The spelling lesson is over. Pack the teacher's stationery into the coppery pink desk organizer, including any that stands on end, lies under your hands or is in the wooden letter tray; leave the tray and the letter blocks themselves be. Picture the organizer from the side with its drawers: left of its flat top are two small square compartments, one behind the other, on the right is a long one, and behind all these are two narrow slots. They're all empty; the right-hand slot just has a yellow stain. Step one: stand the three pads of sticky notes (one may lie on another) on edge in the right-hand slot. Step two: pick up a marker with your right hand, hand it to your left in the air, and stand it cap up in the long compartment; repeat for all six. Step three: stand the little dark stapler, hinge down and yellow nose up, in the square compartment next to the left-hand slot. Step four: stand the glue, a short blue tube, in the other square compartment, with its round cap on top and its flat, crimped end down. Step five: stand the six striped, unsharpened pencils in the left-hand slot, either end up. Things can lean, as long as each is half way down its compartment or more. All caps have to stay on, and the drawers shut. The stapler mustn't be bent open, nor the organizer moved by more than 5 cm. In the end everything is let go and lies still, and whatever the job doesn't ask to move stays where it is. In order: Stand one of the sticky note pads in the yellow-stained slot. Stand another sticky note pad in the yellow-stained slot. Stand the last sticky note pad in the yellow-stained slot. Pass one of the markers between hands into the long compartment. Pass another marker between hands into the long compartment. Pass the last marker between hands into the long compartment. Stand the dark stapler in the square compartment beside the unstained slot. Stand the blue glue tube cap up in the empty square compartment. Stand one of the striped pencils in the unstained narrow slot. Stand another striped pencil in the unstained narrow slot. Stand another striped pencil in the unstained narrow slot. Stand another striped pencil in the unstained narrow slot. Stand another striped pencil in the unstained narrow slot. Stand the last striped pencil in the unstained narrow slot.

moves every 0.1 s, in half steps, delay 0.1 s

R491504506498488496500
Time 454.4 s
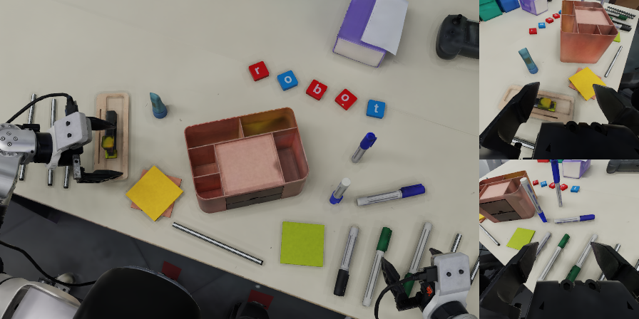C571 R566718284475553581597519517083e548694215 L448718329583554516521497402083e403695274

R480506510498476494500
R471510514496466491500
R467512514495460489500
R462514513495456489500
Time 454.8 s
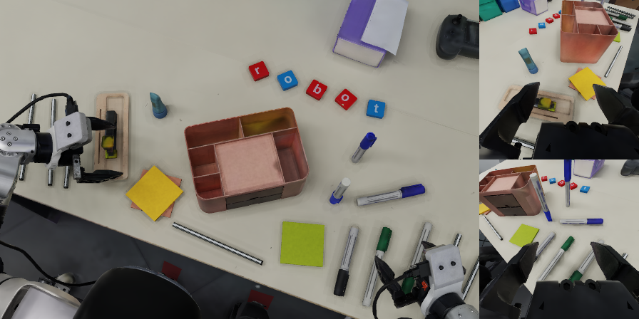C571 R561719286464554576593515534083e549693218 L448718329583554516521497402083e403695274

R463516511495456487500
R463518509495456487500
R464516506495456487500
R464514506495456487500
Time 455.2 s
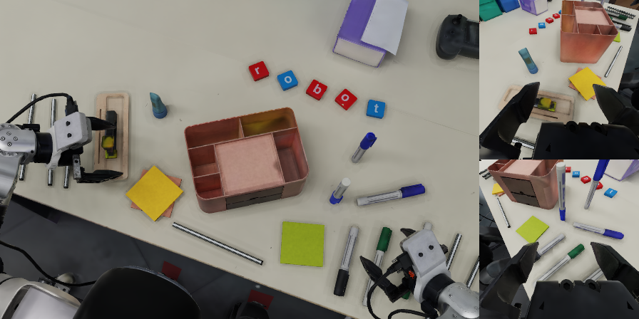C571 R556721288450558565583510554083e551692223 L448718329583554516521497402083e403695274

R463514504495456487500e511482528
R462514503497456488500e511480526
R461516499496456491500
R460512501497456493500
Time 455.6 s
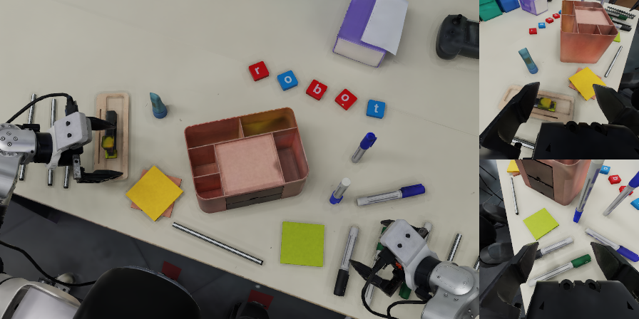C571 R550723288441564549567505574083e552690228 L448718329583554516521497402083e403695274

R464510502498456490500
R465514499497456486500
R469514498497460488500e505484528
R478510498497472493500e508478519
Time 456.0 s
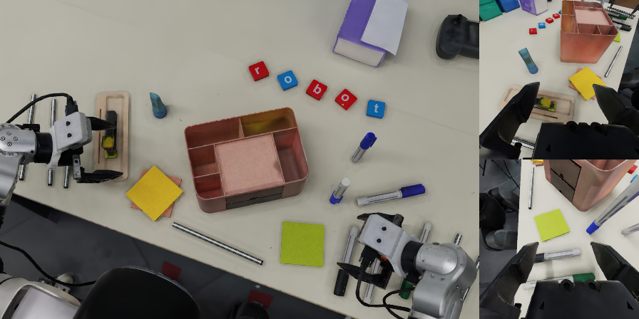C571 R544725289434568531545502589083e552690234 L448718329583554516521497402083e403695274

R480506498498476496500
R478506500499478498500
R482502503500476496500
R486502503498480496500
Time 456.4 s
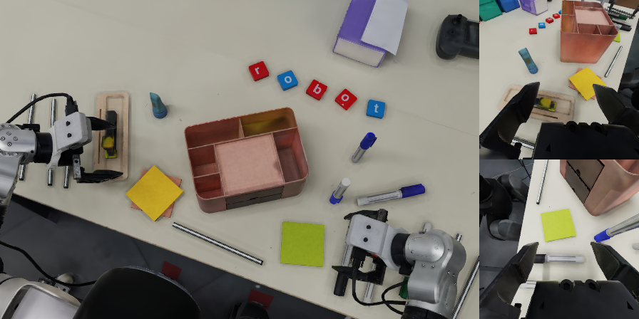C571 R541726288433571520530502595083e553688237 L448718329583554516521497402083e403695274

R488504503498480494500e503484523
R487506501498478494500e502480525
R487506499498480496500
R490504502500488500500
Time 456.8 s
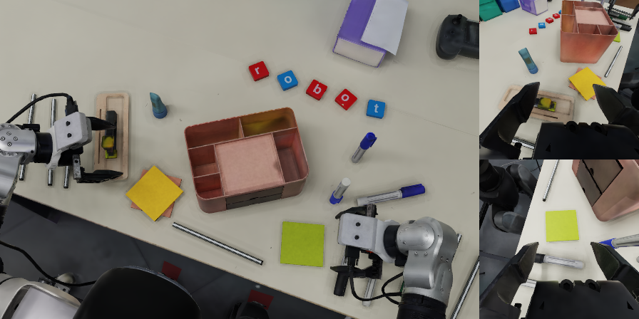C571 R540728288434575509517503599083e553686241 L448718329583554516521497402083e403695274

R493498505
R496494506
R498494505
R498494505
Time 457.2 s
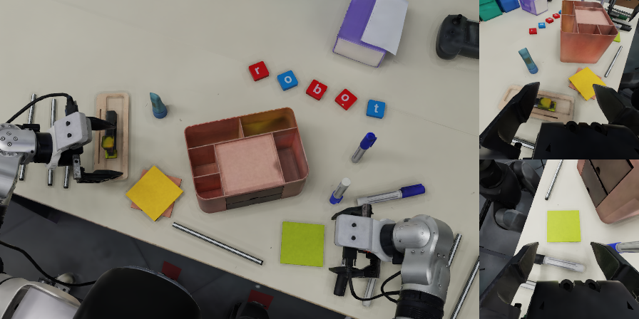C571 R539729287434575507514503599083e553686242 L448718329583554516521497402083e403695274

R498494505
R497494503
R497496503
hold
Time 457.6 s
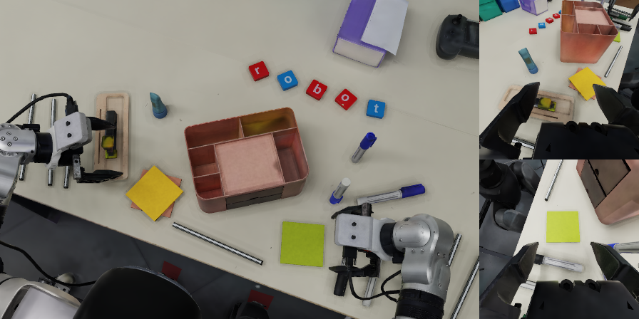C571 R539728288434575507513502599083e553686242 L448718329583554516521497402083e403695274

hold
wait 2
R492516501
R484532502
R479546502
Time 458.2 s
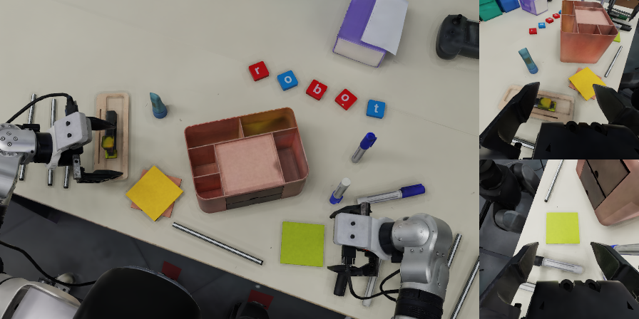C571 R537729289432573508514502599083e552687243 L448718329583554516521497402083e403695274

R480552499498498496500
R490542497e497504508
R500532496e499496507
R502522495
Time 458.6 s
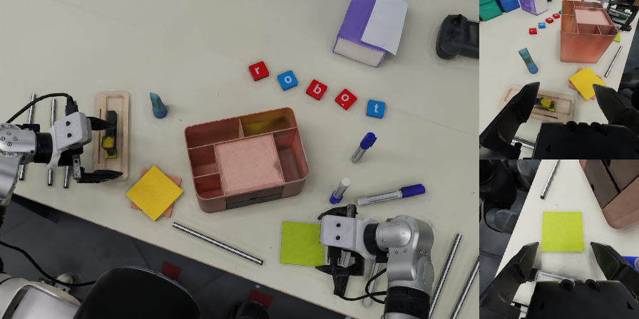C571 R535736289433574507513502599083e551689244 L448718329583554516521497402083e403695274

R500518496
R501514497
R501512497
R501510497
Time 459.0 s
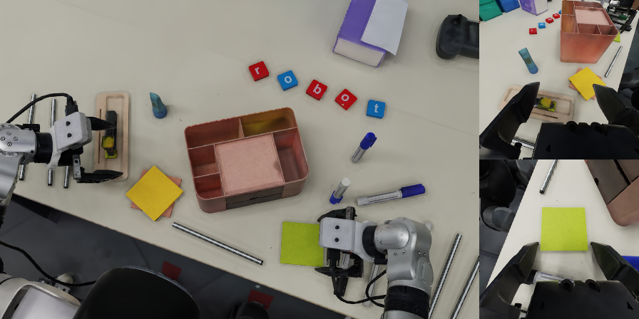C571 R535738289433574507513502599083e551689244 L448718329583554516521497402083e403695274

R501508497
R502508495498498501480e502490506
R502506495500498500480e502490506
R503506497500500500489
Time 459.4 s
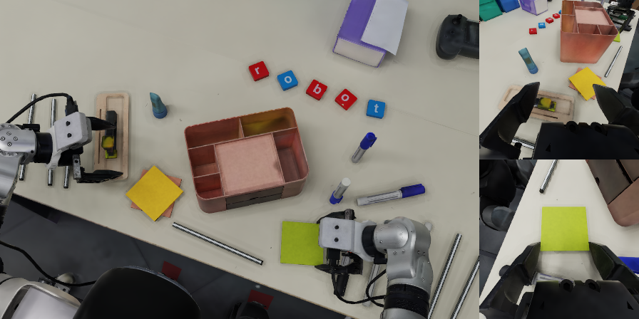C571 R535739289433574506512502599074e551689245 L448718329583554516521497402083e403695274

R502506495497502499490
R502506495497500499490
R500506496497500499490
R500484496
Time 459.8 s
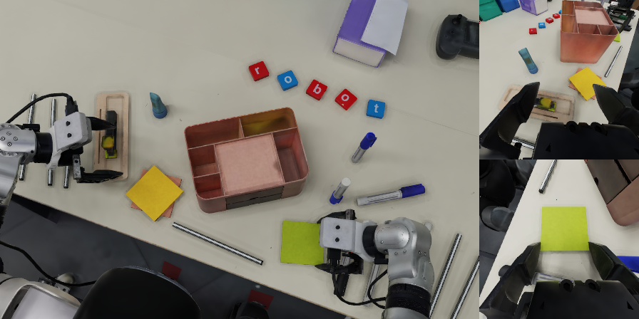C571 R535739289433574507512502599073e551688245 L448718329583554516521497402083e403695274

R500466496
R497448499
R493436505
R495452509
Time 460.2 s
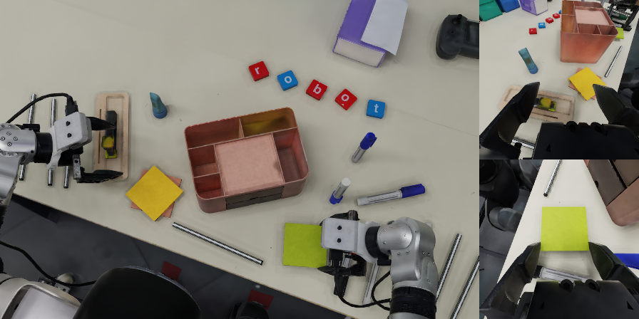C571 R536734287434575506513504599073e553685243 L448718329583554516521497402083e403695274

R494472507
R497486508
R497488508
R501488508
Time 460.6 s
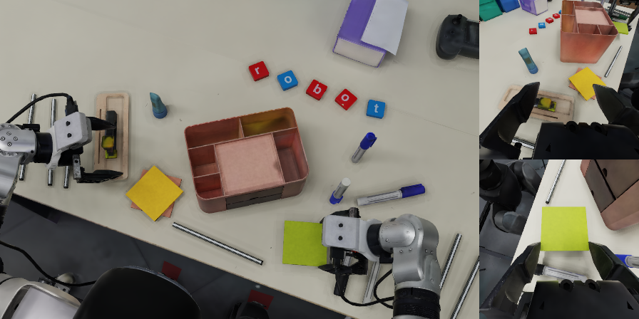C571 R535731287434575505512504599073e554683243 L448718329583554516521497402083e403695274

R501488508
R500492506
R500496504
R501496502
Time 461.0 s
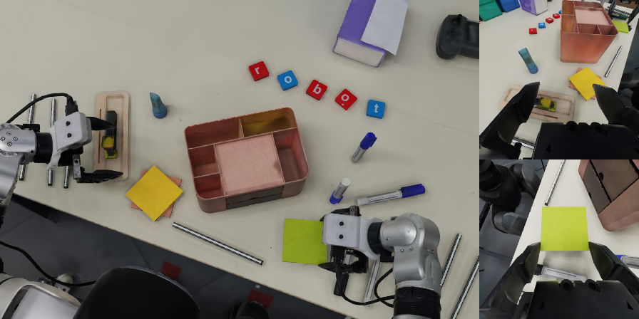C571 R535730288433574506512503599073e554683243 L448718329583554516521497402083e403695274

hold
hold
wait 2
R499490498509492494490 L504504500502510504500
R499480498515484489490 L509508501501520508500
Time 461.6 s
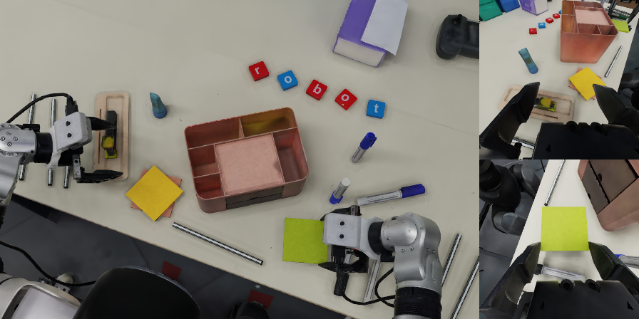C571 R535729288433574507512502599073e554682242 L448718329583554515520497402083e403694274

R499470498523474482490 L512514497503532512500
R497466499524470479490 L510518494502536514500
R494464507526468479490 L509520490502540514500
R491464515526468479490 L508520488502540516500e511474539
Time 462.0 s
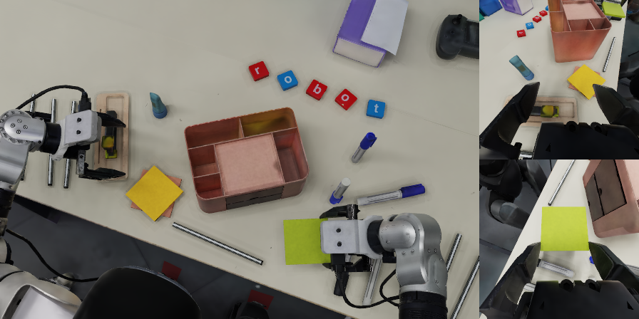C571 R535723289440580507495487599073e555678241 L451719329581559499499501400083e406693281

R491466521528468478490e501472513 L505520485502540516500e510472535
R494466526527468476490e500472517 L507520480501540513500
R492472527523468478490 L508516477500540511500
R488476529521470478490 L502516480503540514500
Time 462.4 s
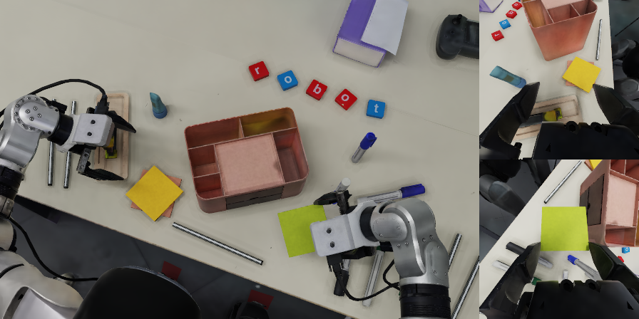C571 R534715294449585511473472592073e555674243 L452721327573566482475502403083e409689287

R488474535523470478490 L501516480503540514500
R490470539524470475490 L501516480503540514500
R489468541524470475490 L501512480501540513500
R490468543524472475490 L502512478498540512500
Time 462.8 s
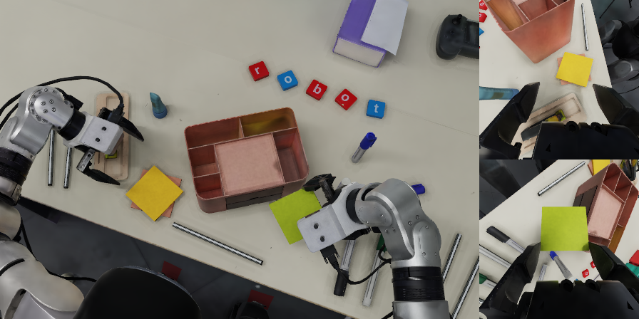C571 R532710300456589515455464582073e554672248 L453723325562572470454503411083e412686291

R488468544525472477490e486474534 L499512481496536510500
R488468546527474476490e485470532 L496516484494532511500
R488474544524474475490 L494514490494518507500
R483480544522472474490 L493510492495506504500
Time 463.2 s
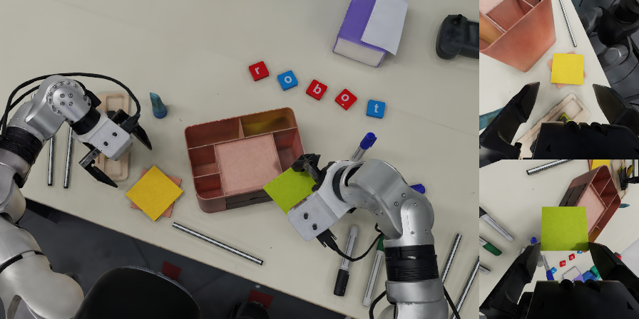C571 R529703309465591523436459565073e551668254 L454724323549576458435500424083e416679297

R484478545524472473490 L498506494
R485476547526474474490
R484478552526474474490 L503496503
R481478555526474474490 L503496503
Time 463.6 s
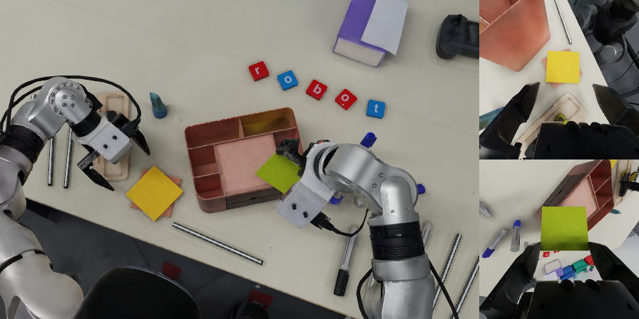C571 R525698319474591533418461543073e546665262 L453725322547576455434497425083e417678298

R481486555525474472490 L502496504
R484490556525474472490 L502496504e504484505
R482494557525474472490 Le505484507
R484496556524474473490
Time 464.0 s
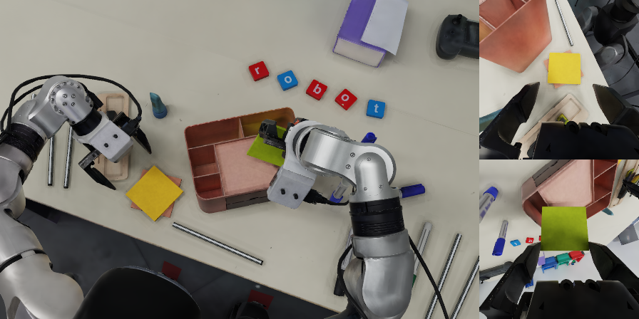C571 R520695328479589542409467524073e541663268 L453724322548576456434498425083e417678298

R488500555523476471490 L497506497
R494504548519478473490
R499506535515484479490
R503508529513486479490
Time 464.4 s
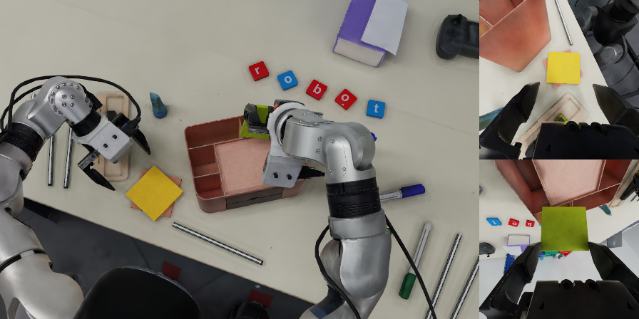C571 R516694337483585550403477505073e535661272 L453725322547576455434497425083e417677298

R500508526511486480490
R498506527511486480490
R501506523508488484490 Le506486504
R507504517506492489490 Le506486504
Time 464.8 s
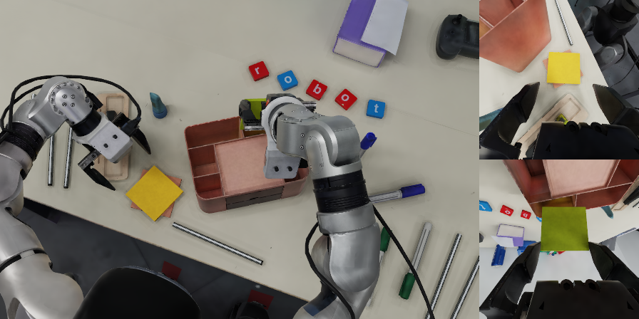C571 R514695341484583554401485494073e532660274 L453725322548576456434498425083e418676299

R506506515507492486490
R504508516509490485490 L495506498
R503510518510486483490
R504510516507488484490
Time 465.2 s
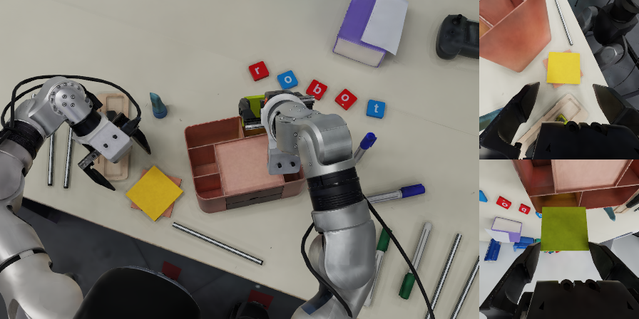C571 R514696344484581556401491486073e531659274 L453725322548576456434497425083e418675299

R506506510504494488490
R505500507503498492490
R507498506502500495490
R507498506502502495490
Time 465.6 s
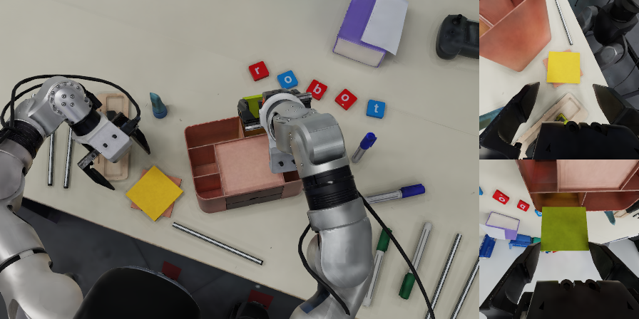C571 R514697344485581556402493482073e530659275 L453725322547576456434497425083e418675299

R509498505502502495490
R506500504
hold
hold
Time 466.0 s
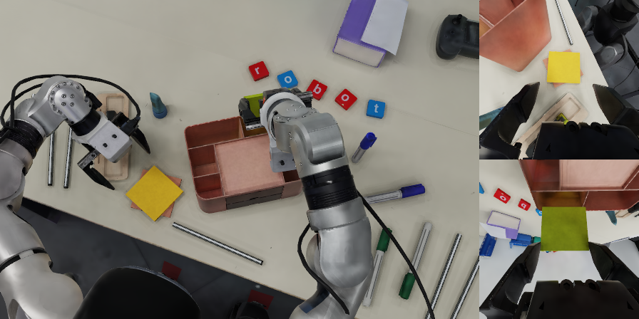C571 R514697345486581557402495483073e530659275 L453725322548576456434497425083e418675299

hold
hold
R500512500501498497490
R500526500500498496490
R498544501
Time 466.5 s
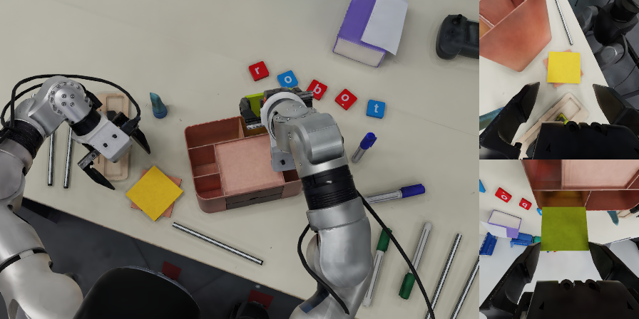C571 R515697345487581557402496482073e530660275 L453725322548576456434497425083e418675299

R503556501
R498558501
R496550500
R496540500
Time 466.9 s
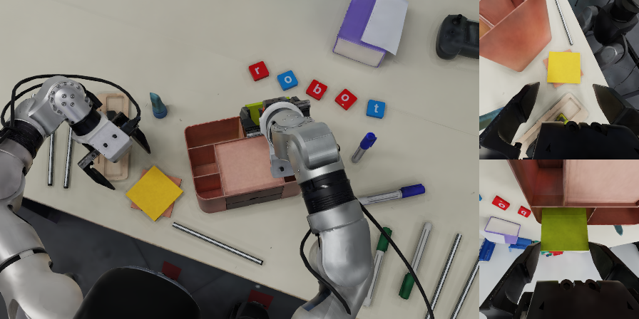C571 R515707345488581557402497482073e532665275 L453725322548576456434497425083e418675299

R497526499
R497522499
R497522499
R497524499
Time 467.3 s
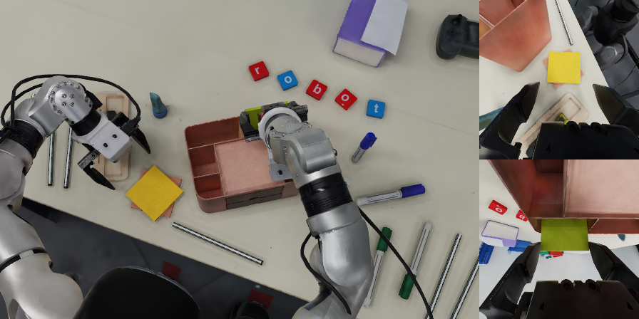C571 R515711345488581557402498482073e532667275 L453725322548576456434497425083e418675299

R497522499
R497522499
R497522499
R497520497
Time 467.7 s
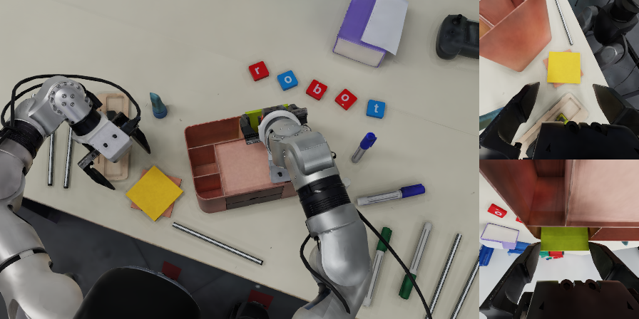C571 R515714346488581558402498482073e532669275 L453725322548576456434497425083e418675299

R498514496
R498508496
R499504498
R499504498
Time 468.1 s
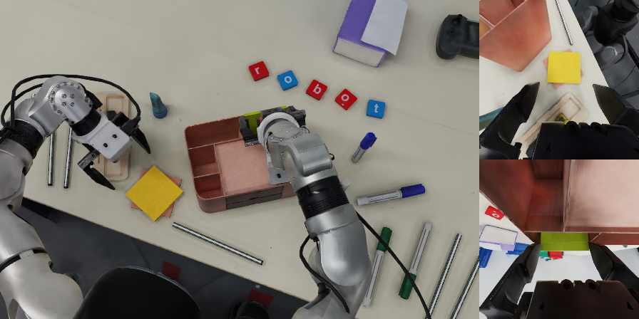C571 R515716345488581557402498482073e532670275 L453725322548576456434497425083e418675299

R501504497
R499504498
R499504498
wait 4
R500500500500500500514 L509516494
R500498500500500500507 L515534489
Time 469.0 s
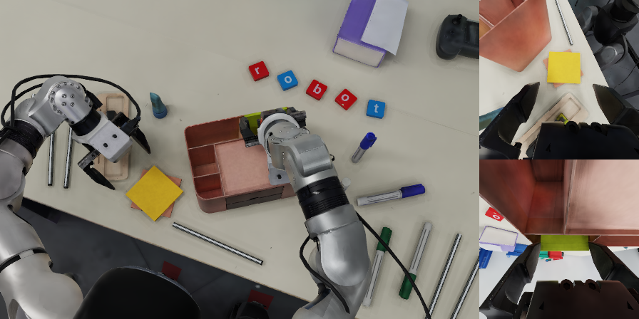C571 R515716345488581557402498482074e532670275 L453725322548576456434498425083e419675299

L517548482
L514554481
R501474491 L507542486
R504450483 L500530494
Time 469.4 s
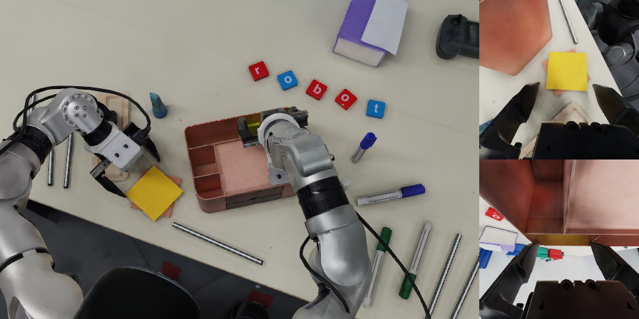C571 R515716345488581557402498482080e533670274 L457732320549575456434498425083e420678299

R497444482504492509500 L493520499
R487454484509486516500 L493518499
R481464484514478524500 L495514498
R474468485518474529500 L495514498
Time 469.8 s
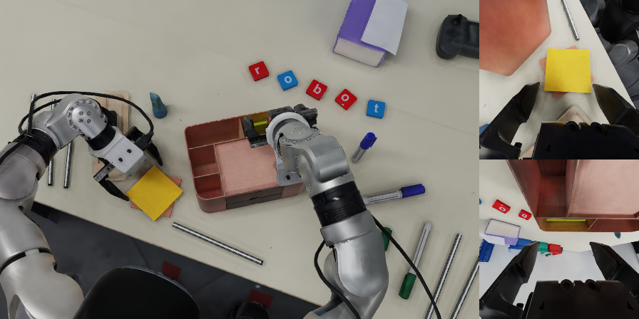C571 R516708343482578559403494478080e537667271 L457735320549575456434498425083e421680300

R472470483520472533500 L494510496
R470466484522472532500 L494508496
R468464481524470531500 L494506496499502503480
R468462479525470531500 L492506497499502503480
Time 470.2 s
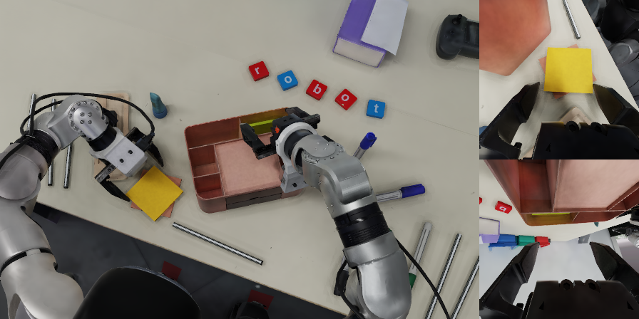C571 R512703339456565562411478460080e545670264 L457736320549575456434499425075e421681300

R469462476525472531500 L492506497499502503489
R470460475526472532500 L492506497499500503491
R472460473526472532500 L494506496499500503491
R473460470526472532500 L494504496499500503491e506492504
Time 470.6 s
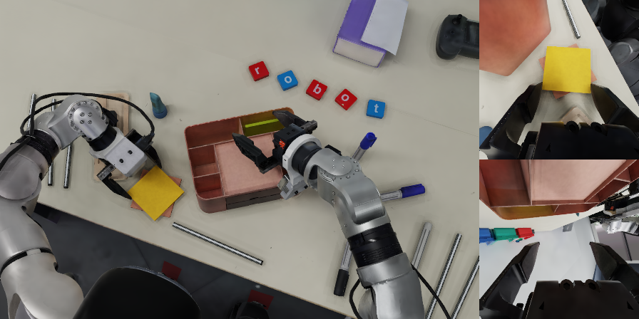C571 R508700335438549561422469445080e548673259 L457736320549576456434499425073e421680300

R472458468526474532500 L495484498e497476503
R474456468526474532500 L495464498
R477456464526474532500 L499448498
R479458465525476531500 L508444499
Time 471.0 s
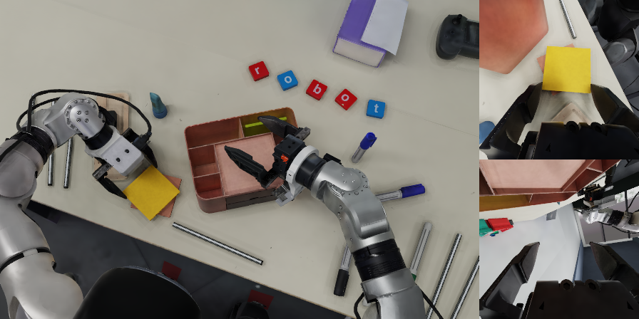C571 R502694329419524554441464428080e550678255 L456732320547577456434497425073e420676300

R488468475519484520500 L507460497
R489470479518486518500 L508478499
R486474477516484517500 L507490501
R488476477514486518500 L508492503
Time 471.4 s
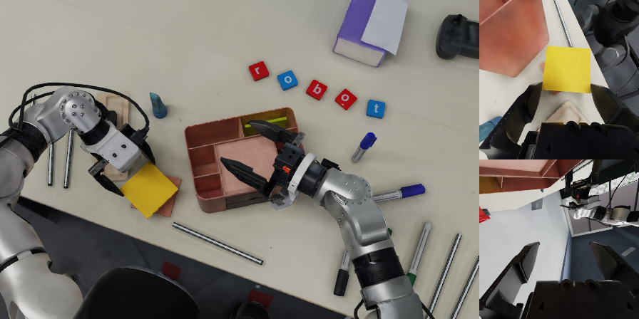C571 R500690325413510548452466420080e550681254 L456728319546576455434496425073e418673299

R491480484511490515500 L508492503
R494484485510492513500 L508492503
R492484486510492513500 L507492506
R494484485510492513500 L506494504
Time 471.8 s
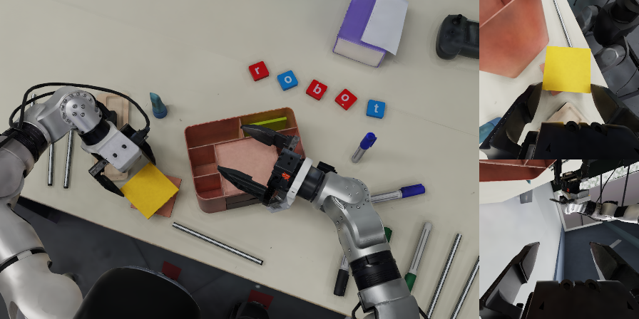C571 R498688322409500542461467414080e550683253 L456728319547576455434497425073e418673299

R494484485510492513500e500500500 L503496503
R495486489509494511500e500498500 L503496501
R498490494504496509500
R501490497500498506500
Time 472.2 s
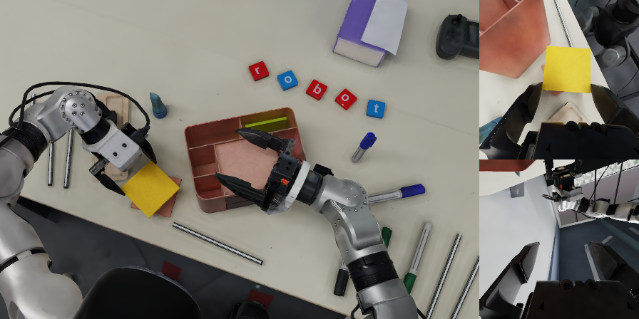C571 R497687320408494538466470411080e550684253 L456727319547576455434497425073e418673299

R500492500
R500492500
R501494502
R501494502
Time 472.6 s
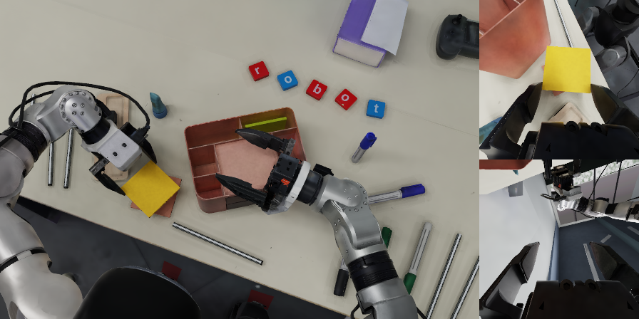C571 R496686320407493537466470411080e550684253 L456727319547576455434497425073e418672299

R501494502
R500496500
hold
hold
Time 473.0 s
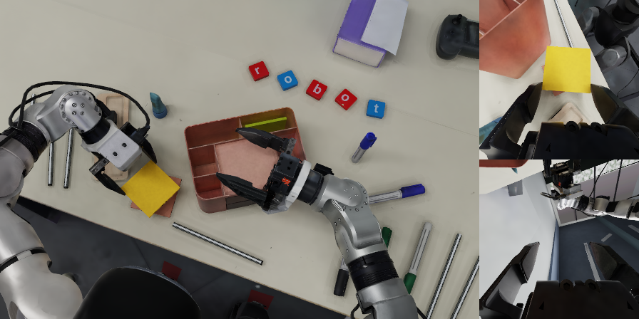C571 R497686320408493537467469411080e550684253 L456727319547576455434497425073e418672299

hold
L500484496495492493490
L501468493490484487490
L505450485482476482490
L511442478478474479490
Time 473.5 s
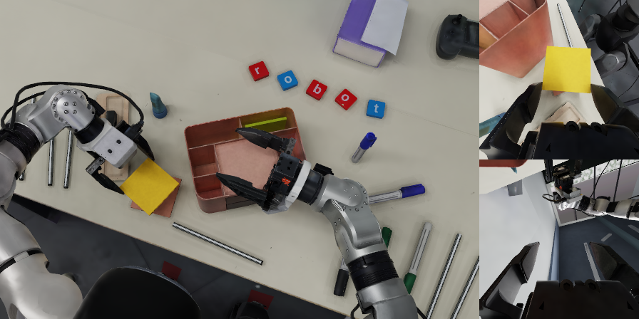C571 R497686320407492537467469411080e550684253 L456722319556571457440499420073e415670297

L522440480473474476490
L537440485470476475490
L548440496469476476490
L551440503469476478490
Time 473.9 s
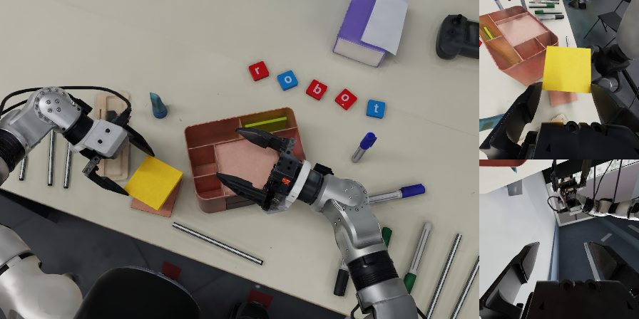C571 R497686320407492537467469411080e550684253 L460713317570557458452494412073e412667294

L553442509468478479490
L552442511468478479490
L549440514465480478490
L548438517465484478490
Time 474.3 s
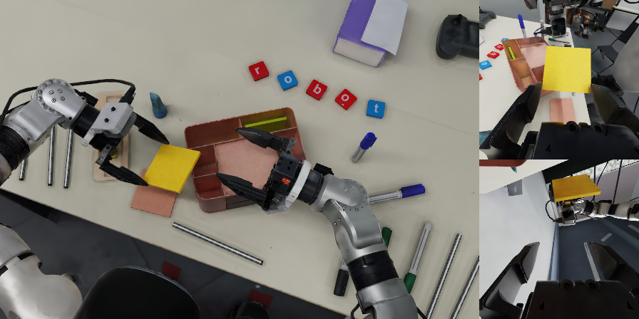C571 R497686320407492537467469411080e550684253 L470701319584538460465482408073e413666295

L535442522466488479490
L523444525468490481490
L511466517480494489490
L506482509491498493490
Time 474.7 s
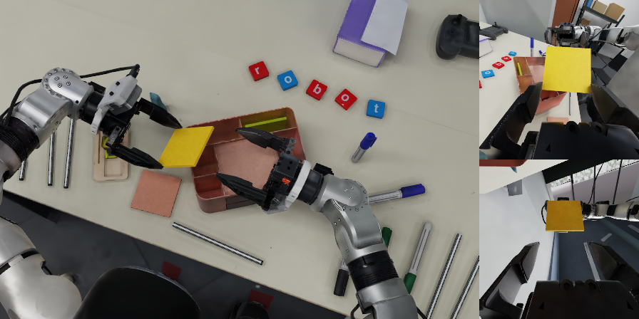C571 R497686320407492537467469411080e550684253 L474693322589523461468470410073e415666297

L503496501
L504498498
hold
hold
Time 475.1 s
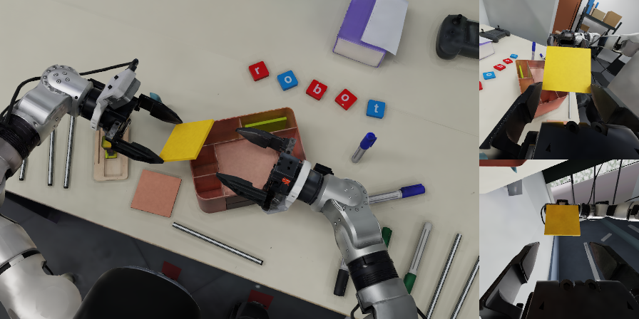C571 R497686320407492537467469411080e550684253 L475692323590520462469469410073e416666297

hold
hold
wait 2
R489498505
R479496511499500503500
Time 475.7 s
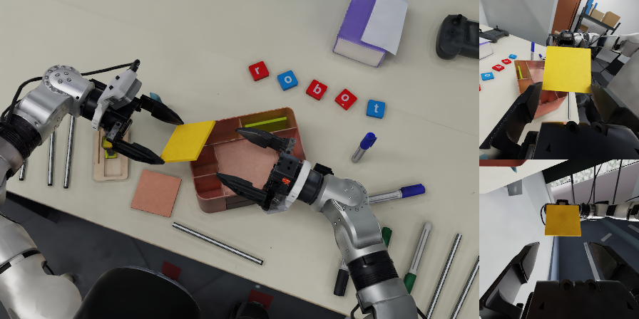C571 R496686320407492537467469411080e549684254 L475692323590520461468469411073e416666298

R472496516
R472498516499498503500
R483500511
R485502511
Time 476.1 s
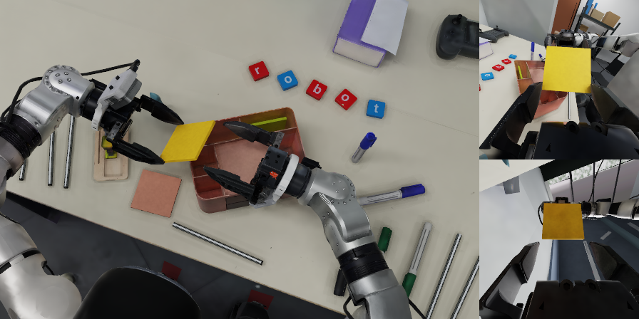C571 R492684322407490536469469410080e548685256 L475692323590520461468469411073e416666298

R486502508
R482502509
R489502505
R489502505
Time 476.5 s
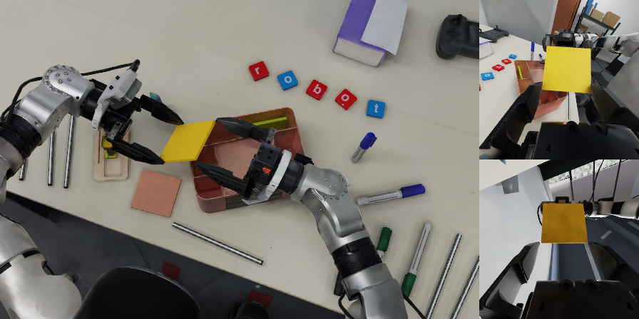C571 R489684324407489536469468410080e546685258 L475692323590520461468469411073e416666298

R487502505
R483500507
R485502506
R491504504
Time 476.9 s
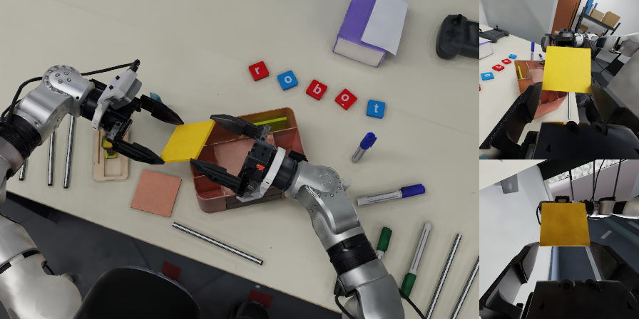C571 R487684325407489536469468411080e545685259 L475692323590520461468469411073e416666298

R496506502
R497504499498500496483
R497504499498500496483
R497504499498500496490
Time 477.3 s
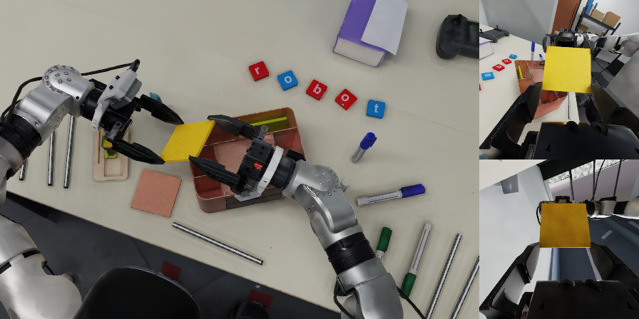C571 R486684325407489536469468411073e545685260 L475692323590520461468469411073e416666298

R498504501500500496490
R497504499501500497490
R497504499
hold
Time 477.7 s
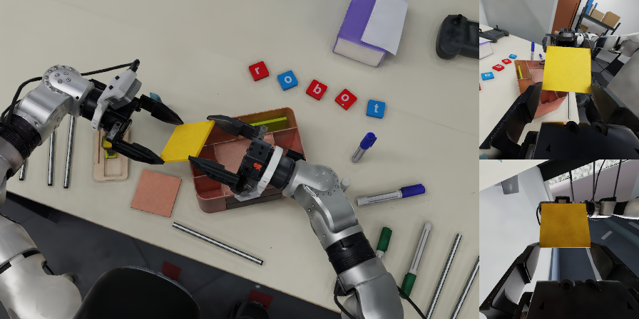C571 R486684325407490536469468411073e545685260 L475692323590520461468469411073e416667298

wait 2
L500500500500500500514
L500500500500500500511
L498498501500500500508
R503496501
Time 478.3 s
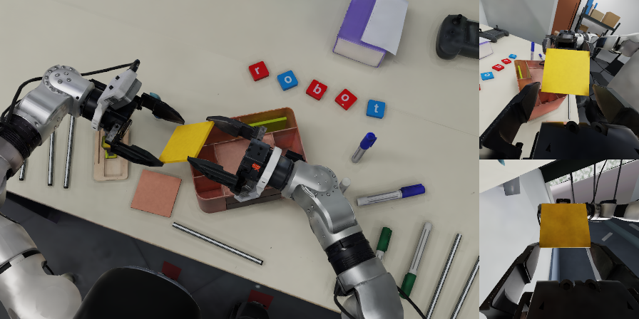C571 R486685325407491537468468411073e545685260 L475692323590520461468468411082e416667298

R503496501 L485496506
L472492511
R512500514493506492490 L464492517
R520506527487512484490 L460492518
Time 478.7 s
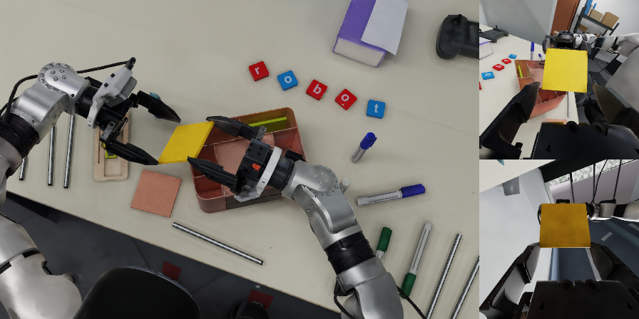C571 R486685325407492537467468411073e545684260 L472691324590519460467468411082e415666297

R529510538479520476490 L466516501507492508500
R533514543475524471490 L474542478515488515500
R534516542475522471490 L475566469523490525500
R533516538478522472490 L476578467525496529500
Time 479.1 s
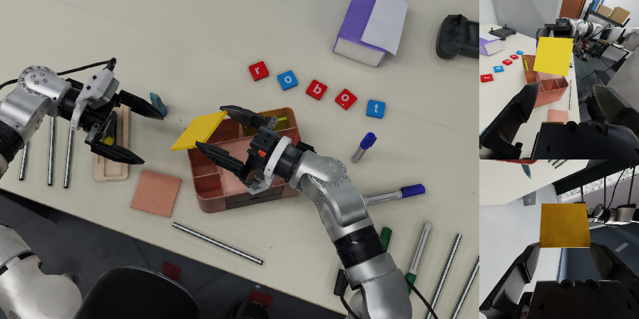C571 R491686332413512547451465420073e546678261 L466695322591528468475473407082e412666294

R529514529481518480490 L478570477521498524500
R530512525484518481490 L469570482521500524500
R530510527483520479490 L463574489522502528500
R528508525484518481490 L462570492521502526500
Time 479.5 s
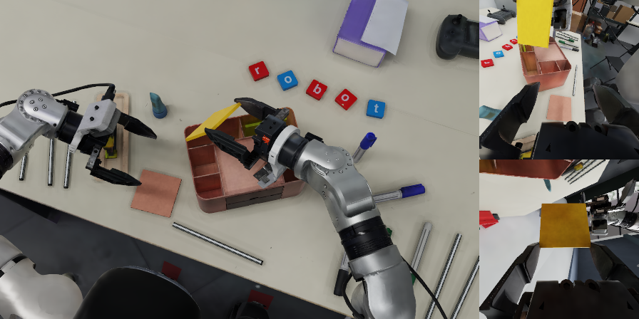C571 R496688336421529554439465429073e546673263 L462707319586544473479482404082e408665290

R530510525483518479490 L460572492521504526500
R532512526483520479490 L456576492522504528500
R528510521484518481490 L458570491520504527500
R531512522482522477490 L460568492520502527500
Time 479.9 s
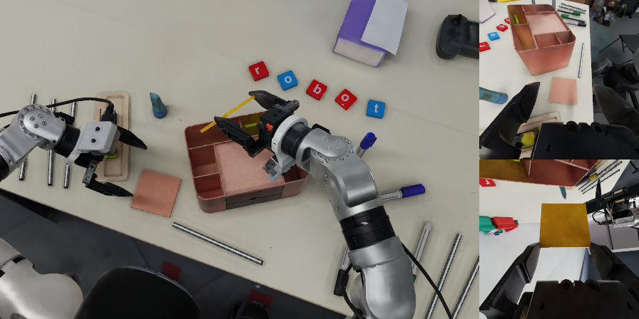C571 R500690340430542558429468438073e544668265 L457717318579557478479491403082e407666289

R533512523479524476490 L467568492519504525500
R526508517484518481490 L473552492513504521500e493512492
R533510517484520481490 L483530494505502513500e493510492
R535512518481524475490 L493510499504500505500
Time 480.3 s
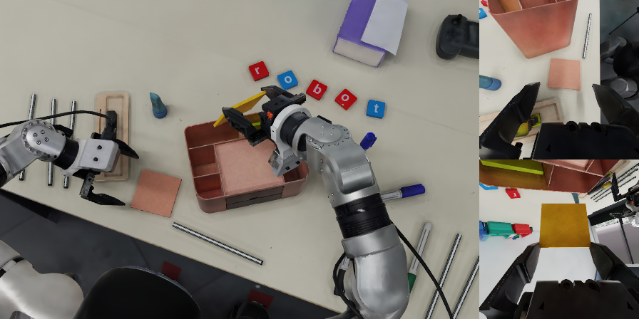C571 R505691343443556560419472449073e541663268 L452726317571568482478496402082e406667288

R538512519479528470490 L497500503
R541514516480528472490 L495504498
R537512511485522478490 L492506497
R533512506486520482490 L490506497
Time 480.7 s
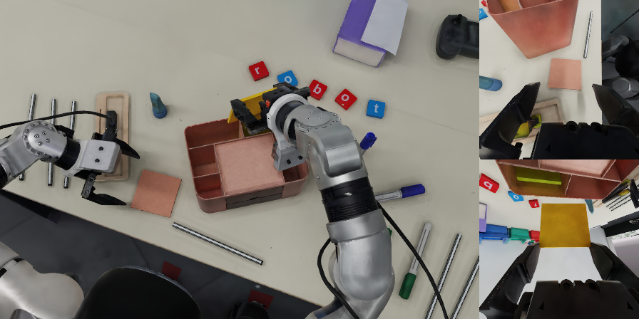C571 R509693345461570559409481462073e536659271 L453726318571568483478498402082e406667288

R528510506488520481490 L493504499
R528510506487520479490 L495502498
R524506505491516484490 L497502499
R525506503491518482490
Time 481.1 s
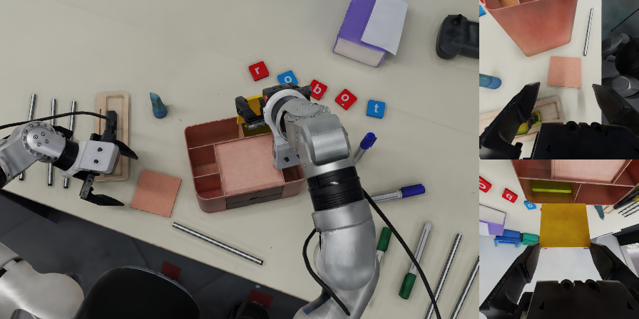C571 R512695346475578557404489473073e530657274 L452727317570569483479498402082e406667288

R524510501490518480490
R520508501491516482490
R522502502494512490490
R520498501498508494490
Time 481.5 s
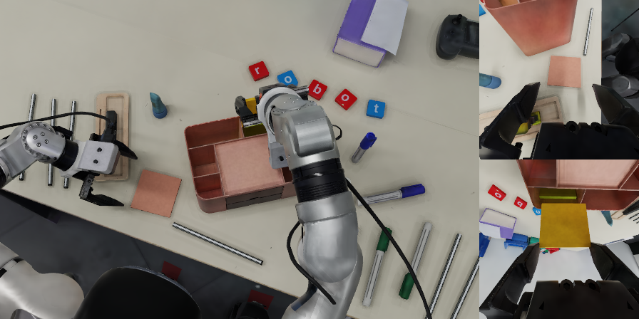C571 R513697346485583554402495480073e526656276 L452727317570569483479498402082e406667288

R518496501500506496490
R513496501500504496490
R512496502
R511496500
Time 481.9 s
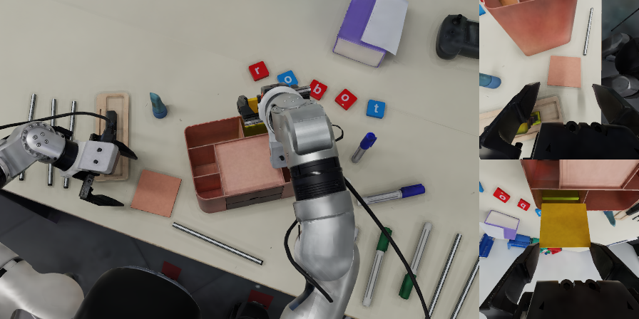C571 R514696346487583554402496482073e525656276 L452727317570569483479498402082e406667288

R507498501
hold
hold
hold
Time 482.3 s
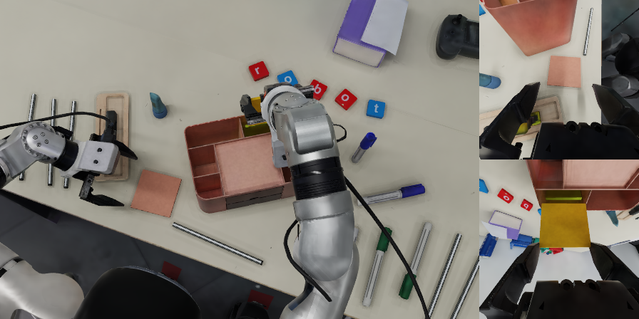C571 R515696346487583554402497482073e525656276 L452727317570569483479498402082e406667288

hold
R499514498
R499526498499498498490
R496544500
R494554500
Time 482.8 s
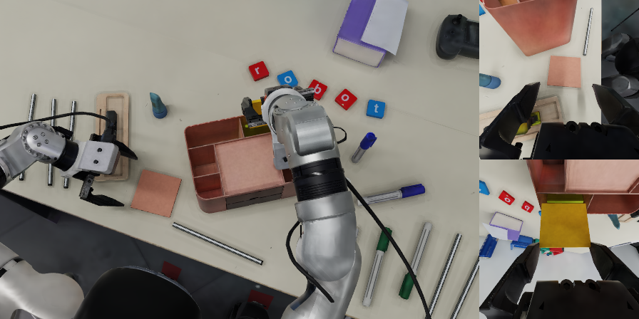C571 R516699346488584553402498482073e526657276 L452727317570569483479498402082e406667288

R496556502
R496546502
R496536502
R496522502
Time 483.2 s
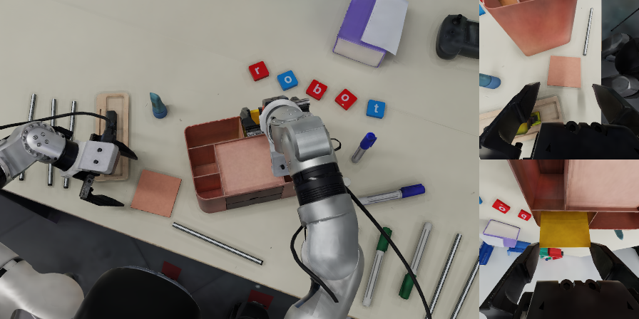C571 R515708345488584553402498481073e528662276 L452727317570569483479498402082e406667288

R498518501
R501518502
R499522498
R500520500
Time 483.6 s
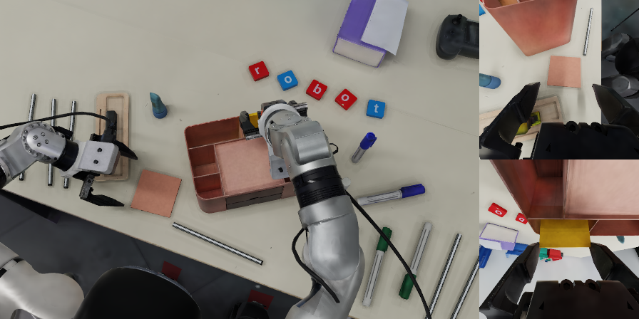C571 R515712345487584553402497481073e529665276 L452727317570569483479498402082e406667288

R500522500
R503520501
R498518501
R498512501
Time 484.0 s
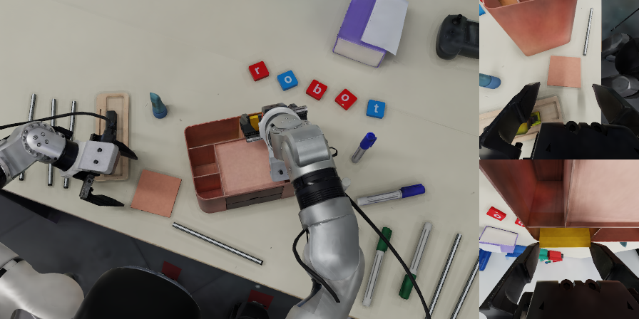C571 R515715346487584553402497482073e529666276 L452727317570569483479498402082e406667288

R497508499
R499506498
R499504498
hold
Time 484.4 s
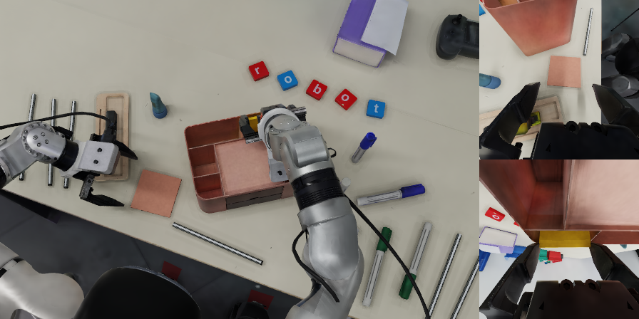C571 R515715346487584553402497481073e529667276 L452727317570569483479498402082e406667288

hold
hold
hold
hold
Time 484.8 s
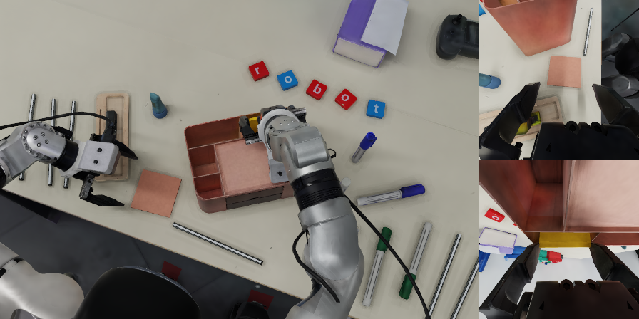C571 R515716345487584553402497481073e529667276 L452727317570569483479498402082e406667288

hold
R500500500501500502514 L506518500498504501500
R500500500501500502507 L514534497498506501500
L518546497501506502500
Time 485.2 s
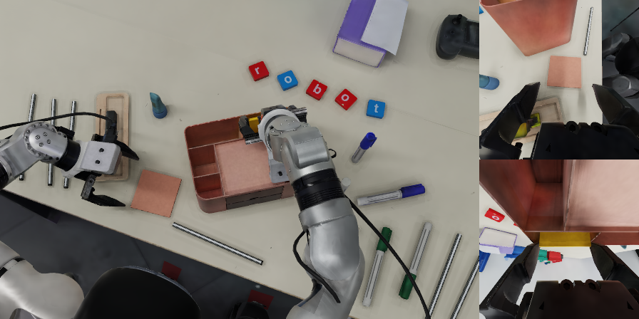C571 R515716345487583553402497481080e529667276 L453730317570569481476497403082e407669289

L514546498501506502500
R501474491 L509536501
R502448484 L501524502
R497446482503494507500 L496516502
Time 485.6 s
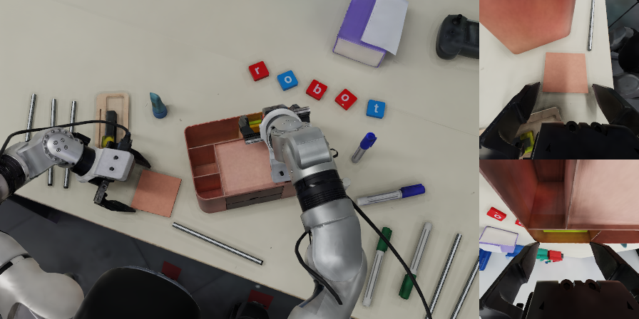C571 R517712345489583554402498482080e531666275 L456736317569569479474497404082e409674292

R485456485507486517500 L497512499
R479466487514478524500 L498510501
R473470487519474531500 L500508500
R470472484522470532500 L499508498
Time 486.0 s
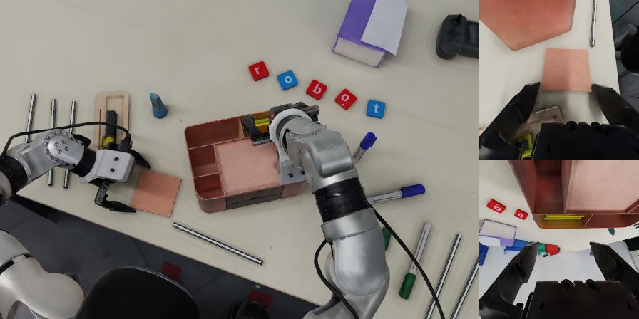C571 R516706342476579557404489475080e537664271 L456738317569569479474497404082e410675292

R467466483524470533500 L497508497
R466464479524470533500 L497508497499500503481
R466462479524470533500 L497508497499500503481
R465462478526472532500 L497508497499498503489
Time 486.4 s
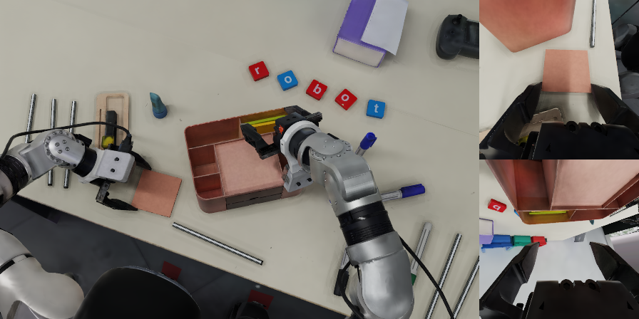C571 R512703339453565560413475458080e544667265 L456738317570569479473498404074e410675292

R466460475527472534500 L495508498499498503491
R466458471527472534500 L495508498499498503491
R468456470529472534500 L495508498499498503491
R471456466529474534500 L495488498
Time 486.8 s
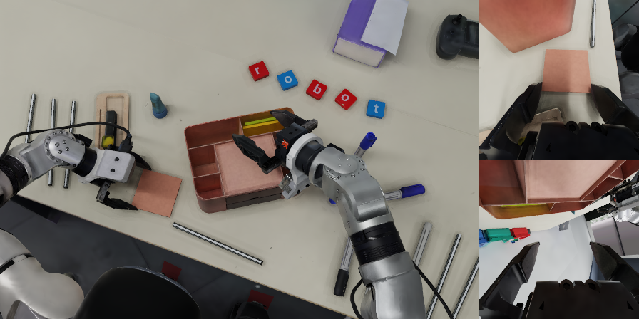C571 R507699335433545559426466442080e548672259 L456738317570569479473498404073e410675292

R472456464529474534500 L495468498
R471454462529474534500 L498450496
R474454463528474532500 L505444496
R483464474520482522500 L507458497
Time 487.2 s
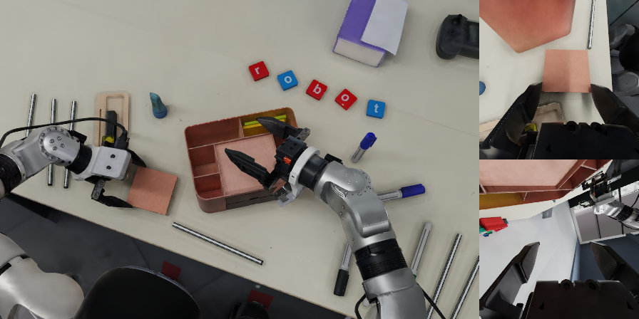C571 R502693328416520551446463425080e550677255 L455732317568571480474498403073e408671291

R486468477519486520500 L506478498
R486472476516486519500 L504490498
R485474474516486519500 L503492503
R487476479513488516500 L503492503
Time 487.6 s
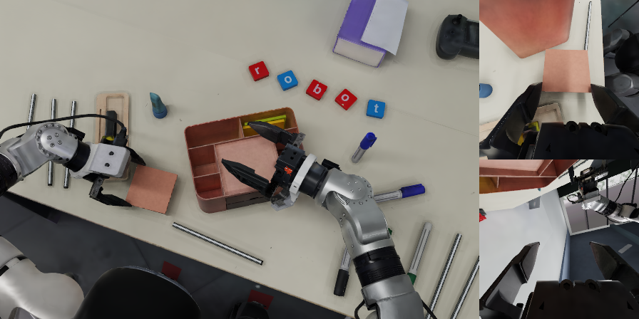C571 R500690324411507546455465418080e550680254 L455730317568571479474497404073e407669290

R489478483512490514500 L503492503
R489480485510492513500 L503492503
R491482484510492513500 L503494501
R491482482510492513500
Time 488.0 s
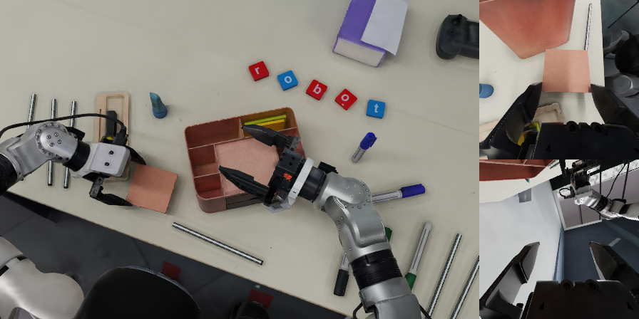C571 R498688322409499542461467414080e550682253 L455730317568570480474497403073e407669290

R491482482510490513500
R494484490508494510500
R496488495505496507500
R500492500
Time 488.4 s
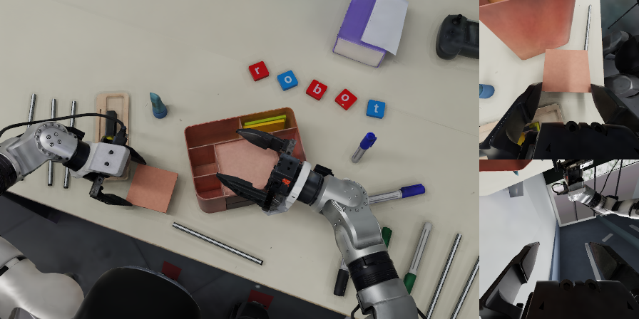C571 R497686320408493538466468411080e550684253 L455729317569570480474497403073e407669290

R499492498
R499492498
R499492498
R499496498
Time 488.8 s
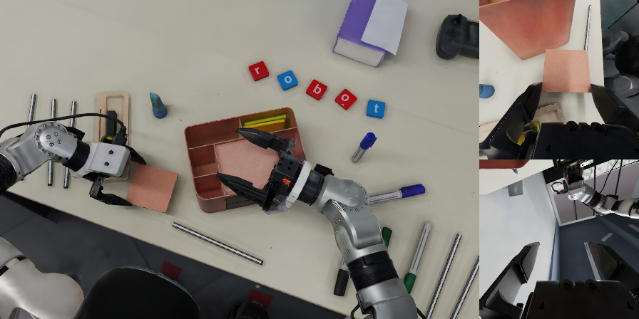C571 R497686320408492538467469411080e550684253 L455729317569570480474497403073e407669290

hold
hold
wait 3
L500478500494500491490
L499454498487498484490
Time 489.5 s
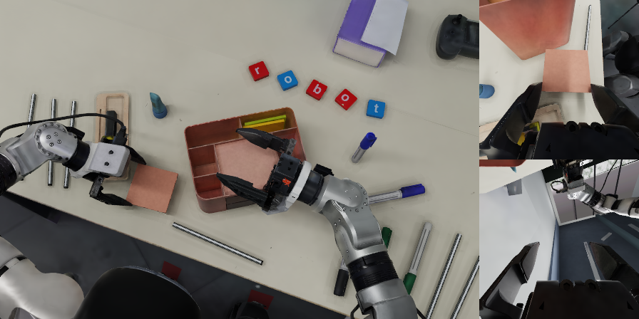C571 R497686320408492537467469411080e550684253 L455728316569569479474497404073e407669290

L506428498480498473490
L511416500476498469490
L530414505475498465490
L545418510473498466490
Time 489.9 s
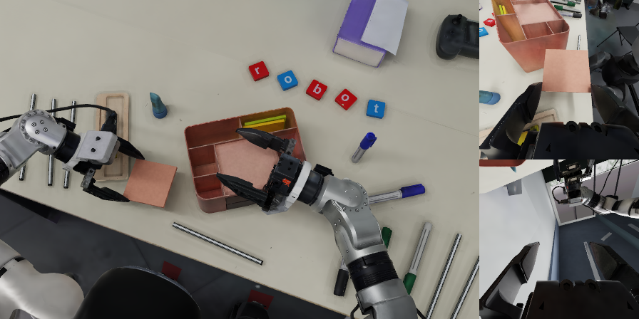C571 R497686320408491537467469411080e550684253 L457715316580553471473489404073e407668289

L559424513471498466490
L565426512471498466490
L563426517471500466490
L560426519471502466490
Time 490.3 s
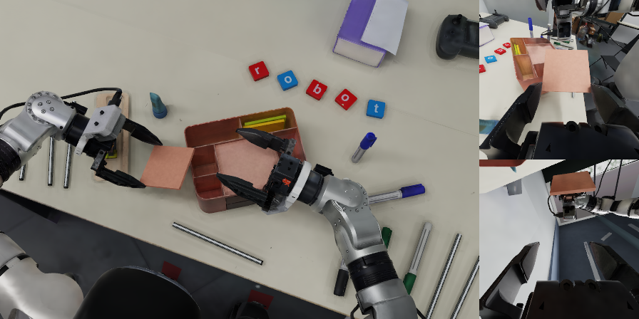C571 R497686320408491537467469411080e550684253 L468702318589530465470479407073e410669293

L544434523475502469490
L530440525476504473490
L514462518487502484490
L506480510494500491490
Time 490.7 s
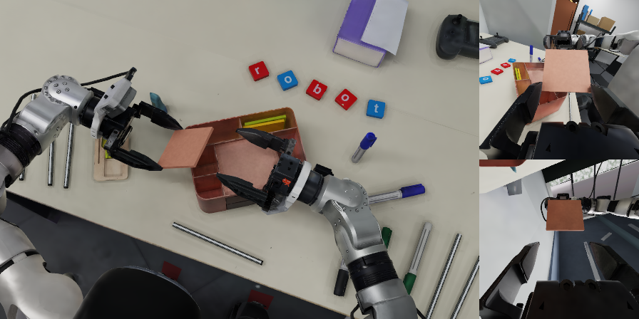C571 R497686320408491537467469411080e550684253 L475693322591512460465472411073e414671297

L501494502
hold
hold
hold
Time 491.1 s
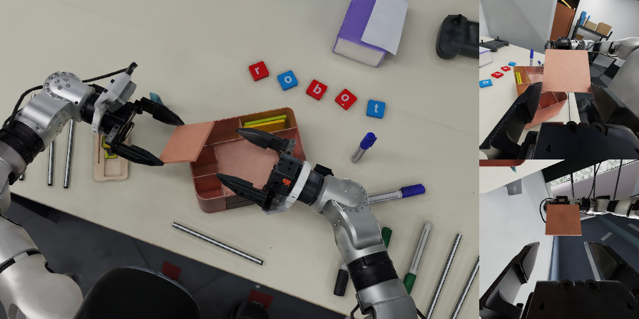C571 R497686320408491537467469411080e550684253 L475692322591510460464471411073e415671297

R489498505
R478496509
R470496512
R470498512500500500500
R480502508
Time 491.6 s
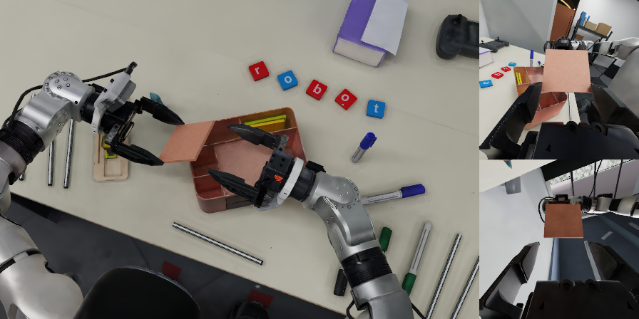C571 R492685322408490537468468411080e548685255 L475692322591509461464472411073e415671297

R483500507
R484500509
R482500509
R490502506
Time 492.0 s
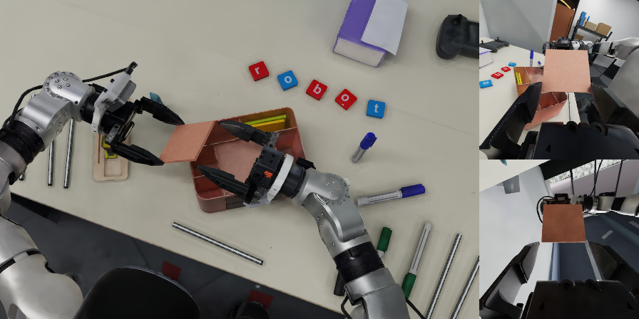C571 R490684322408489537468468411080e547685257 L475692322591509460464472411073e415671297

R490502506
R487502505
R483502507
R485502506
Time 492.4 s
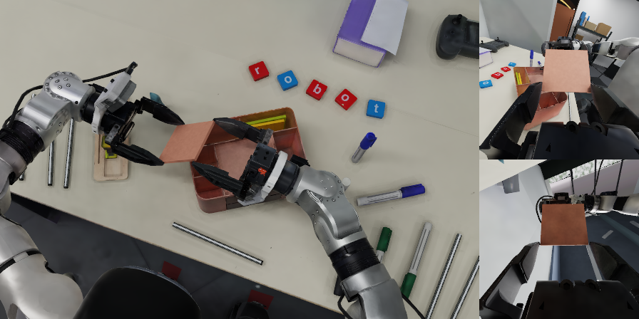C571 R488684323408489537468467411080e546685258 L475692322591509460464472411073e415671297

R491502504
R497504503
R499504503500500496483
R499504503500500496483
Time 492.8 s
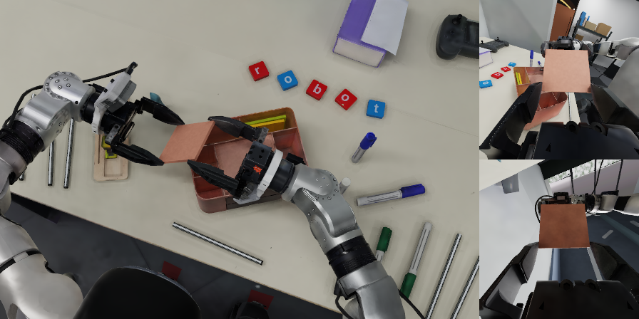C571 R487684324408489538468467411073e546685259 L475692322591509460464472411073e415671297

R498504501502500495490
R498504501502500495490
R498504501501500497490
R498504501
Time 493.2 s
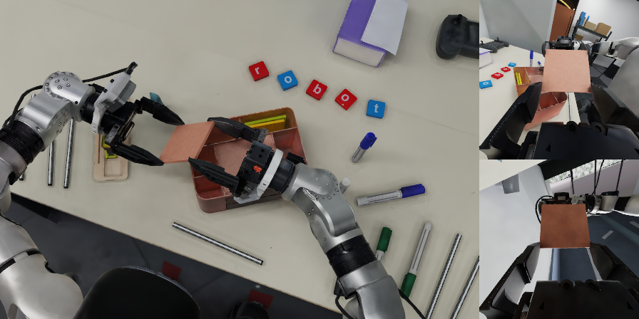C571 R486684324408489537468468411073e546685259 L475692322591509460464472411073e415671297

hold
hold
hold
hold
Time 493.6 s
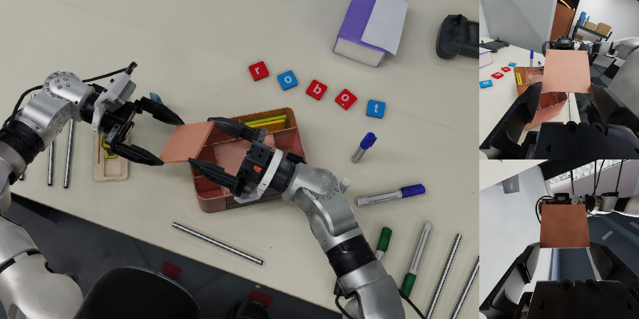C571 R486684324408490537468468411073e546685259 L475692322591509461464472411073e415671297

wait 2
L500500500500500500514
L500500500500500500511
L498498501502502499508
R504492500
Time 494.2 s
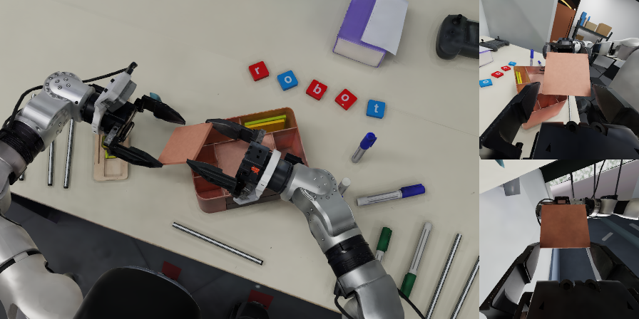C571 R486685324408491537467468411073e546685259 L475692322591509460464471411082e415671297

R504494500 L485498506
R504494500 L470496512501498502500
R512498514495506493490 L473492507503488503500
R520504527487512484490 L478490498504478505500
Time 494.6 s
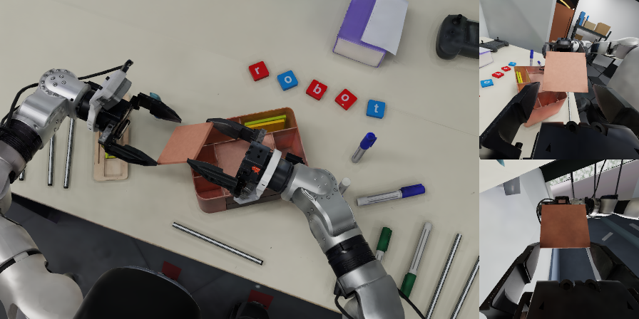C571 R486685324408492538467469411073e546684259 L472691324592510462466472410082e414670296

R529510540479520474490 L471492492504470505500
R535518544475524471490 L465496493502468504500
R537522543473524470490 L460502501502468504500
R537524543472524468490 L462508507503474503500
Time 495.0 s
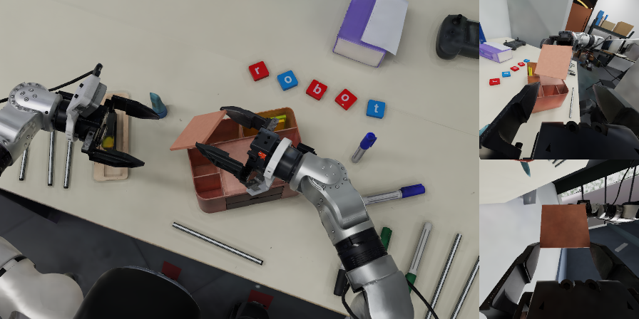C571 R491685330412509547453466419073e547678260 L466690323597514479483473405082e408666290

R540524540472526468490 L476510505501484502500
R542524539472528468490 L488508503500492500500
R543524536473528470490 L496504502
R543522536473528470490 L494504502
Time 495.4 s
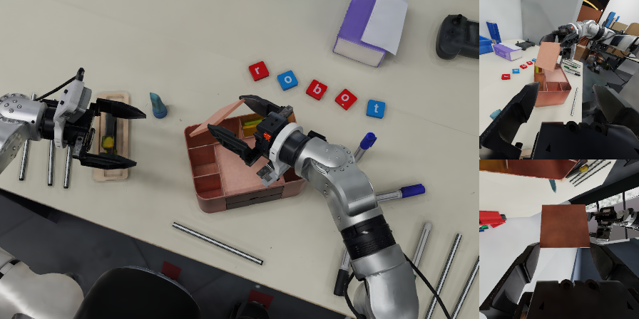C571 R497688337424532556435467432073e546671263 L463691323598515487491475404082e405664286

R541522531473528470490 L494504502
R544522528472528468490 L494506502
R545524525474530468490 L496504502
R546522522474530468490 L496502502
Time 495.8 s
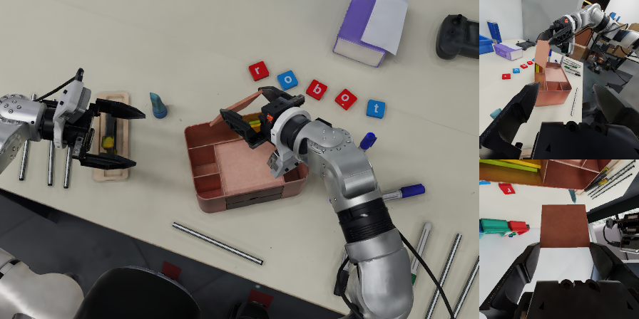C571 R504690342441554560420472447073e542664267 L462691324598515488492474404082e405664286

R544522519475530469490 Le496510495
R543520515477528470490 Le496510495
R536518509483522479490 L503496501
R533516506485520480490 L506492500
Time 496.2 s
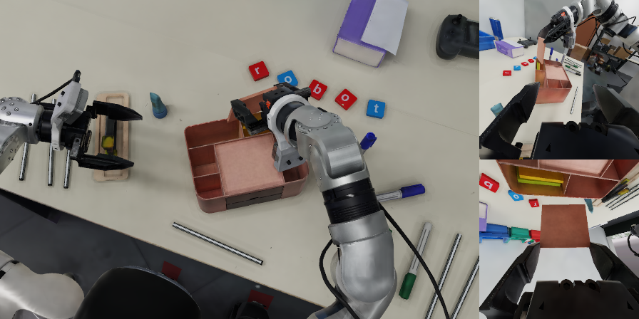C571 R509692345461570560409481462073e536659271 L462691324598515489493473404082e404665285

R530516505486520482490
R528514506485520480490 L499504498
R526510505489516485490
R527512502489518483490
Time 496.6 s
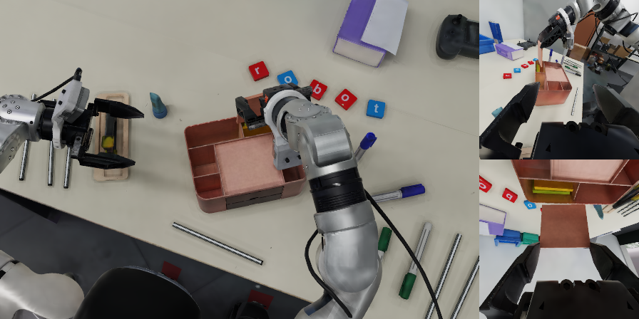C571 R512694345473578557405488472073e531657274 L462691324598515488492474404082e404665285

R526516500487520479490
R522514500488516481490
R522506502493512488490
R522502502497508493490
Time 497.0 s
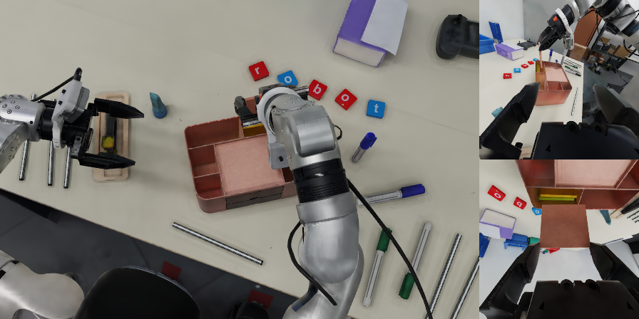C571 R513696345484583553402494480073e526656276 L462691324598515488493474404082e404665285

R520502501500506494490
R515500500500504496490
R515500500
R511502500
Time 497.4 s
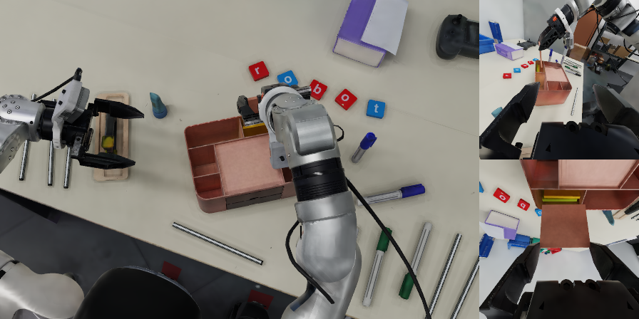C571 R514696345485583553402495481073e526656276 L462691324598515488492474404082e404665285

R511500500
R507500501
hold
hold
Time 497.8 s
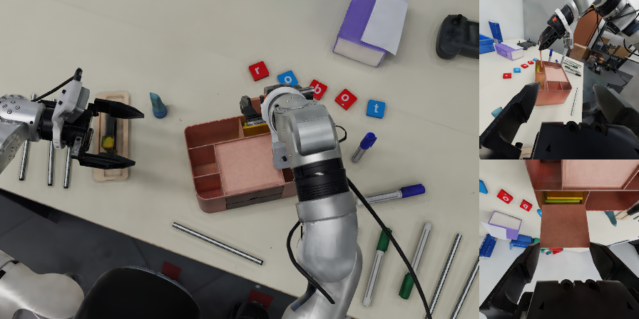C571 R515696345487583553402496482073e526656276 L462691324598515488492474404082e404665285

hold
hold
R497510499
R499518498499500498490
R499532498
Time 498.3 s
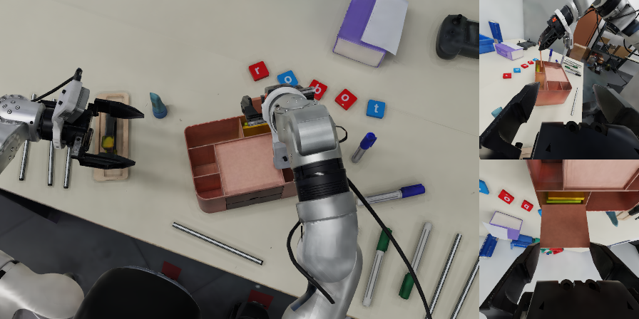C571 R516697345488584554402497482073e527657276 L462691324598515488492474404082e404665285

R498540496
R498548494
R496546495
R493528499
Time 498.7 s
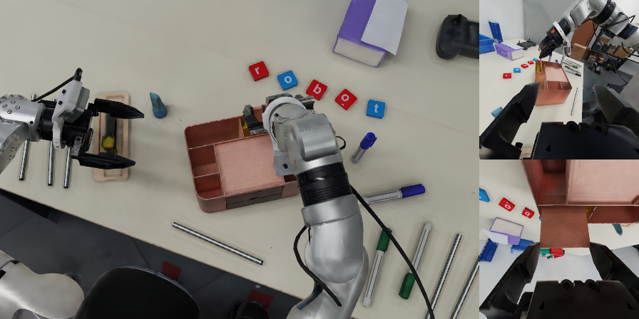C571 R516706344489584553402498483073e529661275 L462691324598515488492474404082e404665285

R494524500
R496526500
R497530497
R499518498
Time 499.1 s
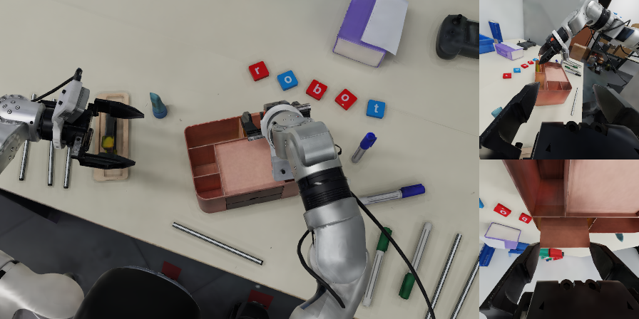C571 R516710344488584553402497482073e530664275 L462691324598515488492474404082e404665285

R500516500
R500516500
R501520497
R499520498
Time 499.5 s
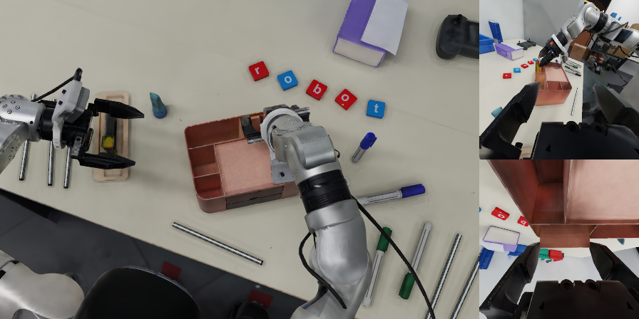C571 R516712344488584553402496482073e531665275 L462691324598515488492474404082e404665285

R499518498
R502516499
R499510498
R500506500
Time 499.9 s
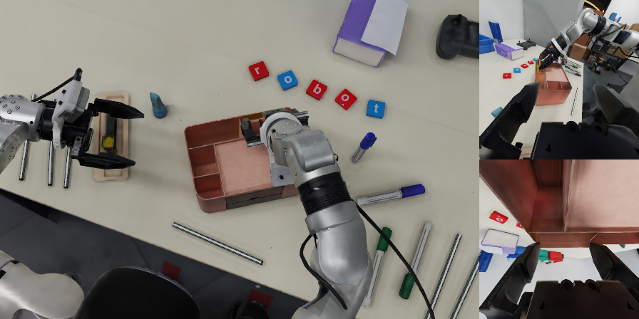C571 R515715344487584553402496482073e532667275 L462691324598515488492474404082e404665285

hold
hold
hold
hold
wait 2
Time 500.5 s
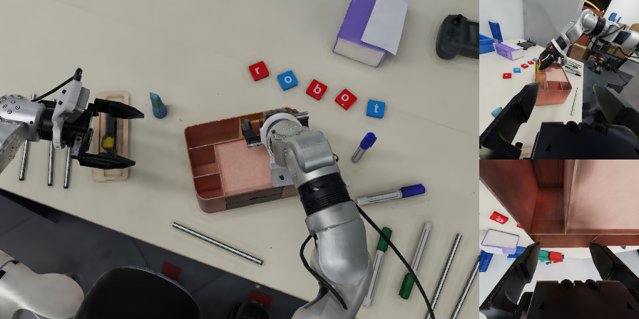C571 R516716344488584553402497482073e532667275 L462691324598515488492474404082e404665285

hold
hold
R500498500498500501514 L517502500494498490500
R500498500498500501507 L532506500487496479500
L548504500483494468500
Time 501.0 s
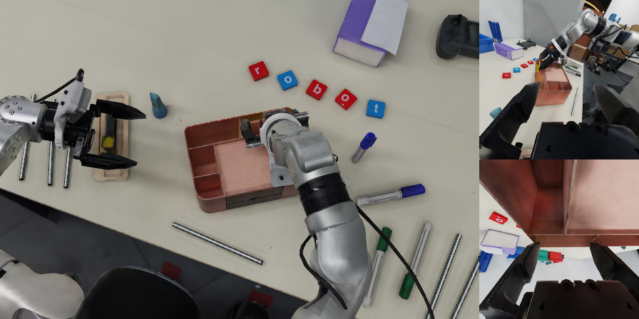C571 R516716344487584553402496482077e532667275 L464692324599512488492472404082e405666286

L553500502479492463500
R503474492 L552498500478490462500
R503452486 L549496499477490460500
R513442473504506500500 L544492497477488460464e508560503
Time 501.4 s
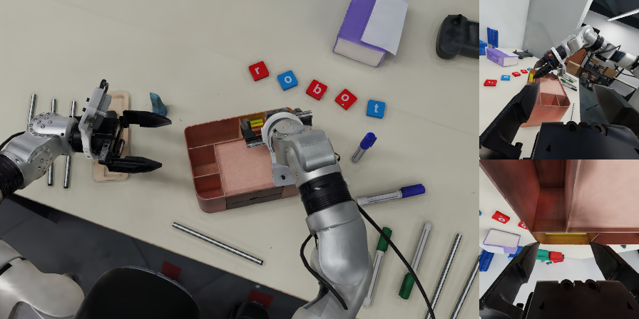C571 R517713343489584553402498483080e533666274 L473694323599490492489462408082e407674289

R519442462507510501500 L542490498475488460464e509566496
R530454453510512503500 L535482496481490464477
R532468446509512501500 L533474497487494469495
R535476447510512503500 L525480498487494473500
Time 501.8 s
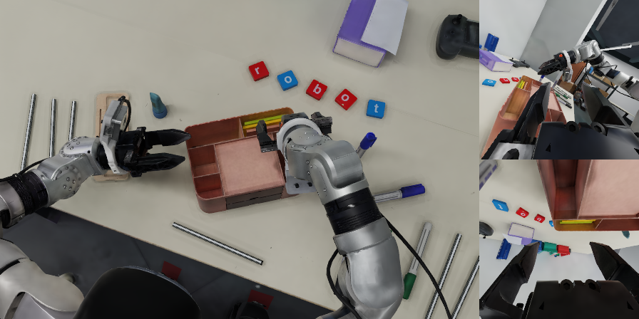C571 R526703336497581559400501493080e542663266 L481693321594466502484451414048e409685289

R534476445510512503468 L524484496483494474500
R535478443510512503468 L524486495483492474500e512552482
R533480443510512503481 L523486493483494474500e514558477
R532486441510512503500 L520484492486496477500
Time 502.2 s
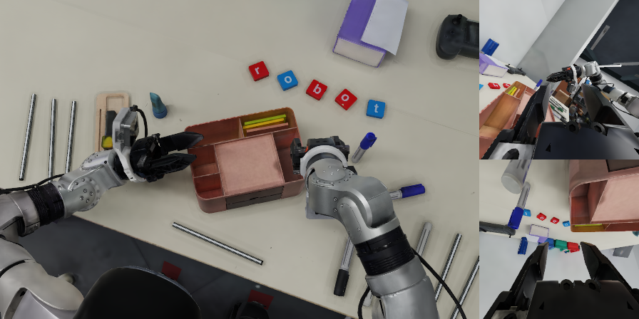C571 R534700327503578563400503502049e550663256 L485693321588455511481444419048e411691288

R533490439509514501500 L519478492492498480500
R531492440509516501500 L518484491491498482500
R520510438510516503500 L511488491495498487500e512530482
R516528437509518505500 L506492493497500493500e507526480
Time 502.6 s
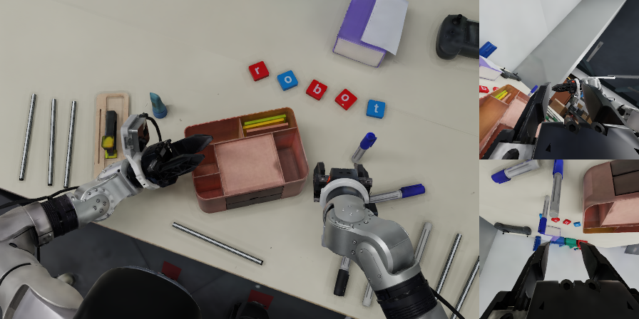C571 R544699314513574566401505514048e555663241 L489691321582445518477440423048e414699285

R510534440509518505500 L503492492
R499540460510516504500 L502492495
R490544476510514503500 L503496492
R487546484508512503500 L503496492e504514488
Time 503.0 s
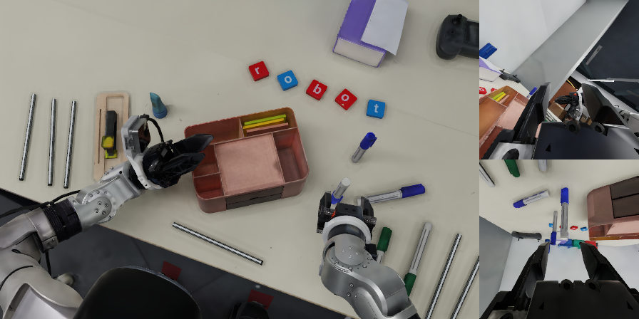C571 R544706304518571568403501525048e556664232 L489691321581444518476441423048e415702283

R492540486505512502500 L503496492e505518485
R495532487503508503500 L502496495
R497528493503508503500 L502496499
R500526496503506503500
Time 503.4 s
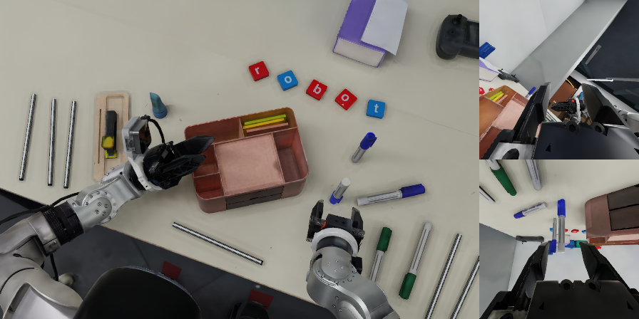C571 R543712303521570569405499530048e556667232 L489690320581444517475441423048e415703282

R500524496503506501500
R500522496503506501500 Le505514487
R498522496503506501500e501526497 Le505516485
R500522496503506503500e501526497
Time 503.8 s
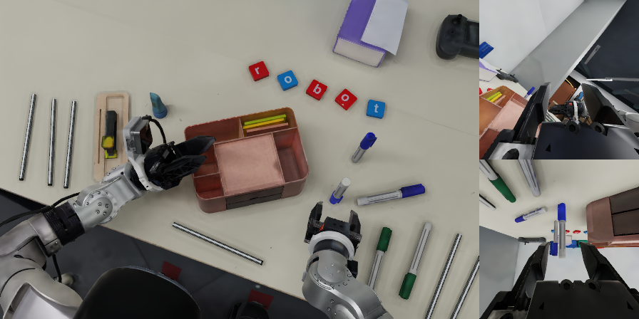C571 R543715302523568569406498533048e556670232 L489690320581444517475441423048e416704281

R501516497504504500500
R504504500
R502504499
R500506496
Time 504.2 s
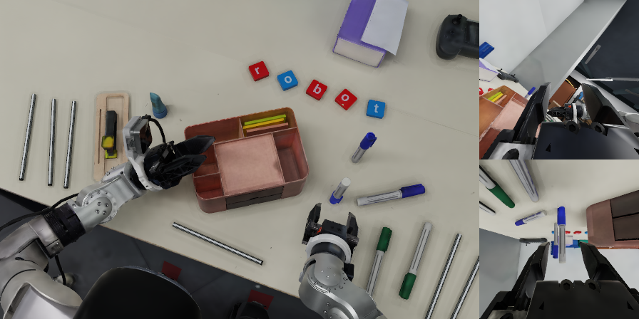C571 R543717302524567571406497535048e556673232 L489690320581444517475441423048e416705280

R500508496
R500508496
R500508496
R500504496
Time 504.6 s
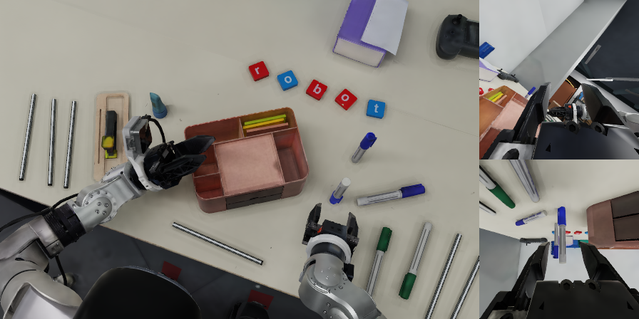C571 R543717302524567570406497535048e556673232 L489690320581444517475441423048e416705280

hold
hold
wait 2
R506504519
R513510538
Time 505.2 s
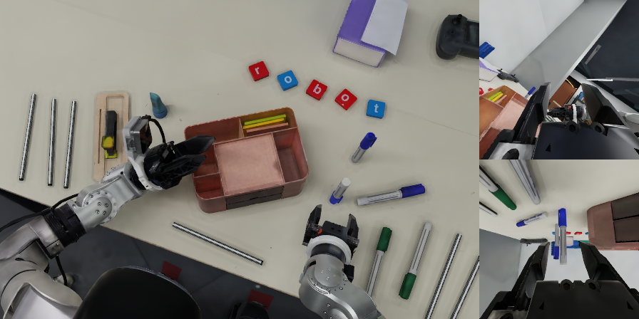C571 R543718302524567570407497536048e556673232 L489690320581444517475441423048e416705280

R521514552
R526516552
R520514539
R518510527
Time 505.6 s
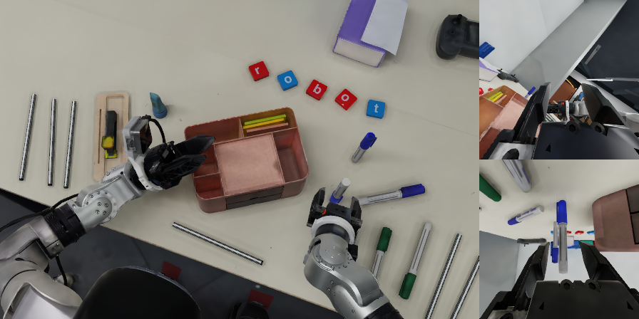C571 R546720311524567570407496536048e556677238 L489690320581444517475441423048e416705280

R511504517
R505500513
R503498507500502500460
R500498506500500500460
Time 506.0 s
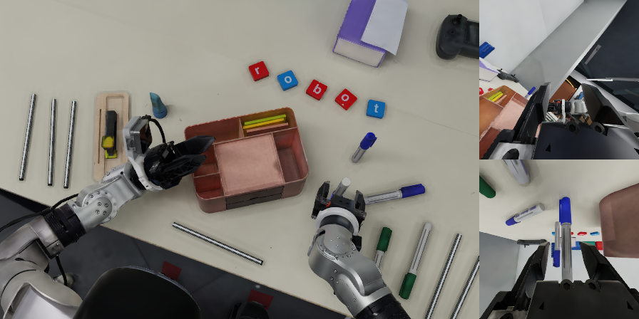C571 R548721313525568569407497536040e555677239 L489690320581444517475441423048e416705280

R500498504500500500467
R498498505500500500486
R497498503500500500486
R499498503501500502486
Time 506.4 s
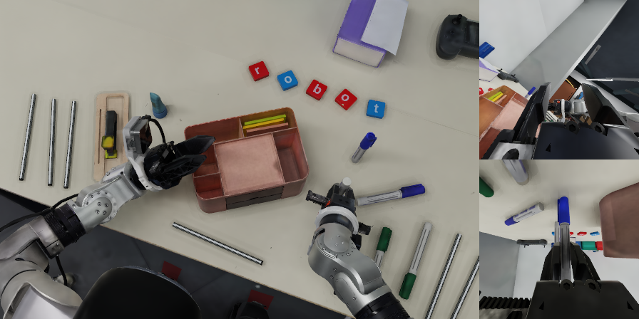C571 R548721313525567570407497536014e555677240 L489690320581444517475441423048e416705280

R500478500
R501458502
R498444501
R497444499
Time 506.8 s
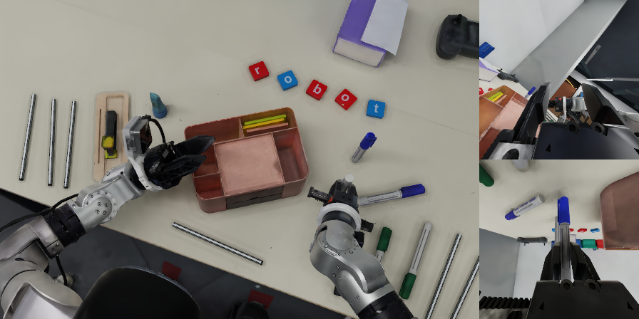C571 R548716314525567570407497536014e555675240 L489690320581444517475441423048e416705280

R497464497
R497486497
R497498499
hold
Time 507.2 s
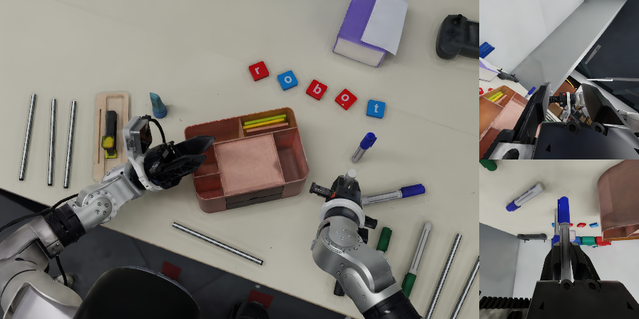C571 R548711314525567570407497536014e556672239 L489690320581444517475441423048e416705280

hold
R497492497503498512490
R493486494504496524490
R487480488502494536490
R481478484503492544490
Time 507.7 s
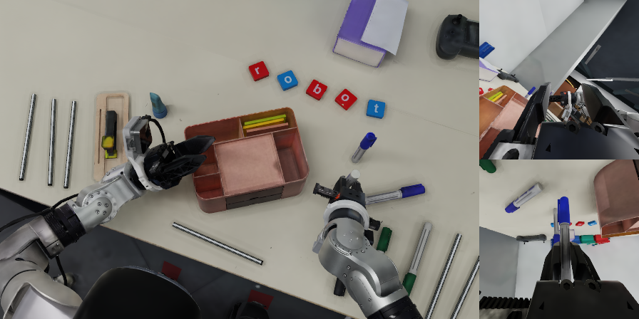C571 R548710313518568571407489535014e556670237 L489690320581444517475441423048e416705280

R475476480504492546490
R471474477504492548490
R461472479506490547490
R457474479506490547490
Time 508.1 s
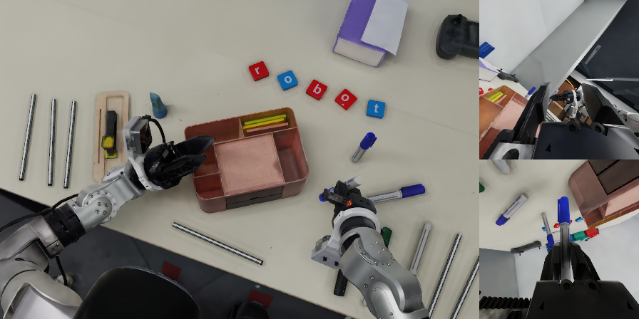C571 R544706310497569573412464531014e556666230 L489690320581444517475441423048e416705280

R451474486506490547490
R451474490506492547490
R445478497509492548490
R444482501510494546490
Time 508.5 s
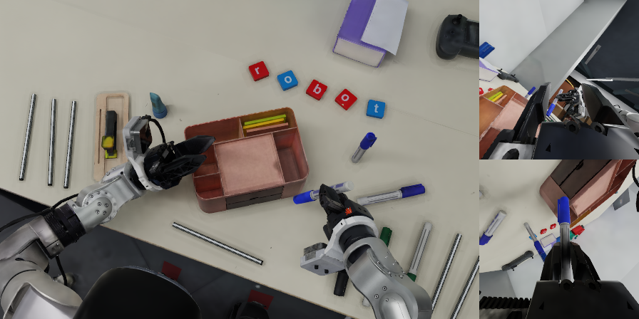C571 R534702307472560575425438523014e555664227 L489690320581444517475441423048e416705280

R441484509513496547490
R439486514513496547490
R437488519514496546490
R435490520514498544490
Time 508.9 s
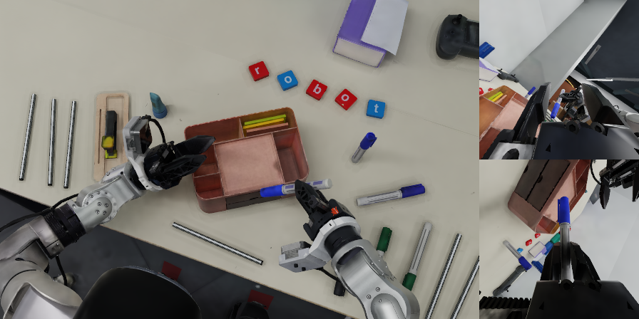C571 R523700310455544578444418514014e556668228 L489690320581444517475441423048e416705280

R434490523514498544490
R434486525514500544490
R439482529516502543490
R441478531515506541490e485578538
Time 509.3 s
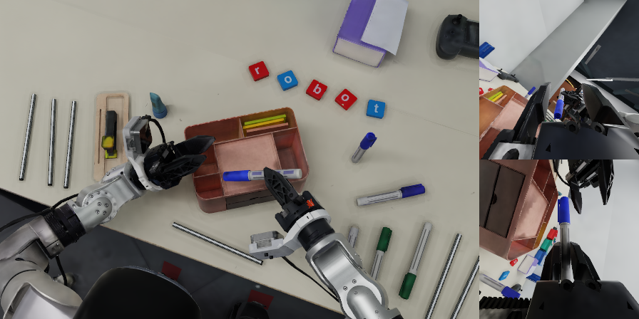C571 R511698314446526580465406506014e556676233 L489690320581444517475441423048e416705280

R449470538516510539490e477578544
R460460544517514536490
R478458541514518535490
R490468534509520537490
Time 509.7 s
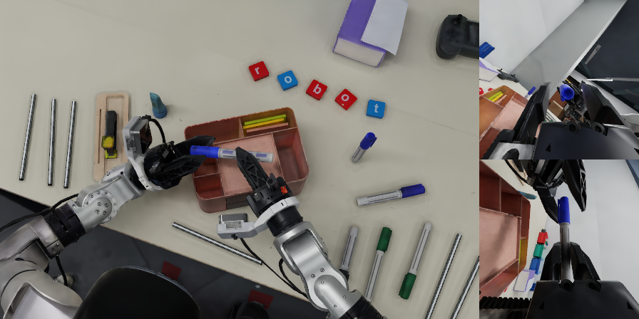C571 R500692321446504584491400499014e552689241 L489690320581444517475441423048e416705280

R504486516503520538490
R515498500498522538490
R524506486496524538490
R523506478499522539490
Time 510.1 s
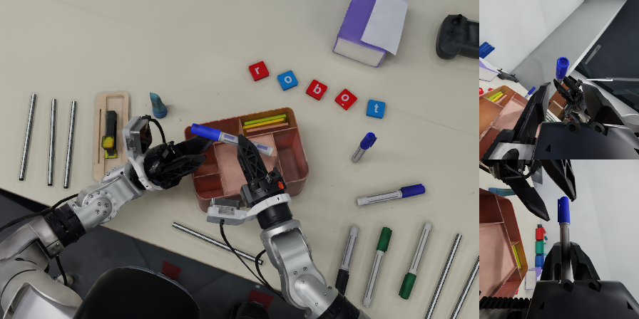C571 R501691324459493591514401499014e547697243 L489690320581444517475441423048e416705280

R526508474499520535490
R520504475501518528490
R514502477501514523490
R508500482502508516490
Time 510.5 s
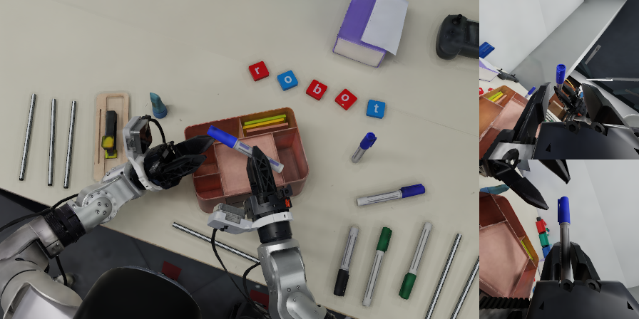C571 R505694321473489596533405498014e544703238 L489690320581444517475441423048e416705280

R505498485503506512490
R502498484503506512490
R502502484501506513490
R504500483501506513490
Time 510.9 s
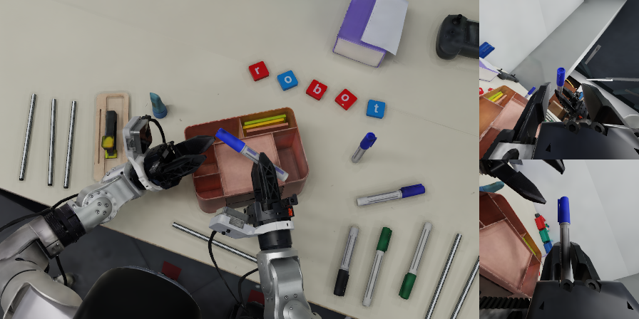C571 R508695319480488597540408496014e542705235 L489690320581444517475441423048e416705280

R504498483503506512490
R499496487504504509490e485516485
R494496491e487512490
R491492493
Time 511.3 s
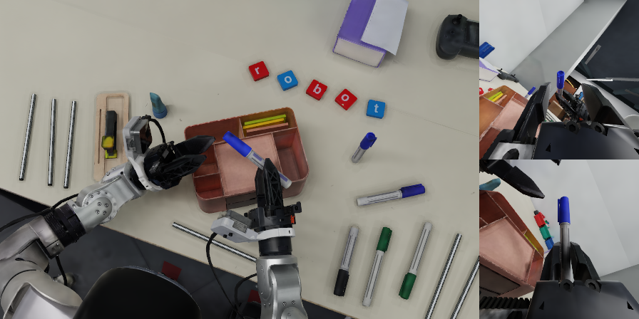C571 R509696317485487598545411495014e541707233 L489690320581444517475441423048e416705280

R491496495
R491498495
R491498495
R491498495
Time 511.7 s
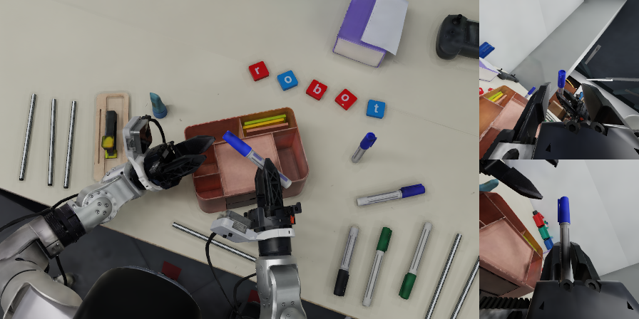C571 R509696317486486598545411494014e540707233 L489690320581444517475441423048e416705280

R491498495
R495498498
hold
hold
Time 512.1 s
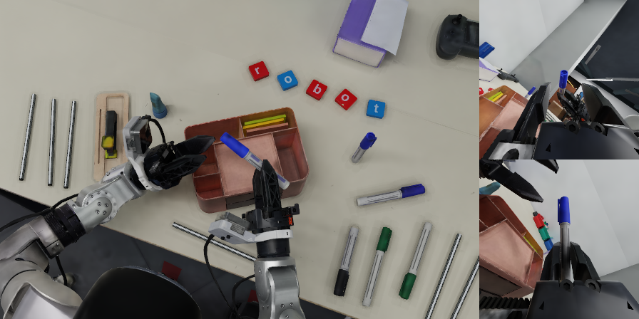C571 R508695316485485598545411494014e540707232 L489690320581444517475441423048e417705281

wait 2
L515492505500502500500
L527484508498504501500
L533484508
L528488506498504501500
L524490505
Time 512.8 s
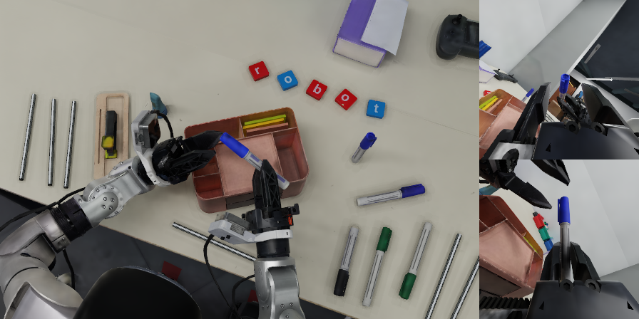C571 R508695316485485598545411494014e540707232 L493688321582444515474441424048e419705283

L519492505498504501500e519510503
L517494504e518510501
L515492505
L515492505
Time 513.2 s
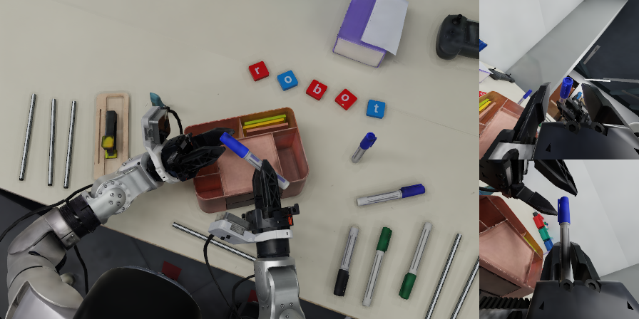C571 R508695316485485598545411494014e540707232 L497686322582444515473440425048e422706284

L512492504
L510494503
L509496501
L506496498500502500460
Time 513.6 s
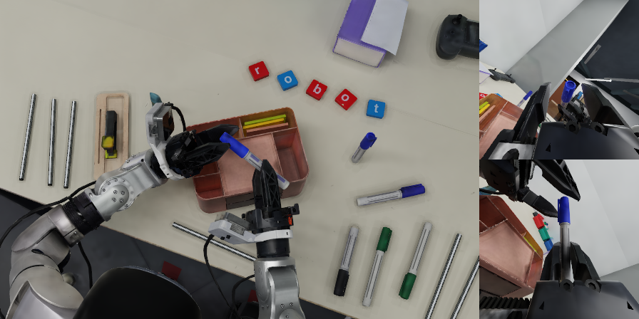C571 R508695316485485598545411494014e540707232 L498685323582444515473440425048e423706285

L504498498500502500460
L503498497500502500467
L503498501500500500483
L503498501501500502483
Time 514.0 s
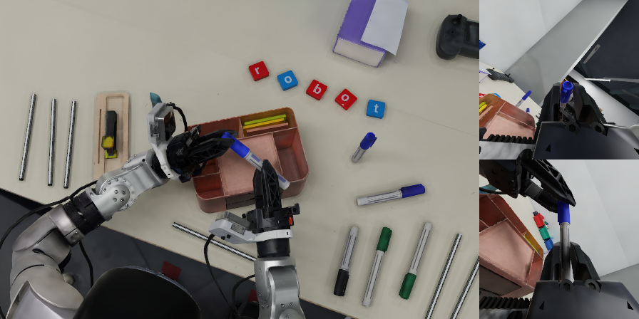C571 R508696316485486598545411494014e540707232 L499685322582444514472440425018e423706285

L503498501500500500483
Le505506496
hold
hold
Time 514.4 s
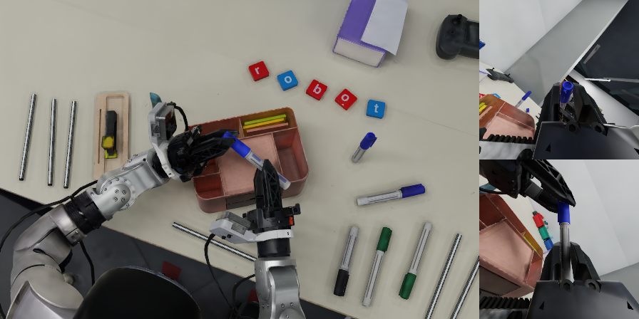C571 R509695317486485598545411493014e540707232 L499685322582444514472440425018e424707285

R496500500
R497500499
hold
hold
R497500499500498500520
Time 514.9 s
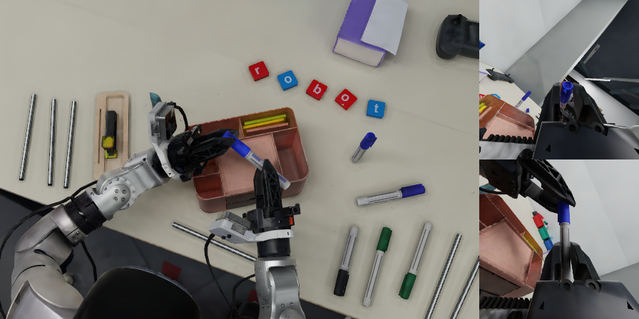C571 R509695317485485598545411493014e540707232 L499685322582444514472440425018e424707285

R497500499500498500520
R504502498498502501515
R511506500
R511506485
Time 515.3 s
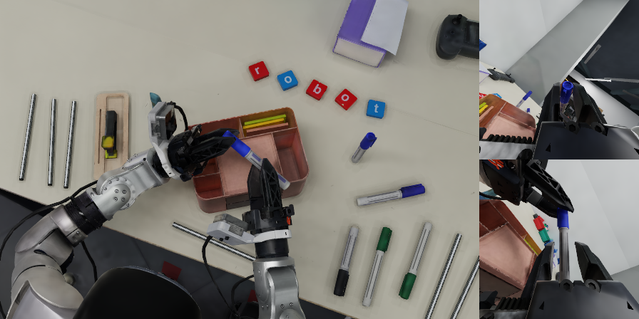C571 R508695316484485598546411494033e540707231 L499685323582445515473439425018e424707284

R508508471
R508504462
R506496461
R525504466501502508500 L515498494506502510490
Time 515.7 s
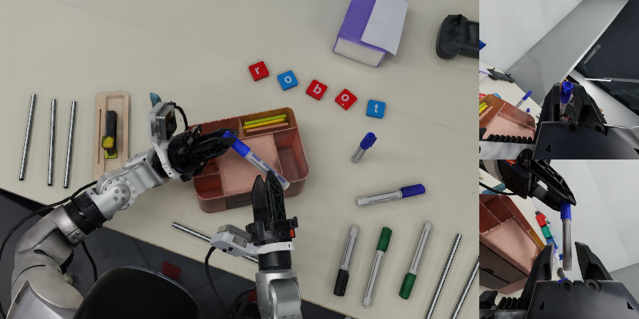C571 R509697311485488598546411496033e541706226 L499685323582444515472440425018e424707285

R549510471497506519500e501484439 L531496492513504521490
R564526487488506533500e499484444 L546494486517508532490
R571528499485506538500 L550496486520506537490
R554520506489504526500 L537500489513504527490e508486519
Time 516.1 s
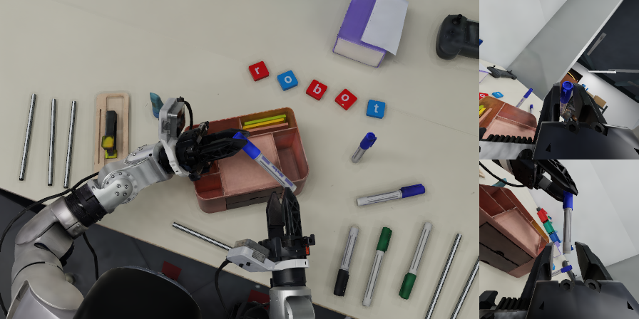C571 R516701306489491599556417499033e541703217 L504684321588454508477442421018e425704288

R554524510488504529500 L537502489515504526490e512486519
R557532518483504533500 L543498489517504532490
R567544522475504540515 L550494486524504538490
R569542526476504542515 L552500483523504540490
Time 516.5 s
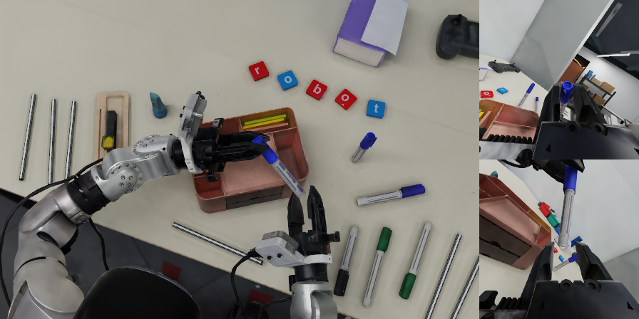C571 R525706308492498600570429505036e542702216 L512683319595470501484448416018e427700293

R570540528477502544507 L549506482523504540490
R572540527477502544500 L547506483521504541490
R571540525477504544500 L544506486523502540490
R570538523479504543500 L542506487523500540490
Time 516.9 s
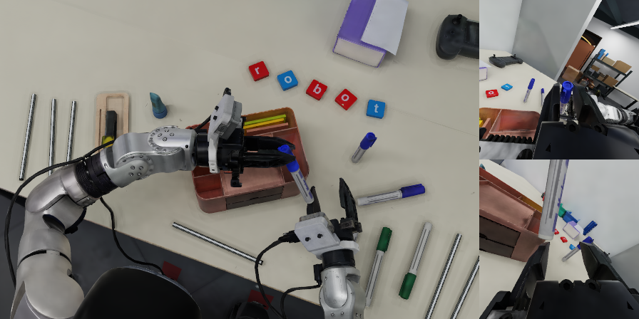C571 R535713313491511599586450514047e543702219 L521682315600494494492458410018e432692300

R568538524480504545500 L537506491523498540490
R567538522480504545500 L534506493520500539490
R564536524478504546500 L522506502517498536490
R562536524477504544500 L513506510515498533490
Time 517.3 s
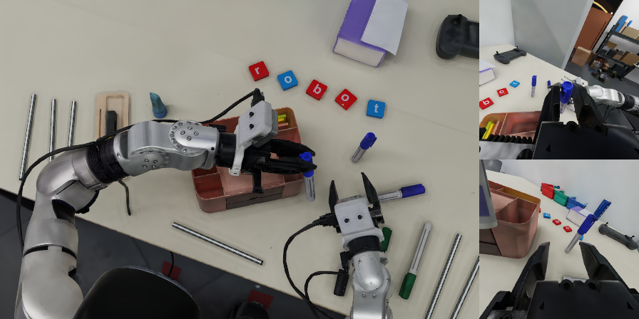C571 R545719317487521597595475518047e544702225 L528682312598519494499472404018e439683304

R554532526478506541500 L499506535508496520490
R545530525481506538500 L491506558501496508490
R528518515489504526500 L485504573
R517510504495504513500 L484498582
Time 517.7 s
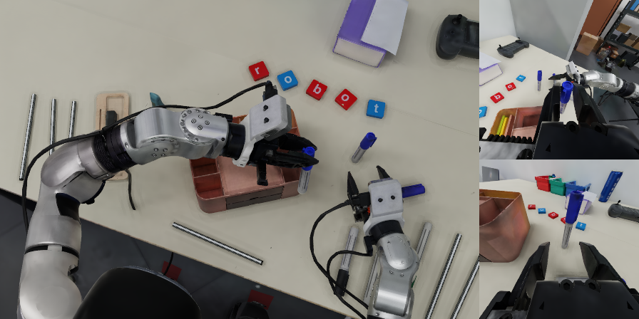C571 R552724322483529594598499518047e546701234 L528685317595531494502476403018e442677306

R506502500 L486494581
R505496502 L485496580
R505494502 L488500565
R503494503 L491502553
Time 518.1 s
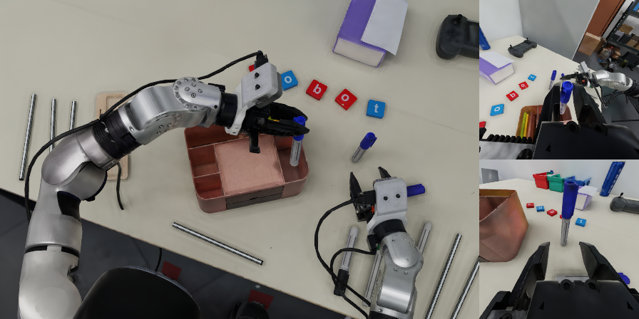C571 R553725322483531594599503517047e546701235 L525686330595531495503476403018e443675306

R503494503 L495512535501500497490
R503494503 L498518522
R503496501 L501528513
R503496501 L502536510
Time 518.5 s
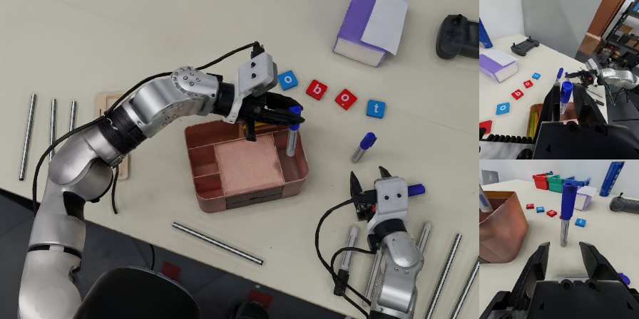C571 R553725322483531594599503516047e546701235 L524690333595531494502475403018e445676306

L502542510
L504542509
L502524510
L502520510
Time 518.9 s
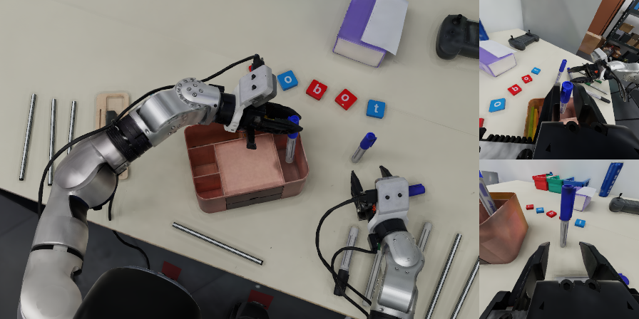C571 R554724322483530594599503516047e546701235 L525700333595531494502475403018e446681305

L501522508
L501526508
L501512508
L501508508
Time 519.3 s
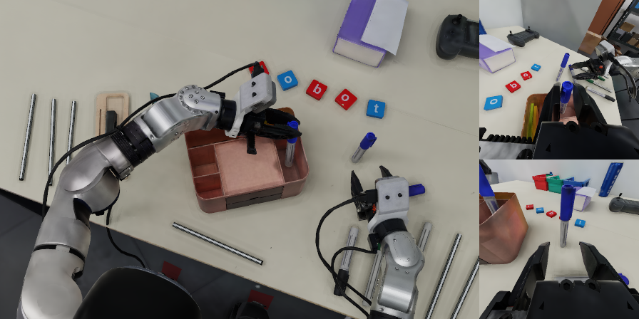C571 R554724322483530594599503516047e546701235 L525705334595530494502475403018e446684304

L501508508
L501512508
L501510508
L501510508
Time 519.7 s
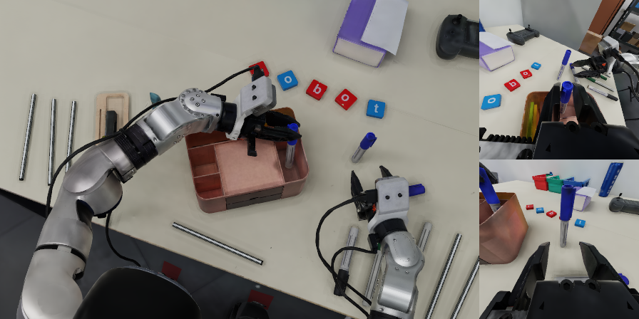C571 R554724322483530594599503516047e546701235 L525708334595530494502475403018e447685304

L500510506
L500506506
L500500506
L500494506
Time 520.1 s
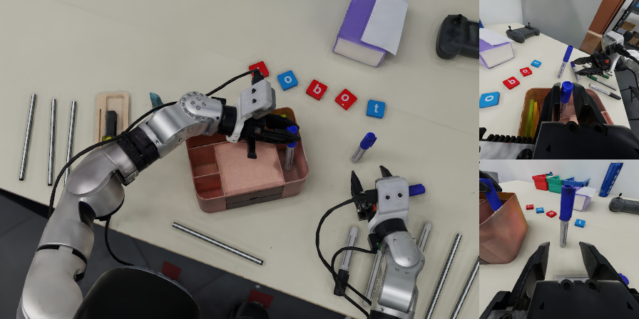C571 R554724322484530594599503516047e546701235 L525710334595530494502475403018e448686303

L500494506
L500494506
L500494506
L500494506
L502494504
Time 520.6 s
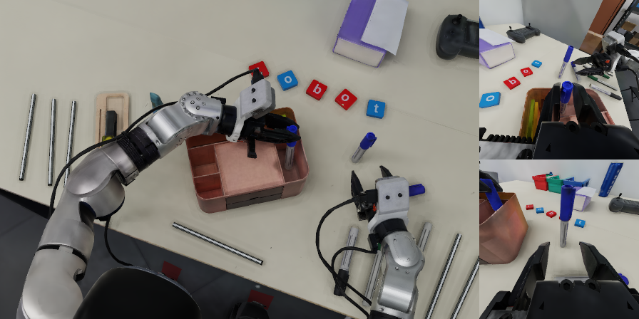C571 R554724322484530594599503516047e546701235 L525710334595530495502476403018e448686303

L501496502
L502496499
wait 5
R497506519 L500500500500500500514
R492510540 L498500501500500500512
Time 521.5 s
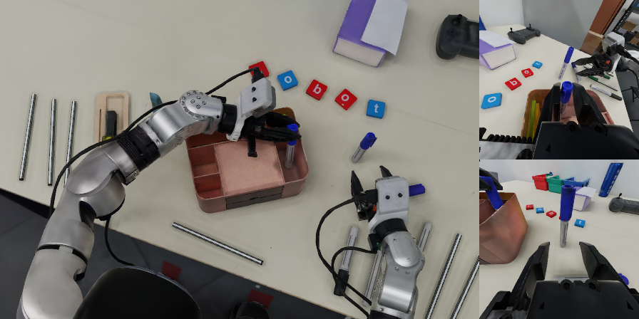C571 R554724323484530594599504516047e546701236 L525710334595530495502476403018e448686303

R491518553 L498500501500500500509
R491526551
R495526536 L473492502
R496522523 L447482502
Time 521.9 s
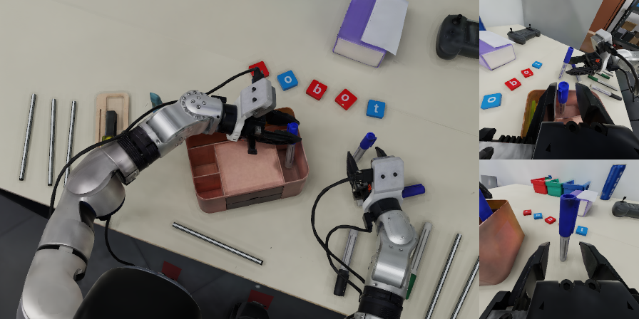C571 R552725333484529594599505516047e544701245 L524709335595530495502477403028e446685304

R496516512 L445466486501510497500
R493512509 L462454466501520493500
R491508506497496499460 L484444450504526488518
R491506504499496498460 L496438443505526487518
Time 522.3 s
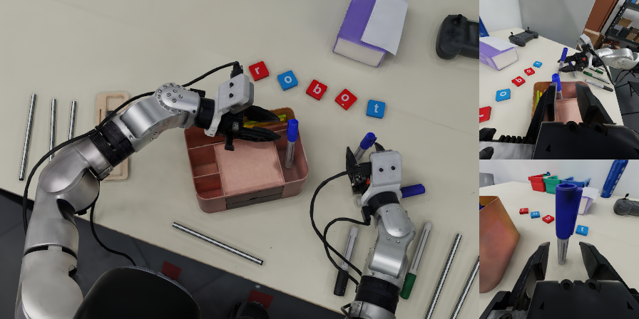C571 R553727334484530594599505515040e543701248 L516704333595529490496480402032e439684304

R493504503499496498467 L504436440505528487511
R493504503499498498486 L504436440505528487500
R493504503499498498487 L504434440507526484500
R493504503499498498487 L504434440507524484500
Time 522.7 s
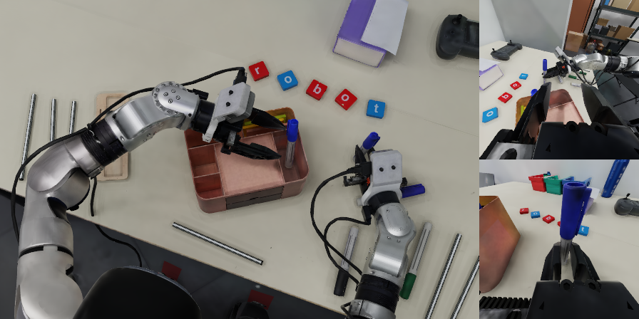C571 R553727334484530594599505515013e542700249 L517692321594523474476487404046e436681305

R492504501 L501452461503516490500
R494504500 L500456463503516490500
R496504500 L498456464503516490500
L498462468501512493500
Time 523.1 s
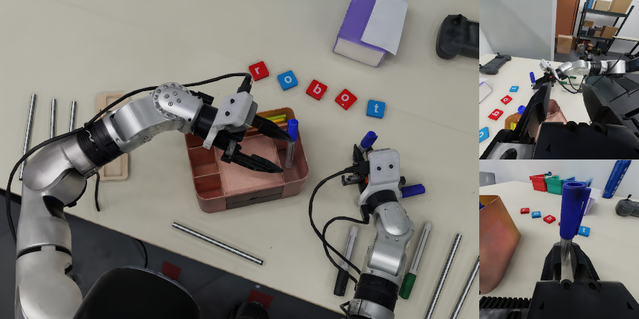C571 R552727335483530594599504516013e542701249 L518684314591519464465492407046e435679305

L498476486500506496500
L497490499
R499486498 L499492503
R499474498 L499494503
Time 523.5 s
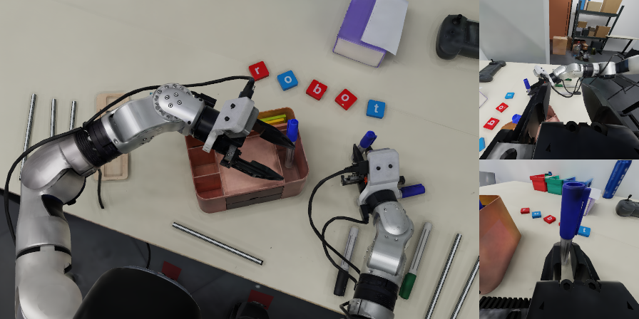C571 R551727335483530594599504516013e542700249 L518682311590519461462493408046e435678305

R501466497 L499494503
R504468500 L499494503
R505470502 L499496503
R507472501
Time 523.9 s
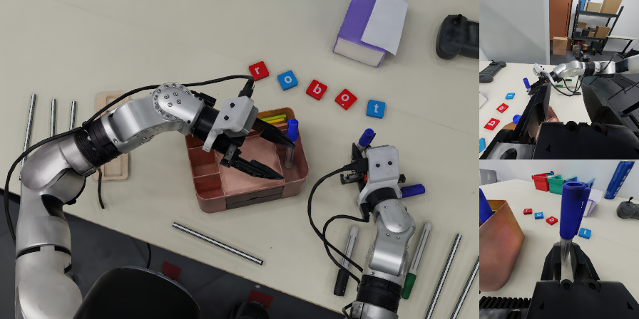C571 R550724334482532593598504518013e544700248 L518681312590518461462493408046e435678305

R507470501
R507468501
R505466502
R508466503
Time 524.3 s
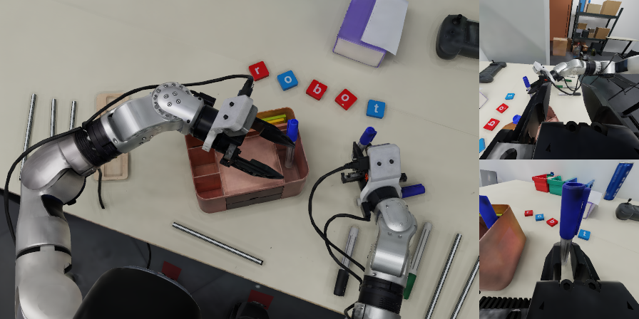C571 R551721334482533593598504517013e544699247 L518681312591517461462493408046e435678305

R506470504
R508476503
R506480504
R508480503
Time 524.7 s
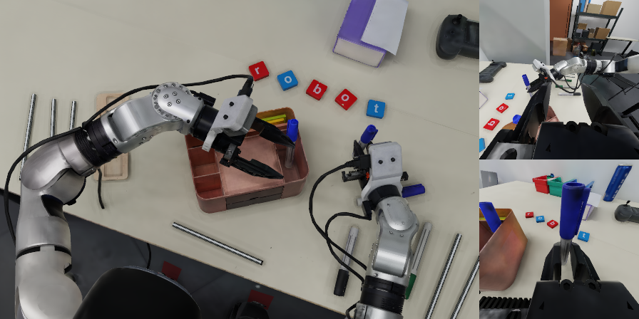C571 R550720334482533593598504517013e545698247 L518681312591517461462493408046e435678305

R508480503
R508480503
R505486502
R503492501
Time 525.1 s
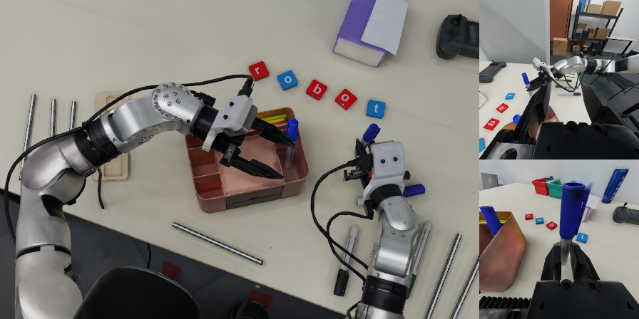C571 R551718334483531593598504517013e545698247 L518681312591517461462493408046e435678305

R501494502
hold
hold
hold
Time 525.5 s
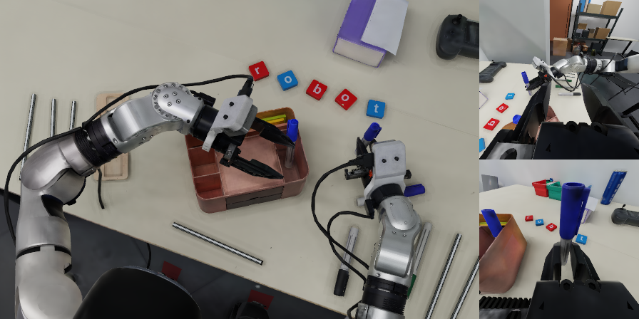C571 R551717334483530594599504517013e546697247 L518681312591517461462493408046e435678305

hold
R489484489497490499490
R478468479494482496490
R459462463491474495490
R442466454490470497490
R442474454490472497490
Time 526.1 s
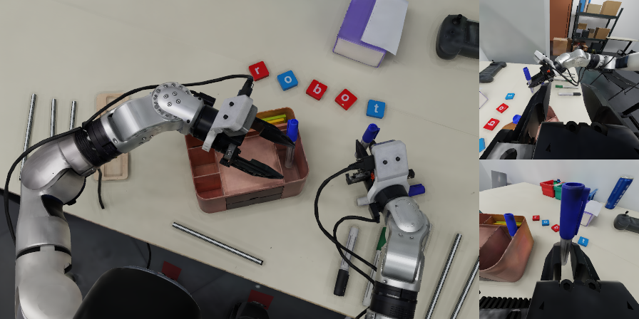C571 R548711330475533591596501526013e548695244 L518681312591517461462493408046e435678305

R444476452490474497490
R442478448490474497490
R441478446490474497490
R443478450493476499490
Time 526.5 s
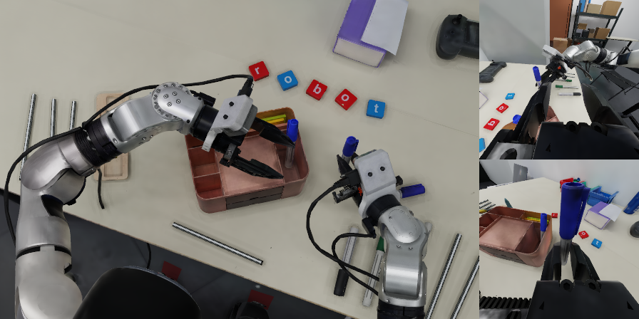C571 R539706321461539584591500542013e551692239 L518681312591517461462493408046e435678305

R451482453493480499490
R457486459493482499490
R467490468493486499490
R478496477496490500490
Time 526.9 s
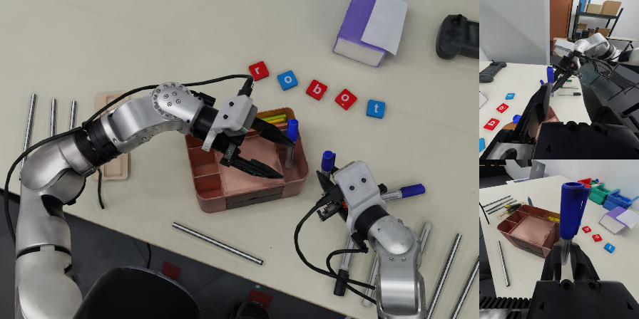C571 R530702314451542577584499554013e553689235 L518681312591517461462493408046e435678305

R484498481496494500490
R489500483496496500490
R489500485496496500490
R492502486
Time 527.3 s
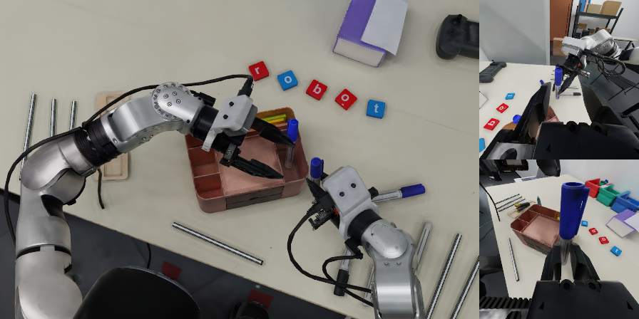C571 R526700310447544573581499559013e553688234 L518681312591517461462493408046e435678305

R493502488496498502490
R493502488496498502490
R495502489496496500490
R499502492
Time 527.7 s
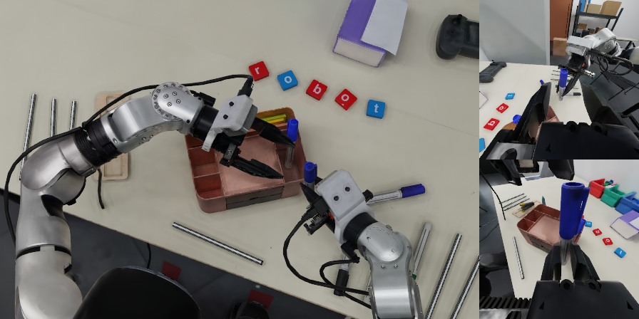C571 R523700308445544571579499561013e554687234 L518681312591517461462493408046e435678305

R503504497
R504504498
R506504500
R506506500
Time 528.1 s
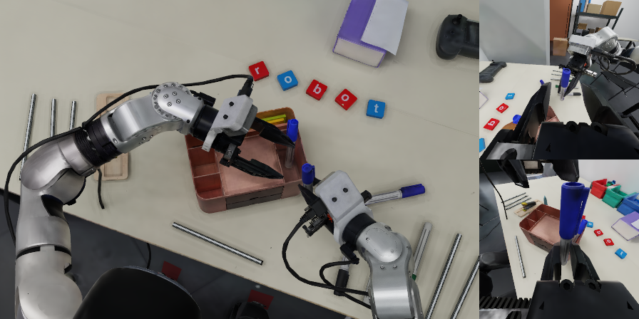C571 R523699308445545570578499562013e554687234 L518681312591517461462493408046e435678305

R506506500
R506506500
R506506500
R504502500
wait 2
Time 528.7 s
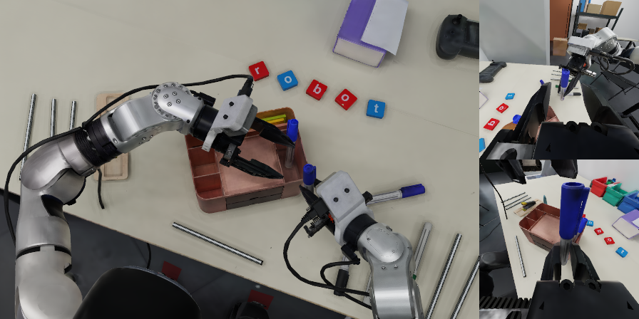C571 R523700308445545570579501562013e554687233 L518681312591517461462493408046e435678305

hold
hold
L517502493
L530506488
L533508486500498500500
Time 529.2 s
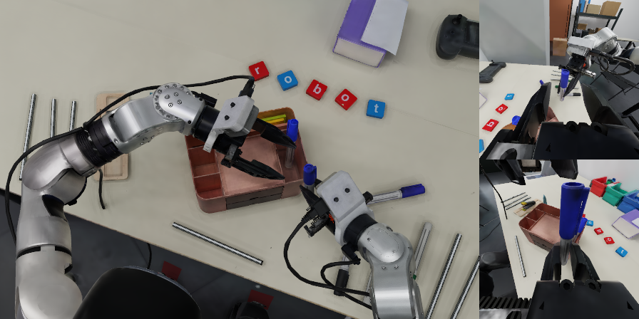C571 R524700308445545570579501562013e554687233 L519681311591517461462492408046e436678305

L530508488
L524506490
L521506489
L519504492
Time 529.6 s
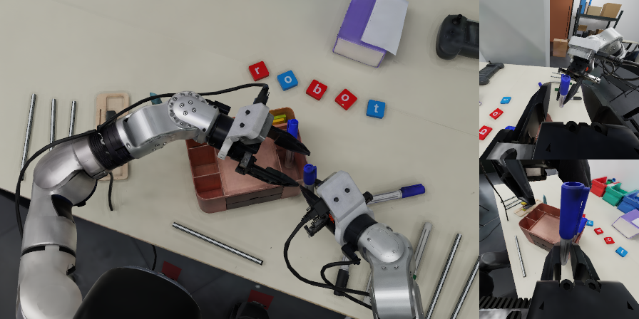C571 R524700308445545570579501562013e554687233 L524682309591516462463491408046e439679305

L519504492
L519506492502500499500
L515506494
L511502495
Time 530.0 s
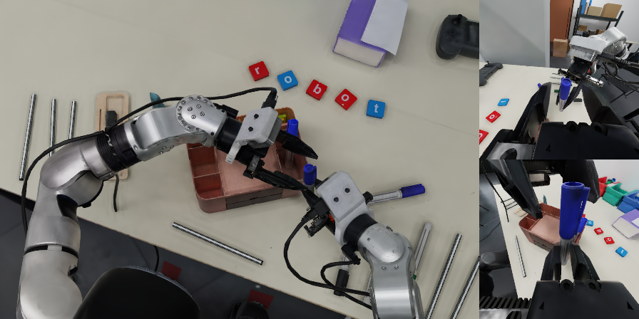C571 R524700308445545570579501562013e554687233 L526683308591515462462492408046e441680305

L507504497
L507504495503500501460
L505502496503500501460
L505502496503502501468
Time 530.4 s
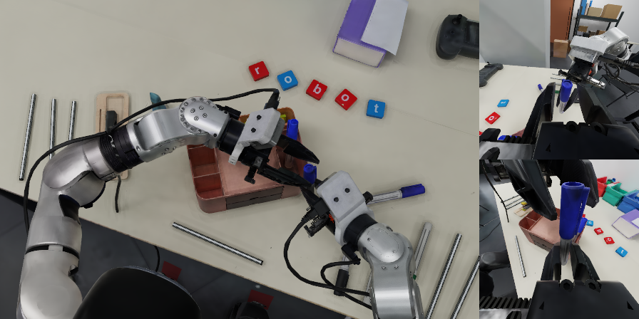C571 R524700308445545570579501561013e554687233 L527683308591515462463492407025e442680305

L505502496503502501484
L505502496503502501484
L502502495503502501484
L502502495
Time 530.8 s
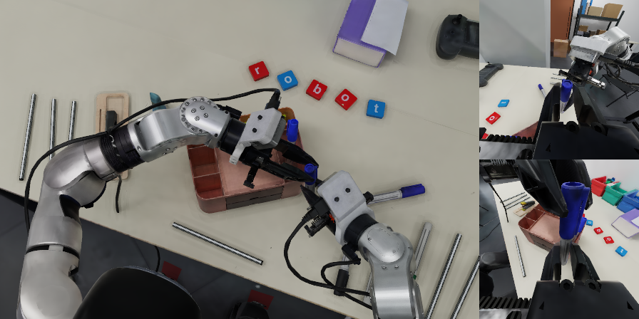C571 R524700308445545570579501561013e554687233 L527683308591516462463492407018e442680305

L501502497
hold
hold
hold
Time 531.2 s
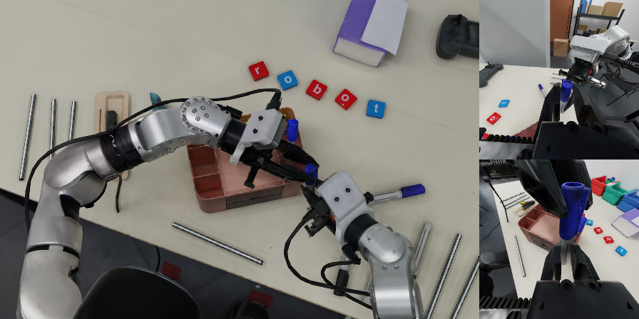C571 R524700308445546570579501561013e554687233 L527683308591516462463493407017e442680305

R497500499501500502520
R499500498501500502520
R500498500500500500515
R504504498 L498496505
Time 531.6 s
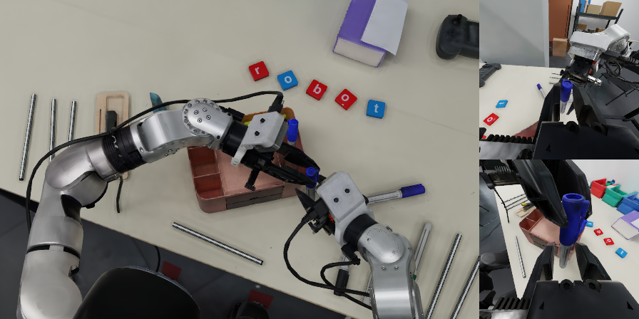C571 R523700308445544570579500562031e554687233 L528684307591517461462492408017e442680305

R513498488 L498496505
R520490479 L500496504
R524480473 L497496508495488504490
R521476472 L495496513489480509490
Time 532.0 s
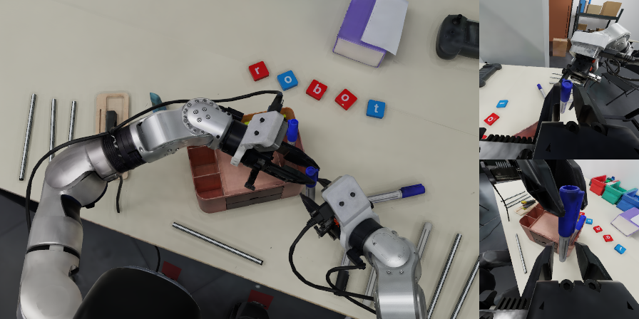C571 R526699305445546570579501561032e554686230 L528684308591518463464492407017e442680305

R521498478496510500500 L492494512481474512490
R524516486490518497500 L491498515478470515490
R530536488483528496500 L489500526482476514490
R535546486478532494500 L487502538487486510490
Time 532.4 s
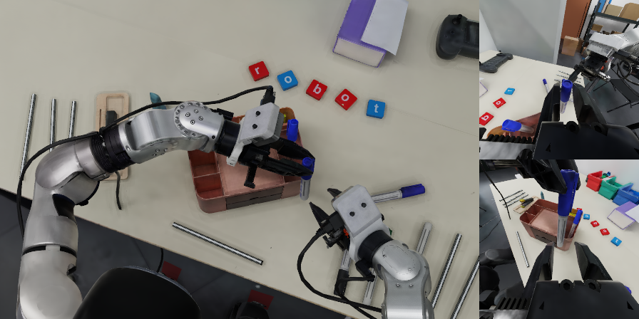C571 R529700302450549572583503556032e554684227 L526683311595521476479483404017e440679306

R538552482476536495500 L488504555493492503490
R539554480476536495500 L485504564
R538554476476536495508 L486510571
R537554474476536495508 L486510571
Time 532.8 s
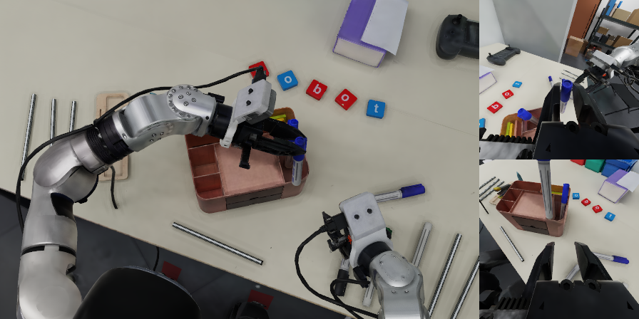C571 R536708299468560573593505537034e554686225 L524683320595522479484477404017e440677306

R536554472476536495500 L487512564
R537556470476536495500 L487514557
R537556468476536495500 L491522541
R537556468474536495500 L492528529
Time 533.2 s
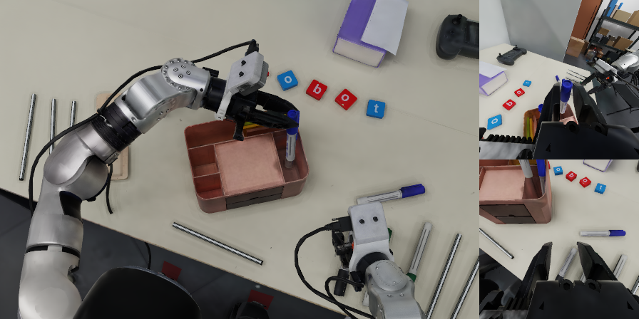C571 R542717296486570570599505515039e552689225 L522685330595522480485477404017e444675306

R532550472477534496500e497506499 L495536515
R524546475479530496500e501496497 L497542508
R511530485487518499500 L497552503
R499518492494508502500 L498556501
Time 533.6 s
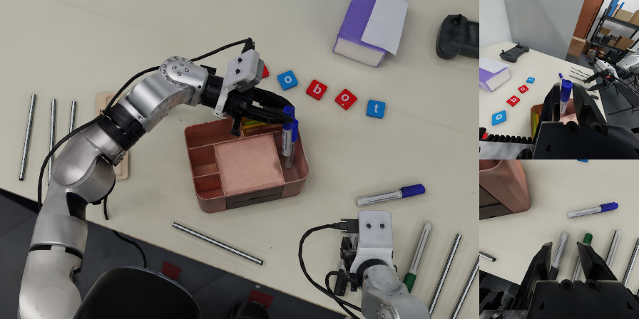C571 R548725292502578562600502495039e552691225 L521690333596522480485477404017e446677306

R498508494 L499540498
R497506497e507478491 L499536498
R497502499e510474492 L498538496
R495506498 L499542498
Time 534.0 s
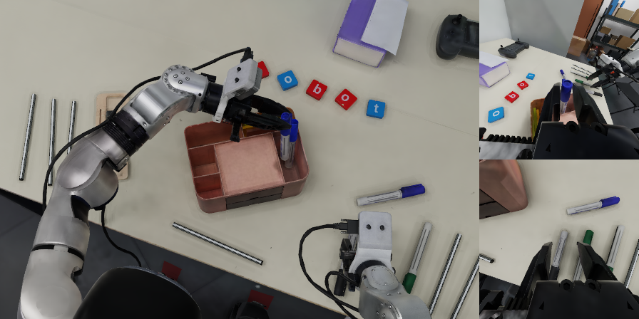C571 R548726292504579561600501492039e552690225 L520697334596522480485477404017e446681305

R495506498 L499528498
R501502497 L499524498
L498524496
L500526496
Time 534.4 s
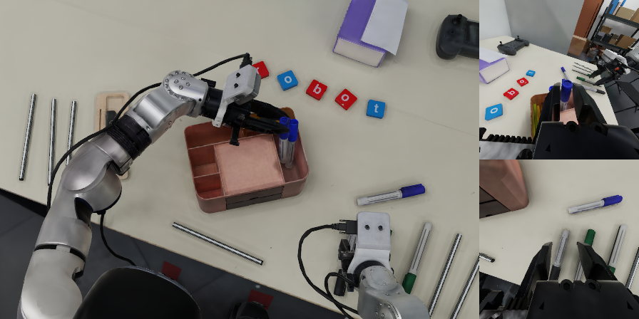C571 R547727292502579561600502493039e552689224 L520701334596522480485478404017e447683304

Re506484498 L500524496
Re506484498 L500524496
L498526496
L500520496
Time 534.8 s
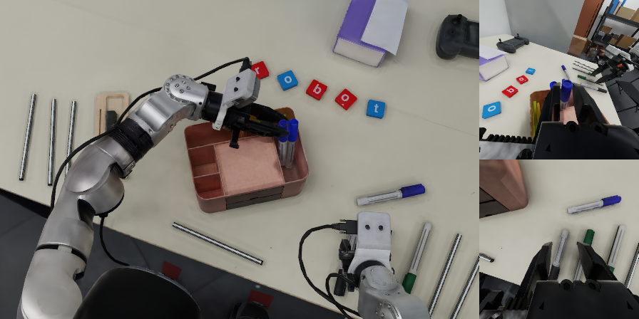C571 R547726292503579561600502493039e553687224 L520704334596522480485478404017e448684304

L500514496
L500510494
L500510494
L500508494
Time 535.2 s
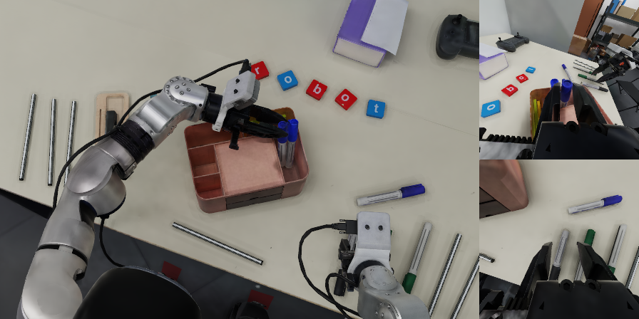C571 R547726292503579561600502493039e553687224 L520706334596522480485478404017e449685304

L499508498
L499506498
L499504498
hold
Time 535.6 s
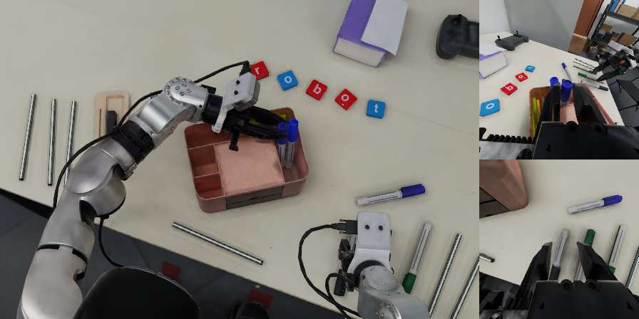C571 R547726292503579561600502493039e553687224 L520707333595523480485478404017e448685304

hold
hold
hold
R500518506 L499500503500498500514
R501538513 L499500503500498500512
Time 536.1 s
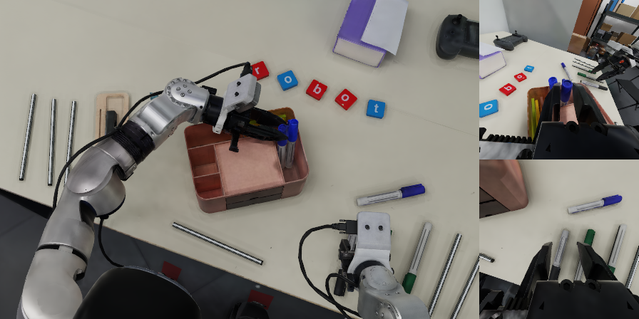C571 R547727292502579561600503493039e553687224 L520707333595523480485478404018e448685304

R503550518 L500500500500500500509
R506550521
R506538515 L478490505
R506528509 L455482507
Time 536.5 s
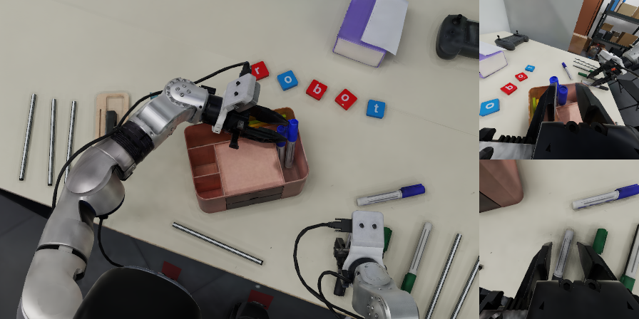C571 R547736294502580560600504492039e552691225 L519707334595524480486478403028e446685304

R502514506 L455478501507500501500
R502512504 L468476496514500498500
R500506504499500498460 L491476482526500500500
R501502502499500498460 L503478475537500500500
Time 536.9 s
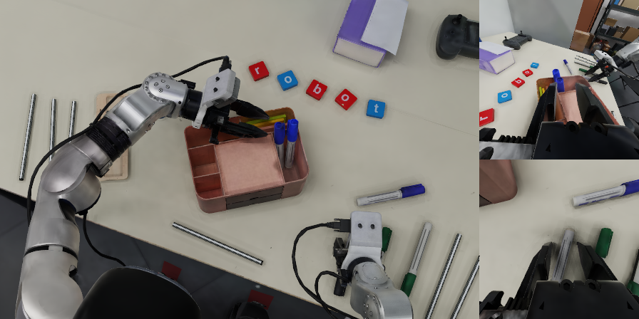C571 R547738294502580560600503492032e551692225 L511704335595526483487484402028e439684304

R499500503499500498475 L515478463544500502500
R499500503502500499486 L521478457544500502500
R501500502501500497486 L525478451544498502500
R499500503502500499486 L525480451544498502500
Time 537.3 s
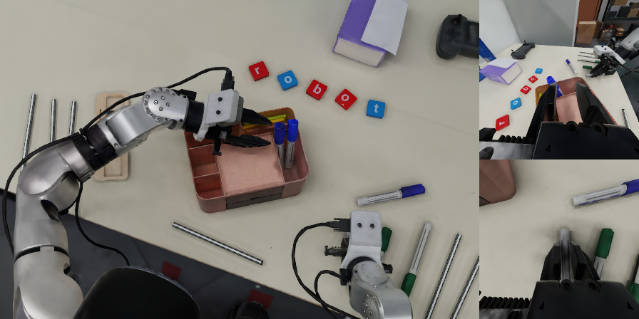C571 R547738294503580560600503492014e551693226 L513701329595531491488507401028e432683303

L525480449546498501518
L523480450546498501518
L522478448548496500511
L520476449548496500500
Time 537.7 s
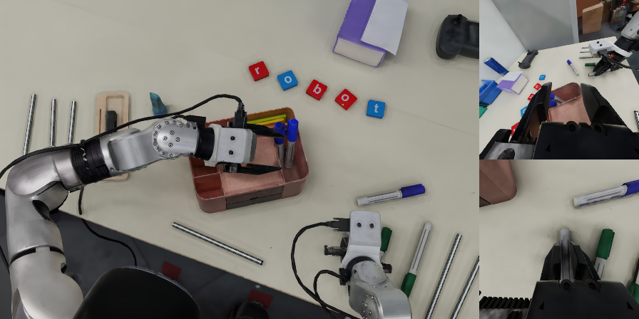C571 R547739295503580561600503492014e551693226 L517698320594534500488533406045e429681303

R500480500 L517478448547496498500
R499458498 L514480451547496498500
R497444499 L513482452547498498500
R496438502 L512480450547498498500
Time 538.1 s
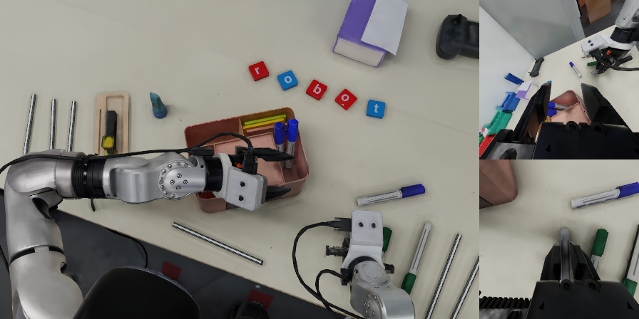C571 R548734294504580560600501492014e552691226 L521695309594533511489559420046e431679304

R496458502 L508482451546498496500e530506505
R494478502 L506484457543498495500e532508504
R497492503 L503486475533498495500
R500492504 L501486482528498495500
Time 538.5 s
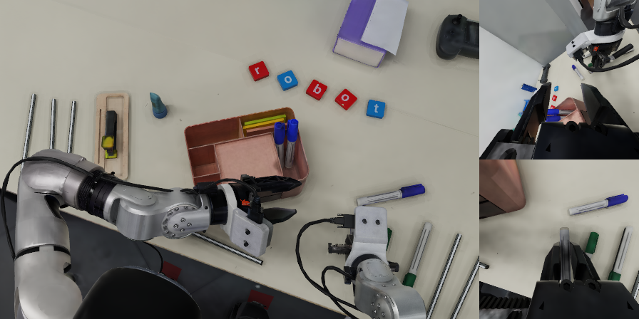C571 R547729294503580560600502492014e552689227 L522693301594529517489575435046e435679305

R500494504 L501486482526498496500
R499494503 L504486479526500494500
R501496502 L502488484522498495500
L501490493516498496500
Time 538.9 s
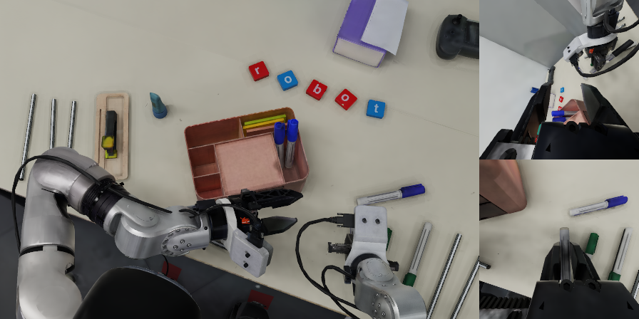C571 R547729294503580560600502492014e553689227 L522692296594525521489584447046e439678306

L502490495513498495500
L501488493515500494500
L502488488519500494500
L501486487519500494500
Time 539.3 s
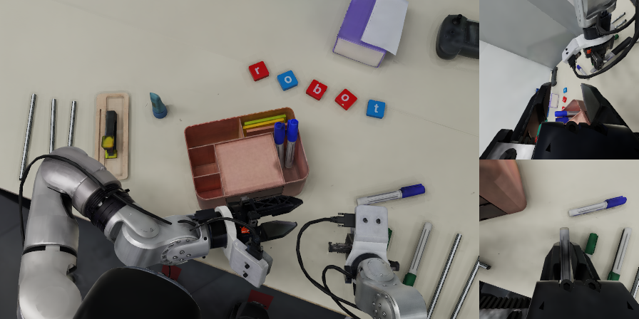C571 R547729294503580561600502492014e553689227 L522691295595523523489588455046e442678306

L501488493513500495500
L502490499507498495500
L503490503504500494500
L503490503
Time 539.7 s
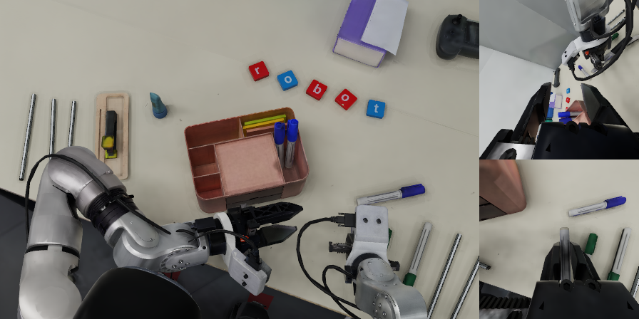C571 R547729294503580561600502492014e553689227 L522691293595522523489590459046e443678306

L503490503
L503490503
L503492503
L501494502
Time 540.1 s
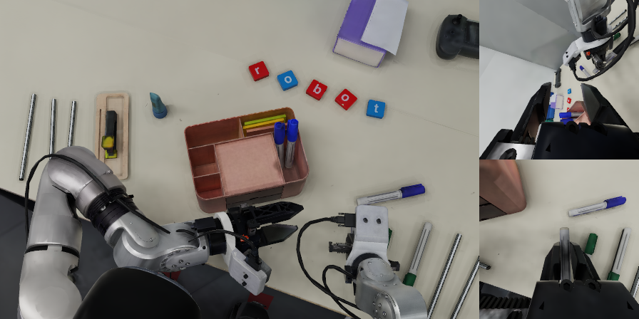C571 R547729294503580561600502492014e553689227 L522691293595521523490591460046e443678306

hold
hold
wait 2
R495484515491494506490
R491468530484486513490
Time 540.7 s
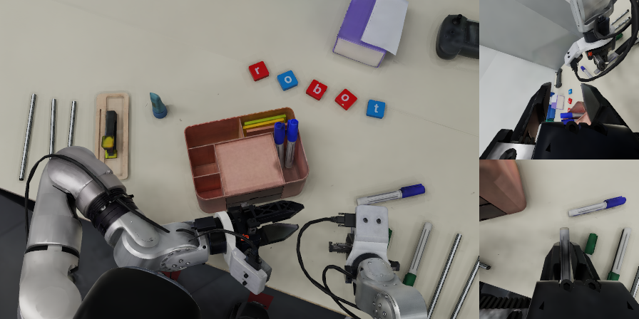C571 R548728295503579561600502492014e553688229 L522690293595519523491591460046e443678306

R473460550471480525490
R460468555462480529490
R443466560457482528490e474420636
R439468551453484523490e452402626
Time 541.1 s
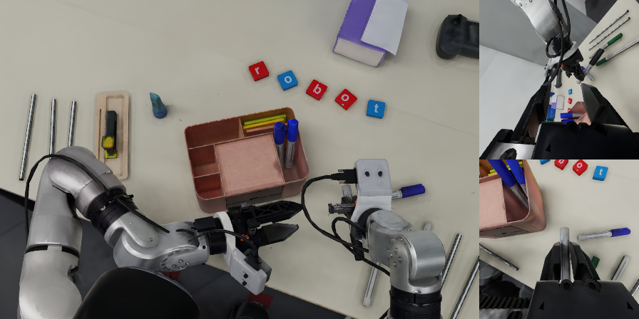C571 R540713310482584551598518506014e551677250 L522690293595519523491591460046e443678306

R430462535456488520490
R426458526459492515490
R438462508465500510490
R454466499473504502490
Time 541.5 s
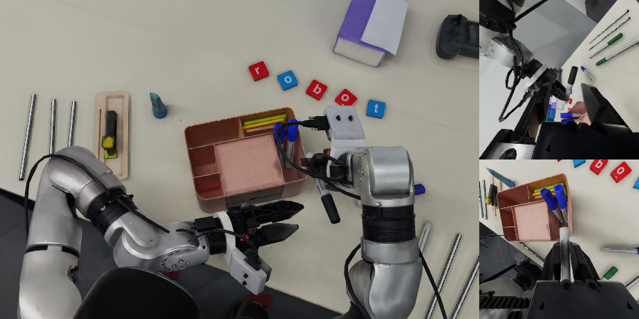C571 R524702318467590530595531511014e541661267 L522690293595519523491591460046e443678306

R481486490484506502490
R493498492490502502490
R502504495
R504502498
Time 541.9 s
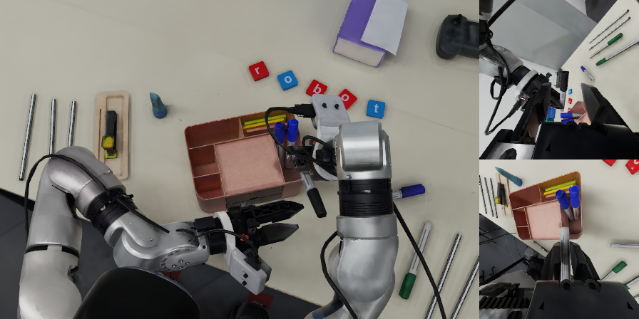C571 R521701317465591524594534506014e535655271 L522690293595519523491591460046e443678306

R504500500
hold
hold
hold
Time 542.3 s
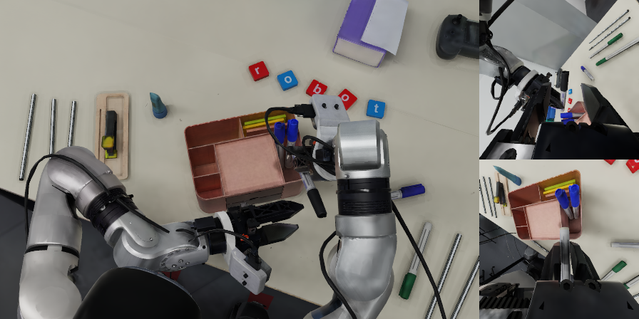C571 R521701317467591524594533506014e535655271 L522690293595519523491591460046e443678306

hold
hold
hold
L517504506
L531508511498498501500
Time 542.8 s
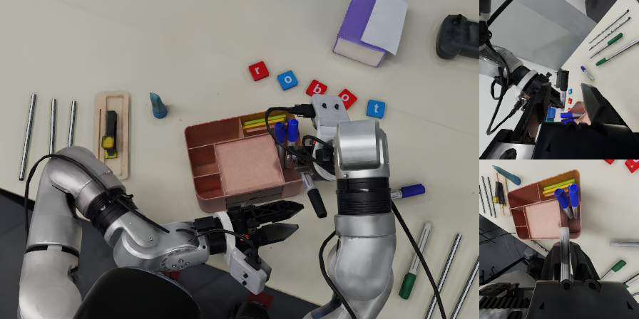C571 R522701317467591524594533506014e535655271 L522690294595519523491591460046e443678306

L536510513
L531508511
L525506509
L522504506
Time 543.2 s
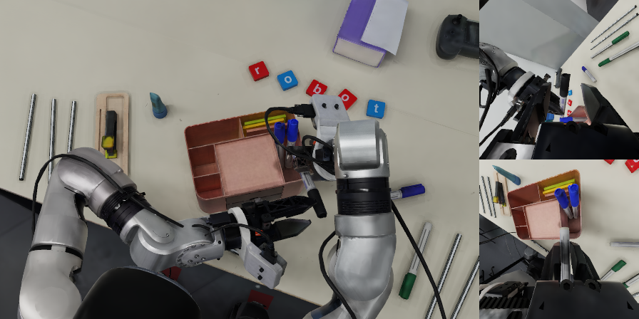C571 R522701317467591524594533506014e535655271 L528692296595520525492591459046e447678305

L519504505
L519502503
L519502503501502502500
L514502503
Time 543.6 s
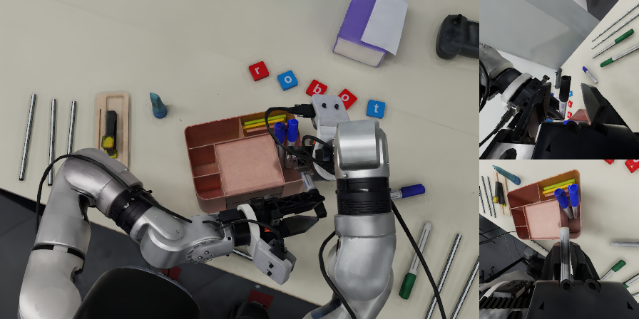C571 R522701317467591524594533506014e535655271 L530692297595520525491591459046e448678305

L512500502
L510500498
L507498497500502500460
L505498496500502500460
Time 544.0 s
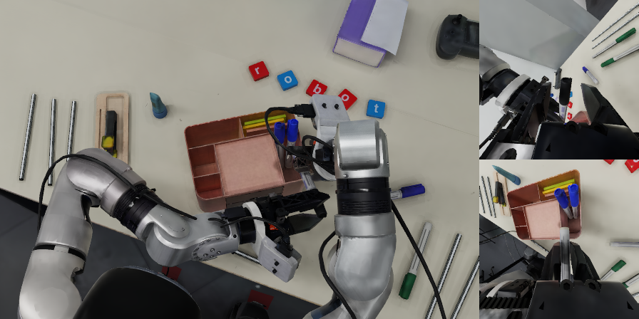C571 R522701317467591524594532506014e535655271 L532693298595521524491591459033e449678305

L503498497500502500468
L501500497500500500483
L501500497500500500483
L501500497500500500483
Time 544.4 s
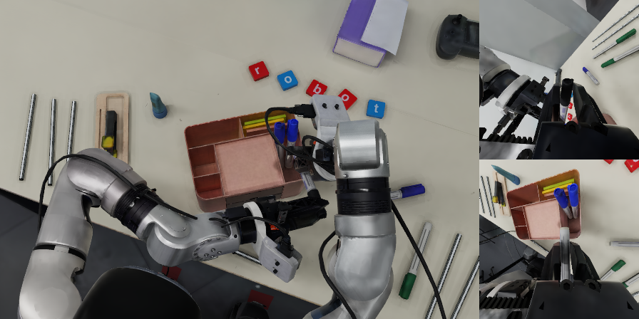C571 R522701317467591524594532506014e534655271 L532693298595520524491591459018e449678305

hold
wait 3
R498498501500500500520
R498498501500500500520
R500498500502500499515
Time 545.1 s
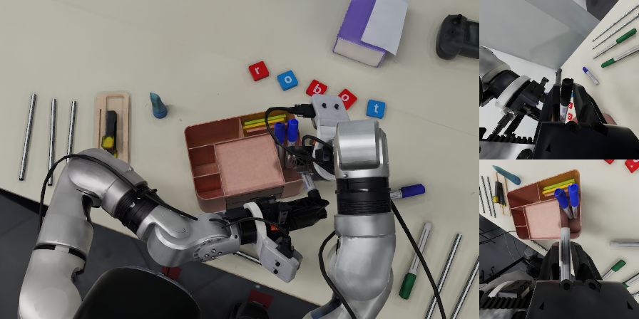C571 R521700317467591524594533506024e534655271 L532693298595520524491591459018e450678305

R504500498
R504488494
R509478490
R517468489e490464491 L491496506490496496490
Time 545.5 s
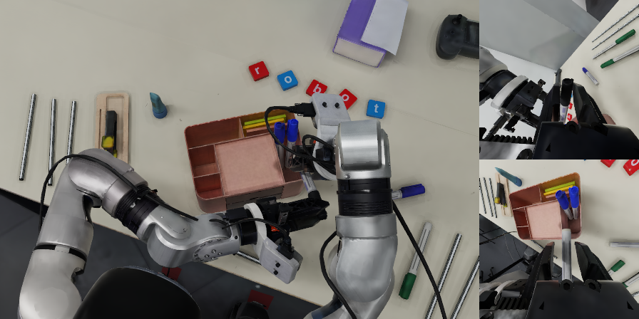C571 R521699317466591525594533507032e535654270 L532693297595521524491591459018e450678305

R524466490e486464493 L484492509479492491490
R530478494501492493500 L476486514468488485490
R540490497504484488500 L474482517463486483490
R554498500507472475500 L475480519460486482490
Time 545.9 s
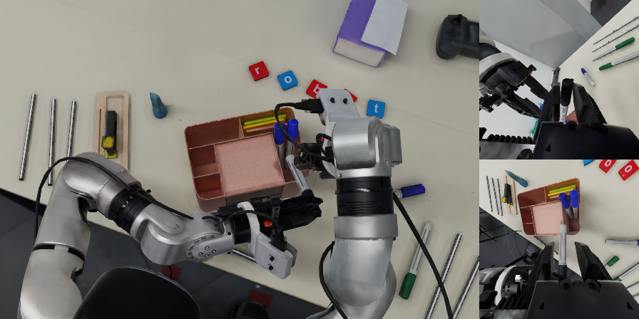C571 R524693315466591525594532510032e533649269 L529692299595519526498584446018e447682305

R558500500506466474500 L479476517462486481490
R561510497506462472500 L482476520462484481490
R563518496503462471500 L486476523460484482490
R559526495501460471500 L490478523460484482490
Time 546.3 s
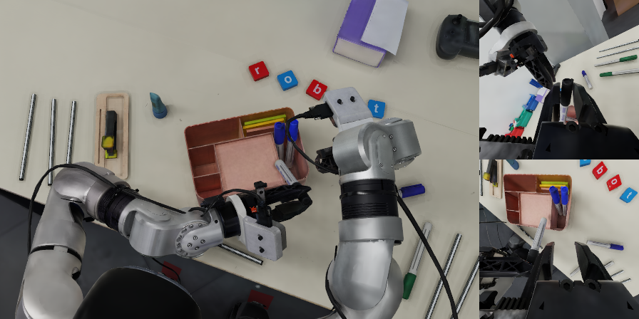C571 R532693314473594522593520531032e535648267 L526689302594516531512568428018e443688303

R559532495499460472500 L492478523459486480490
R560536493498462473500 L492480527460484482490
R558538494498462473500 L493480525458484482490
R556538494497460471500 L495484526459484484490
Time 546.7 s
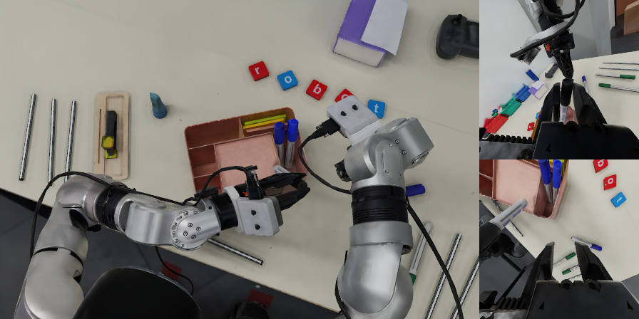C571 R541699313482597516585507552032e538649266 L524685306592513536527547416018e443693300

R556538494497460471500 L496488523457486485490
R556538494497460471500 L499492524459486484490
R554540495498460473500 L503494523457486485490
R552540494496460474500 L508500520458486487490
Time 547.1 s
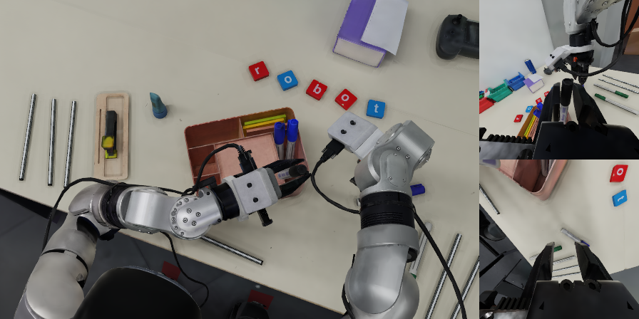C571 R551707310495599509568497573032e540653265 L524682311590512543540518410018e448698297

R548538496496460474500 L516504517458488487490
R543536495496462474500 L519508516458488487490
R538536497496462474500 L521508513458486487490e543518472
R529538497496460474500 L517510515463490489490e531514476
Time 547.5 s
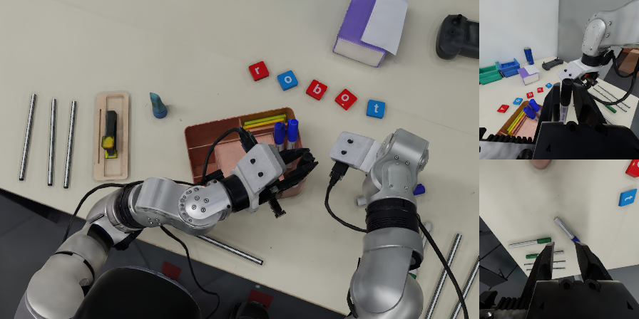C571 R558714309507600505547492588032e542655265 L527681314587515547549491413018e453700294

R524538496496460474500 L509512518471492492490
R513534499495460476500 L498514538486496497490
R506532500495460476500 L494512548493500499490
R499528503493460477500 L492512555
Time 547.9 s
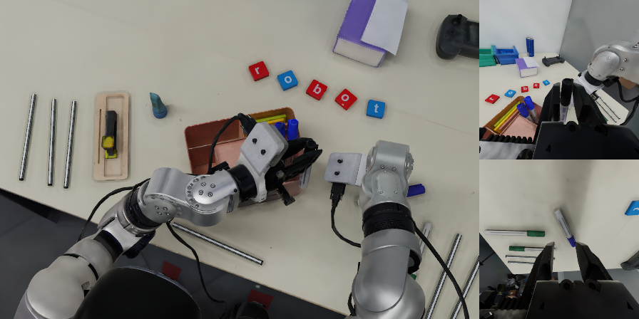C571 R561719308518598505526490596032e542656264 L528683319585518549552478417018e456701293

R492526501492460475500 L492508559
R489522505494460474500 L495510545
R489518505495460476500 L497514536
R494514507495464478500 L502522516504504498490
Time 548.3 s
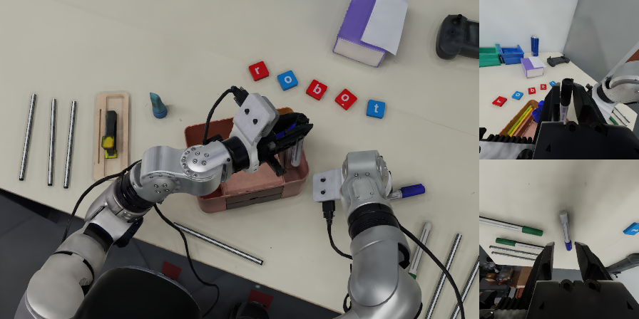C571 R559724307530595505501495600032e541656266 L526685329585519549552477418018e451700295

R498510505496466480500 L505534507
R500506506498478486500 L507544497
R502500506501490493500e507508497 L507548495
R505498507e509510494 L506548493
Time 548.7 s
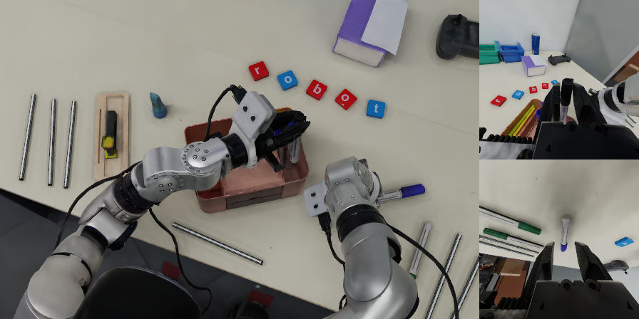C571 R559726308537592507484499599032e540656267 L525692332586518549552476418018e449702294

R503498507 L508542493
R501498508 L508534493
R502500506 L508522493
R503500503 L507518491
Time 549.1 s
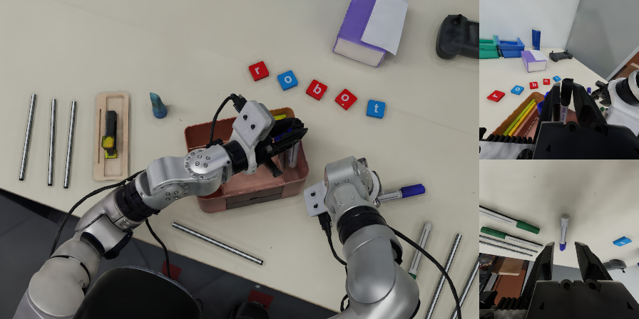C571 R559726308538592508483498599032e541657266 L525699332585518549552477418018e447705292

L507518491
L506520489
L508518488504504498490
L508516488
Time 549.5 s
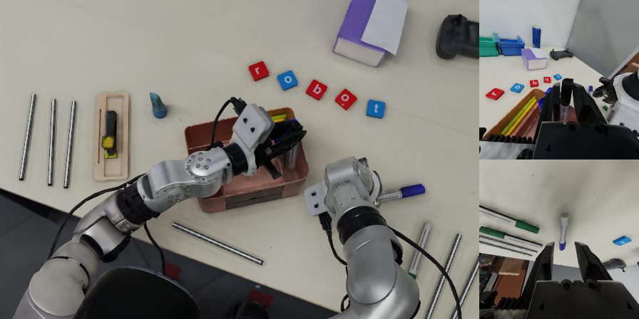C571 R559726308538592509483498599032e541657266 L525702333585518549552477418018e446706291

L509516490
L508512488
L508506488
L507502486
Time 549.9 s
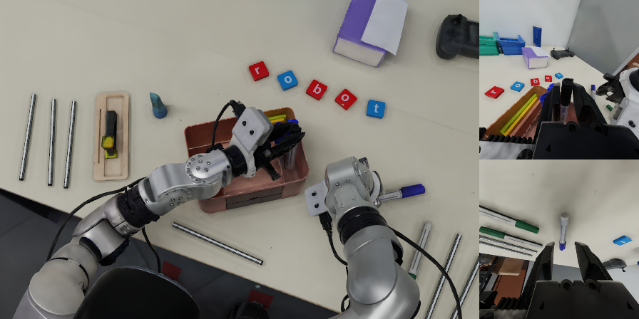C571 R559726308538592509483498599032e541657266 L525705333585517550553478418018e445707290

L508500488
L508500488
L508500488
L506498489
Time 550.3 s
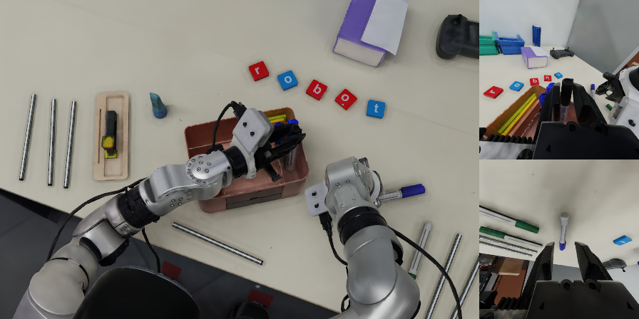C571 R559726308538592509483498599032e541657266 L526705333585517549552478417018e445707290

L503498492
L502496495
hold
hold
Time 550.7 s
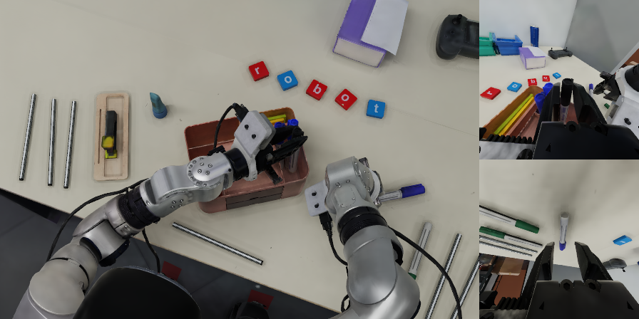C571 R559726308538592509483498599032e541658266 L526705331586516548551478417018e446707290

hold
R508520503 L500502500498500501514
R517540504 L500502500498500501511
R525550509 L500500500500500500509
R526550511
R517536510 L481492490
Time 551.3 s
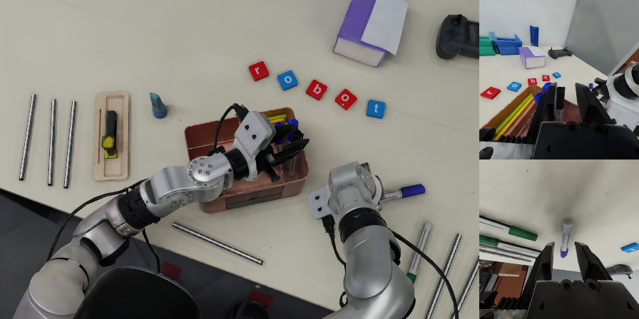C571 R562735308537592508483498599032e541663268 L526705331586517548551478417028e445707290

R510522509 L464484480
R505510507 L457474468494502496500
R503508503 L458466465489502494500
R501502502499500498467 L471454456480506489519
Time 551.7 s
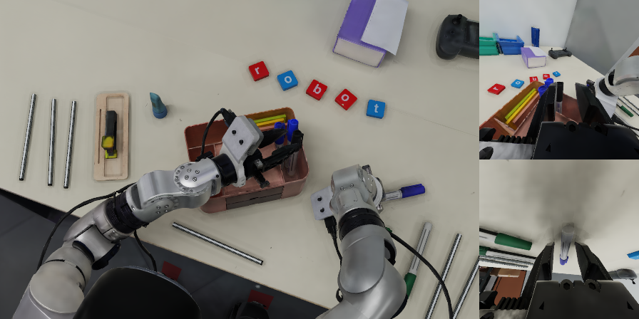C571 R563738309538592508484498599032e541667269 L521702328586516548551476417028e442708288

R501502502499498498467 L483446448474508485519
R501500502499500498481 L494458459478506489510
R503500501499500498487 L497460456476508488500
R502500499499500498487 L497452451474508489500
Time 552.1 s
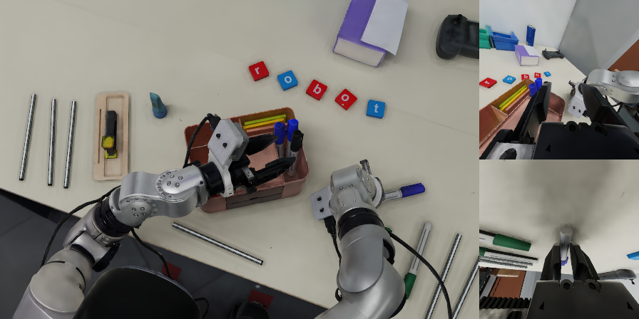C571 R563738309538592509483498599014e540667269 L518694321589515544546463420046e442709287

R502500499500500500487 L499456455478508488500
L498462458481508490500
L497468462482506492500
L499476470485506495500
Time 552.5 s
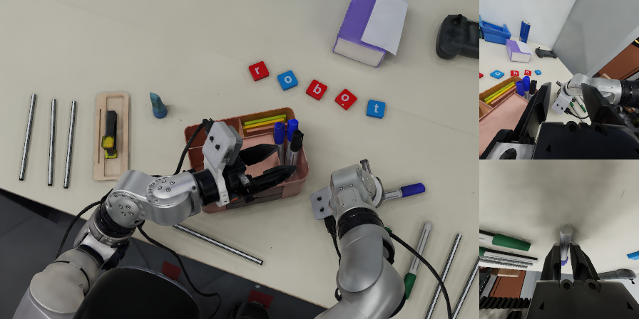C571 R563738309538592509483498599014e540667269 L518685314591514540541450424046e445709287

R500484500 L500492483490504497500
R500470500 L501502493
R498464501 L502504495
R498478501 L501506497
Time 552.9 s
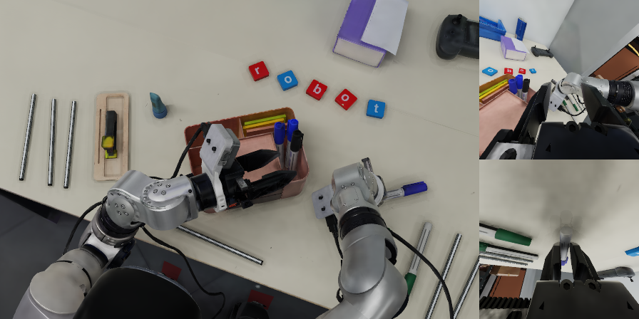C571 R564735309538592509483498599014e541665268 L517683311592513538539446425046e447709287

R496482502 L501506497
R496480502 L501504497
R496478502 L502504499
R498480501 L502504499
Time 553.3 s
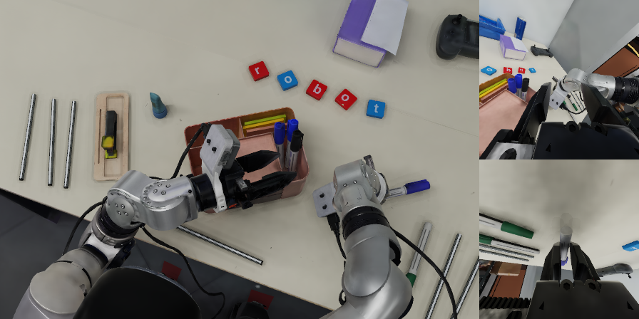C571 R564732309538592509483498598014e541663268 L517683311592513537538445426046e447709287

R499480503
R497480503
R497484503
R496490502 Le509502494
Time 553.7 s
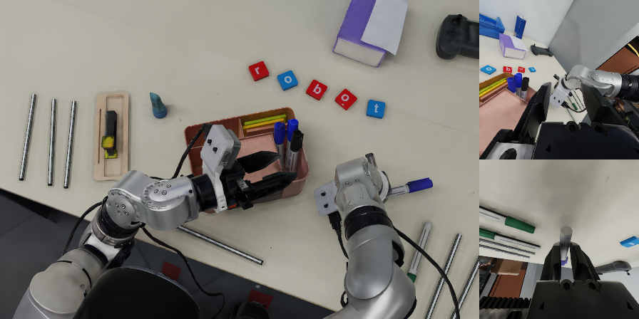C571 R564729309538592508483498598014e541661267 L518683311592514537538445426046e447709287

R497494503 Le509502494
R497494503
R499494503 L498502505
R498494505
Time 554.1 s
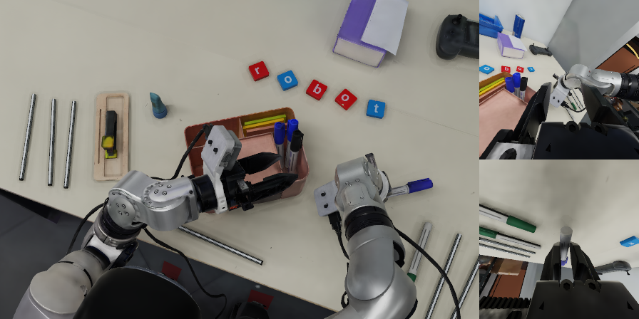C571 R564729309538592508483498598014e541660267 L518683310592514536537444426046e448709287

R497496503
hold
R499498503
hold
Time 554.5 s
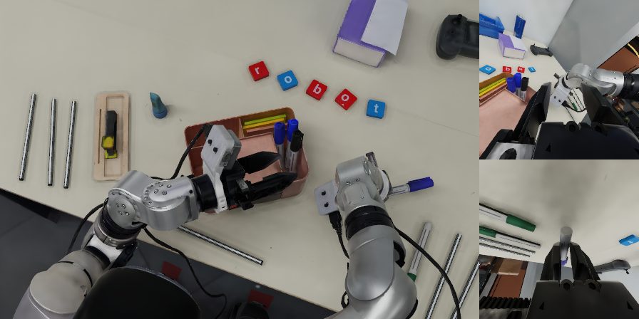C571 R564728309538592509483498598014e542660266 L518683311592514537538445426046e448709287

hold
R499494503506490500490
R498488505514480497490
R493488505519468494490
R491490506521462494490
R485492506523460493490
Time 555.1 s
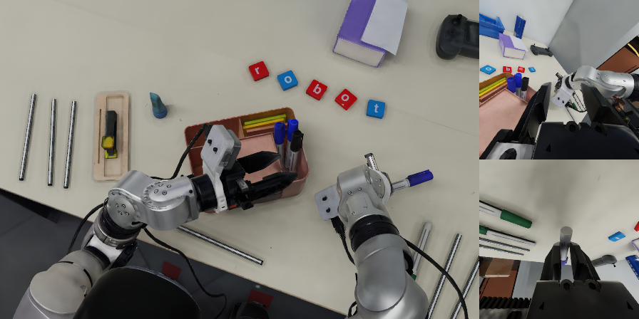C571 R563726310537590521472489595014e544657263 L518683311592514537538445426046e448709287

R481492508523458493490
R476494505525458492490e527504461
R474494506525458492490e526510459
R469492508527458493490
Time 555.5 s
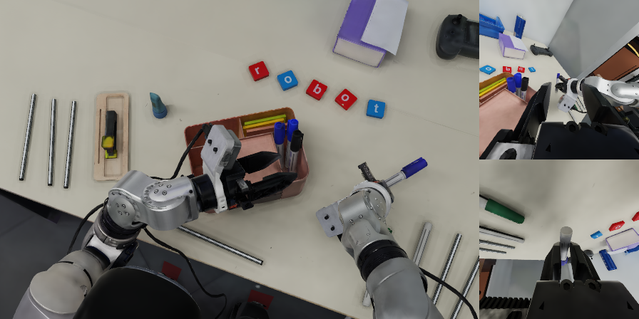C571 R562725311533584542452477585014e548655256 L518683311592514537538445426046e448709287

R464488513527456493490
R466490505526458494490
R465494499524460495490
R464494497524460495490
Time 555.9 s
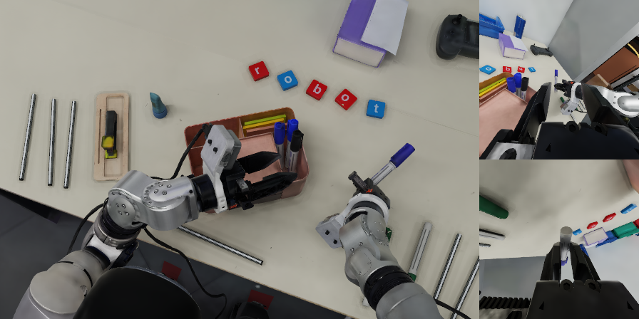C571 R559722313524574562433466566014e551656250 L518683311592514537538445426046e448709287

R462494496526460494490e517524463
R461492494526458494490e517526463
R457486496527458493490
R451476503529456492490
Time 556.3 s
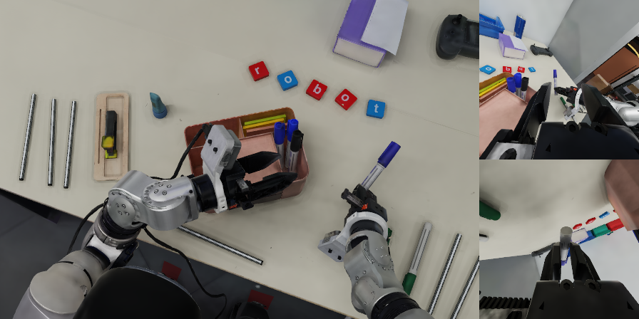C571 R555721313512563576420461545014e554659243 L518683311592514537538445426046e448709287

R454482493528458495490
R456486488526458494490
R457484485526460494490
R455482484526460494490e505520476
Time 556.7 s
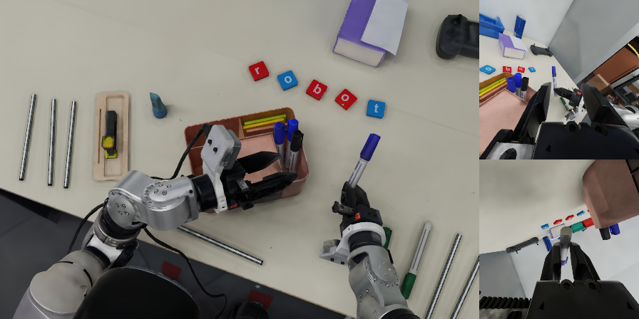C571 R549717313494549587411458518014e555661240 L518683311592514537538445426046e448709287

R459482480526460494490e505520476
R456476481527460493490
R453468487531458492490
R457474479527460493490
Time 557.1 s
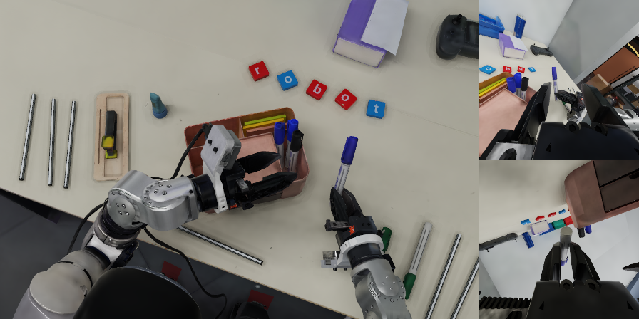C571 R543713311476536590408462491014e556664236 L518683311592514537538445426046e448709287

R458476476527460493490
R456478472526460494490
R458478472527462493490
R465482478522470495490
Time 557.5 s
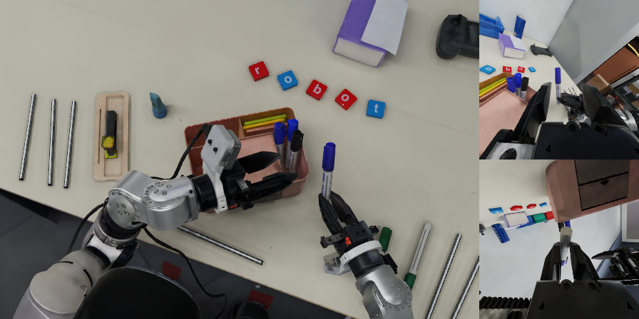C571 R536709308457523587412470464014e556665236 L518683311592514537538445426046e448709287

R472488483514478497490
R477492486510484498490
R479494485508484499490
R484496487506488500490
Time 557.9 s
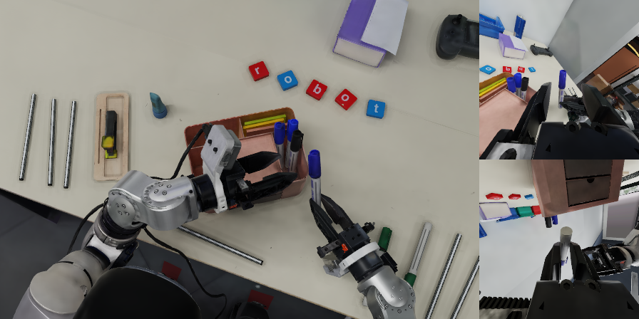C571 R532706307447516583416477451014e556666236 L518683311592514537538445426046e448709287

R487500490503492501490
R491504493
R493506494
R493506494
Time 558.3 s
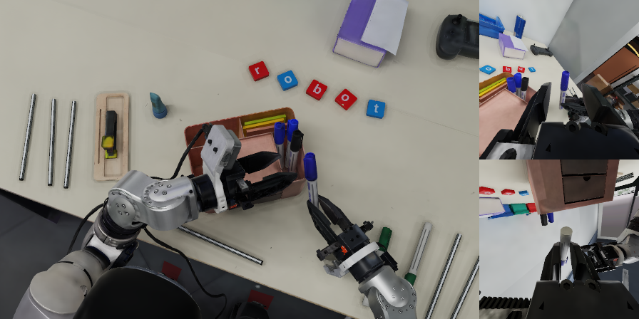C571 R531705306444514581418479447014e556667236 L518683311592514537538445426046e448709287

R493506494
R494504496
R495502498
hold
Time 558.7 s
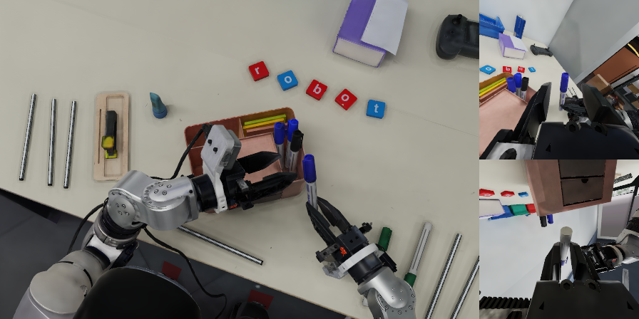C571 R531705306443514581418478447014e556667236 L518683311592514537538445426046e448709287

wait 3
L517504506
L530508509503500501500
L537510511
L530510509
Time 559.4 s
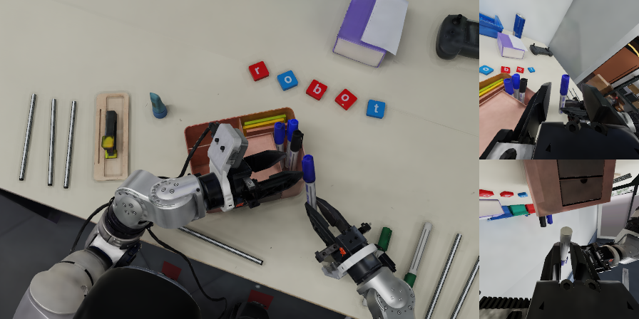C571 R531705305443514581419478446014e556667236 L521685312592514537538445426046e450709286

L526506506
L522504506504500498500
L519502505
L517500504
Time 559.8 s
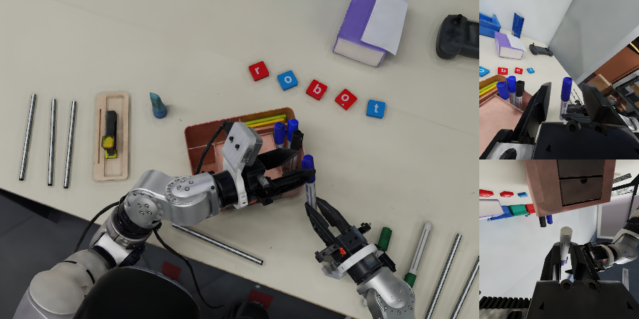C571 R531705305443514581419478446014e556667236 L525687313592514537539446425046e452709286

L518500501
L515498500
L512496502
L509496501
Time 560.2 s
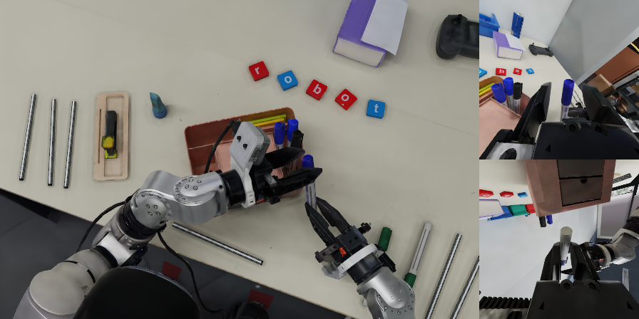C571 R531705305443514581419478446014e556667236 L527687314592514538539446425046e453708286

L506494500504500498460
L504494498504500498460
L503494497501500497469
L500494500502500499483
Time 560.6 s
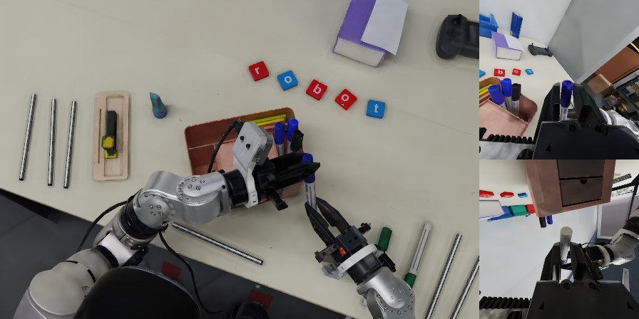C571 R531706305443514581419477447014e556667236 L528687314592514537539446425018e453708286

L500494500502500499484
L500494500502500499484
L500496500
hold
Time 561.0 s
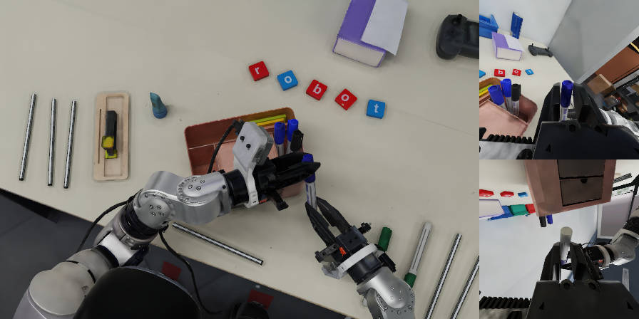C571 R531705306443514581419478446014e556667236 L528687314592514538539447425018e453708286

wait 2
R500500500500500500520
R499500498500500500520
R502500499500502500515
hold
R513500488
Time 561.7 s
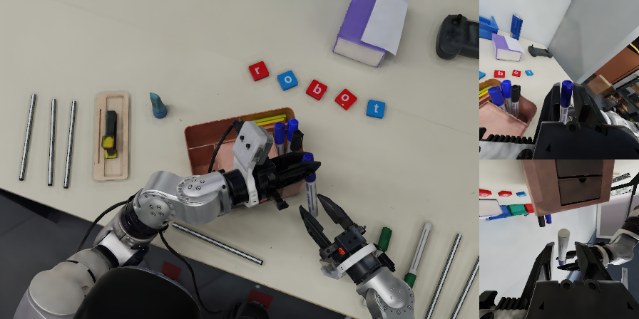C571 R530705305442514581419478446032e556667236 L528686314592513538539447425018e453708287

R520498475
R523498467 L483498505510506503490
R523496467 L464494513522510506490
R523506478488504498500 L477482501533510508490
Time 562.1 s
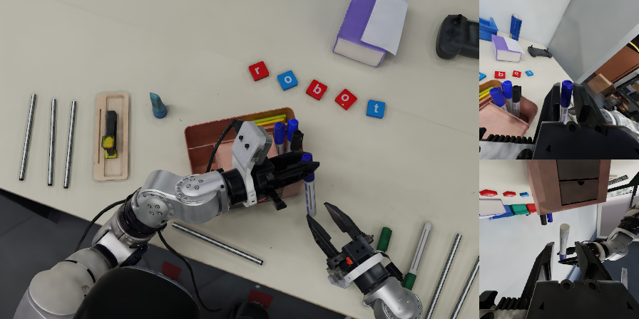C571 R533705300442514580419478446032e556665232 L525687315592513537538453421018e452707288

R527514487478510498500 L502472480539510506490
R528526489466514497500 L515476485536506505490
R527534487461518494500 L510486503533502506490
R526538485458518493500 L497496536520500502490
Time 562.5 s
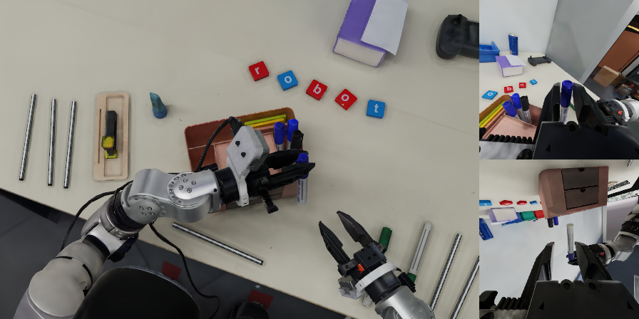C571 R539706298449525582415474454032e555662228 L526683313594509534535470411018e448705291

R524542484457518494500 L489504558509500501490
R526540483457518494500 L485508575
R526538483457518494500 L486504577
R523536482458518493500 L486506566
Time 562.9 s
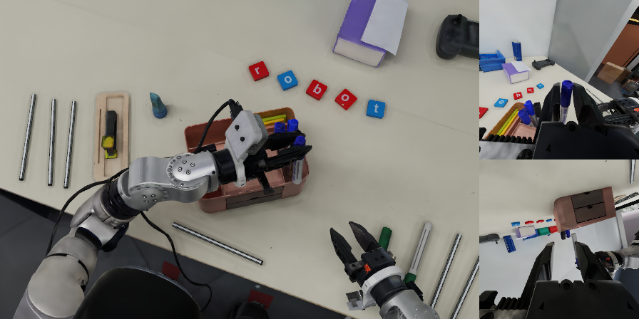C571 R545713295461549578409469474032e553659222 L525684323594508533534477409018e445702295

R523536482458518493500 L486510555
R524532479458518493500 L488518535
R524528479458520493500 L492526523
R522524476458520493500 L494540511
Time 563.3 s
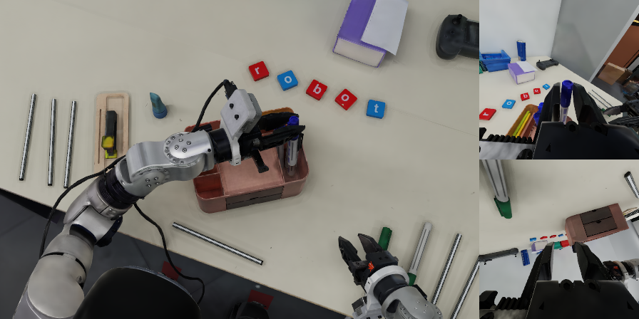C571 R549718292471567569405470489032e552658220 L523687329594508533534476409018e443701295

R522522474458520493500 L493546509
R523518471460520492500 L492550507
R523516471460520492500 L494552507
R525514470460520492500 L496554506
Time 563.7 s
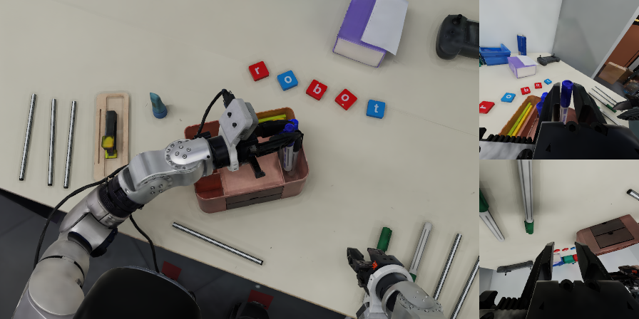C571 R554722286484585551403476510032e552657222 L522698330594509534535476409018e440705292

R520512470463518494500 L498550505
R515506479474514495500 L498532505
R513504479474514495500 L498512505
R515504479472514494500 L497500503
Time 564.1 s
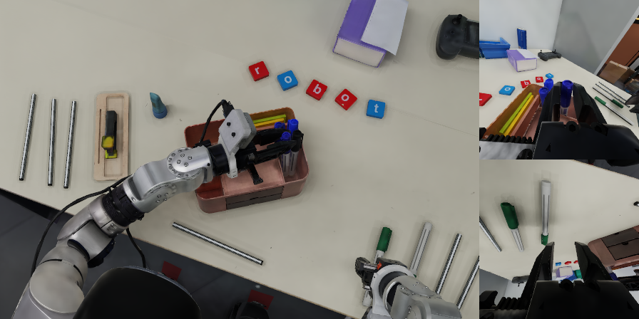C571 R557724280492593535404483522032e553656225 L522705330594508534535476409018e439708289

R510502483477512496500 L499498503
R511502485480512498500 L499498503
R510502487481510497500 L497496503
R510502487481510495500 L497498503
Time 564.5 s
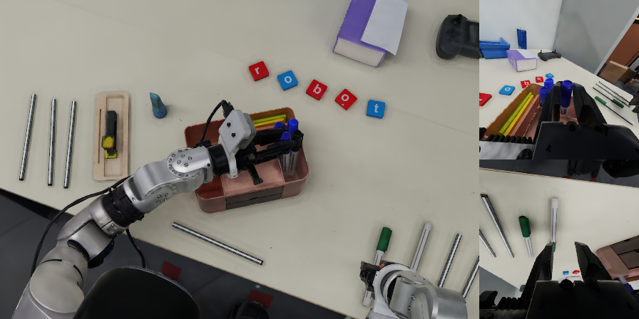C571 R559724277496597523405489529032e553655228 L522705330594508534535476409018e439708289

R508502488481510497500 L497498503
R506504489481510497500e504508520 L499496503
R506506489480510498500e504510524
R505502496484510498500
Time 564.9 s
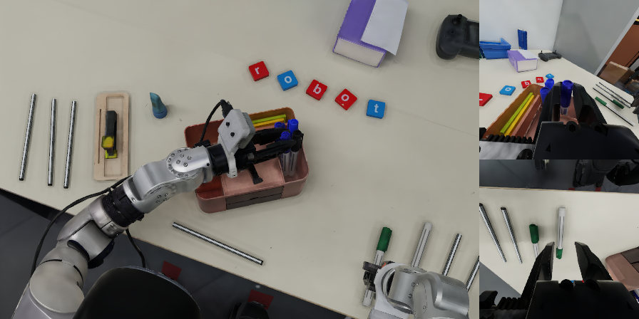C571 R560726273500600510407497535032e554655232 L522705330594508534535476409018e439708289

R503494507493506499500
hold
hold
R497498503
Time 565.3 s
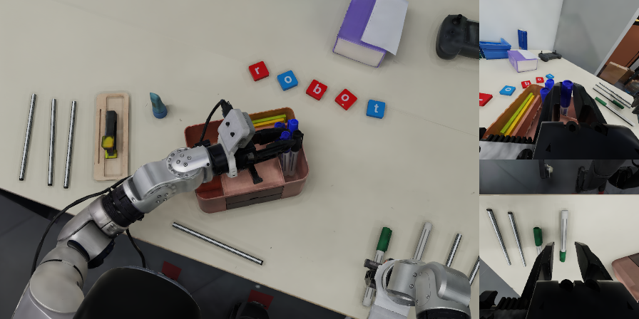C571 R561726273502600505408500538032e554656234 L522705330594508534535476409018e439708289

R497498503
R497498503
hold
hold
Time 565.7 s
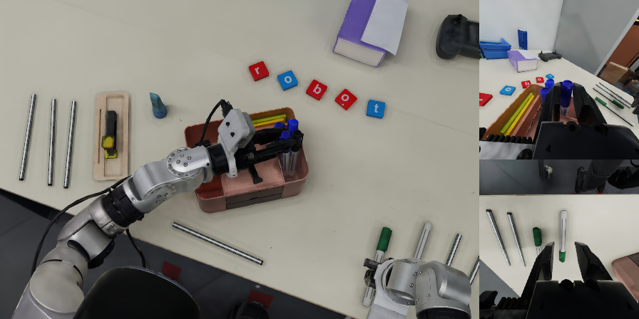C571 R561726273501600504408499539032e554656234 L522705330594508534535476410018e439708289

hold
hold
R502520504 L498500501501500502514
R502542506 L498500501501500502512
R505558507 L498500501501500502509
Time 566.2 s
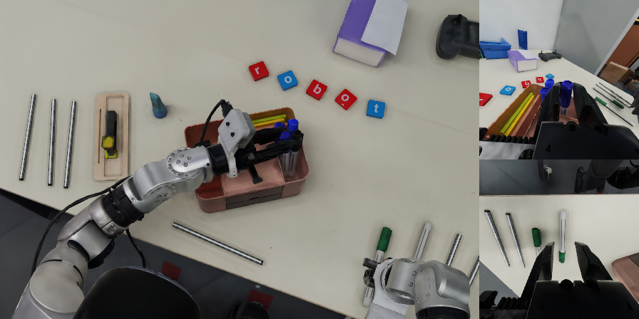C571 R560729274500600504408498539032e554657235 L522705330594508534535476409028e439708289

R510560504502498495500
R510544503 L475490493
R509530501 L455480484
R506518498 L456474477490506497500
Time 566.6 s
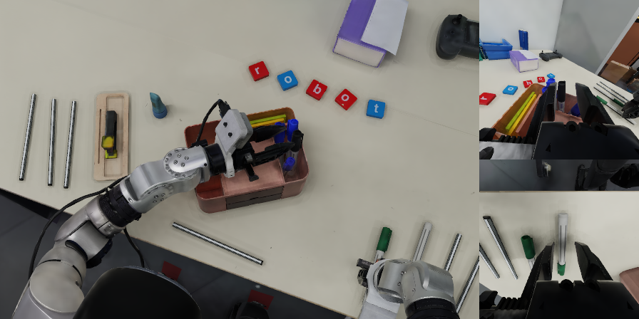C571 R560736275501600505408499538032e555660238 L519704330593509535536478409028e438707289

R505516496 L473474476482514499500
R507510495497500499467 L493474483474524500500
R506506493497500499467 L507472484468530500500
R506504493497500499481 L515472485461532501518
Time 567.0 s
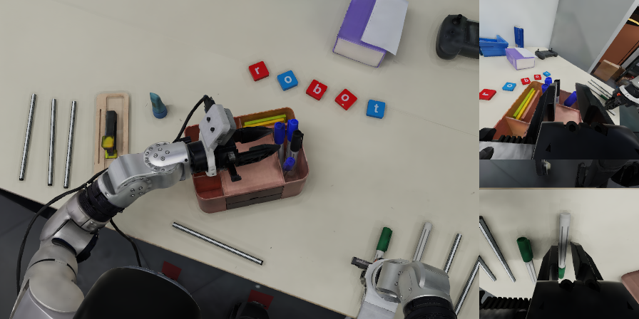C571 R561738276501600506408499538013e555661239 L516697327597511523526468409028e434704292

R503504492499500498487 L515474485458530504518
R505504491499500498487 L515472483458530504510
R503504492497500499487 L514470481458530504500
R503482492 L513468479458530504500
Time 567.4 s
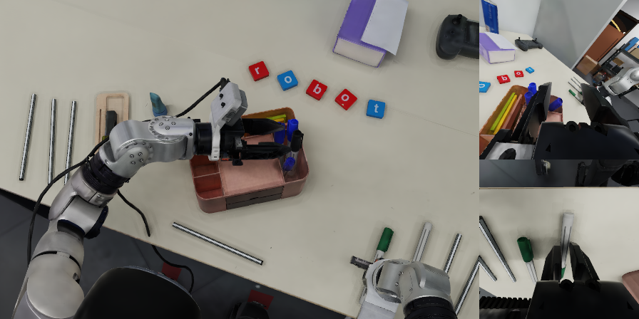C571 R561738275501600506408498538013e555660239 L519691324599516502510449414045e439696299

R504462494 L514464477458530502500
R501448497 L512464476460528501500
R494446500 L512466476462526503500
R492464501 L506482483475516502500
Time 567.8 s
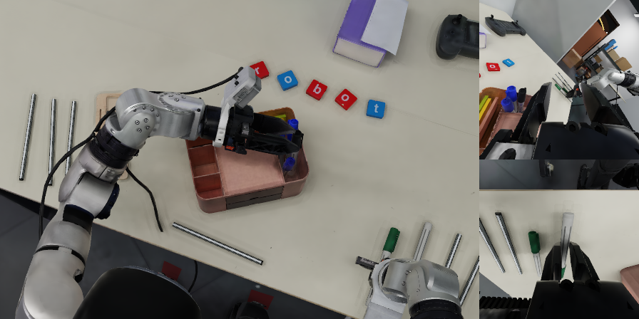C571 R562731274503600504408501538013e555658237 L522684321597517483499433426045e444688303

R492482501 L501496491486508502500
R493494503 L500500494493504499500
R494494507 L500498496
R494494507 L501496497
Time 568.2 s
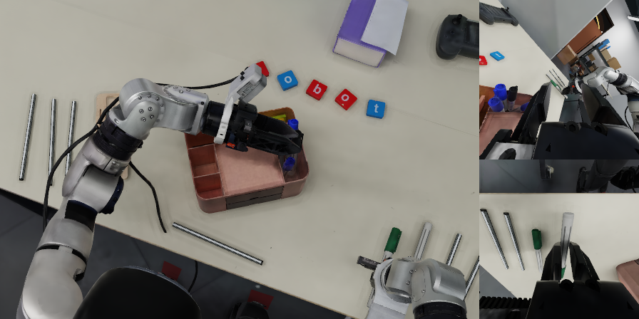C571 R562729274502600503408501538013e554657236 L522684320596517479497429430045e446685304

R496494506 L501496497
R496496506 L501496497
R497498503 L501494497
L499496498
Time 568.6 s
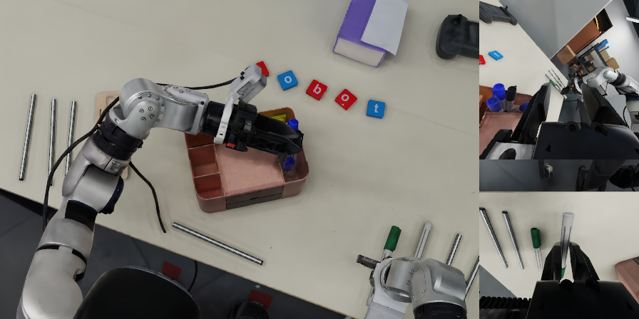C571 R561729274501600504408500538013e554657236 L522684320596516479496428431045e446685304

hold
hold
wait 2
R492486507513496499490
R485472517523494499490
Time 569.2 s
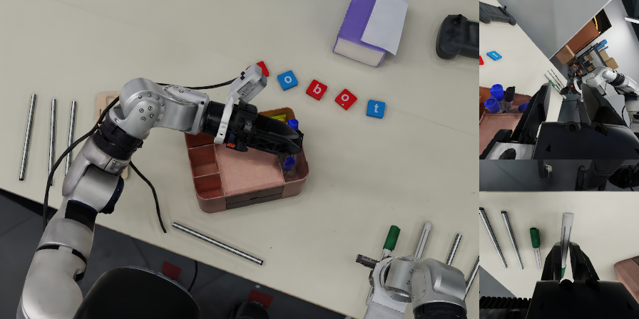C571 R561728275501600505408499538013e554657235 L522683319596516478496428431045e446685304

R470462532535490501490
R460462544539486499490
R449462551543486500490
R443462556543484500490
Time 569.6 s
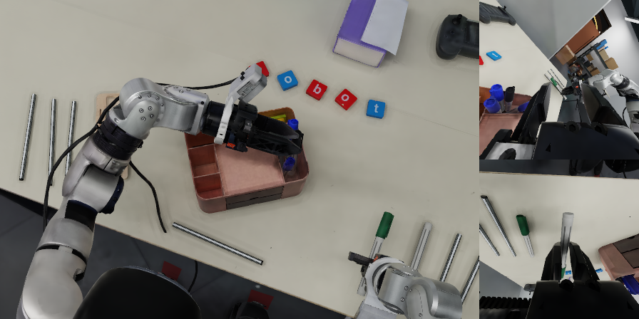C571 R556722280499597525406491533013e554656228 L522683319596515478496428431045e446685304

R460474540530490499490
R460472540528490499490
R457466543533490502490
R465472536529492501490
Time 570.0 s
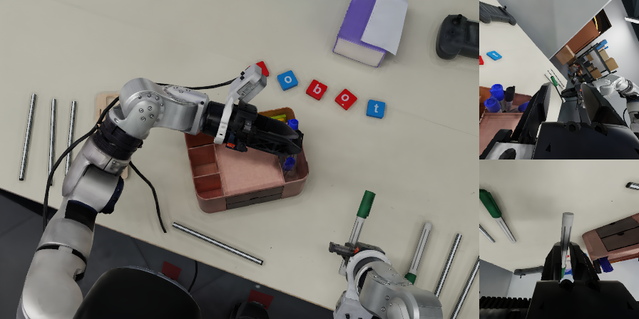C571 R546716289496589546404483524013e553656225 L522683319596516478496428431045e446685304

R461470537530490501490
R455466542534490499490
R462472533528492499490
R456466535530492501490
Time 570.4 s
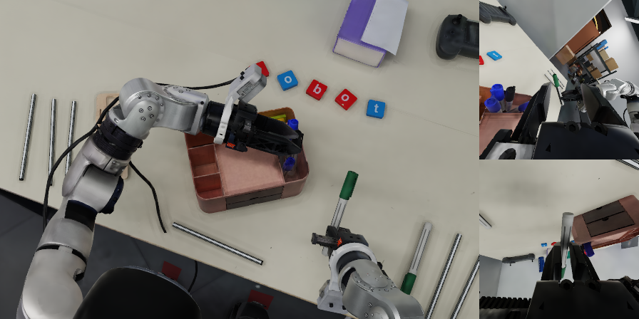C571 R539711296492579561404478516013e553656224 L522683319596516478496428431045e446685304

R449460540537490500490
R444456542539488501490
R447456539538488502490
R469470524523492499490
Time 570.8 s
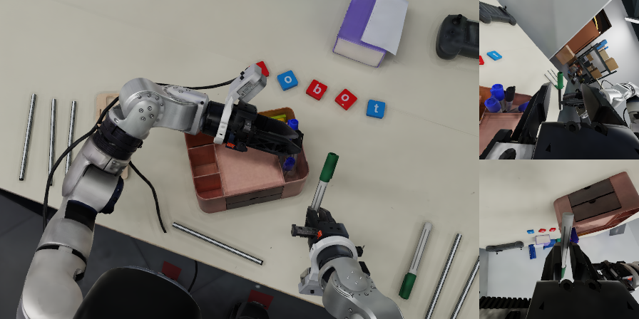C571 R532705302488567574403475507013e553656226 L522683319596516478496428431045e446685304

R485486511513496499490
R497496503
hold
hold
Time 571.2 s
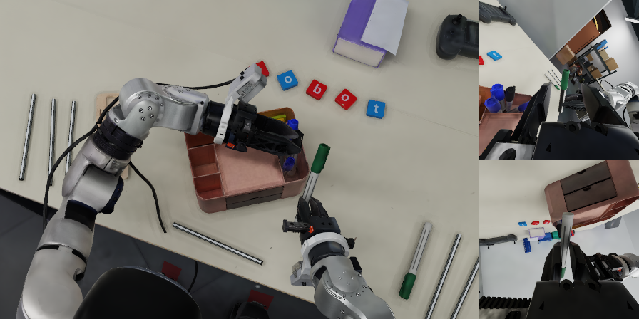C571 R529702304487561578403474503013e554657227 L522683319596516478496428431045e446685304

hold
L516504496
L529506492
L537510491
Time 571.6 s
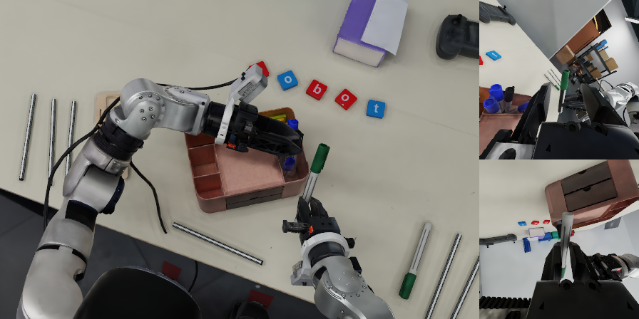C571 R529702304486560578403475503013e554657227 L523684319596515478496428431045e447685304

L536510494505500502500
L531510496
L519506499
L516506498
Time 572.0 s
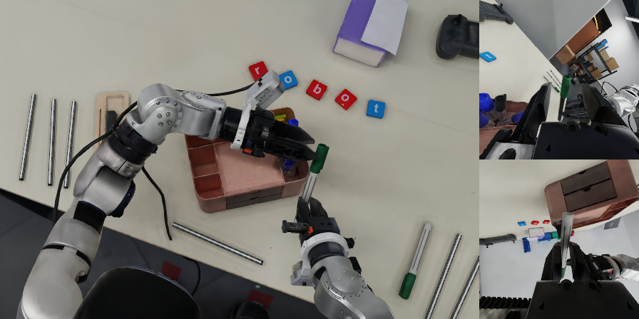C571 R529702304486560578403475503013e554657227 L529685318596516478496428430045e451685303

L517504495
L519504494
L519504494
L518504497
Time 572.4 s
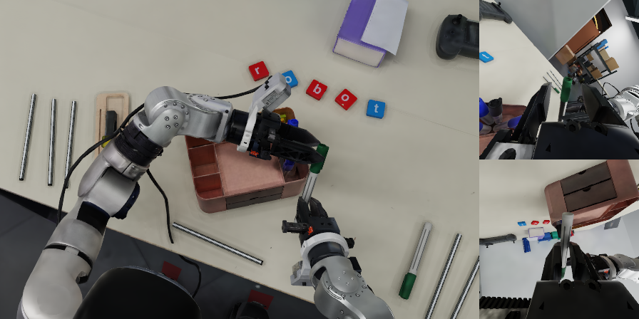C571 R529702304486560578403475503013e554657227 L531686317596515478495428430045e452685303

L516504498
L512504497
L508502499503502501460
L506500498503502501460
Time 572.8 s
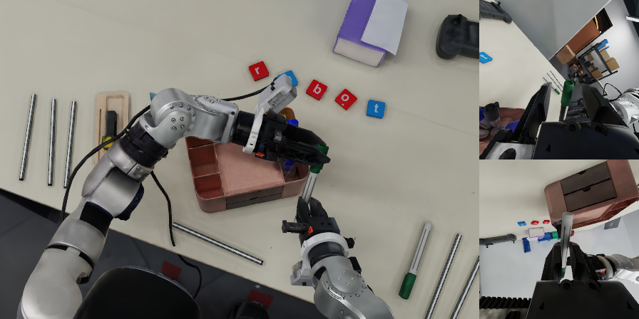C571 R529702304486560578403475503013e554657227 L533686317596516478496428430032e454685303

L506502498503502501469
L504502498503500501485
L504502498503500501485
L504502498503500501485
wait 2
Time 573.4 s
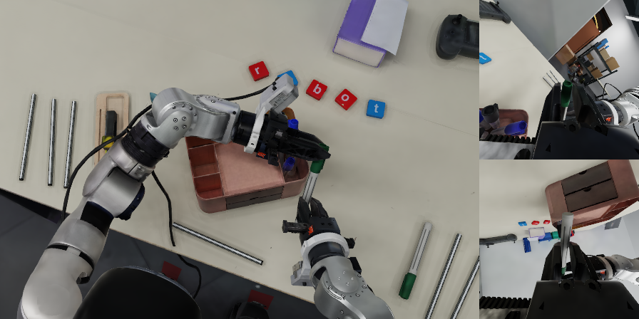C571 R529703304487561578403475503013e554657227 L533686317596516478495429430016e454685303

hold
hold
R497500499500500500520
R497500499500500500520
R500498500500500500515
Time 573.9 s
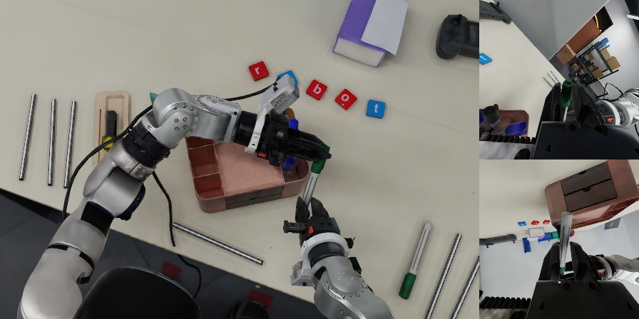C571 R528703304486560578403474502023e554657227 L533686316596517478496429429016e454685303

R506500500 L498496501
R508492488 L498496501
R510486477 L498496501
R506480467 L489490500509500494490
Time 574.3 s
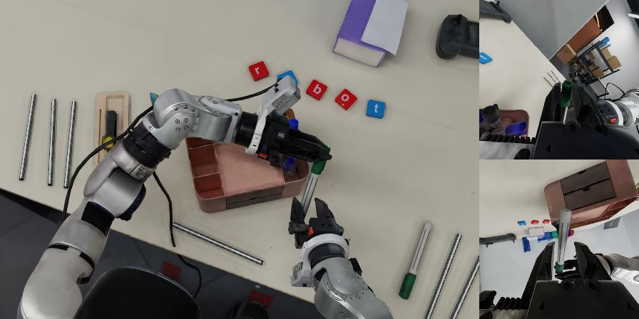C571 R529701303487560579403475503031e553657225 L533687316596517478496430429016e454685303

R500484463 L480484499520502490490
R520500464489502500500 L481478497532500483490
R542516466483506500500 L486476493537500480490
R561530471478510498500 L494480490536498483490
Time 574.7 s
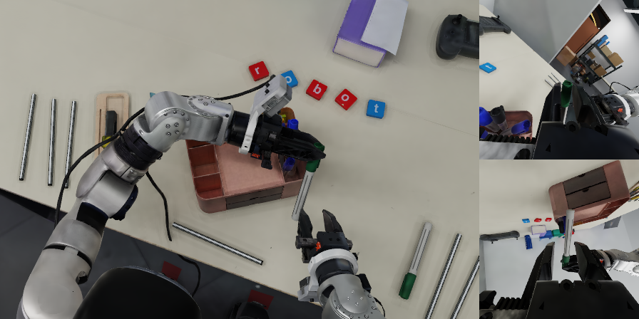C571 R533699297488562577403477504031e551657217 L530683316597512479490441420016e450687303

R572538475478514498500 L496482491533498485490
R574542476476514499500 L497484493529498486490
R553530481482512499500 L497490499520498490490
R554532480481512497500 L497492499518496491490
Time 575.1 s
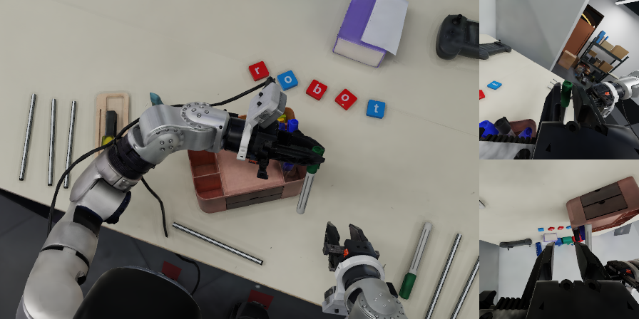C571 R543704293494570571403478513031e550657215 L530680314598507480485455412016e448690302

R560538478481514497500 L496494500520496490490
R576544475477516496500 L495492498525496488490
R554532480484512498500 L496494502519496492490
R556532479484512498500 L497496508515496494490
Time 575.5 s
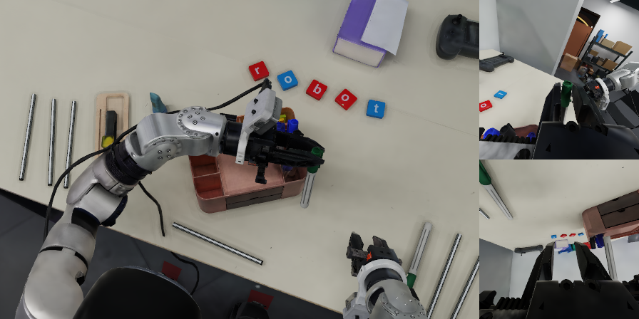C571 R553709290500577564404482522031e550657215 L530678313598503482484467407016e446691301

R561538475481514497500 L495500515513496495490
R577544471476516495500 L493502520515494494490
R554532478483512496500 L495504515511496495490
R556532477481512497500 L494508526506496498490
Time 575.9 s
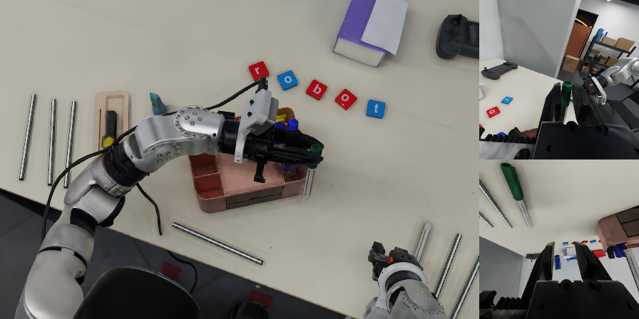C571 R563715286506583555405487530031e551657218 L529677314599500483483475405016e445692301

R561538475480514498500 L492510538
R574544470477516496500 L489514552
R555530475484514498500 L492508538
R549532478483514496500 L492512538
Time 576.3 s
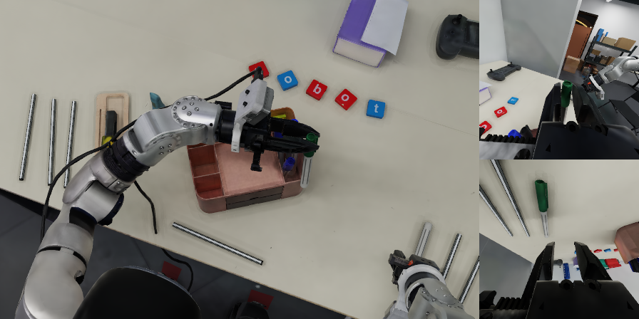C571 R572720283511589545407492537031e553657222 L528679319599500483484476404016e445691302

R550540480481514497500 L491514541
R539532484486510497500 L492522540
R525514488493508499500 L493530531
R511502491 L497536519
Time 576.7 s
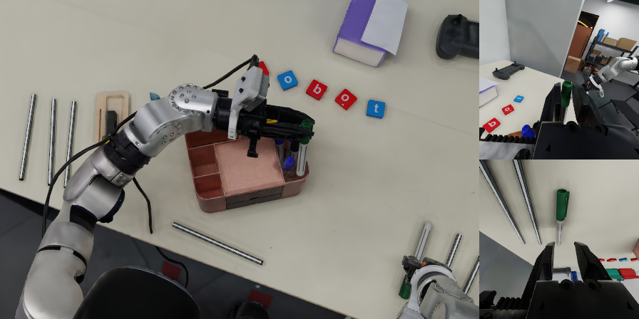C571 R579726281514592537409497542031e554658227 L527681325599500484484476404016e446690302

R508504493 L499542509
R506502493 L500552506502500504490
R504502494 L502556504
R502502495 L502542504
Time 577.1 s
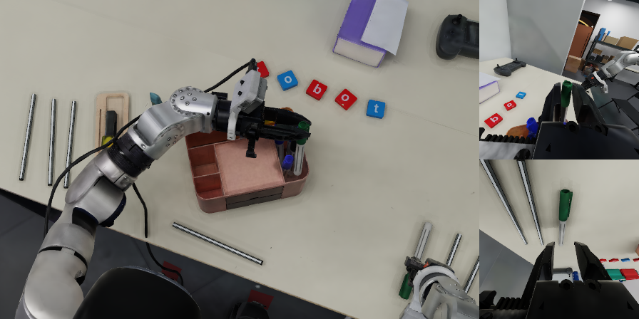C571 R579726280515592536410498543031e554658227 L527688326599500484484476404016e446692301

R503502497 L502538504
L501538502
L501542502
L501530502
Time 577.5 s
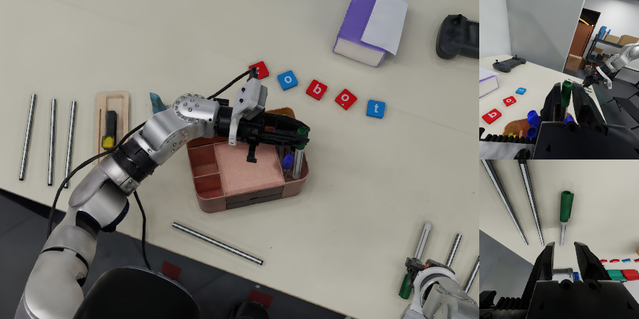C571 R580726280515592536410498543031e554658227 L527694326599500484484477404016e447694300

L500524500
L500524500
L500526500
L500526500
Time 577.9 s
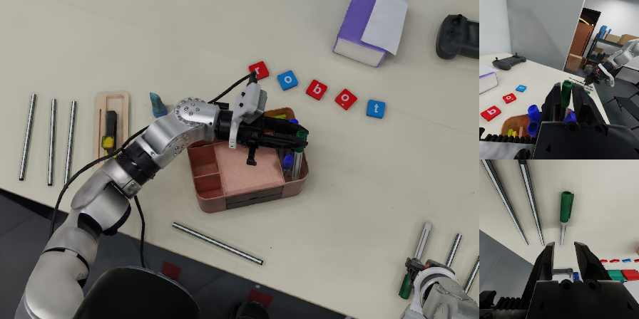C571 R580726280515592536410498543031e554658227 L527698327599500484484477404016e448695299

L500526500
L501524497
L502520499
L499514498
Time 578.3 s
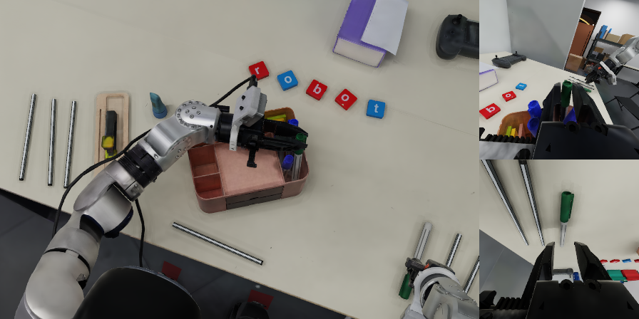C571 R580726280515592536410498543031e554658227 L527700327599500484484477404016e448696299

L499510498
L499508498
L499508498
L499508498
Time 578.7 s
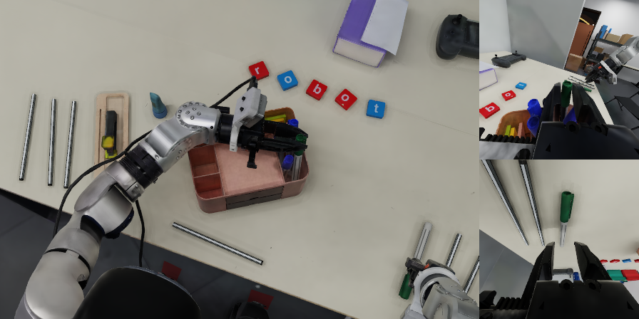C571 R580726280515592536410498543031e554658227 L527701327599500484484477404016e448696299

L499506498
hold
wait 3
R502520506 L501500502500500500514
R504538509 L501500502500500500512
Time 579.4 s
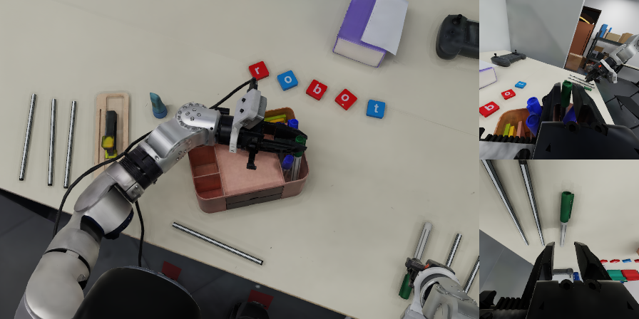C571 R580727279515592535410498543031e554659228 L527702326599501484484477404017e448696298

R504552516 L499500503500500500510
R506550519502502499500
R504538516 L479490502
R506524509 L457482507
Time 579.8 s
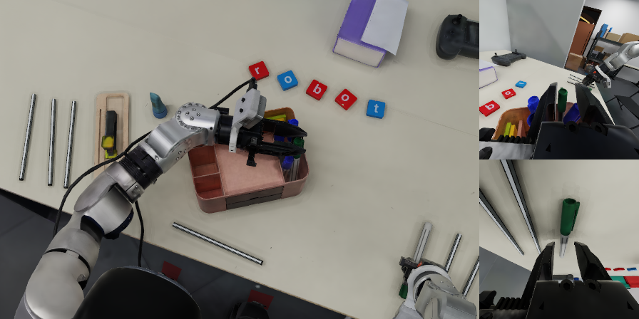C571 R580735281515593534410499543031e555661232 L526702327599501484485477404027e447696298

R503514503 L445476499504500494500
R499510503 L447470491505500487500
R497504503503500501468 L448466467514500475500
R498502501501500502468 L448462452519498468500
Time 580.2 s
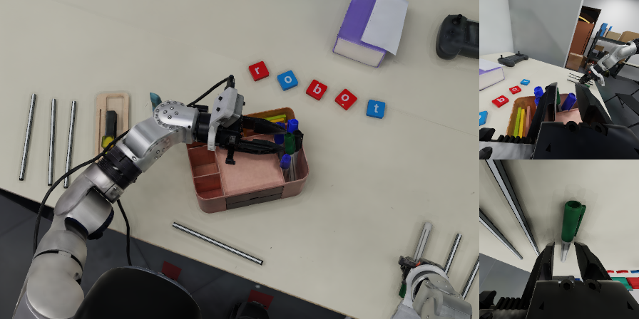C571 R581738282516592535410499543024e556663234 L517700326599500484484481403027e439698297

R498502501500500500482 L465466462515498474500
R497502499500502500488 L468460459517498474519
R498500501500500500488 L463462452517498474519
R496500502501500502488 L461470453516498476511
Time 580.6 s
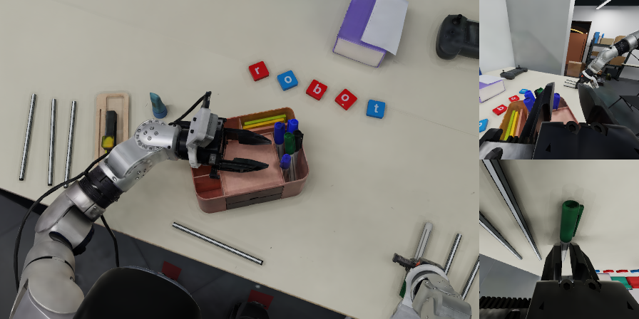C571 R581738282516592536410499544013e556663234 L511696318598486484483492402040e431704291

L462464451518498475500
L460468449518496475500
L459472448517496478500
R500486500 L465472456516496481500
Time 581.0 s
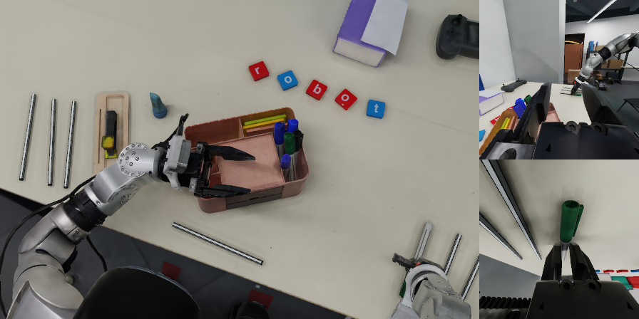C571 R581738282516592536410499544013e556663234 L504691309595474483483504401046e425707284

R499474498 L470478465513496484500
R500468500 L475484471510496487500
R498476501 L484490481508498493500
R499478503 L490496491
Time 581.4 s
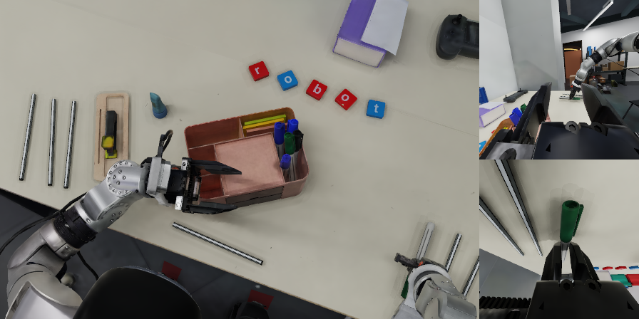C571 R580734282515592536410497544012e555661232 L499687302592465481485513402046e421709279

R501478502 L495502498
R502478504 L496506500
R502478504 L496506500
R502478504 L496506502
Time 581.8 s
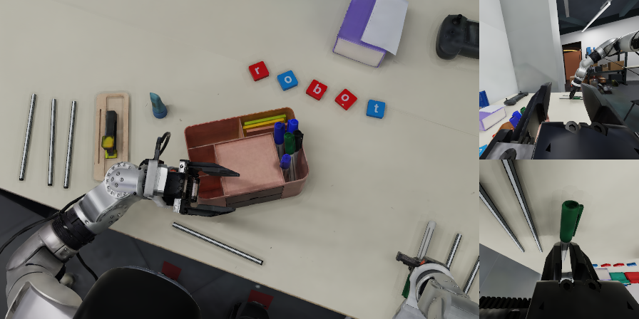C571 R580732282514592536410497544012e555660231 L499686302592465481485515402046e421709278

R503478503 L496506502
R503484503 L498504501
R503488503
R504492505
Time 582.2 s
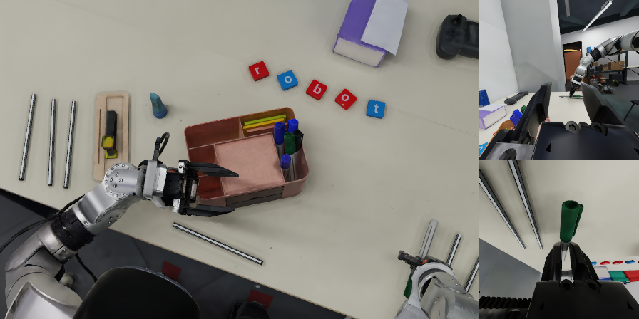C571 R580729281514592535411496544012e555659230 L499687302592465482486514402046e420709278

R504494505
R504494505
R504494505
R504496505
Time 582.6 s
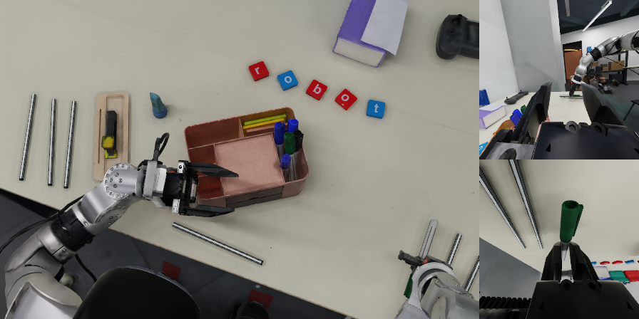C571 R580729282514592536410497544012e555659230 L499687302592465482486514402046e420709278

R502496504
hold
hold
hold
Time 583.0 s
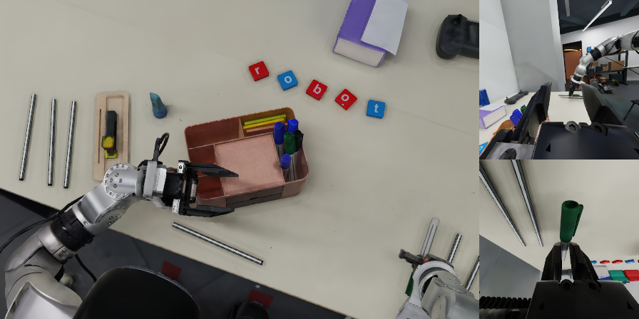C571 R580728282515592536410497544012e555659230 L499687302592465482486514402046e420709278

hold
R490488502494508507490
R482476503490518513490
R459470506486528523490
R441472509483530528490
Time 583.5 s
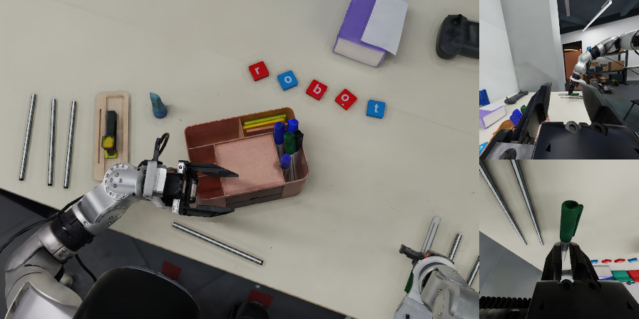C571 R579725283515594532413497549012e555658231 L499687302592465482486514402046e420709278

R425476511482530531490
R417476514481530534490
R412476518482530535490
R411474519480530536490
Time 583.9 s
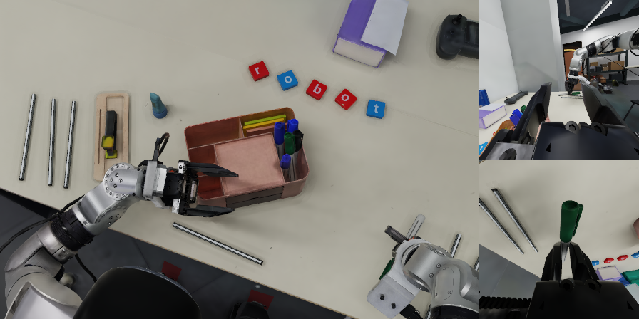C571 R568721285505598520424491564012e554657236 L499687302592465482486514402046e420709278

R441484509486520525490
R443482513486520525490
R437478515485522526490
R446480516490518523490
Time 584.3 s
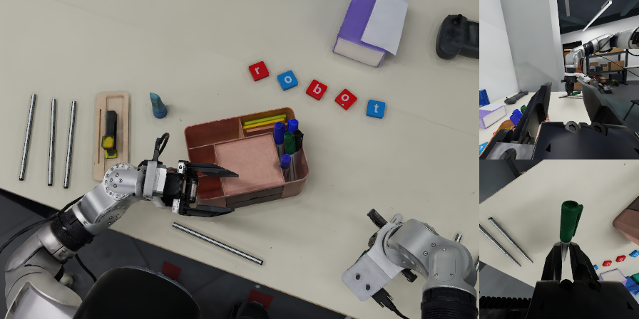C571 R557718287493599510434488574013e553656240 L499687302592465482486514402046e420709278

R443478515486520525490
R433474516483522528490
R446478516488518522490e497504519
R447474513486520523490e498506516
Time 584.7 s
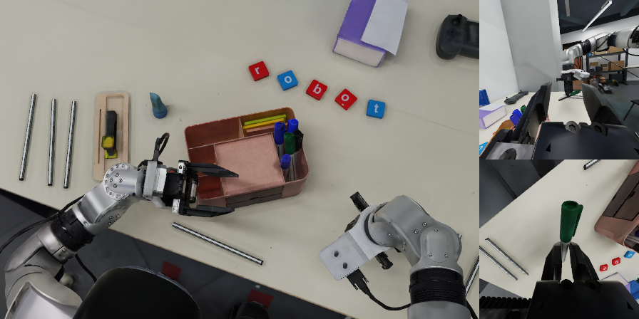C571 R547714289481598503445487582013e552655245 L499687302592465482486514402046e420709278

R432468519483520528490
R418458527481524534490
R418456527479526534490
R423452527479528534490
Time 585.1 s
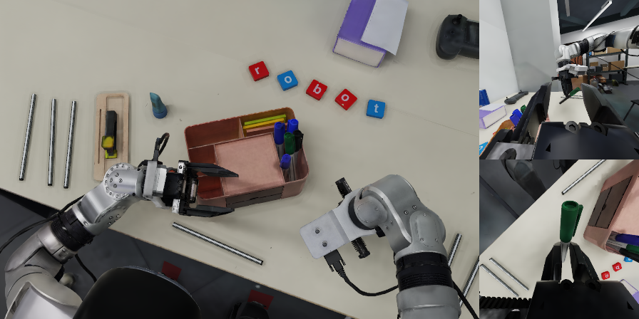C571 R536710292468595495457490590013e551655250 L499687302592465482486514402046e420709278

R424452525479526534490
R447464517486518525490
R455468516489516522490
R457470517489516520490
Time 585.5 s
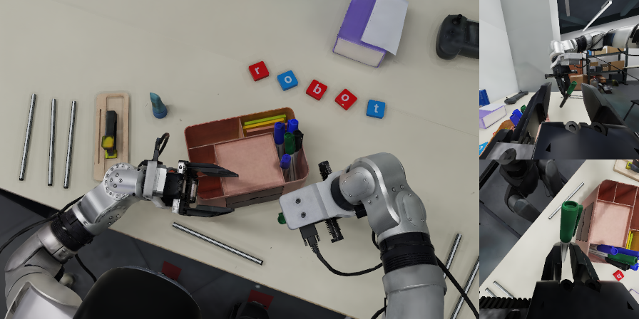C571 R524704295453588490470495595013e549654254 L499687302592465482486514402046e420709278

R456468518489514520490
R463472515492512516490
R469474513495510515490
R472478511495508513490
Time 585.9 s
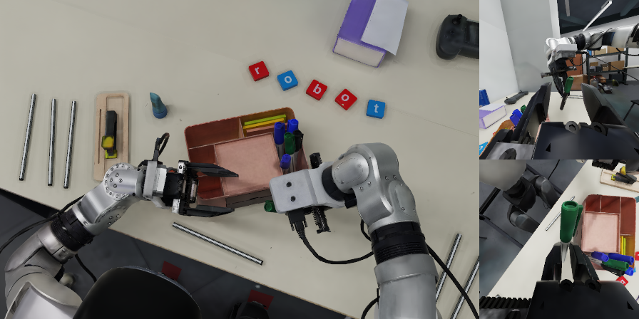C571 R518701297445582488478499597013e547654257 L499687302592465482486514402046e420709278

R476480510496506512490
R479480511496506510490
R480480510497506510490e488486507
R479480511497506510490e488484507
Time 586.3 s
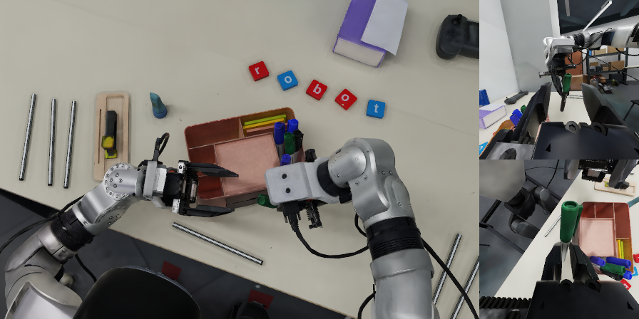C571 R515699298440579487481502598013e546654258 L499687302592465482486514402046e420709278

R481484508497506510490
R487490505497504508490
R493490505
R495492504
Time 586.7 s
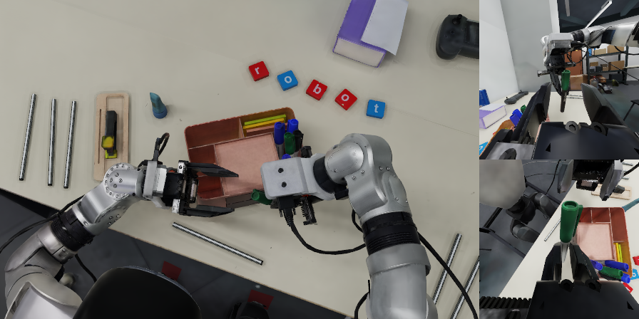C571 R513697298438577487483503598013e545652259 L499687302592465482486514402046e420709278

R495492504
R495492504
R495492504
R497494503
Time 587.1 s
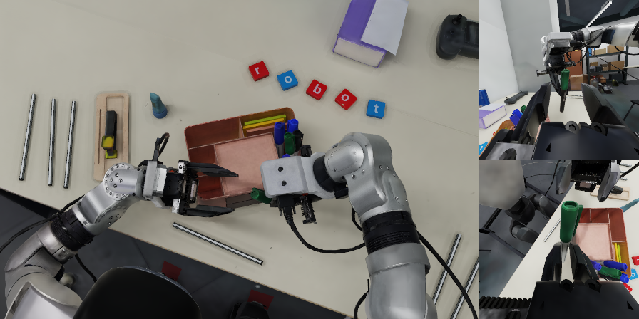C571 R513697299437576487483503599013e545652260 L499687302592465482486514402046e420709278

R498496501
hold
hold
hold
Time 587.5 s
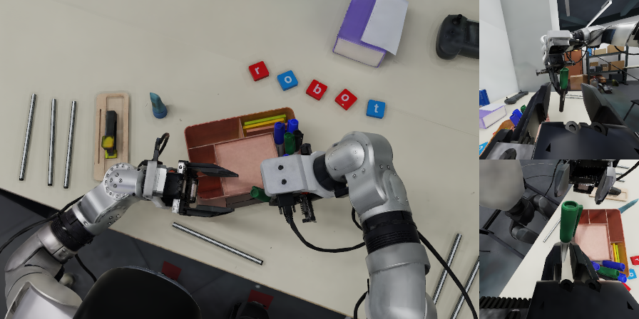C571 R512696299437576487484503599013e545652260 L499687302592465482486514402046e420709278

hold
L516494498
L530490494
L537488491
L533492491
L527494493
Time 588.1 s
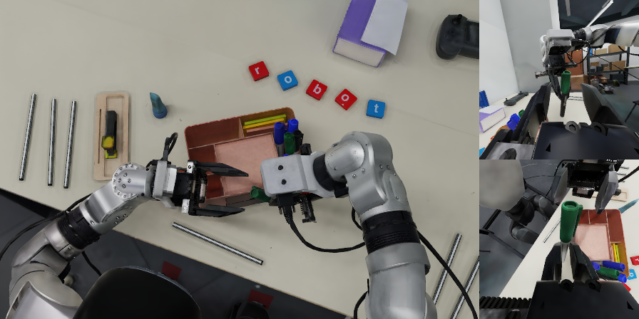C571 R512696299437576487483503599013e545652260 L503685301592465482486514402046e423710280

L523494493499500498500
L521494494
L519494492
L519494492
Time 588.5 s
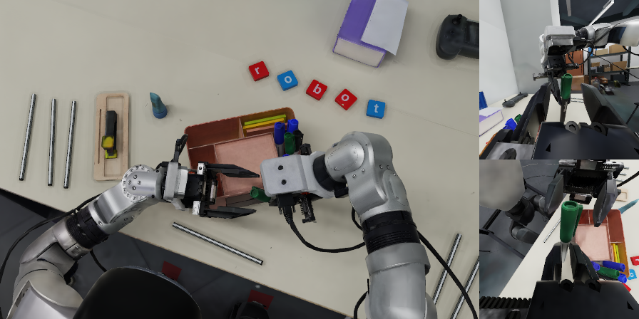C571 R512696299436576487483503599013e545652260 L507684301592465483487514402046e425710281

L515496494
L513494495
L509496496
L507496495500502500460
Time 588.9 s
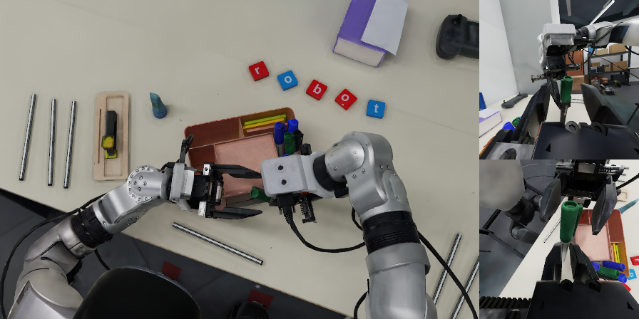C571 R512696299436576487483503599013e545652260 L509684300592465483487514402046e427710281

L505498496500502500460
L505498496500502500468
L503496497501500497485
L503496497501500497485
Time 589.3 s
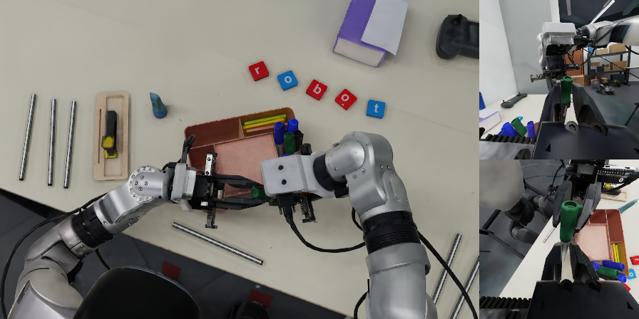C571 R512696299436576488484503599013e545652259 L509684300592465483487513402016e427710282

L501496497501500497485
hold
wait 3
R498502501500500500520
R498502501500500500520
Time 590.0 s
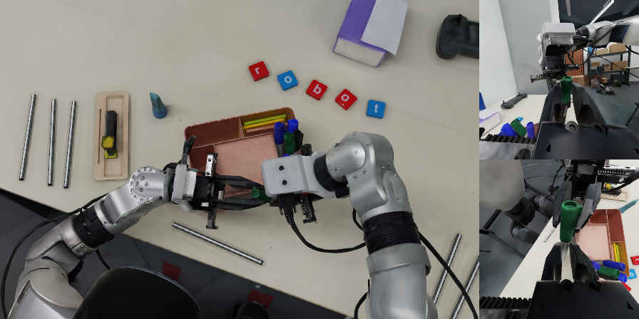C571 R512696299437576487483503599014e545652259 L509684300592465483487514402016e427710282

R500500500500500500515
hold
R512488502
R521476504
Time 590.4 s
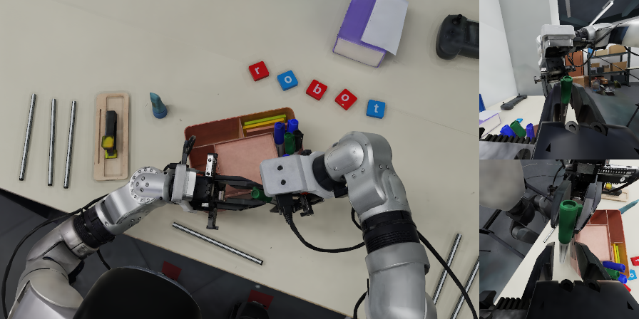C571 R512696299437576487483503598031e545652260 L509683300592464483487514402016e427711282

R526466506
R525462507
R523484504505514502500
R520508501508526503500
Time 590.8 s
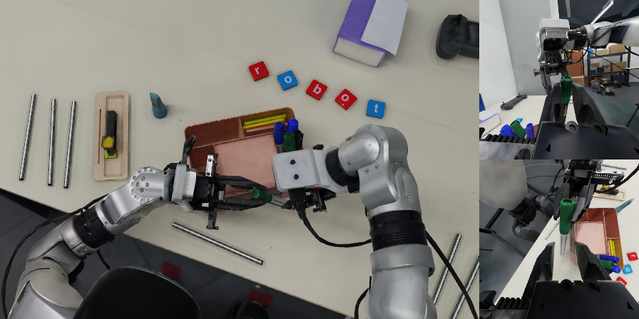C571 R516692299436576488484503599031e545651259 L509683300592464483487514402016e427711282

R523526493507536506500
R529534491504540505500
R536532487504542505500e521498446 L521496509496502512490
R540532486502542504500 L542492518493502525490
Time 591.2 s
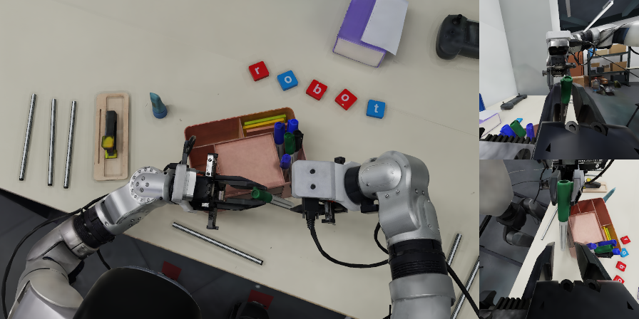C571 R521694299432573507507497600031e549651250 L510683300592465482487514402016e428710283

R543530484500544506500 L559488523488502535490
R542526487499544509500 L566490523484502539490
R544522486499544509500 L566492523481500544490
R543524484499544509500 L564496526480498545490
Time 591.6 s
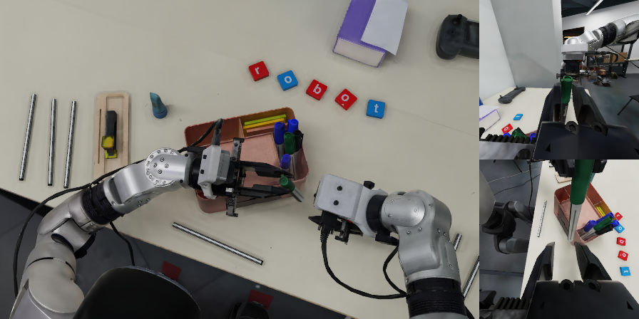C571 R529699296435571529537496593031e552652239 L521679304597486483483507402016e435701294

R544524482499546509500 L550500523481498544490
R544524482499544509500 L536504524482496540490
R544524482499544509500 L514510540487496527490
R546522481500544506500 L500514552491498515490
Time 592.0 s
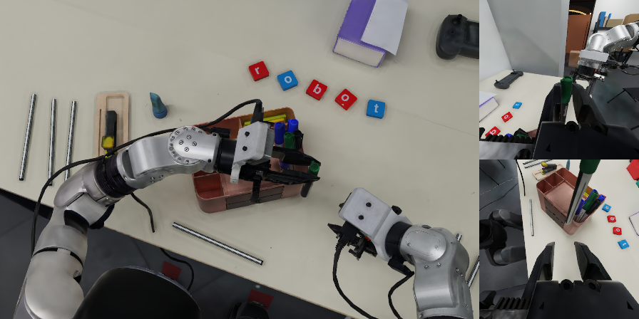C571 R536701294442567546559497580031e553654231 L528678308599506484484497401016e442693301

R544522480499544507500 L490514556495500504490
R545522477499544507500 L490510556
R543520478499544509500 L493512542
R543520478499546509500 L495516530
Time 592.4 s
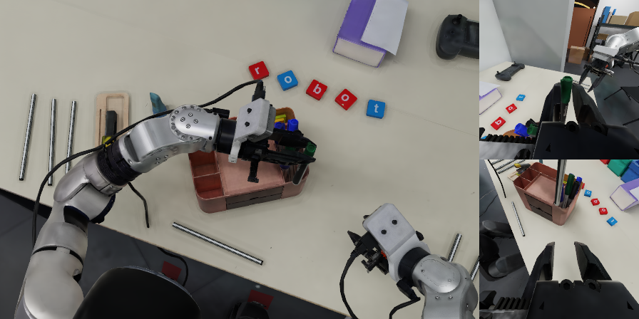C571 R545704291455564562579498561031e552656222 L527682316598510484484492402016e442690302

R542522476499544509500 L497524519
R541522474499544507500 L496532512
R540520475499540507500 L499538507
R534518477498536505500 L501542502501500497490
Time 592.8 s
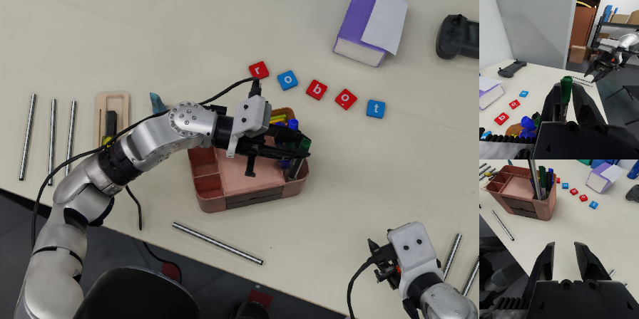C571 R553706288471561574593501536031e550658215 L526688319598510484485492401016e442692301

R517514484497522503500 L503528501
R504512490497510503500 L503524501
R498510494 L501524502
R498508496e500490504 L501528502
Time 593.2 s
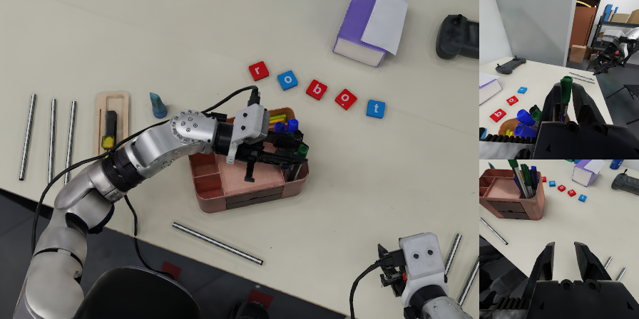C571 R556707287480561577597502523031e549659212 L526694319598510484485492401016e441695300

R498506496 L501516502
L503512501
R499490507 L502512499
R499504498 L502514499
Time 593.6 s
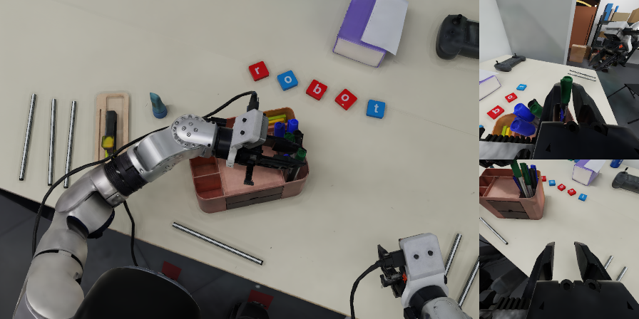C571 R556707287480561577597503523031e549658213 L526699319598510484485492401016e441697298

R498506496 L502512499
R499504498 L503510501
L503512501
L503508501
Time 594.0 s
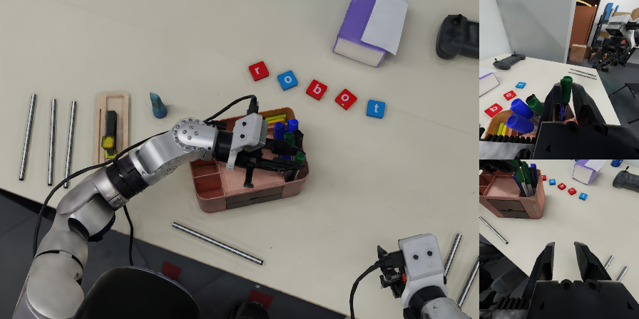C571 R556708286480561576597503523031e549658213 L526702319598510484485492401016e441698298

hold
hold
hold
L502496499
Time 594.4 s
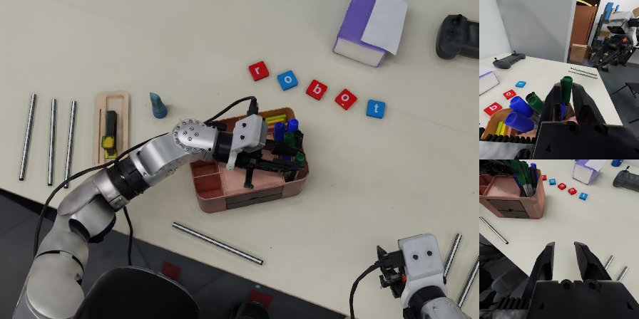C571 R556708286480561576597503523031e549658213 L526703319598510484485492401016e442699297

hold
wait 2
L500498500499500498514
L498498501499500498512
L498498501499500498509
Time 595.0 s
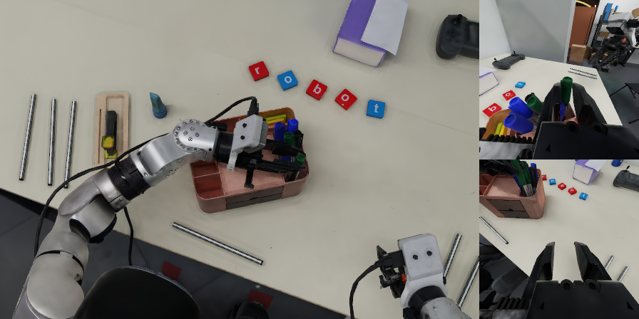C571 R556708286480561576597503523031e549658213 L526702319598509484485493401026e441699297

hold
L474492504
L449482508
L441478505507504506500
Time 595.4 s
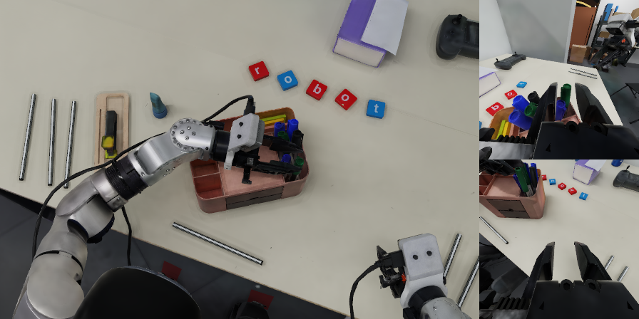C571 R556708286480561576597503523031e549658213 L523702320598510485486493401027e440698297

L451480501513510510500
L451492503523516519500
L450498503529518523500
L444510506533520528500
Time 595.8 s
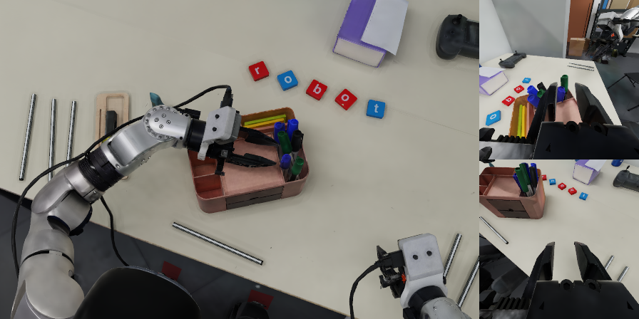C571 R556708286480561576597503523031e549658213 L512699321596521480479503402027e432693299

L441516505533520528500
L438518508533520528500
L435520511533518528500
L435520511533520528508
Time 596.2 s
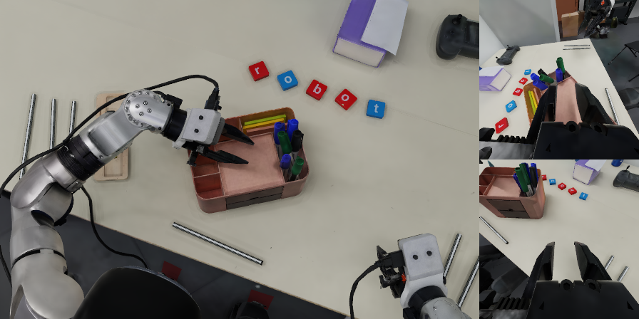C571 R556708286480561576597503523031e549658213 L502702322587541474464517408027e427688300

L434522514534520529508
L433522515534518529505
L431522515534518529500
L431522515534518529500
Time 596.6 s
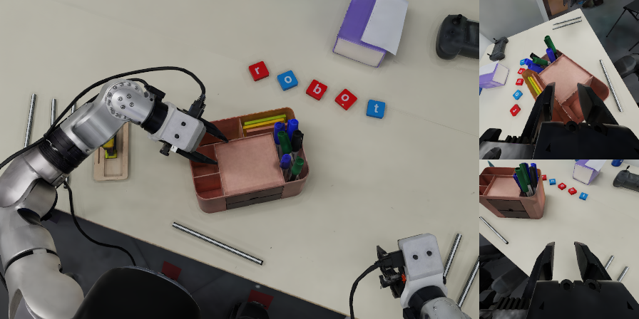C571 R556708286480561576597503523031e549658213 L491705324577558473451526416034e423683300

L433520515533520528500
L431522517534518529500
L432520519534518529500
L430520520532518530500
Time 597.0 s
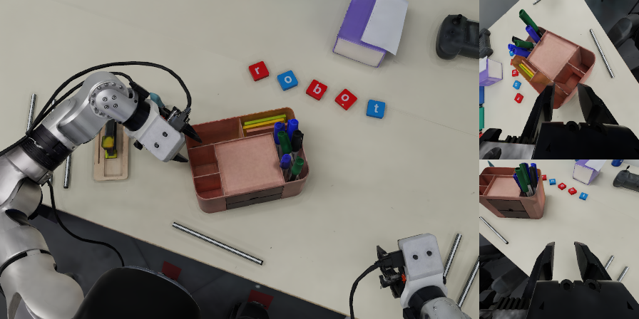C571 R556708286480561576597503523031e549658213 L478709326560577479435532431034e419679299

L430520520532520530500
L428520521532518530500e481468490
L429520522532518530500e481466490
L430520520530520531500
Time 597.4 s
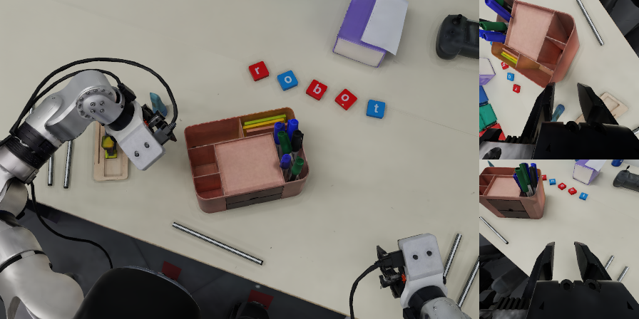C571 R556708286480561576597503523031e549658213 L468712329545589487423531445034e416676298

L434524518528520532500
L432520524530518531500
L433518525530520531500
L432518524528520532500
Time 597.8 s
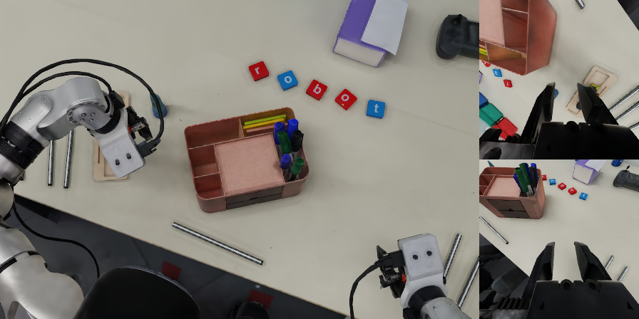C571 R556708286480561576597503523031e549658213 L456715332524597501410523463034e413672296

L436518522525518531500
L453514517517512521500
L461512516516510517500
L463512515514508518500e493486492
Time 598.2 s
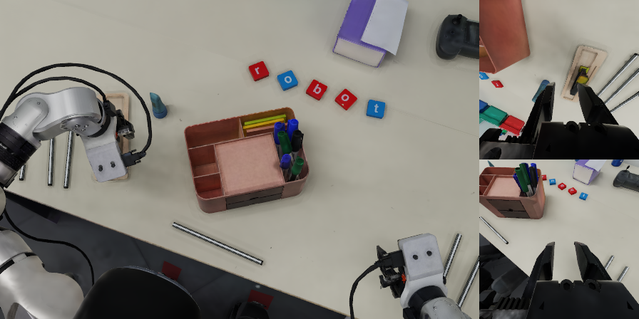C571 R556708286480561576597503523031e549658213 L449718334511599511404514477034e412671294

L460514514514508518500e493486492
L468512511511508515500
L471514508510506513500
L475510508509504511500
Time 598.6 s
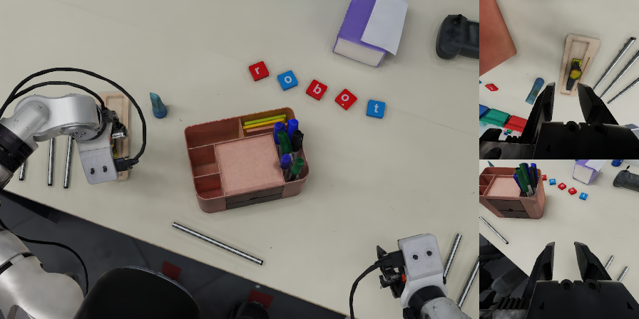C571 R556708286480561576597503523031e549658213 L445719336504598517402507484034e411670294

L476510510509504511500
L477510512509504511500
L476510510507504512500
L481508506505500507500
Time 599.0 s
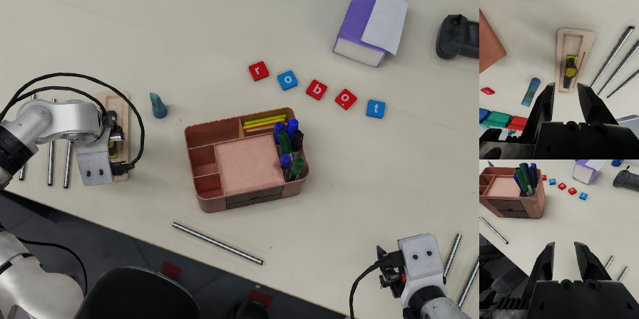C571 R556708286480561576597503523031e549658213 L442721337498597523401500490034e411670293

L484504504
L488502503
L489498505
L489500505
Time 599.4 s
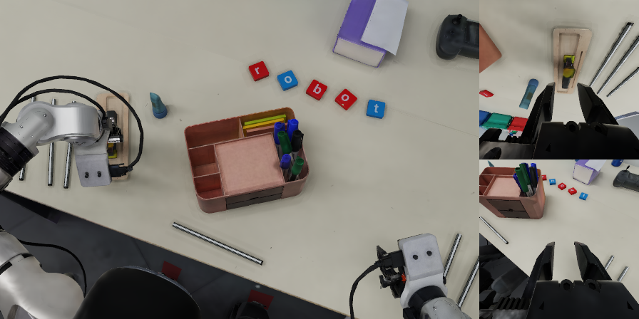C571 R556708286480561576597503523031e549658213 L442722337497597523400500491034e411670293

L489500505
L493500503
L494500502
hold
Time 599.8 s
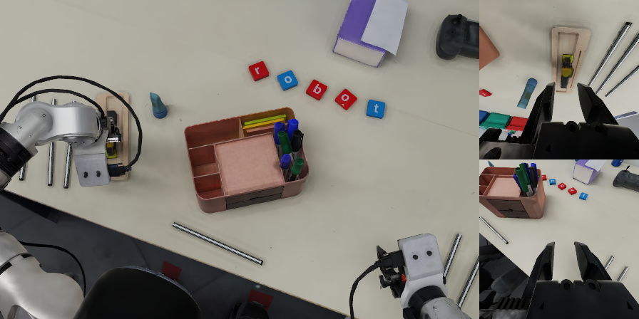C571 R556708286480561576597503523031e549658213 L441722337497597524401499489034e410670293

hold
hold
hold
L499518503501502502500
L498538505501506502500
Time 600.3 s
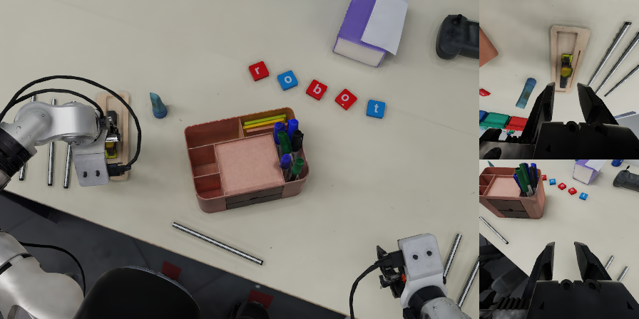C571 R556708286480561576597503523031e549658213 L440722337497597524401499489034e410671293

L499552507501508502500
L499556507501508502500
L500544504501506502500
L499532503
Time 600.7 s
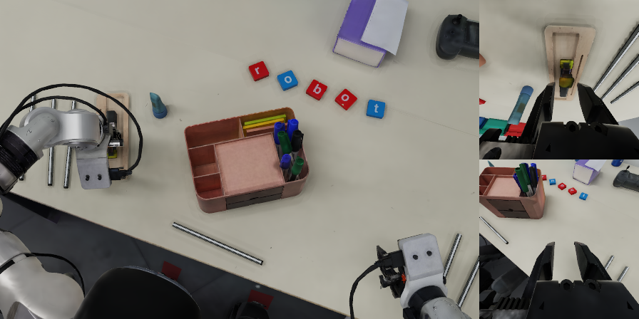C571 R556708286480561576597503523031e549658213 L440731338497597524400499493034e411673294

L502520499
L502514499
L504508498497502499473
L504506498497502499473
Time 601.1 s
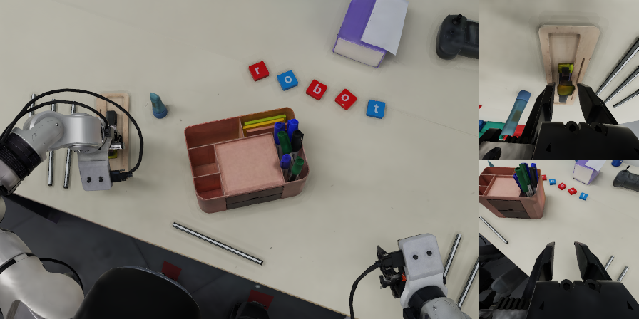C571 R556708286480561576597503523031e549658213 L439733339497597525400499493023e411674294

L503506497498502501485
L503504497498502501489
L503504497498502501489
L503504497498502501489
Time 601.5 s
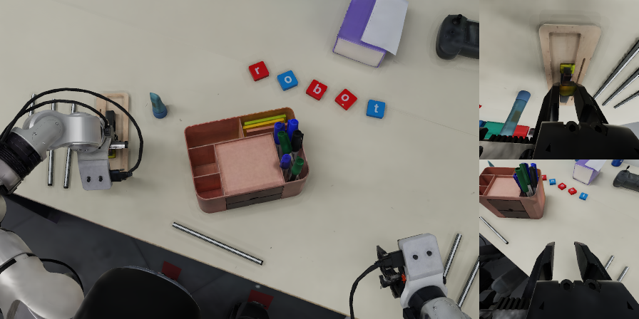C571 R556708286480561576597503523031e549658213 L440733339497597524400499493020e412674294

L503484497
L503464497
L501446497
L500436500
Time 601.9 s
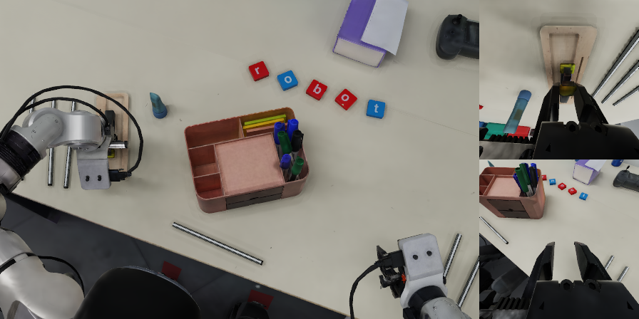C571 R556708286480561576597503523031e549658213 L439730339496597524400497494020e412673294

L503456501
L504478500
L503490501
L503490503
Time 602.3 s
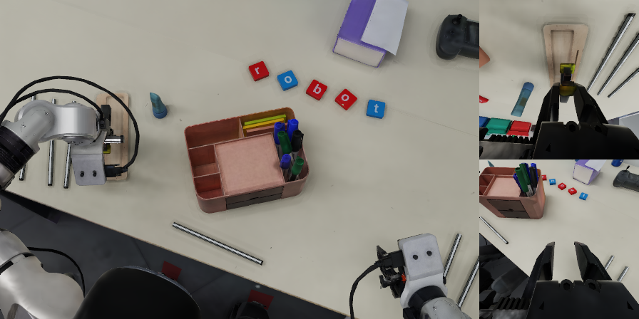C571 R556708286480561576597503523031e549658213 L439725338496597523400497494020e411671294

L502490504
L502490504
L503492503
L501496502
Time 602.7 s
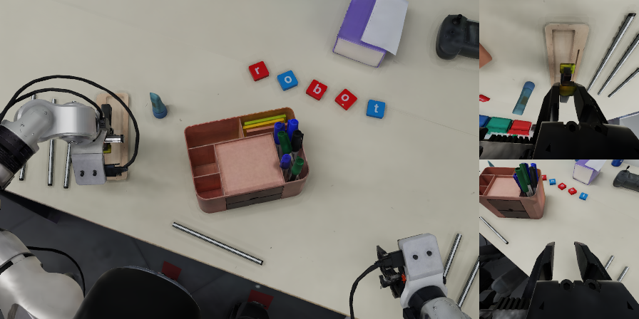C571 R556708286480561576597503523031e549658213 L440724338497597523400498494020e411671294

hold
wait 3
L505488496495490493490
L511478491488484486490
L524470484480478478490
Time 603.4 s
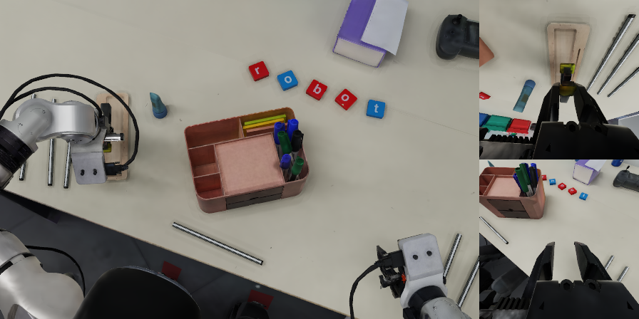C571 R556708286480561576597503523031e549658213 L440722338499598521401501490020e411670294

L533468480474476474490
L541468474472476473490
L550470473469476472490
L555472471469476472490
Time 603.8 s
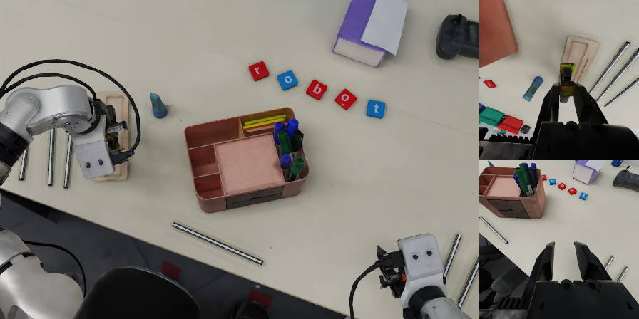C571 R556708286480561576597503523031e549658213 L445717335510599510404512476020e412669294

L555470471469476472490
L555468471467478472490
L560466471467480472490
L561464475466480471490
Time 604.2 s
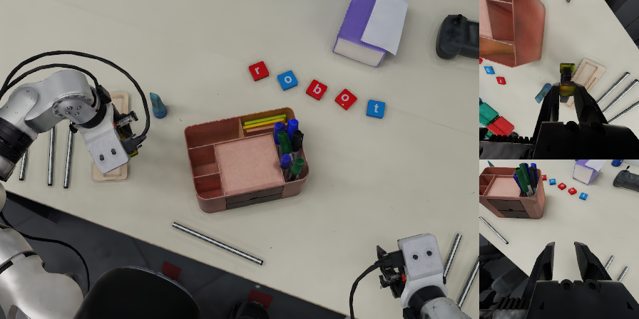C571 R556708286480561576597503523031e549658213 L454712331525597494411521459020e413669296

L559464476467478472490e509486507
L559462476467480472490e511484506
L555466475465478473490
L553470476463478474490
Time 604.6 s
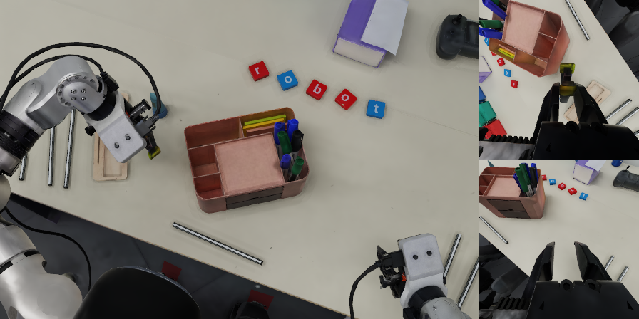C571 R556708286480561576597503523031e549658213 L463705328542589482422526443020e415667297

L558462478463480474490
L558458483463482474490
L555456486463484474490
L554460489464484476490
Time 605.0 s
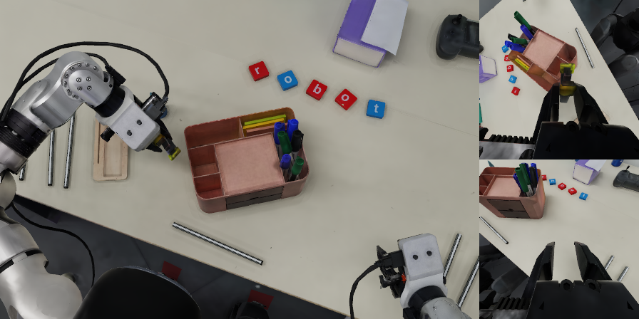C571 R556708286480561576597503523031e549658213 L472699325557577471434522428020e417668298

L551464492462484477490
L547468494462484477490
L546472496462484477490e519500510
L540482499460486477490e517504510
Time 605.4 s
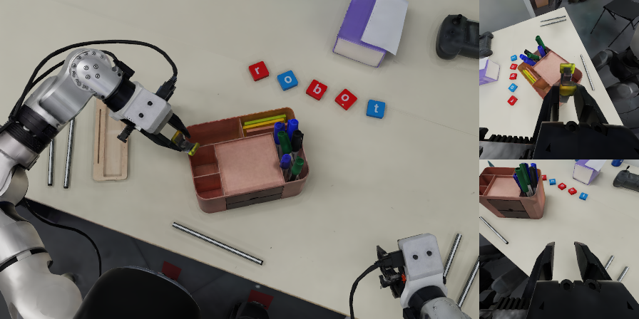C571 R556708286480561576597503523031e549658213 L481693324572558462446512417020e420669300

L534494499459486480490
L523506499467488483490
L515512500475492486490
L510520498485498491490
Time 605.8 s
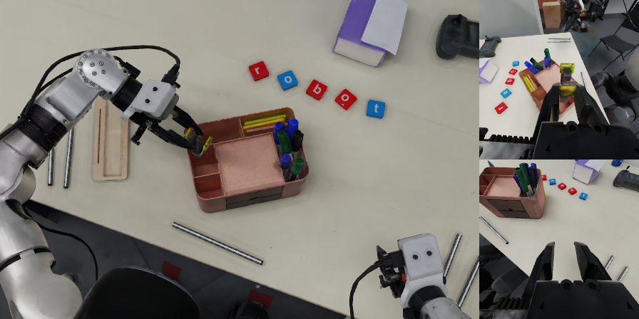C571 R556708286480561576597503523031e549658213 L485694323579544457453500412020e422671301

L508522499493500494490
L506526498
L506530498
L506538498
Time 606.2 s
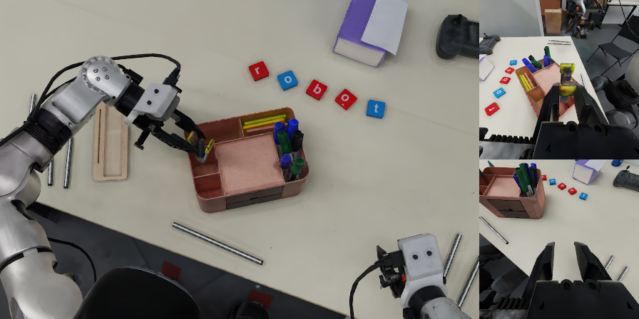C571 R556708286480561576597503523031e549658213 L485698323581539456454497411020e423674302

L504544498
L504548498
L504546498504504498490
L504540498
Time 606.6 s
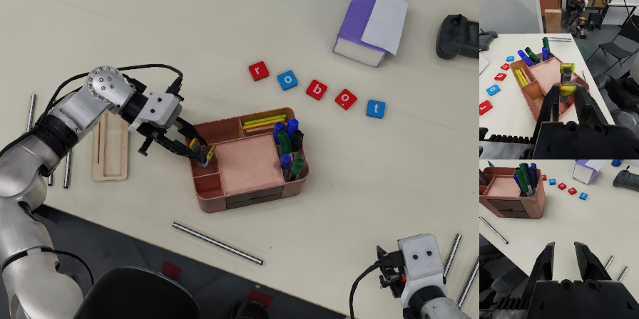C571 R556708286480561576597503523031e549658213 L486705323581539456454497411020e424678302

L502526499
L501522497
L500522496
L502522495
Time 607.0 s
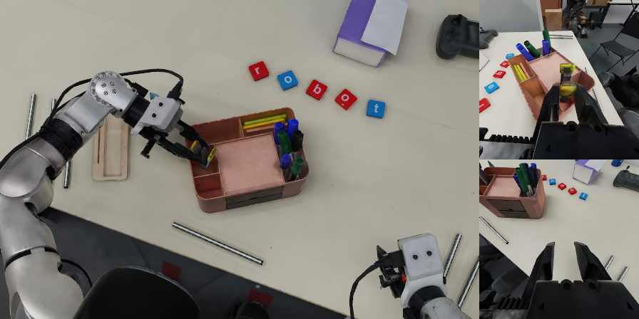C571 R556708286480561576597503523031e549658213 L486710324582539457454498411020e425680302

L502520495
L502522495
L502522495
L502518495
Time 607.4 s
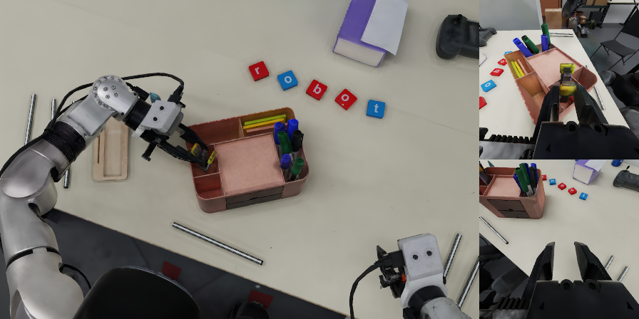C571 R556708286480561576597503523031e549658213 L485713324582538457454498411020e426682302

L502512495
L502508495
L504506494
L503506492
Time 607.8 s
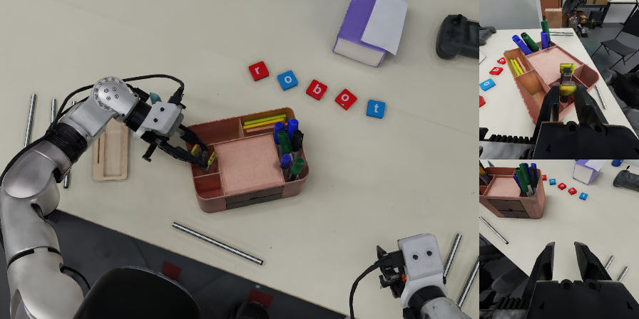C571 R556708286480561576597503523031e549658213 L485714324582539457454499411020e427683302

L503504492
L502502495
hold
hold
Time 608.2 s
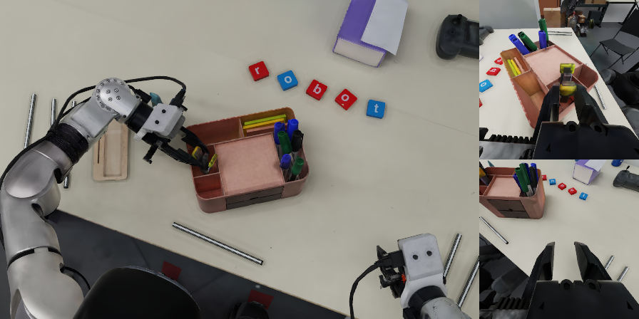C571 R556708286480561576597503523031e549658213 L486714323581539456453498412020e427683302

hold
R482498509506492493500 L500500500500500500514
R464498519512484487500 L500500500500500500514
R445498525520474481500 L500498500500500500510
R437498526523470478500
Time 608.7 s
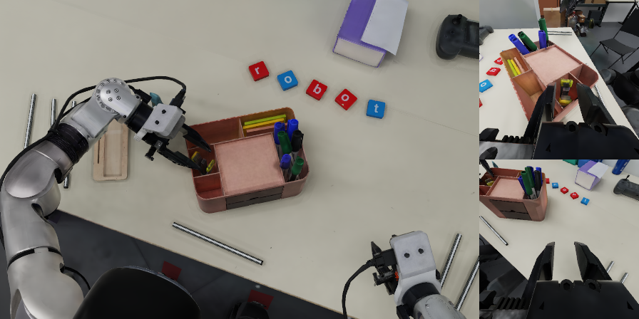C571 R552708288478559578596498528031e549658213 L486714323581539456453499412031e427683302

R431496526525468477500
R428494525525468477500
R427496523525468477500 L490474506
R428496519525470477500 L479448513
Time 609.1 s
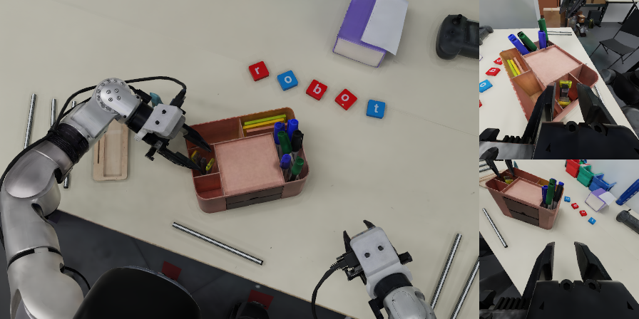C571 R540707294470549582586477545031e551658216 L485714324580540456452498412032e426682301

R427496517528470478500 L471446518498488496500
R428494514528470478500 L467458520498478494500
R432494513526470479500 L452482526497468493500
R437496509525472481500 L441498531497464493500
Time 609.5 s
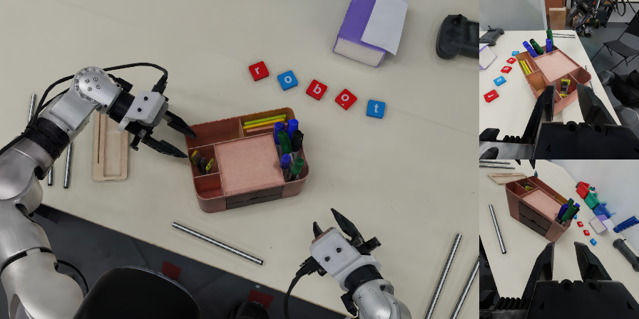C571 R529707297462541583573458554031e552658221 L478707327585539465462499407032e420678300

R452498504518480486500 L452504526497470493500
R456498503517480489500 L452504526501472493531
R454498504518480486500 L443510530501468493531
R456500503516480487500 L440512529500468496518
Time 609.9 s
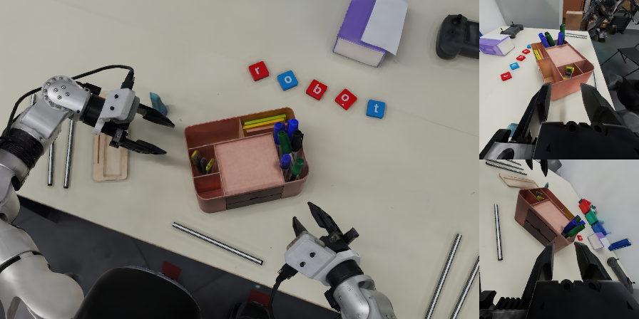C571 R521707299454535582561446557031e554658226 L468709331591537481480498402060e414678295

R456500503520480485524 L440512533502466495500
R454500504522478485524 L435514537502462495500
R458500502519480488513e506514519 L442514532500466496500
R458498502521480487500e504518520 L446520537503464497500
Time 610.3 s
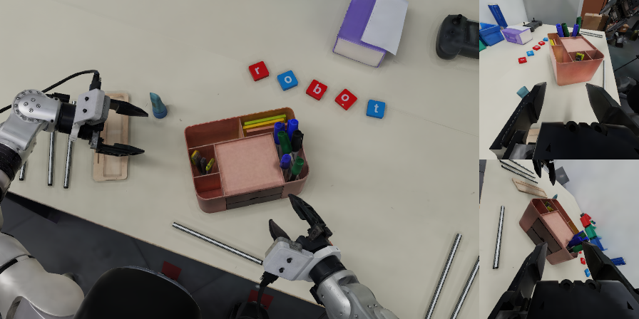C571 R514708299448531579551436558054e555659231 L459713335593536496497498400062e410679292

R450494505526478483500 L445528544503458497500
R457488507524480486500 L455524538501468497500
R460496503523482486500 L477530544500468496500
R455498501522480485500 L490544554500462496500
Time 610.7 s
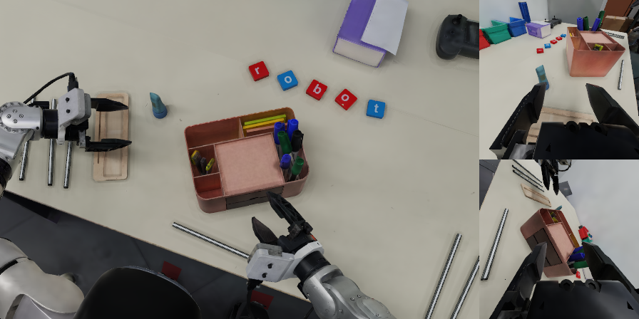C571 R506707301440524576538425554055e555662236 L452718342593534516517498402062e409682290

R463500500518482486500 L490540545501466497500
R461500501523482486500 L496540543500468500500
R451500501526476485500 L506542545499466498500
R442502500531472481500 L505532533497476499500
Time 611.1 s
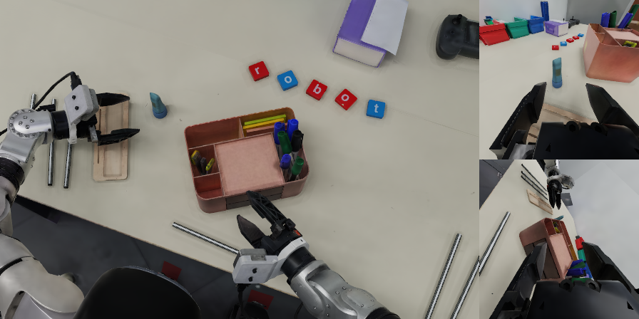C571 R500708301433521571526417549055e555664241 L453724348589532532534498406062e411686291

R444502501533474480500 L494516517499486503500
R444502499533474480500 L488506507500494504500
R444502501535474479500 L492506501
R444502501535474479500e487526536 L491506499
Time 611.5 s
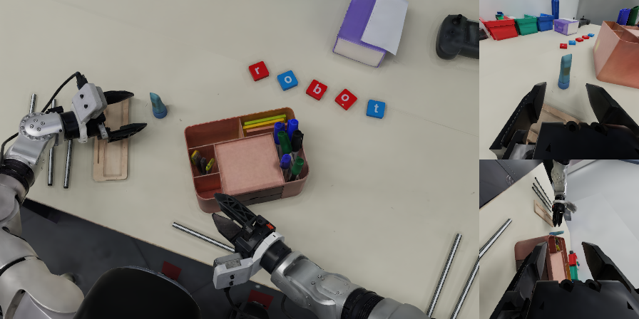C571 R489709302423517562509407536055e553667250 L454726352587532538541497409062e413688292

R444502501534476482500e486526534 L491504499
R464498502524484486500 L492504501
R468496502523486486500 L494504500
R470498499521486487500 L497504499
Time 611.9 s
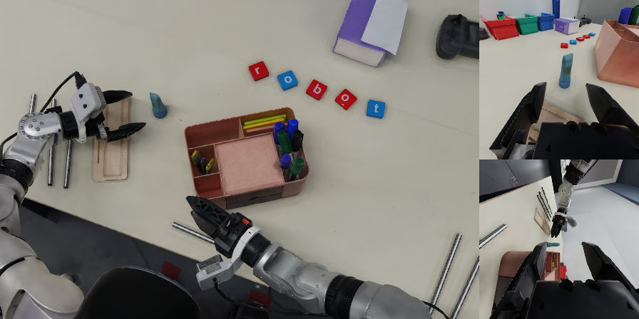C571 R481710302417515554497402521055e551671256 L453726352586532539542498409062e413688292

R465498499521484489500 L501504497
R477498501518488491500
R481498501516492491500
R483498500514492492500
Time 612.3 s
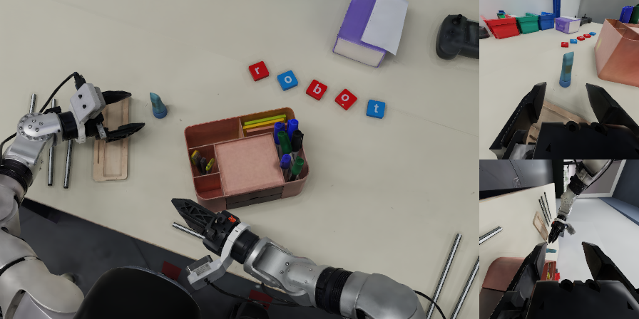C571 R475711302414514549490401511055e548672260 L453727352586533539542498409062e413688291

R482498499512492493500
R482498499512492493500
R482498499512492493500
R487498499510492494500
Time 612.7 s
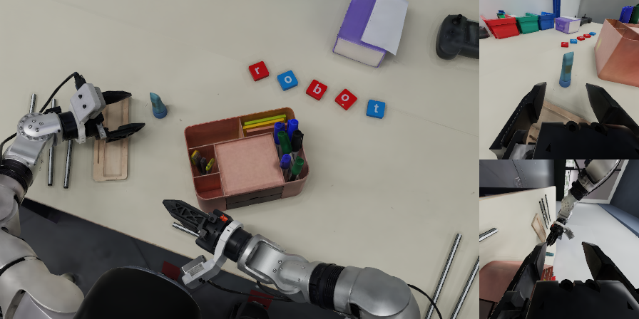C571 R472711302412514546487401505055e547673262 L453727352586533539542498409062e413688291

R494496500509494496500
R497496499506496498500
R497496497
R497496497
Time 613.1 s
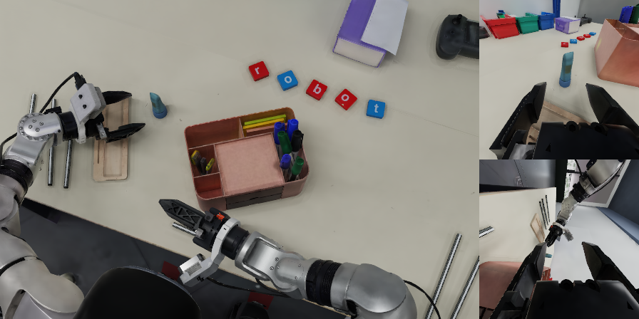C571 R471711303412514545485401502055e546673263 L453727352586533539542498409062e413688291

R498496496
R498498496
hold
hold
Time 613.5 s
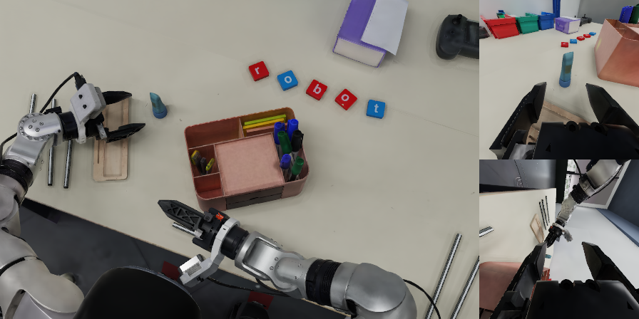C571 R471711303411514544485401501055e546673263 L453727352586533539542498409062e413688292

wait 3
L518504508
L537510515499502498500
L547512524
L543512526
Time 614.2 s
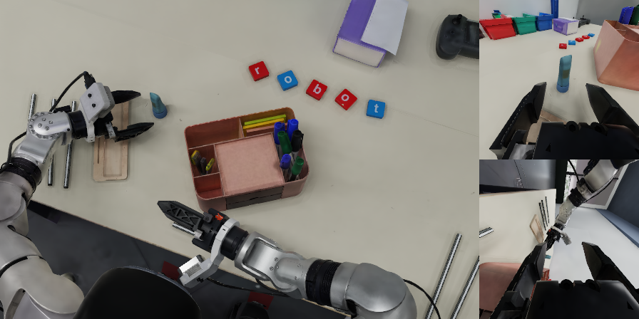C571 R471711302411514544485401501055e546673263 L460728353587531538541497409062e416690293

L530510520
L519508514
L509504511
L507502508
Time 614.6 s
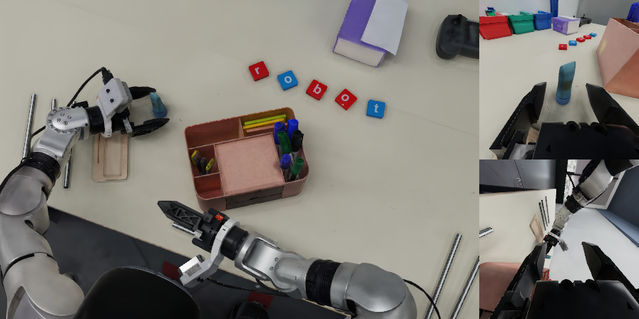C571 R471711302411514544485401501055e546673263 L464730356587532538541497409062e421692296

L505498507501500502460
L502496504500500500460
L503496503500500500460
L503496503502500499477
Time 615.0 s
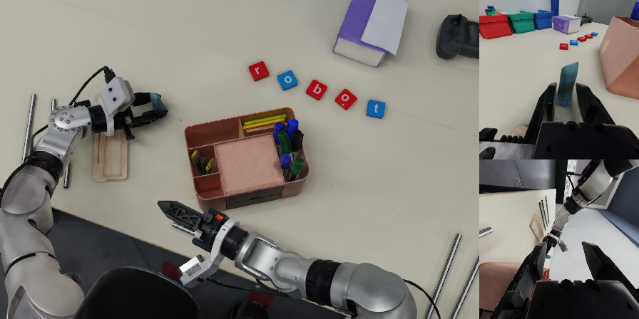C571 R471711302411514544485401501055e546673263 L464730356587532538541497409026e422692296

L501498502502500499485
L503496501502500499485
L501496502500500500485
L501478502
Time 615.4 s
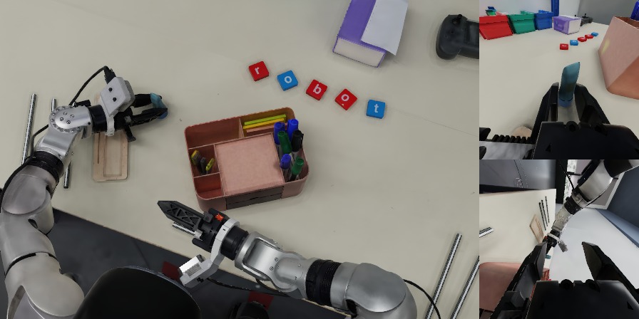C571 R471711302411514544485401501055e546673263 L465730356587532538541497409022e421691296

L498458501
L504446498
L510444494
L509462496
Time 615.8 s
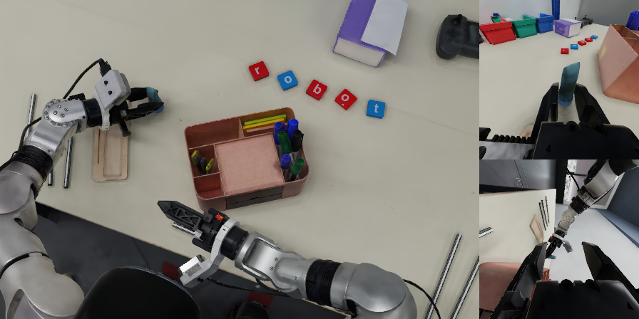C571 R471711302411514544485401501055e546673263 L464723357586534538541498409022e418687296

L506480498
L505490502
L500490504
L498490505
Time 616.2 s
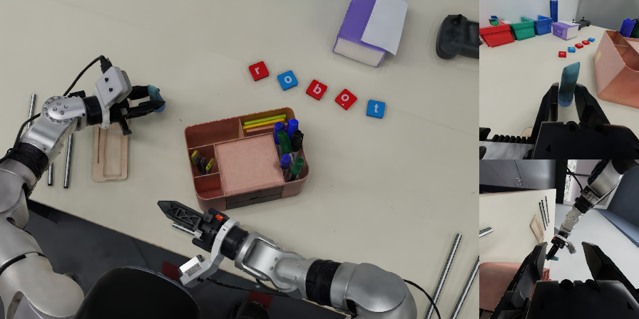C571 R471711302411514544485401501055e546673263 L465721356586534537541497409022e416685295

L498490505
L498494505
L499496503
hold
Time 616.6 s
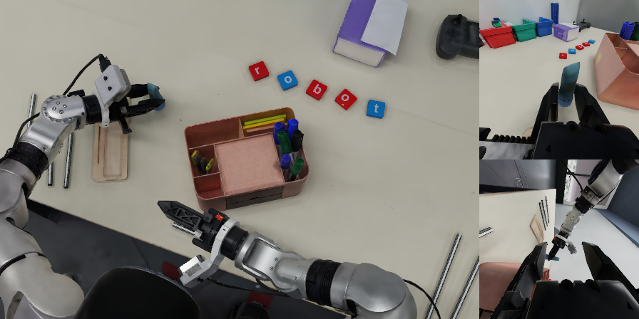C571 R471711302411514544485401501055e546673263 L465720356587533538541497409022e416684296

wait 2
L498494496488502498490
L499486492475504497490
L501484482462504496490
L501486471455506495490
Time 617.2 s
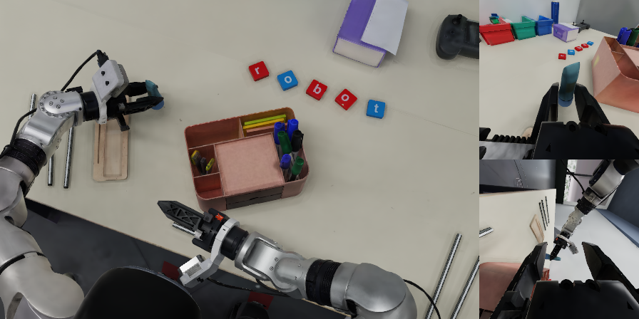C571 R471711302411514544485401501055e546673263 L464718356587534535541489409022e416683296

L503492460450506494490
L503496455448506495490
L504498451448506495490
L503498449448506495490
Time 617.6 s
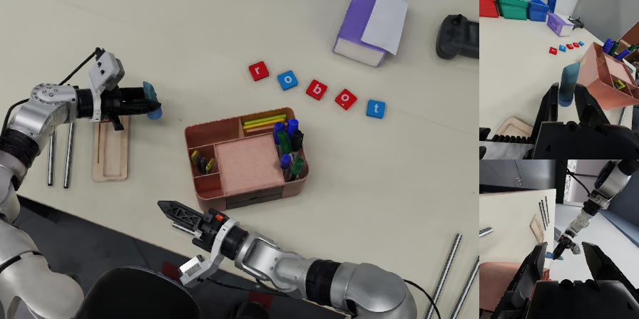C571 R471711302411514544485401501055e546673263 L464715350589540521538460416022e415678296

L502496447448506495490
L502496447448508495490
L501496445448506495490
L501496444448506495490
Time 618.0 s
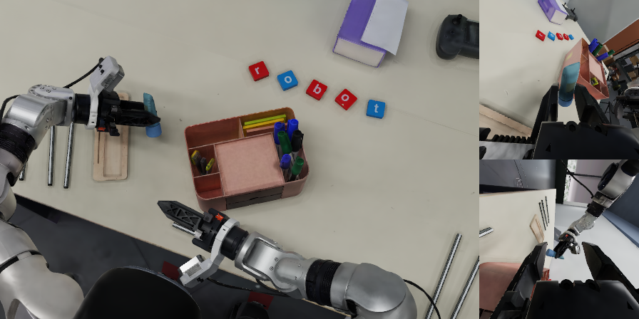C571 R471711302411514544485401501055e546673263 L465714341591541506533436431022e415675297

L500496442448506495490
L503492443451506496490
L501490444451506496490
L501490444449506497490
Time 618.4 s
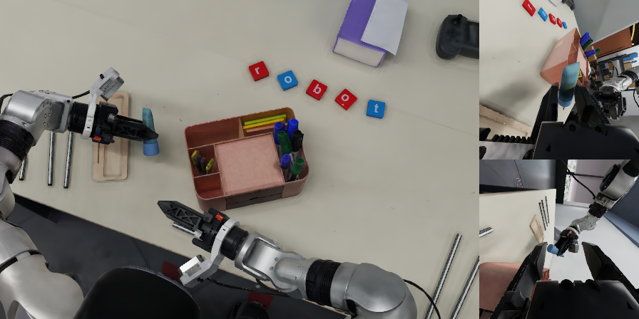C571 R471711302411514544485401501055e546673263 L464713333592539494531420448022e415674297

L501492444448506495490
L501492445451506496490
L504494462466504497490
L505494465471504497490e500512500
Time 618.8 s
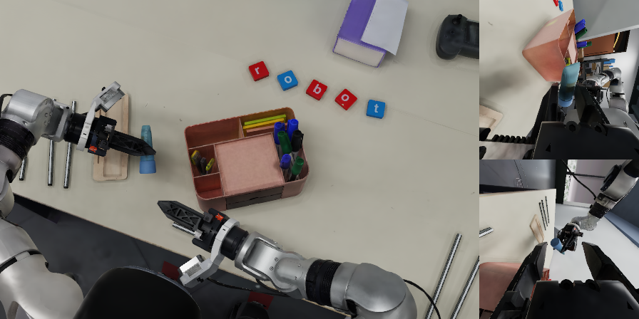C571 R471711302411514544485401501055e546673263 L464711325592534481528408471022e415673297

L506494467471504497490e500514500
L502496469471504499490
L503496475478504500490
L502500478480504499490
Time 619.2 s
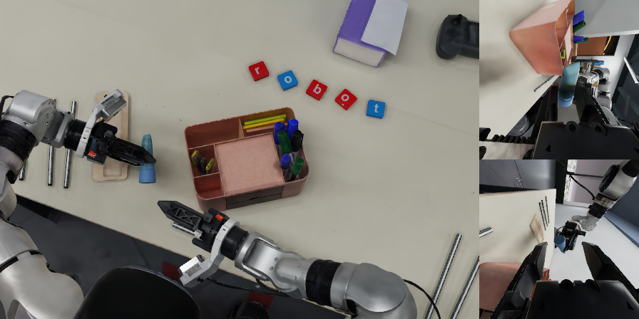C571 R471711302411514544485401501055e546673263 L465709320593529476526404486022e415675297

L502500478480504499490
L502500478480504499490
L501502476480504499490
L502502480483504500490
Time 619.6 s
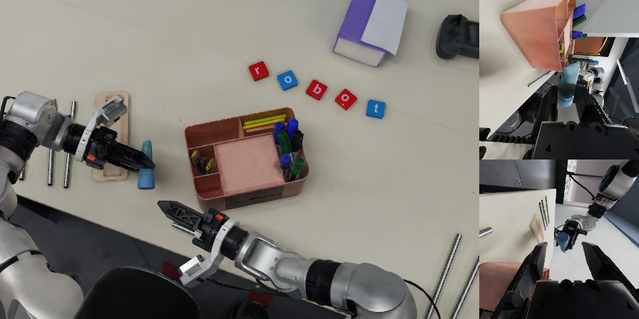C571 R471711302411514544485401501055e546673263 L465708317593525472525403495022e415675297

L503502486489502500490
L501502491494502500490
L502502495
L500504496
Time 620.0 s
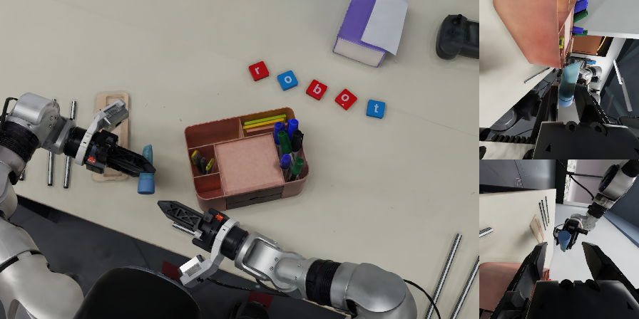C571 R471711302411514544485401501055e546673263 L465708316592523470524403499022e415675297

L500504496
L500504496
L499504498
hold
hold
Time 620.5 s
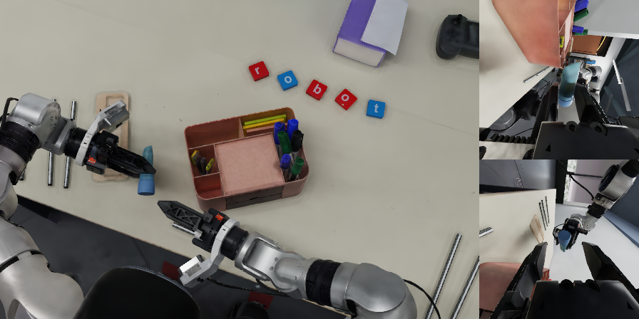C571 R471711302411514544485401501055e546673263 L465708315592523469524403500022e415675297

hold
hold
R485502511
R473502518
R471502525
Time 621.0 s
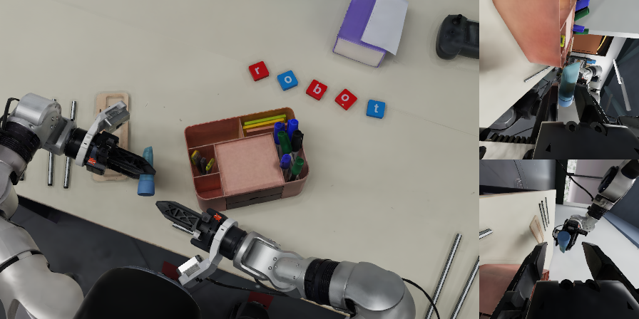C571 R468711303410514542485401500055e545674264 L465709315592523469525403500022e415675297

R480502525
R483502522
R484502519
R487502516
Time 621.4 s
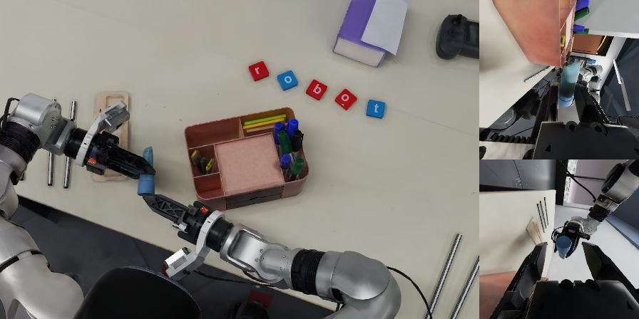C571 R464711306411514543484401500055e541675267 L465709315592523469525403500022e415675297

R487502516
R487502516499500503500
R490500513
R495500509
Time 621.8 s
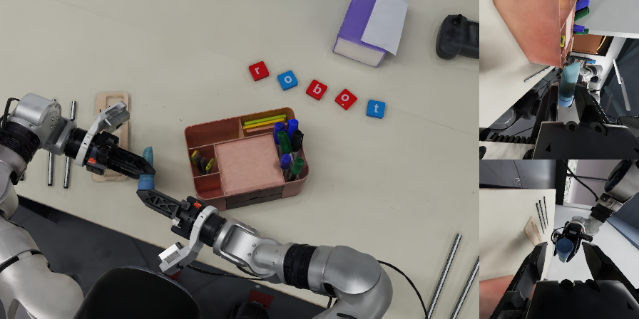C571 R462712307411514542484401500055e539676269 L465709315592523469525403500022e415675297

R496498506
R496498506498502501460
R498498505498502501460
R497500503498502501464
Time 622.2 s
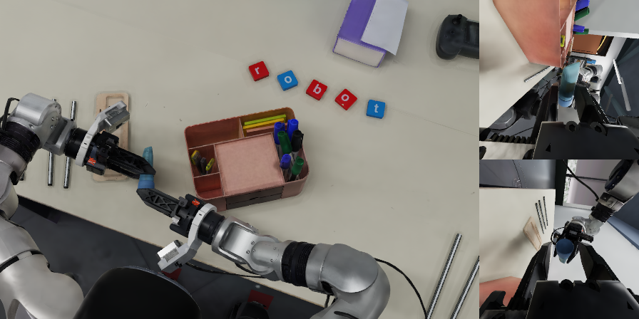C571 R462712308410514542485401500034e539676269 L465709315592523469525403500022e415675297

R497498503501502502480
R499498503501502502480
R499498503501502502480
hold
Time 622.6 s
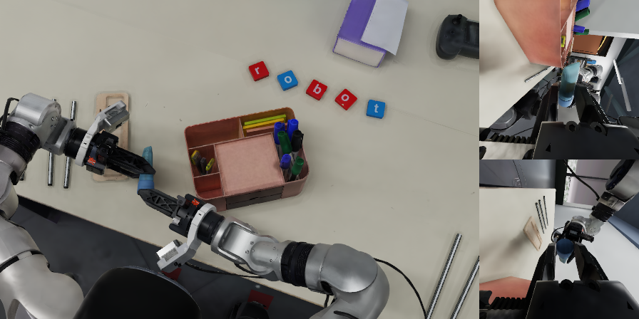C571 R462712308411514543485401500026e539676270 L465709315592524469525403500022e415675297

hold
hold
hold
L502498499499500498520
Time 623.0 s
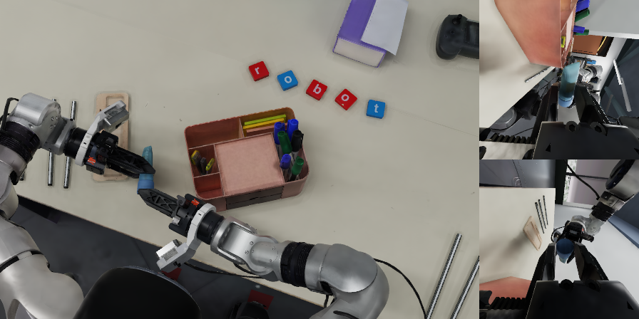C571 R462712308411514543485401500026e539677270 L465709315592524469525403500022e415675297

L500498500499500498520
L500498500500500500515
hold
L484498504
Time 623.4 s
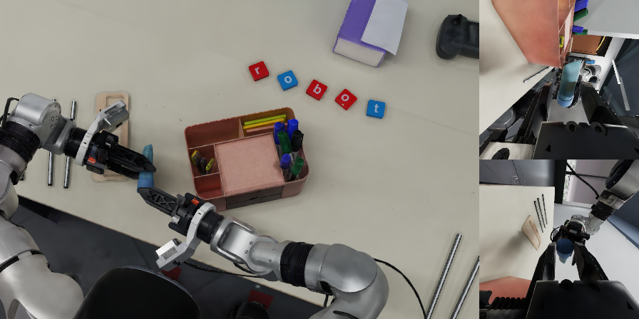C571 R462711309411513544485401500026e539677270 L465708315592523469524403500040e416675297

L471494509
R505496502486502502490 L460496514
R510490504475504502490 L458498513505494507500
R508490503479504502490 L471500508504494505500
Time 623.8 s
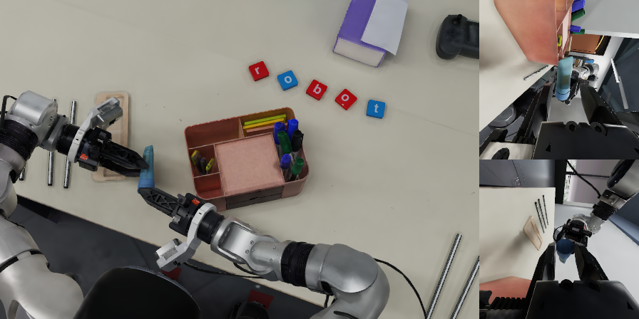C571 R462712309411515544486401504026e539676269 L462707316593522469523403500040e416674297

R503492501490502502490 L484502504
L494504500e503488503
L494504500e503488503
R502498504 L496502500
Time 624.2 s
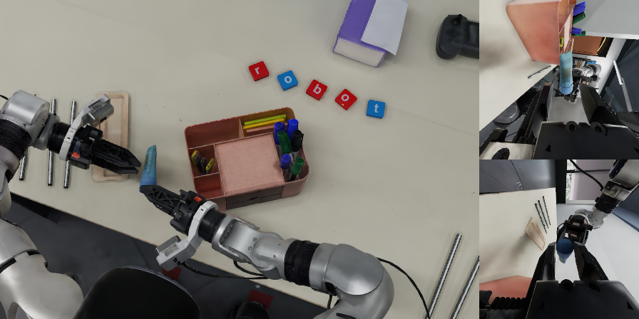C571 R463711309412517544487402511026e540675269 L460706317593524471524403498040e415672297

R502498504 L494506500
hold
hold
hold
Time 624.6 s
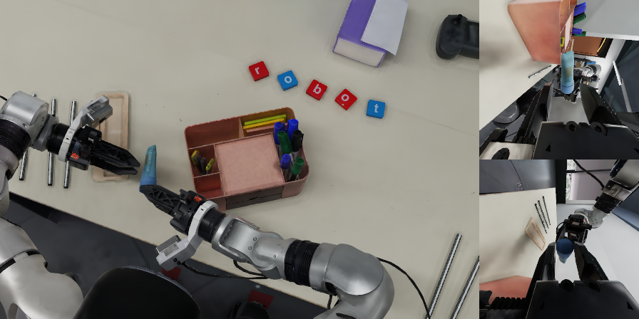C571 R463710309412517544487402512026e540675269 L459707317593524471525403500040e415672297

hold
hold
hold
hold
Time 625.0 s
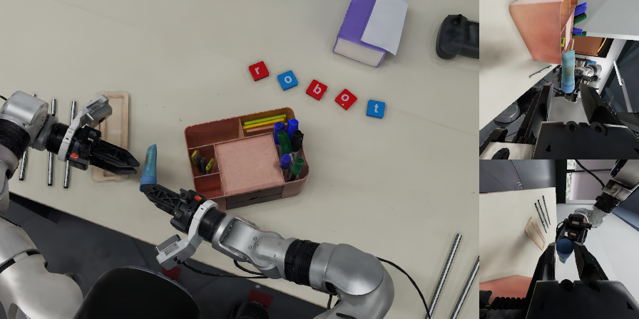C571 R463710309412517544487402511026e540674269 L459707317593525471525403499040e415671297

R506494500487502501490 L497508508506496509500
R510490498475504502490 L493516514510490520500
R514486498461506505490 L484522524517486530500
R513484495455506507490 L479522528518484534500
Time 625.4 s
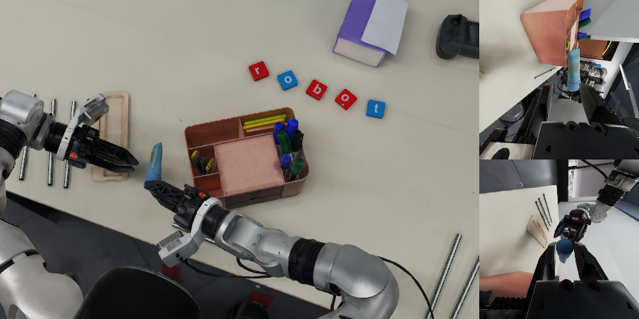C571 R465709309413522544487404523026e542672268 L457709319591535478535407496040e414670296

R518480497452506509490 L473524535521484535500
R516476498453506511490 L468524537521484535500
R517472500451504512490 L465524540521484535500
R521472504452506509490 L460522544519484536500
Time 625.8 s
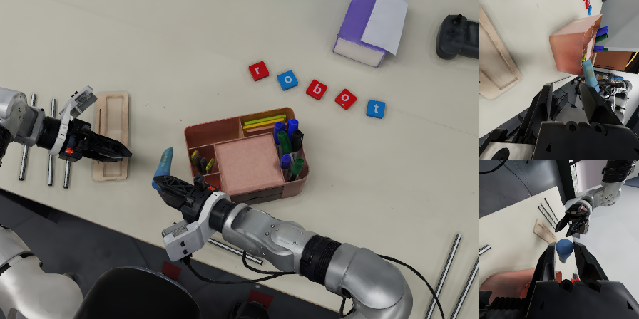C571 R469706309414530541493414550026e544668265 L451713325582557492556418489040e412668294

R525470507452506509490 L456522546519484536488
R524472505453506511490e511492485 L454522547520484537488
R526472506451506512490e512496487 L452522548520484537493
R529468508453506513490 L453520549520484537500e497508499
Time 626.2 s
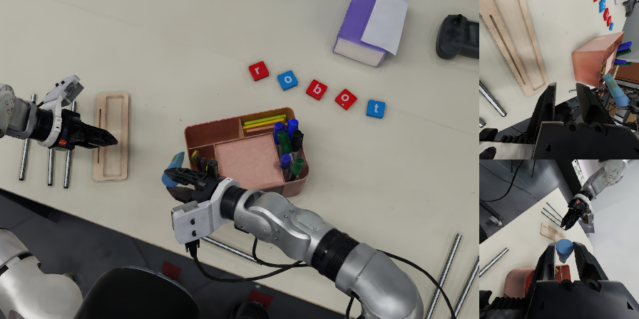C571 R473701309414538534499431573026e546664263 L443717333567574507574434486029e411667294

R531470507453506511490 L451518550520482537500e497512499
R531470507453506513490 L451516548520484539500
R532474509453506513490 L451512550520484539500
R534476510453508511490 L453514549518484538500
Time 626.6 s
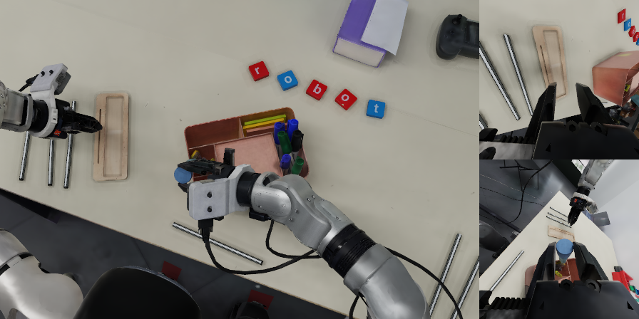C571 R479696309413542525504455589026e547663261 L434720342546586523589455488029e411667294

R534478510453508511490 L457514548517484536500
R533480508453508511490 L459514547518484538500
R531486507453508513490 L460514544518482538500e504526505
R526488505453508513490 L464516543518482538500e504532505
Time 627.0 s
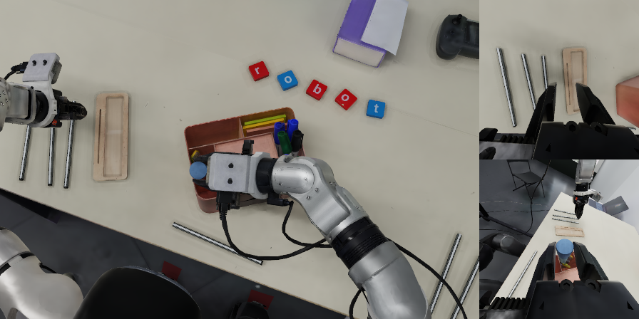C571 R484693309412543518509479597026e546661261 L427723349526591534597475494029e412668294

R517496504461506510490 L470514538516484534500
R510502504467504509490 L472506537518486534500
R506516504481502506490e497520510 L485508521510492520500
R504526505491502504490 L497504510506496509500
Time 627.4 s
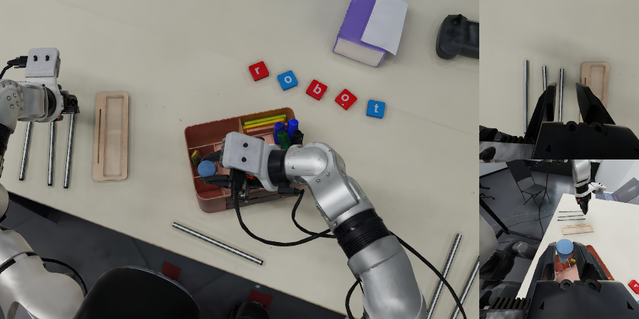C571 R486693310410542511513502599026e545662263 L421725354504590543600495502029e413672295

R502532504 L503500503
R502530504 L504502500e503520501
R502538504 Le503522503
R502548504 L496498502
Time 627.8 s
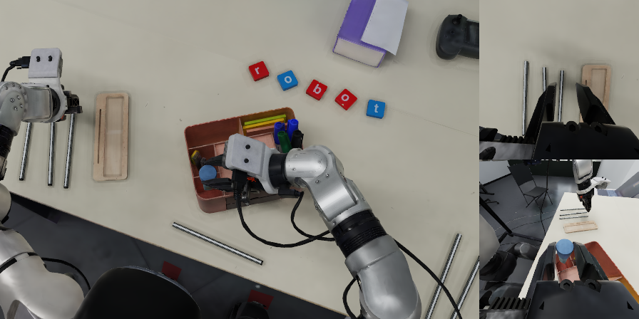C571 R487698310409540510513505599026e545667264 L422727354502590544600496503029e413674295

R502552504 L495492504
R502546504
R502540504
R503528501
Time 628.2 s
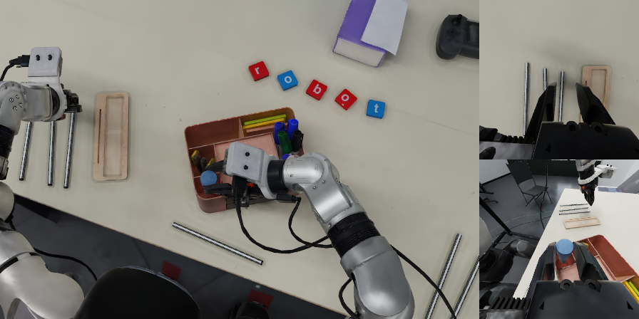C571 R486706310409540510513505599026e545670264 L421725355501589545600497503029e413675295

R503524501 L501504497e505518502
R503522501 Le505518502
R501522502
R500522500 L497494503
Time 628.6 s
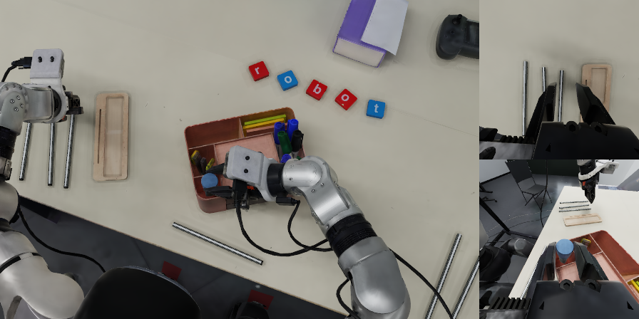C571 R487710310409540510513505599026e544673265 L421726355501589545600497503029e413677295

R500522500
R502522499
R502518499
R502512499
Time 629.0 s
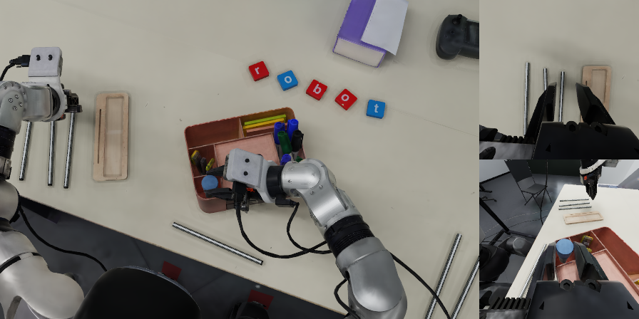C571 R487713310409540510513505599026e544675265 L421725355501589545600497503029e413677295

R500508500
R500506500
R499506498
R499506498
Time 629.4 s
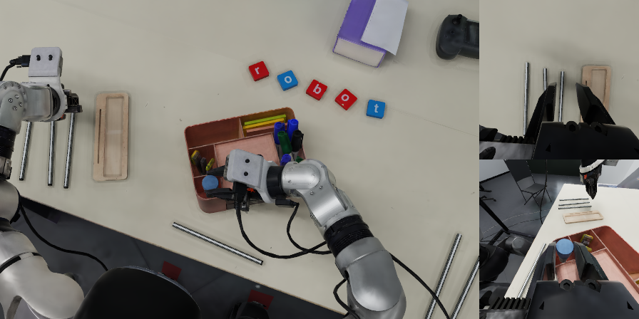C571 R487713310409541510513504599026e544675265 L421726355501589545600497503029e413677295

R499504498
hold
hold
hold
R500500500502500499514 L497520503
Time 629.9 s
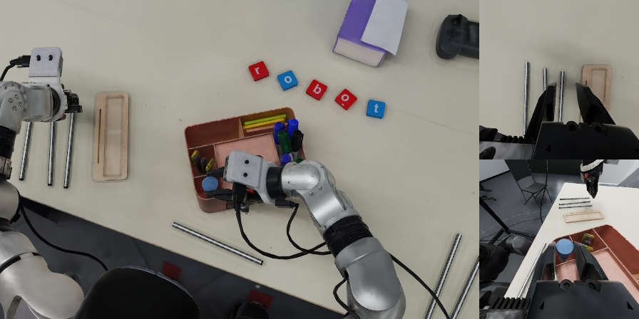C571 R487713310409541510513504599026e543675265 L421726355501590545600497503029e414678295

R500500500502500499512 L494540507
R502500499500500500509 L492552512
L488554513
R502498499 L489540509
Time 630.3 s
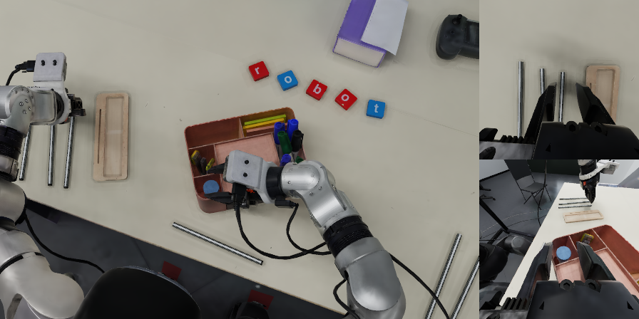C571 R487714310409541511513504599037e544675265 L421734356502590544600496503029e415680296

L490524506
R513476499 L495514504
R523450497 L498512501
R533440497497510499500 L496510502
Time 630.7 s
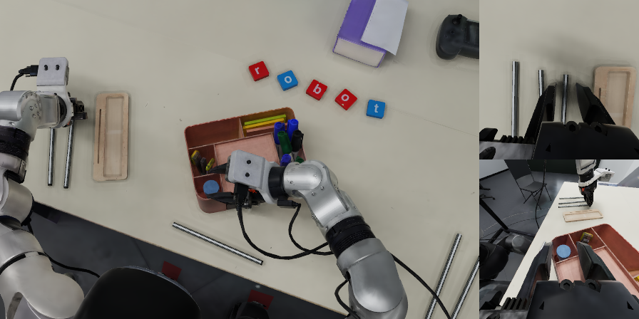C571 R489711310410543511514503599037e545673263 L421738357501590544600497503029e416682297

R533442497496520502500 L496508502
R547462489494530500500 L497508499498502501471
R559476485493536499500 L498506496496502502471
R544486486496526500500 L504506494496502500485
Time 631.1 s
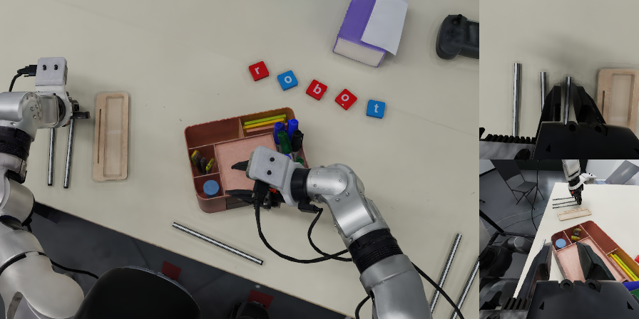C571 R498704309413545523528505596037e550667257 L419738358501589545600497503011e417682297

R543494483496524500500 L507506495497502499495
R555500482495528498500 L507506495498502501495
R555500482495528498500 L505506496498502501495
R552506479493528499500 L504506494
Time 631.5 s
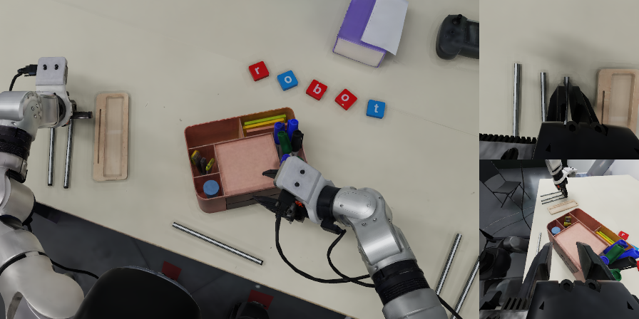C571 R508703306420548537545506589037e554664247 L420738358500589545600498503007e417682297

R559508476493532499500 L502506495
R556508479494528500500e507500448 L503506497
R556508477494528500500e504500451 L502490495
R563504479497530497500 L502472495
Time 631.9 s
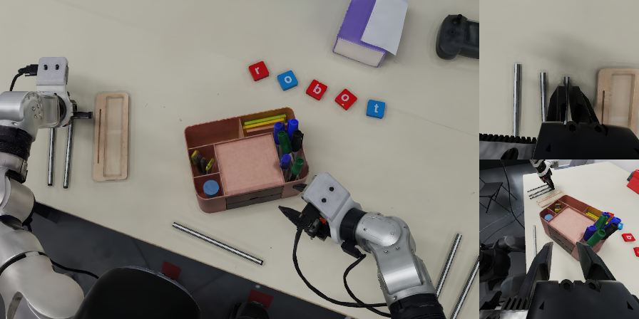C571 R518705302429551549560508579037e555662237 L420738358500589545600498503007e417682297

R557498481498528494500 L503466497
R554504478497528497500 L496454506
R562508472495532498500 L496444510
R557510475495530498500 L497450510
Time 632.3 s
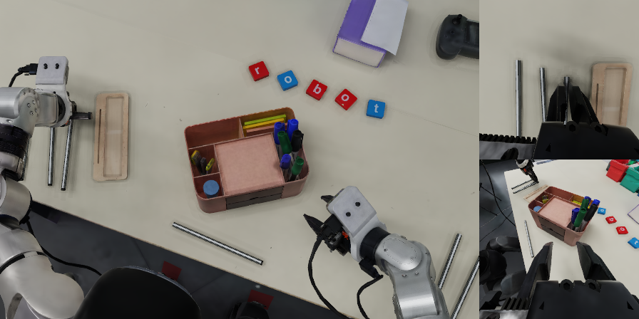C571 R529705298441554560574506567037e555660229 L421734356501591542600498501007e416680297

R555508475495530498500 L497466508
R561510471495532498500 L495478509
R558510472493530499500 L496482510
R552510474496528500500 L496484510
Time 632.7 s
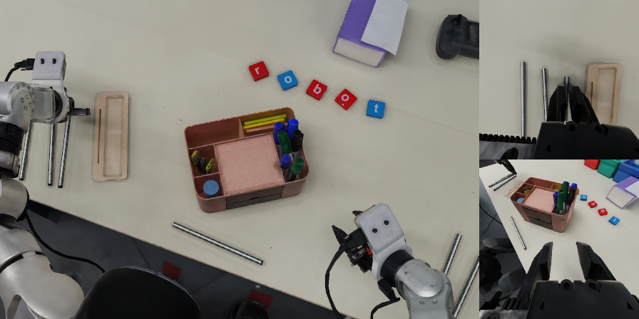C571 R541706293457558569587505549037e552658221 L421731356502591542600498501007e416678297

R548508476496528500500 L493484509506496500495
R550510473495526498500 L493484509
R537508480496520500500 L497488510
R532510483496518500500 L498494505
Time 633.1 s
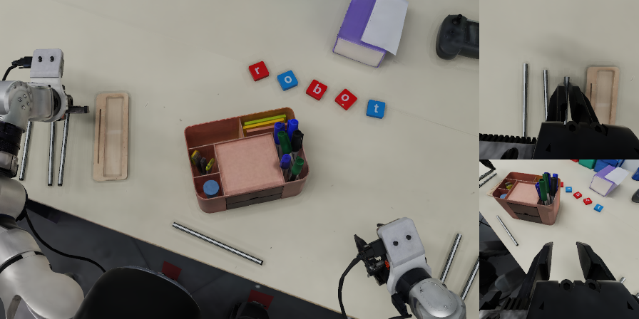C571 R549707290468560574593503537037e551656217 L420729356501590544600497502007e415678297

R530508483496516500500 L497496503
R528508484496516500500
R523508486496512502500
R521508487498512501500
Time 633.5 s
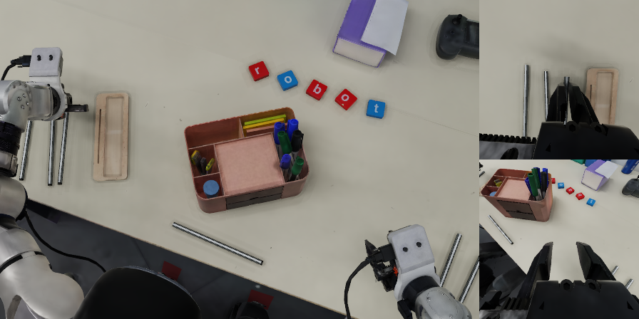C571 R552707289474561575595503531037e550656216 L420729357501590544600498503007e415678297

R521508487498512501500
R521506489498512501500
R516506491498510501500
R512504493498506501500
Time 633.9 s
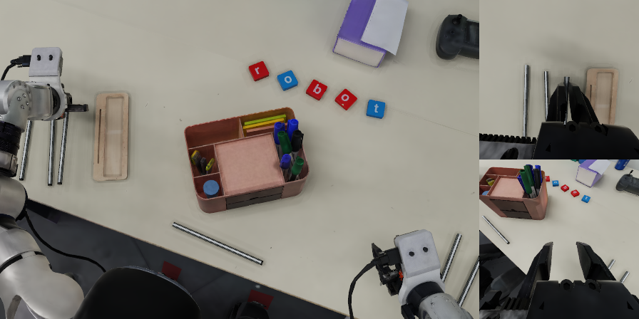C571 R555707287478561576596502526037e549655215 L420729357501590544600497503007e415678297

R510504492
R506506493
R507506495
R507506495
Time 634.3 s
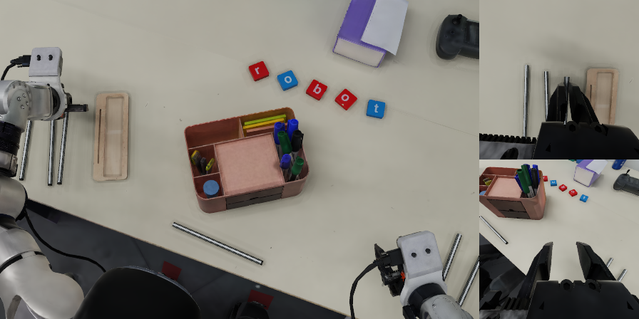C571 R555707287479561576597502525037e549655214 L420729357501590544600498503007e415678297

R507504495
R503504497
R502502499
hold
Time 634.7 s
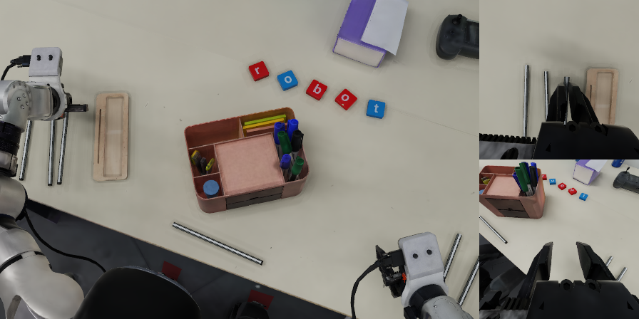C571 R556708287480562576597502524037e549655214 L420729357501590544600498503007e415678297

hold
hold
hold
R510510494492508501500 L510478504509506496495
R523518486486516502500 L519456510519512492495
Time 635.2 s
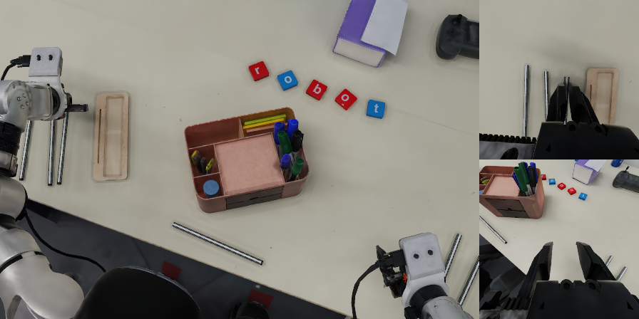C571 R556708286480562576597503523037e549655214 L420728357501589546600498502007e414678296

R532524478479524502500 L544442512527516487495
R534522477479526502500 L563438517530518483495
R527518482482520503500 L563446516526516485495
R527516480484520502500 L564446515527514487495
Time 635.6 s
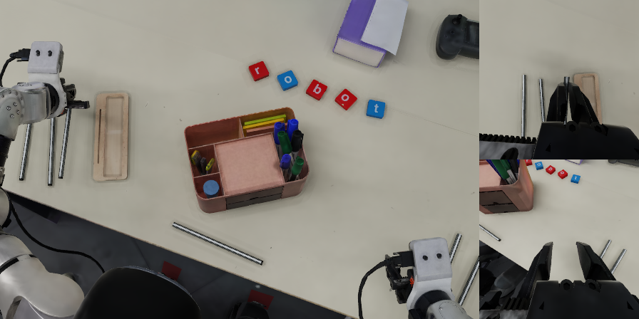C571 R562713282489571569599507508037e549655215 L427719359511580558599491492007e410677293

R528514480483520500500 L566446514527512487495
R528512478483520500500 L565448512527512487495e501526497
R528514478483520500490 L567444511527512487495e506530500
R528514478484522502490 L568444509527512487495
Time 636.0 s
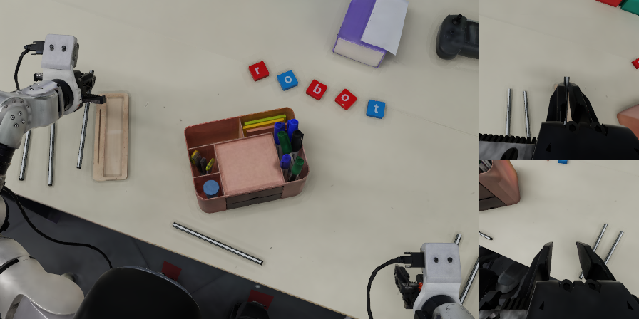C571 R566716279496578562600508496033e550656216 L438712361522570568598486483007e410679292

R526514479484522502494 L562440509528510489495
R527512476483522500500 L566446503528510489495
R527514476483520500500 L568446498529510486495
R527512476483520500500 L570446497529512486495
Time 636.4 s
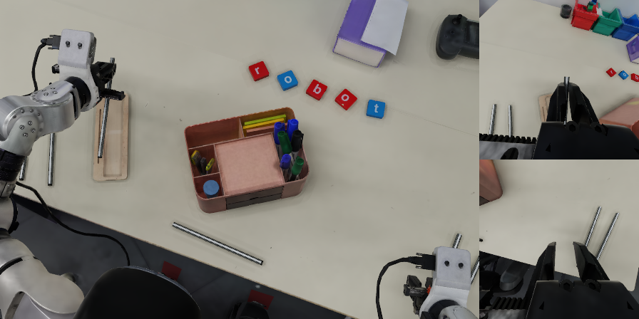C571 R570719275502584554598508483028e550656217 L447703362529558576596484476007e411683292

R527512476483520500500 L571444495529510486495e522532506
R526512474483522500500 L569444494528510489495e525534509
R524512475483522500500 L567440490530510488495
R524514475483522500500 L560438488530508488495
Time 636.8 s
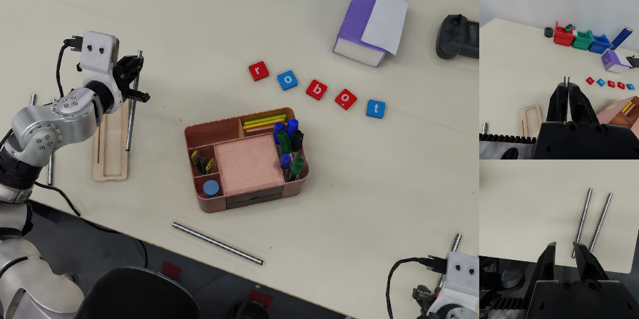C571 R574722271508589544595507470028e552657219 L460695361539543581592481466007e414688293

R524514475483522500500 L566440486529508486495
R524514475483522500500 L567440485529508486495
R519514477485520500500 L568444481530508488495
R517514482485518500500 L567446479530508488495
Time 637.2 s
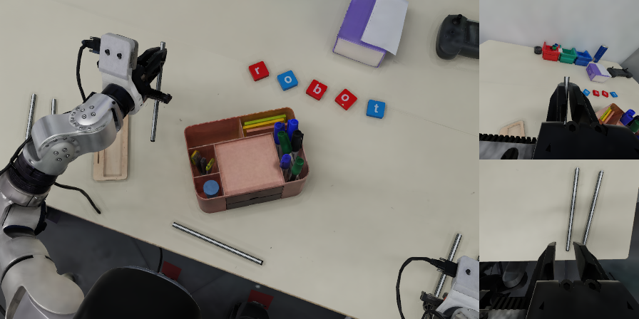C571 R578725266512594532590503456028e553658222 L473684359547524585588480457007e419691295

R515514485487516501500 L564448478529508486495
R510508487490510502500 L564450476529508486495
R508502493496506500500 L567450473531508485495
R502500495 L561454475529508486495
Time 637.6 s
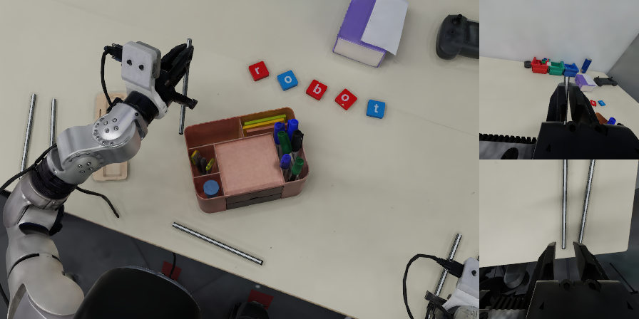C571 R580727265514596526587501450028e554659224 L484676355552506585584481450007e424694296

L562458472533508485495
L568460466536510483495
L553468472529508486495
L538484478528506489495
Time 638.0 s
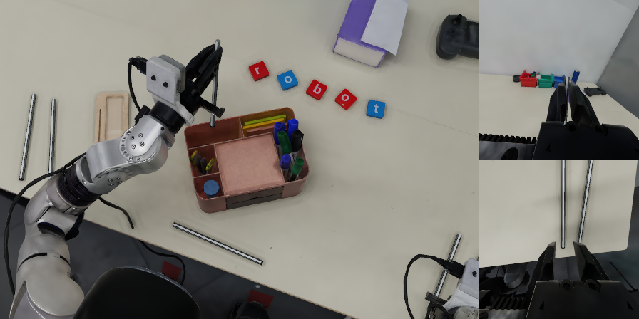C571 R580727265514596526586501450028e554659224 L494672351556489582580482443007e430698296

L531500481528506489495
L525514481521506489495
L515520485513504495495
L508522488506502498495
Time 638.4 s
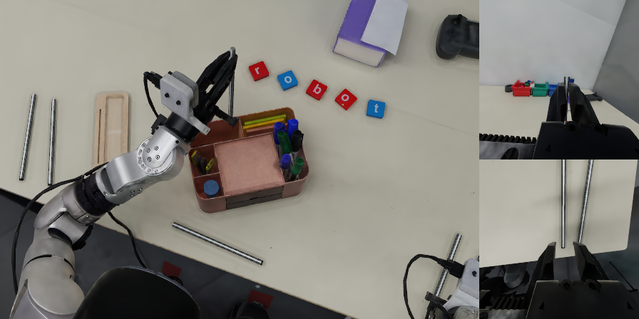C571 R580727265514596526587501450028e554659224 L498673349557475578578486439007e432702293

L508526488
L507530486
L507534486
L508540484
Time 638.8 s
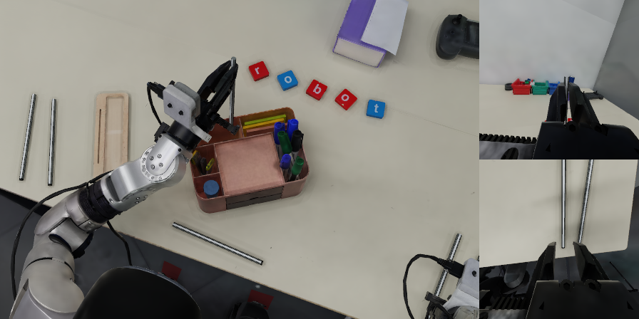C571 R580727265514596526587501450028e554659224 L498679348557475579578486439007e432704291

L508546484
L509528485
L510524487
L509526485
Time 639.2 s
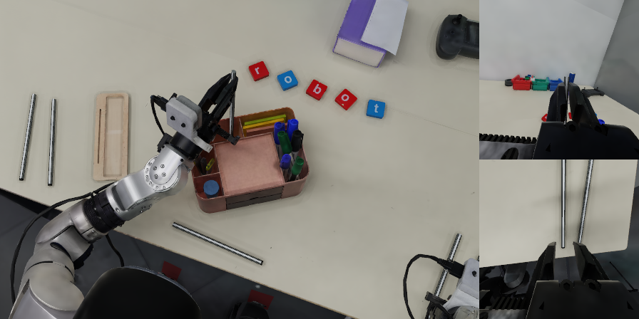C571 R580727265514596526587501450028e554659224 L498686347556475579578486439007e431707288

L507532486
L508518488
L510512487
L510514487
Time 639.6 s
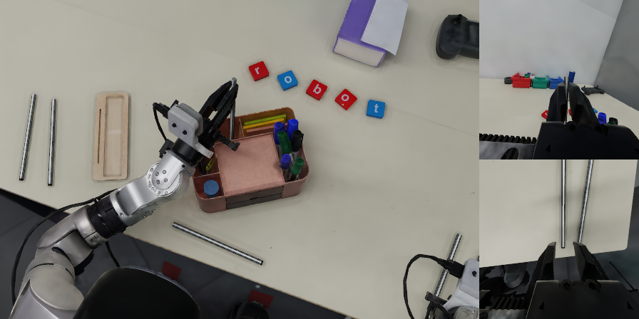C571 R580727265514596526587501450028e554659224 L498691347557474578578487439007e432709286

L508516488
L508514488
L508514488
L508516488
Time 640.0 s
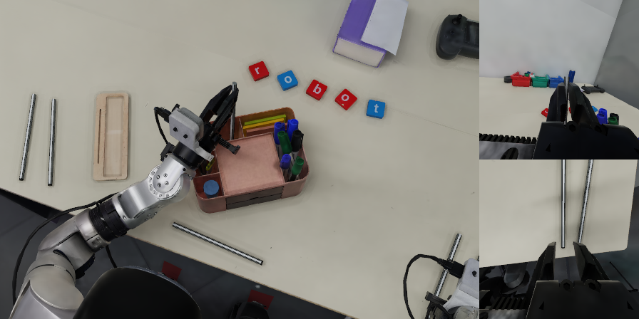C571 R580727265514596526587501450028e554659224 L498694346557474578578487439007e432710284

L508512488
L509506490
L509502490
L509500490
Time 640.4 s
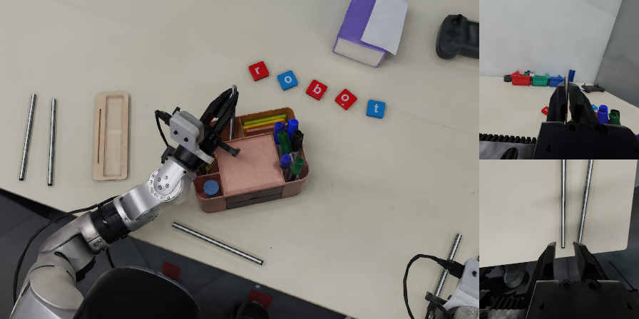C571 R580727265514596526587501450028e554659224 L499696346557474578578487439007e432711284

L509500490
L509500490
L508498493
L504496494
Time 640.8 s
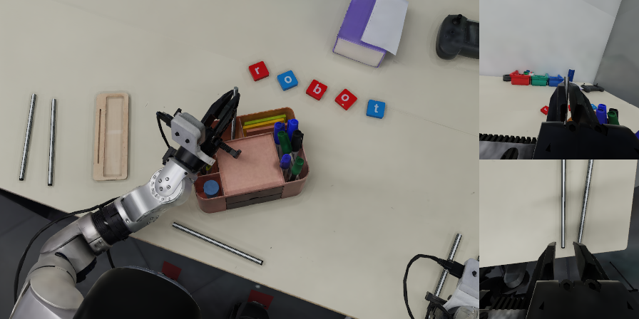C571 R580727265514596526587501450028e554659224 L499696345557474578578486438007e432711283

L503498497
hold
hold
hold
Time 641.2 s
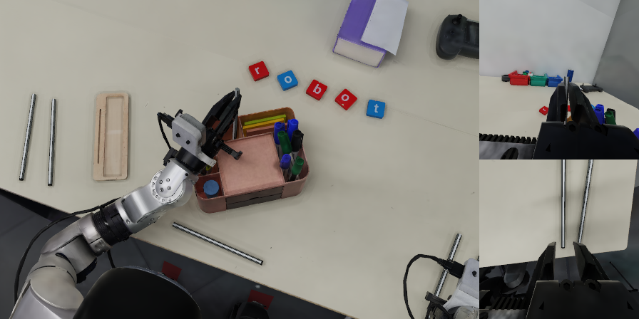C571 R580727265514596526587501450028e554660224 L500696344557473577577486438007e433711283

hold
R503520501 L500500500500502500515
R504540505 L500500500500502500515
R507552506 L499500498500500500511
R506554509502500499500
R505540507 L484490481
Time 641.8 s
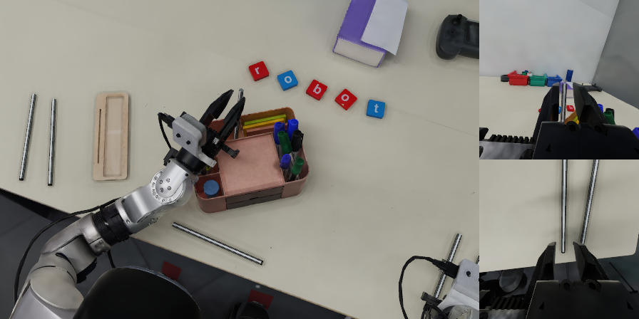C571 R580733265514596525587500451028e555661226 L500696344558473577577486438020e432711283

R503528503 L473480461
R503516501 L462480455496506506500
R502514499 L459484458492512512500
R502512499 L446500473487514521500
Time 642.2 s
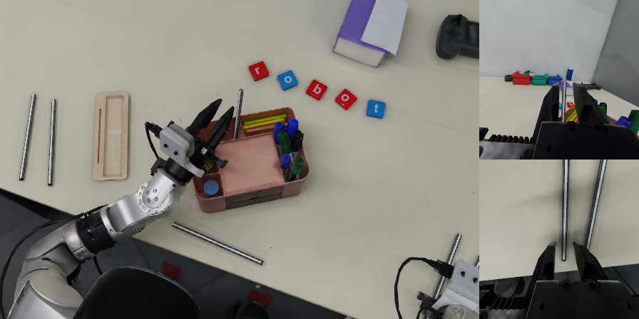C571 R581738266514596526587500451028e555663228 L494694339559476577577489437020e425710281

R499510498 L436512485481516523500
R499508498 L448512493483514518500
R499506498499500503472 L445512499483512518500
R499506498499500503472 L437518500484512519500
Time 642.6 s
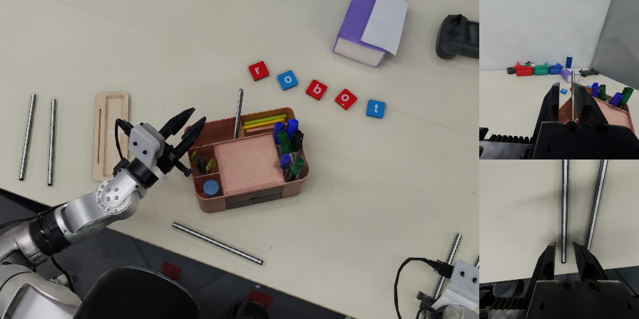C571 R581739266515595526587500451013e555664228 L483697336569494572572493431020e410700277

R500504496498500501486 L438518502484510519500
R498504496498500501494 L436514502485510517500
R498504496498500501494 L430512503484510519500
R497504497498500501494e501510493 L433512506486508519500
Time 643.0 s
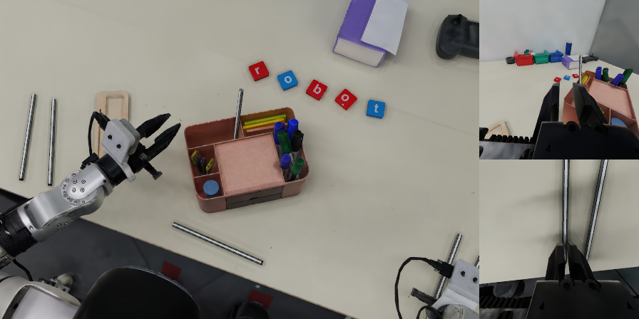C571 R581739266514595526587501451007e555664228 L470703335573513567568496426020e401690274

R498504496e501510493 L431504506486506519500
R497504499 L424506505485506521500
R497504499 L433504506487506521500e485452480
R497486499 L434496508488506518500e491458482
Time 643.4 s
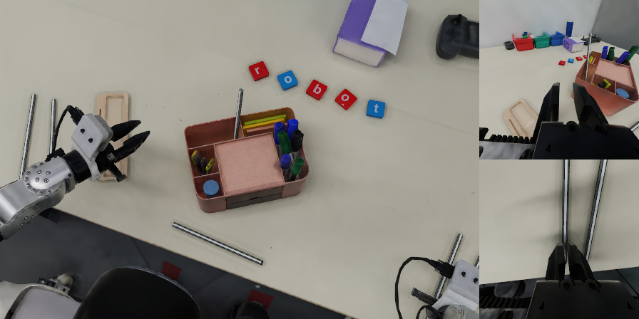C571 R581739266514595527587501450007e555665227 L460706334574528561564497424020e397679270

R497470499 L424498505486506523500
R497466499 L432502502485504521500
R503462503 L440488505490504517500
R501464502 L446488505490504517500
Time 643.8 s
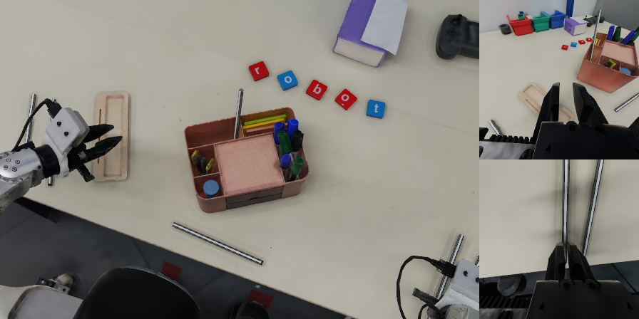C571 R581735265513596524587501450007e555663227 L448708333572545553560497420020e395672267

R502464504 L443494504490504519500
R502470504 L453492506493502516500
R503480503 L458494504495500513500
R503488503 L465494504495500513500
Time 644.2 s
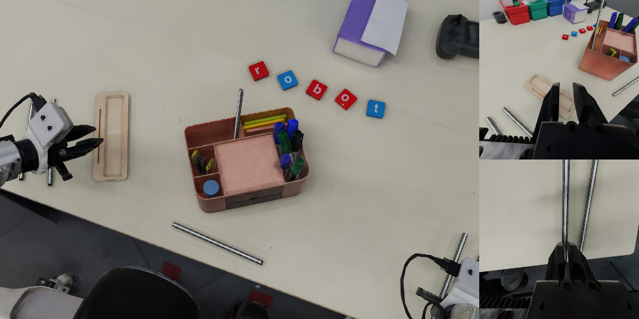C571 R580731265513596524587501450007e555662226 L441708332570554547558496419020e395669266

R504492505 L469494504496500510500
R504492505 L473494507497500510500
R504492505 L473494507497498508500
R504492505 L474496504497498508500
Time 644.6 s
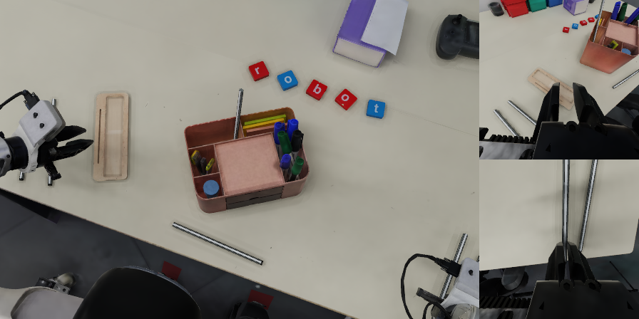C571 R580730265513596524587501450007e555662226 L437708331568559544557497418020e395668266

R504492505 L474496504497498508500
R503496503 L481496506499498507500
L484494509
L490494506
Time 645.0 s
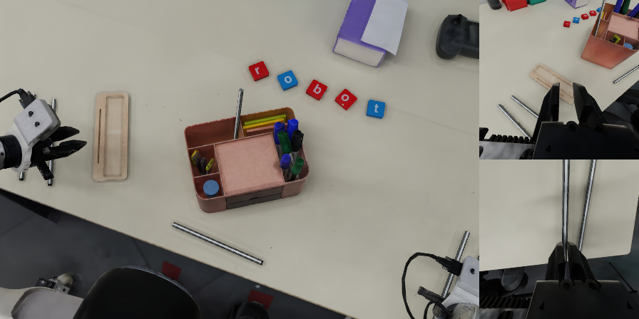C571 R581730266514596525587500451007e555661226 L435708331566562542556496417020e395668266

L490494506
L492494507
L490496508
L493496505
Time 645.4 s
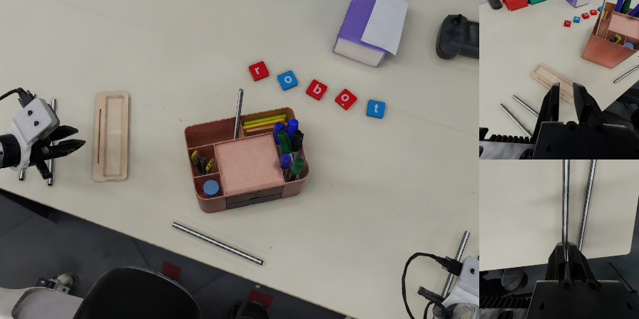C571 R581730266514596525587500451007e555661226 L434708331565563543557497418020e395667266

L497496503
hold
hold
hold
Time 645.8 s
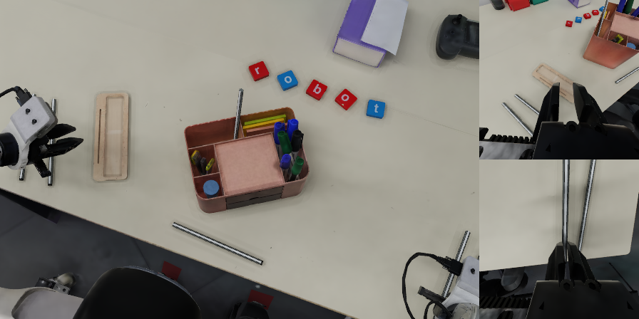C571 R581730266514596525587500451007e554661225 L433707332565563543557498418020e395667266

R499486503497488493494 L518508486499512498500
R497474508495478487494 L537518474499524498500
R492464516492468481494 L555526460501536497500
R488464522492464480494 L565530452501540497500
R492474516494472485494 L548524463500530496500
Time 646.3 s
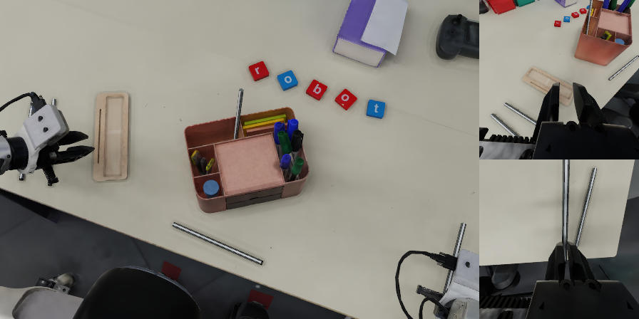C571 R581725267518595525592492462007e554660225 L439710328571562534546497411020e396667267

R489474522494472485494 L547524461498530496500
R488468529493470483494 L552528457498534496500
R489474526494474485494 L541524464499528498500
R486476529493472483494 L544526458498528496509
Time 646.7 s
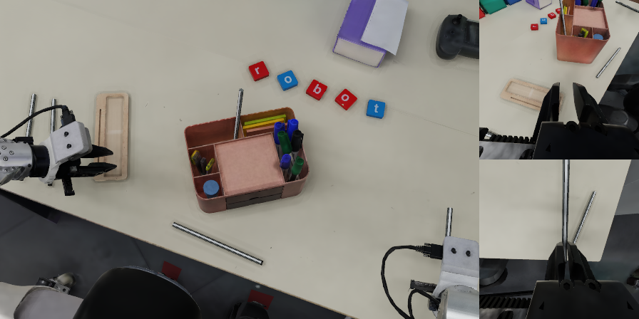C571 R579720271523594526596482480007e554659226 L450714321578560518524497403020e397666272

R483472537492468481494 L549530452498532496509
R484474535496474484494 L542524459498526496505
R483474533495474483494 L539536452493526499500
R479470539494470481494 L542542444492530501500
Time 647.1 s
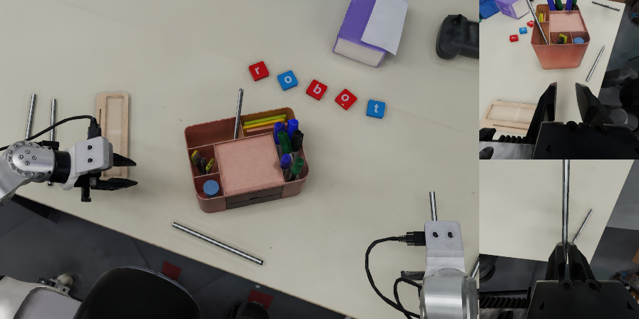C571 R577716275527593526596474494007e554659228 L457715316581558507509499400028e399666275

R483474537496472484494 L538532454496528502500
R483474537495472483494 L533538448495530504500
R480470541494470481494 L545534445496534502500
R479476534495474483494 L540526456497530499500
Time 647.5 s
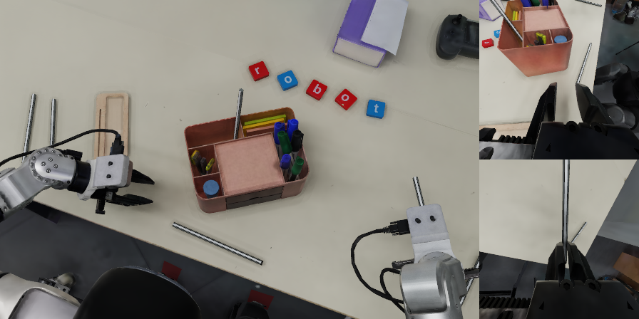C571 R573711283531590529592464513007e555658232 L466720308582556490489498401028e400676278

R479474534494474481494 L539530452496532502500
R474472543494470479494 L543534448498536501500
R479474539495474483494 L537526459500528500500
R480474536494474481494 L529530465500526504500
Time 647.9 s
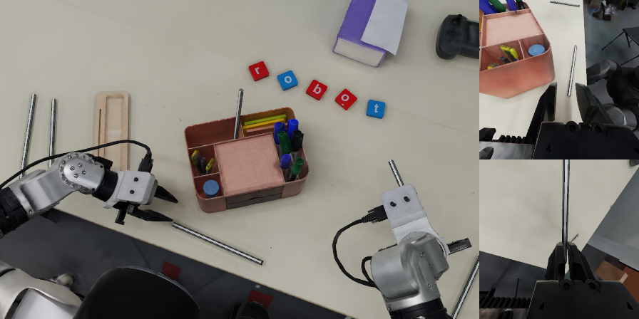C571 R570707288535588532586456527007e554657237 L473724302580555476473498404028e403684281

R472470544495470476494 L531530464499528503500
R461464557495462472494 L527520472500522500500
R462464555494462470494 L510514481499512503500
R459462553494462470494 L503504490
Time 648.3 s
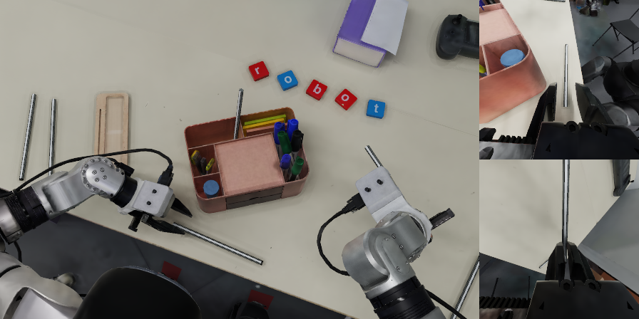C571 R565702296539584536573447543007e553655243 L478728298576556467461497408028e406689284

R457464554494462470494 L503500492
R455464555494462470494 L505498491
R455464553494462470494 L505498491
R452464552494462470494 L506498493
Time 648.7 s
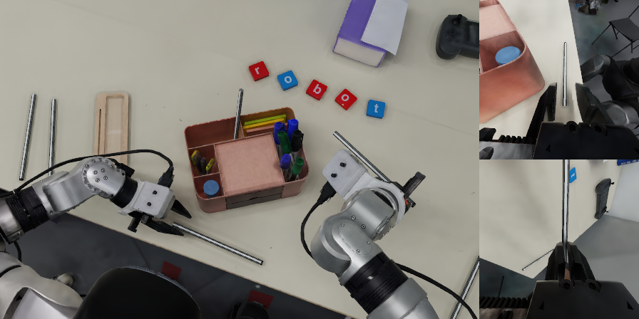C571 R557696306544578544549438561007e548650251 L478728297575556465460497408028e406689284

R452466552494462470494 L503498497
R449466551496462469494
R451464550498464468494
R449464549498464468494
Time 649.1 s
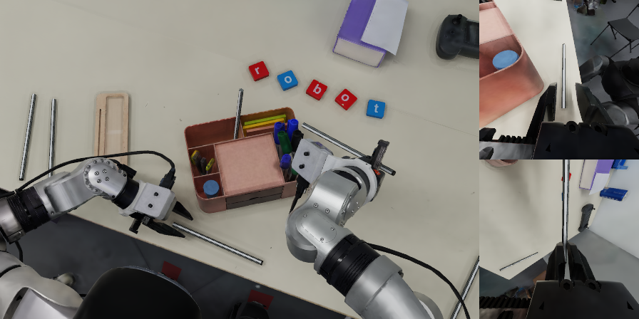C571 R548691314545573552523435572007e543645256 L478728297575556465459497409028e406689284

R446462548496464469494
R467472531498476479494
R470476527499478481494
R470478527501478480494
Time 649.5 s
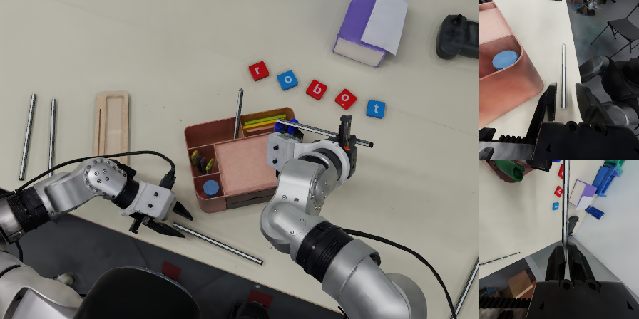C571 R542687320544569557503435576007e537641260 L478728297575556465459497409028e406689284

R465472531502478478494
R478480520500486485494
R483482518501488487494
R485482515502488488494
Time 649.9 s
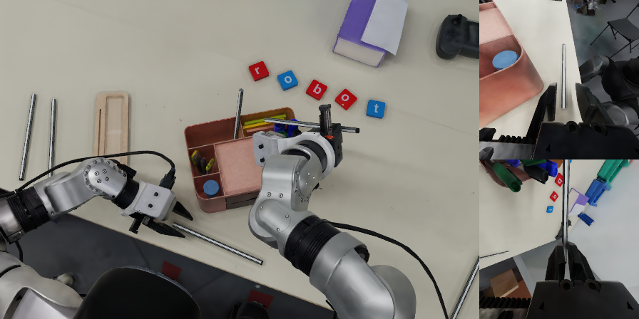C571 R537685324543566561488437577007e534639261 L478728297575556465459497409028e406689284

R481480516502488488494
R483482516502490488494
R485482515502490488494
R488482513503490490494
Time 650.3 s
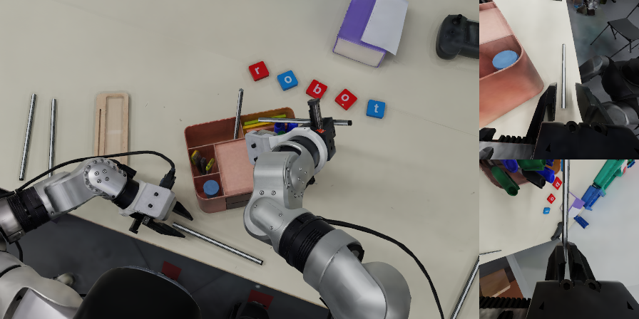C571 R535683326542565563481438576007e533639262 L478728297575556465459497409028e406689284

R488482513503492490494
R487484512503492490494
R493486509503496492494
R498488505504498494494
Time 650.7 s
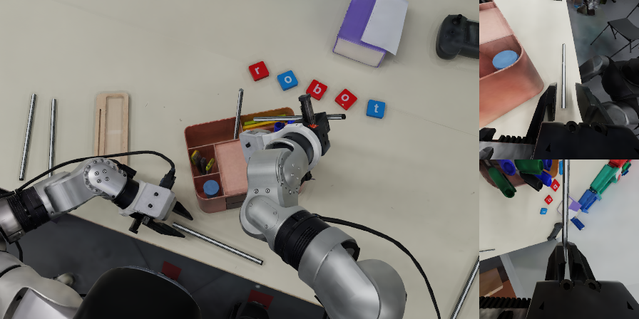C571 R533682327542564565476439576007e531638262 L478728297575556465459497409028e406689284

R500488504
R500488504
R500490504
R500490504
R500492504
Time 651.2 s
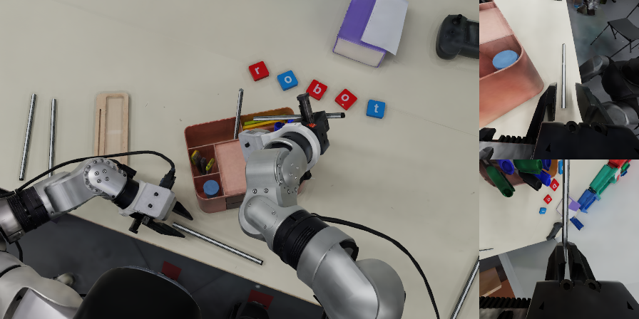C571 R533682327542563565474439575007e531638263 L478728297575556465459497409028e406689284

R499494503
R501496502
hold
hold
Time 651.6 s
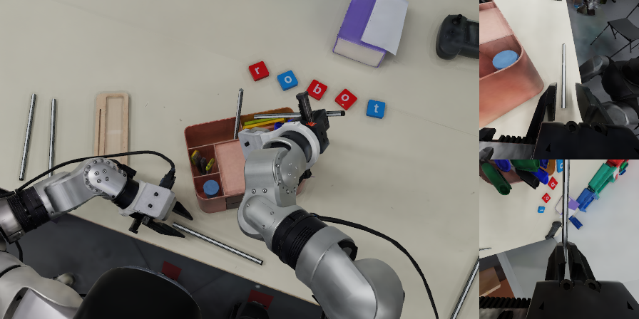C571 R533681328543562566474439574007e530637263 L478728297575556465459497409028e406689284

R477490514498488490494
R456482524496474480494
R444478532496466474494
R446482531495466472494
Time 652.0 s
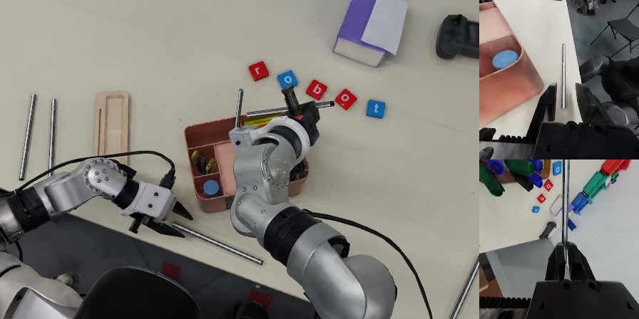C571 R528678331540559570462441572007e528636263 L478728297575556465459497409028e406689284

R444484532494466470494
R446484531494466470494
R449484527492468471494
R450486527493468473494
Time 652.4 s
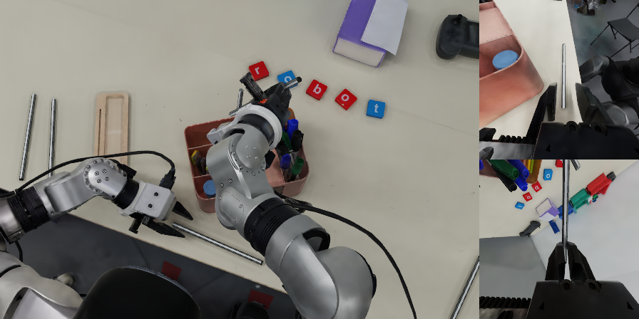C571 R518675337534554577437452562007e522635265 L478728297575556465459497409028e406689284

R452490524494468470494
R453492523494468470494
R457494522494466470494e489506509
R462496522495468472494e490506508
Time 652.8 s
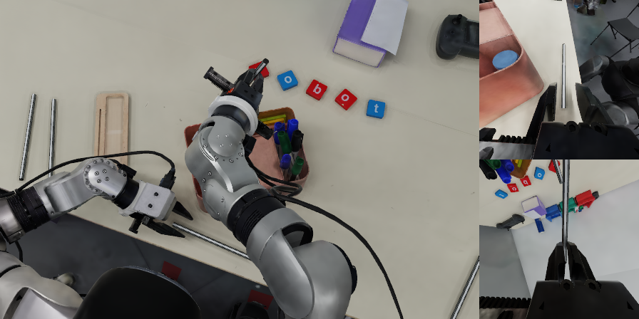C571 R507672342526551582416470545007e517634266 L478728297575556465459497409028e406689284

R464504519494468470494
R468510517494468470494
R477516514494468470494
R484520513494470470494
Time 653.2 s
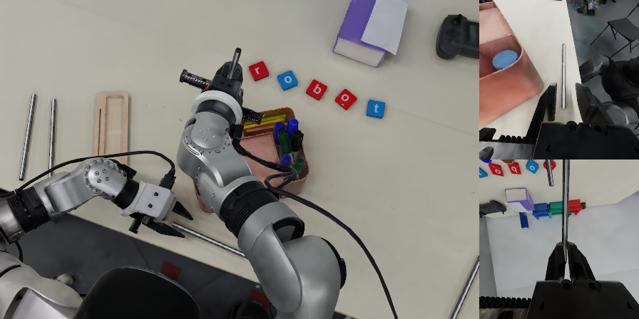C571 R501673346518550585406485529007e515635267 L478728297575556465459497409028e406689284

R492526507495478476494
R502528504495486483494
R509532501497494493494
R507540497
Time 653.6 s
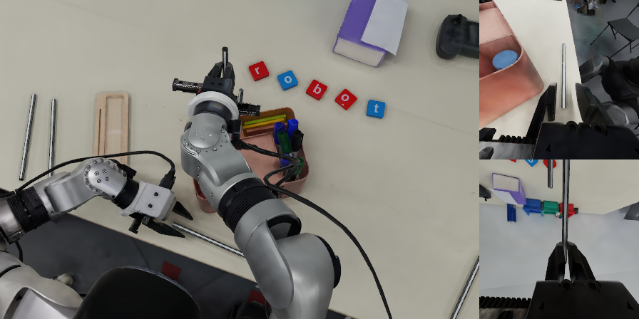C571 R498675347512549586401498515007e514636268 L478728297575556465459497409028e406689284

R507540497
R507538497
R509546494
R509556494
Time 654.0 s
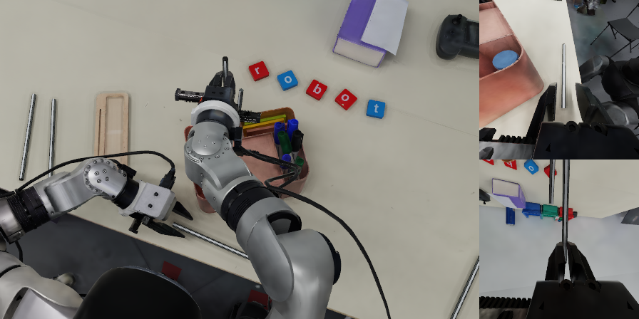C571 R498682347511550586401499514007e514638270 L478728297575556465459497409028e406689284

R508560493
R510560494
R510540494e512526514
R509536496e512526513
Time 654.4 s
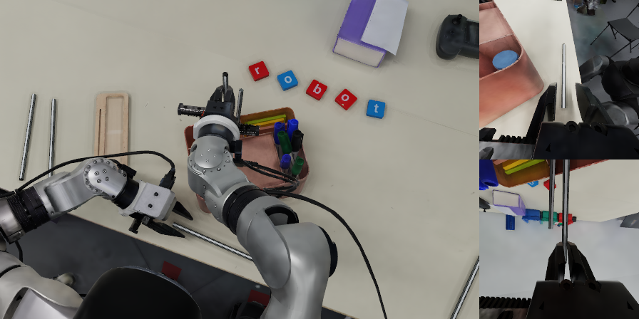C571 R499693345511550586401499514007e514643274 L478728297575556465459497409028e406689284

R507534495
R505534496
R507524495
R507524495
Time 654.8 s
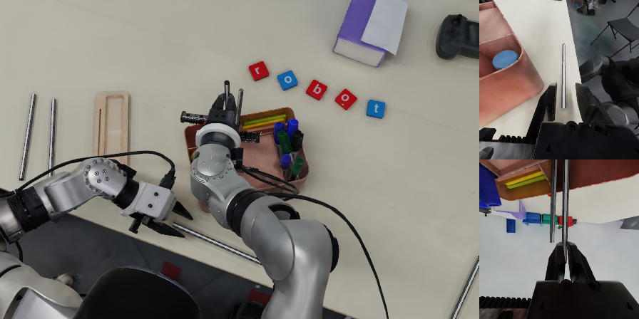C571 R499697345511550586401498514007e515647275 L478728297575556465459497409028e406689284

R507524495
R507526495
R507524495
R507524495
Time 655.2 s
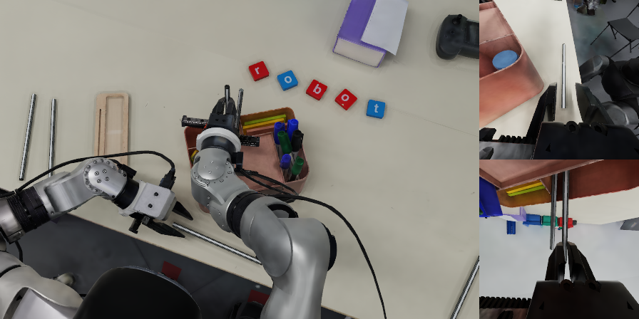C571 R499700345511550586401498514007e515649276 L478728297575556465459497409028e406689284

R507522495
R507520497
R507514497
R507510497
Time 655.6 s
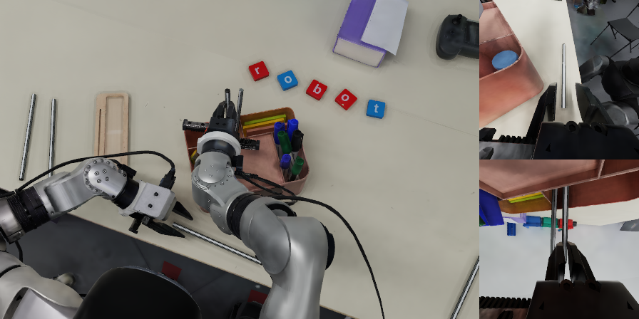C571 R499703344511550586401499514007e515650277 L478728297575556465459497409028e406689284

R506506498
R506506498
R506506498
R506506498
R506506498
R506506498
R504504498
R502502499
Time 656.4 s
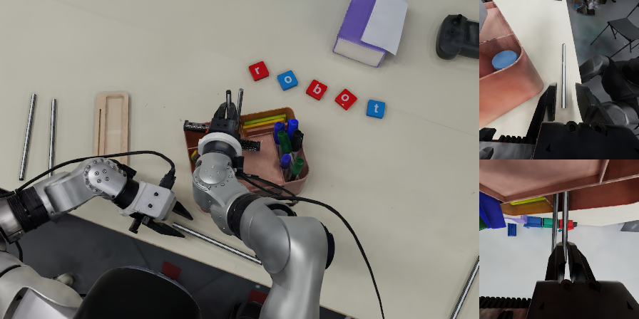C571 R499703344512550586401499514007e515651277 L478728297575556465459497409028e407690284

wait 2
R502500499498502501514 L510514498
R502500499498502501514 L517530495
R499500498500500500510 L523542493
L523544493
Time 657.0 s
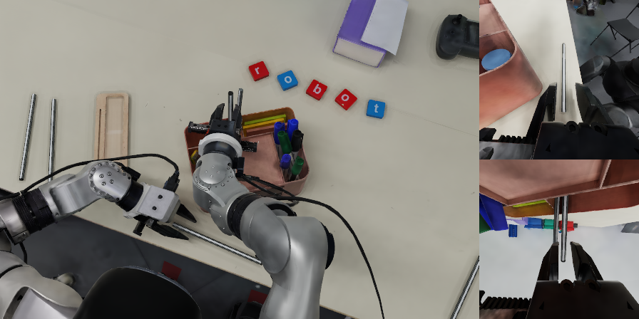C571 R500704344512551585401499515019e515651277 L480731296575556464459497409028e408691284

R496486476 L516534496
R493478451 L508526499
R491478447497504510500 L503516501
R490484454495508519500 L504512498
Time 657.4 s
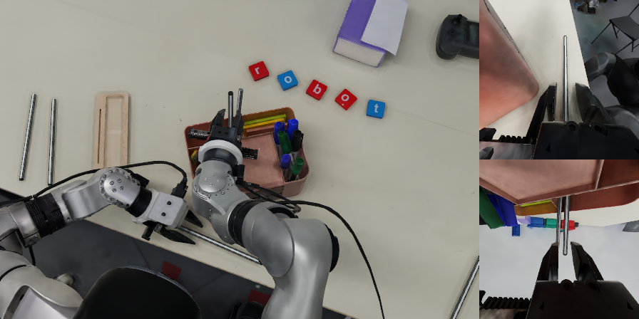C571 R500701338513551585401498517019e517648275 L482737296575556465459497409028e410695284

R501490465493514531500 L502510499
R509492468491520536500e543502489 L503508497
R515494472490522539500 L503506497499500498472
R515496474490520539500 L503506497499500498472
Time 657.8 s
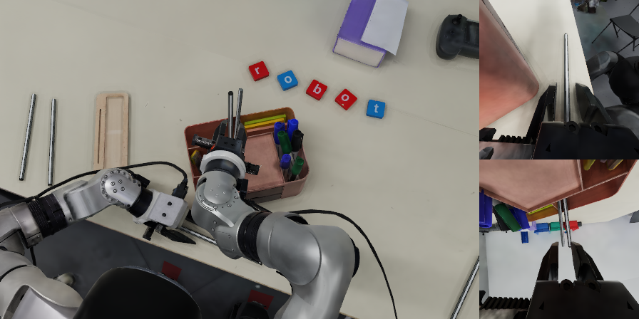C571 R503700332513557581407480530019e523646273 L482738296575556465459498409015e411696284

R518496475492520540500 L500506496497500499485
R522498474491520541500 L500506496498500501495
R522498474492520540500 L500506496498500501495
R522498476492520540500 L500506496499500503495
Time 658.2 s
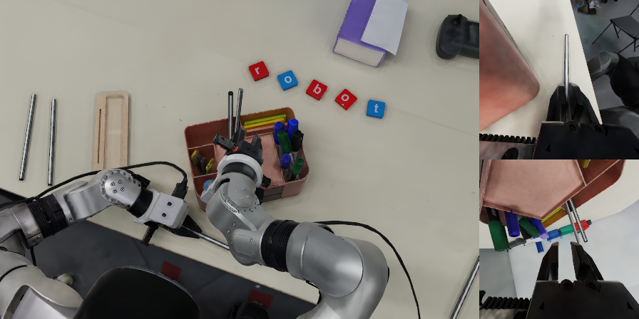C571 R509699328512564576420461545019e532648269 L482738296576555465459498409007e410696284

R522498476492520540500 L498486496
R525498477492522540500 L498466496
R524498475494520539500 L498446496
R522498476495520541500 L506432498
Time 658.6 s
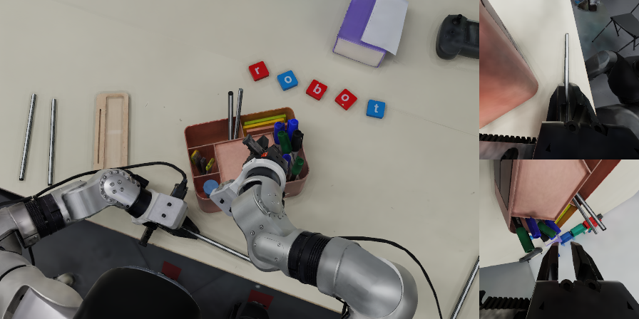C571 R516700323508570571439447559019e541650263 L481735296574558466460497409007e410694284

R522498476497520540500 L506452500
R522498476497520540500 L506474500
R522498476497520540500 L504488500
R522498476497520540500 L504488500
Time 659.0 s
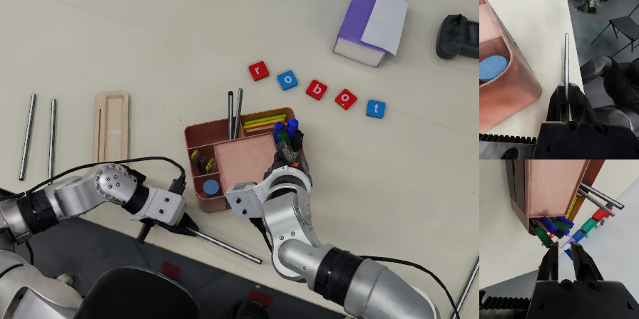C571 R522701319504573569461438568019e547653257 L482730295574557465460497409007e408691285

R519498477496520538500 L504490500
R519498477498520538500 L504490500
R518500475499522539500 L503492501
R520500475499522539500 L503496501
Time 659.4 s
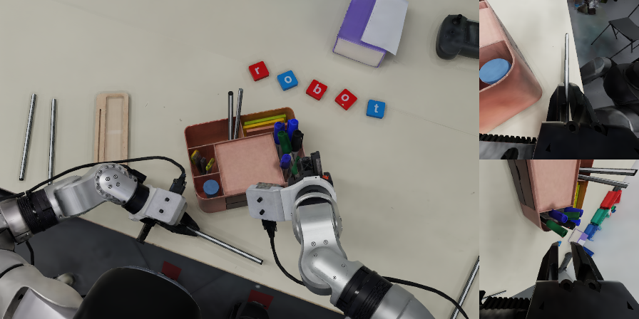C571 R528702314499575566488434574019e552655248 L482729295575556465459497409007e408691285

R519498477499522539500
R519498477500520537500
R521500478501522539500
R521500476501522539500
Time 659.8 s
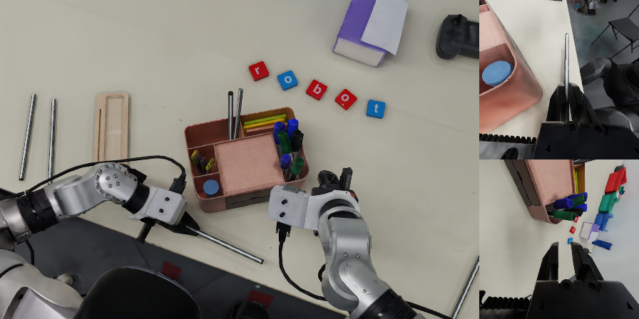C571 R535704308493575566519436575019e554657238 L482729295575556465459498409007e408691285

R519500477501524539500
R520500479501524539500
R521502476501524539500
R521502476501524539500
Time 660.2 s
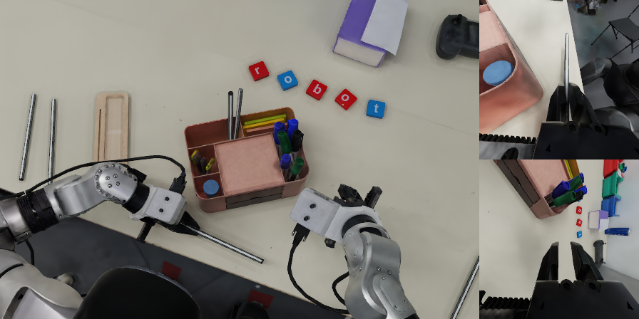C571 R540705303488574567546445569019e554657230 L482729296575556465460498409007e408691285

R521502476501524539500
R521504476501524539500
R522506476501526539500
R522506474501526539500
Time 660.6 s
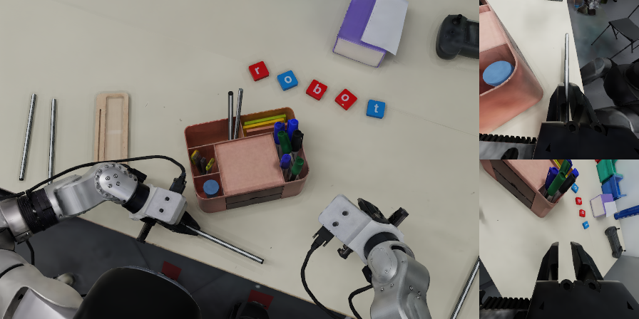C571 R545706298484571569568457560019e553657223 L482729296575556465459498409007e408691285

R522506474501526539500
R522508474501526539500
R521508472501526539500
R521508472500526537500
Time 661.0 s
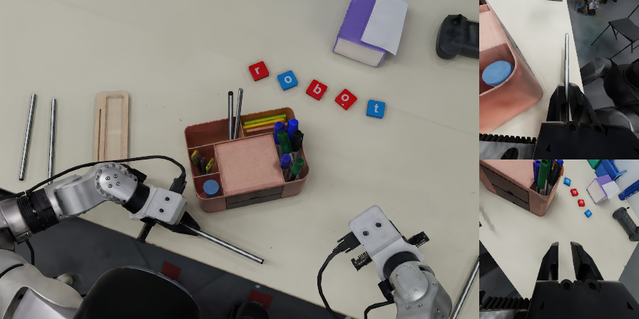C571 R550707293482567572585474546019e551656218 L482729295575556465459498409007e408691285

R512504482500516526500
R509504485501514523500
R509504485500514522500
R511506485500516522500
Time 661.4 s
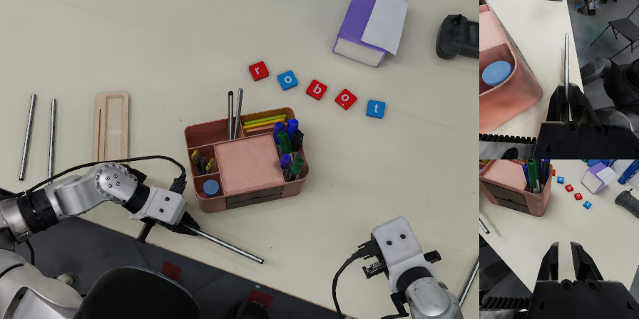C571 R553707290481565574593487535019e550656216 L482729295575556465459498409007e408691285

R506504489500510517500
R506504489500510517500
R506504489500510515500
R506504489500510515500
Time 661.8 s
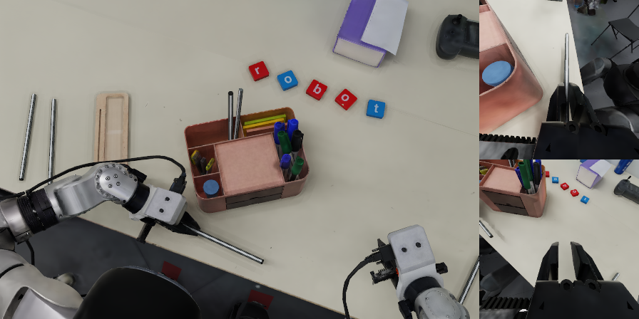C571 R555708288481563575596495529019e550656215 L482729295575556465459498409007e408691285

R506504489502510514500
R505502491501508513500
R500500496501504508500
hold
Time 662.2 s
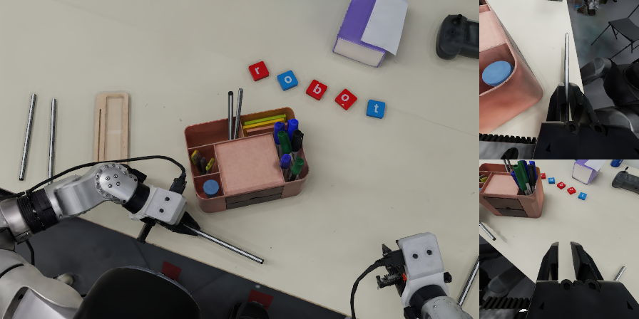C571 R557708287481562576597502523019e549655214 L482729295575556465459498409007e408691285

hold
hold
hold
hold
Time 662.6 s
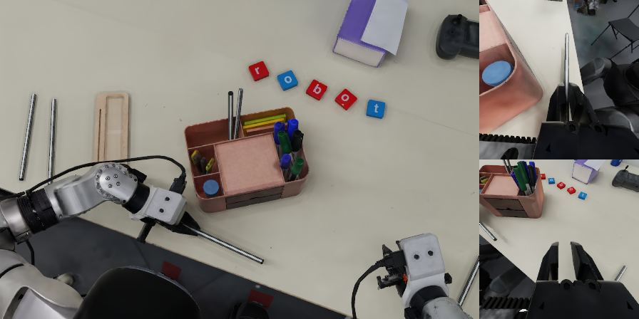C571 R556708286480562576597503523019e549655214 L482729295575556465459498409007e408691285

R497498503
hold
hold
hold
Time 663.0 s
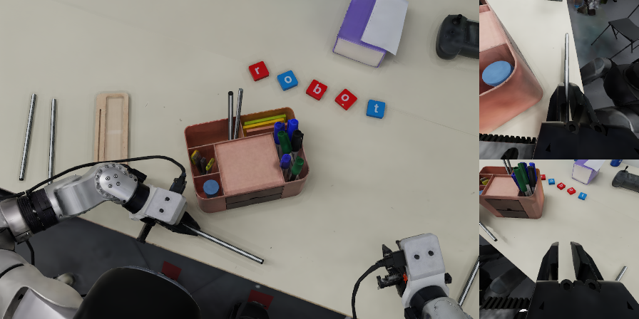C571 R556708286480561576597503523019e549655214 L482729295575556465459498409007e408691286

R514510492492508501500 L499484503508508503495
R532518483484518504500 L498468505517516506495
R551528471478528505500 L494452511525524509495
R557530466474532504500 L490444517531526511495
R560530461474534504500 L491438525533526512495
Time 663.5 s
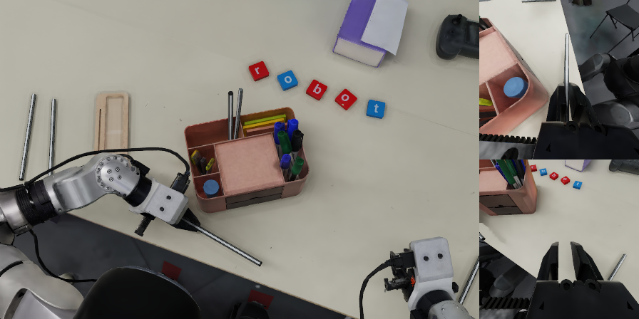C571 R561711283486568572599507513019e549656215 L482722297570562464450506414007e409687288

R560528456472536505500 L491438530533526512495
R559526454473536502508 L495440541533524512495
R556526453471536503508 L499444550534522514495
R556526451473536502505 L502448558536520513495
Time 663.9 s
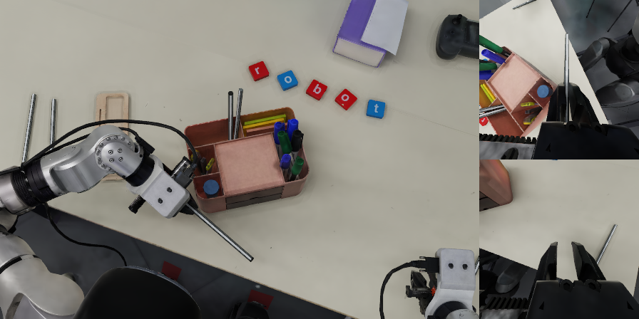C571 R572717275500580560599509488026e550656216 L482709304558575468433521429007e414680295

R556524451473536502500 L504452557534520514495
R553524450473536502500 L505454560535520516495
R552524448471536503500 L508452562537518515495
R551522449473538502500 L509454563537518515495e541446522
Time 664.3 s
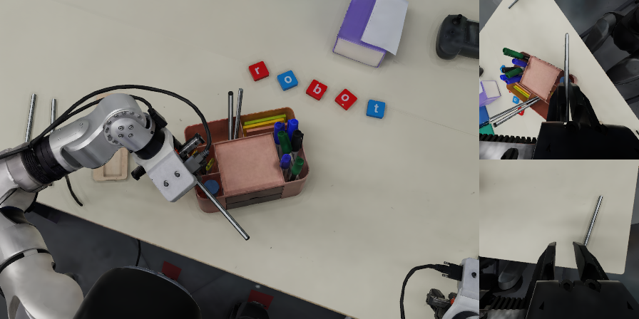C571 R579721269508588547595508469027e552657219 L485700311549584476423529444007e420675300

R549524450473538502500 L507454564537518515495e540442518
R541524457475534502500 L508456562535518518495
R536526461475532502500 L507460560535516518495
R525516470483522500500 L510460561537516517495
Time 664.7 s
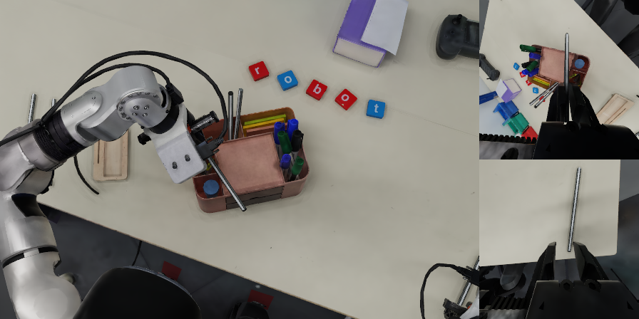C571 R587726263514595529586503449027e554659224 L488690322537592493412533465007e430665304

R515506479491512499500 L508462562535516518495
R507502484496504500500 L508470557534516519495
R504502488 L506472556534516521495
R505502487 L505474554534516521495
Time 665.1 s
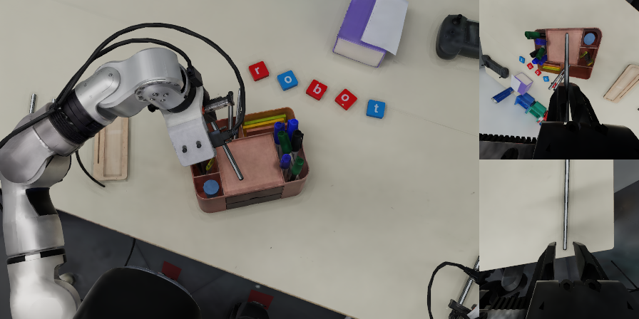C571 R588726262515595526584502445027e554660226 L490684330529595508406530481007e437657304

R506502489 L505472554535516522495
R505502491 L503474550535516522495
R502500495 L503476549533516523495
L501486545531516524495
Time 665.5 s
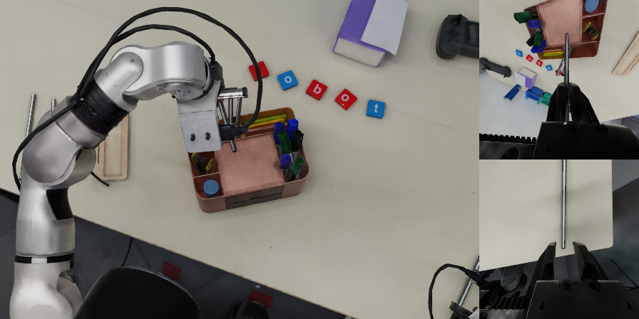C571 R589727260515596525583501444027e554660226 L493679338517595527401517502007e448652302

L500492541530516525495e548476480
L493504531521510520495e524482486
L490512519514504514495
L494524507505500507495
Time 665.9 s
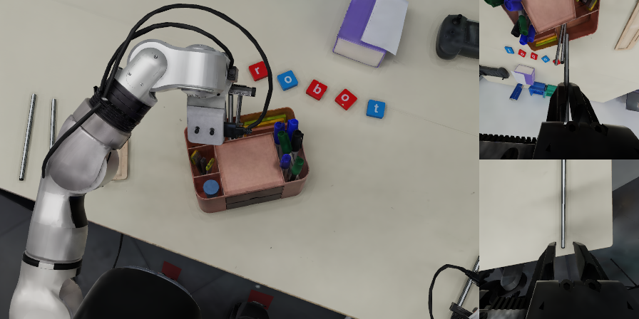C571 R589727260515596525583501444027e554660226 L494680343509592538401504512007e454650301

L497526503
L494528507
L496526506
L498534505
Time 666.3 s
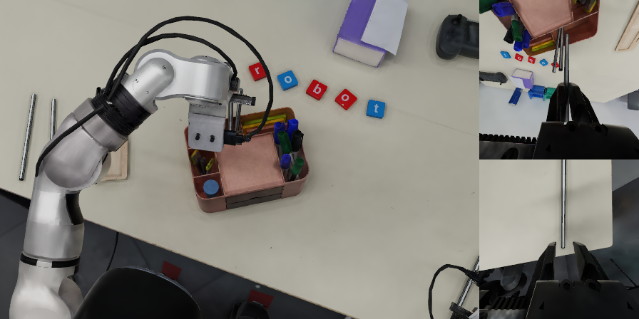C571 R589727260515596525583501444027e554660226 L494686342507592538401502513007e451651302

L497544503e482502503
L497550503504496498495e482504503
L497552503504494498495
L500530504
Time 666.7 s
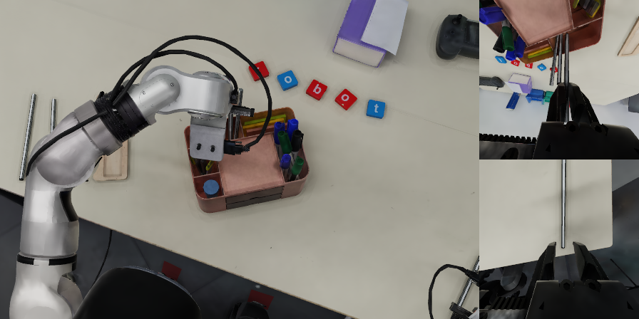C571 R589727260515596525583501444027e554660226 L494696341507592538401502513007e449653303

L499524507504496498495
L499524507
L497528508
L497514510504496498495
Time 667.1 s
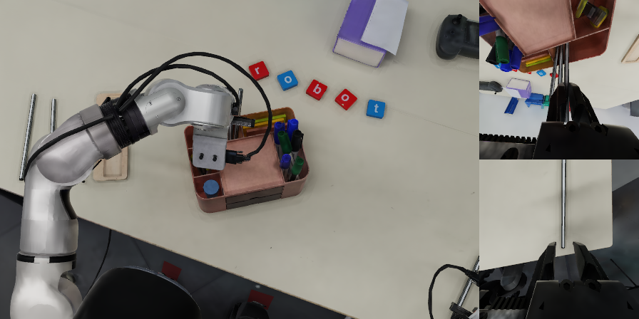C571 R589727260515596525583501444027e554660226 L494702341506592538401501513007e448655304

L498508512504494498495
L497508510504494498495
L499510507
L500510506
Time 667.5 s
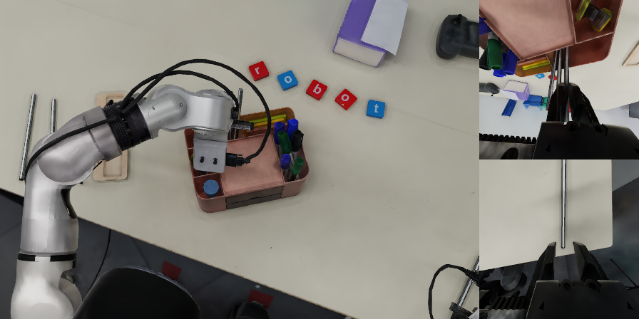C571 R589727260515596525583501444027e554660226 L494705341506592538401501512007e447656304

L499508509
L499508509
L499506509
L499500509
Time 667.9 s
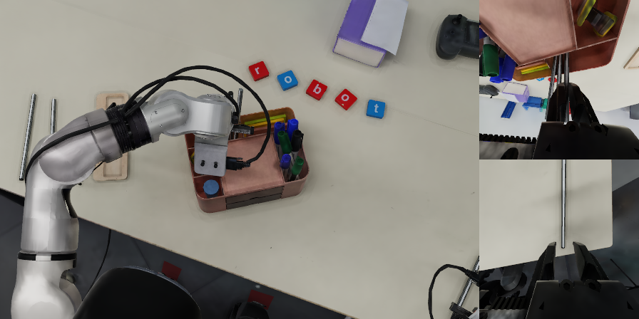C571 R589727260515596525583501444027e554660226 L494707341506592538401501512007e447657304

L499500509
L499500509
L499500507
L499500507
L499500507
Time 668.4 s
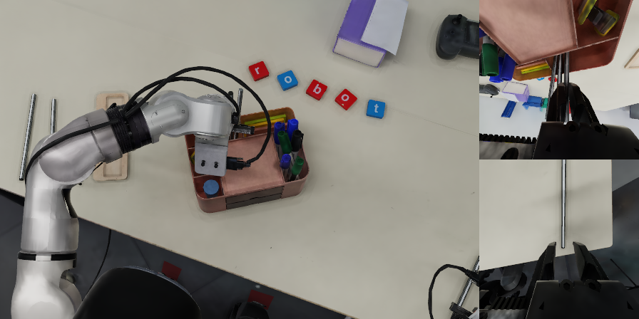C571 R589727260515596525583501444027e554660226 L494707341506592539401502512007e447657305

L499500507
L498500505
hold
hold
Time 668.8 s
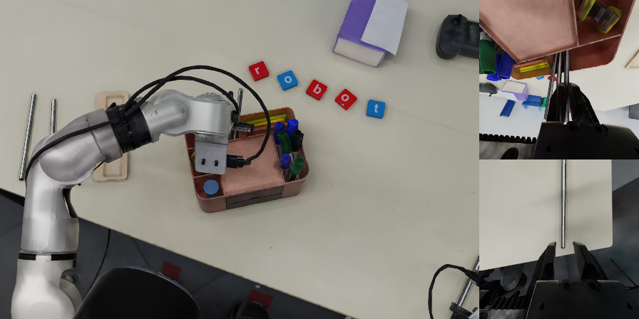C571 R589727260515596525583501444027e554660226 L494707342506592539401502511007e447658305

hold
R503520503 L500498500500500500515
R504540505 L500498500500500500515
R507554506 L499498498500500500511
R506554509 L502496499
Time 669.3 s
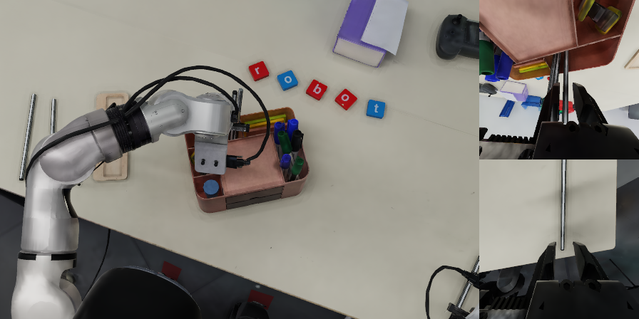C571 R589732260515596524584500445027e555662228 L493708342506592539401502511020e446657305

R505540507 L498486475
R503524503 L492476454
R503514501 L493476447497494493500
R500514500 L496482454490488487500
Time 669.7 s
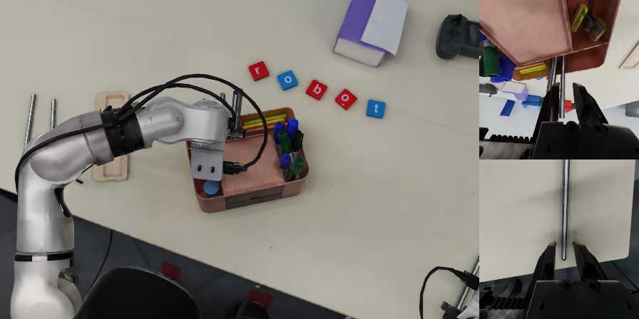C571 R589737261515596525584501445027e556665230 L492706338505591540401501510020e444656304

R500512500 L492488469485478478500
R500512500 L487488479480472473500
R500508500500502500472 L481494486480468472500
R501506497500502500472 L479496491478468472500
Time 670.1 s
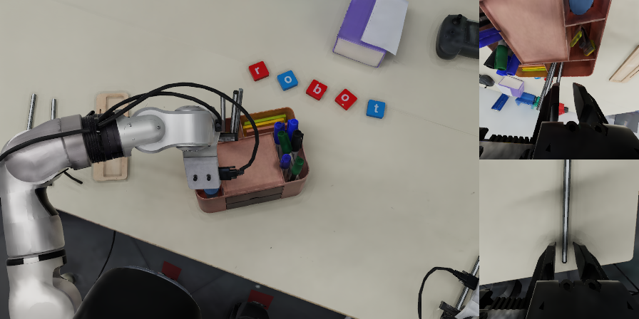C571 R589739262516596525584501445020e556665230 L489704334510593534401513495020e437655304

R498504496500502500486 L478498494480468472500
R498504496501502502494 L476496495480468472500
R497504497501502502494 L474498495480468472500
R498504496499502503494e501510493 L473498498480468472500
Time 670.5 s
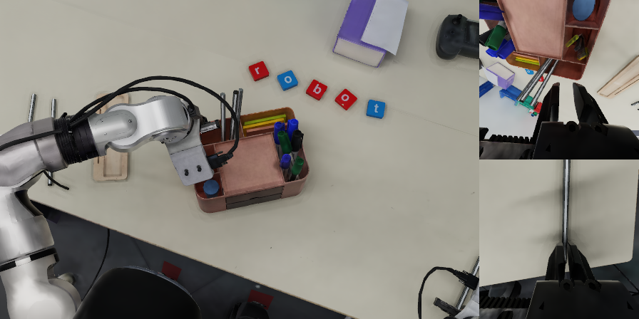C571 R590739262516595525584500445007e556665230 L483704334519595526407526473020e429657302

R498484496e499500487 L471498499482468473500
R497464499 L471498499482466473500
R497448503 L471500499482466473500
R502440504 L470500499482468471500
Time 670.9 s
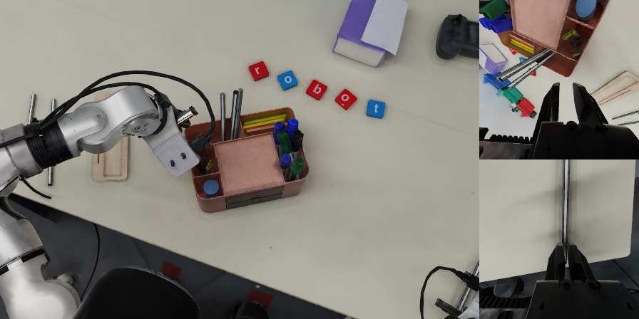C571 R589736261515596525583501444007e556665229 L476704334528594521420535451020e421658299

R499462498 L470500499482468471500
R499484498 L470498499482468471500
R500496500 L471500499482466473500
R501496502 L470500499482466473500
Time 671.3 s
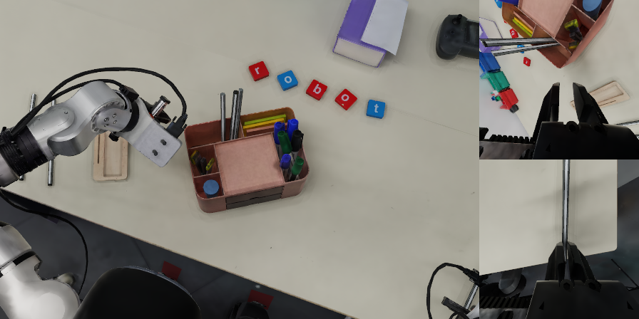C571 R589730261515596524583501444007e555662227 L469705335538591519439540431020e415659295

R501496502 L471500499482466473500
R502496504 L470498499482466473500
R503496501 L469498498482466473500
R503496501 L469498498484466472500
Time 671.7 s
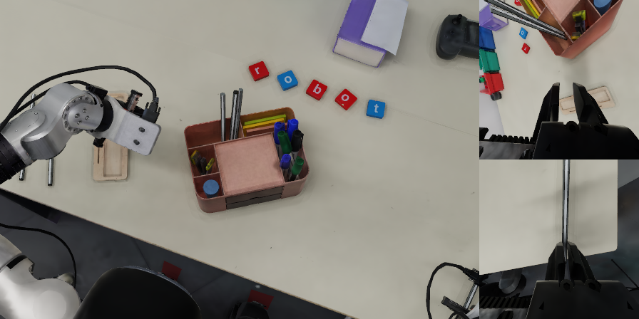C571 R589730261515596524583501444007e555662227 L460706336547586520465539415020e409659289

L469500498484466472500
L468500496482466473500
L468502496482466473500
L466500497482464473500
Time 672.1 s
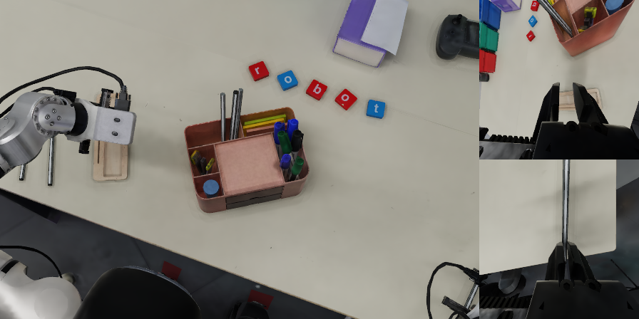C571 R589730261515596525583501444007e555662227 L454707335554581522487535407020e405659284

L466502497482464473500
L464500497482464473500
L464500497482464473500
L462500496484462472500
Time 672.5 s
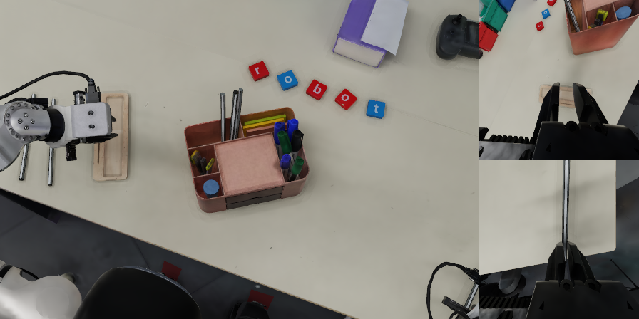C571 R589729261515596525583501444007e555662227 L448707335560575527512525404020e403658279

L461500494484462472500
L463500494483462474500
L479500496488476481500
L481500495489478485500
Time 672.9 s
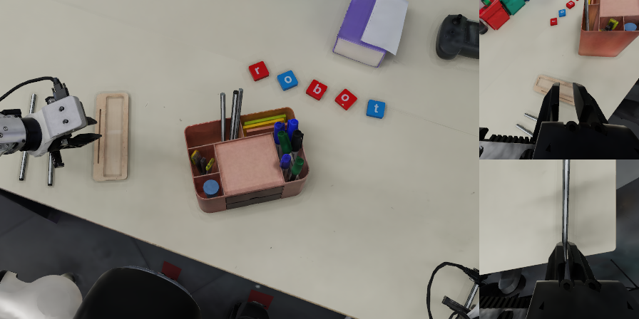C571 R589729261515596525583501444007e555662227 L441707334564569534535514407020e401656275

L478500494489478485500
L474500494489478485500
L483502494493484488500
L484500493494484490500
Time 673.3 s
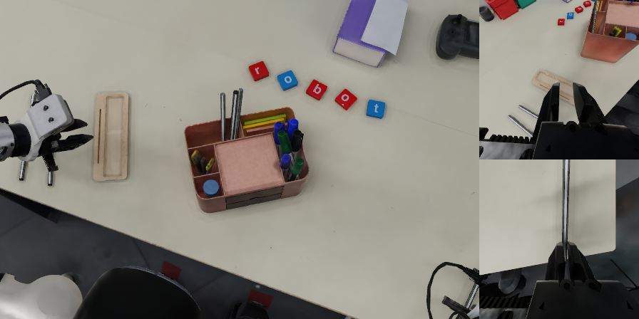C571 R589729261516596525583501444007e555662227 L437707333565566538546506411020e401655272

L483500494494484490500
L482500492494484490500
L482502492494484490500
L487500495494488491500
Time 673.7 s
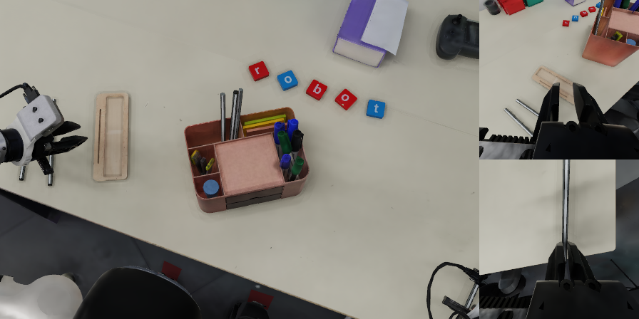C571 R589729261516596525583501444007e555662227 L435707332565564542553501415020e401655270

L492502497496492495500e504490500
L495502498e505490502
L501494502
L506484509505500496500
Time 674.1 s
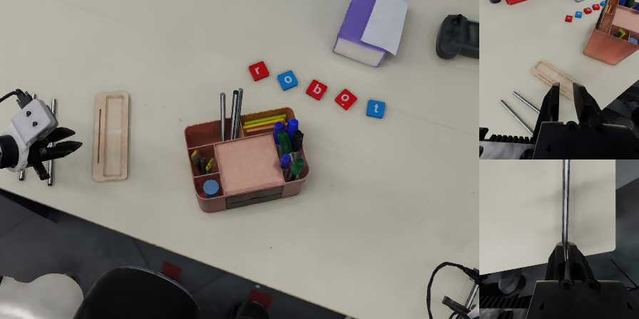C571 R589729261516596525583501444007e555662227 L433709331564564542557497418020e401654270

L501494502
hold
hold
hold
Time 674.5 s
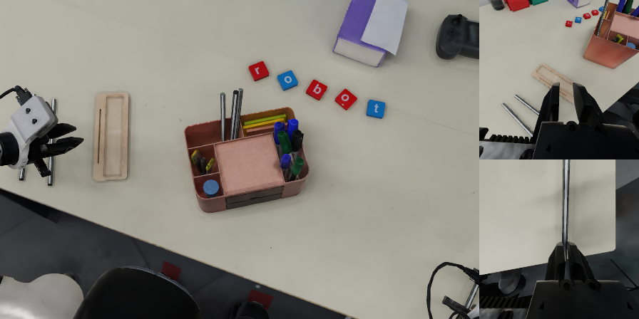C571 R589729261516596525583501444007e555662227 L433707332565563543557497418020e401654270

hold
R497486503497488493494 L493510516494490502500
R497472508495476487494 L488520533491480504500
R490462519492464481494 L476528547486468508500
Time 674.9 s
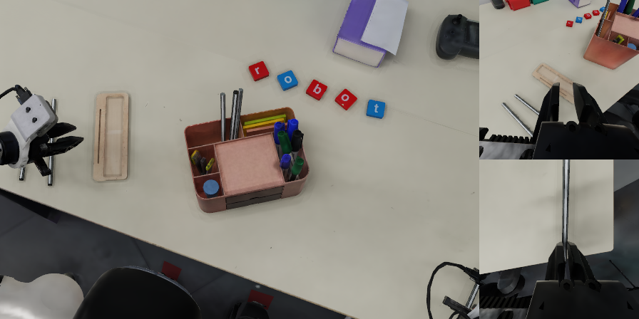C571 R590728262517595525585499447007e555662227 L433708333563564544559496419020e401654271

R484462524489460479494 L471528546484464509500
R479462532487458479494 L468526543482462509500
R477462538487458479494 L466526540482460509500
R476462542488458477494 L465524536482460509508
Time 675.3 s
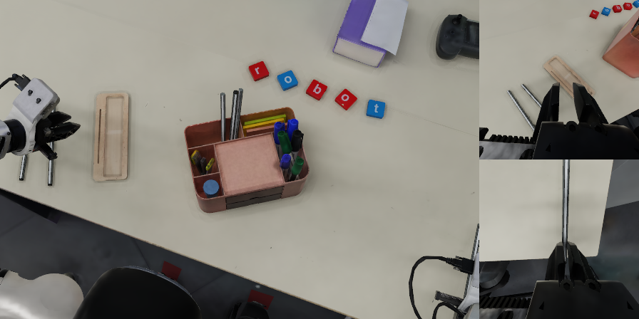C571 R587721266523594525594486468007e554659225 L429713340550571549575493434020e402657276

R470462547488458477494 L463522532484460509508
R467462552490458476494 L465522530484460509505
R466460555490458476494 L466520527484460509500
R464462556490456476494 L467520524484460509500
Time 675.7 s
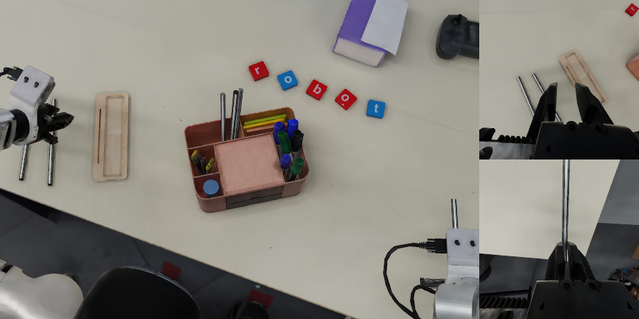C571 R582713274530592526595470495007e554658227 L423718346532579552590492457027e404660282

R463460556490456476494 L463520521484460509500
R461462557492458475494 L464520519486460508500
R459462558491458473494 L466518516486460508500
R455464555491460473494 L469518513485460506500
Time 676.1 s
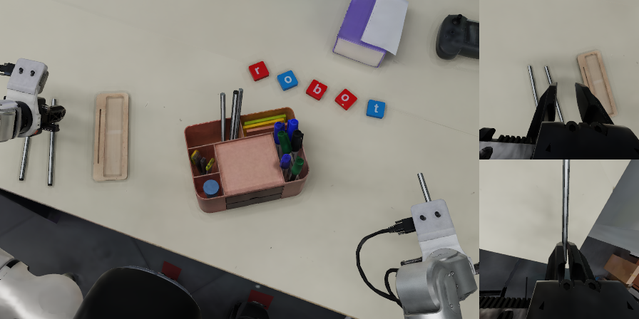C571 R577707282535589530590459517007e554657232 L417721349517585550597493478027e406662286

R455462555491460473494 L470518512485460506500
R453462554491460473494 L474518511490464506500
R452464556491460473494 L480512510491468506500
R451466555493460473494 L495494515498480501500
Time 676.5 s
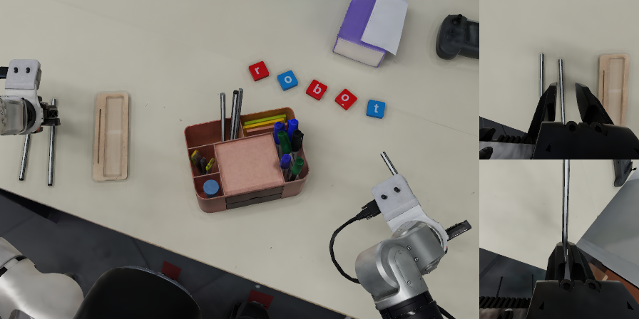C571 R569701292539585535576449539007e553654239 L412726350502590544600497501027e408667290

R448466553493460473494 L499492509500490500500
R446466552492460471494 L499494503
R444466553492460471494
R444468553492460471494 L505498502
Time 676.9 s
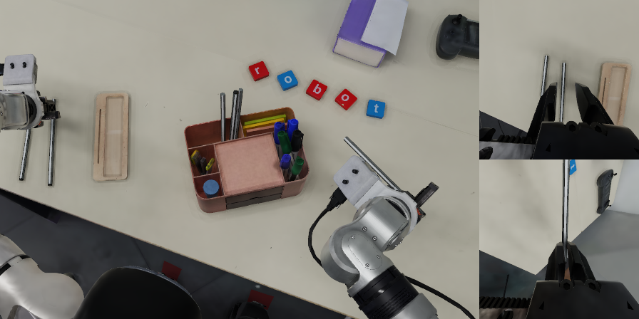C571 R560695301543580541556440558007e550650246 L411726352499590544600497509027e409670291

R441468552495460472494 L504500500e500518500
R462480535496474480494 Le497520499
R460478534496474480494 L494496502
R452474541497468477494 L499490507
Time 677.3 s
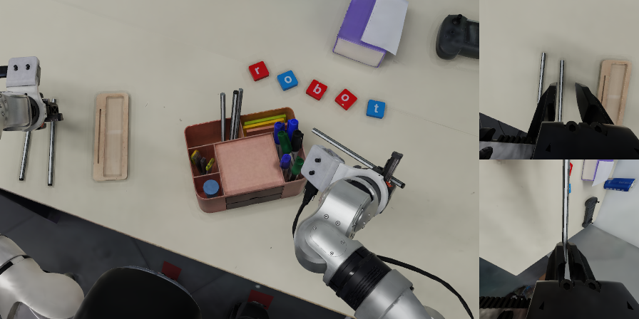C571 R553690308545576547535436569007e546646252 L413726351500590544600497508027e409672292

R460476534499474481494 L497502499
R462478533499476481494 L494506496
R451474539497470477494 L497504497
R458478534499474481494 L498504496e499520498
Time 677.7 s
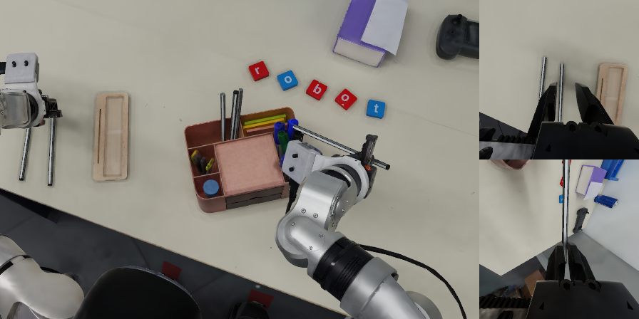C571 R544686315544571554513435575007e541642256 L412725352499590544600497508027e409672292

R464480528499478481494 Le500522500
R462482529499478481494
R456478531498476479494 L500490504
R474484521499484487494
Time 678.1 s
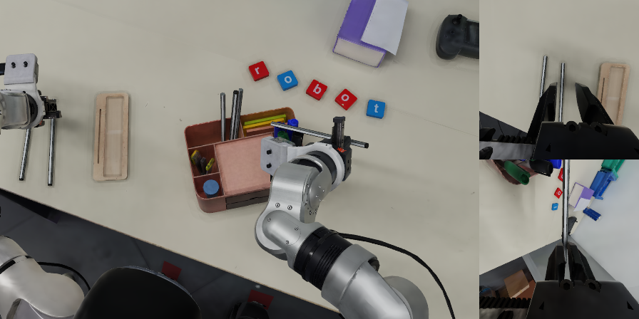C571 R539683319544568558499436577007e537640258 L412725352499590544600497508027e409674292

R479486517500486489494 L499504498
R479488517500488489494 L501504497
R479486517502488488494
R480486515502488488494 Le503516501
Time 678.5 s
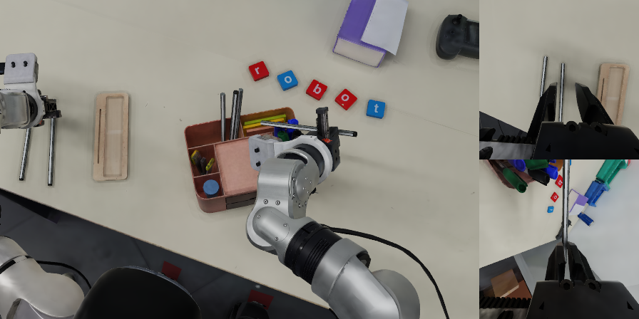C571 R535682321543567561489437577007e535638260 L412725352499590544600497508027e409675292

R484488513501490491494 Le503518501
R484488513501490491494
R484488513501490491494 L496496502
R484488513501490491494
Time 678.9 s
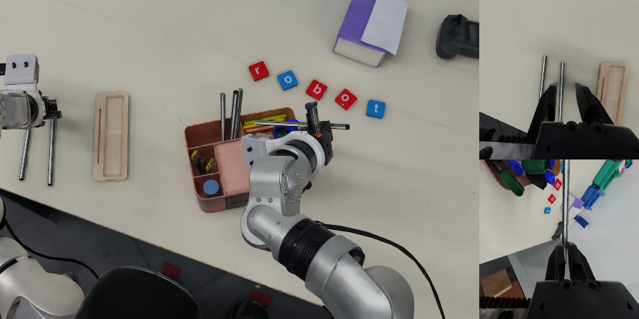C571 R533681323542566563482438576007e533638261 L412726352499590544600497508027e409677292

R489492509501494493494
R494492507502496495494
R495492504
R497494503
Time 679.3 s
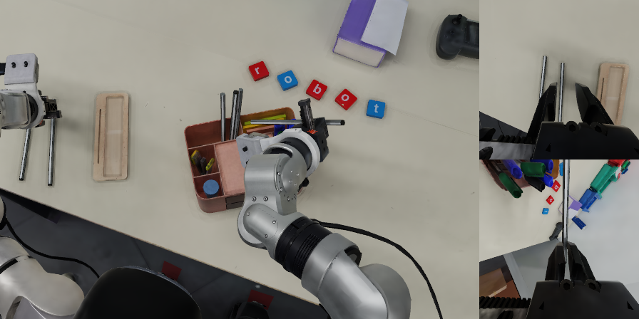C571 R532680324542565564479439576007e532637261 L412725352499590544600497508027e409677292

R497494503
R497494503
R497494503
hold
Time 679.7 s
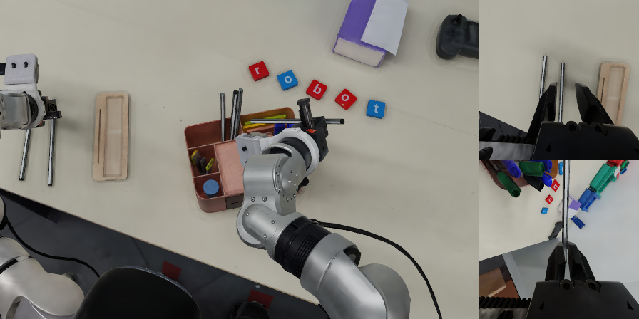C571 R532680324542564565478438576007e532637261 L412726352499590544600497508027e409677292

hold
R476492514498488490494
R453482528498476479494 L500500500
R437478536495466472494
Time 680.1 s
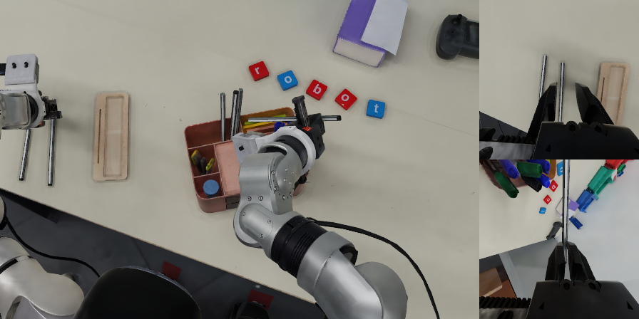C571 R527678327541562567469440574007e529636262 L412726352499590544600497508027e409677292

R442480537495466472494
R441482535495466472494
R442484532495466472494
R444484532497466471494
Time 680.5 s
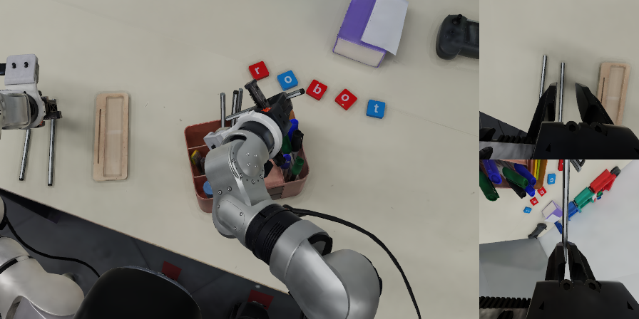C571 R518675333536557574446448566007e523635264 L412726352499590544600497508027e409677292

R446486531497468471494
R445488529497468471494
R449490527497468471494
R452494526497466471494e485508511
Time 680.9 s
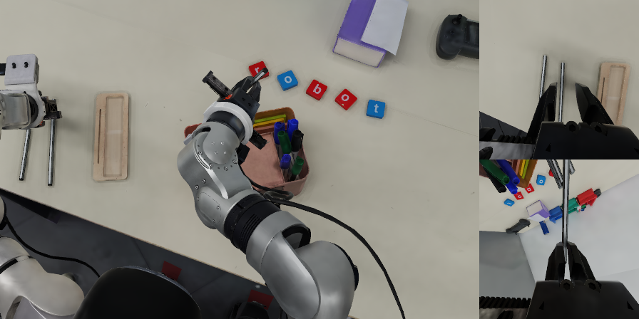C571 R507672338529553580424462553007e518634266 L412726352499590544600497508027e409677292

R456496524497466471494e487510512
R460502523496466469494
R461510520494468470494
R473520518494470470494
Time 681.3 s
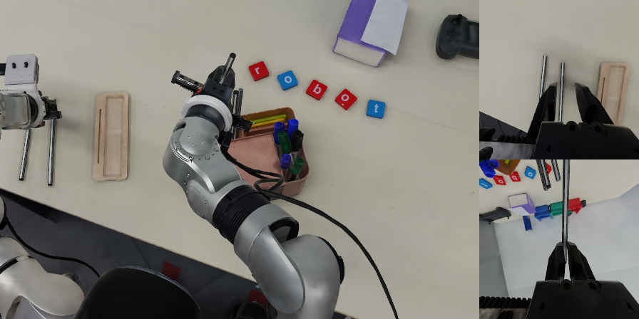C571 R497672343519550585407480532007e514635268 L412726352499590544600497508027e409677292

R481524516494470470494
R492528512495478476494
R499530509495484483494
R508532503496494491494
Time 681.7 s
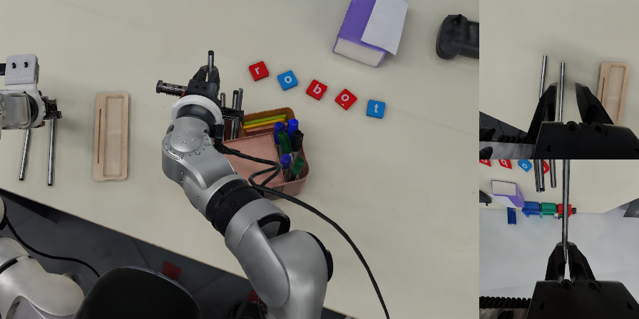C571 R493675346512550586401496516007e512637269 L412726352499590544600497508027e409677292

R509534501
R507538497
R507536497
R509544496
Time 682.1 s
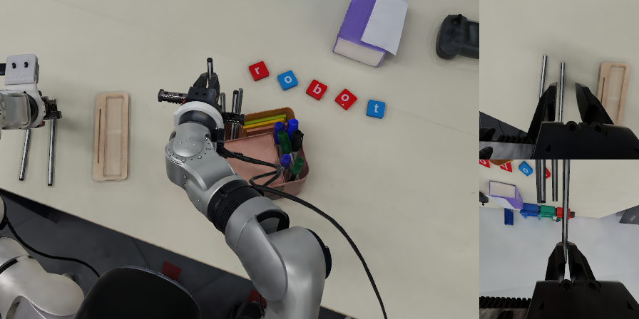C571 R493680346511551586401498514007e512638271 L412726352499590544600497508027e409677292

R509552496
R510560494
R510558494e511536521
R509538496e511526515
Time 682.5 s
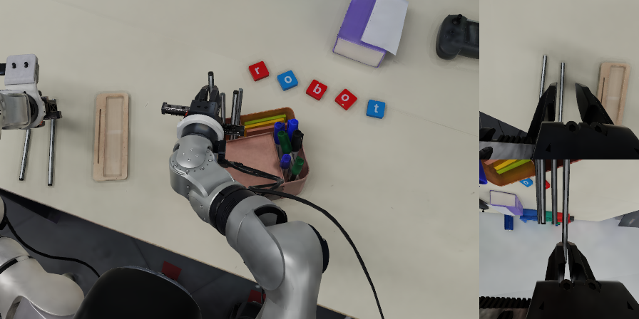C571 R493690344511551585401498514007e512642273 L412726352499590544600497508027e409677292

R507530497
R504528498
R507538495
R508526499
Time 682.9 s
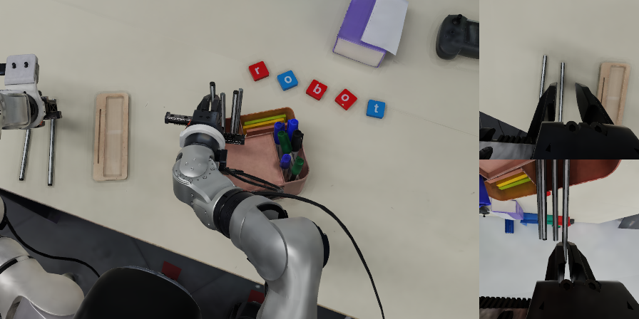C571 R493697344511551586401497514007e513647276 L412726352499590544600497508027e409677292

R508520499
R507520497
R510522498
R509522496
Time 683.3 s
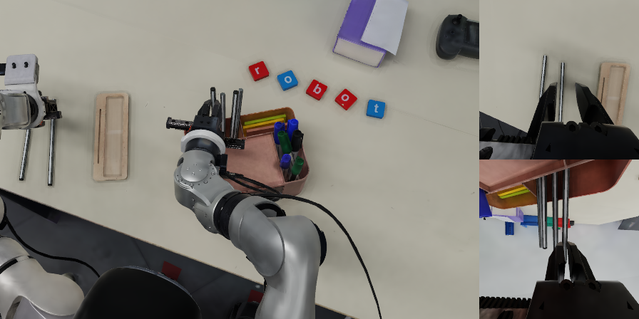C571 R493699344511550586401497514007e513649277 L412726352499590544600497508027e409677292

R507522497
R507520497
R507518497
R508512499
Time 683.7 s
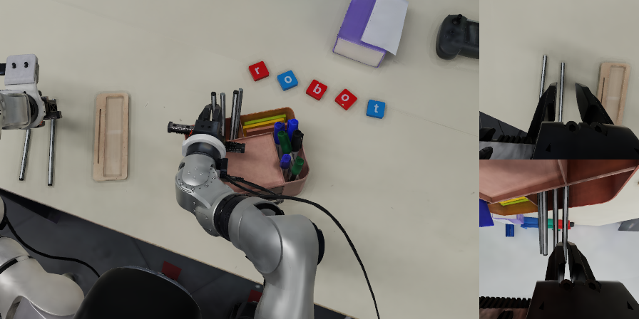C571 R493703343511550586401497514007e512651278 L412726352499590544600497508027e409677292

R506508500
R506506500
R508504499
R508504499
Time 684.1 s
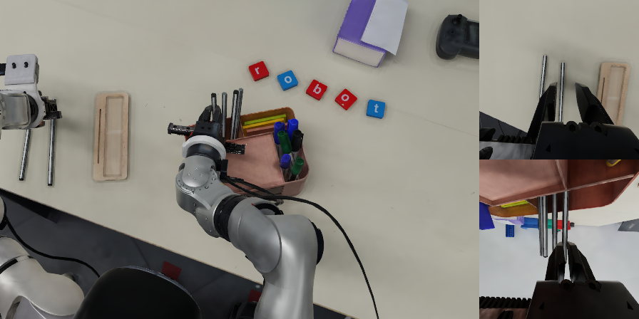C571 R493703343511550586401498514007e512652278 L412726352499590544600497508027e409677292

R508504499
R506504500
R506504500
R504502500
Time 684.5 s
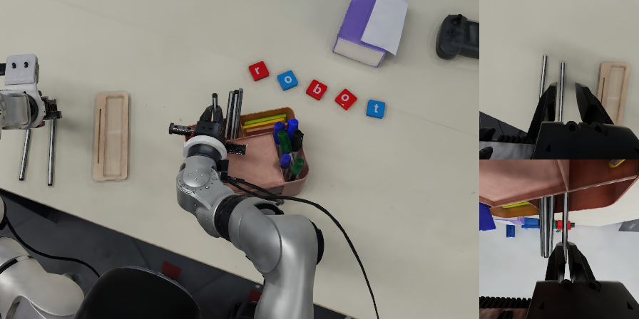C571 R494704343512550586401498515007e512652278 L412726352499590544600497508027e409677292

hold
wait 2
R502500499501502502514 L498520505
R502500499501500502514 L496538510
R500498500501500502510 L491552515
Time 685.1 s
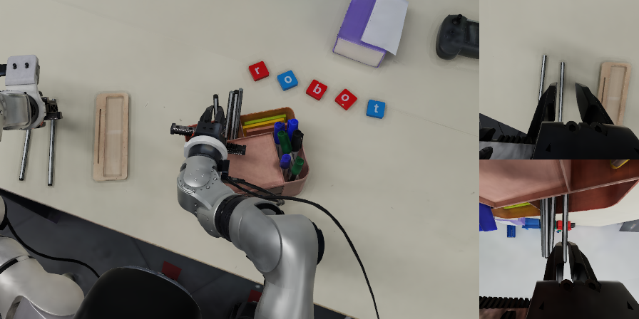C571 R494704343512550586401497515014e513652278 L412728352499590544600497508027e410678292

R499500498 L491554515
R494492474 L492540512
R490482450 L494526507
R507474437496492500500 L498514505
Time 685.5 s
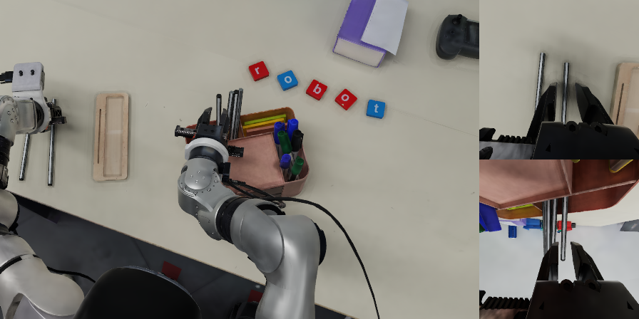C571 R495703339513551585401497517019e515649276 L411736353499590544600497509027e412681294

R520470433494484500500 L501512502
R518482449494486500500 L500508500
R528494456493484499500 L503506501
R546494464493484499500 L504506500
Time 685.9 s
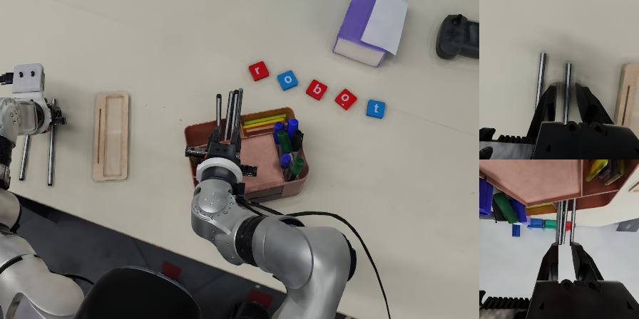C571 R499698331509553584401497512019e521643272 L410738354499590544600497509027e412681294

R565488463495484498500 L504508500
R535500470494486496500 L502506499
R535504469494486496500e555500460 L502506499500500500473
R545500467494486496500e569506446 L503506497500500500473
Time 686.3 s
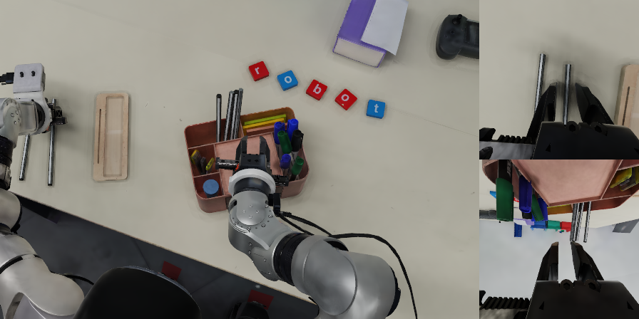C571 R510696326504556583400497506019e532639262 L410738354498589545600498509015e412682294

R562496462495484498500 L506506498499502498486
R529502471494484496500 L507506497497502499495
R530504468494486496500 L505506496497502499495
R541502464496486495500e547518431 L505506496497502499495
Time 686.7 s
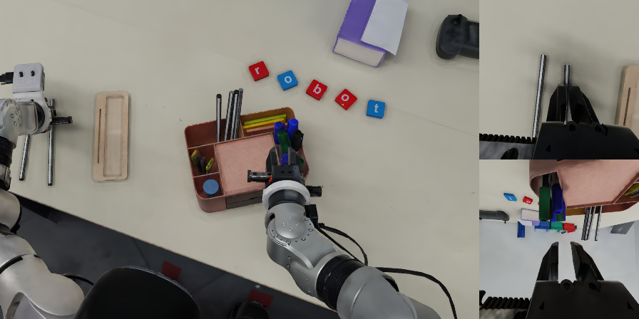C571 R520695321500557582400496503019e541640253 L410738354498589545600498509007e412682294

R560498456496486495500e555530408 L505506496
R533502469495486493500 L503506497
R527500470495484493500 L503506497
R539498464496486495500 L503506497
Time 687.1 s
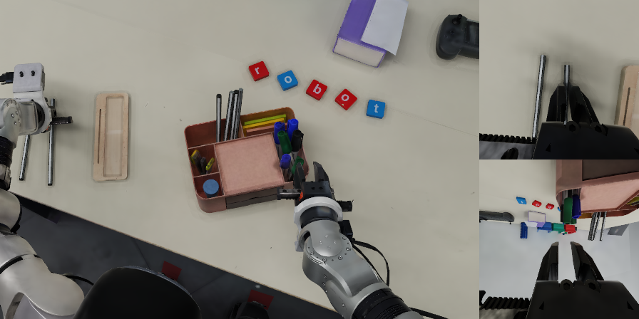C571 R529694315496559581400497497019e549645238 L410738354499589545600497509007e412682294

R556496458496490495500e524546417 L503506497
R535506469493490494500e517542448 L503506497
R527502476494490491500 L503492497
R518490482499488492500 L503480497
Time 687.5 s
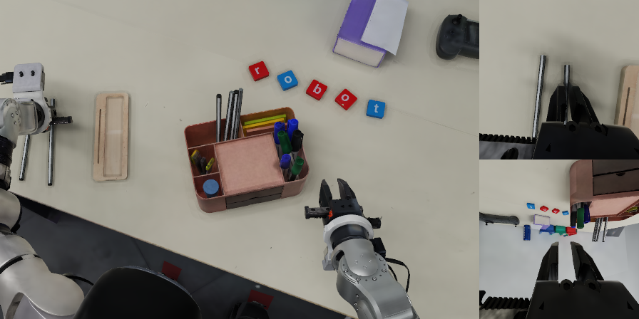C571 R538694309494560580400496495019e551650227 L410738354499589545600497508007e412681294

R522492480500492494500 L503472497
R515496485500494496500 L499468503
R506496493500494496500 L497464510506498500495
R500496500500494496500 L497464510506498500495
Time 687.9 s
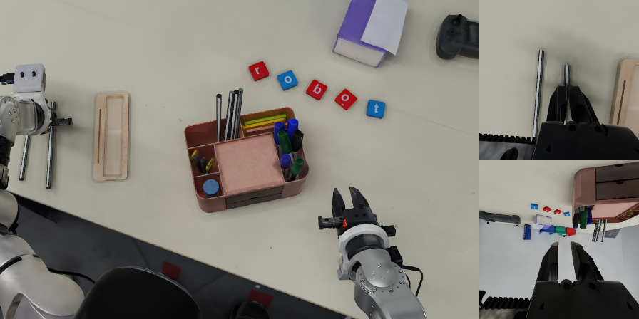C571 R542693306493560579400497494019e552653222 L411736352499591542600497507007e412681294

R495494504500496496500 L496464512506498500495
R495494504 L496466512506498500495
R493494503 L496468510504498500495
R493494503 L492468507
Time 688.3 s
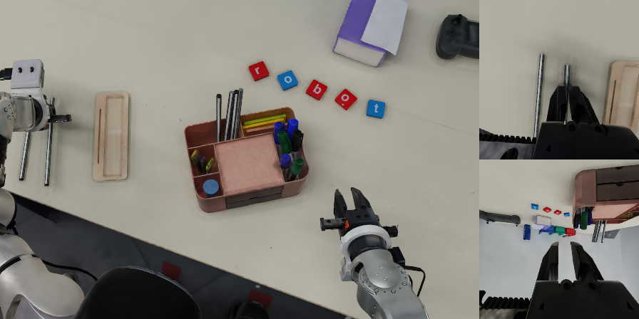C571 R543693305493561579400498493019e552654222 L412733353500591542600497507007e412679294

R494496502 L495472509506496500495
R496498500 L492480507504496500495
L496482510506498500495
L493484509
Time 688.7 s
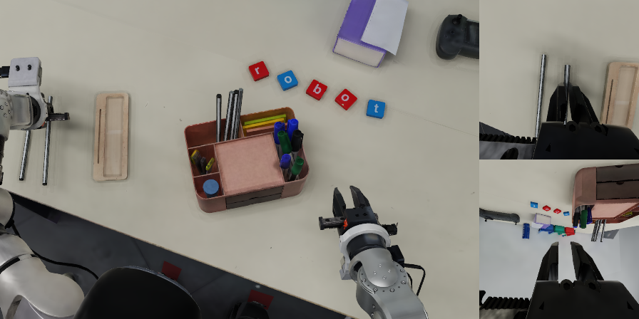C571 R542692306493561579400499491019e552653222 L412730353500591542600497508007e411678293

L492488507
L493486509
L495488509
L496492506
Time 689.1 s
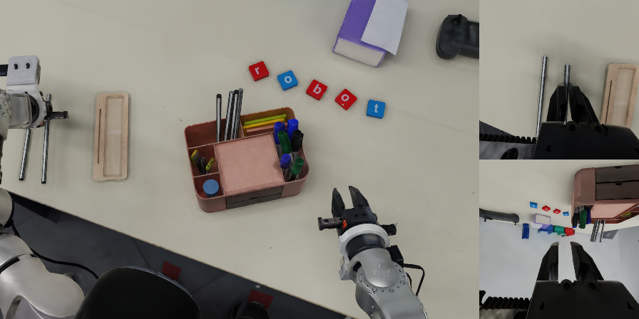C571 R542692306492561579400499491019e552653222 L411729353499590544600497508007e411678293

L499496503
hold
hold
hold
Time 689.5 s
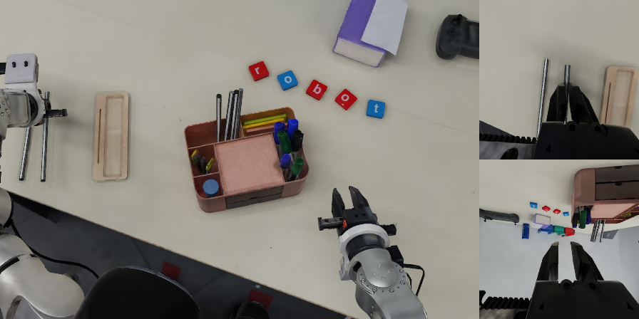C571 R542692306493561579400499491019e552653222 L411729354499589545600497508007e411678293

hold
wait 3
L509478505509506496495
L519458510520510492495
L548438517531516487495
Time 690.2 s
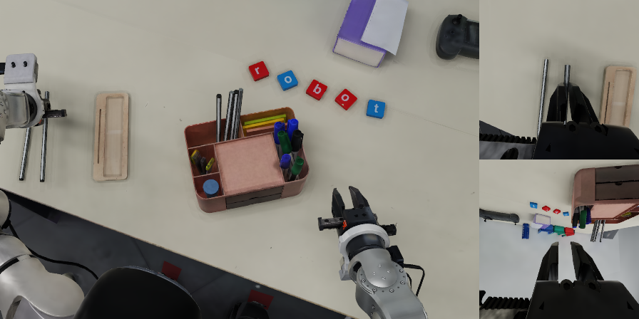C571 R542692306493561579400499491019e552653222 L411727354500588547600497507007e410677292

L576430527539522484495
L597422532542524481495
L600420528543522483495
L604420522544520482495e496532491
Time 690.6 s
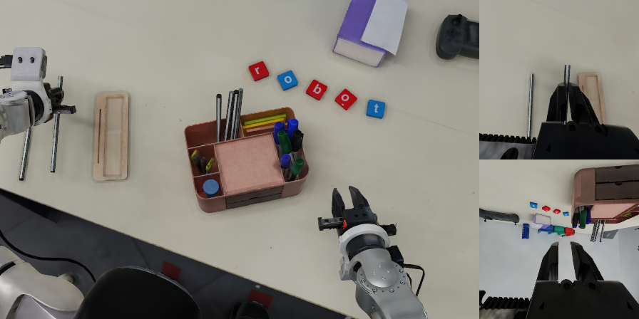C571 R542692306493561579400499491019e552653222 L424716357515575565599488491007e405678287

L606420517544518482495e502542495
L604416511546516481495
L596412508547514483495
L599418499545516484495
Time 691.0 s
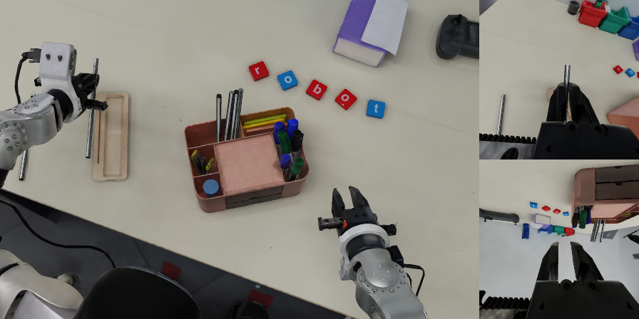C571 R542692306493561579400499491019e552653222 L440706359528558577596482478007e406683286

L598420492545516484495
L596420487545514484495e527544508
L596418482544514482495e533544512
L590418476544512482495
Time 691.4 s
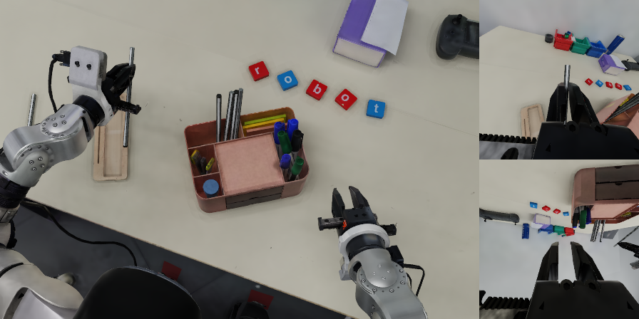C571 R542692306493561579400499491019e552653222 L461693357543531585590479462007e409690287

L586420473545512484495
L588428466545514484495
L585428465544514482495
L578440464544512482495
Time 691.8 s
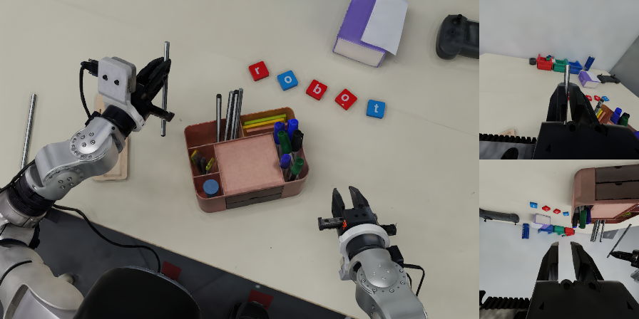C571 R542692306493561579400499491019e552653222 L474682352551508586585480451007e415695289

L574446463544512482495
L548464474532508489495
L536480477530508490495
L532494478530508490495
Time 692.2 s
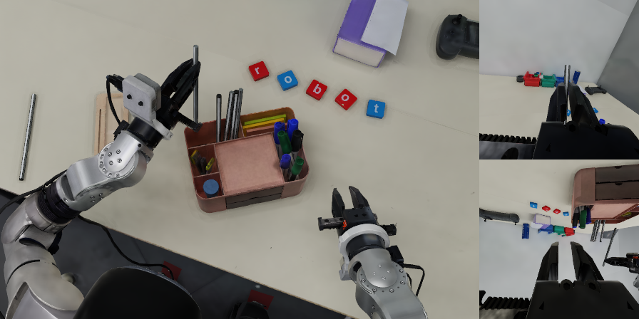C571 R542692306493561579400499491019e552653222 L485675348556485581580484442007e421701289

L526510483524506490495
L514518488516504496495
L508522488508502499495
L506522489
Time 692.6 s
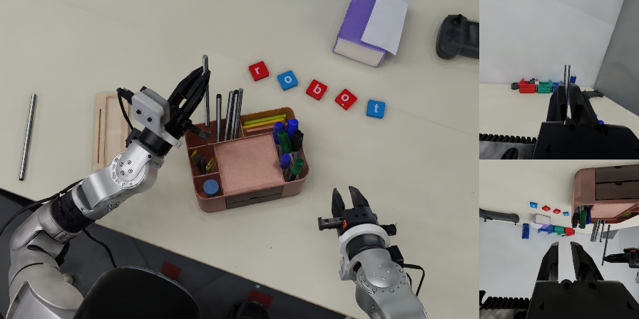C571 R542692306493561579400499491019e552653222 L488679346557475578578487439007e423705286

L508526488
L508532488
L507540486
L507546486
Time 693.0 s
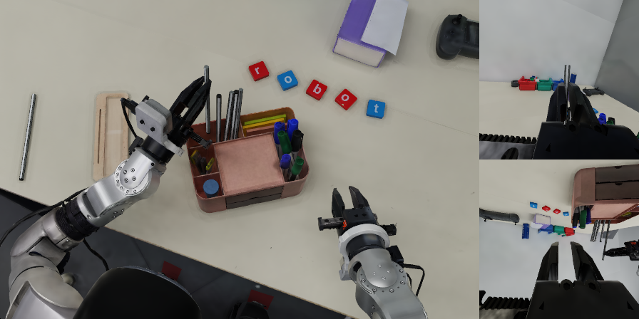C571 R542692306493561579400499491019e552653222 L488685345557475578578488439007e422707283

L508528488
L510524487
L510526487
L508532488
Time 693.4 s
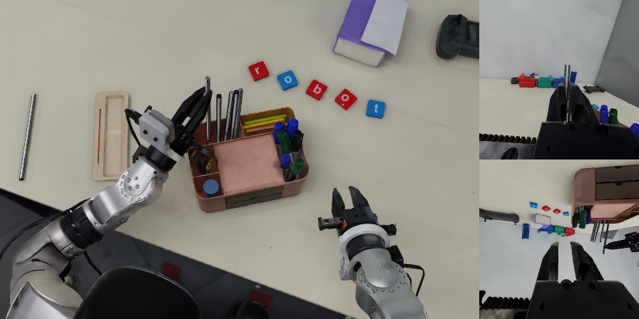C571 R542692306493561579400499491019e552653222 L488692344557474578578488439007e423709280

L508518488
L508514488
L509512490
L509514490
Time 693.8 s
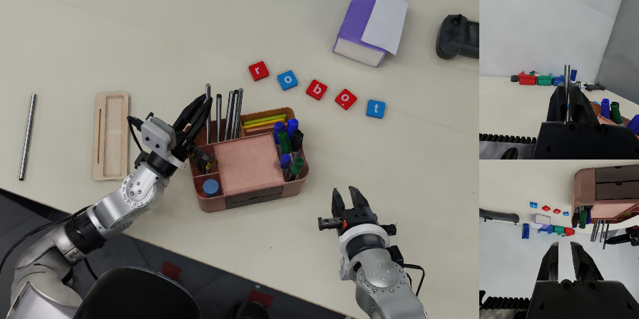C571 R542692306493561579400499491019e552653222 L488696343557474578578488439007e424711278

L511514489
L509516490
L509514490
L509510490
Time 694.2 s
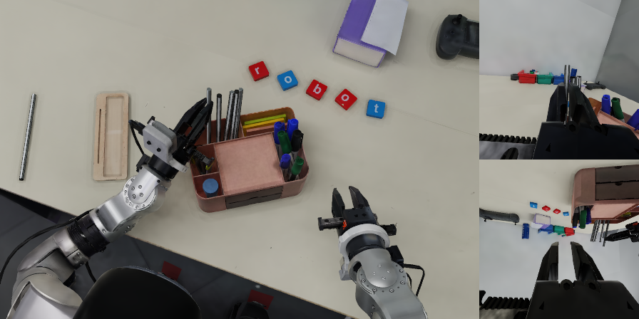C571 R542692306493561579400499491019e552653222 L488699343557474578578488438007e424712277

L509506490
L509502490
L510500492
L510498492
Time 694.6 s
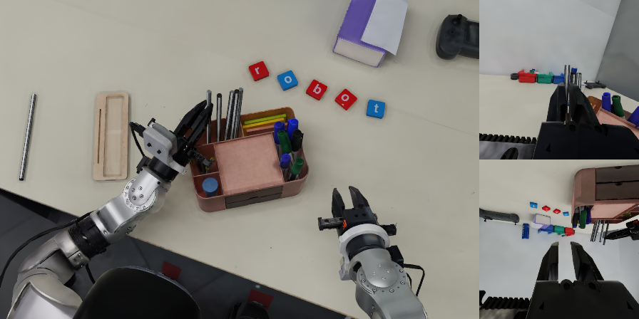C571 R542692306493561579400499491019e552653222 L488700343557474578578488438007e424712277

L510498492
L508498493
L506498493
L505498496
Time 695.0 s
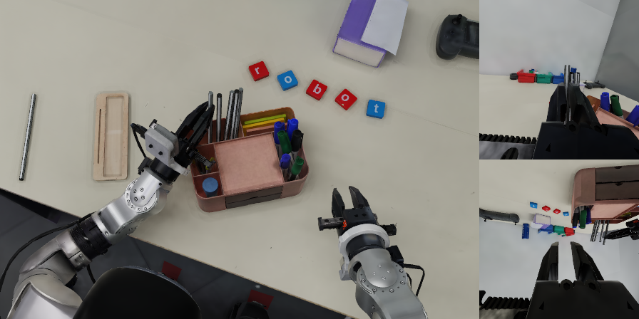C571 R542692306493561579400499491019e552653222 L489700342558473577578488438006e425712276

L503498497
hold
hold
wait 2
L500500500500502500515
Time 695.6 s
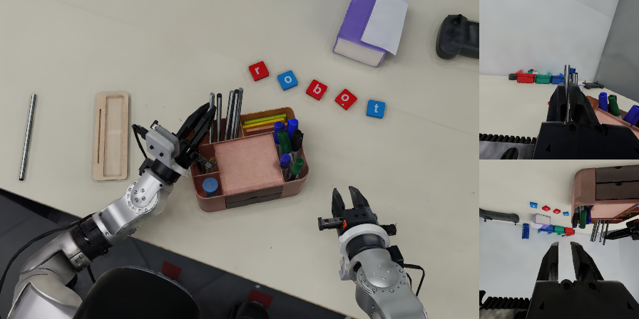C571 R542692306493561579400499491019e552653222 L489700341558473577577488437006e425712276

L498500501500502500515
L498500501500502500511
hold
L482490482
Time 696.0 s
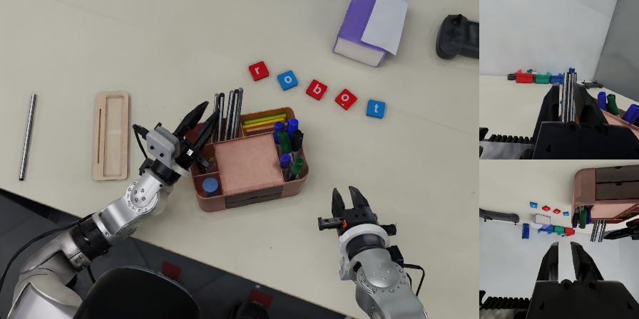C571 R542692306493561579400499491019e552653222 L490700341559473576576489437020e424712276

L470480463
L456478462493496503500
L453480470485494506500
L441498494476492510500
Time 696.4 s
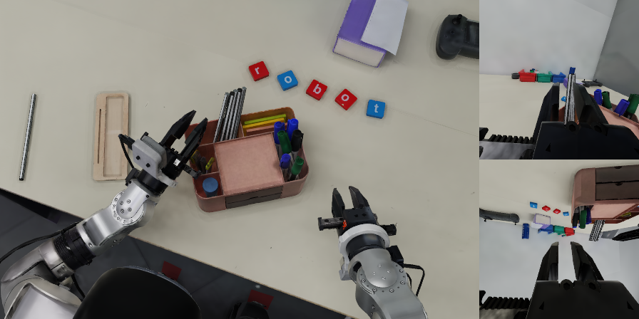C571 R542692306493561579400499491019e552653222 L482698335558478578578489439020e416709272

L434512512472490511500
L438518523473490509500
L436522528475490508500
L432526534476488510500
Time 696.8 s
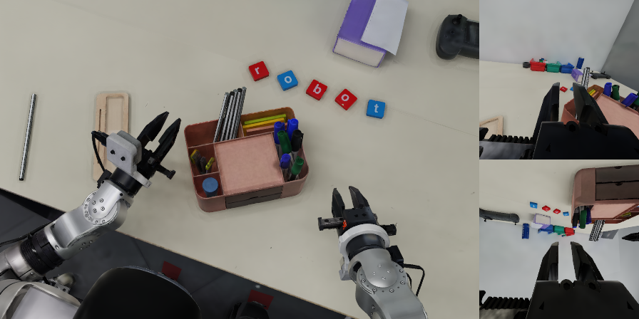C571 R542692306493561579400499491019e552653222 L472701337555493583582486445020e409704270

L427530538475488512500
L450518527481492508500
L449520527481492508509
L439524529480490508509
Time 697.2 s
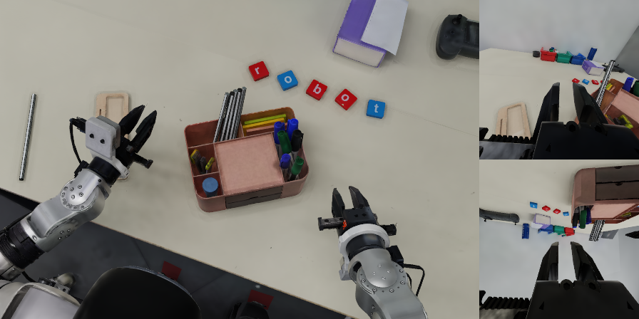C571 R542692306493561579400499491019e552653222 L462705342550507586586484451022e404698270

L423530538477488512505
L442520528483490507500
L440518527483490507500
L431520528480490510500
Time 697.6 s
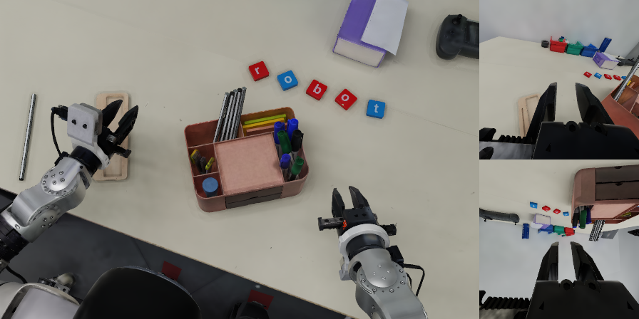C571 R542692306493561579400499491019e552653222 L453709346545520587589483457028e401694270

L417524534475488512500
L442516526483490507500e496486506
L438514523481488508500e496486506
L428514525480488508500
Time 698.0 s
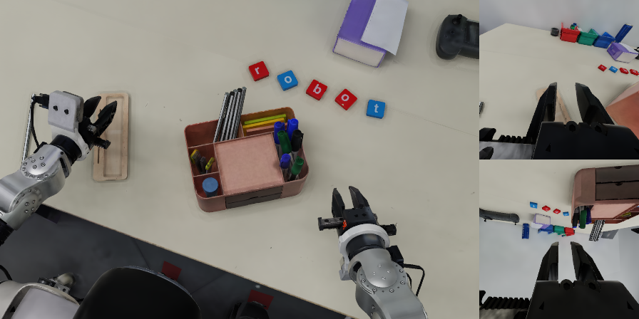C571 R542692306493561579400499491019e552653222 L442714350539534585592484464028e399689271

L417518530475486512500
L414516528474484511500
L410516524474484511500
L415516520474484511500
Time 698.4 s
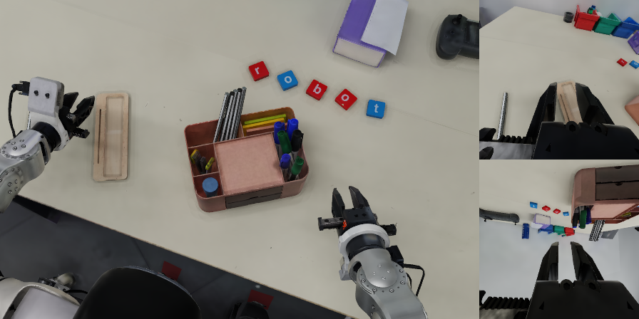C571 R542692306493561579400499491019e552653222 L428717354530550581595487473028e399684274

L415516515474484511500
L412518512470482512500
L421516508474484511500
L428518504476482510500
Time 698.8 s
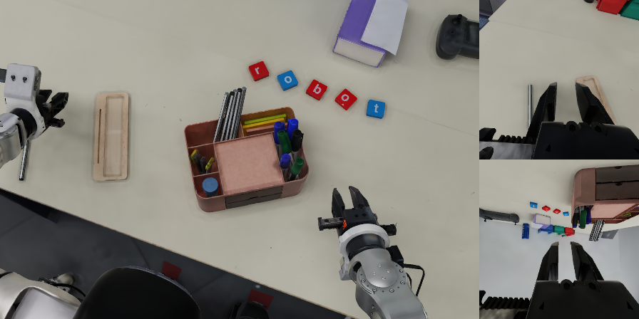C571 R542692306493561579400499491019e552653222 L416720357521564574598489482028e400680279

L433520499476484510500
L434514501479484511500
L440512501483486511500
L454508497489488509500
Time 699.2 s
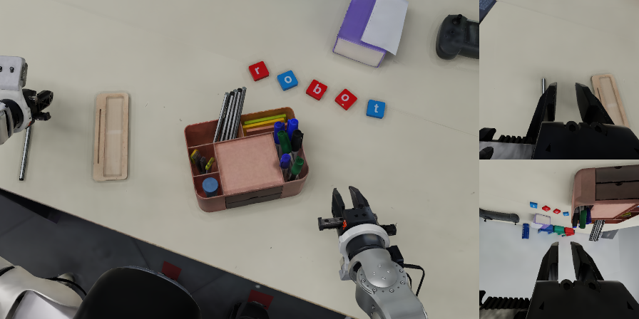C571 R542692306493561579400499491019e552653222 L410722358514572568599491489028e403678283

L462508498490490508500
L469508498491490506500
L468508500491490506500
L470510499491490506500
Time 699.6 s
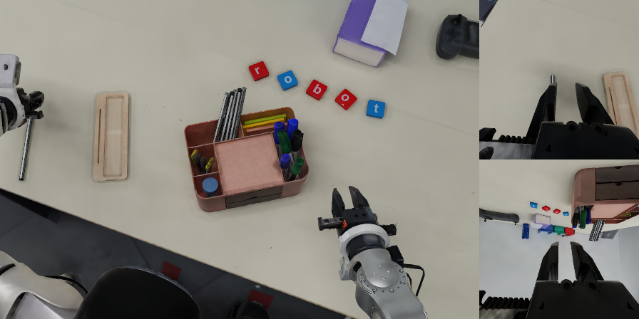C571 R542692306493561579400499491019e552653222 L405724357508577563600494494028e404678286

L470508501491490506500
L470510499491490506500
L471508499493492505500
L477504496495494504500
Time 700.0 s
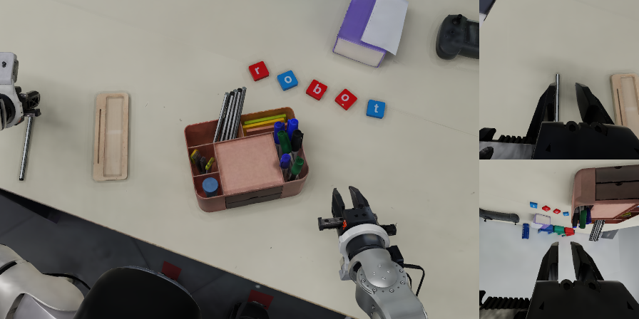C571 R542692306493561579400499491019e552653222 L403726358505580560600496497028e406678288

L483500496
L488498498
L489496500
L489496500
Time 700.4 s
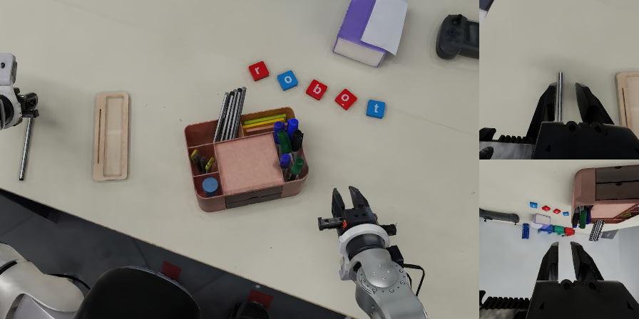C571 R542692306493561579400499491019e552653222 L402727357504581559600497498028e407678289

L491496499
L494494500
L496494502
L498496501
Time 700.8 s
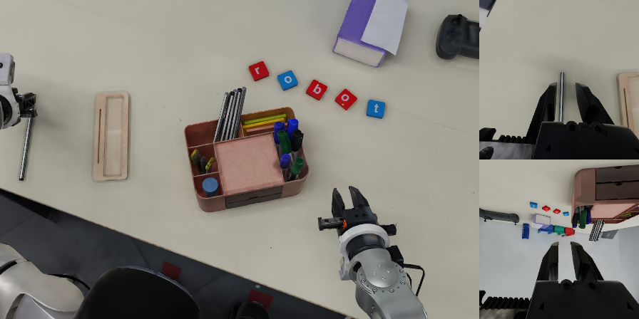C571 R542692306493561579400499491019e552653222 L401727357503581559600497499028e407678289

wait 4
L499518507
L497538514
L492554518
L489560515
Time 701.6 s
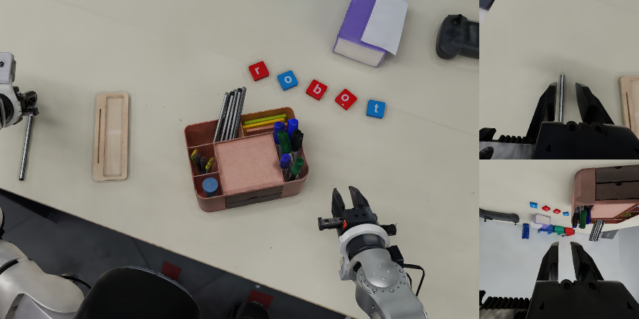C571 R542692306493561579400499491019e552653222 L401730360504580560600496499028e409680291

L488546507
L489534500
L494524496
L501520497
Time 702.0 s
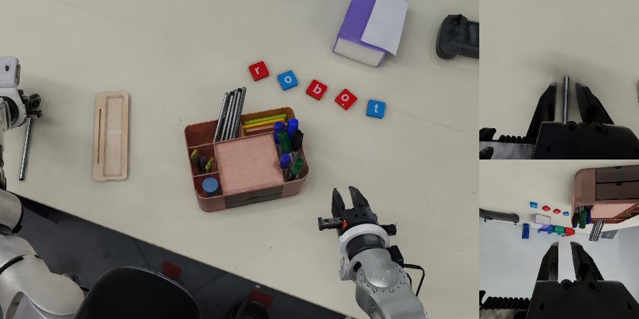C571 R542692306493561579400499491019e552653222 L400736361502580560600497500028e413683294

L504516498
L506516498
L506512498498502501472
L503510497496502502472
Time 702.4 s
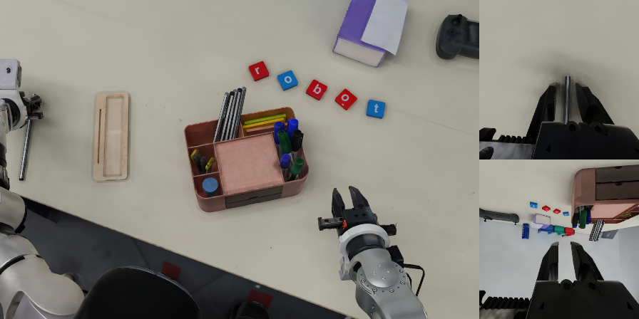C571 R542692306493561579400499491019e552653222 L400737361502580560600497500022e413684294

L503510497496502502486
L503510497496502502495
L505510496498502501495
L505508496498502501495
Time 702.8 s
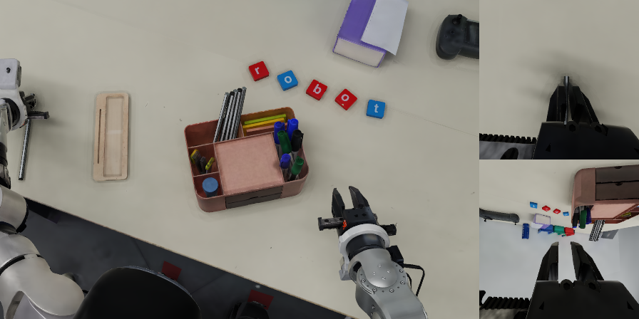C571 R542692306493561579400499491019e552653222 L399737361502580560600497500007e414683294

L507488495
L504468494
L505450496
L502436506
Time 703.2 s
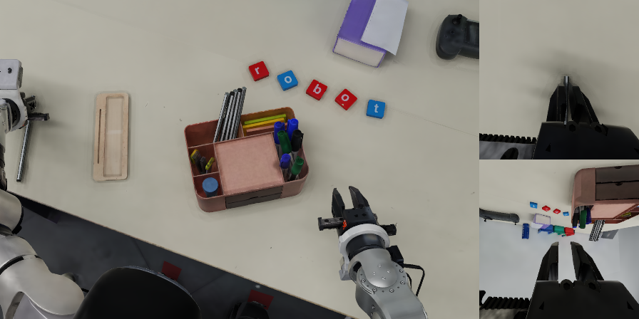C571 R542692306493561579400499491019e552653222 L400734360502581558600498499007e412682293

L502456506
L502476506
L500488504
L498488505
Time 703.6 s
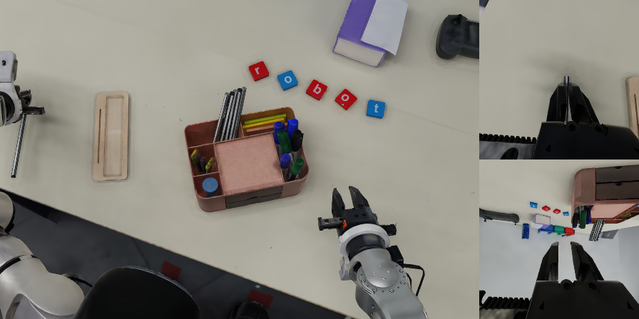C571 R542692306493561579400499491019e552653222 L400730360502582558600498499007e411680293

L495488504
L495488504
L498492505
L499494503
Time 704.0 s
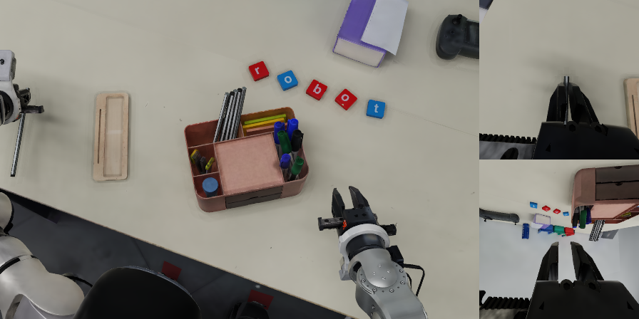C571 R542692306493561579400499491019e552653222 L400729360502581559600498499007e411679293

L499496503
hold
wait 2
L510478504509506494495
L520458507517510489495
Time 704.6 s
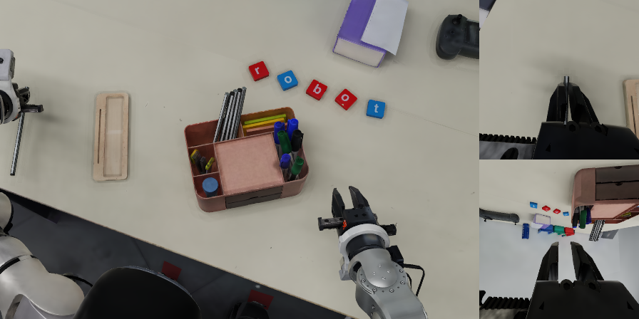C571 R542692306493561579400499491019e552653222 L400728361502580560600497499007e410679292

L547440513527516482495
L571430521534520477495
L592424525538522476495
L600418524540522475495
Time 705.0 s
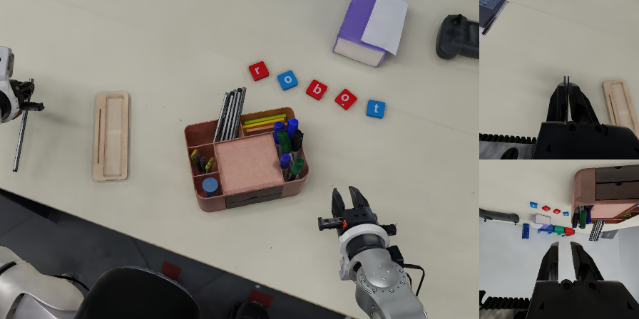C571 R542692306493561579400499491019e552653222 L406721362514571569599490490007e405678287

L607418519541520474495
L607416514542520476495
L611414508541520474495
L613416501540520475495
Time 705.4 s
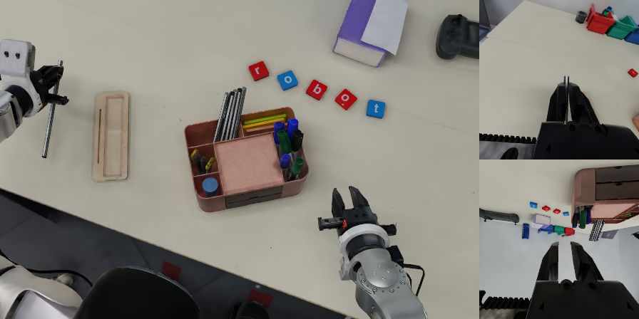C571 R542692306493561579400499491019e552653222 L426708365534548581594481472007e403681283

L610416494540518475495
L609416486540516475495
L606416478540516475495
L604416475540516475495
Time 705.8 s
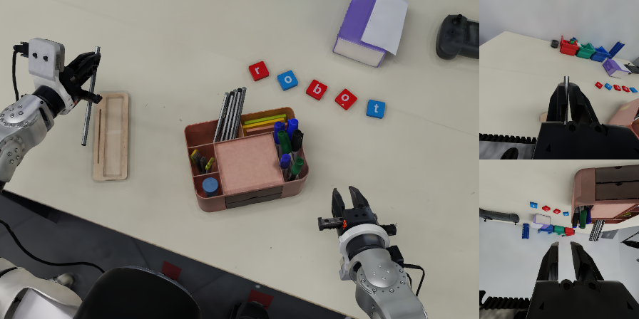C571 R542692306493561579400499491019e552653222 L443697364546527585588476460007e403685282

L600418470540516477495
L599418466543514478495
L597422458541514479495
L594422455540514477495
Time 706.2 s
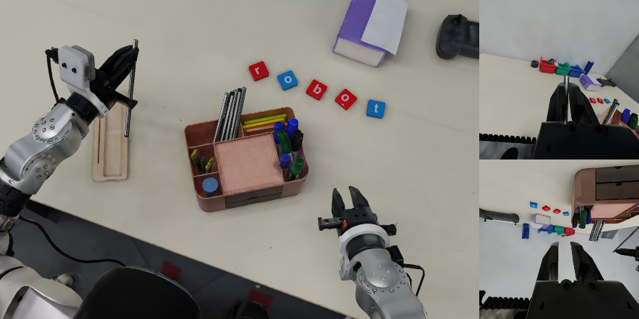C571 R542692306493561579400499491019e552653222 L461684359556500583580474446007e407692283

L584432457537514480495
L572444460534512482495
L557458466527508487495e541534509
L557466464530510483495e546540503
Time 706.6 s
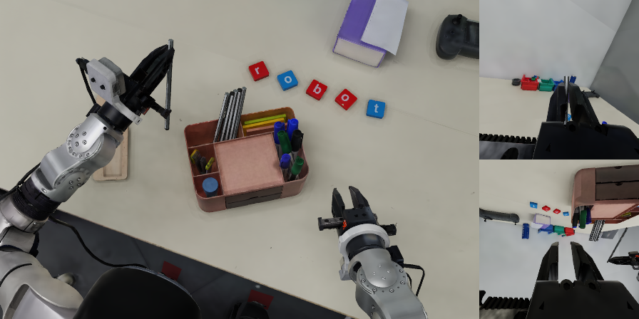C571 R542692306493561579400499491019e552653222 L477673352562475575571477434007e415699286

L558472461536512481495
L543490467532510483495
L527510476523506488495
L512522482515502494495
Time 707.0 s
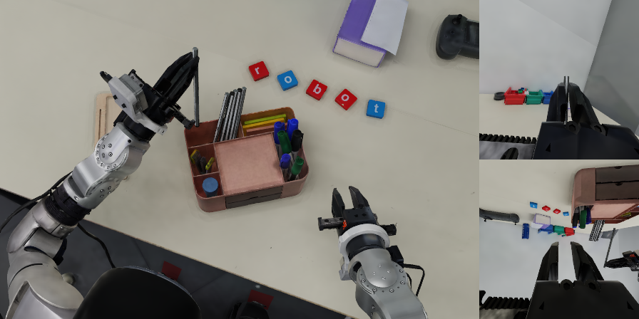C571 R542692306493561579400499491019e552653222 L485671348562459567566481427007e422705286

L507526486508502499495
L505526487
L506526489
L505536487
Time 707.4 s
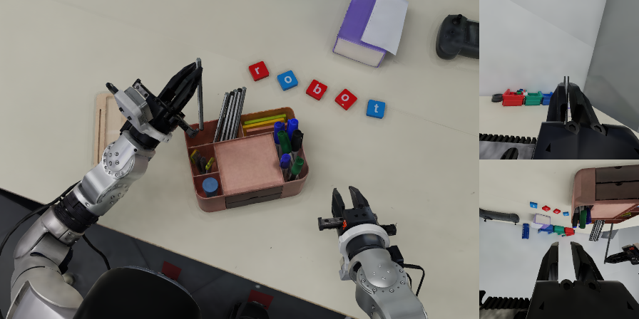C571 R542692306493561579400499491019e552653222 L485676346562456565565483426007e423708283

L505542487
L507548484
L508550484
L507532486
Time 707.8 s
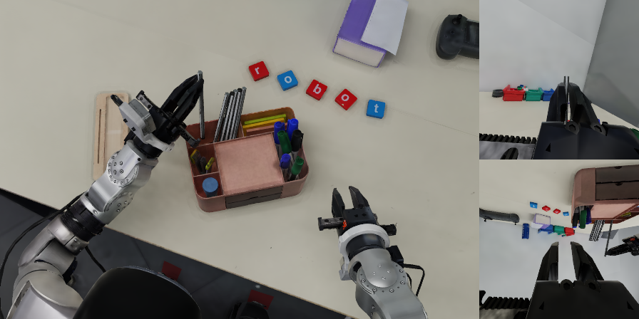C571 R542692306493561579400499491019e552653222 L485685345562456565565483426007e425710280

L508528488
L507528486
L507534486
L508522488
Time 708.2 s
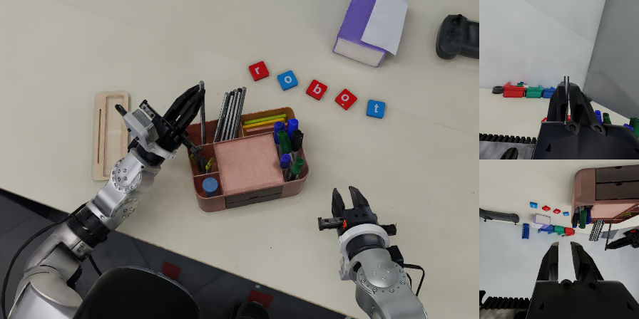C571 R542692306493561579400499491019e552653222 L486691344562456565565483426006e426712278

L508516488
L509516490
L509518490
L509518490
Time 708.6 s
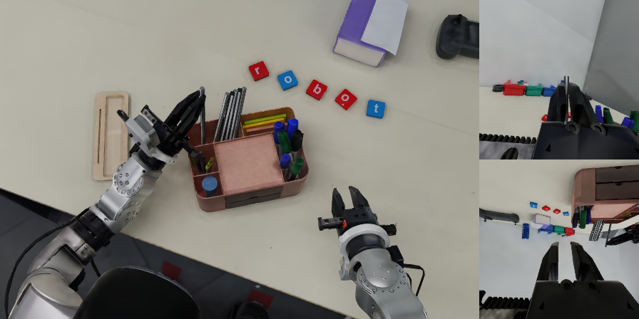C571 R542692306493561579400499491019e552653222 L486694344562455565565484426006e427713277

L508516488
L508516488
L508512488
L509506490
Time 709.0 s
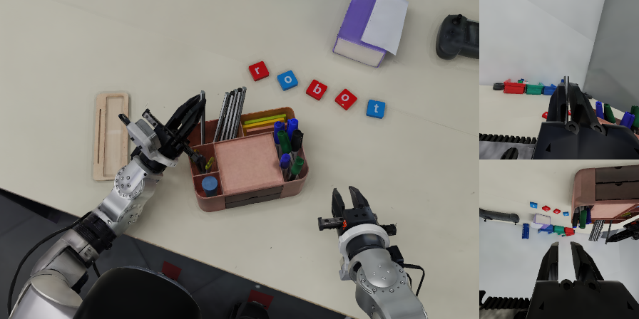C571 R542692306493561579400499491019e552653222 L486697343562455564565484426006e428714276

L509504490
L510502492
L510502492
L510502492
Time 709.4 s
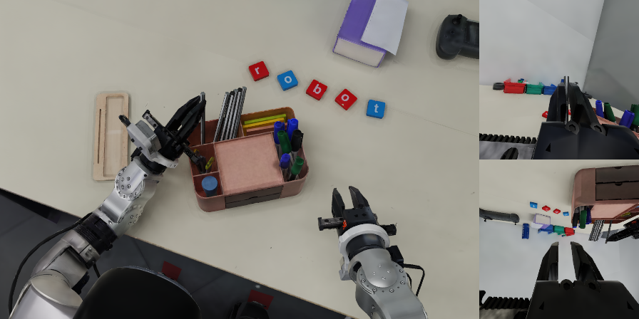C571 R542692306493561579400499491019e552653222 L485698343562455564565484426006e429714276

L510500492
L508498493
L504498494
L503498497
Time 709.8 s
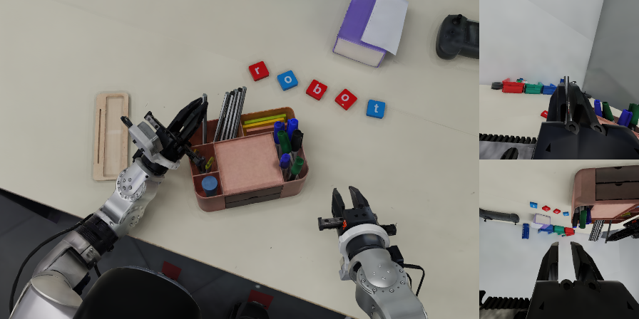C571 R542692306493561579400499491019e552653222 L486698343562455564565484425006e429714276

hold
hold
L501500497500500500515
L501500497500500500515
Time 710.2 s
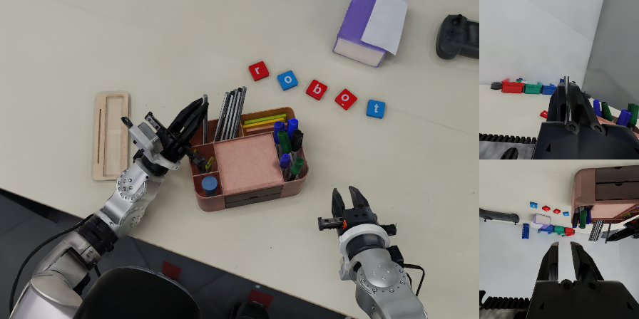C571 R542692306493561579400499491019e552653222 L487698342563455564564484425008e429714276

L499500498500500500511
hold
L482490483
L467482468
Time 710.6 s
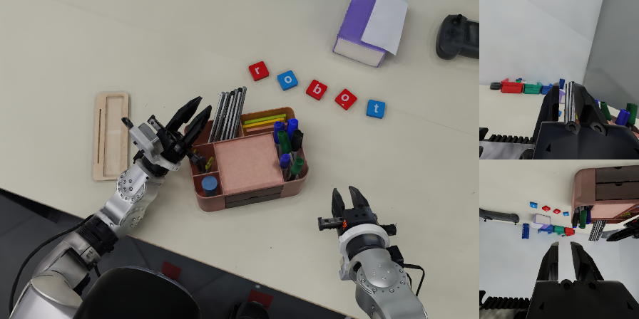C571 R542692306493561579400499491019e552653222 L486698341563455564564484425020e426714274

L454478461496504506500
L449478465491508510500
L436486474483508518500
L428492482480508521500
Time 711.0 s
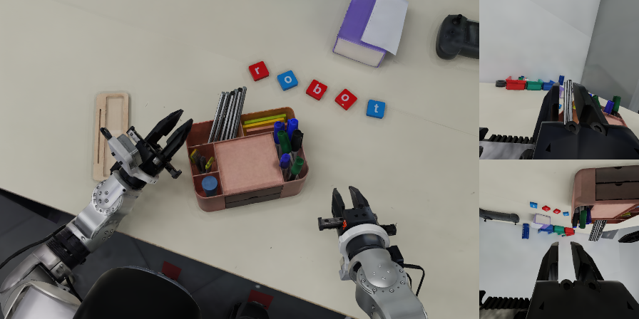C571 R542692306493561579400499491019e552653222 L476697334568465564563486424020e415709269

L438492491483506516500
L445490492484506513500
L446492494486504512500
L448494493486504514500
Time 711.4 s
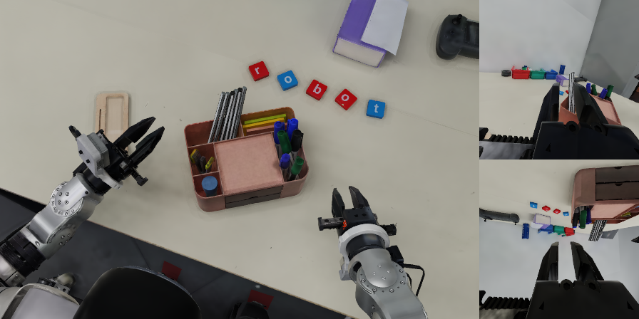C571 R542692306493561579400499491019e552653222 L467697332574479564562485423020e404700265

L455490497489502511500
L472488501496500506500
L475488502496500506500
L475492502496500506500
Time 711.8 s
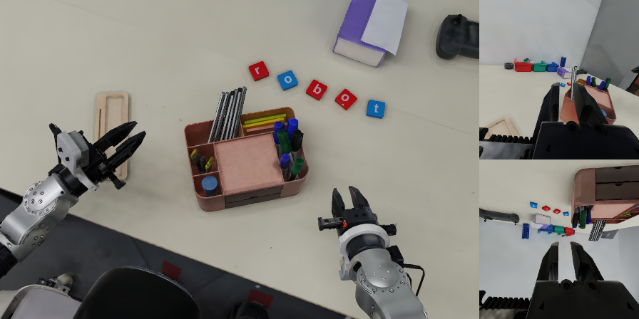C571 R542692306493561579400499491019e552653222 L461697330577489563562484423020e398692262

L475496502494500507500
L477492503496500506500
L477492503496500506500
L477492501496500506500
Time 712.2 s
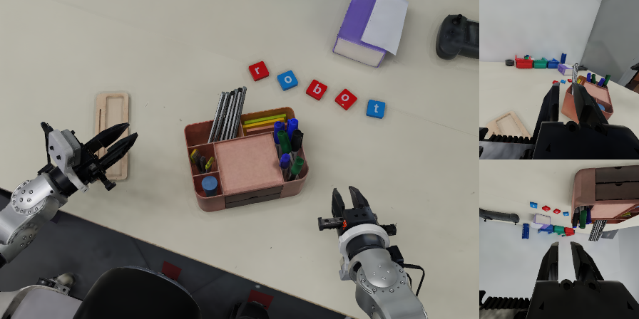C571 R542692306493561579400499491019e552653222 L458697330578494563561484423020e397688261

L477492503496500506500
L484492504
L490492506
L491492506
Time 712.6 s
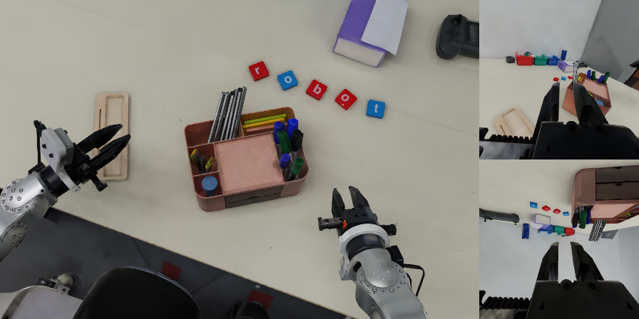C571 R542692306493561579400499491019e552653222 L455697329578498562561484423020e395685260

L491494506
L493496505e501504497
L493496505
L495496504
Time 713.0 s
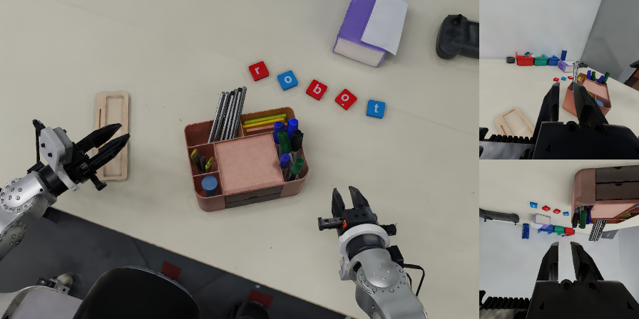C571 R542692306493561579400499491019e552653222 L455697329578498562561484423020e395685260

L497498503
hold
hold
hold
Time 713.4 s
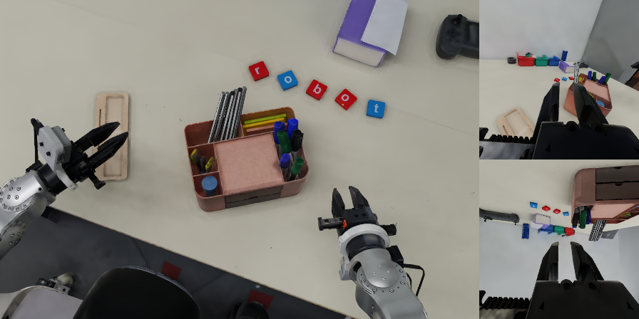C571 R542692306493561579400499491019e552653222 L454696330578498563562484423020e396685260

hold
hold
hold
hold
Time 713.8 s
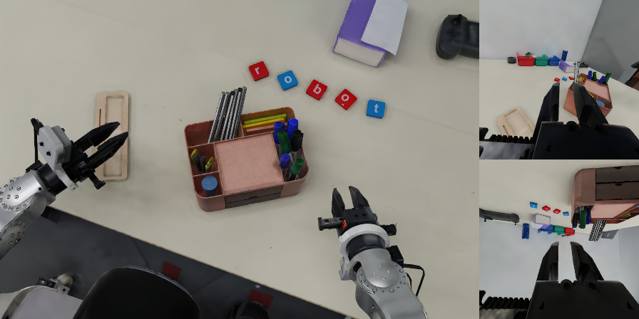C571 R542692306493561579400499491019e552653222 L454696330578498563562484423020e396685260

hold
hold
hold
hold
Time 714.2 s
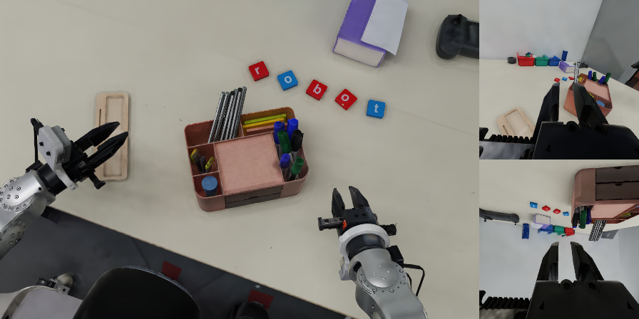C571 R542692306493561579400499491019e552653222 L454696330578498563562484423020e396685260

hold
hold
hold
hold
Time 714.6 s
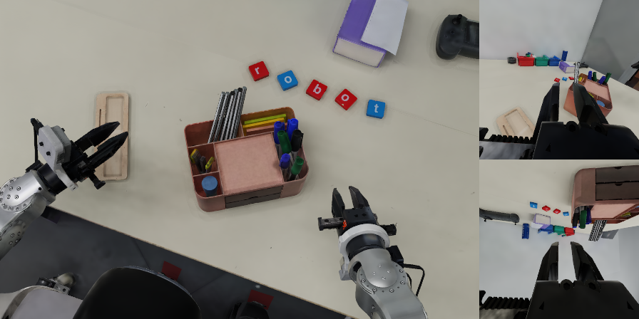C571 R542692306493561579400499491019e552653222 L454696330578498563562484423020e396685260

done
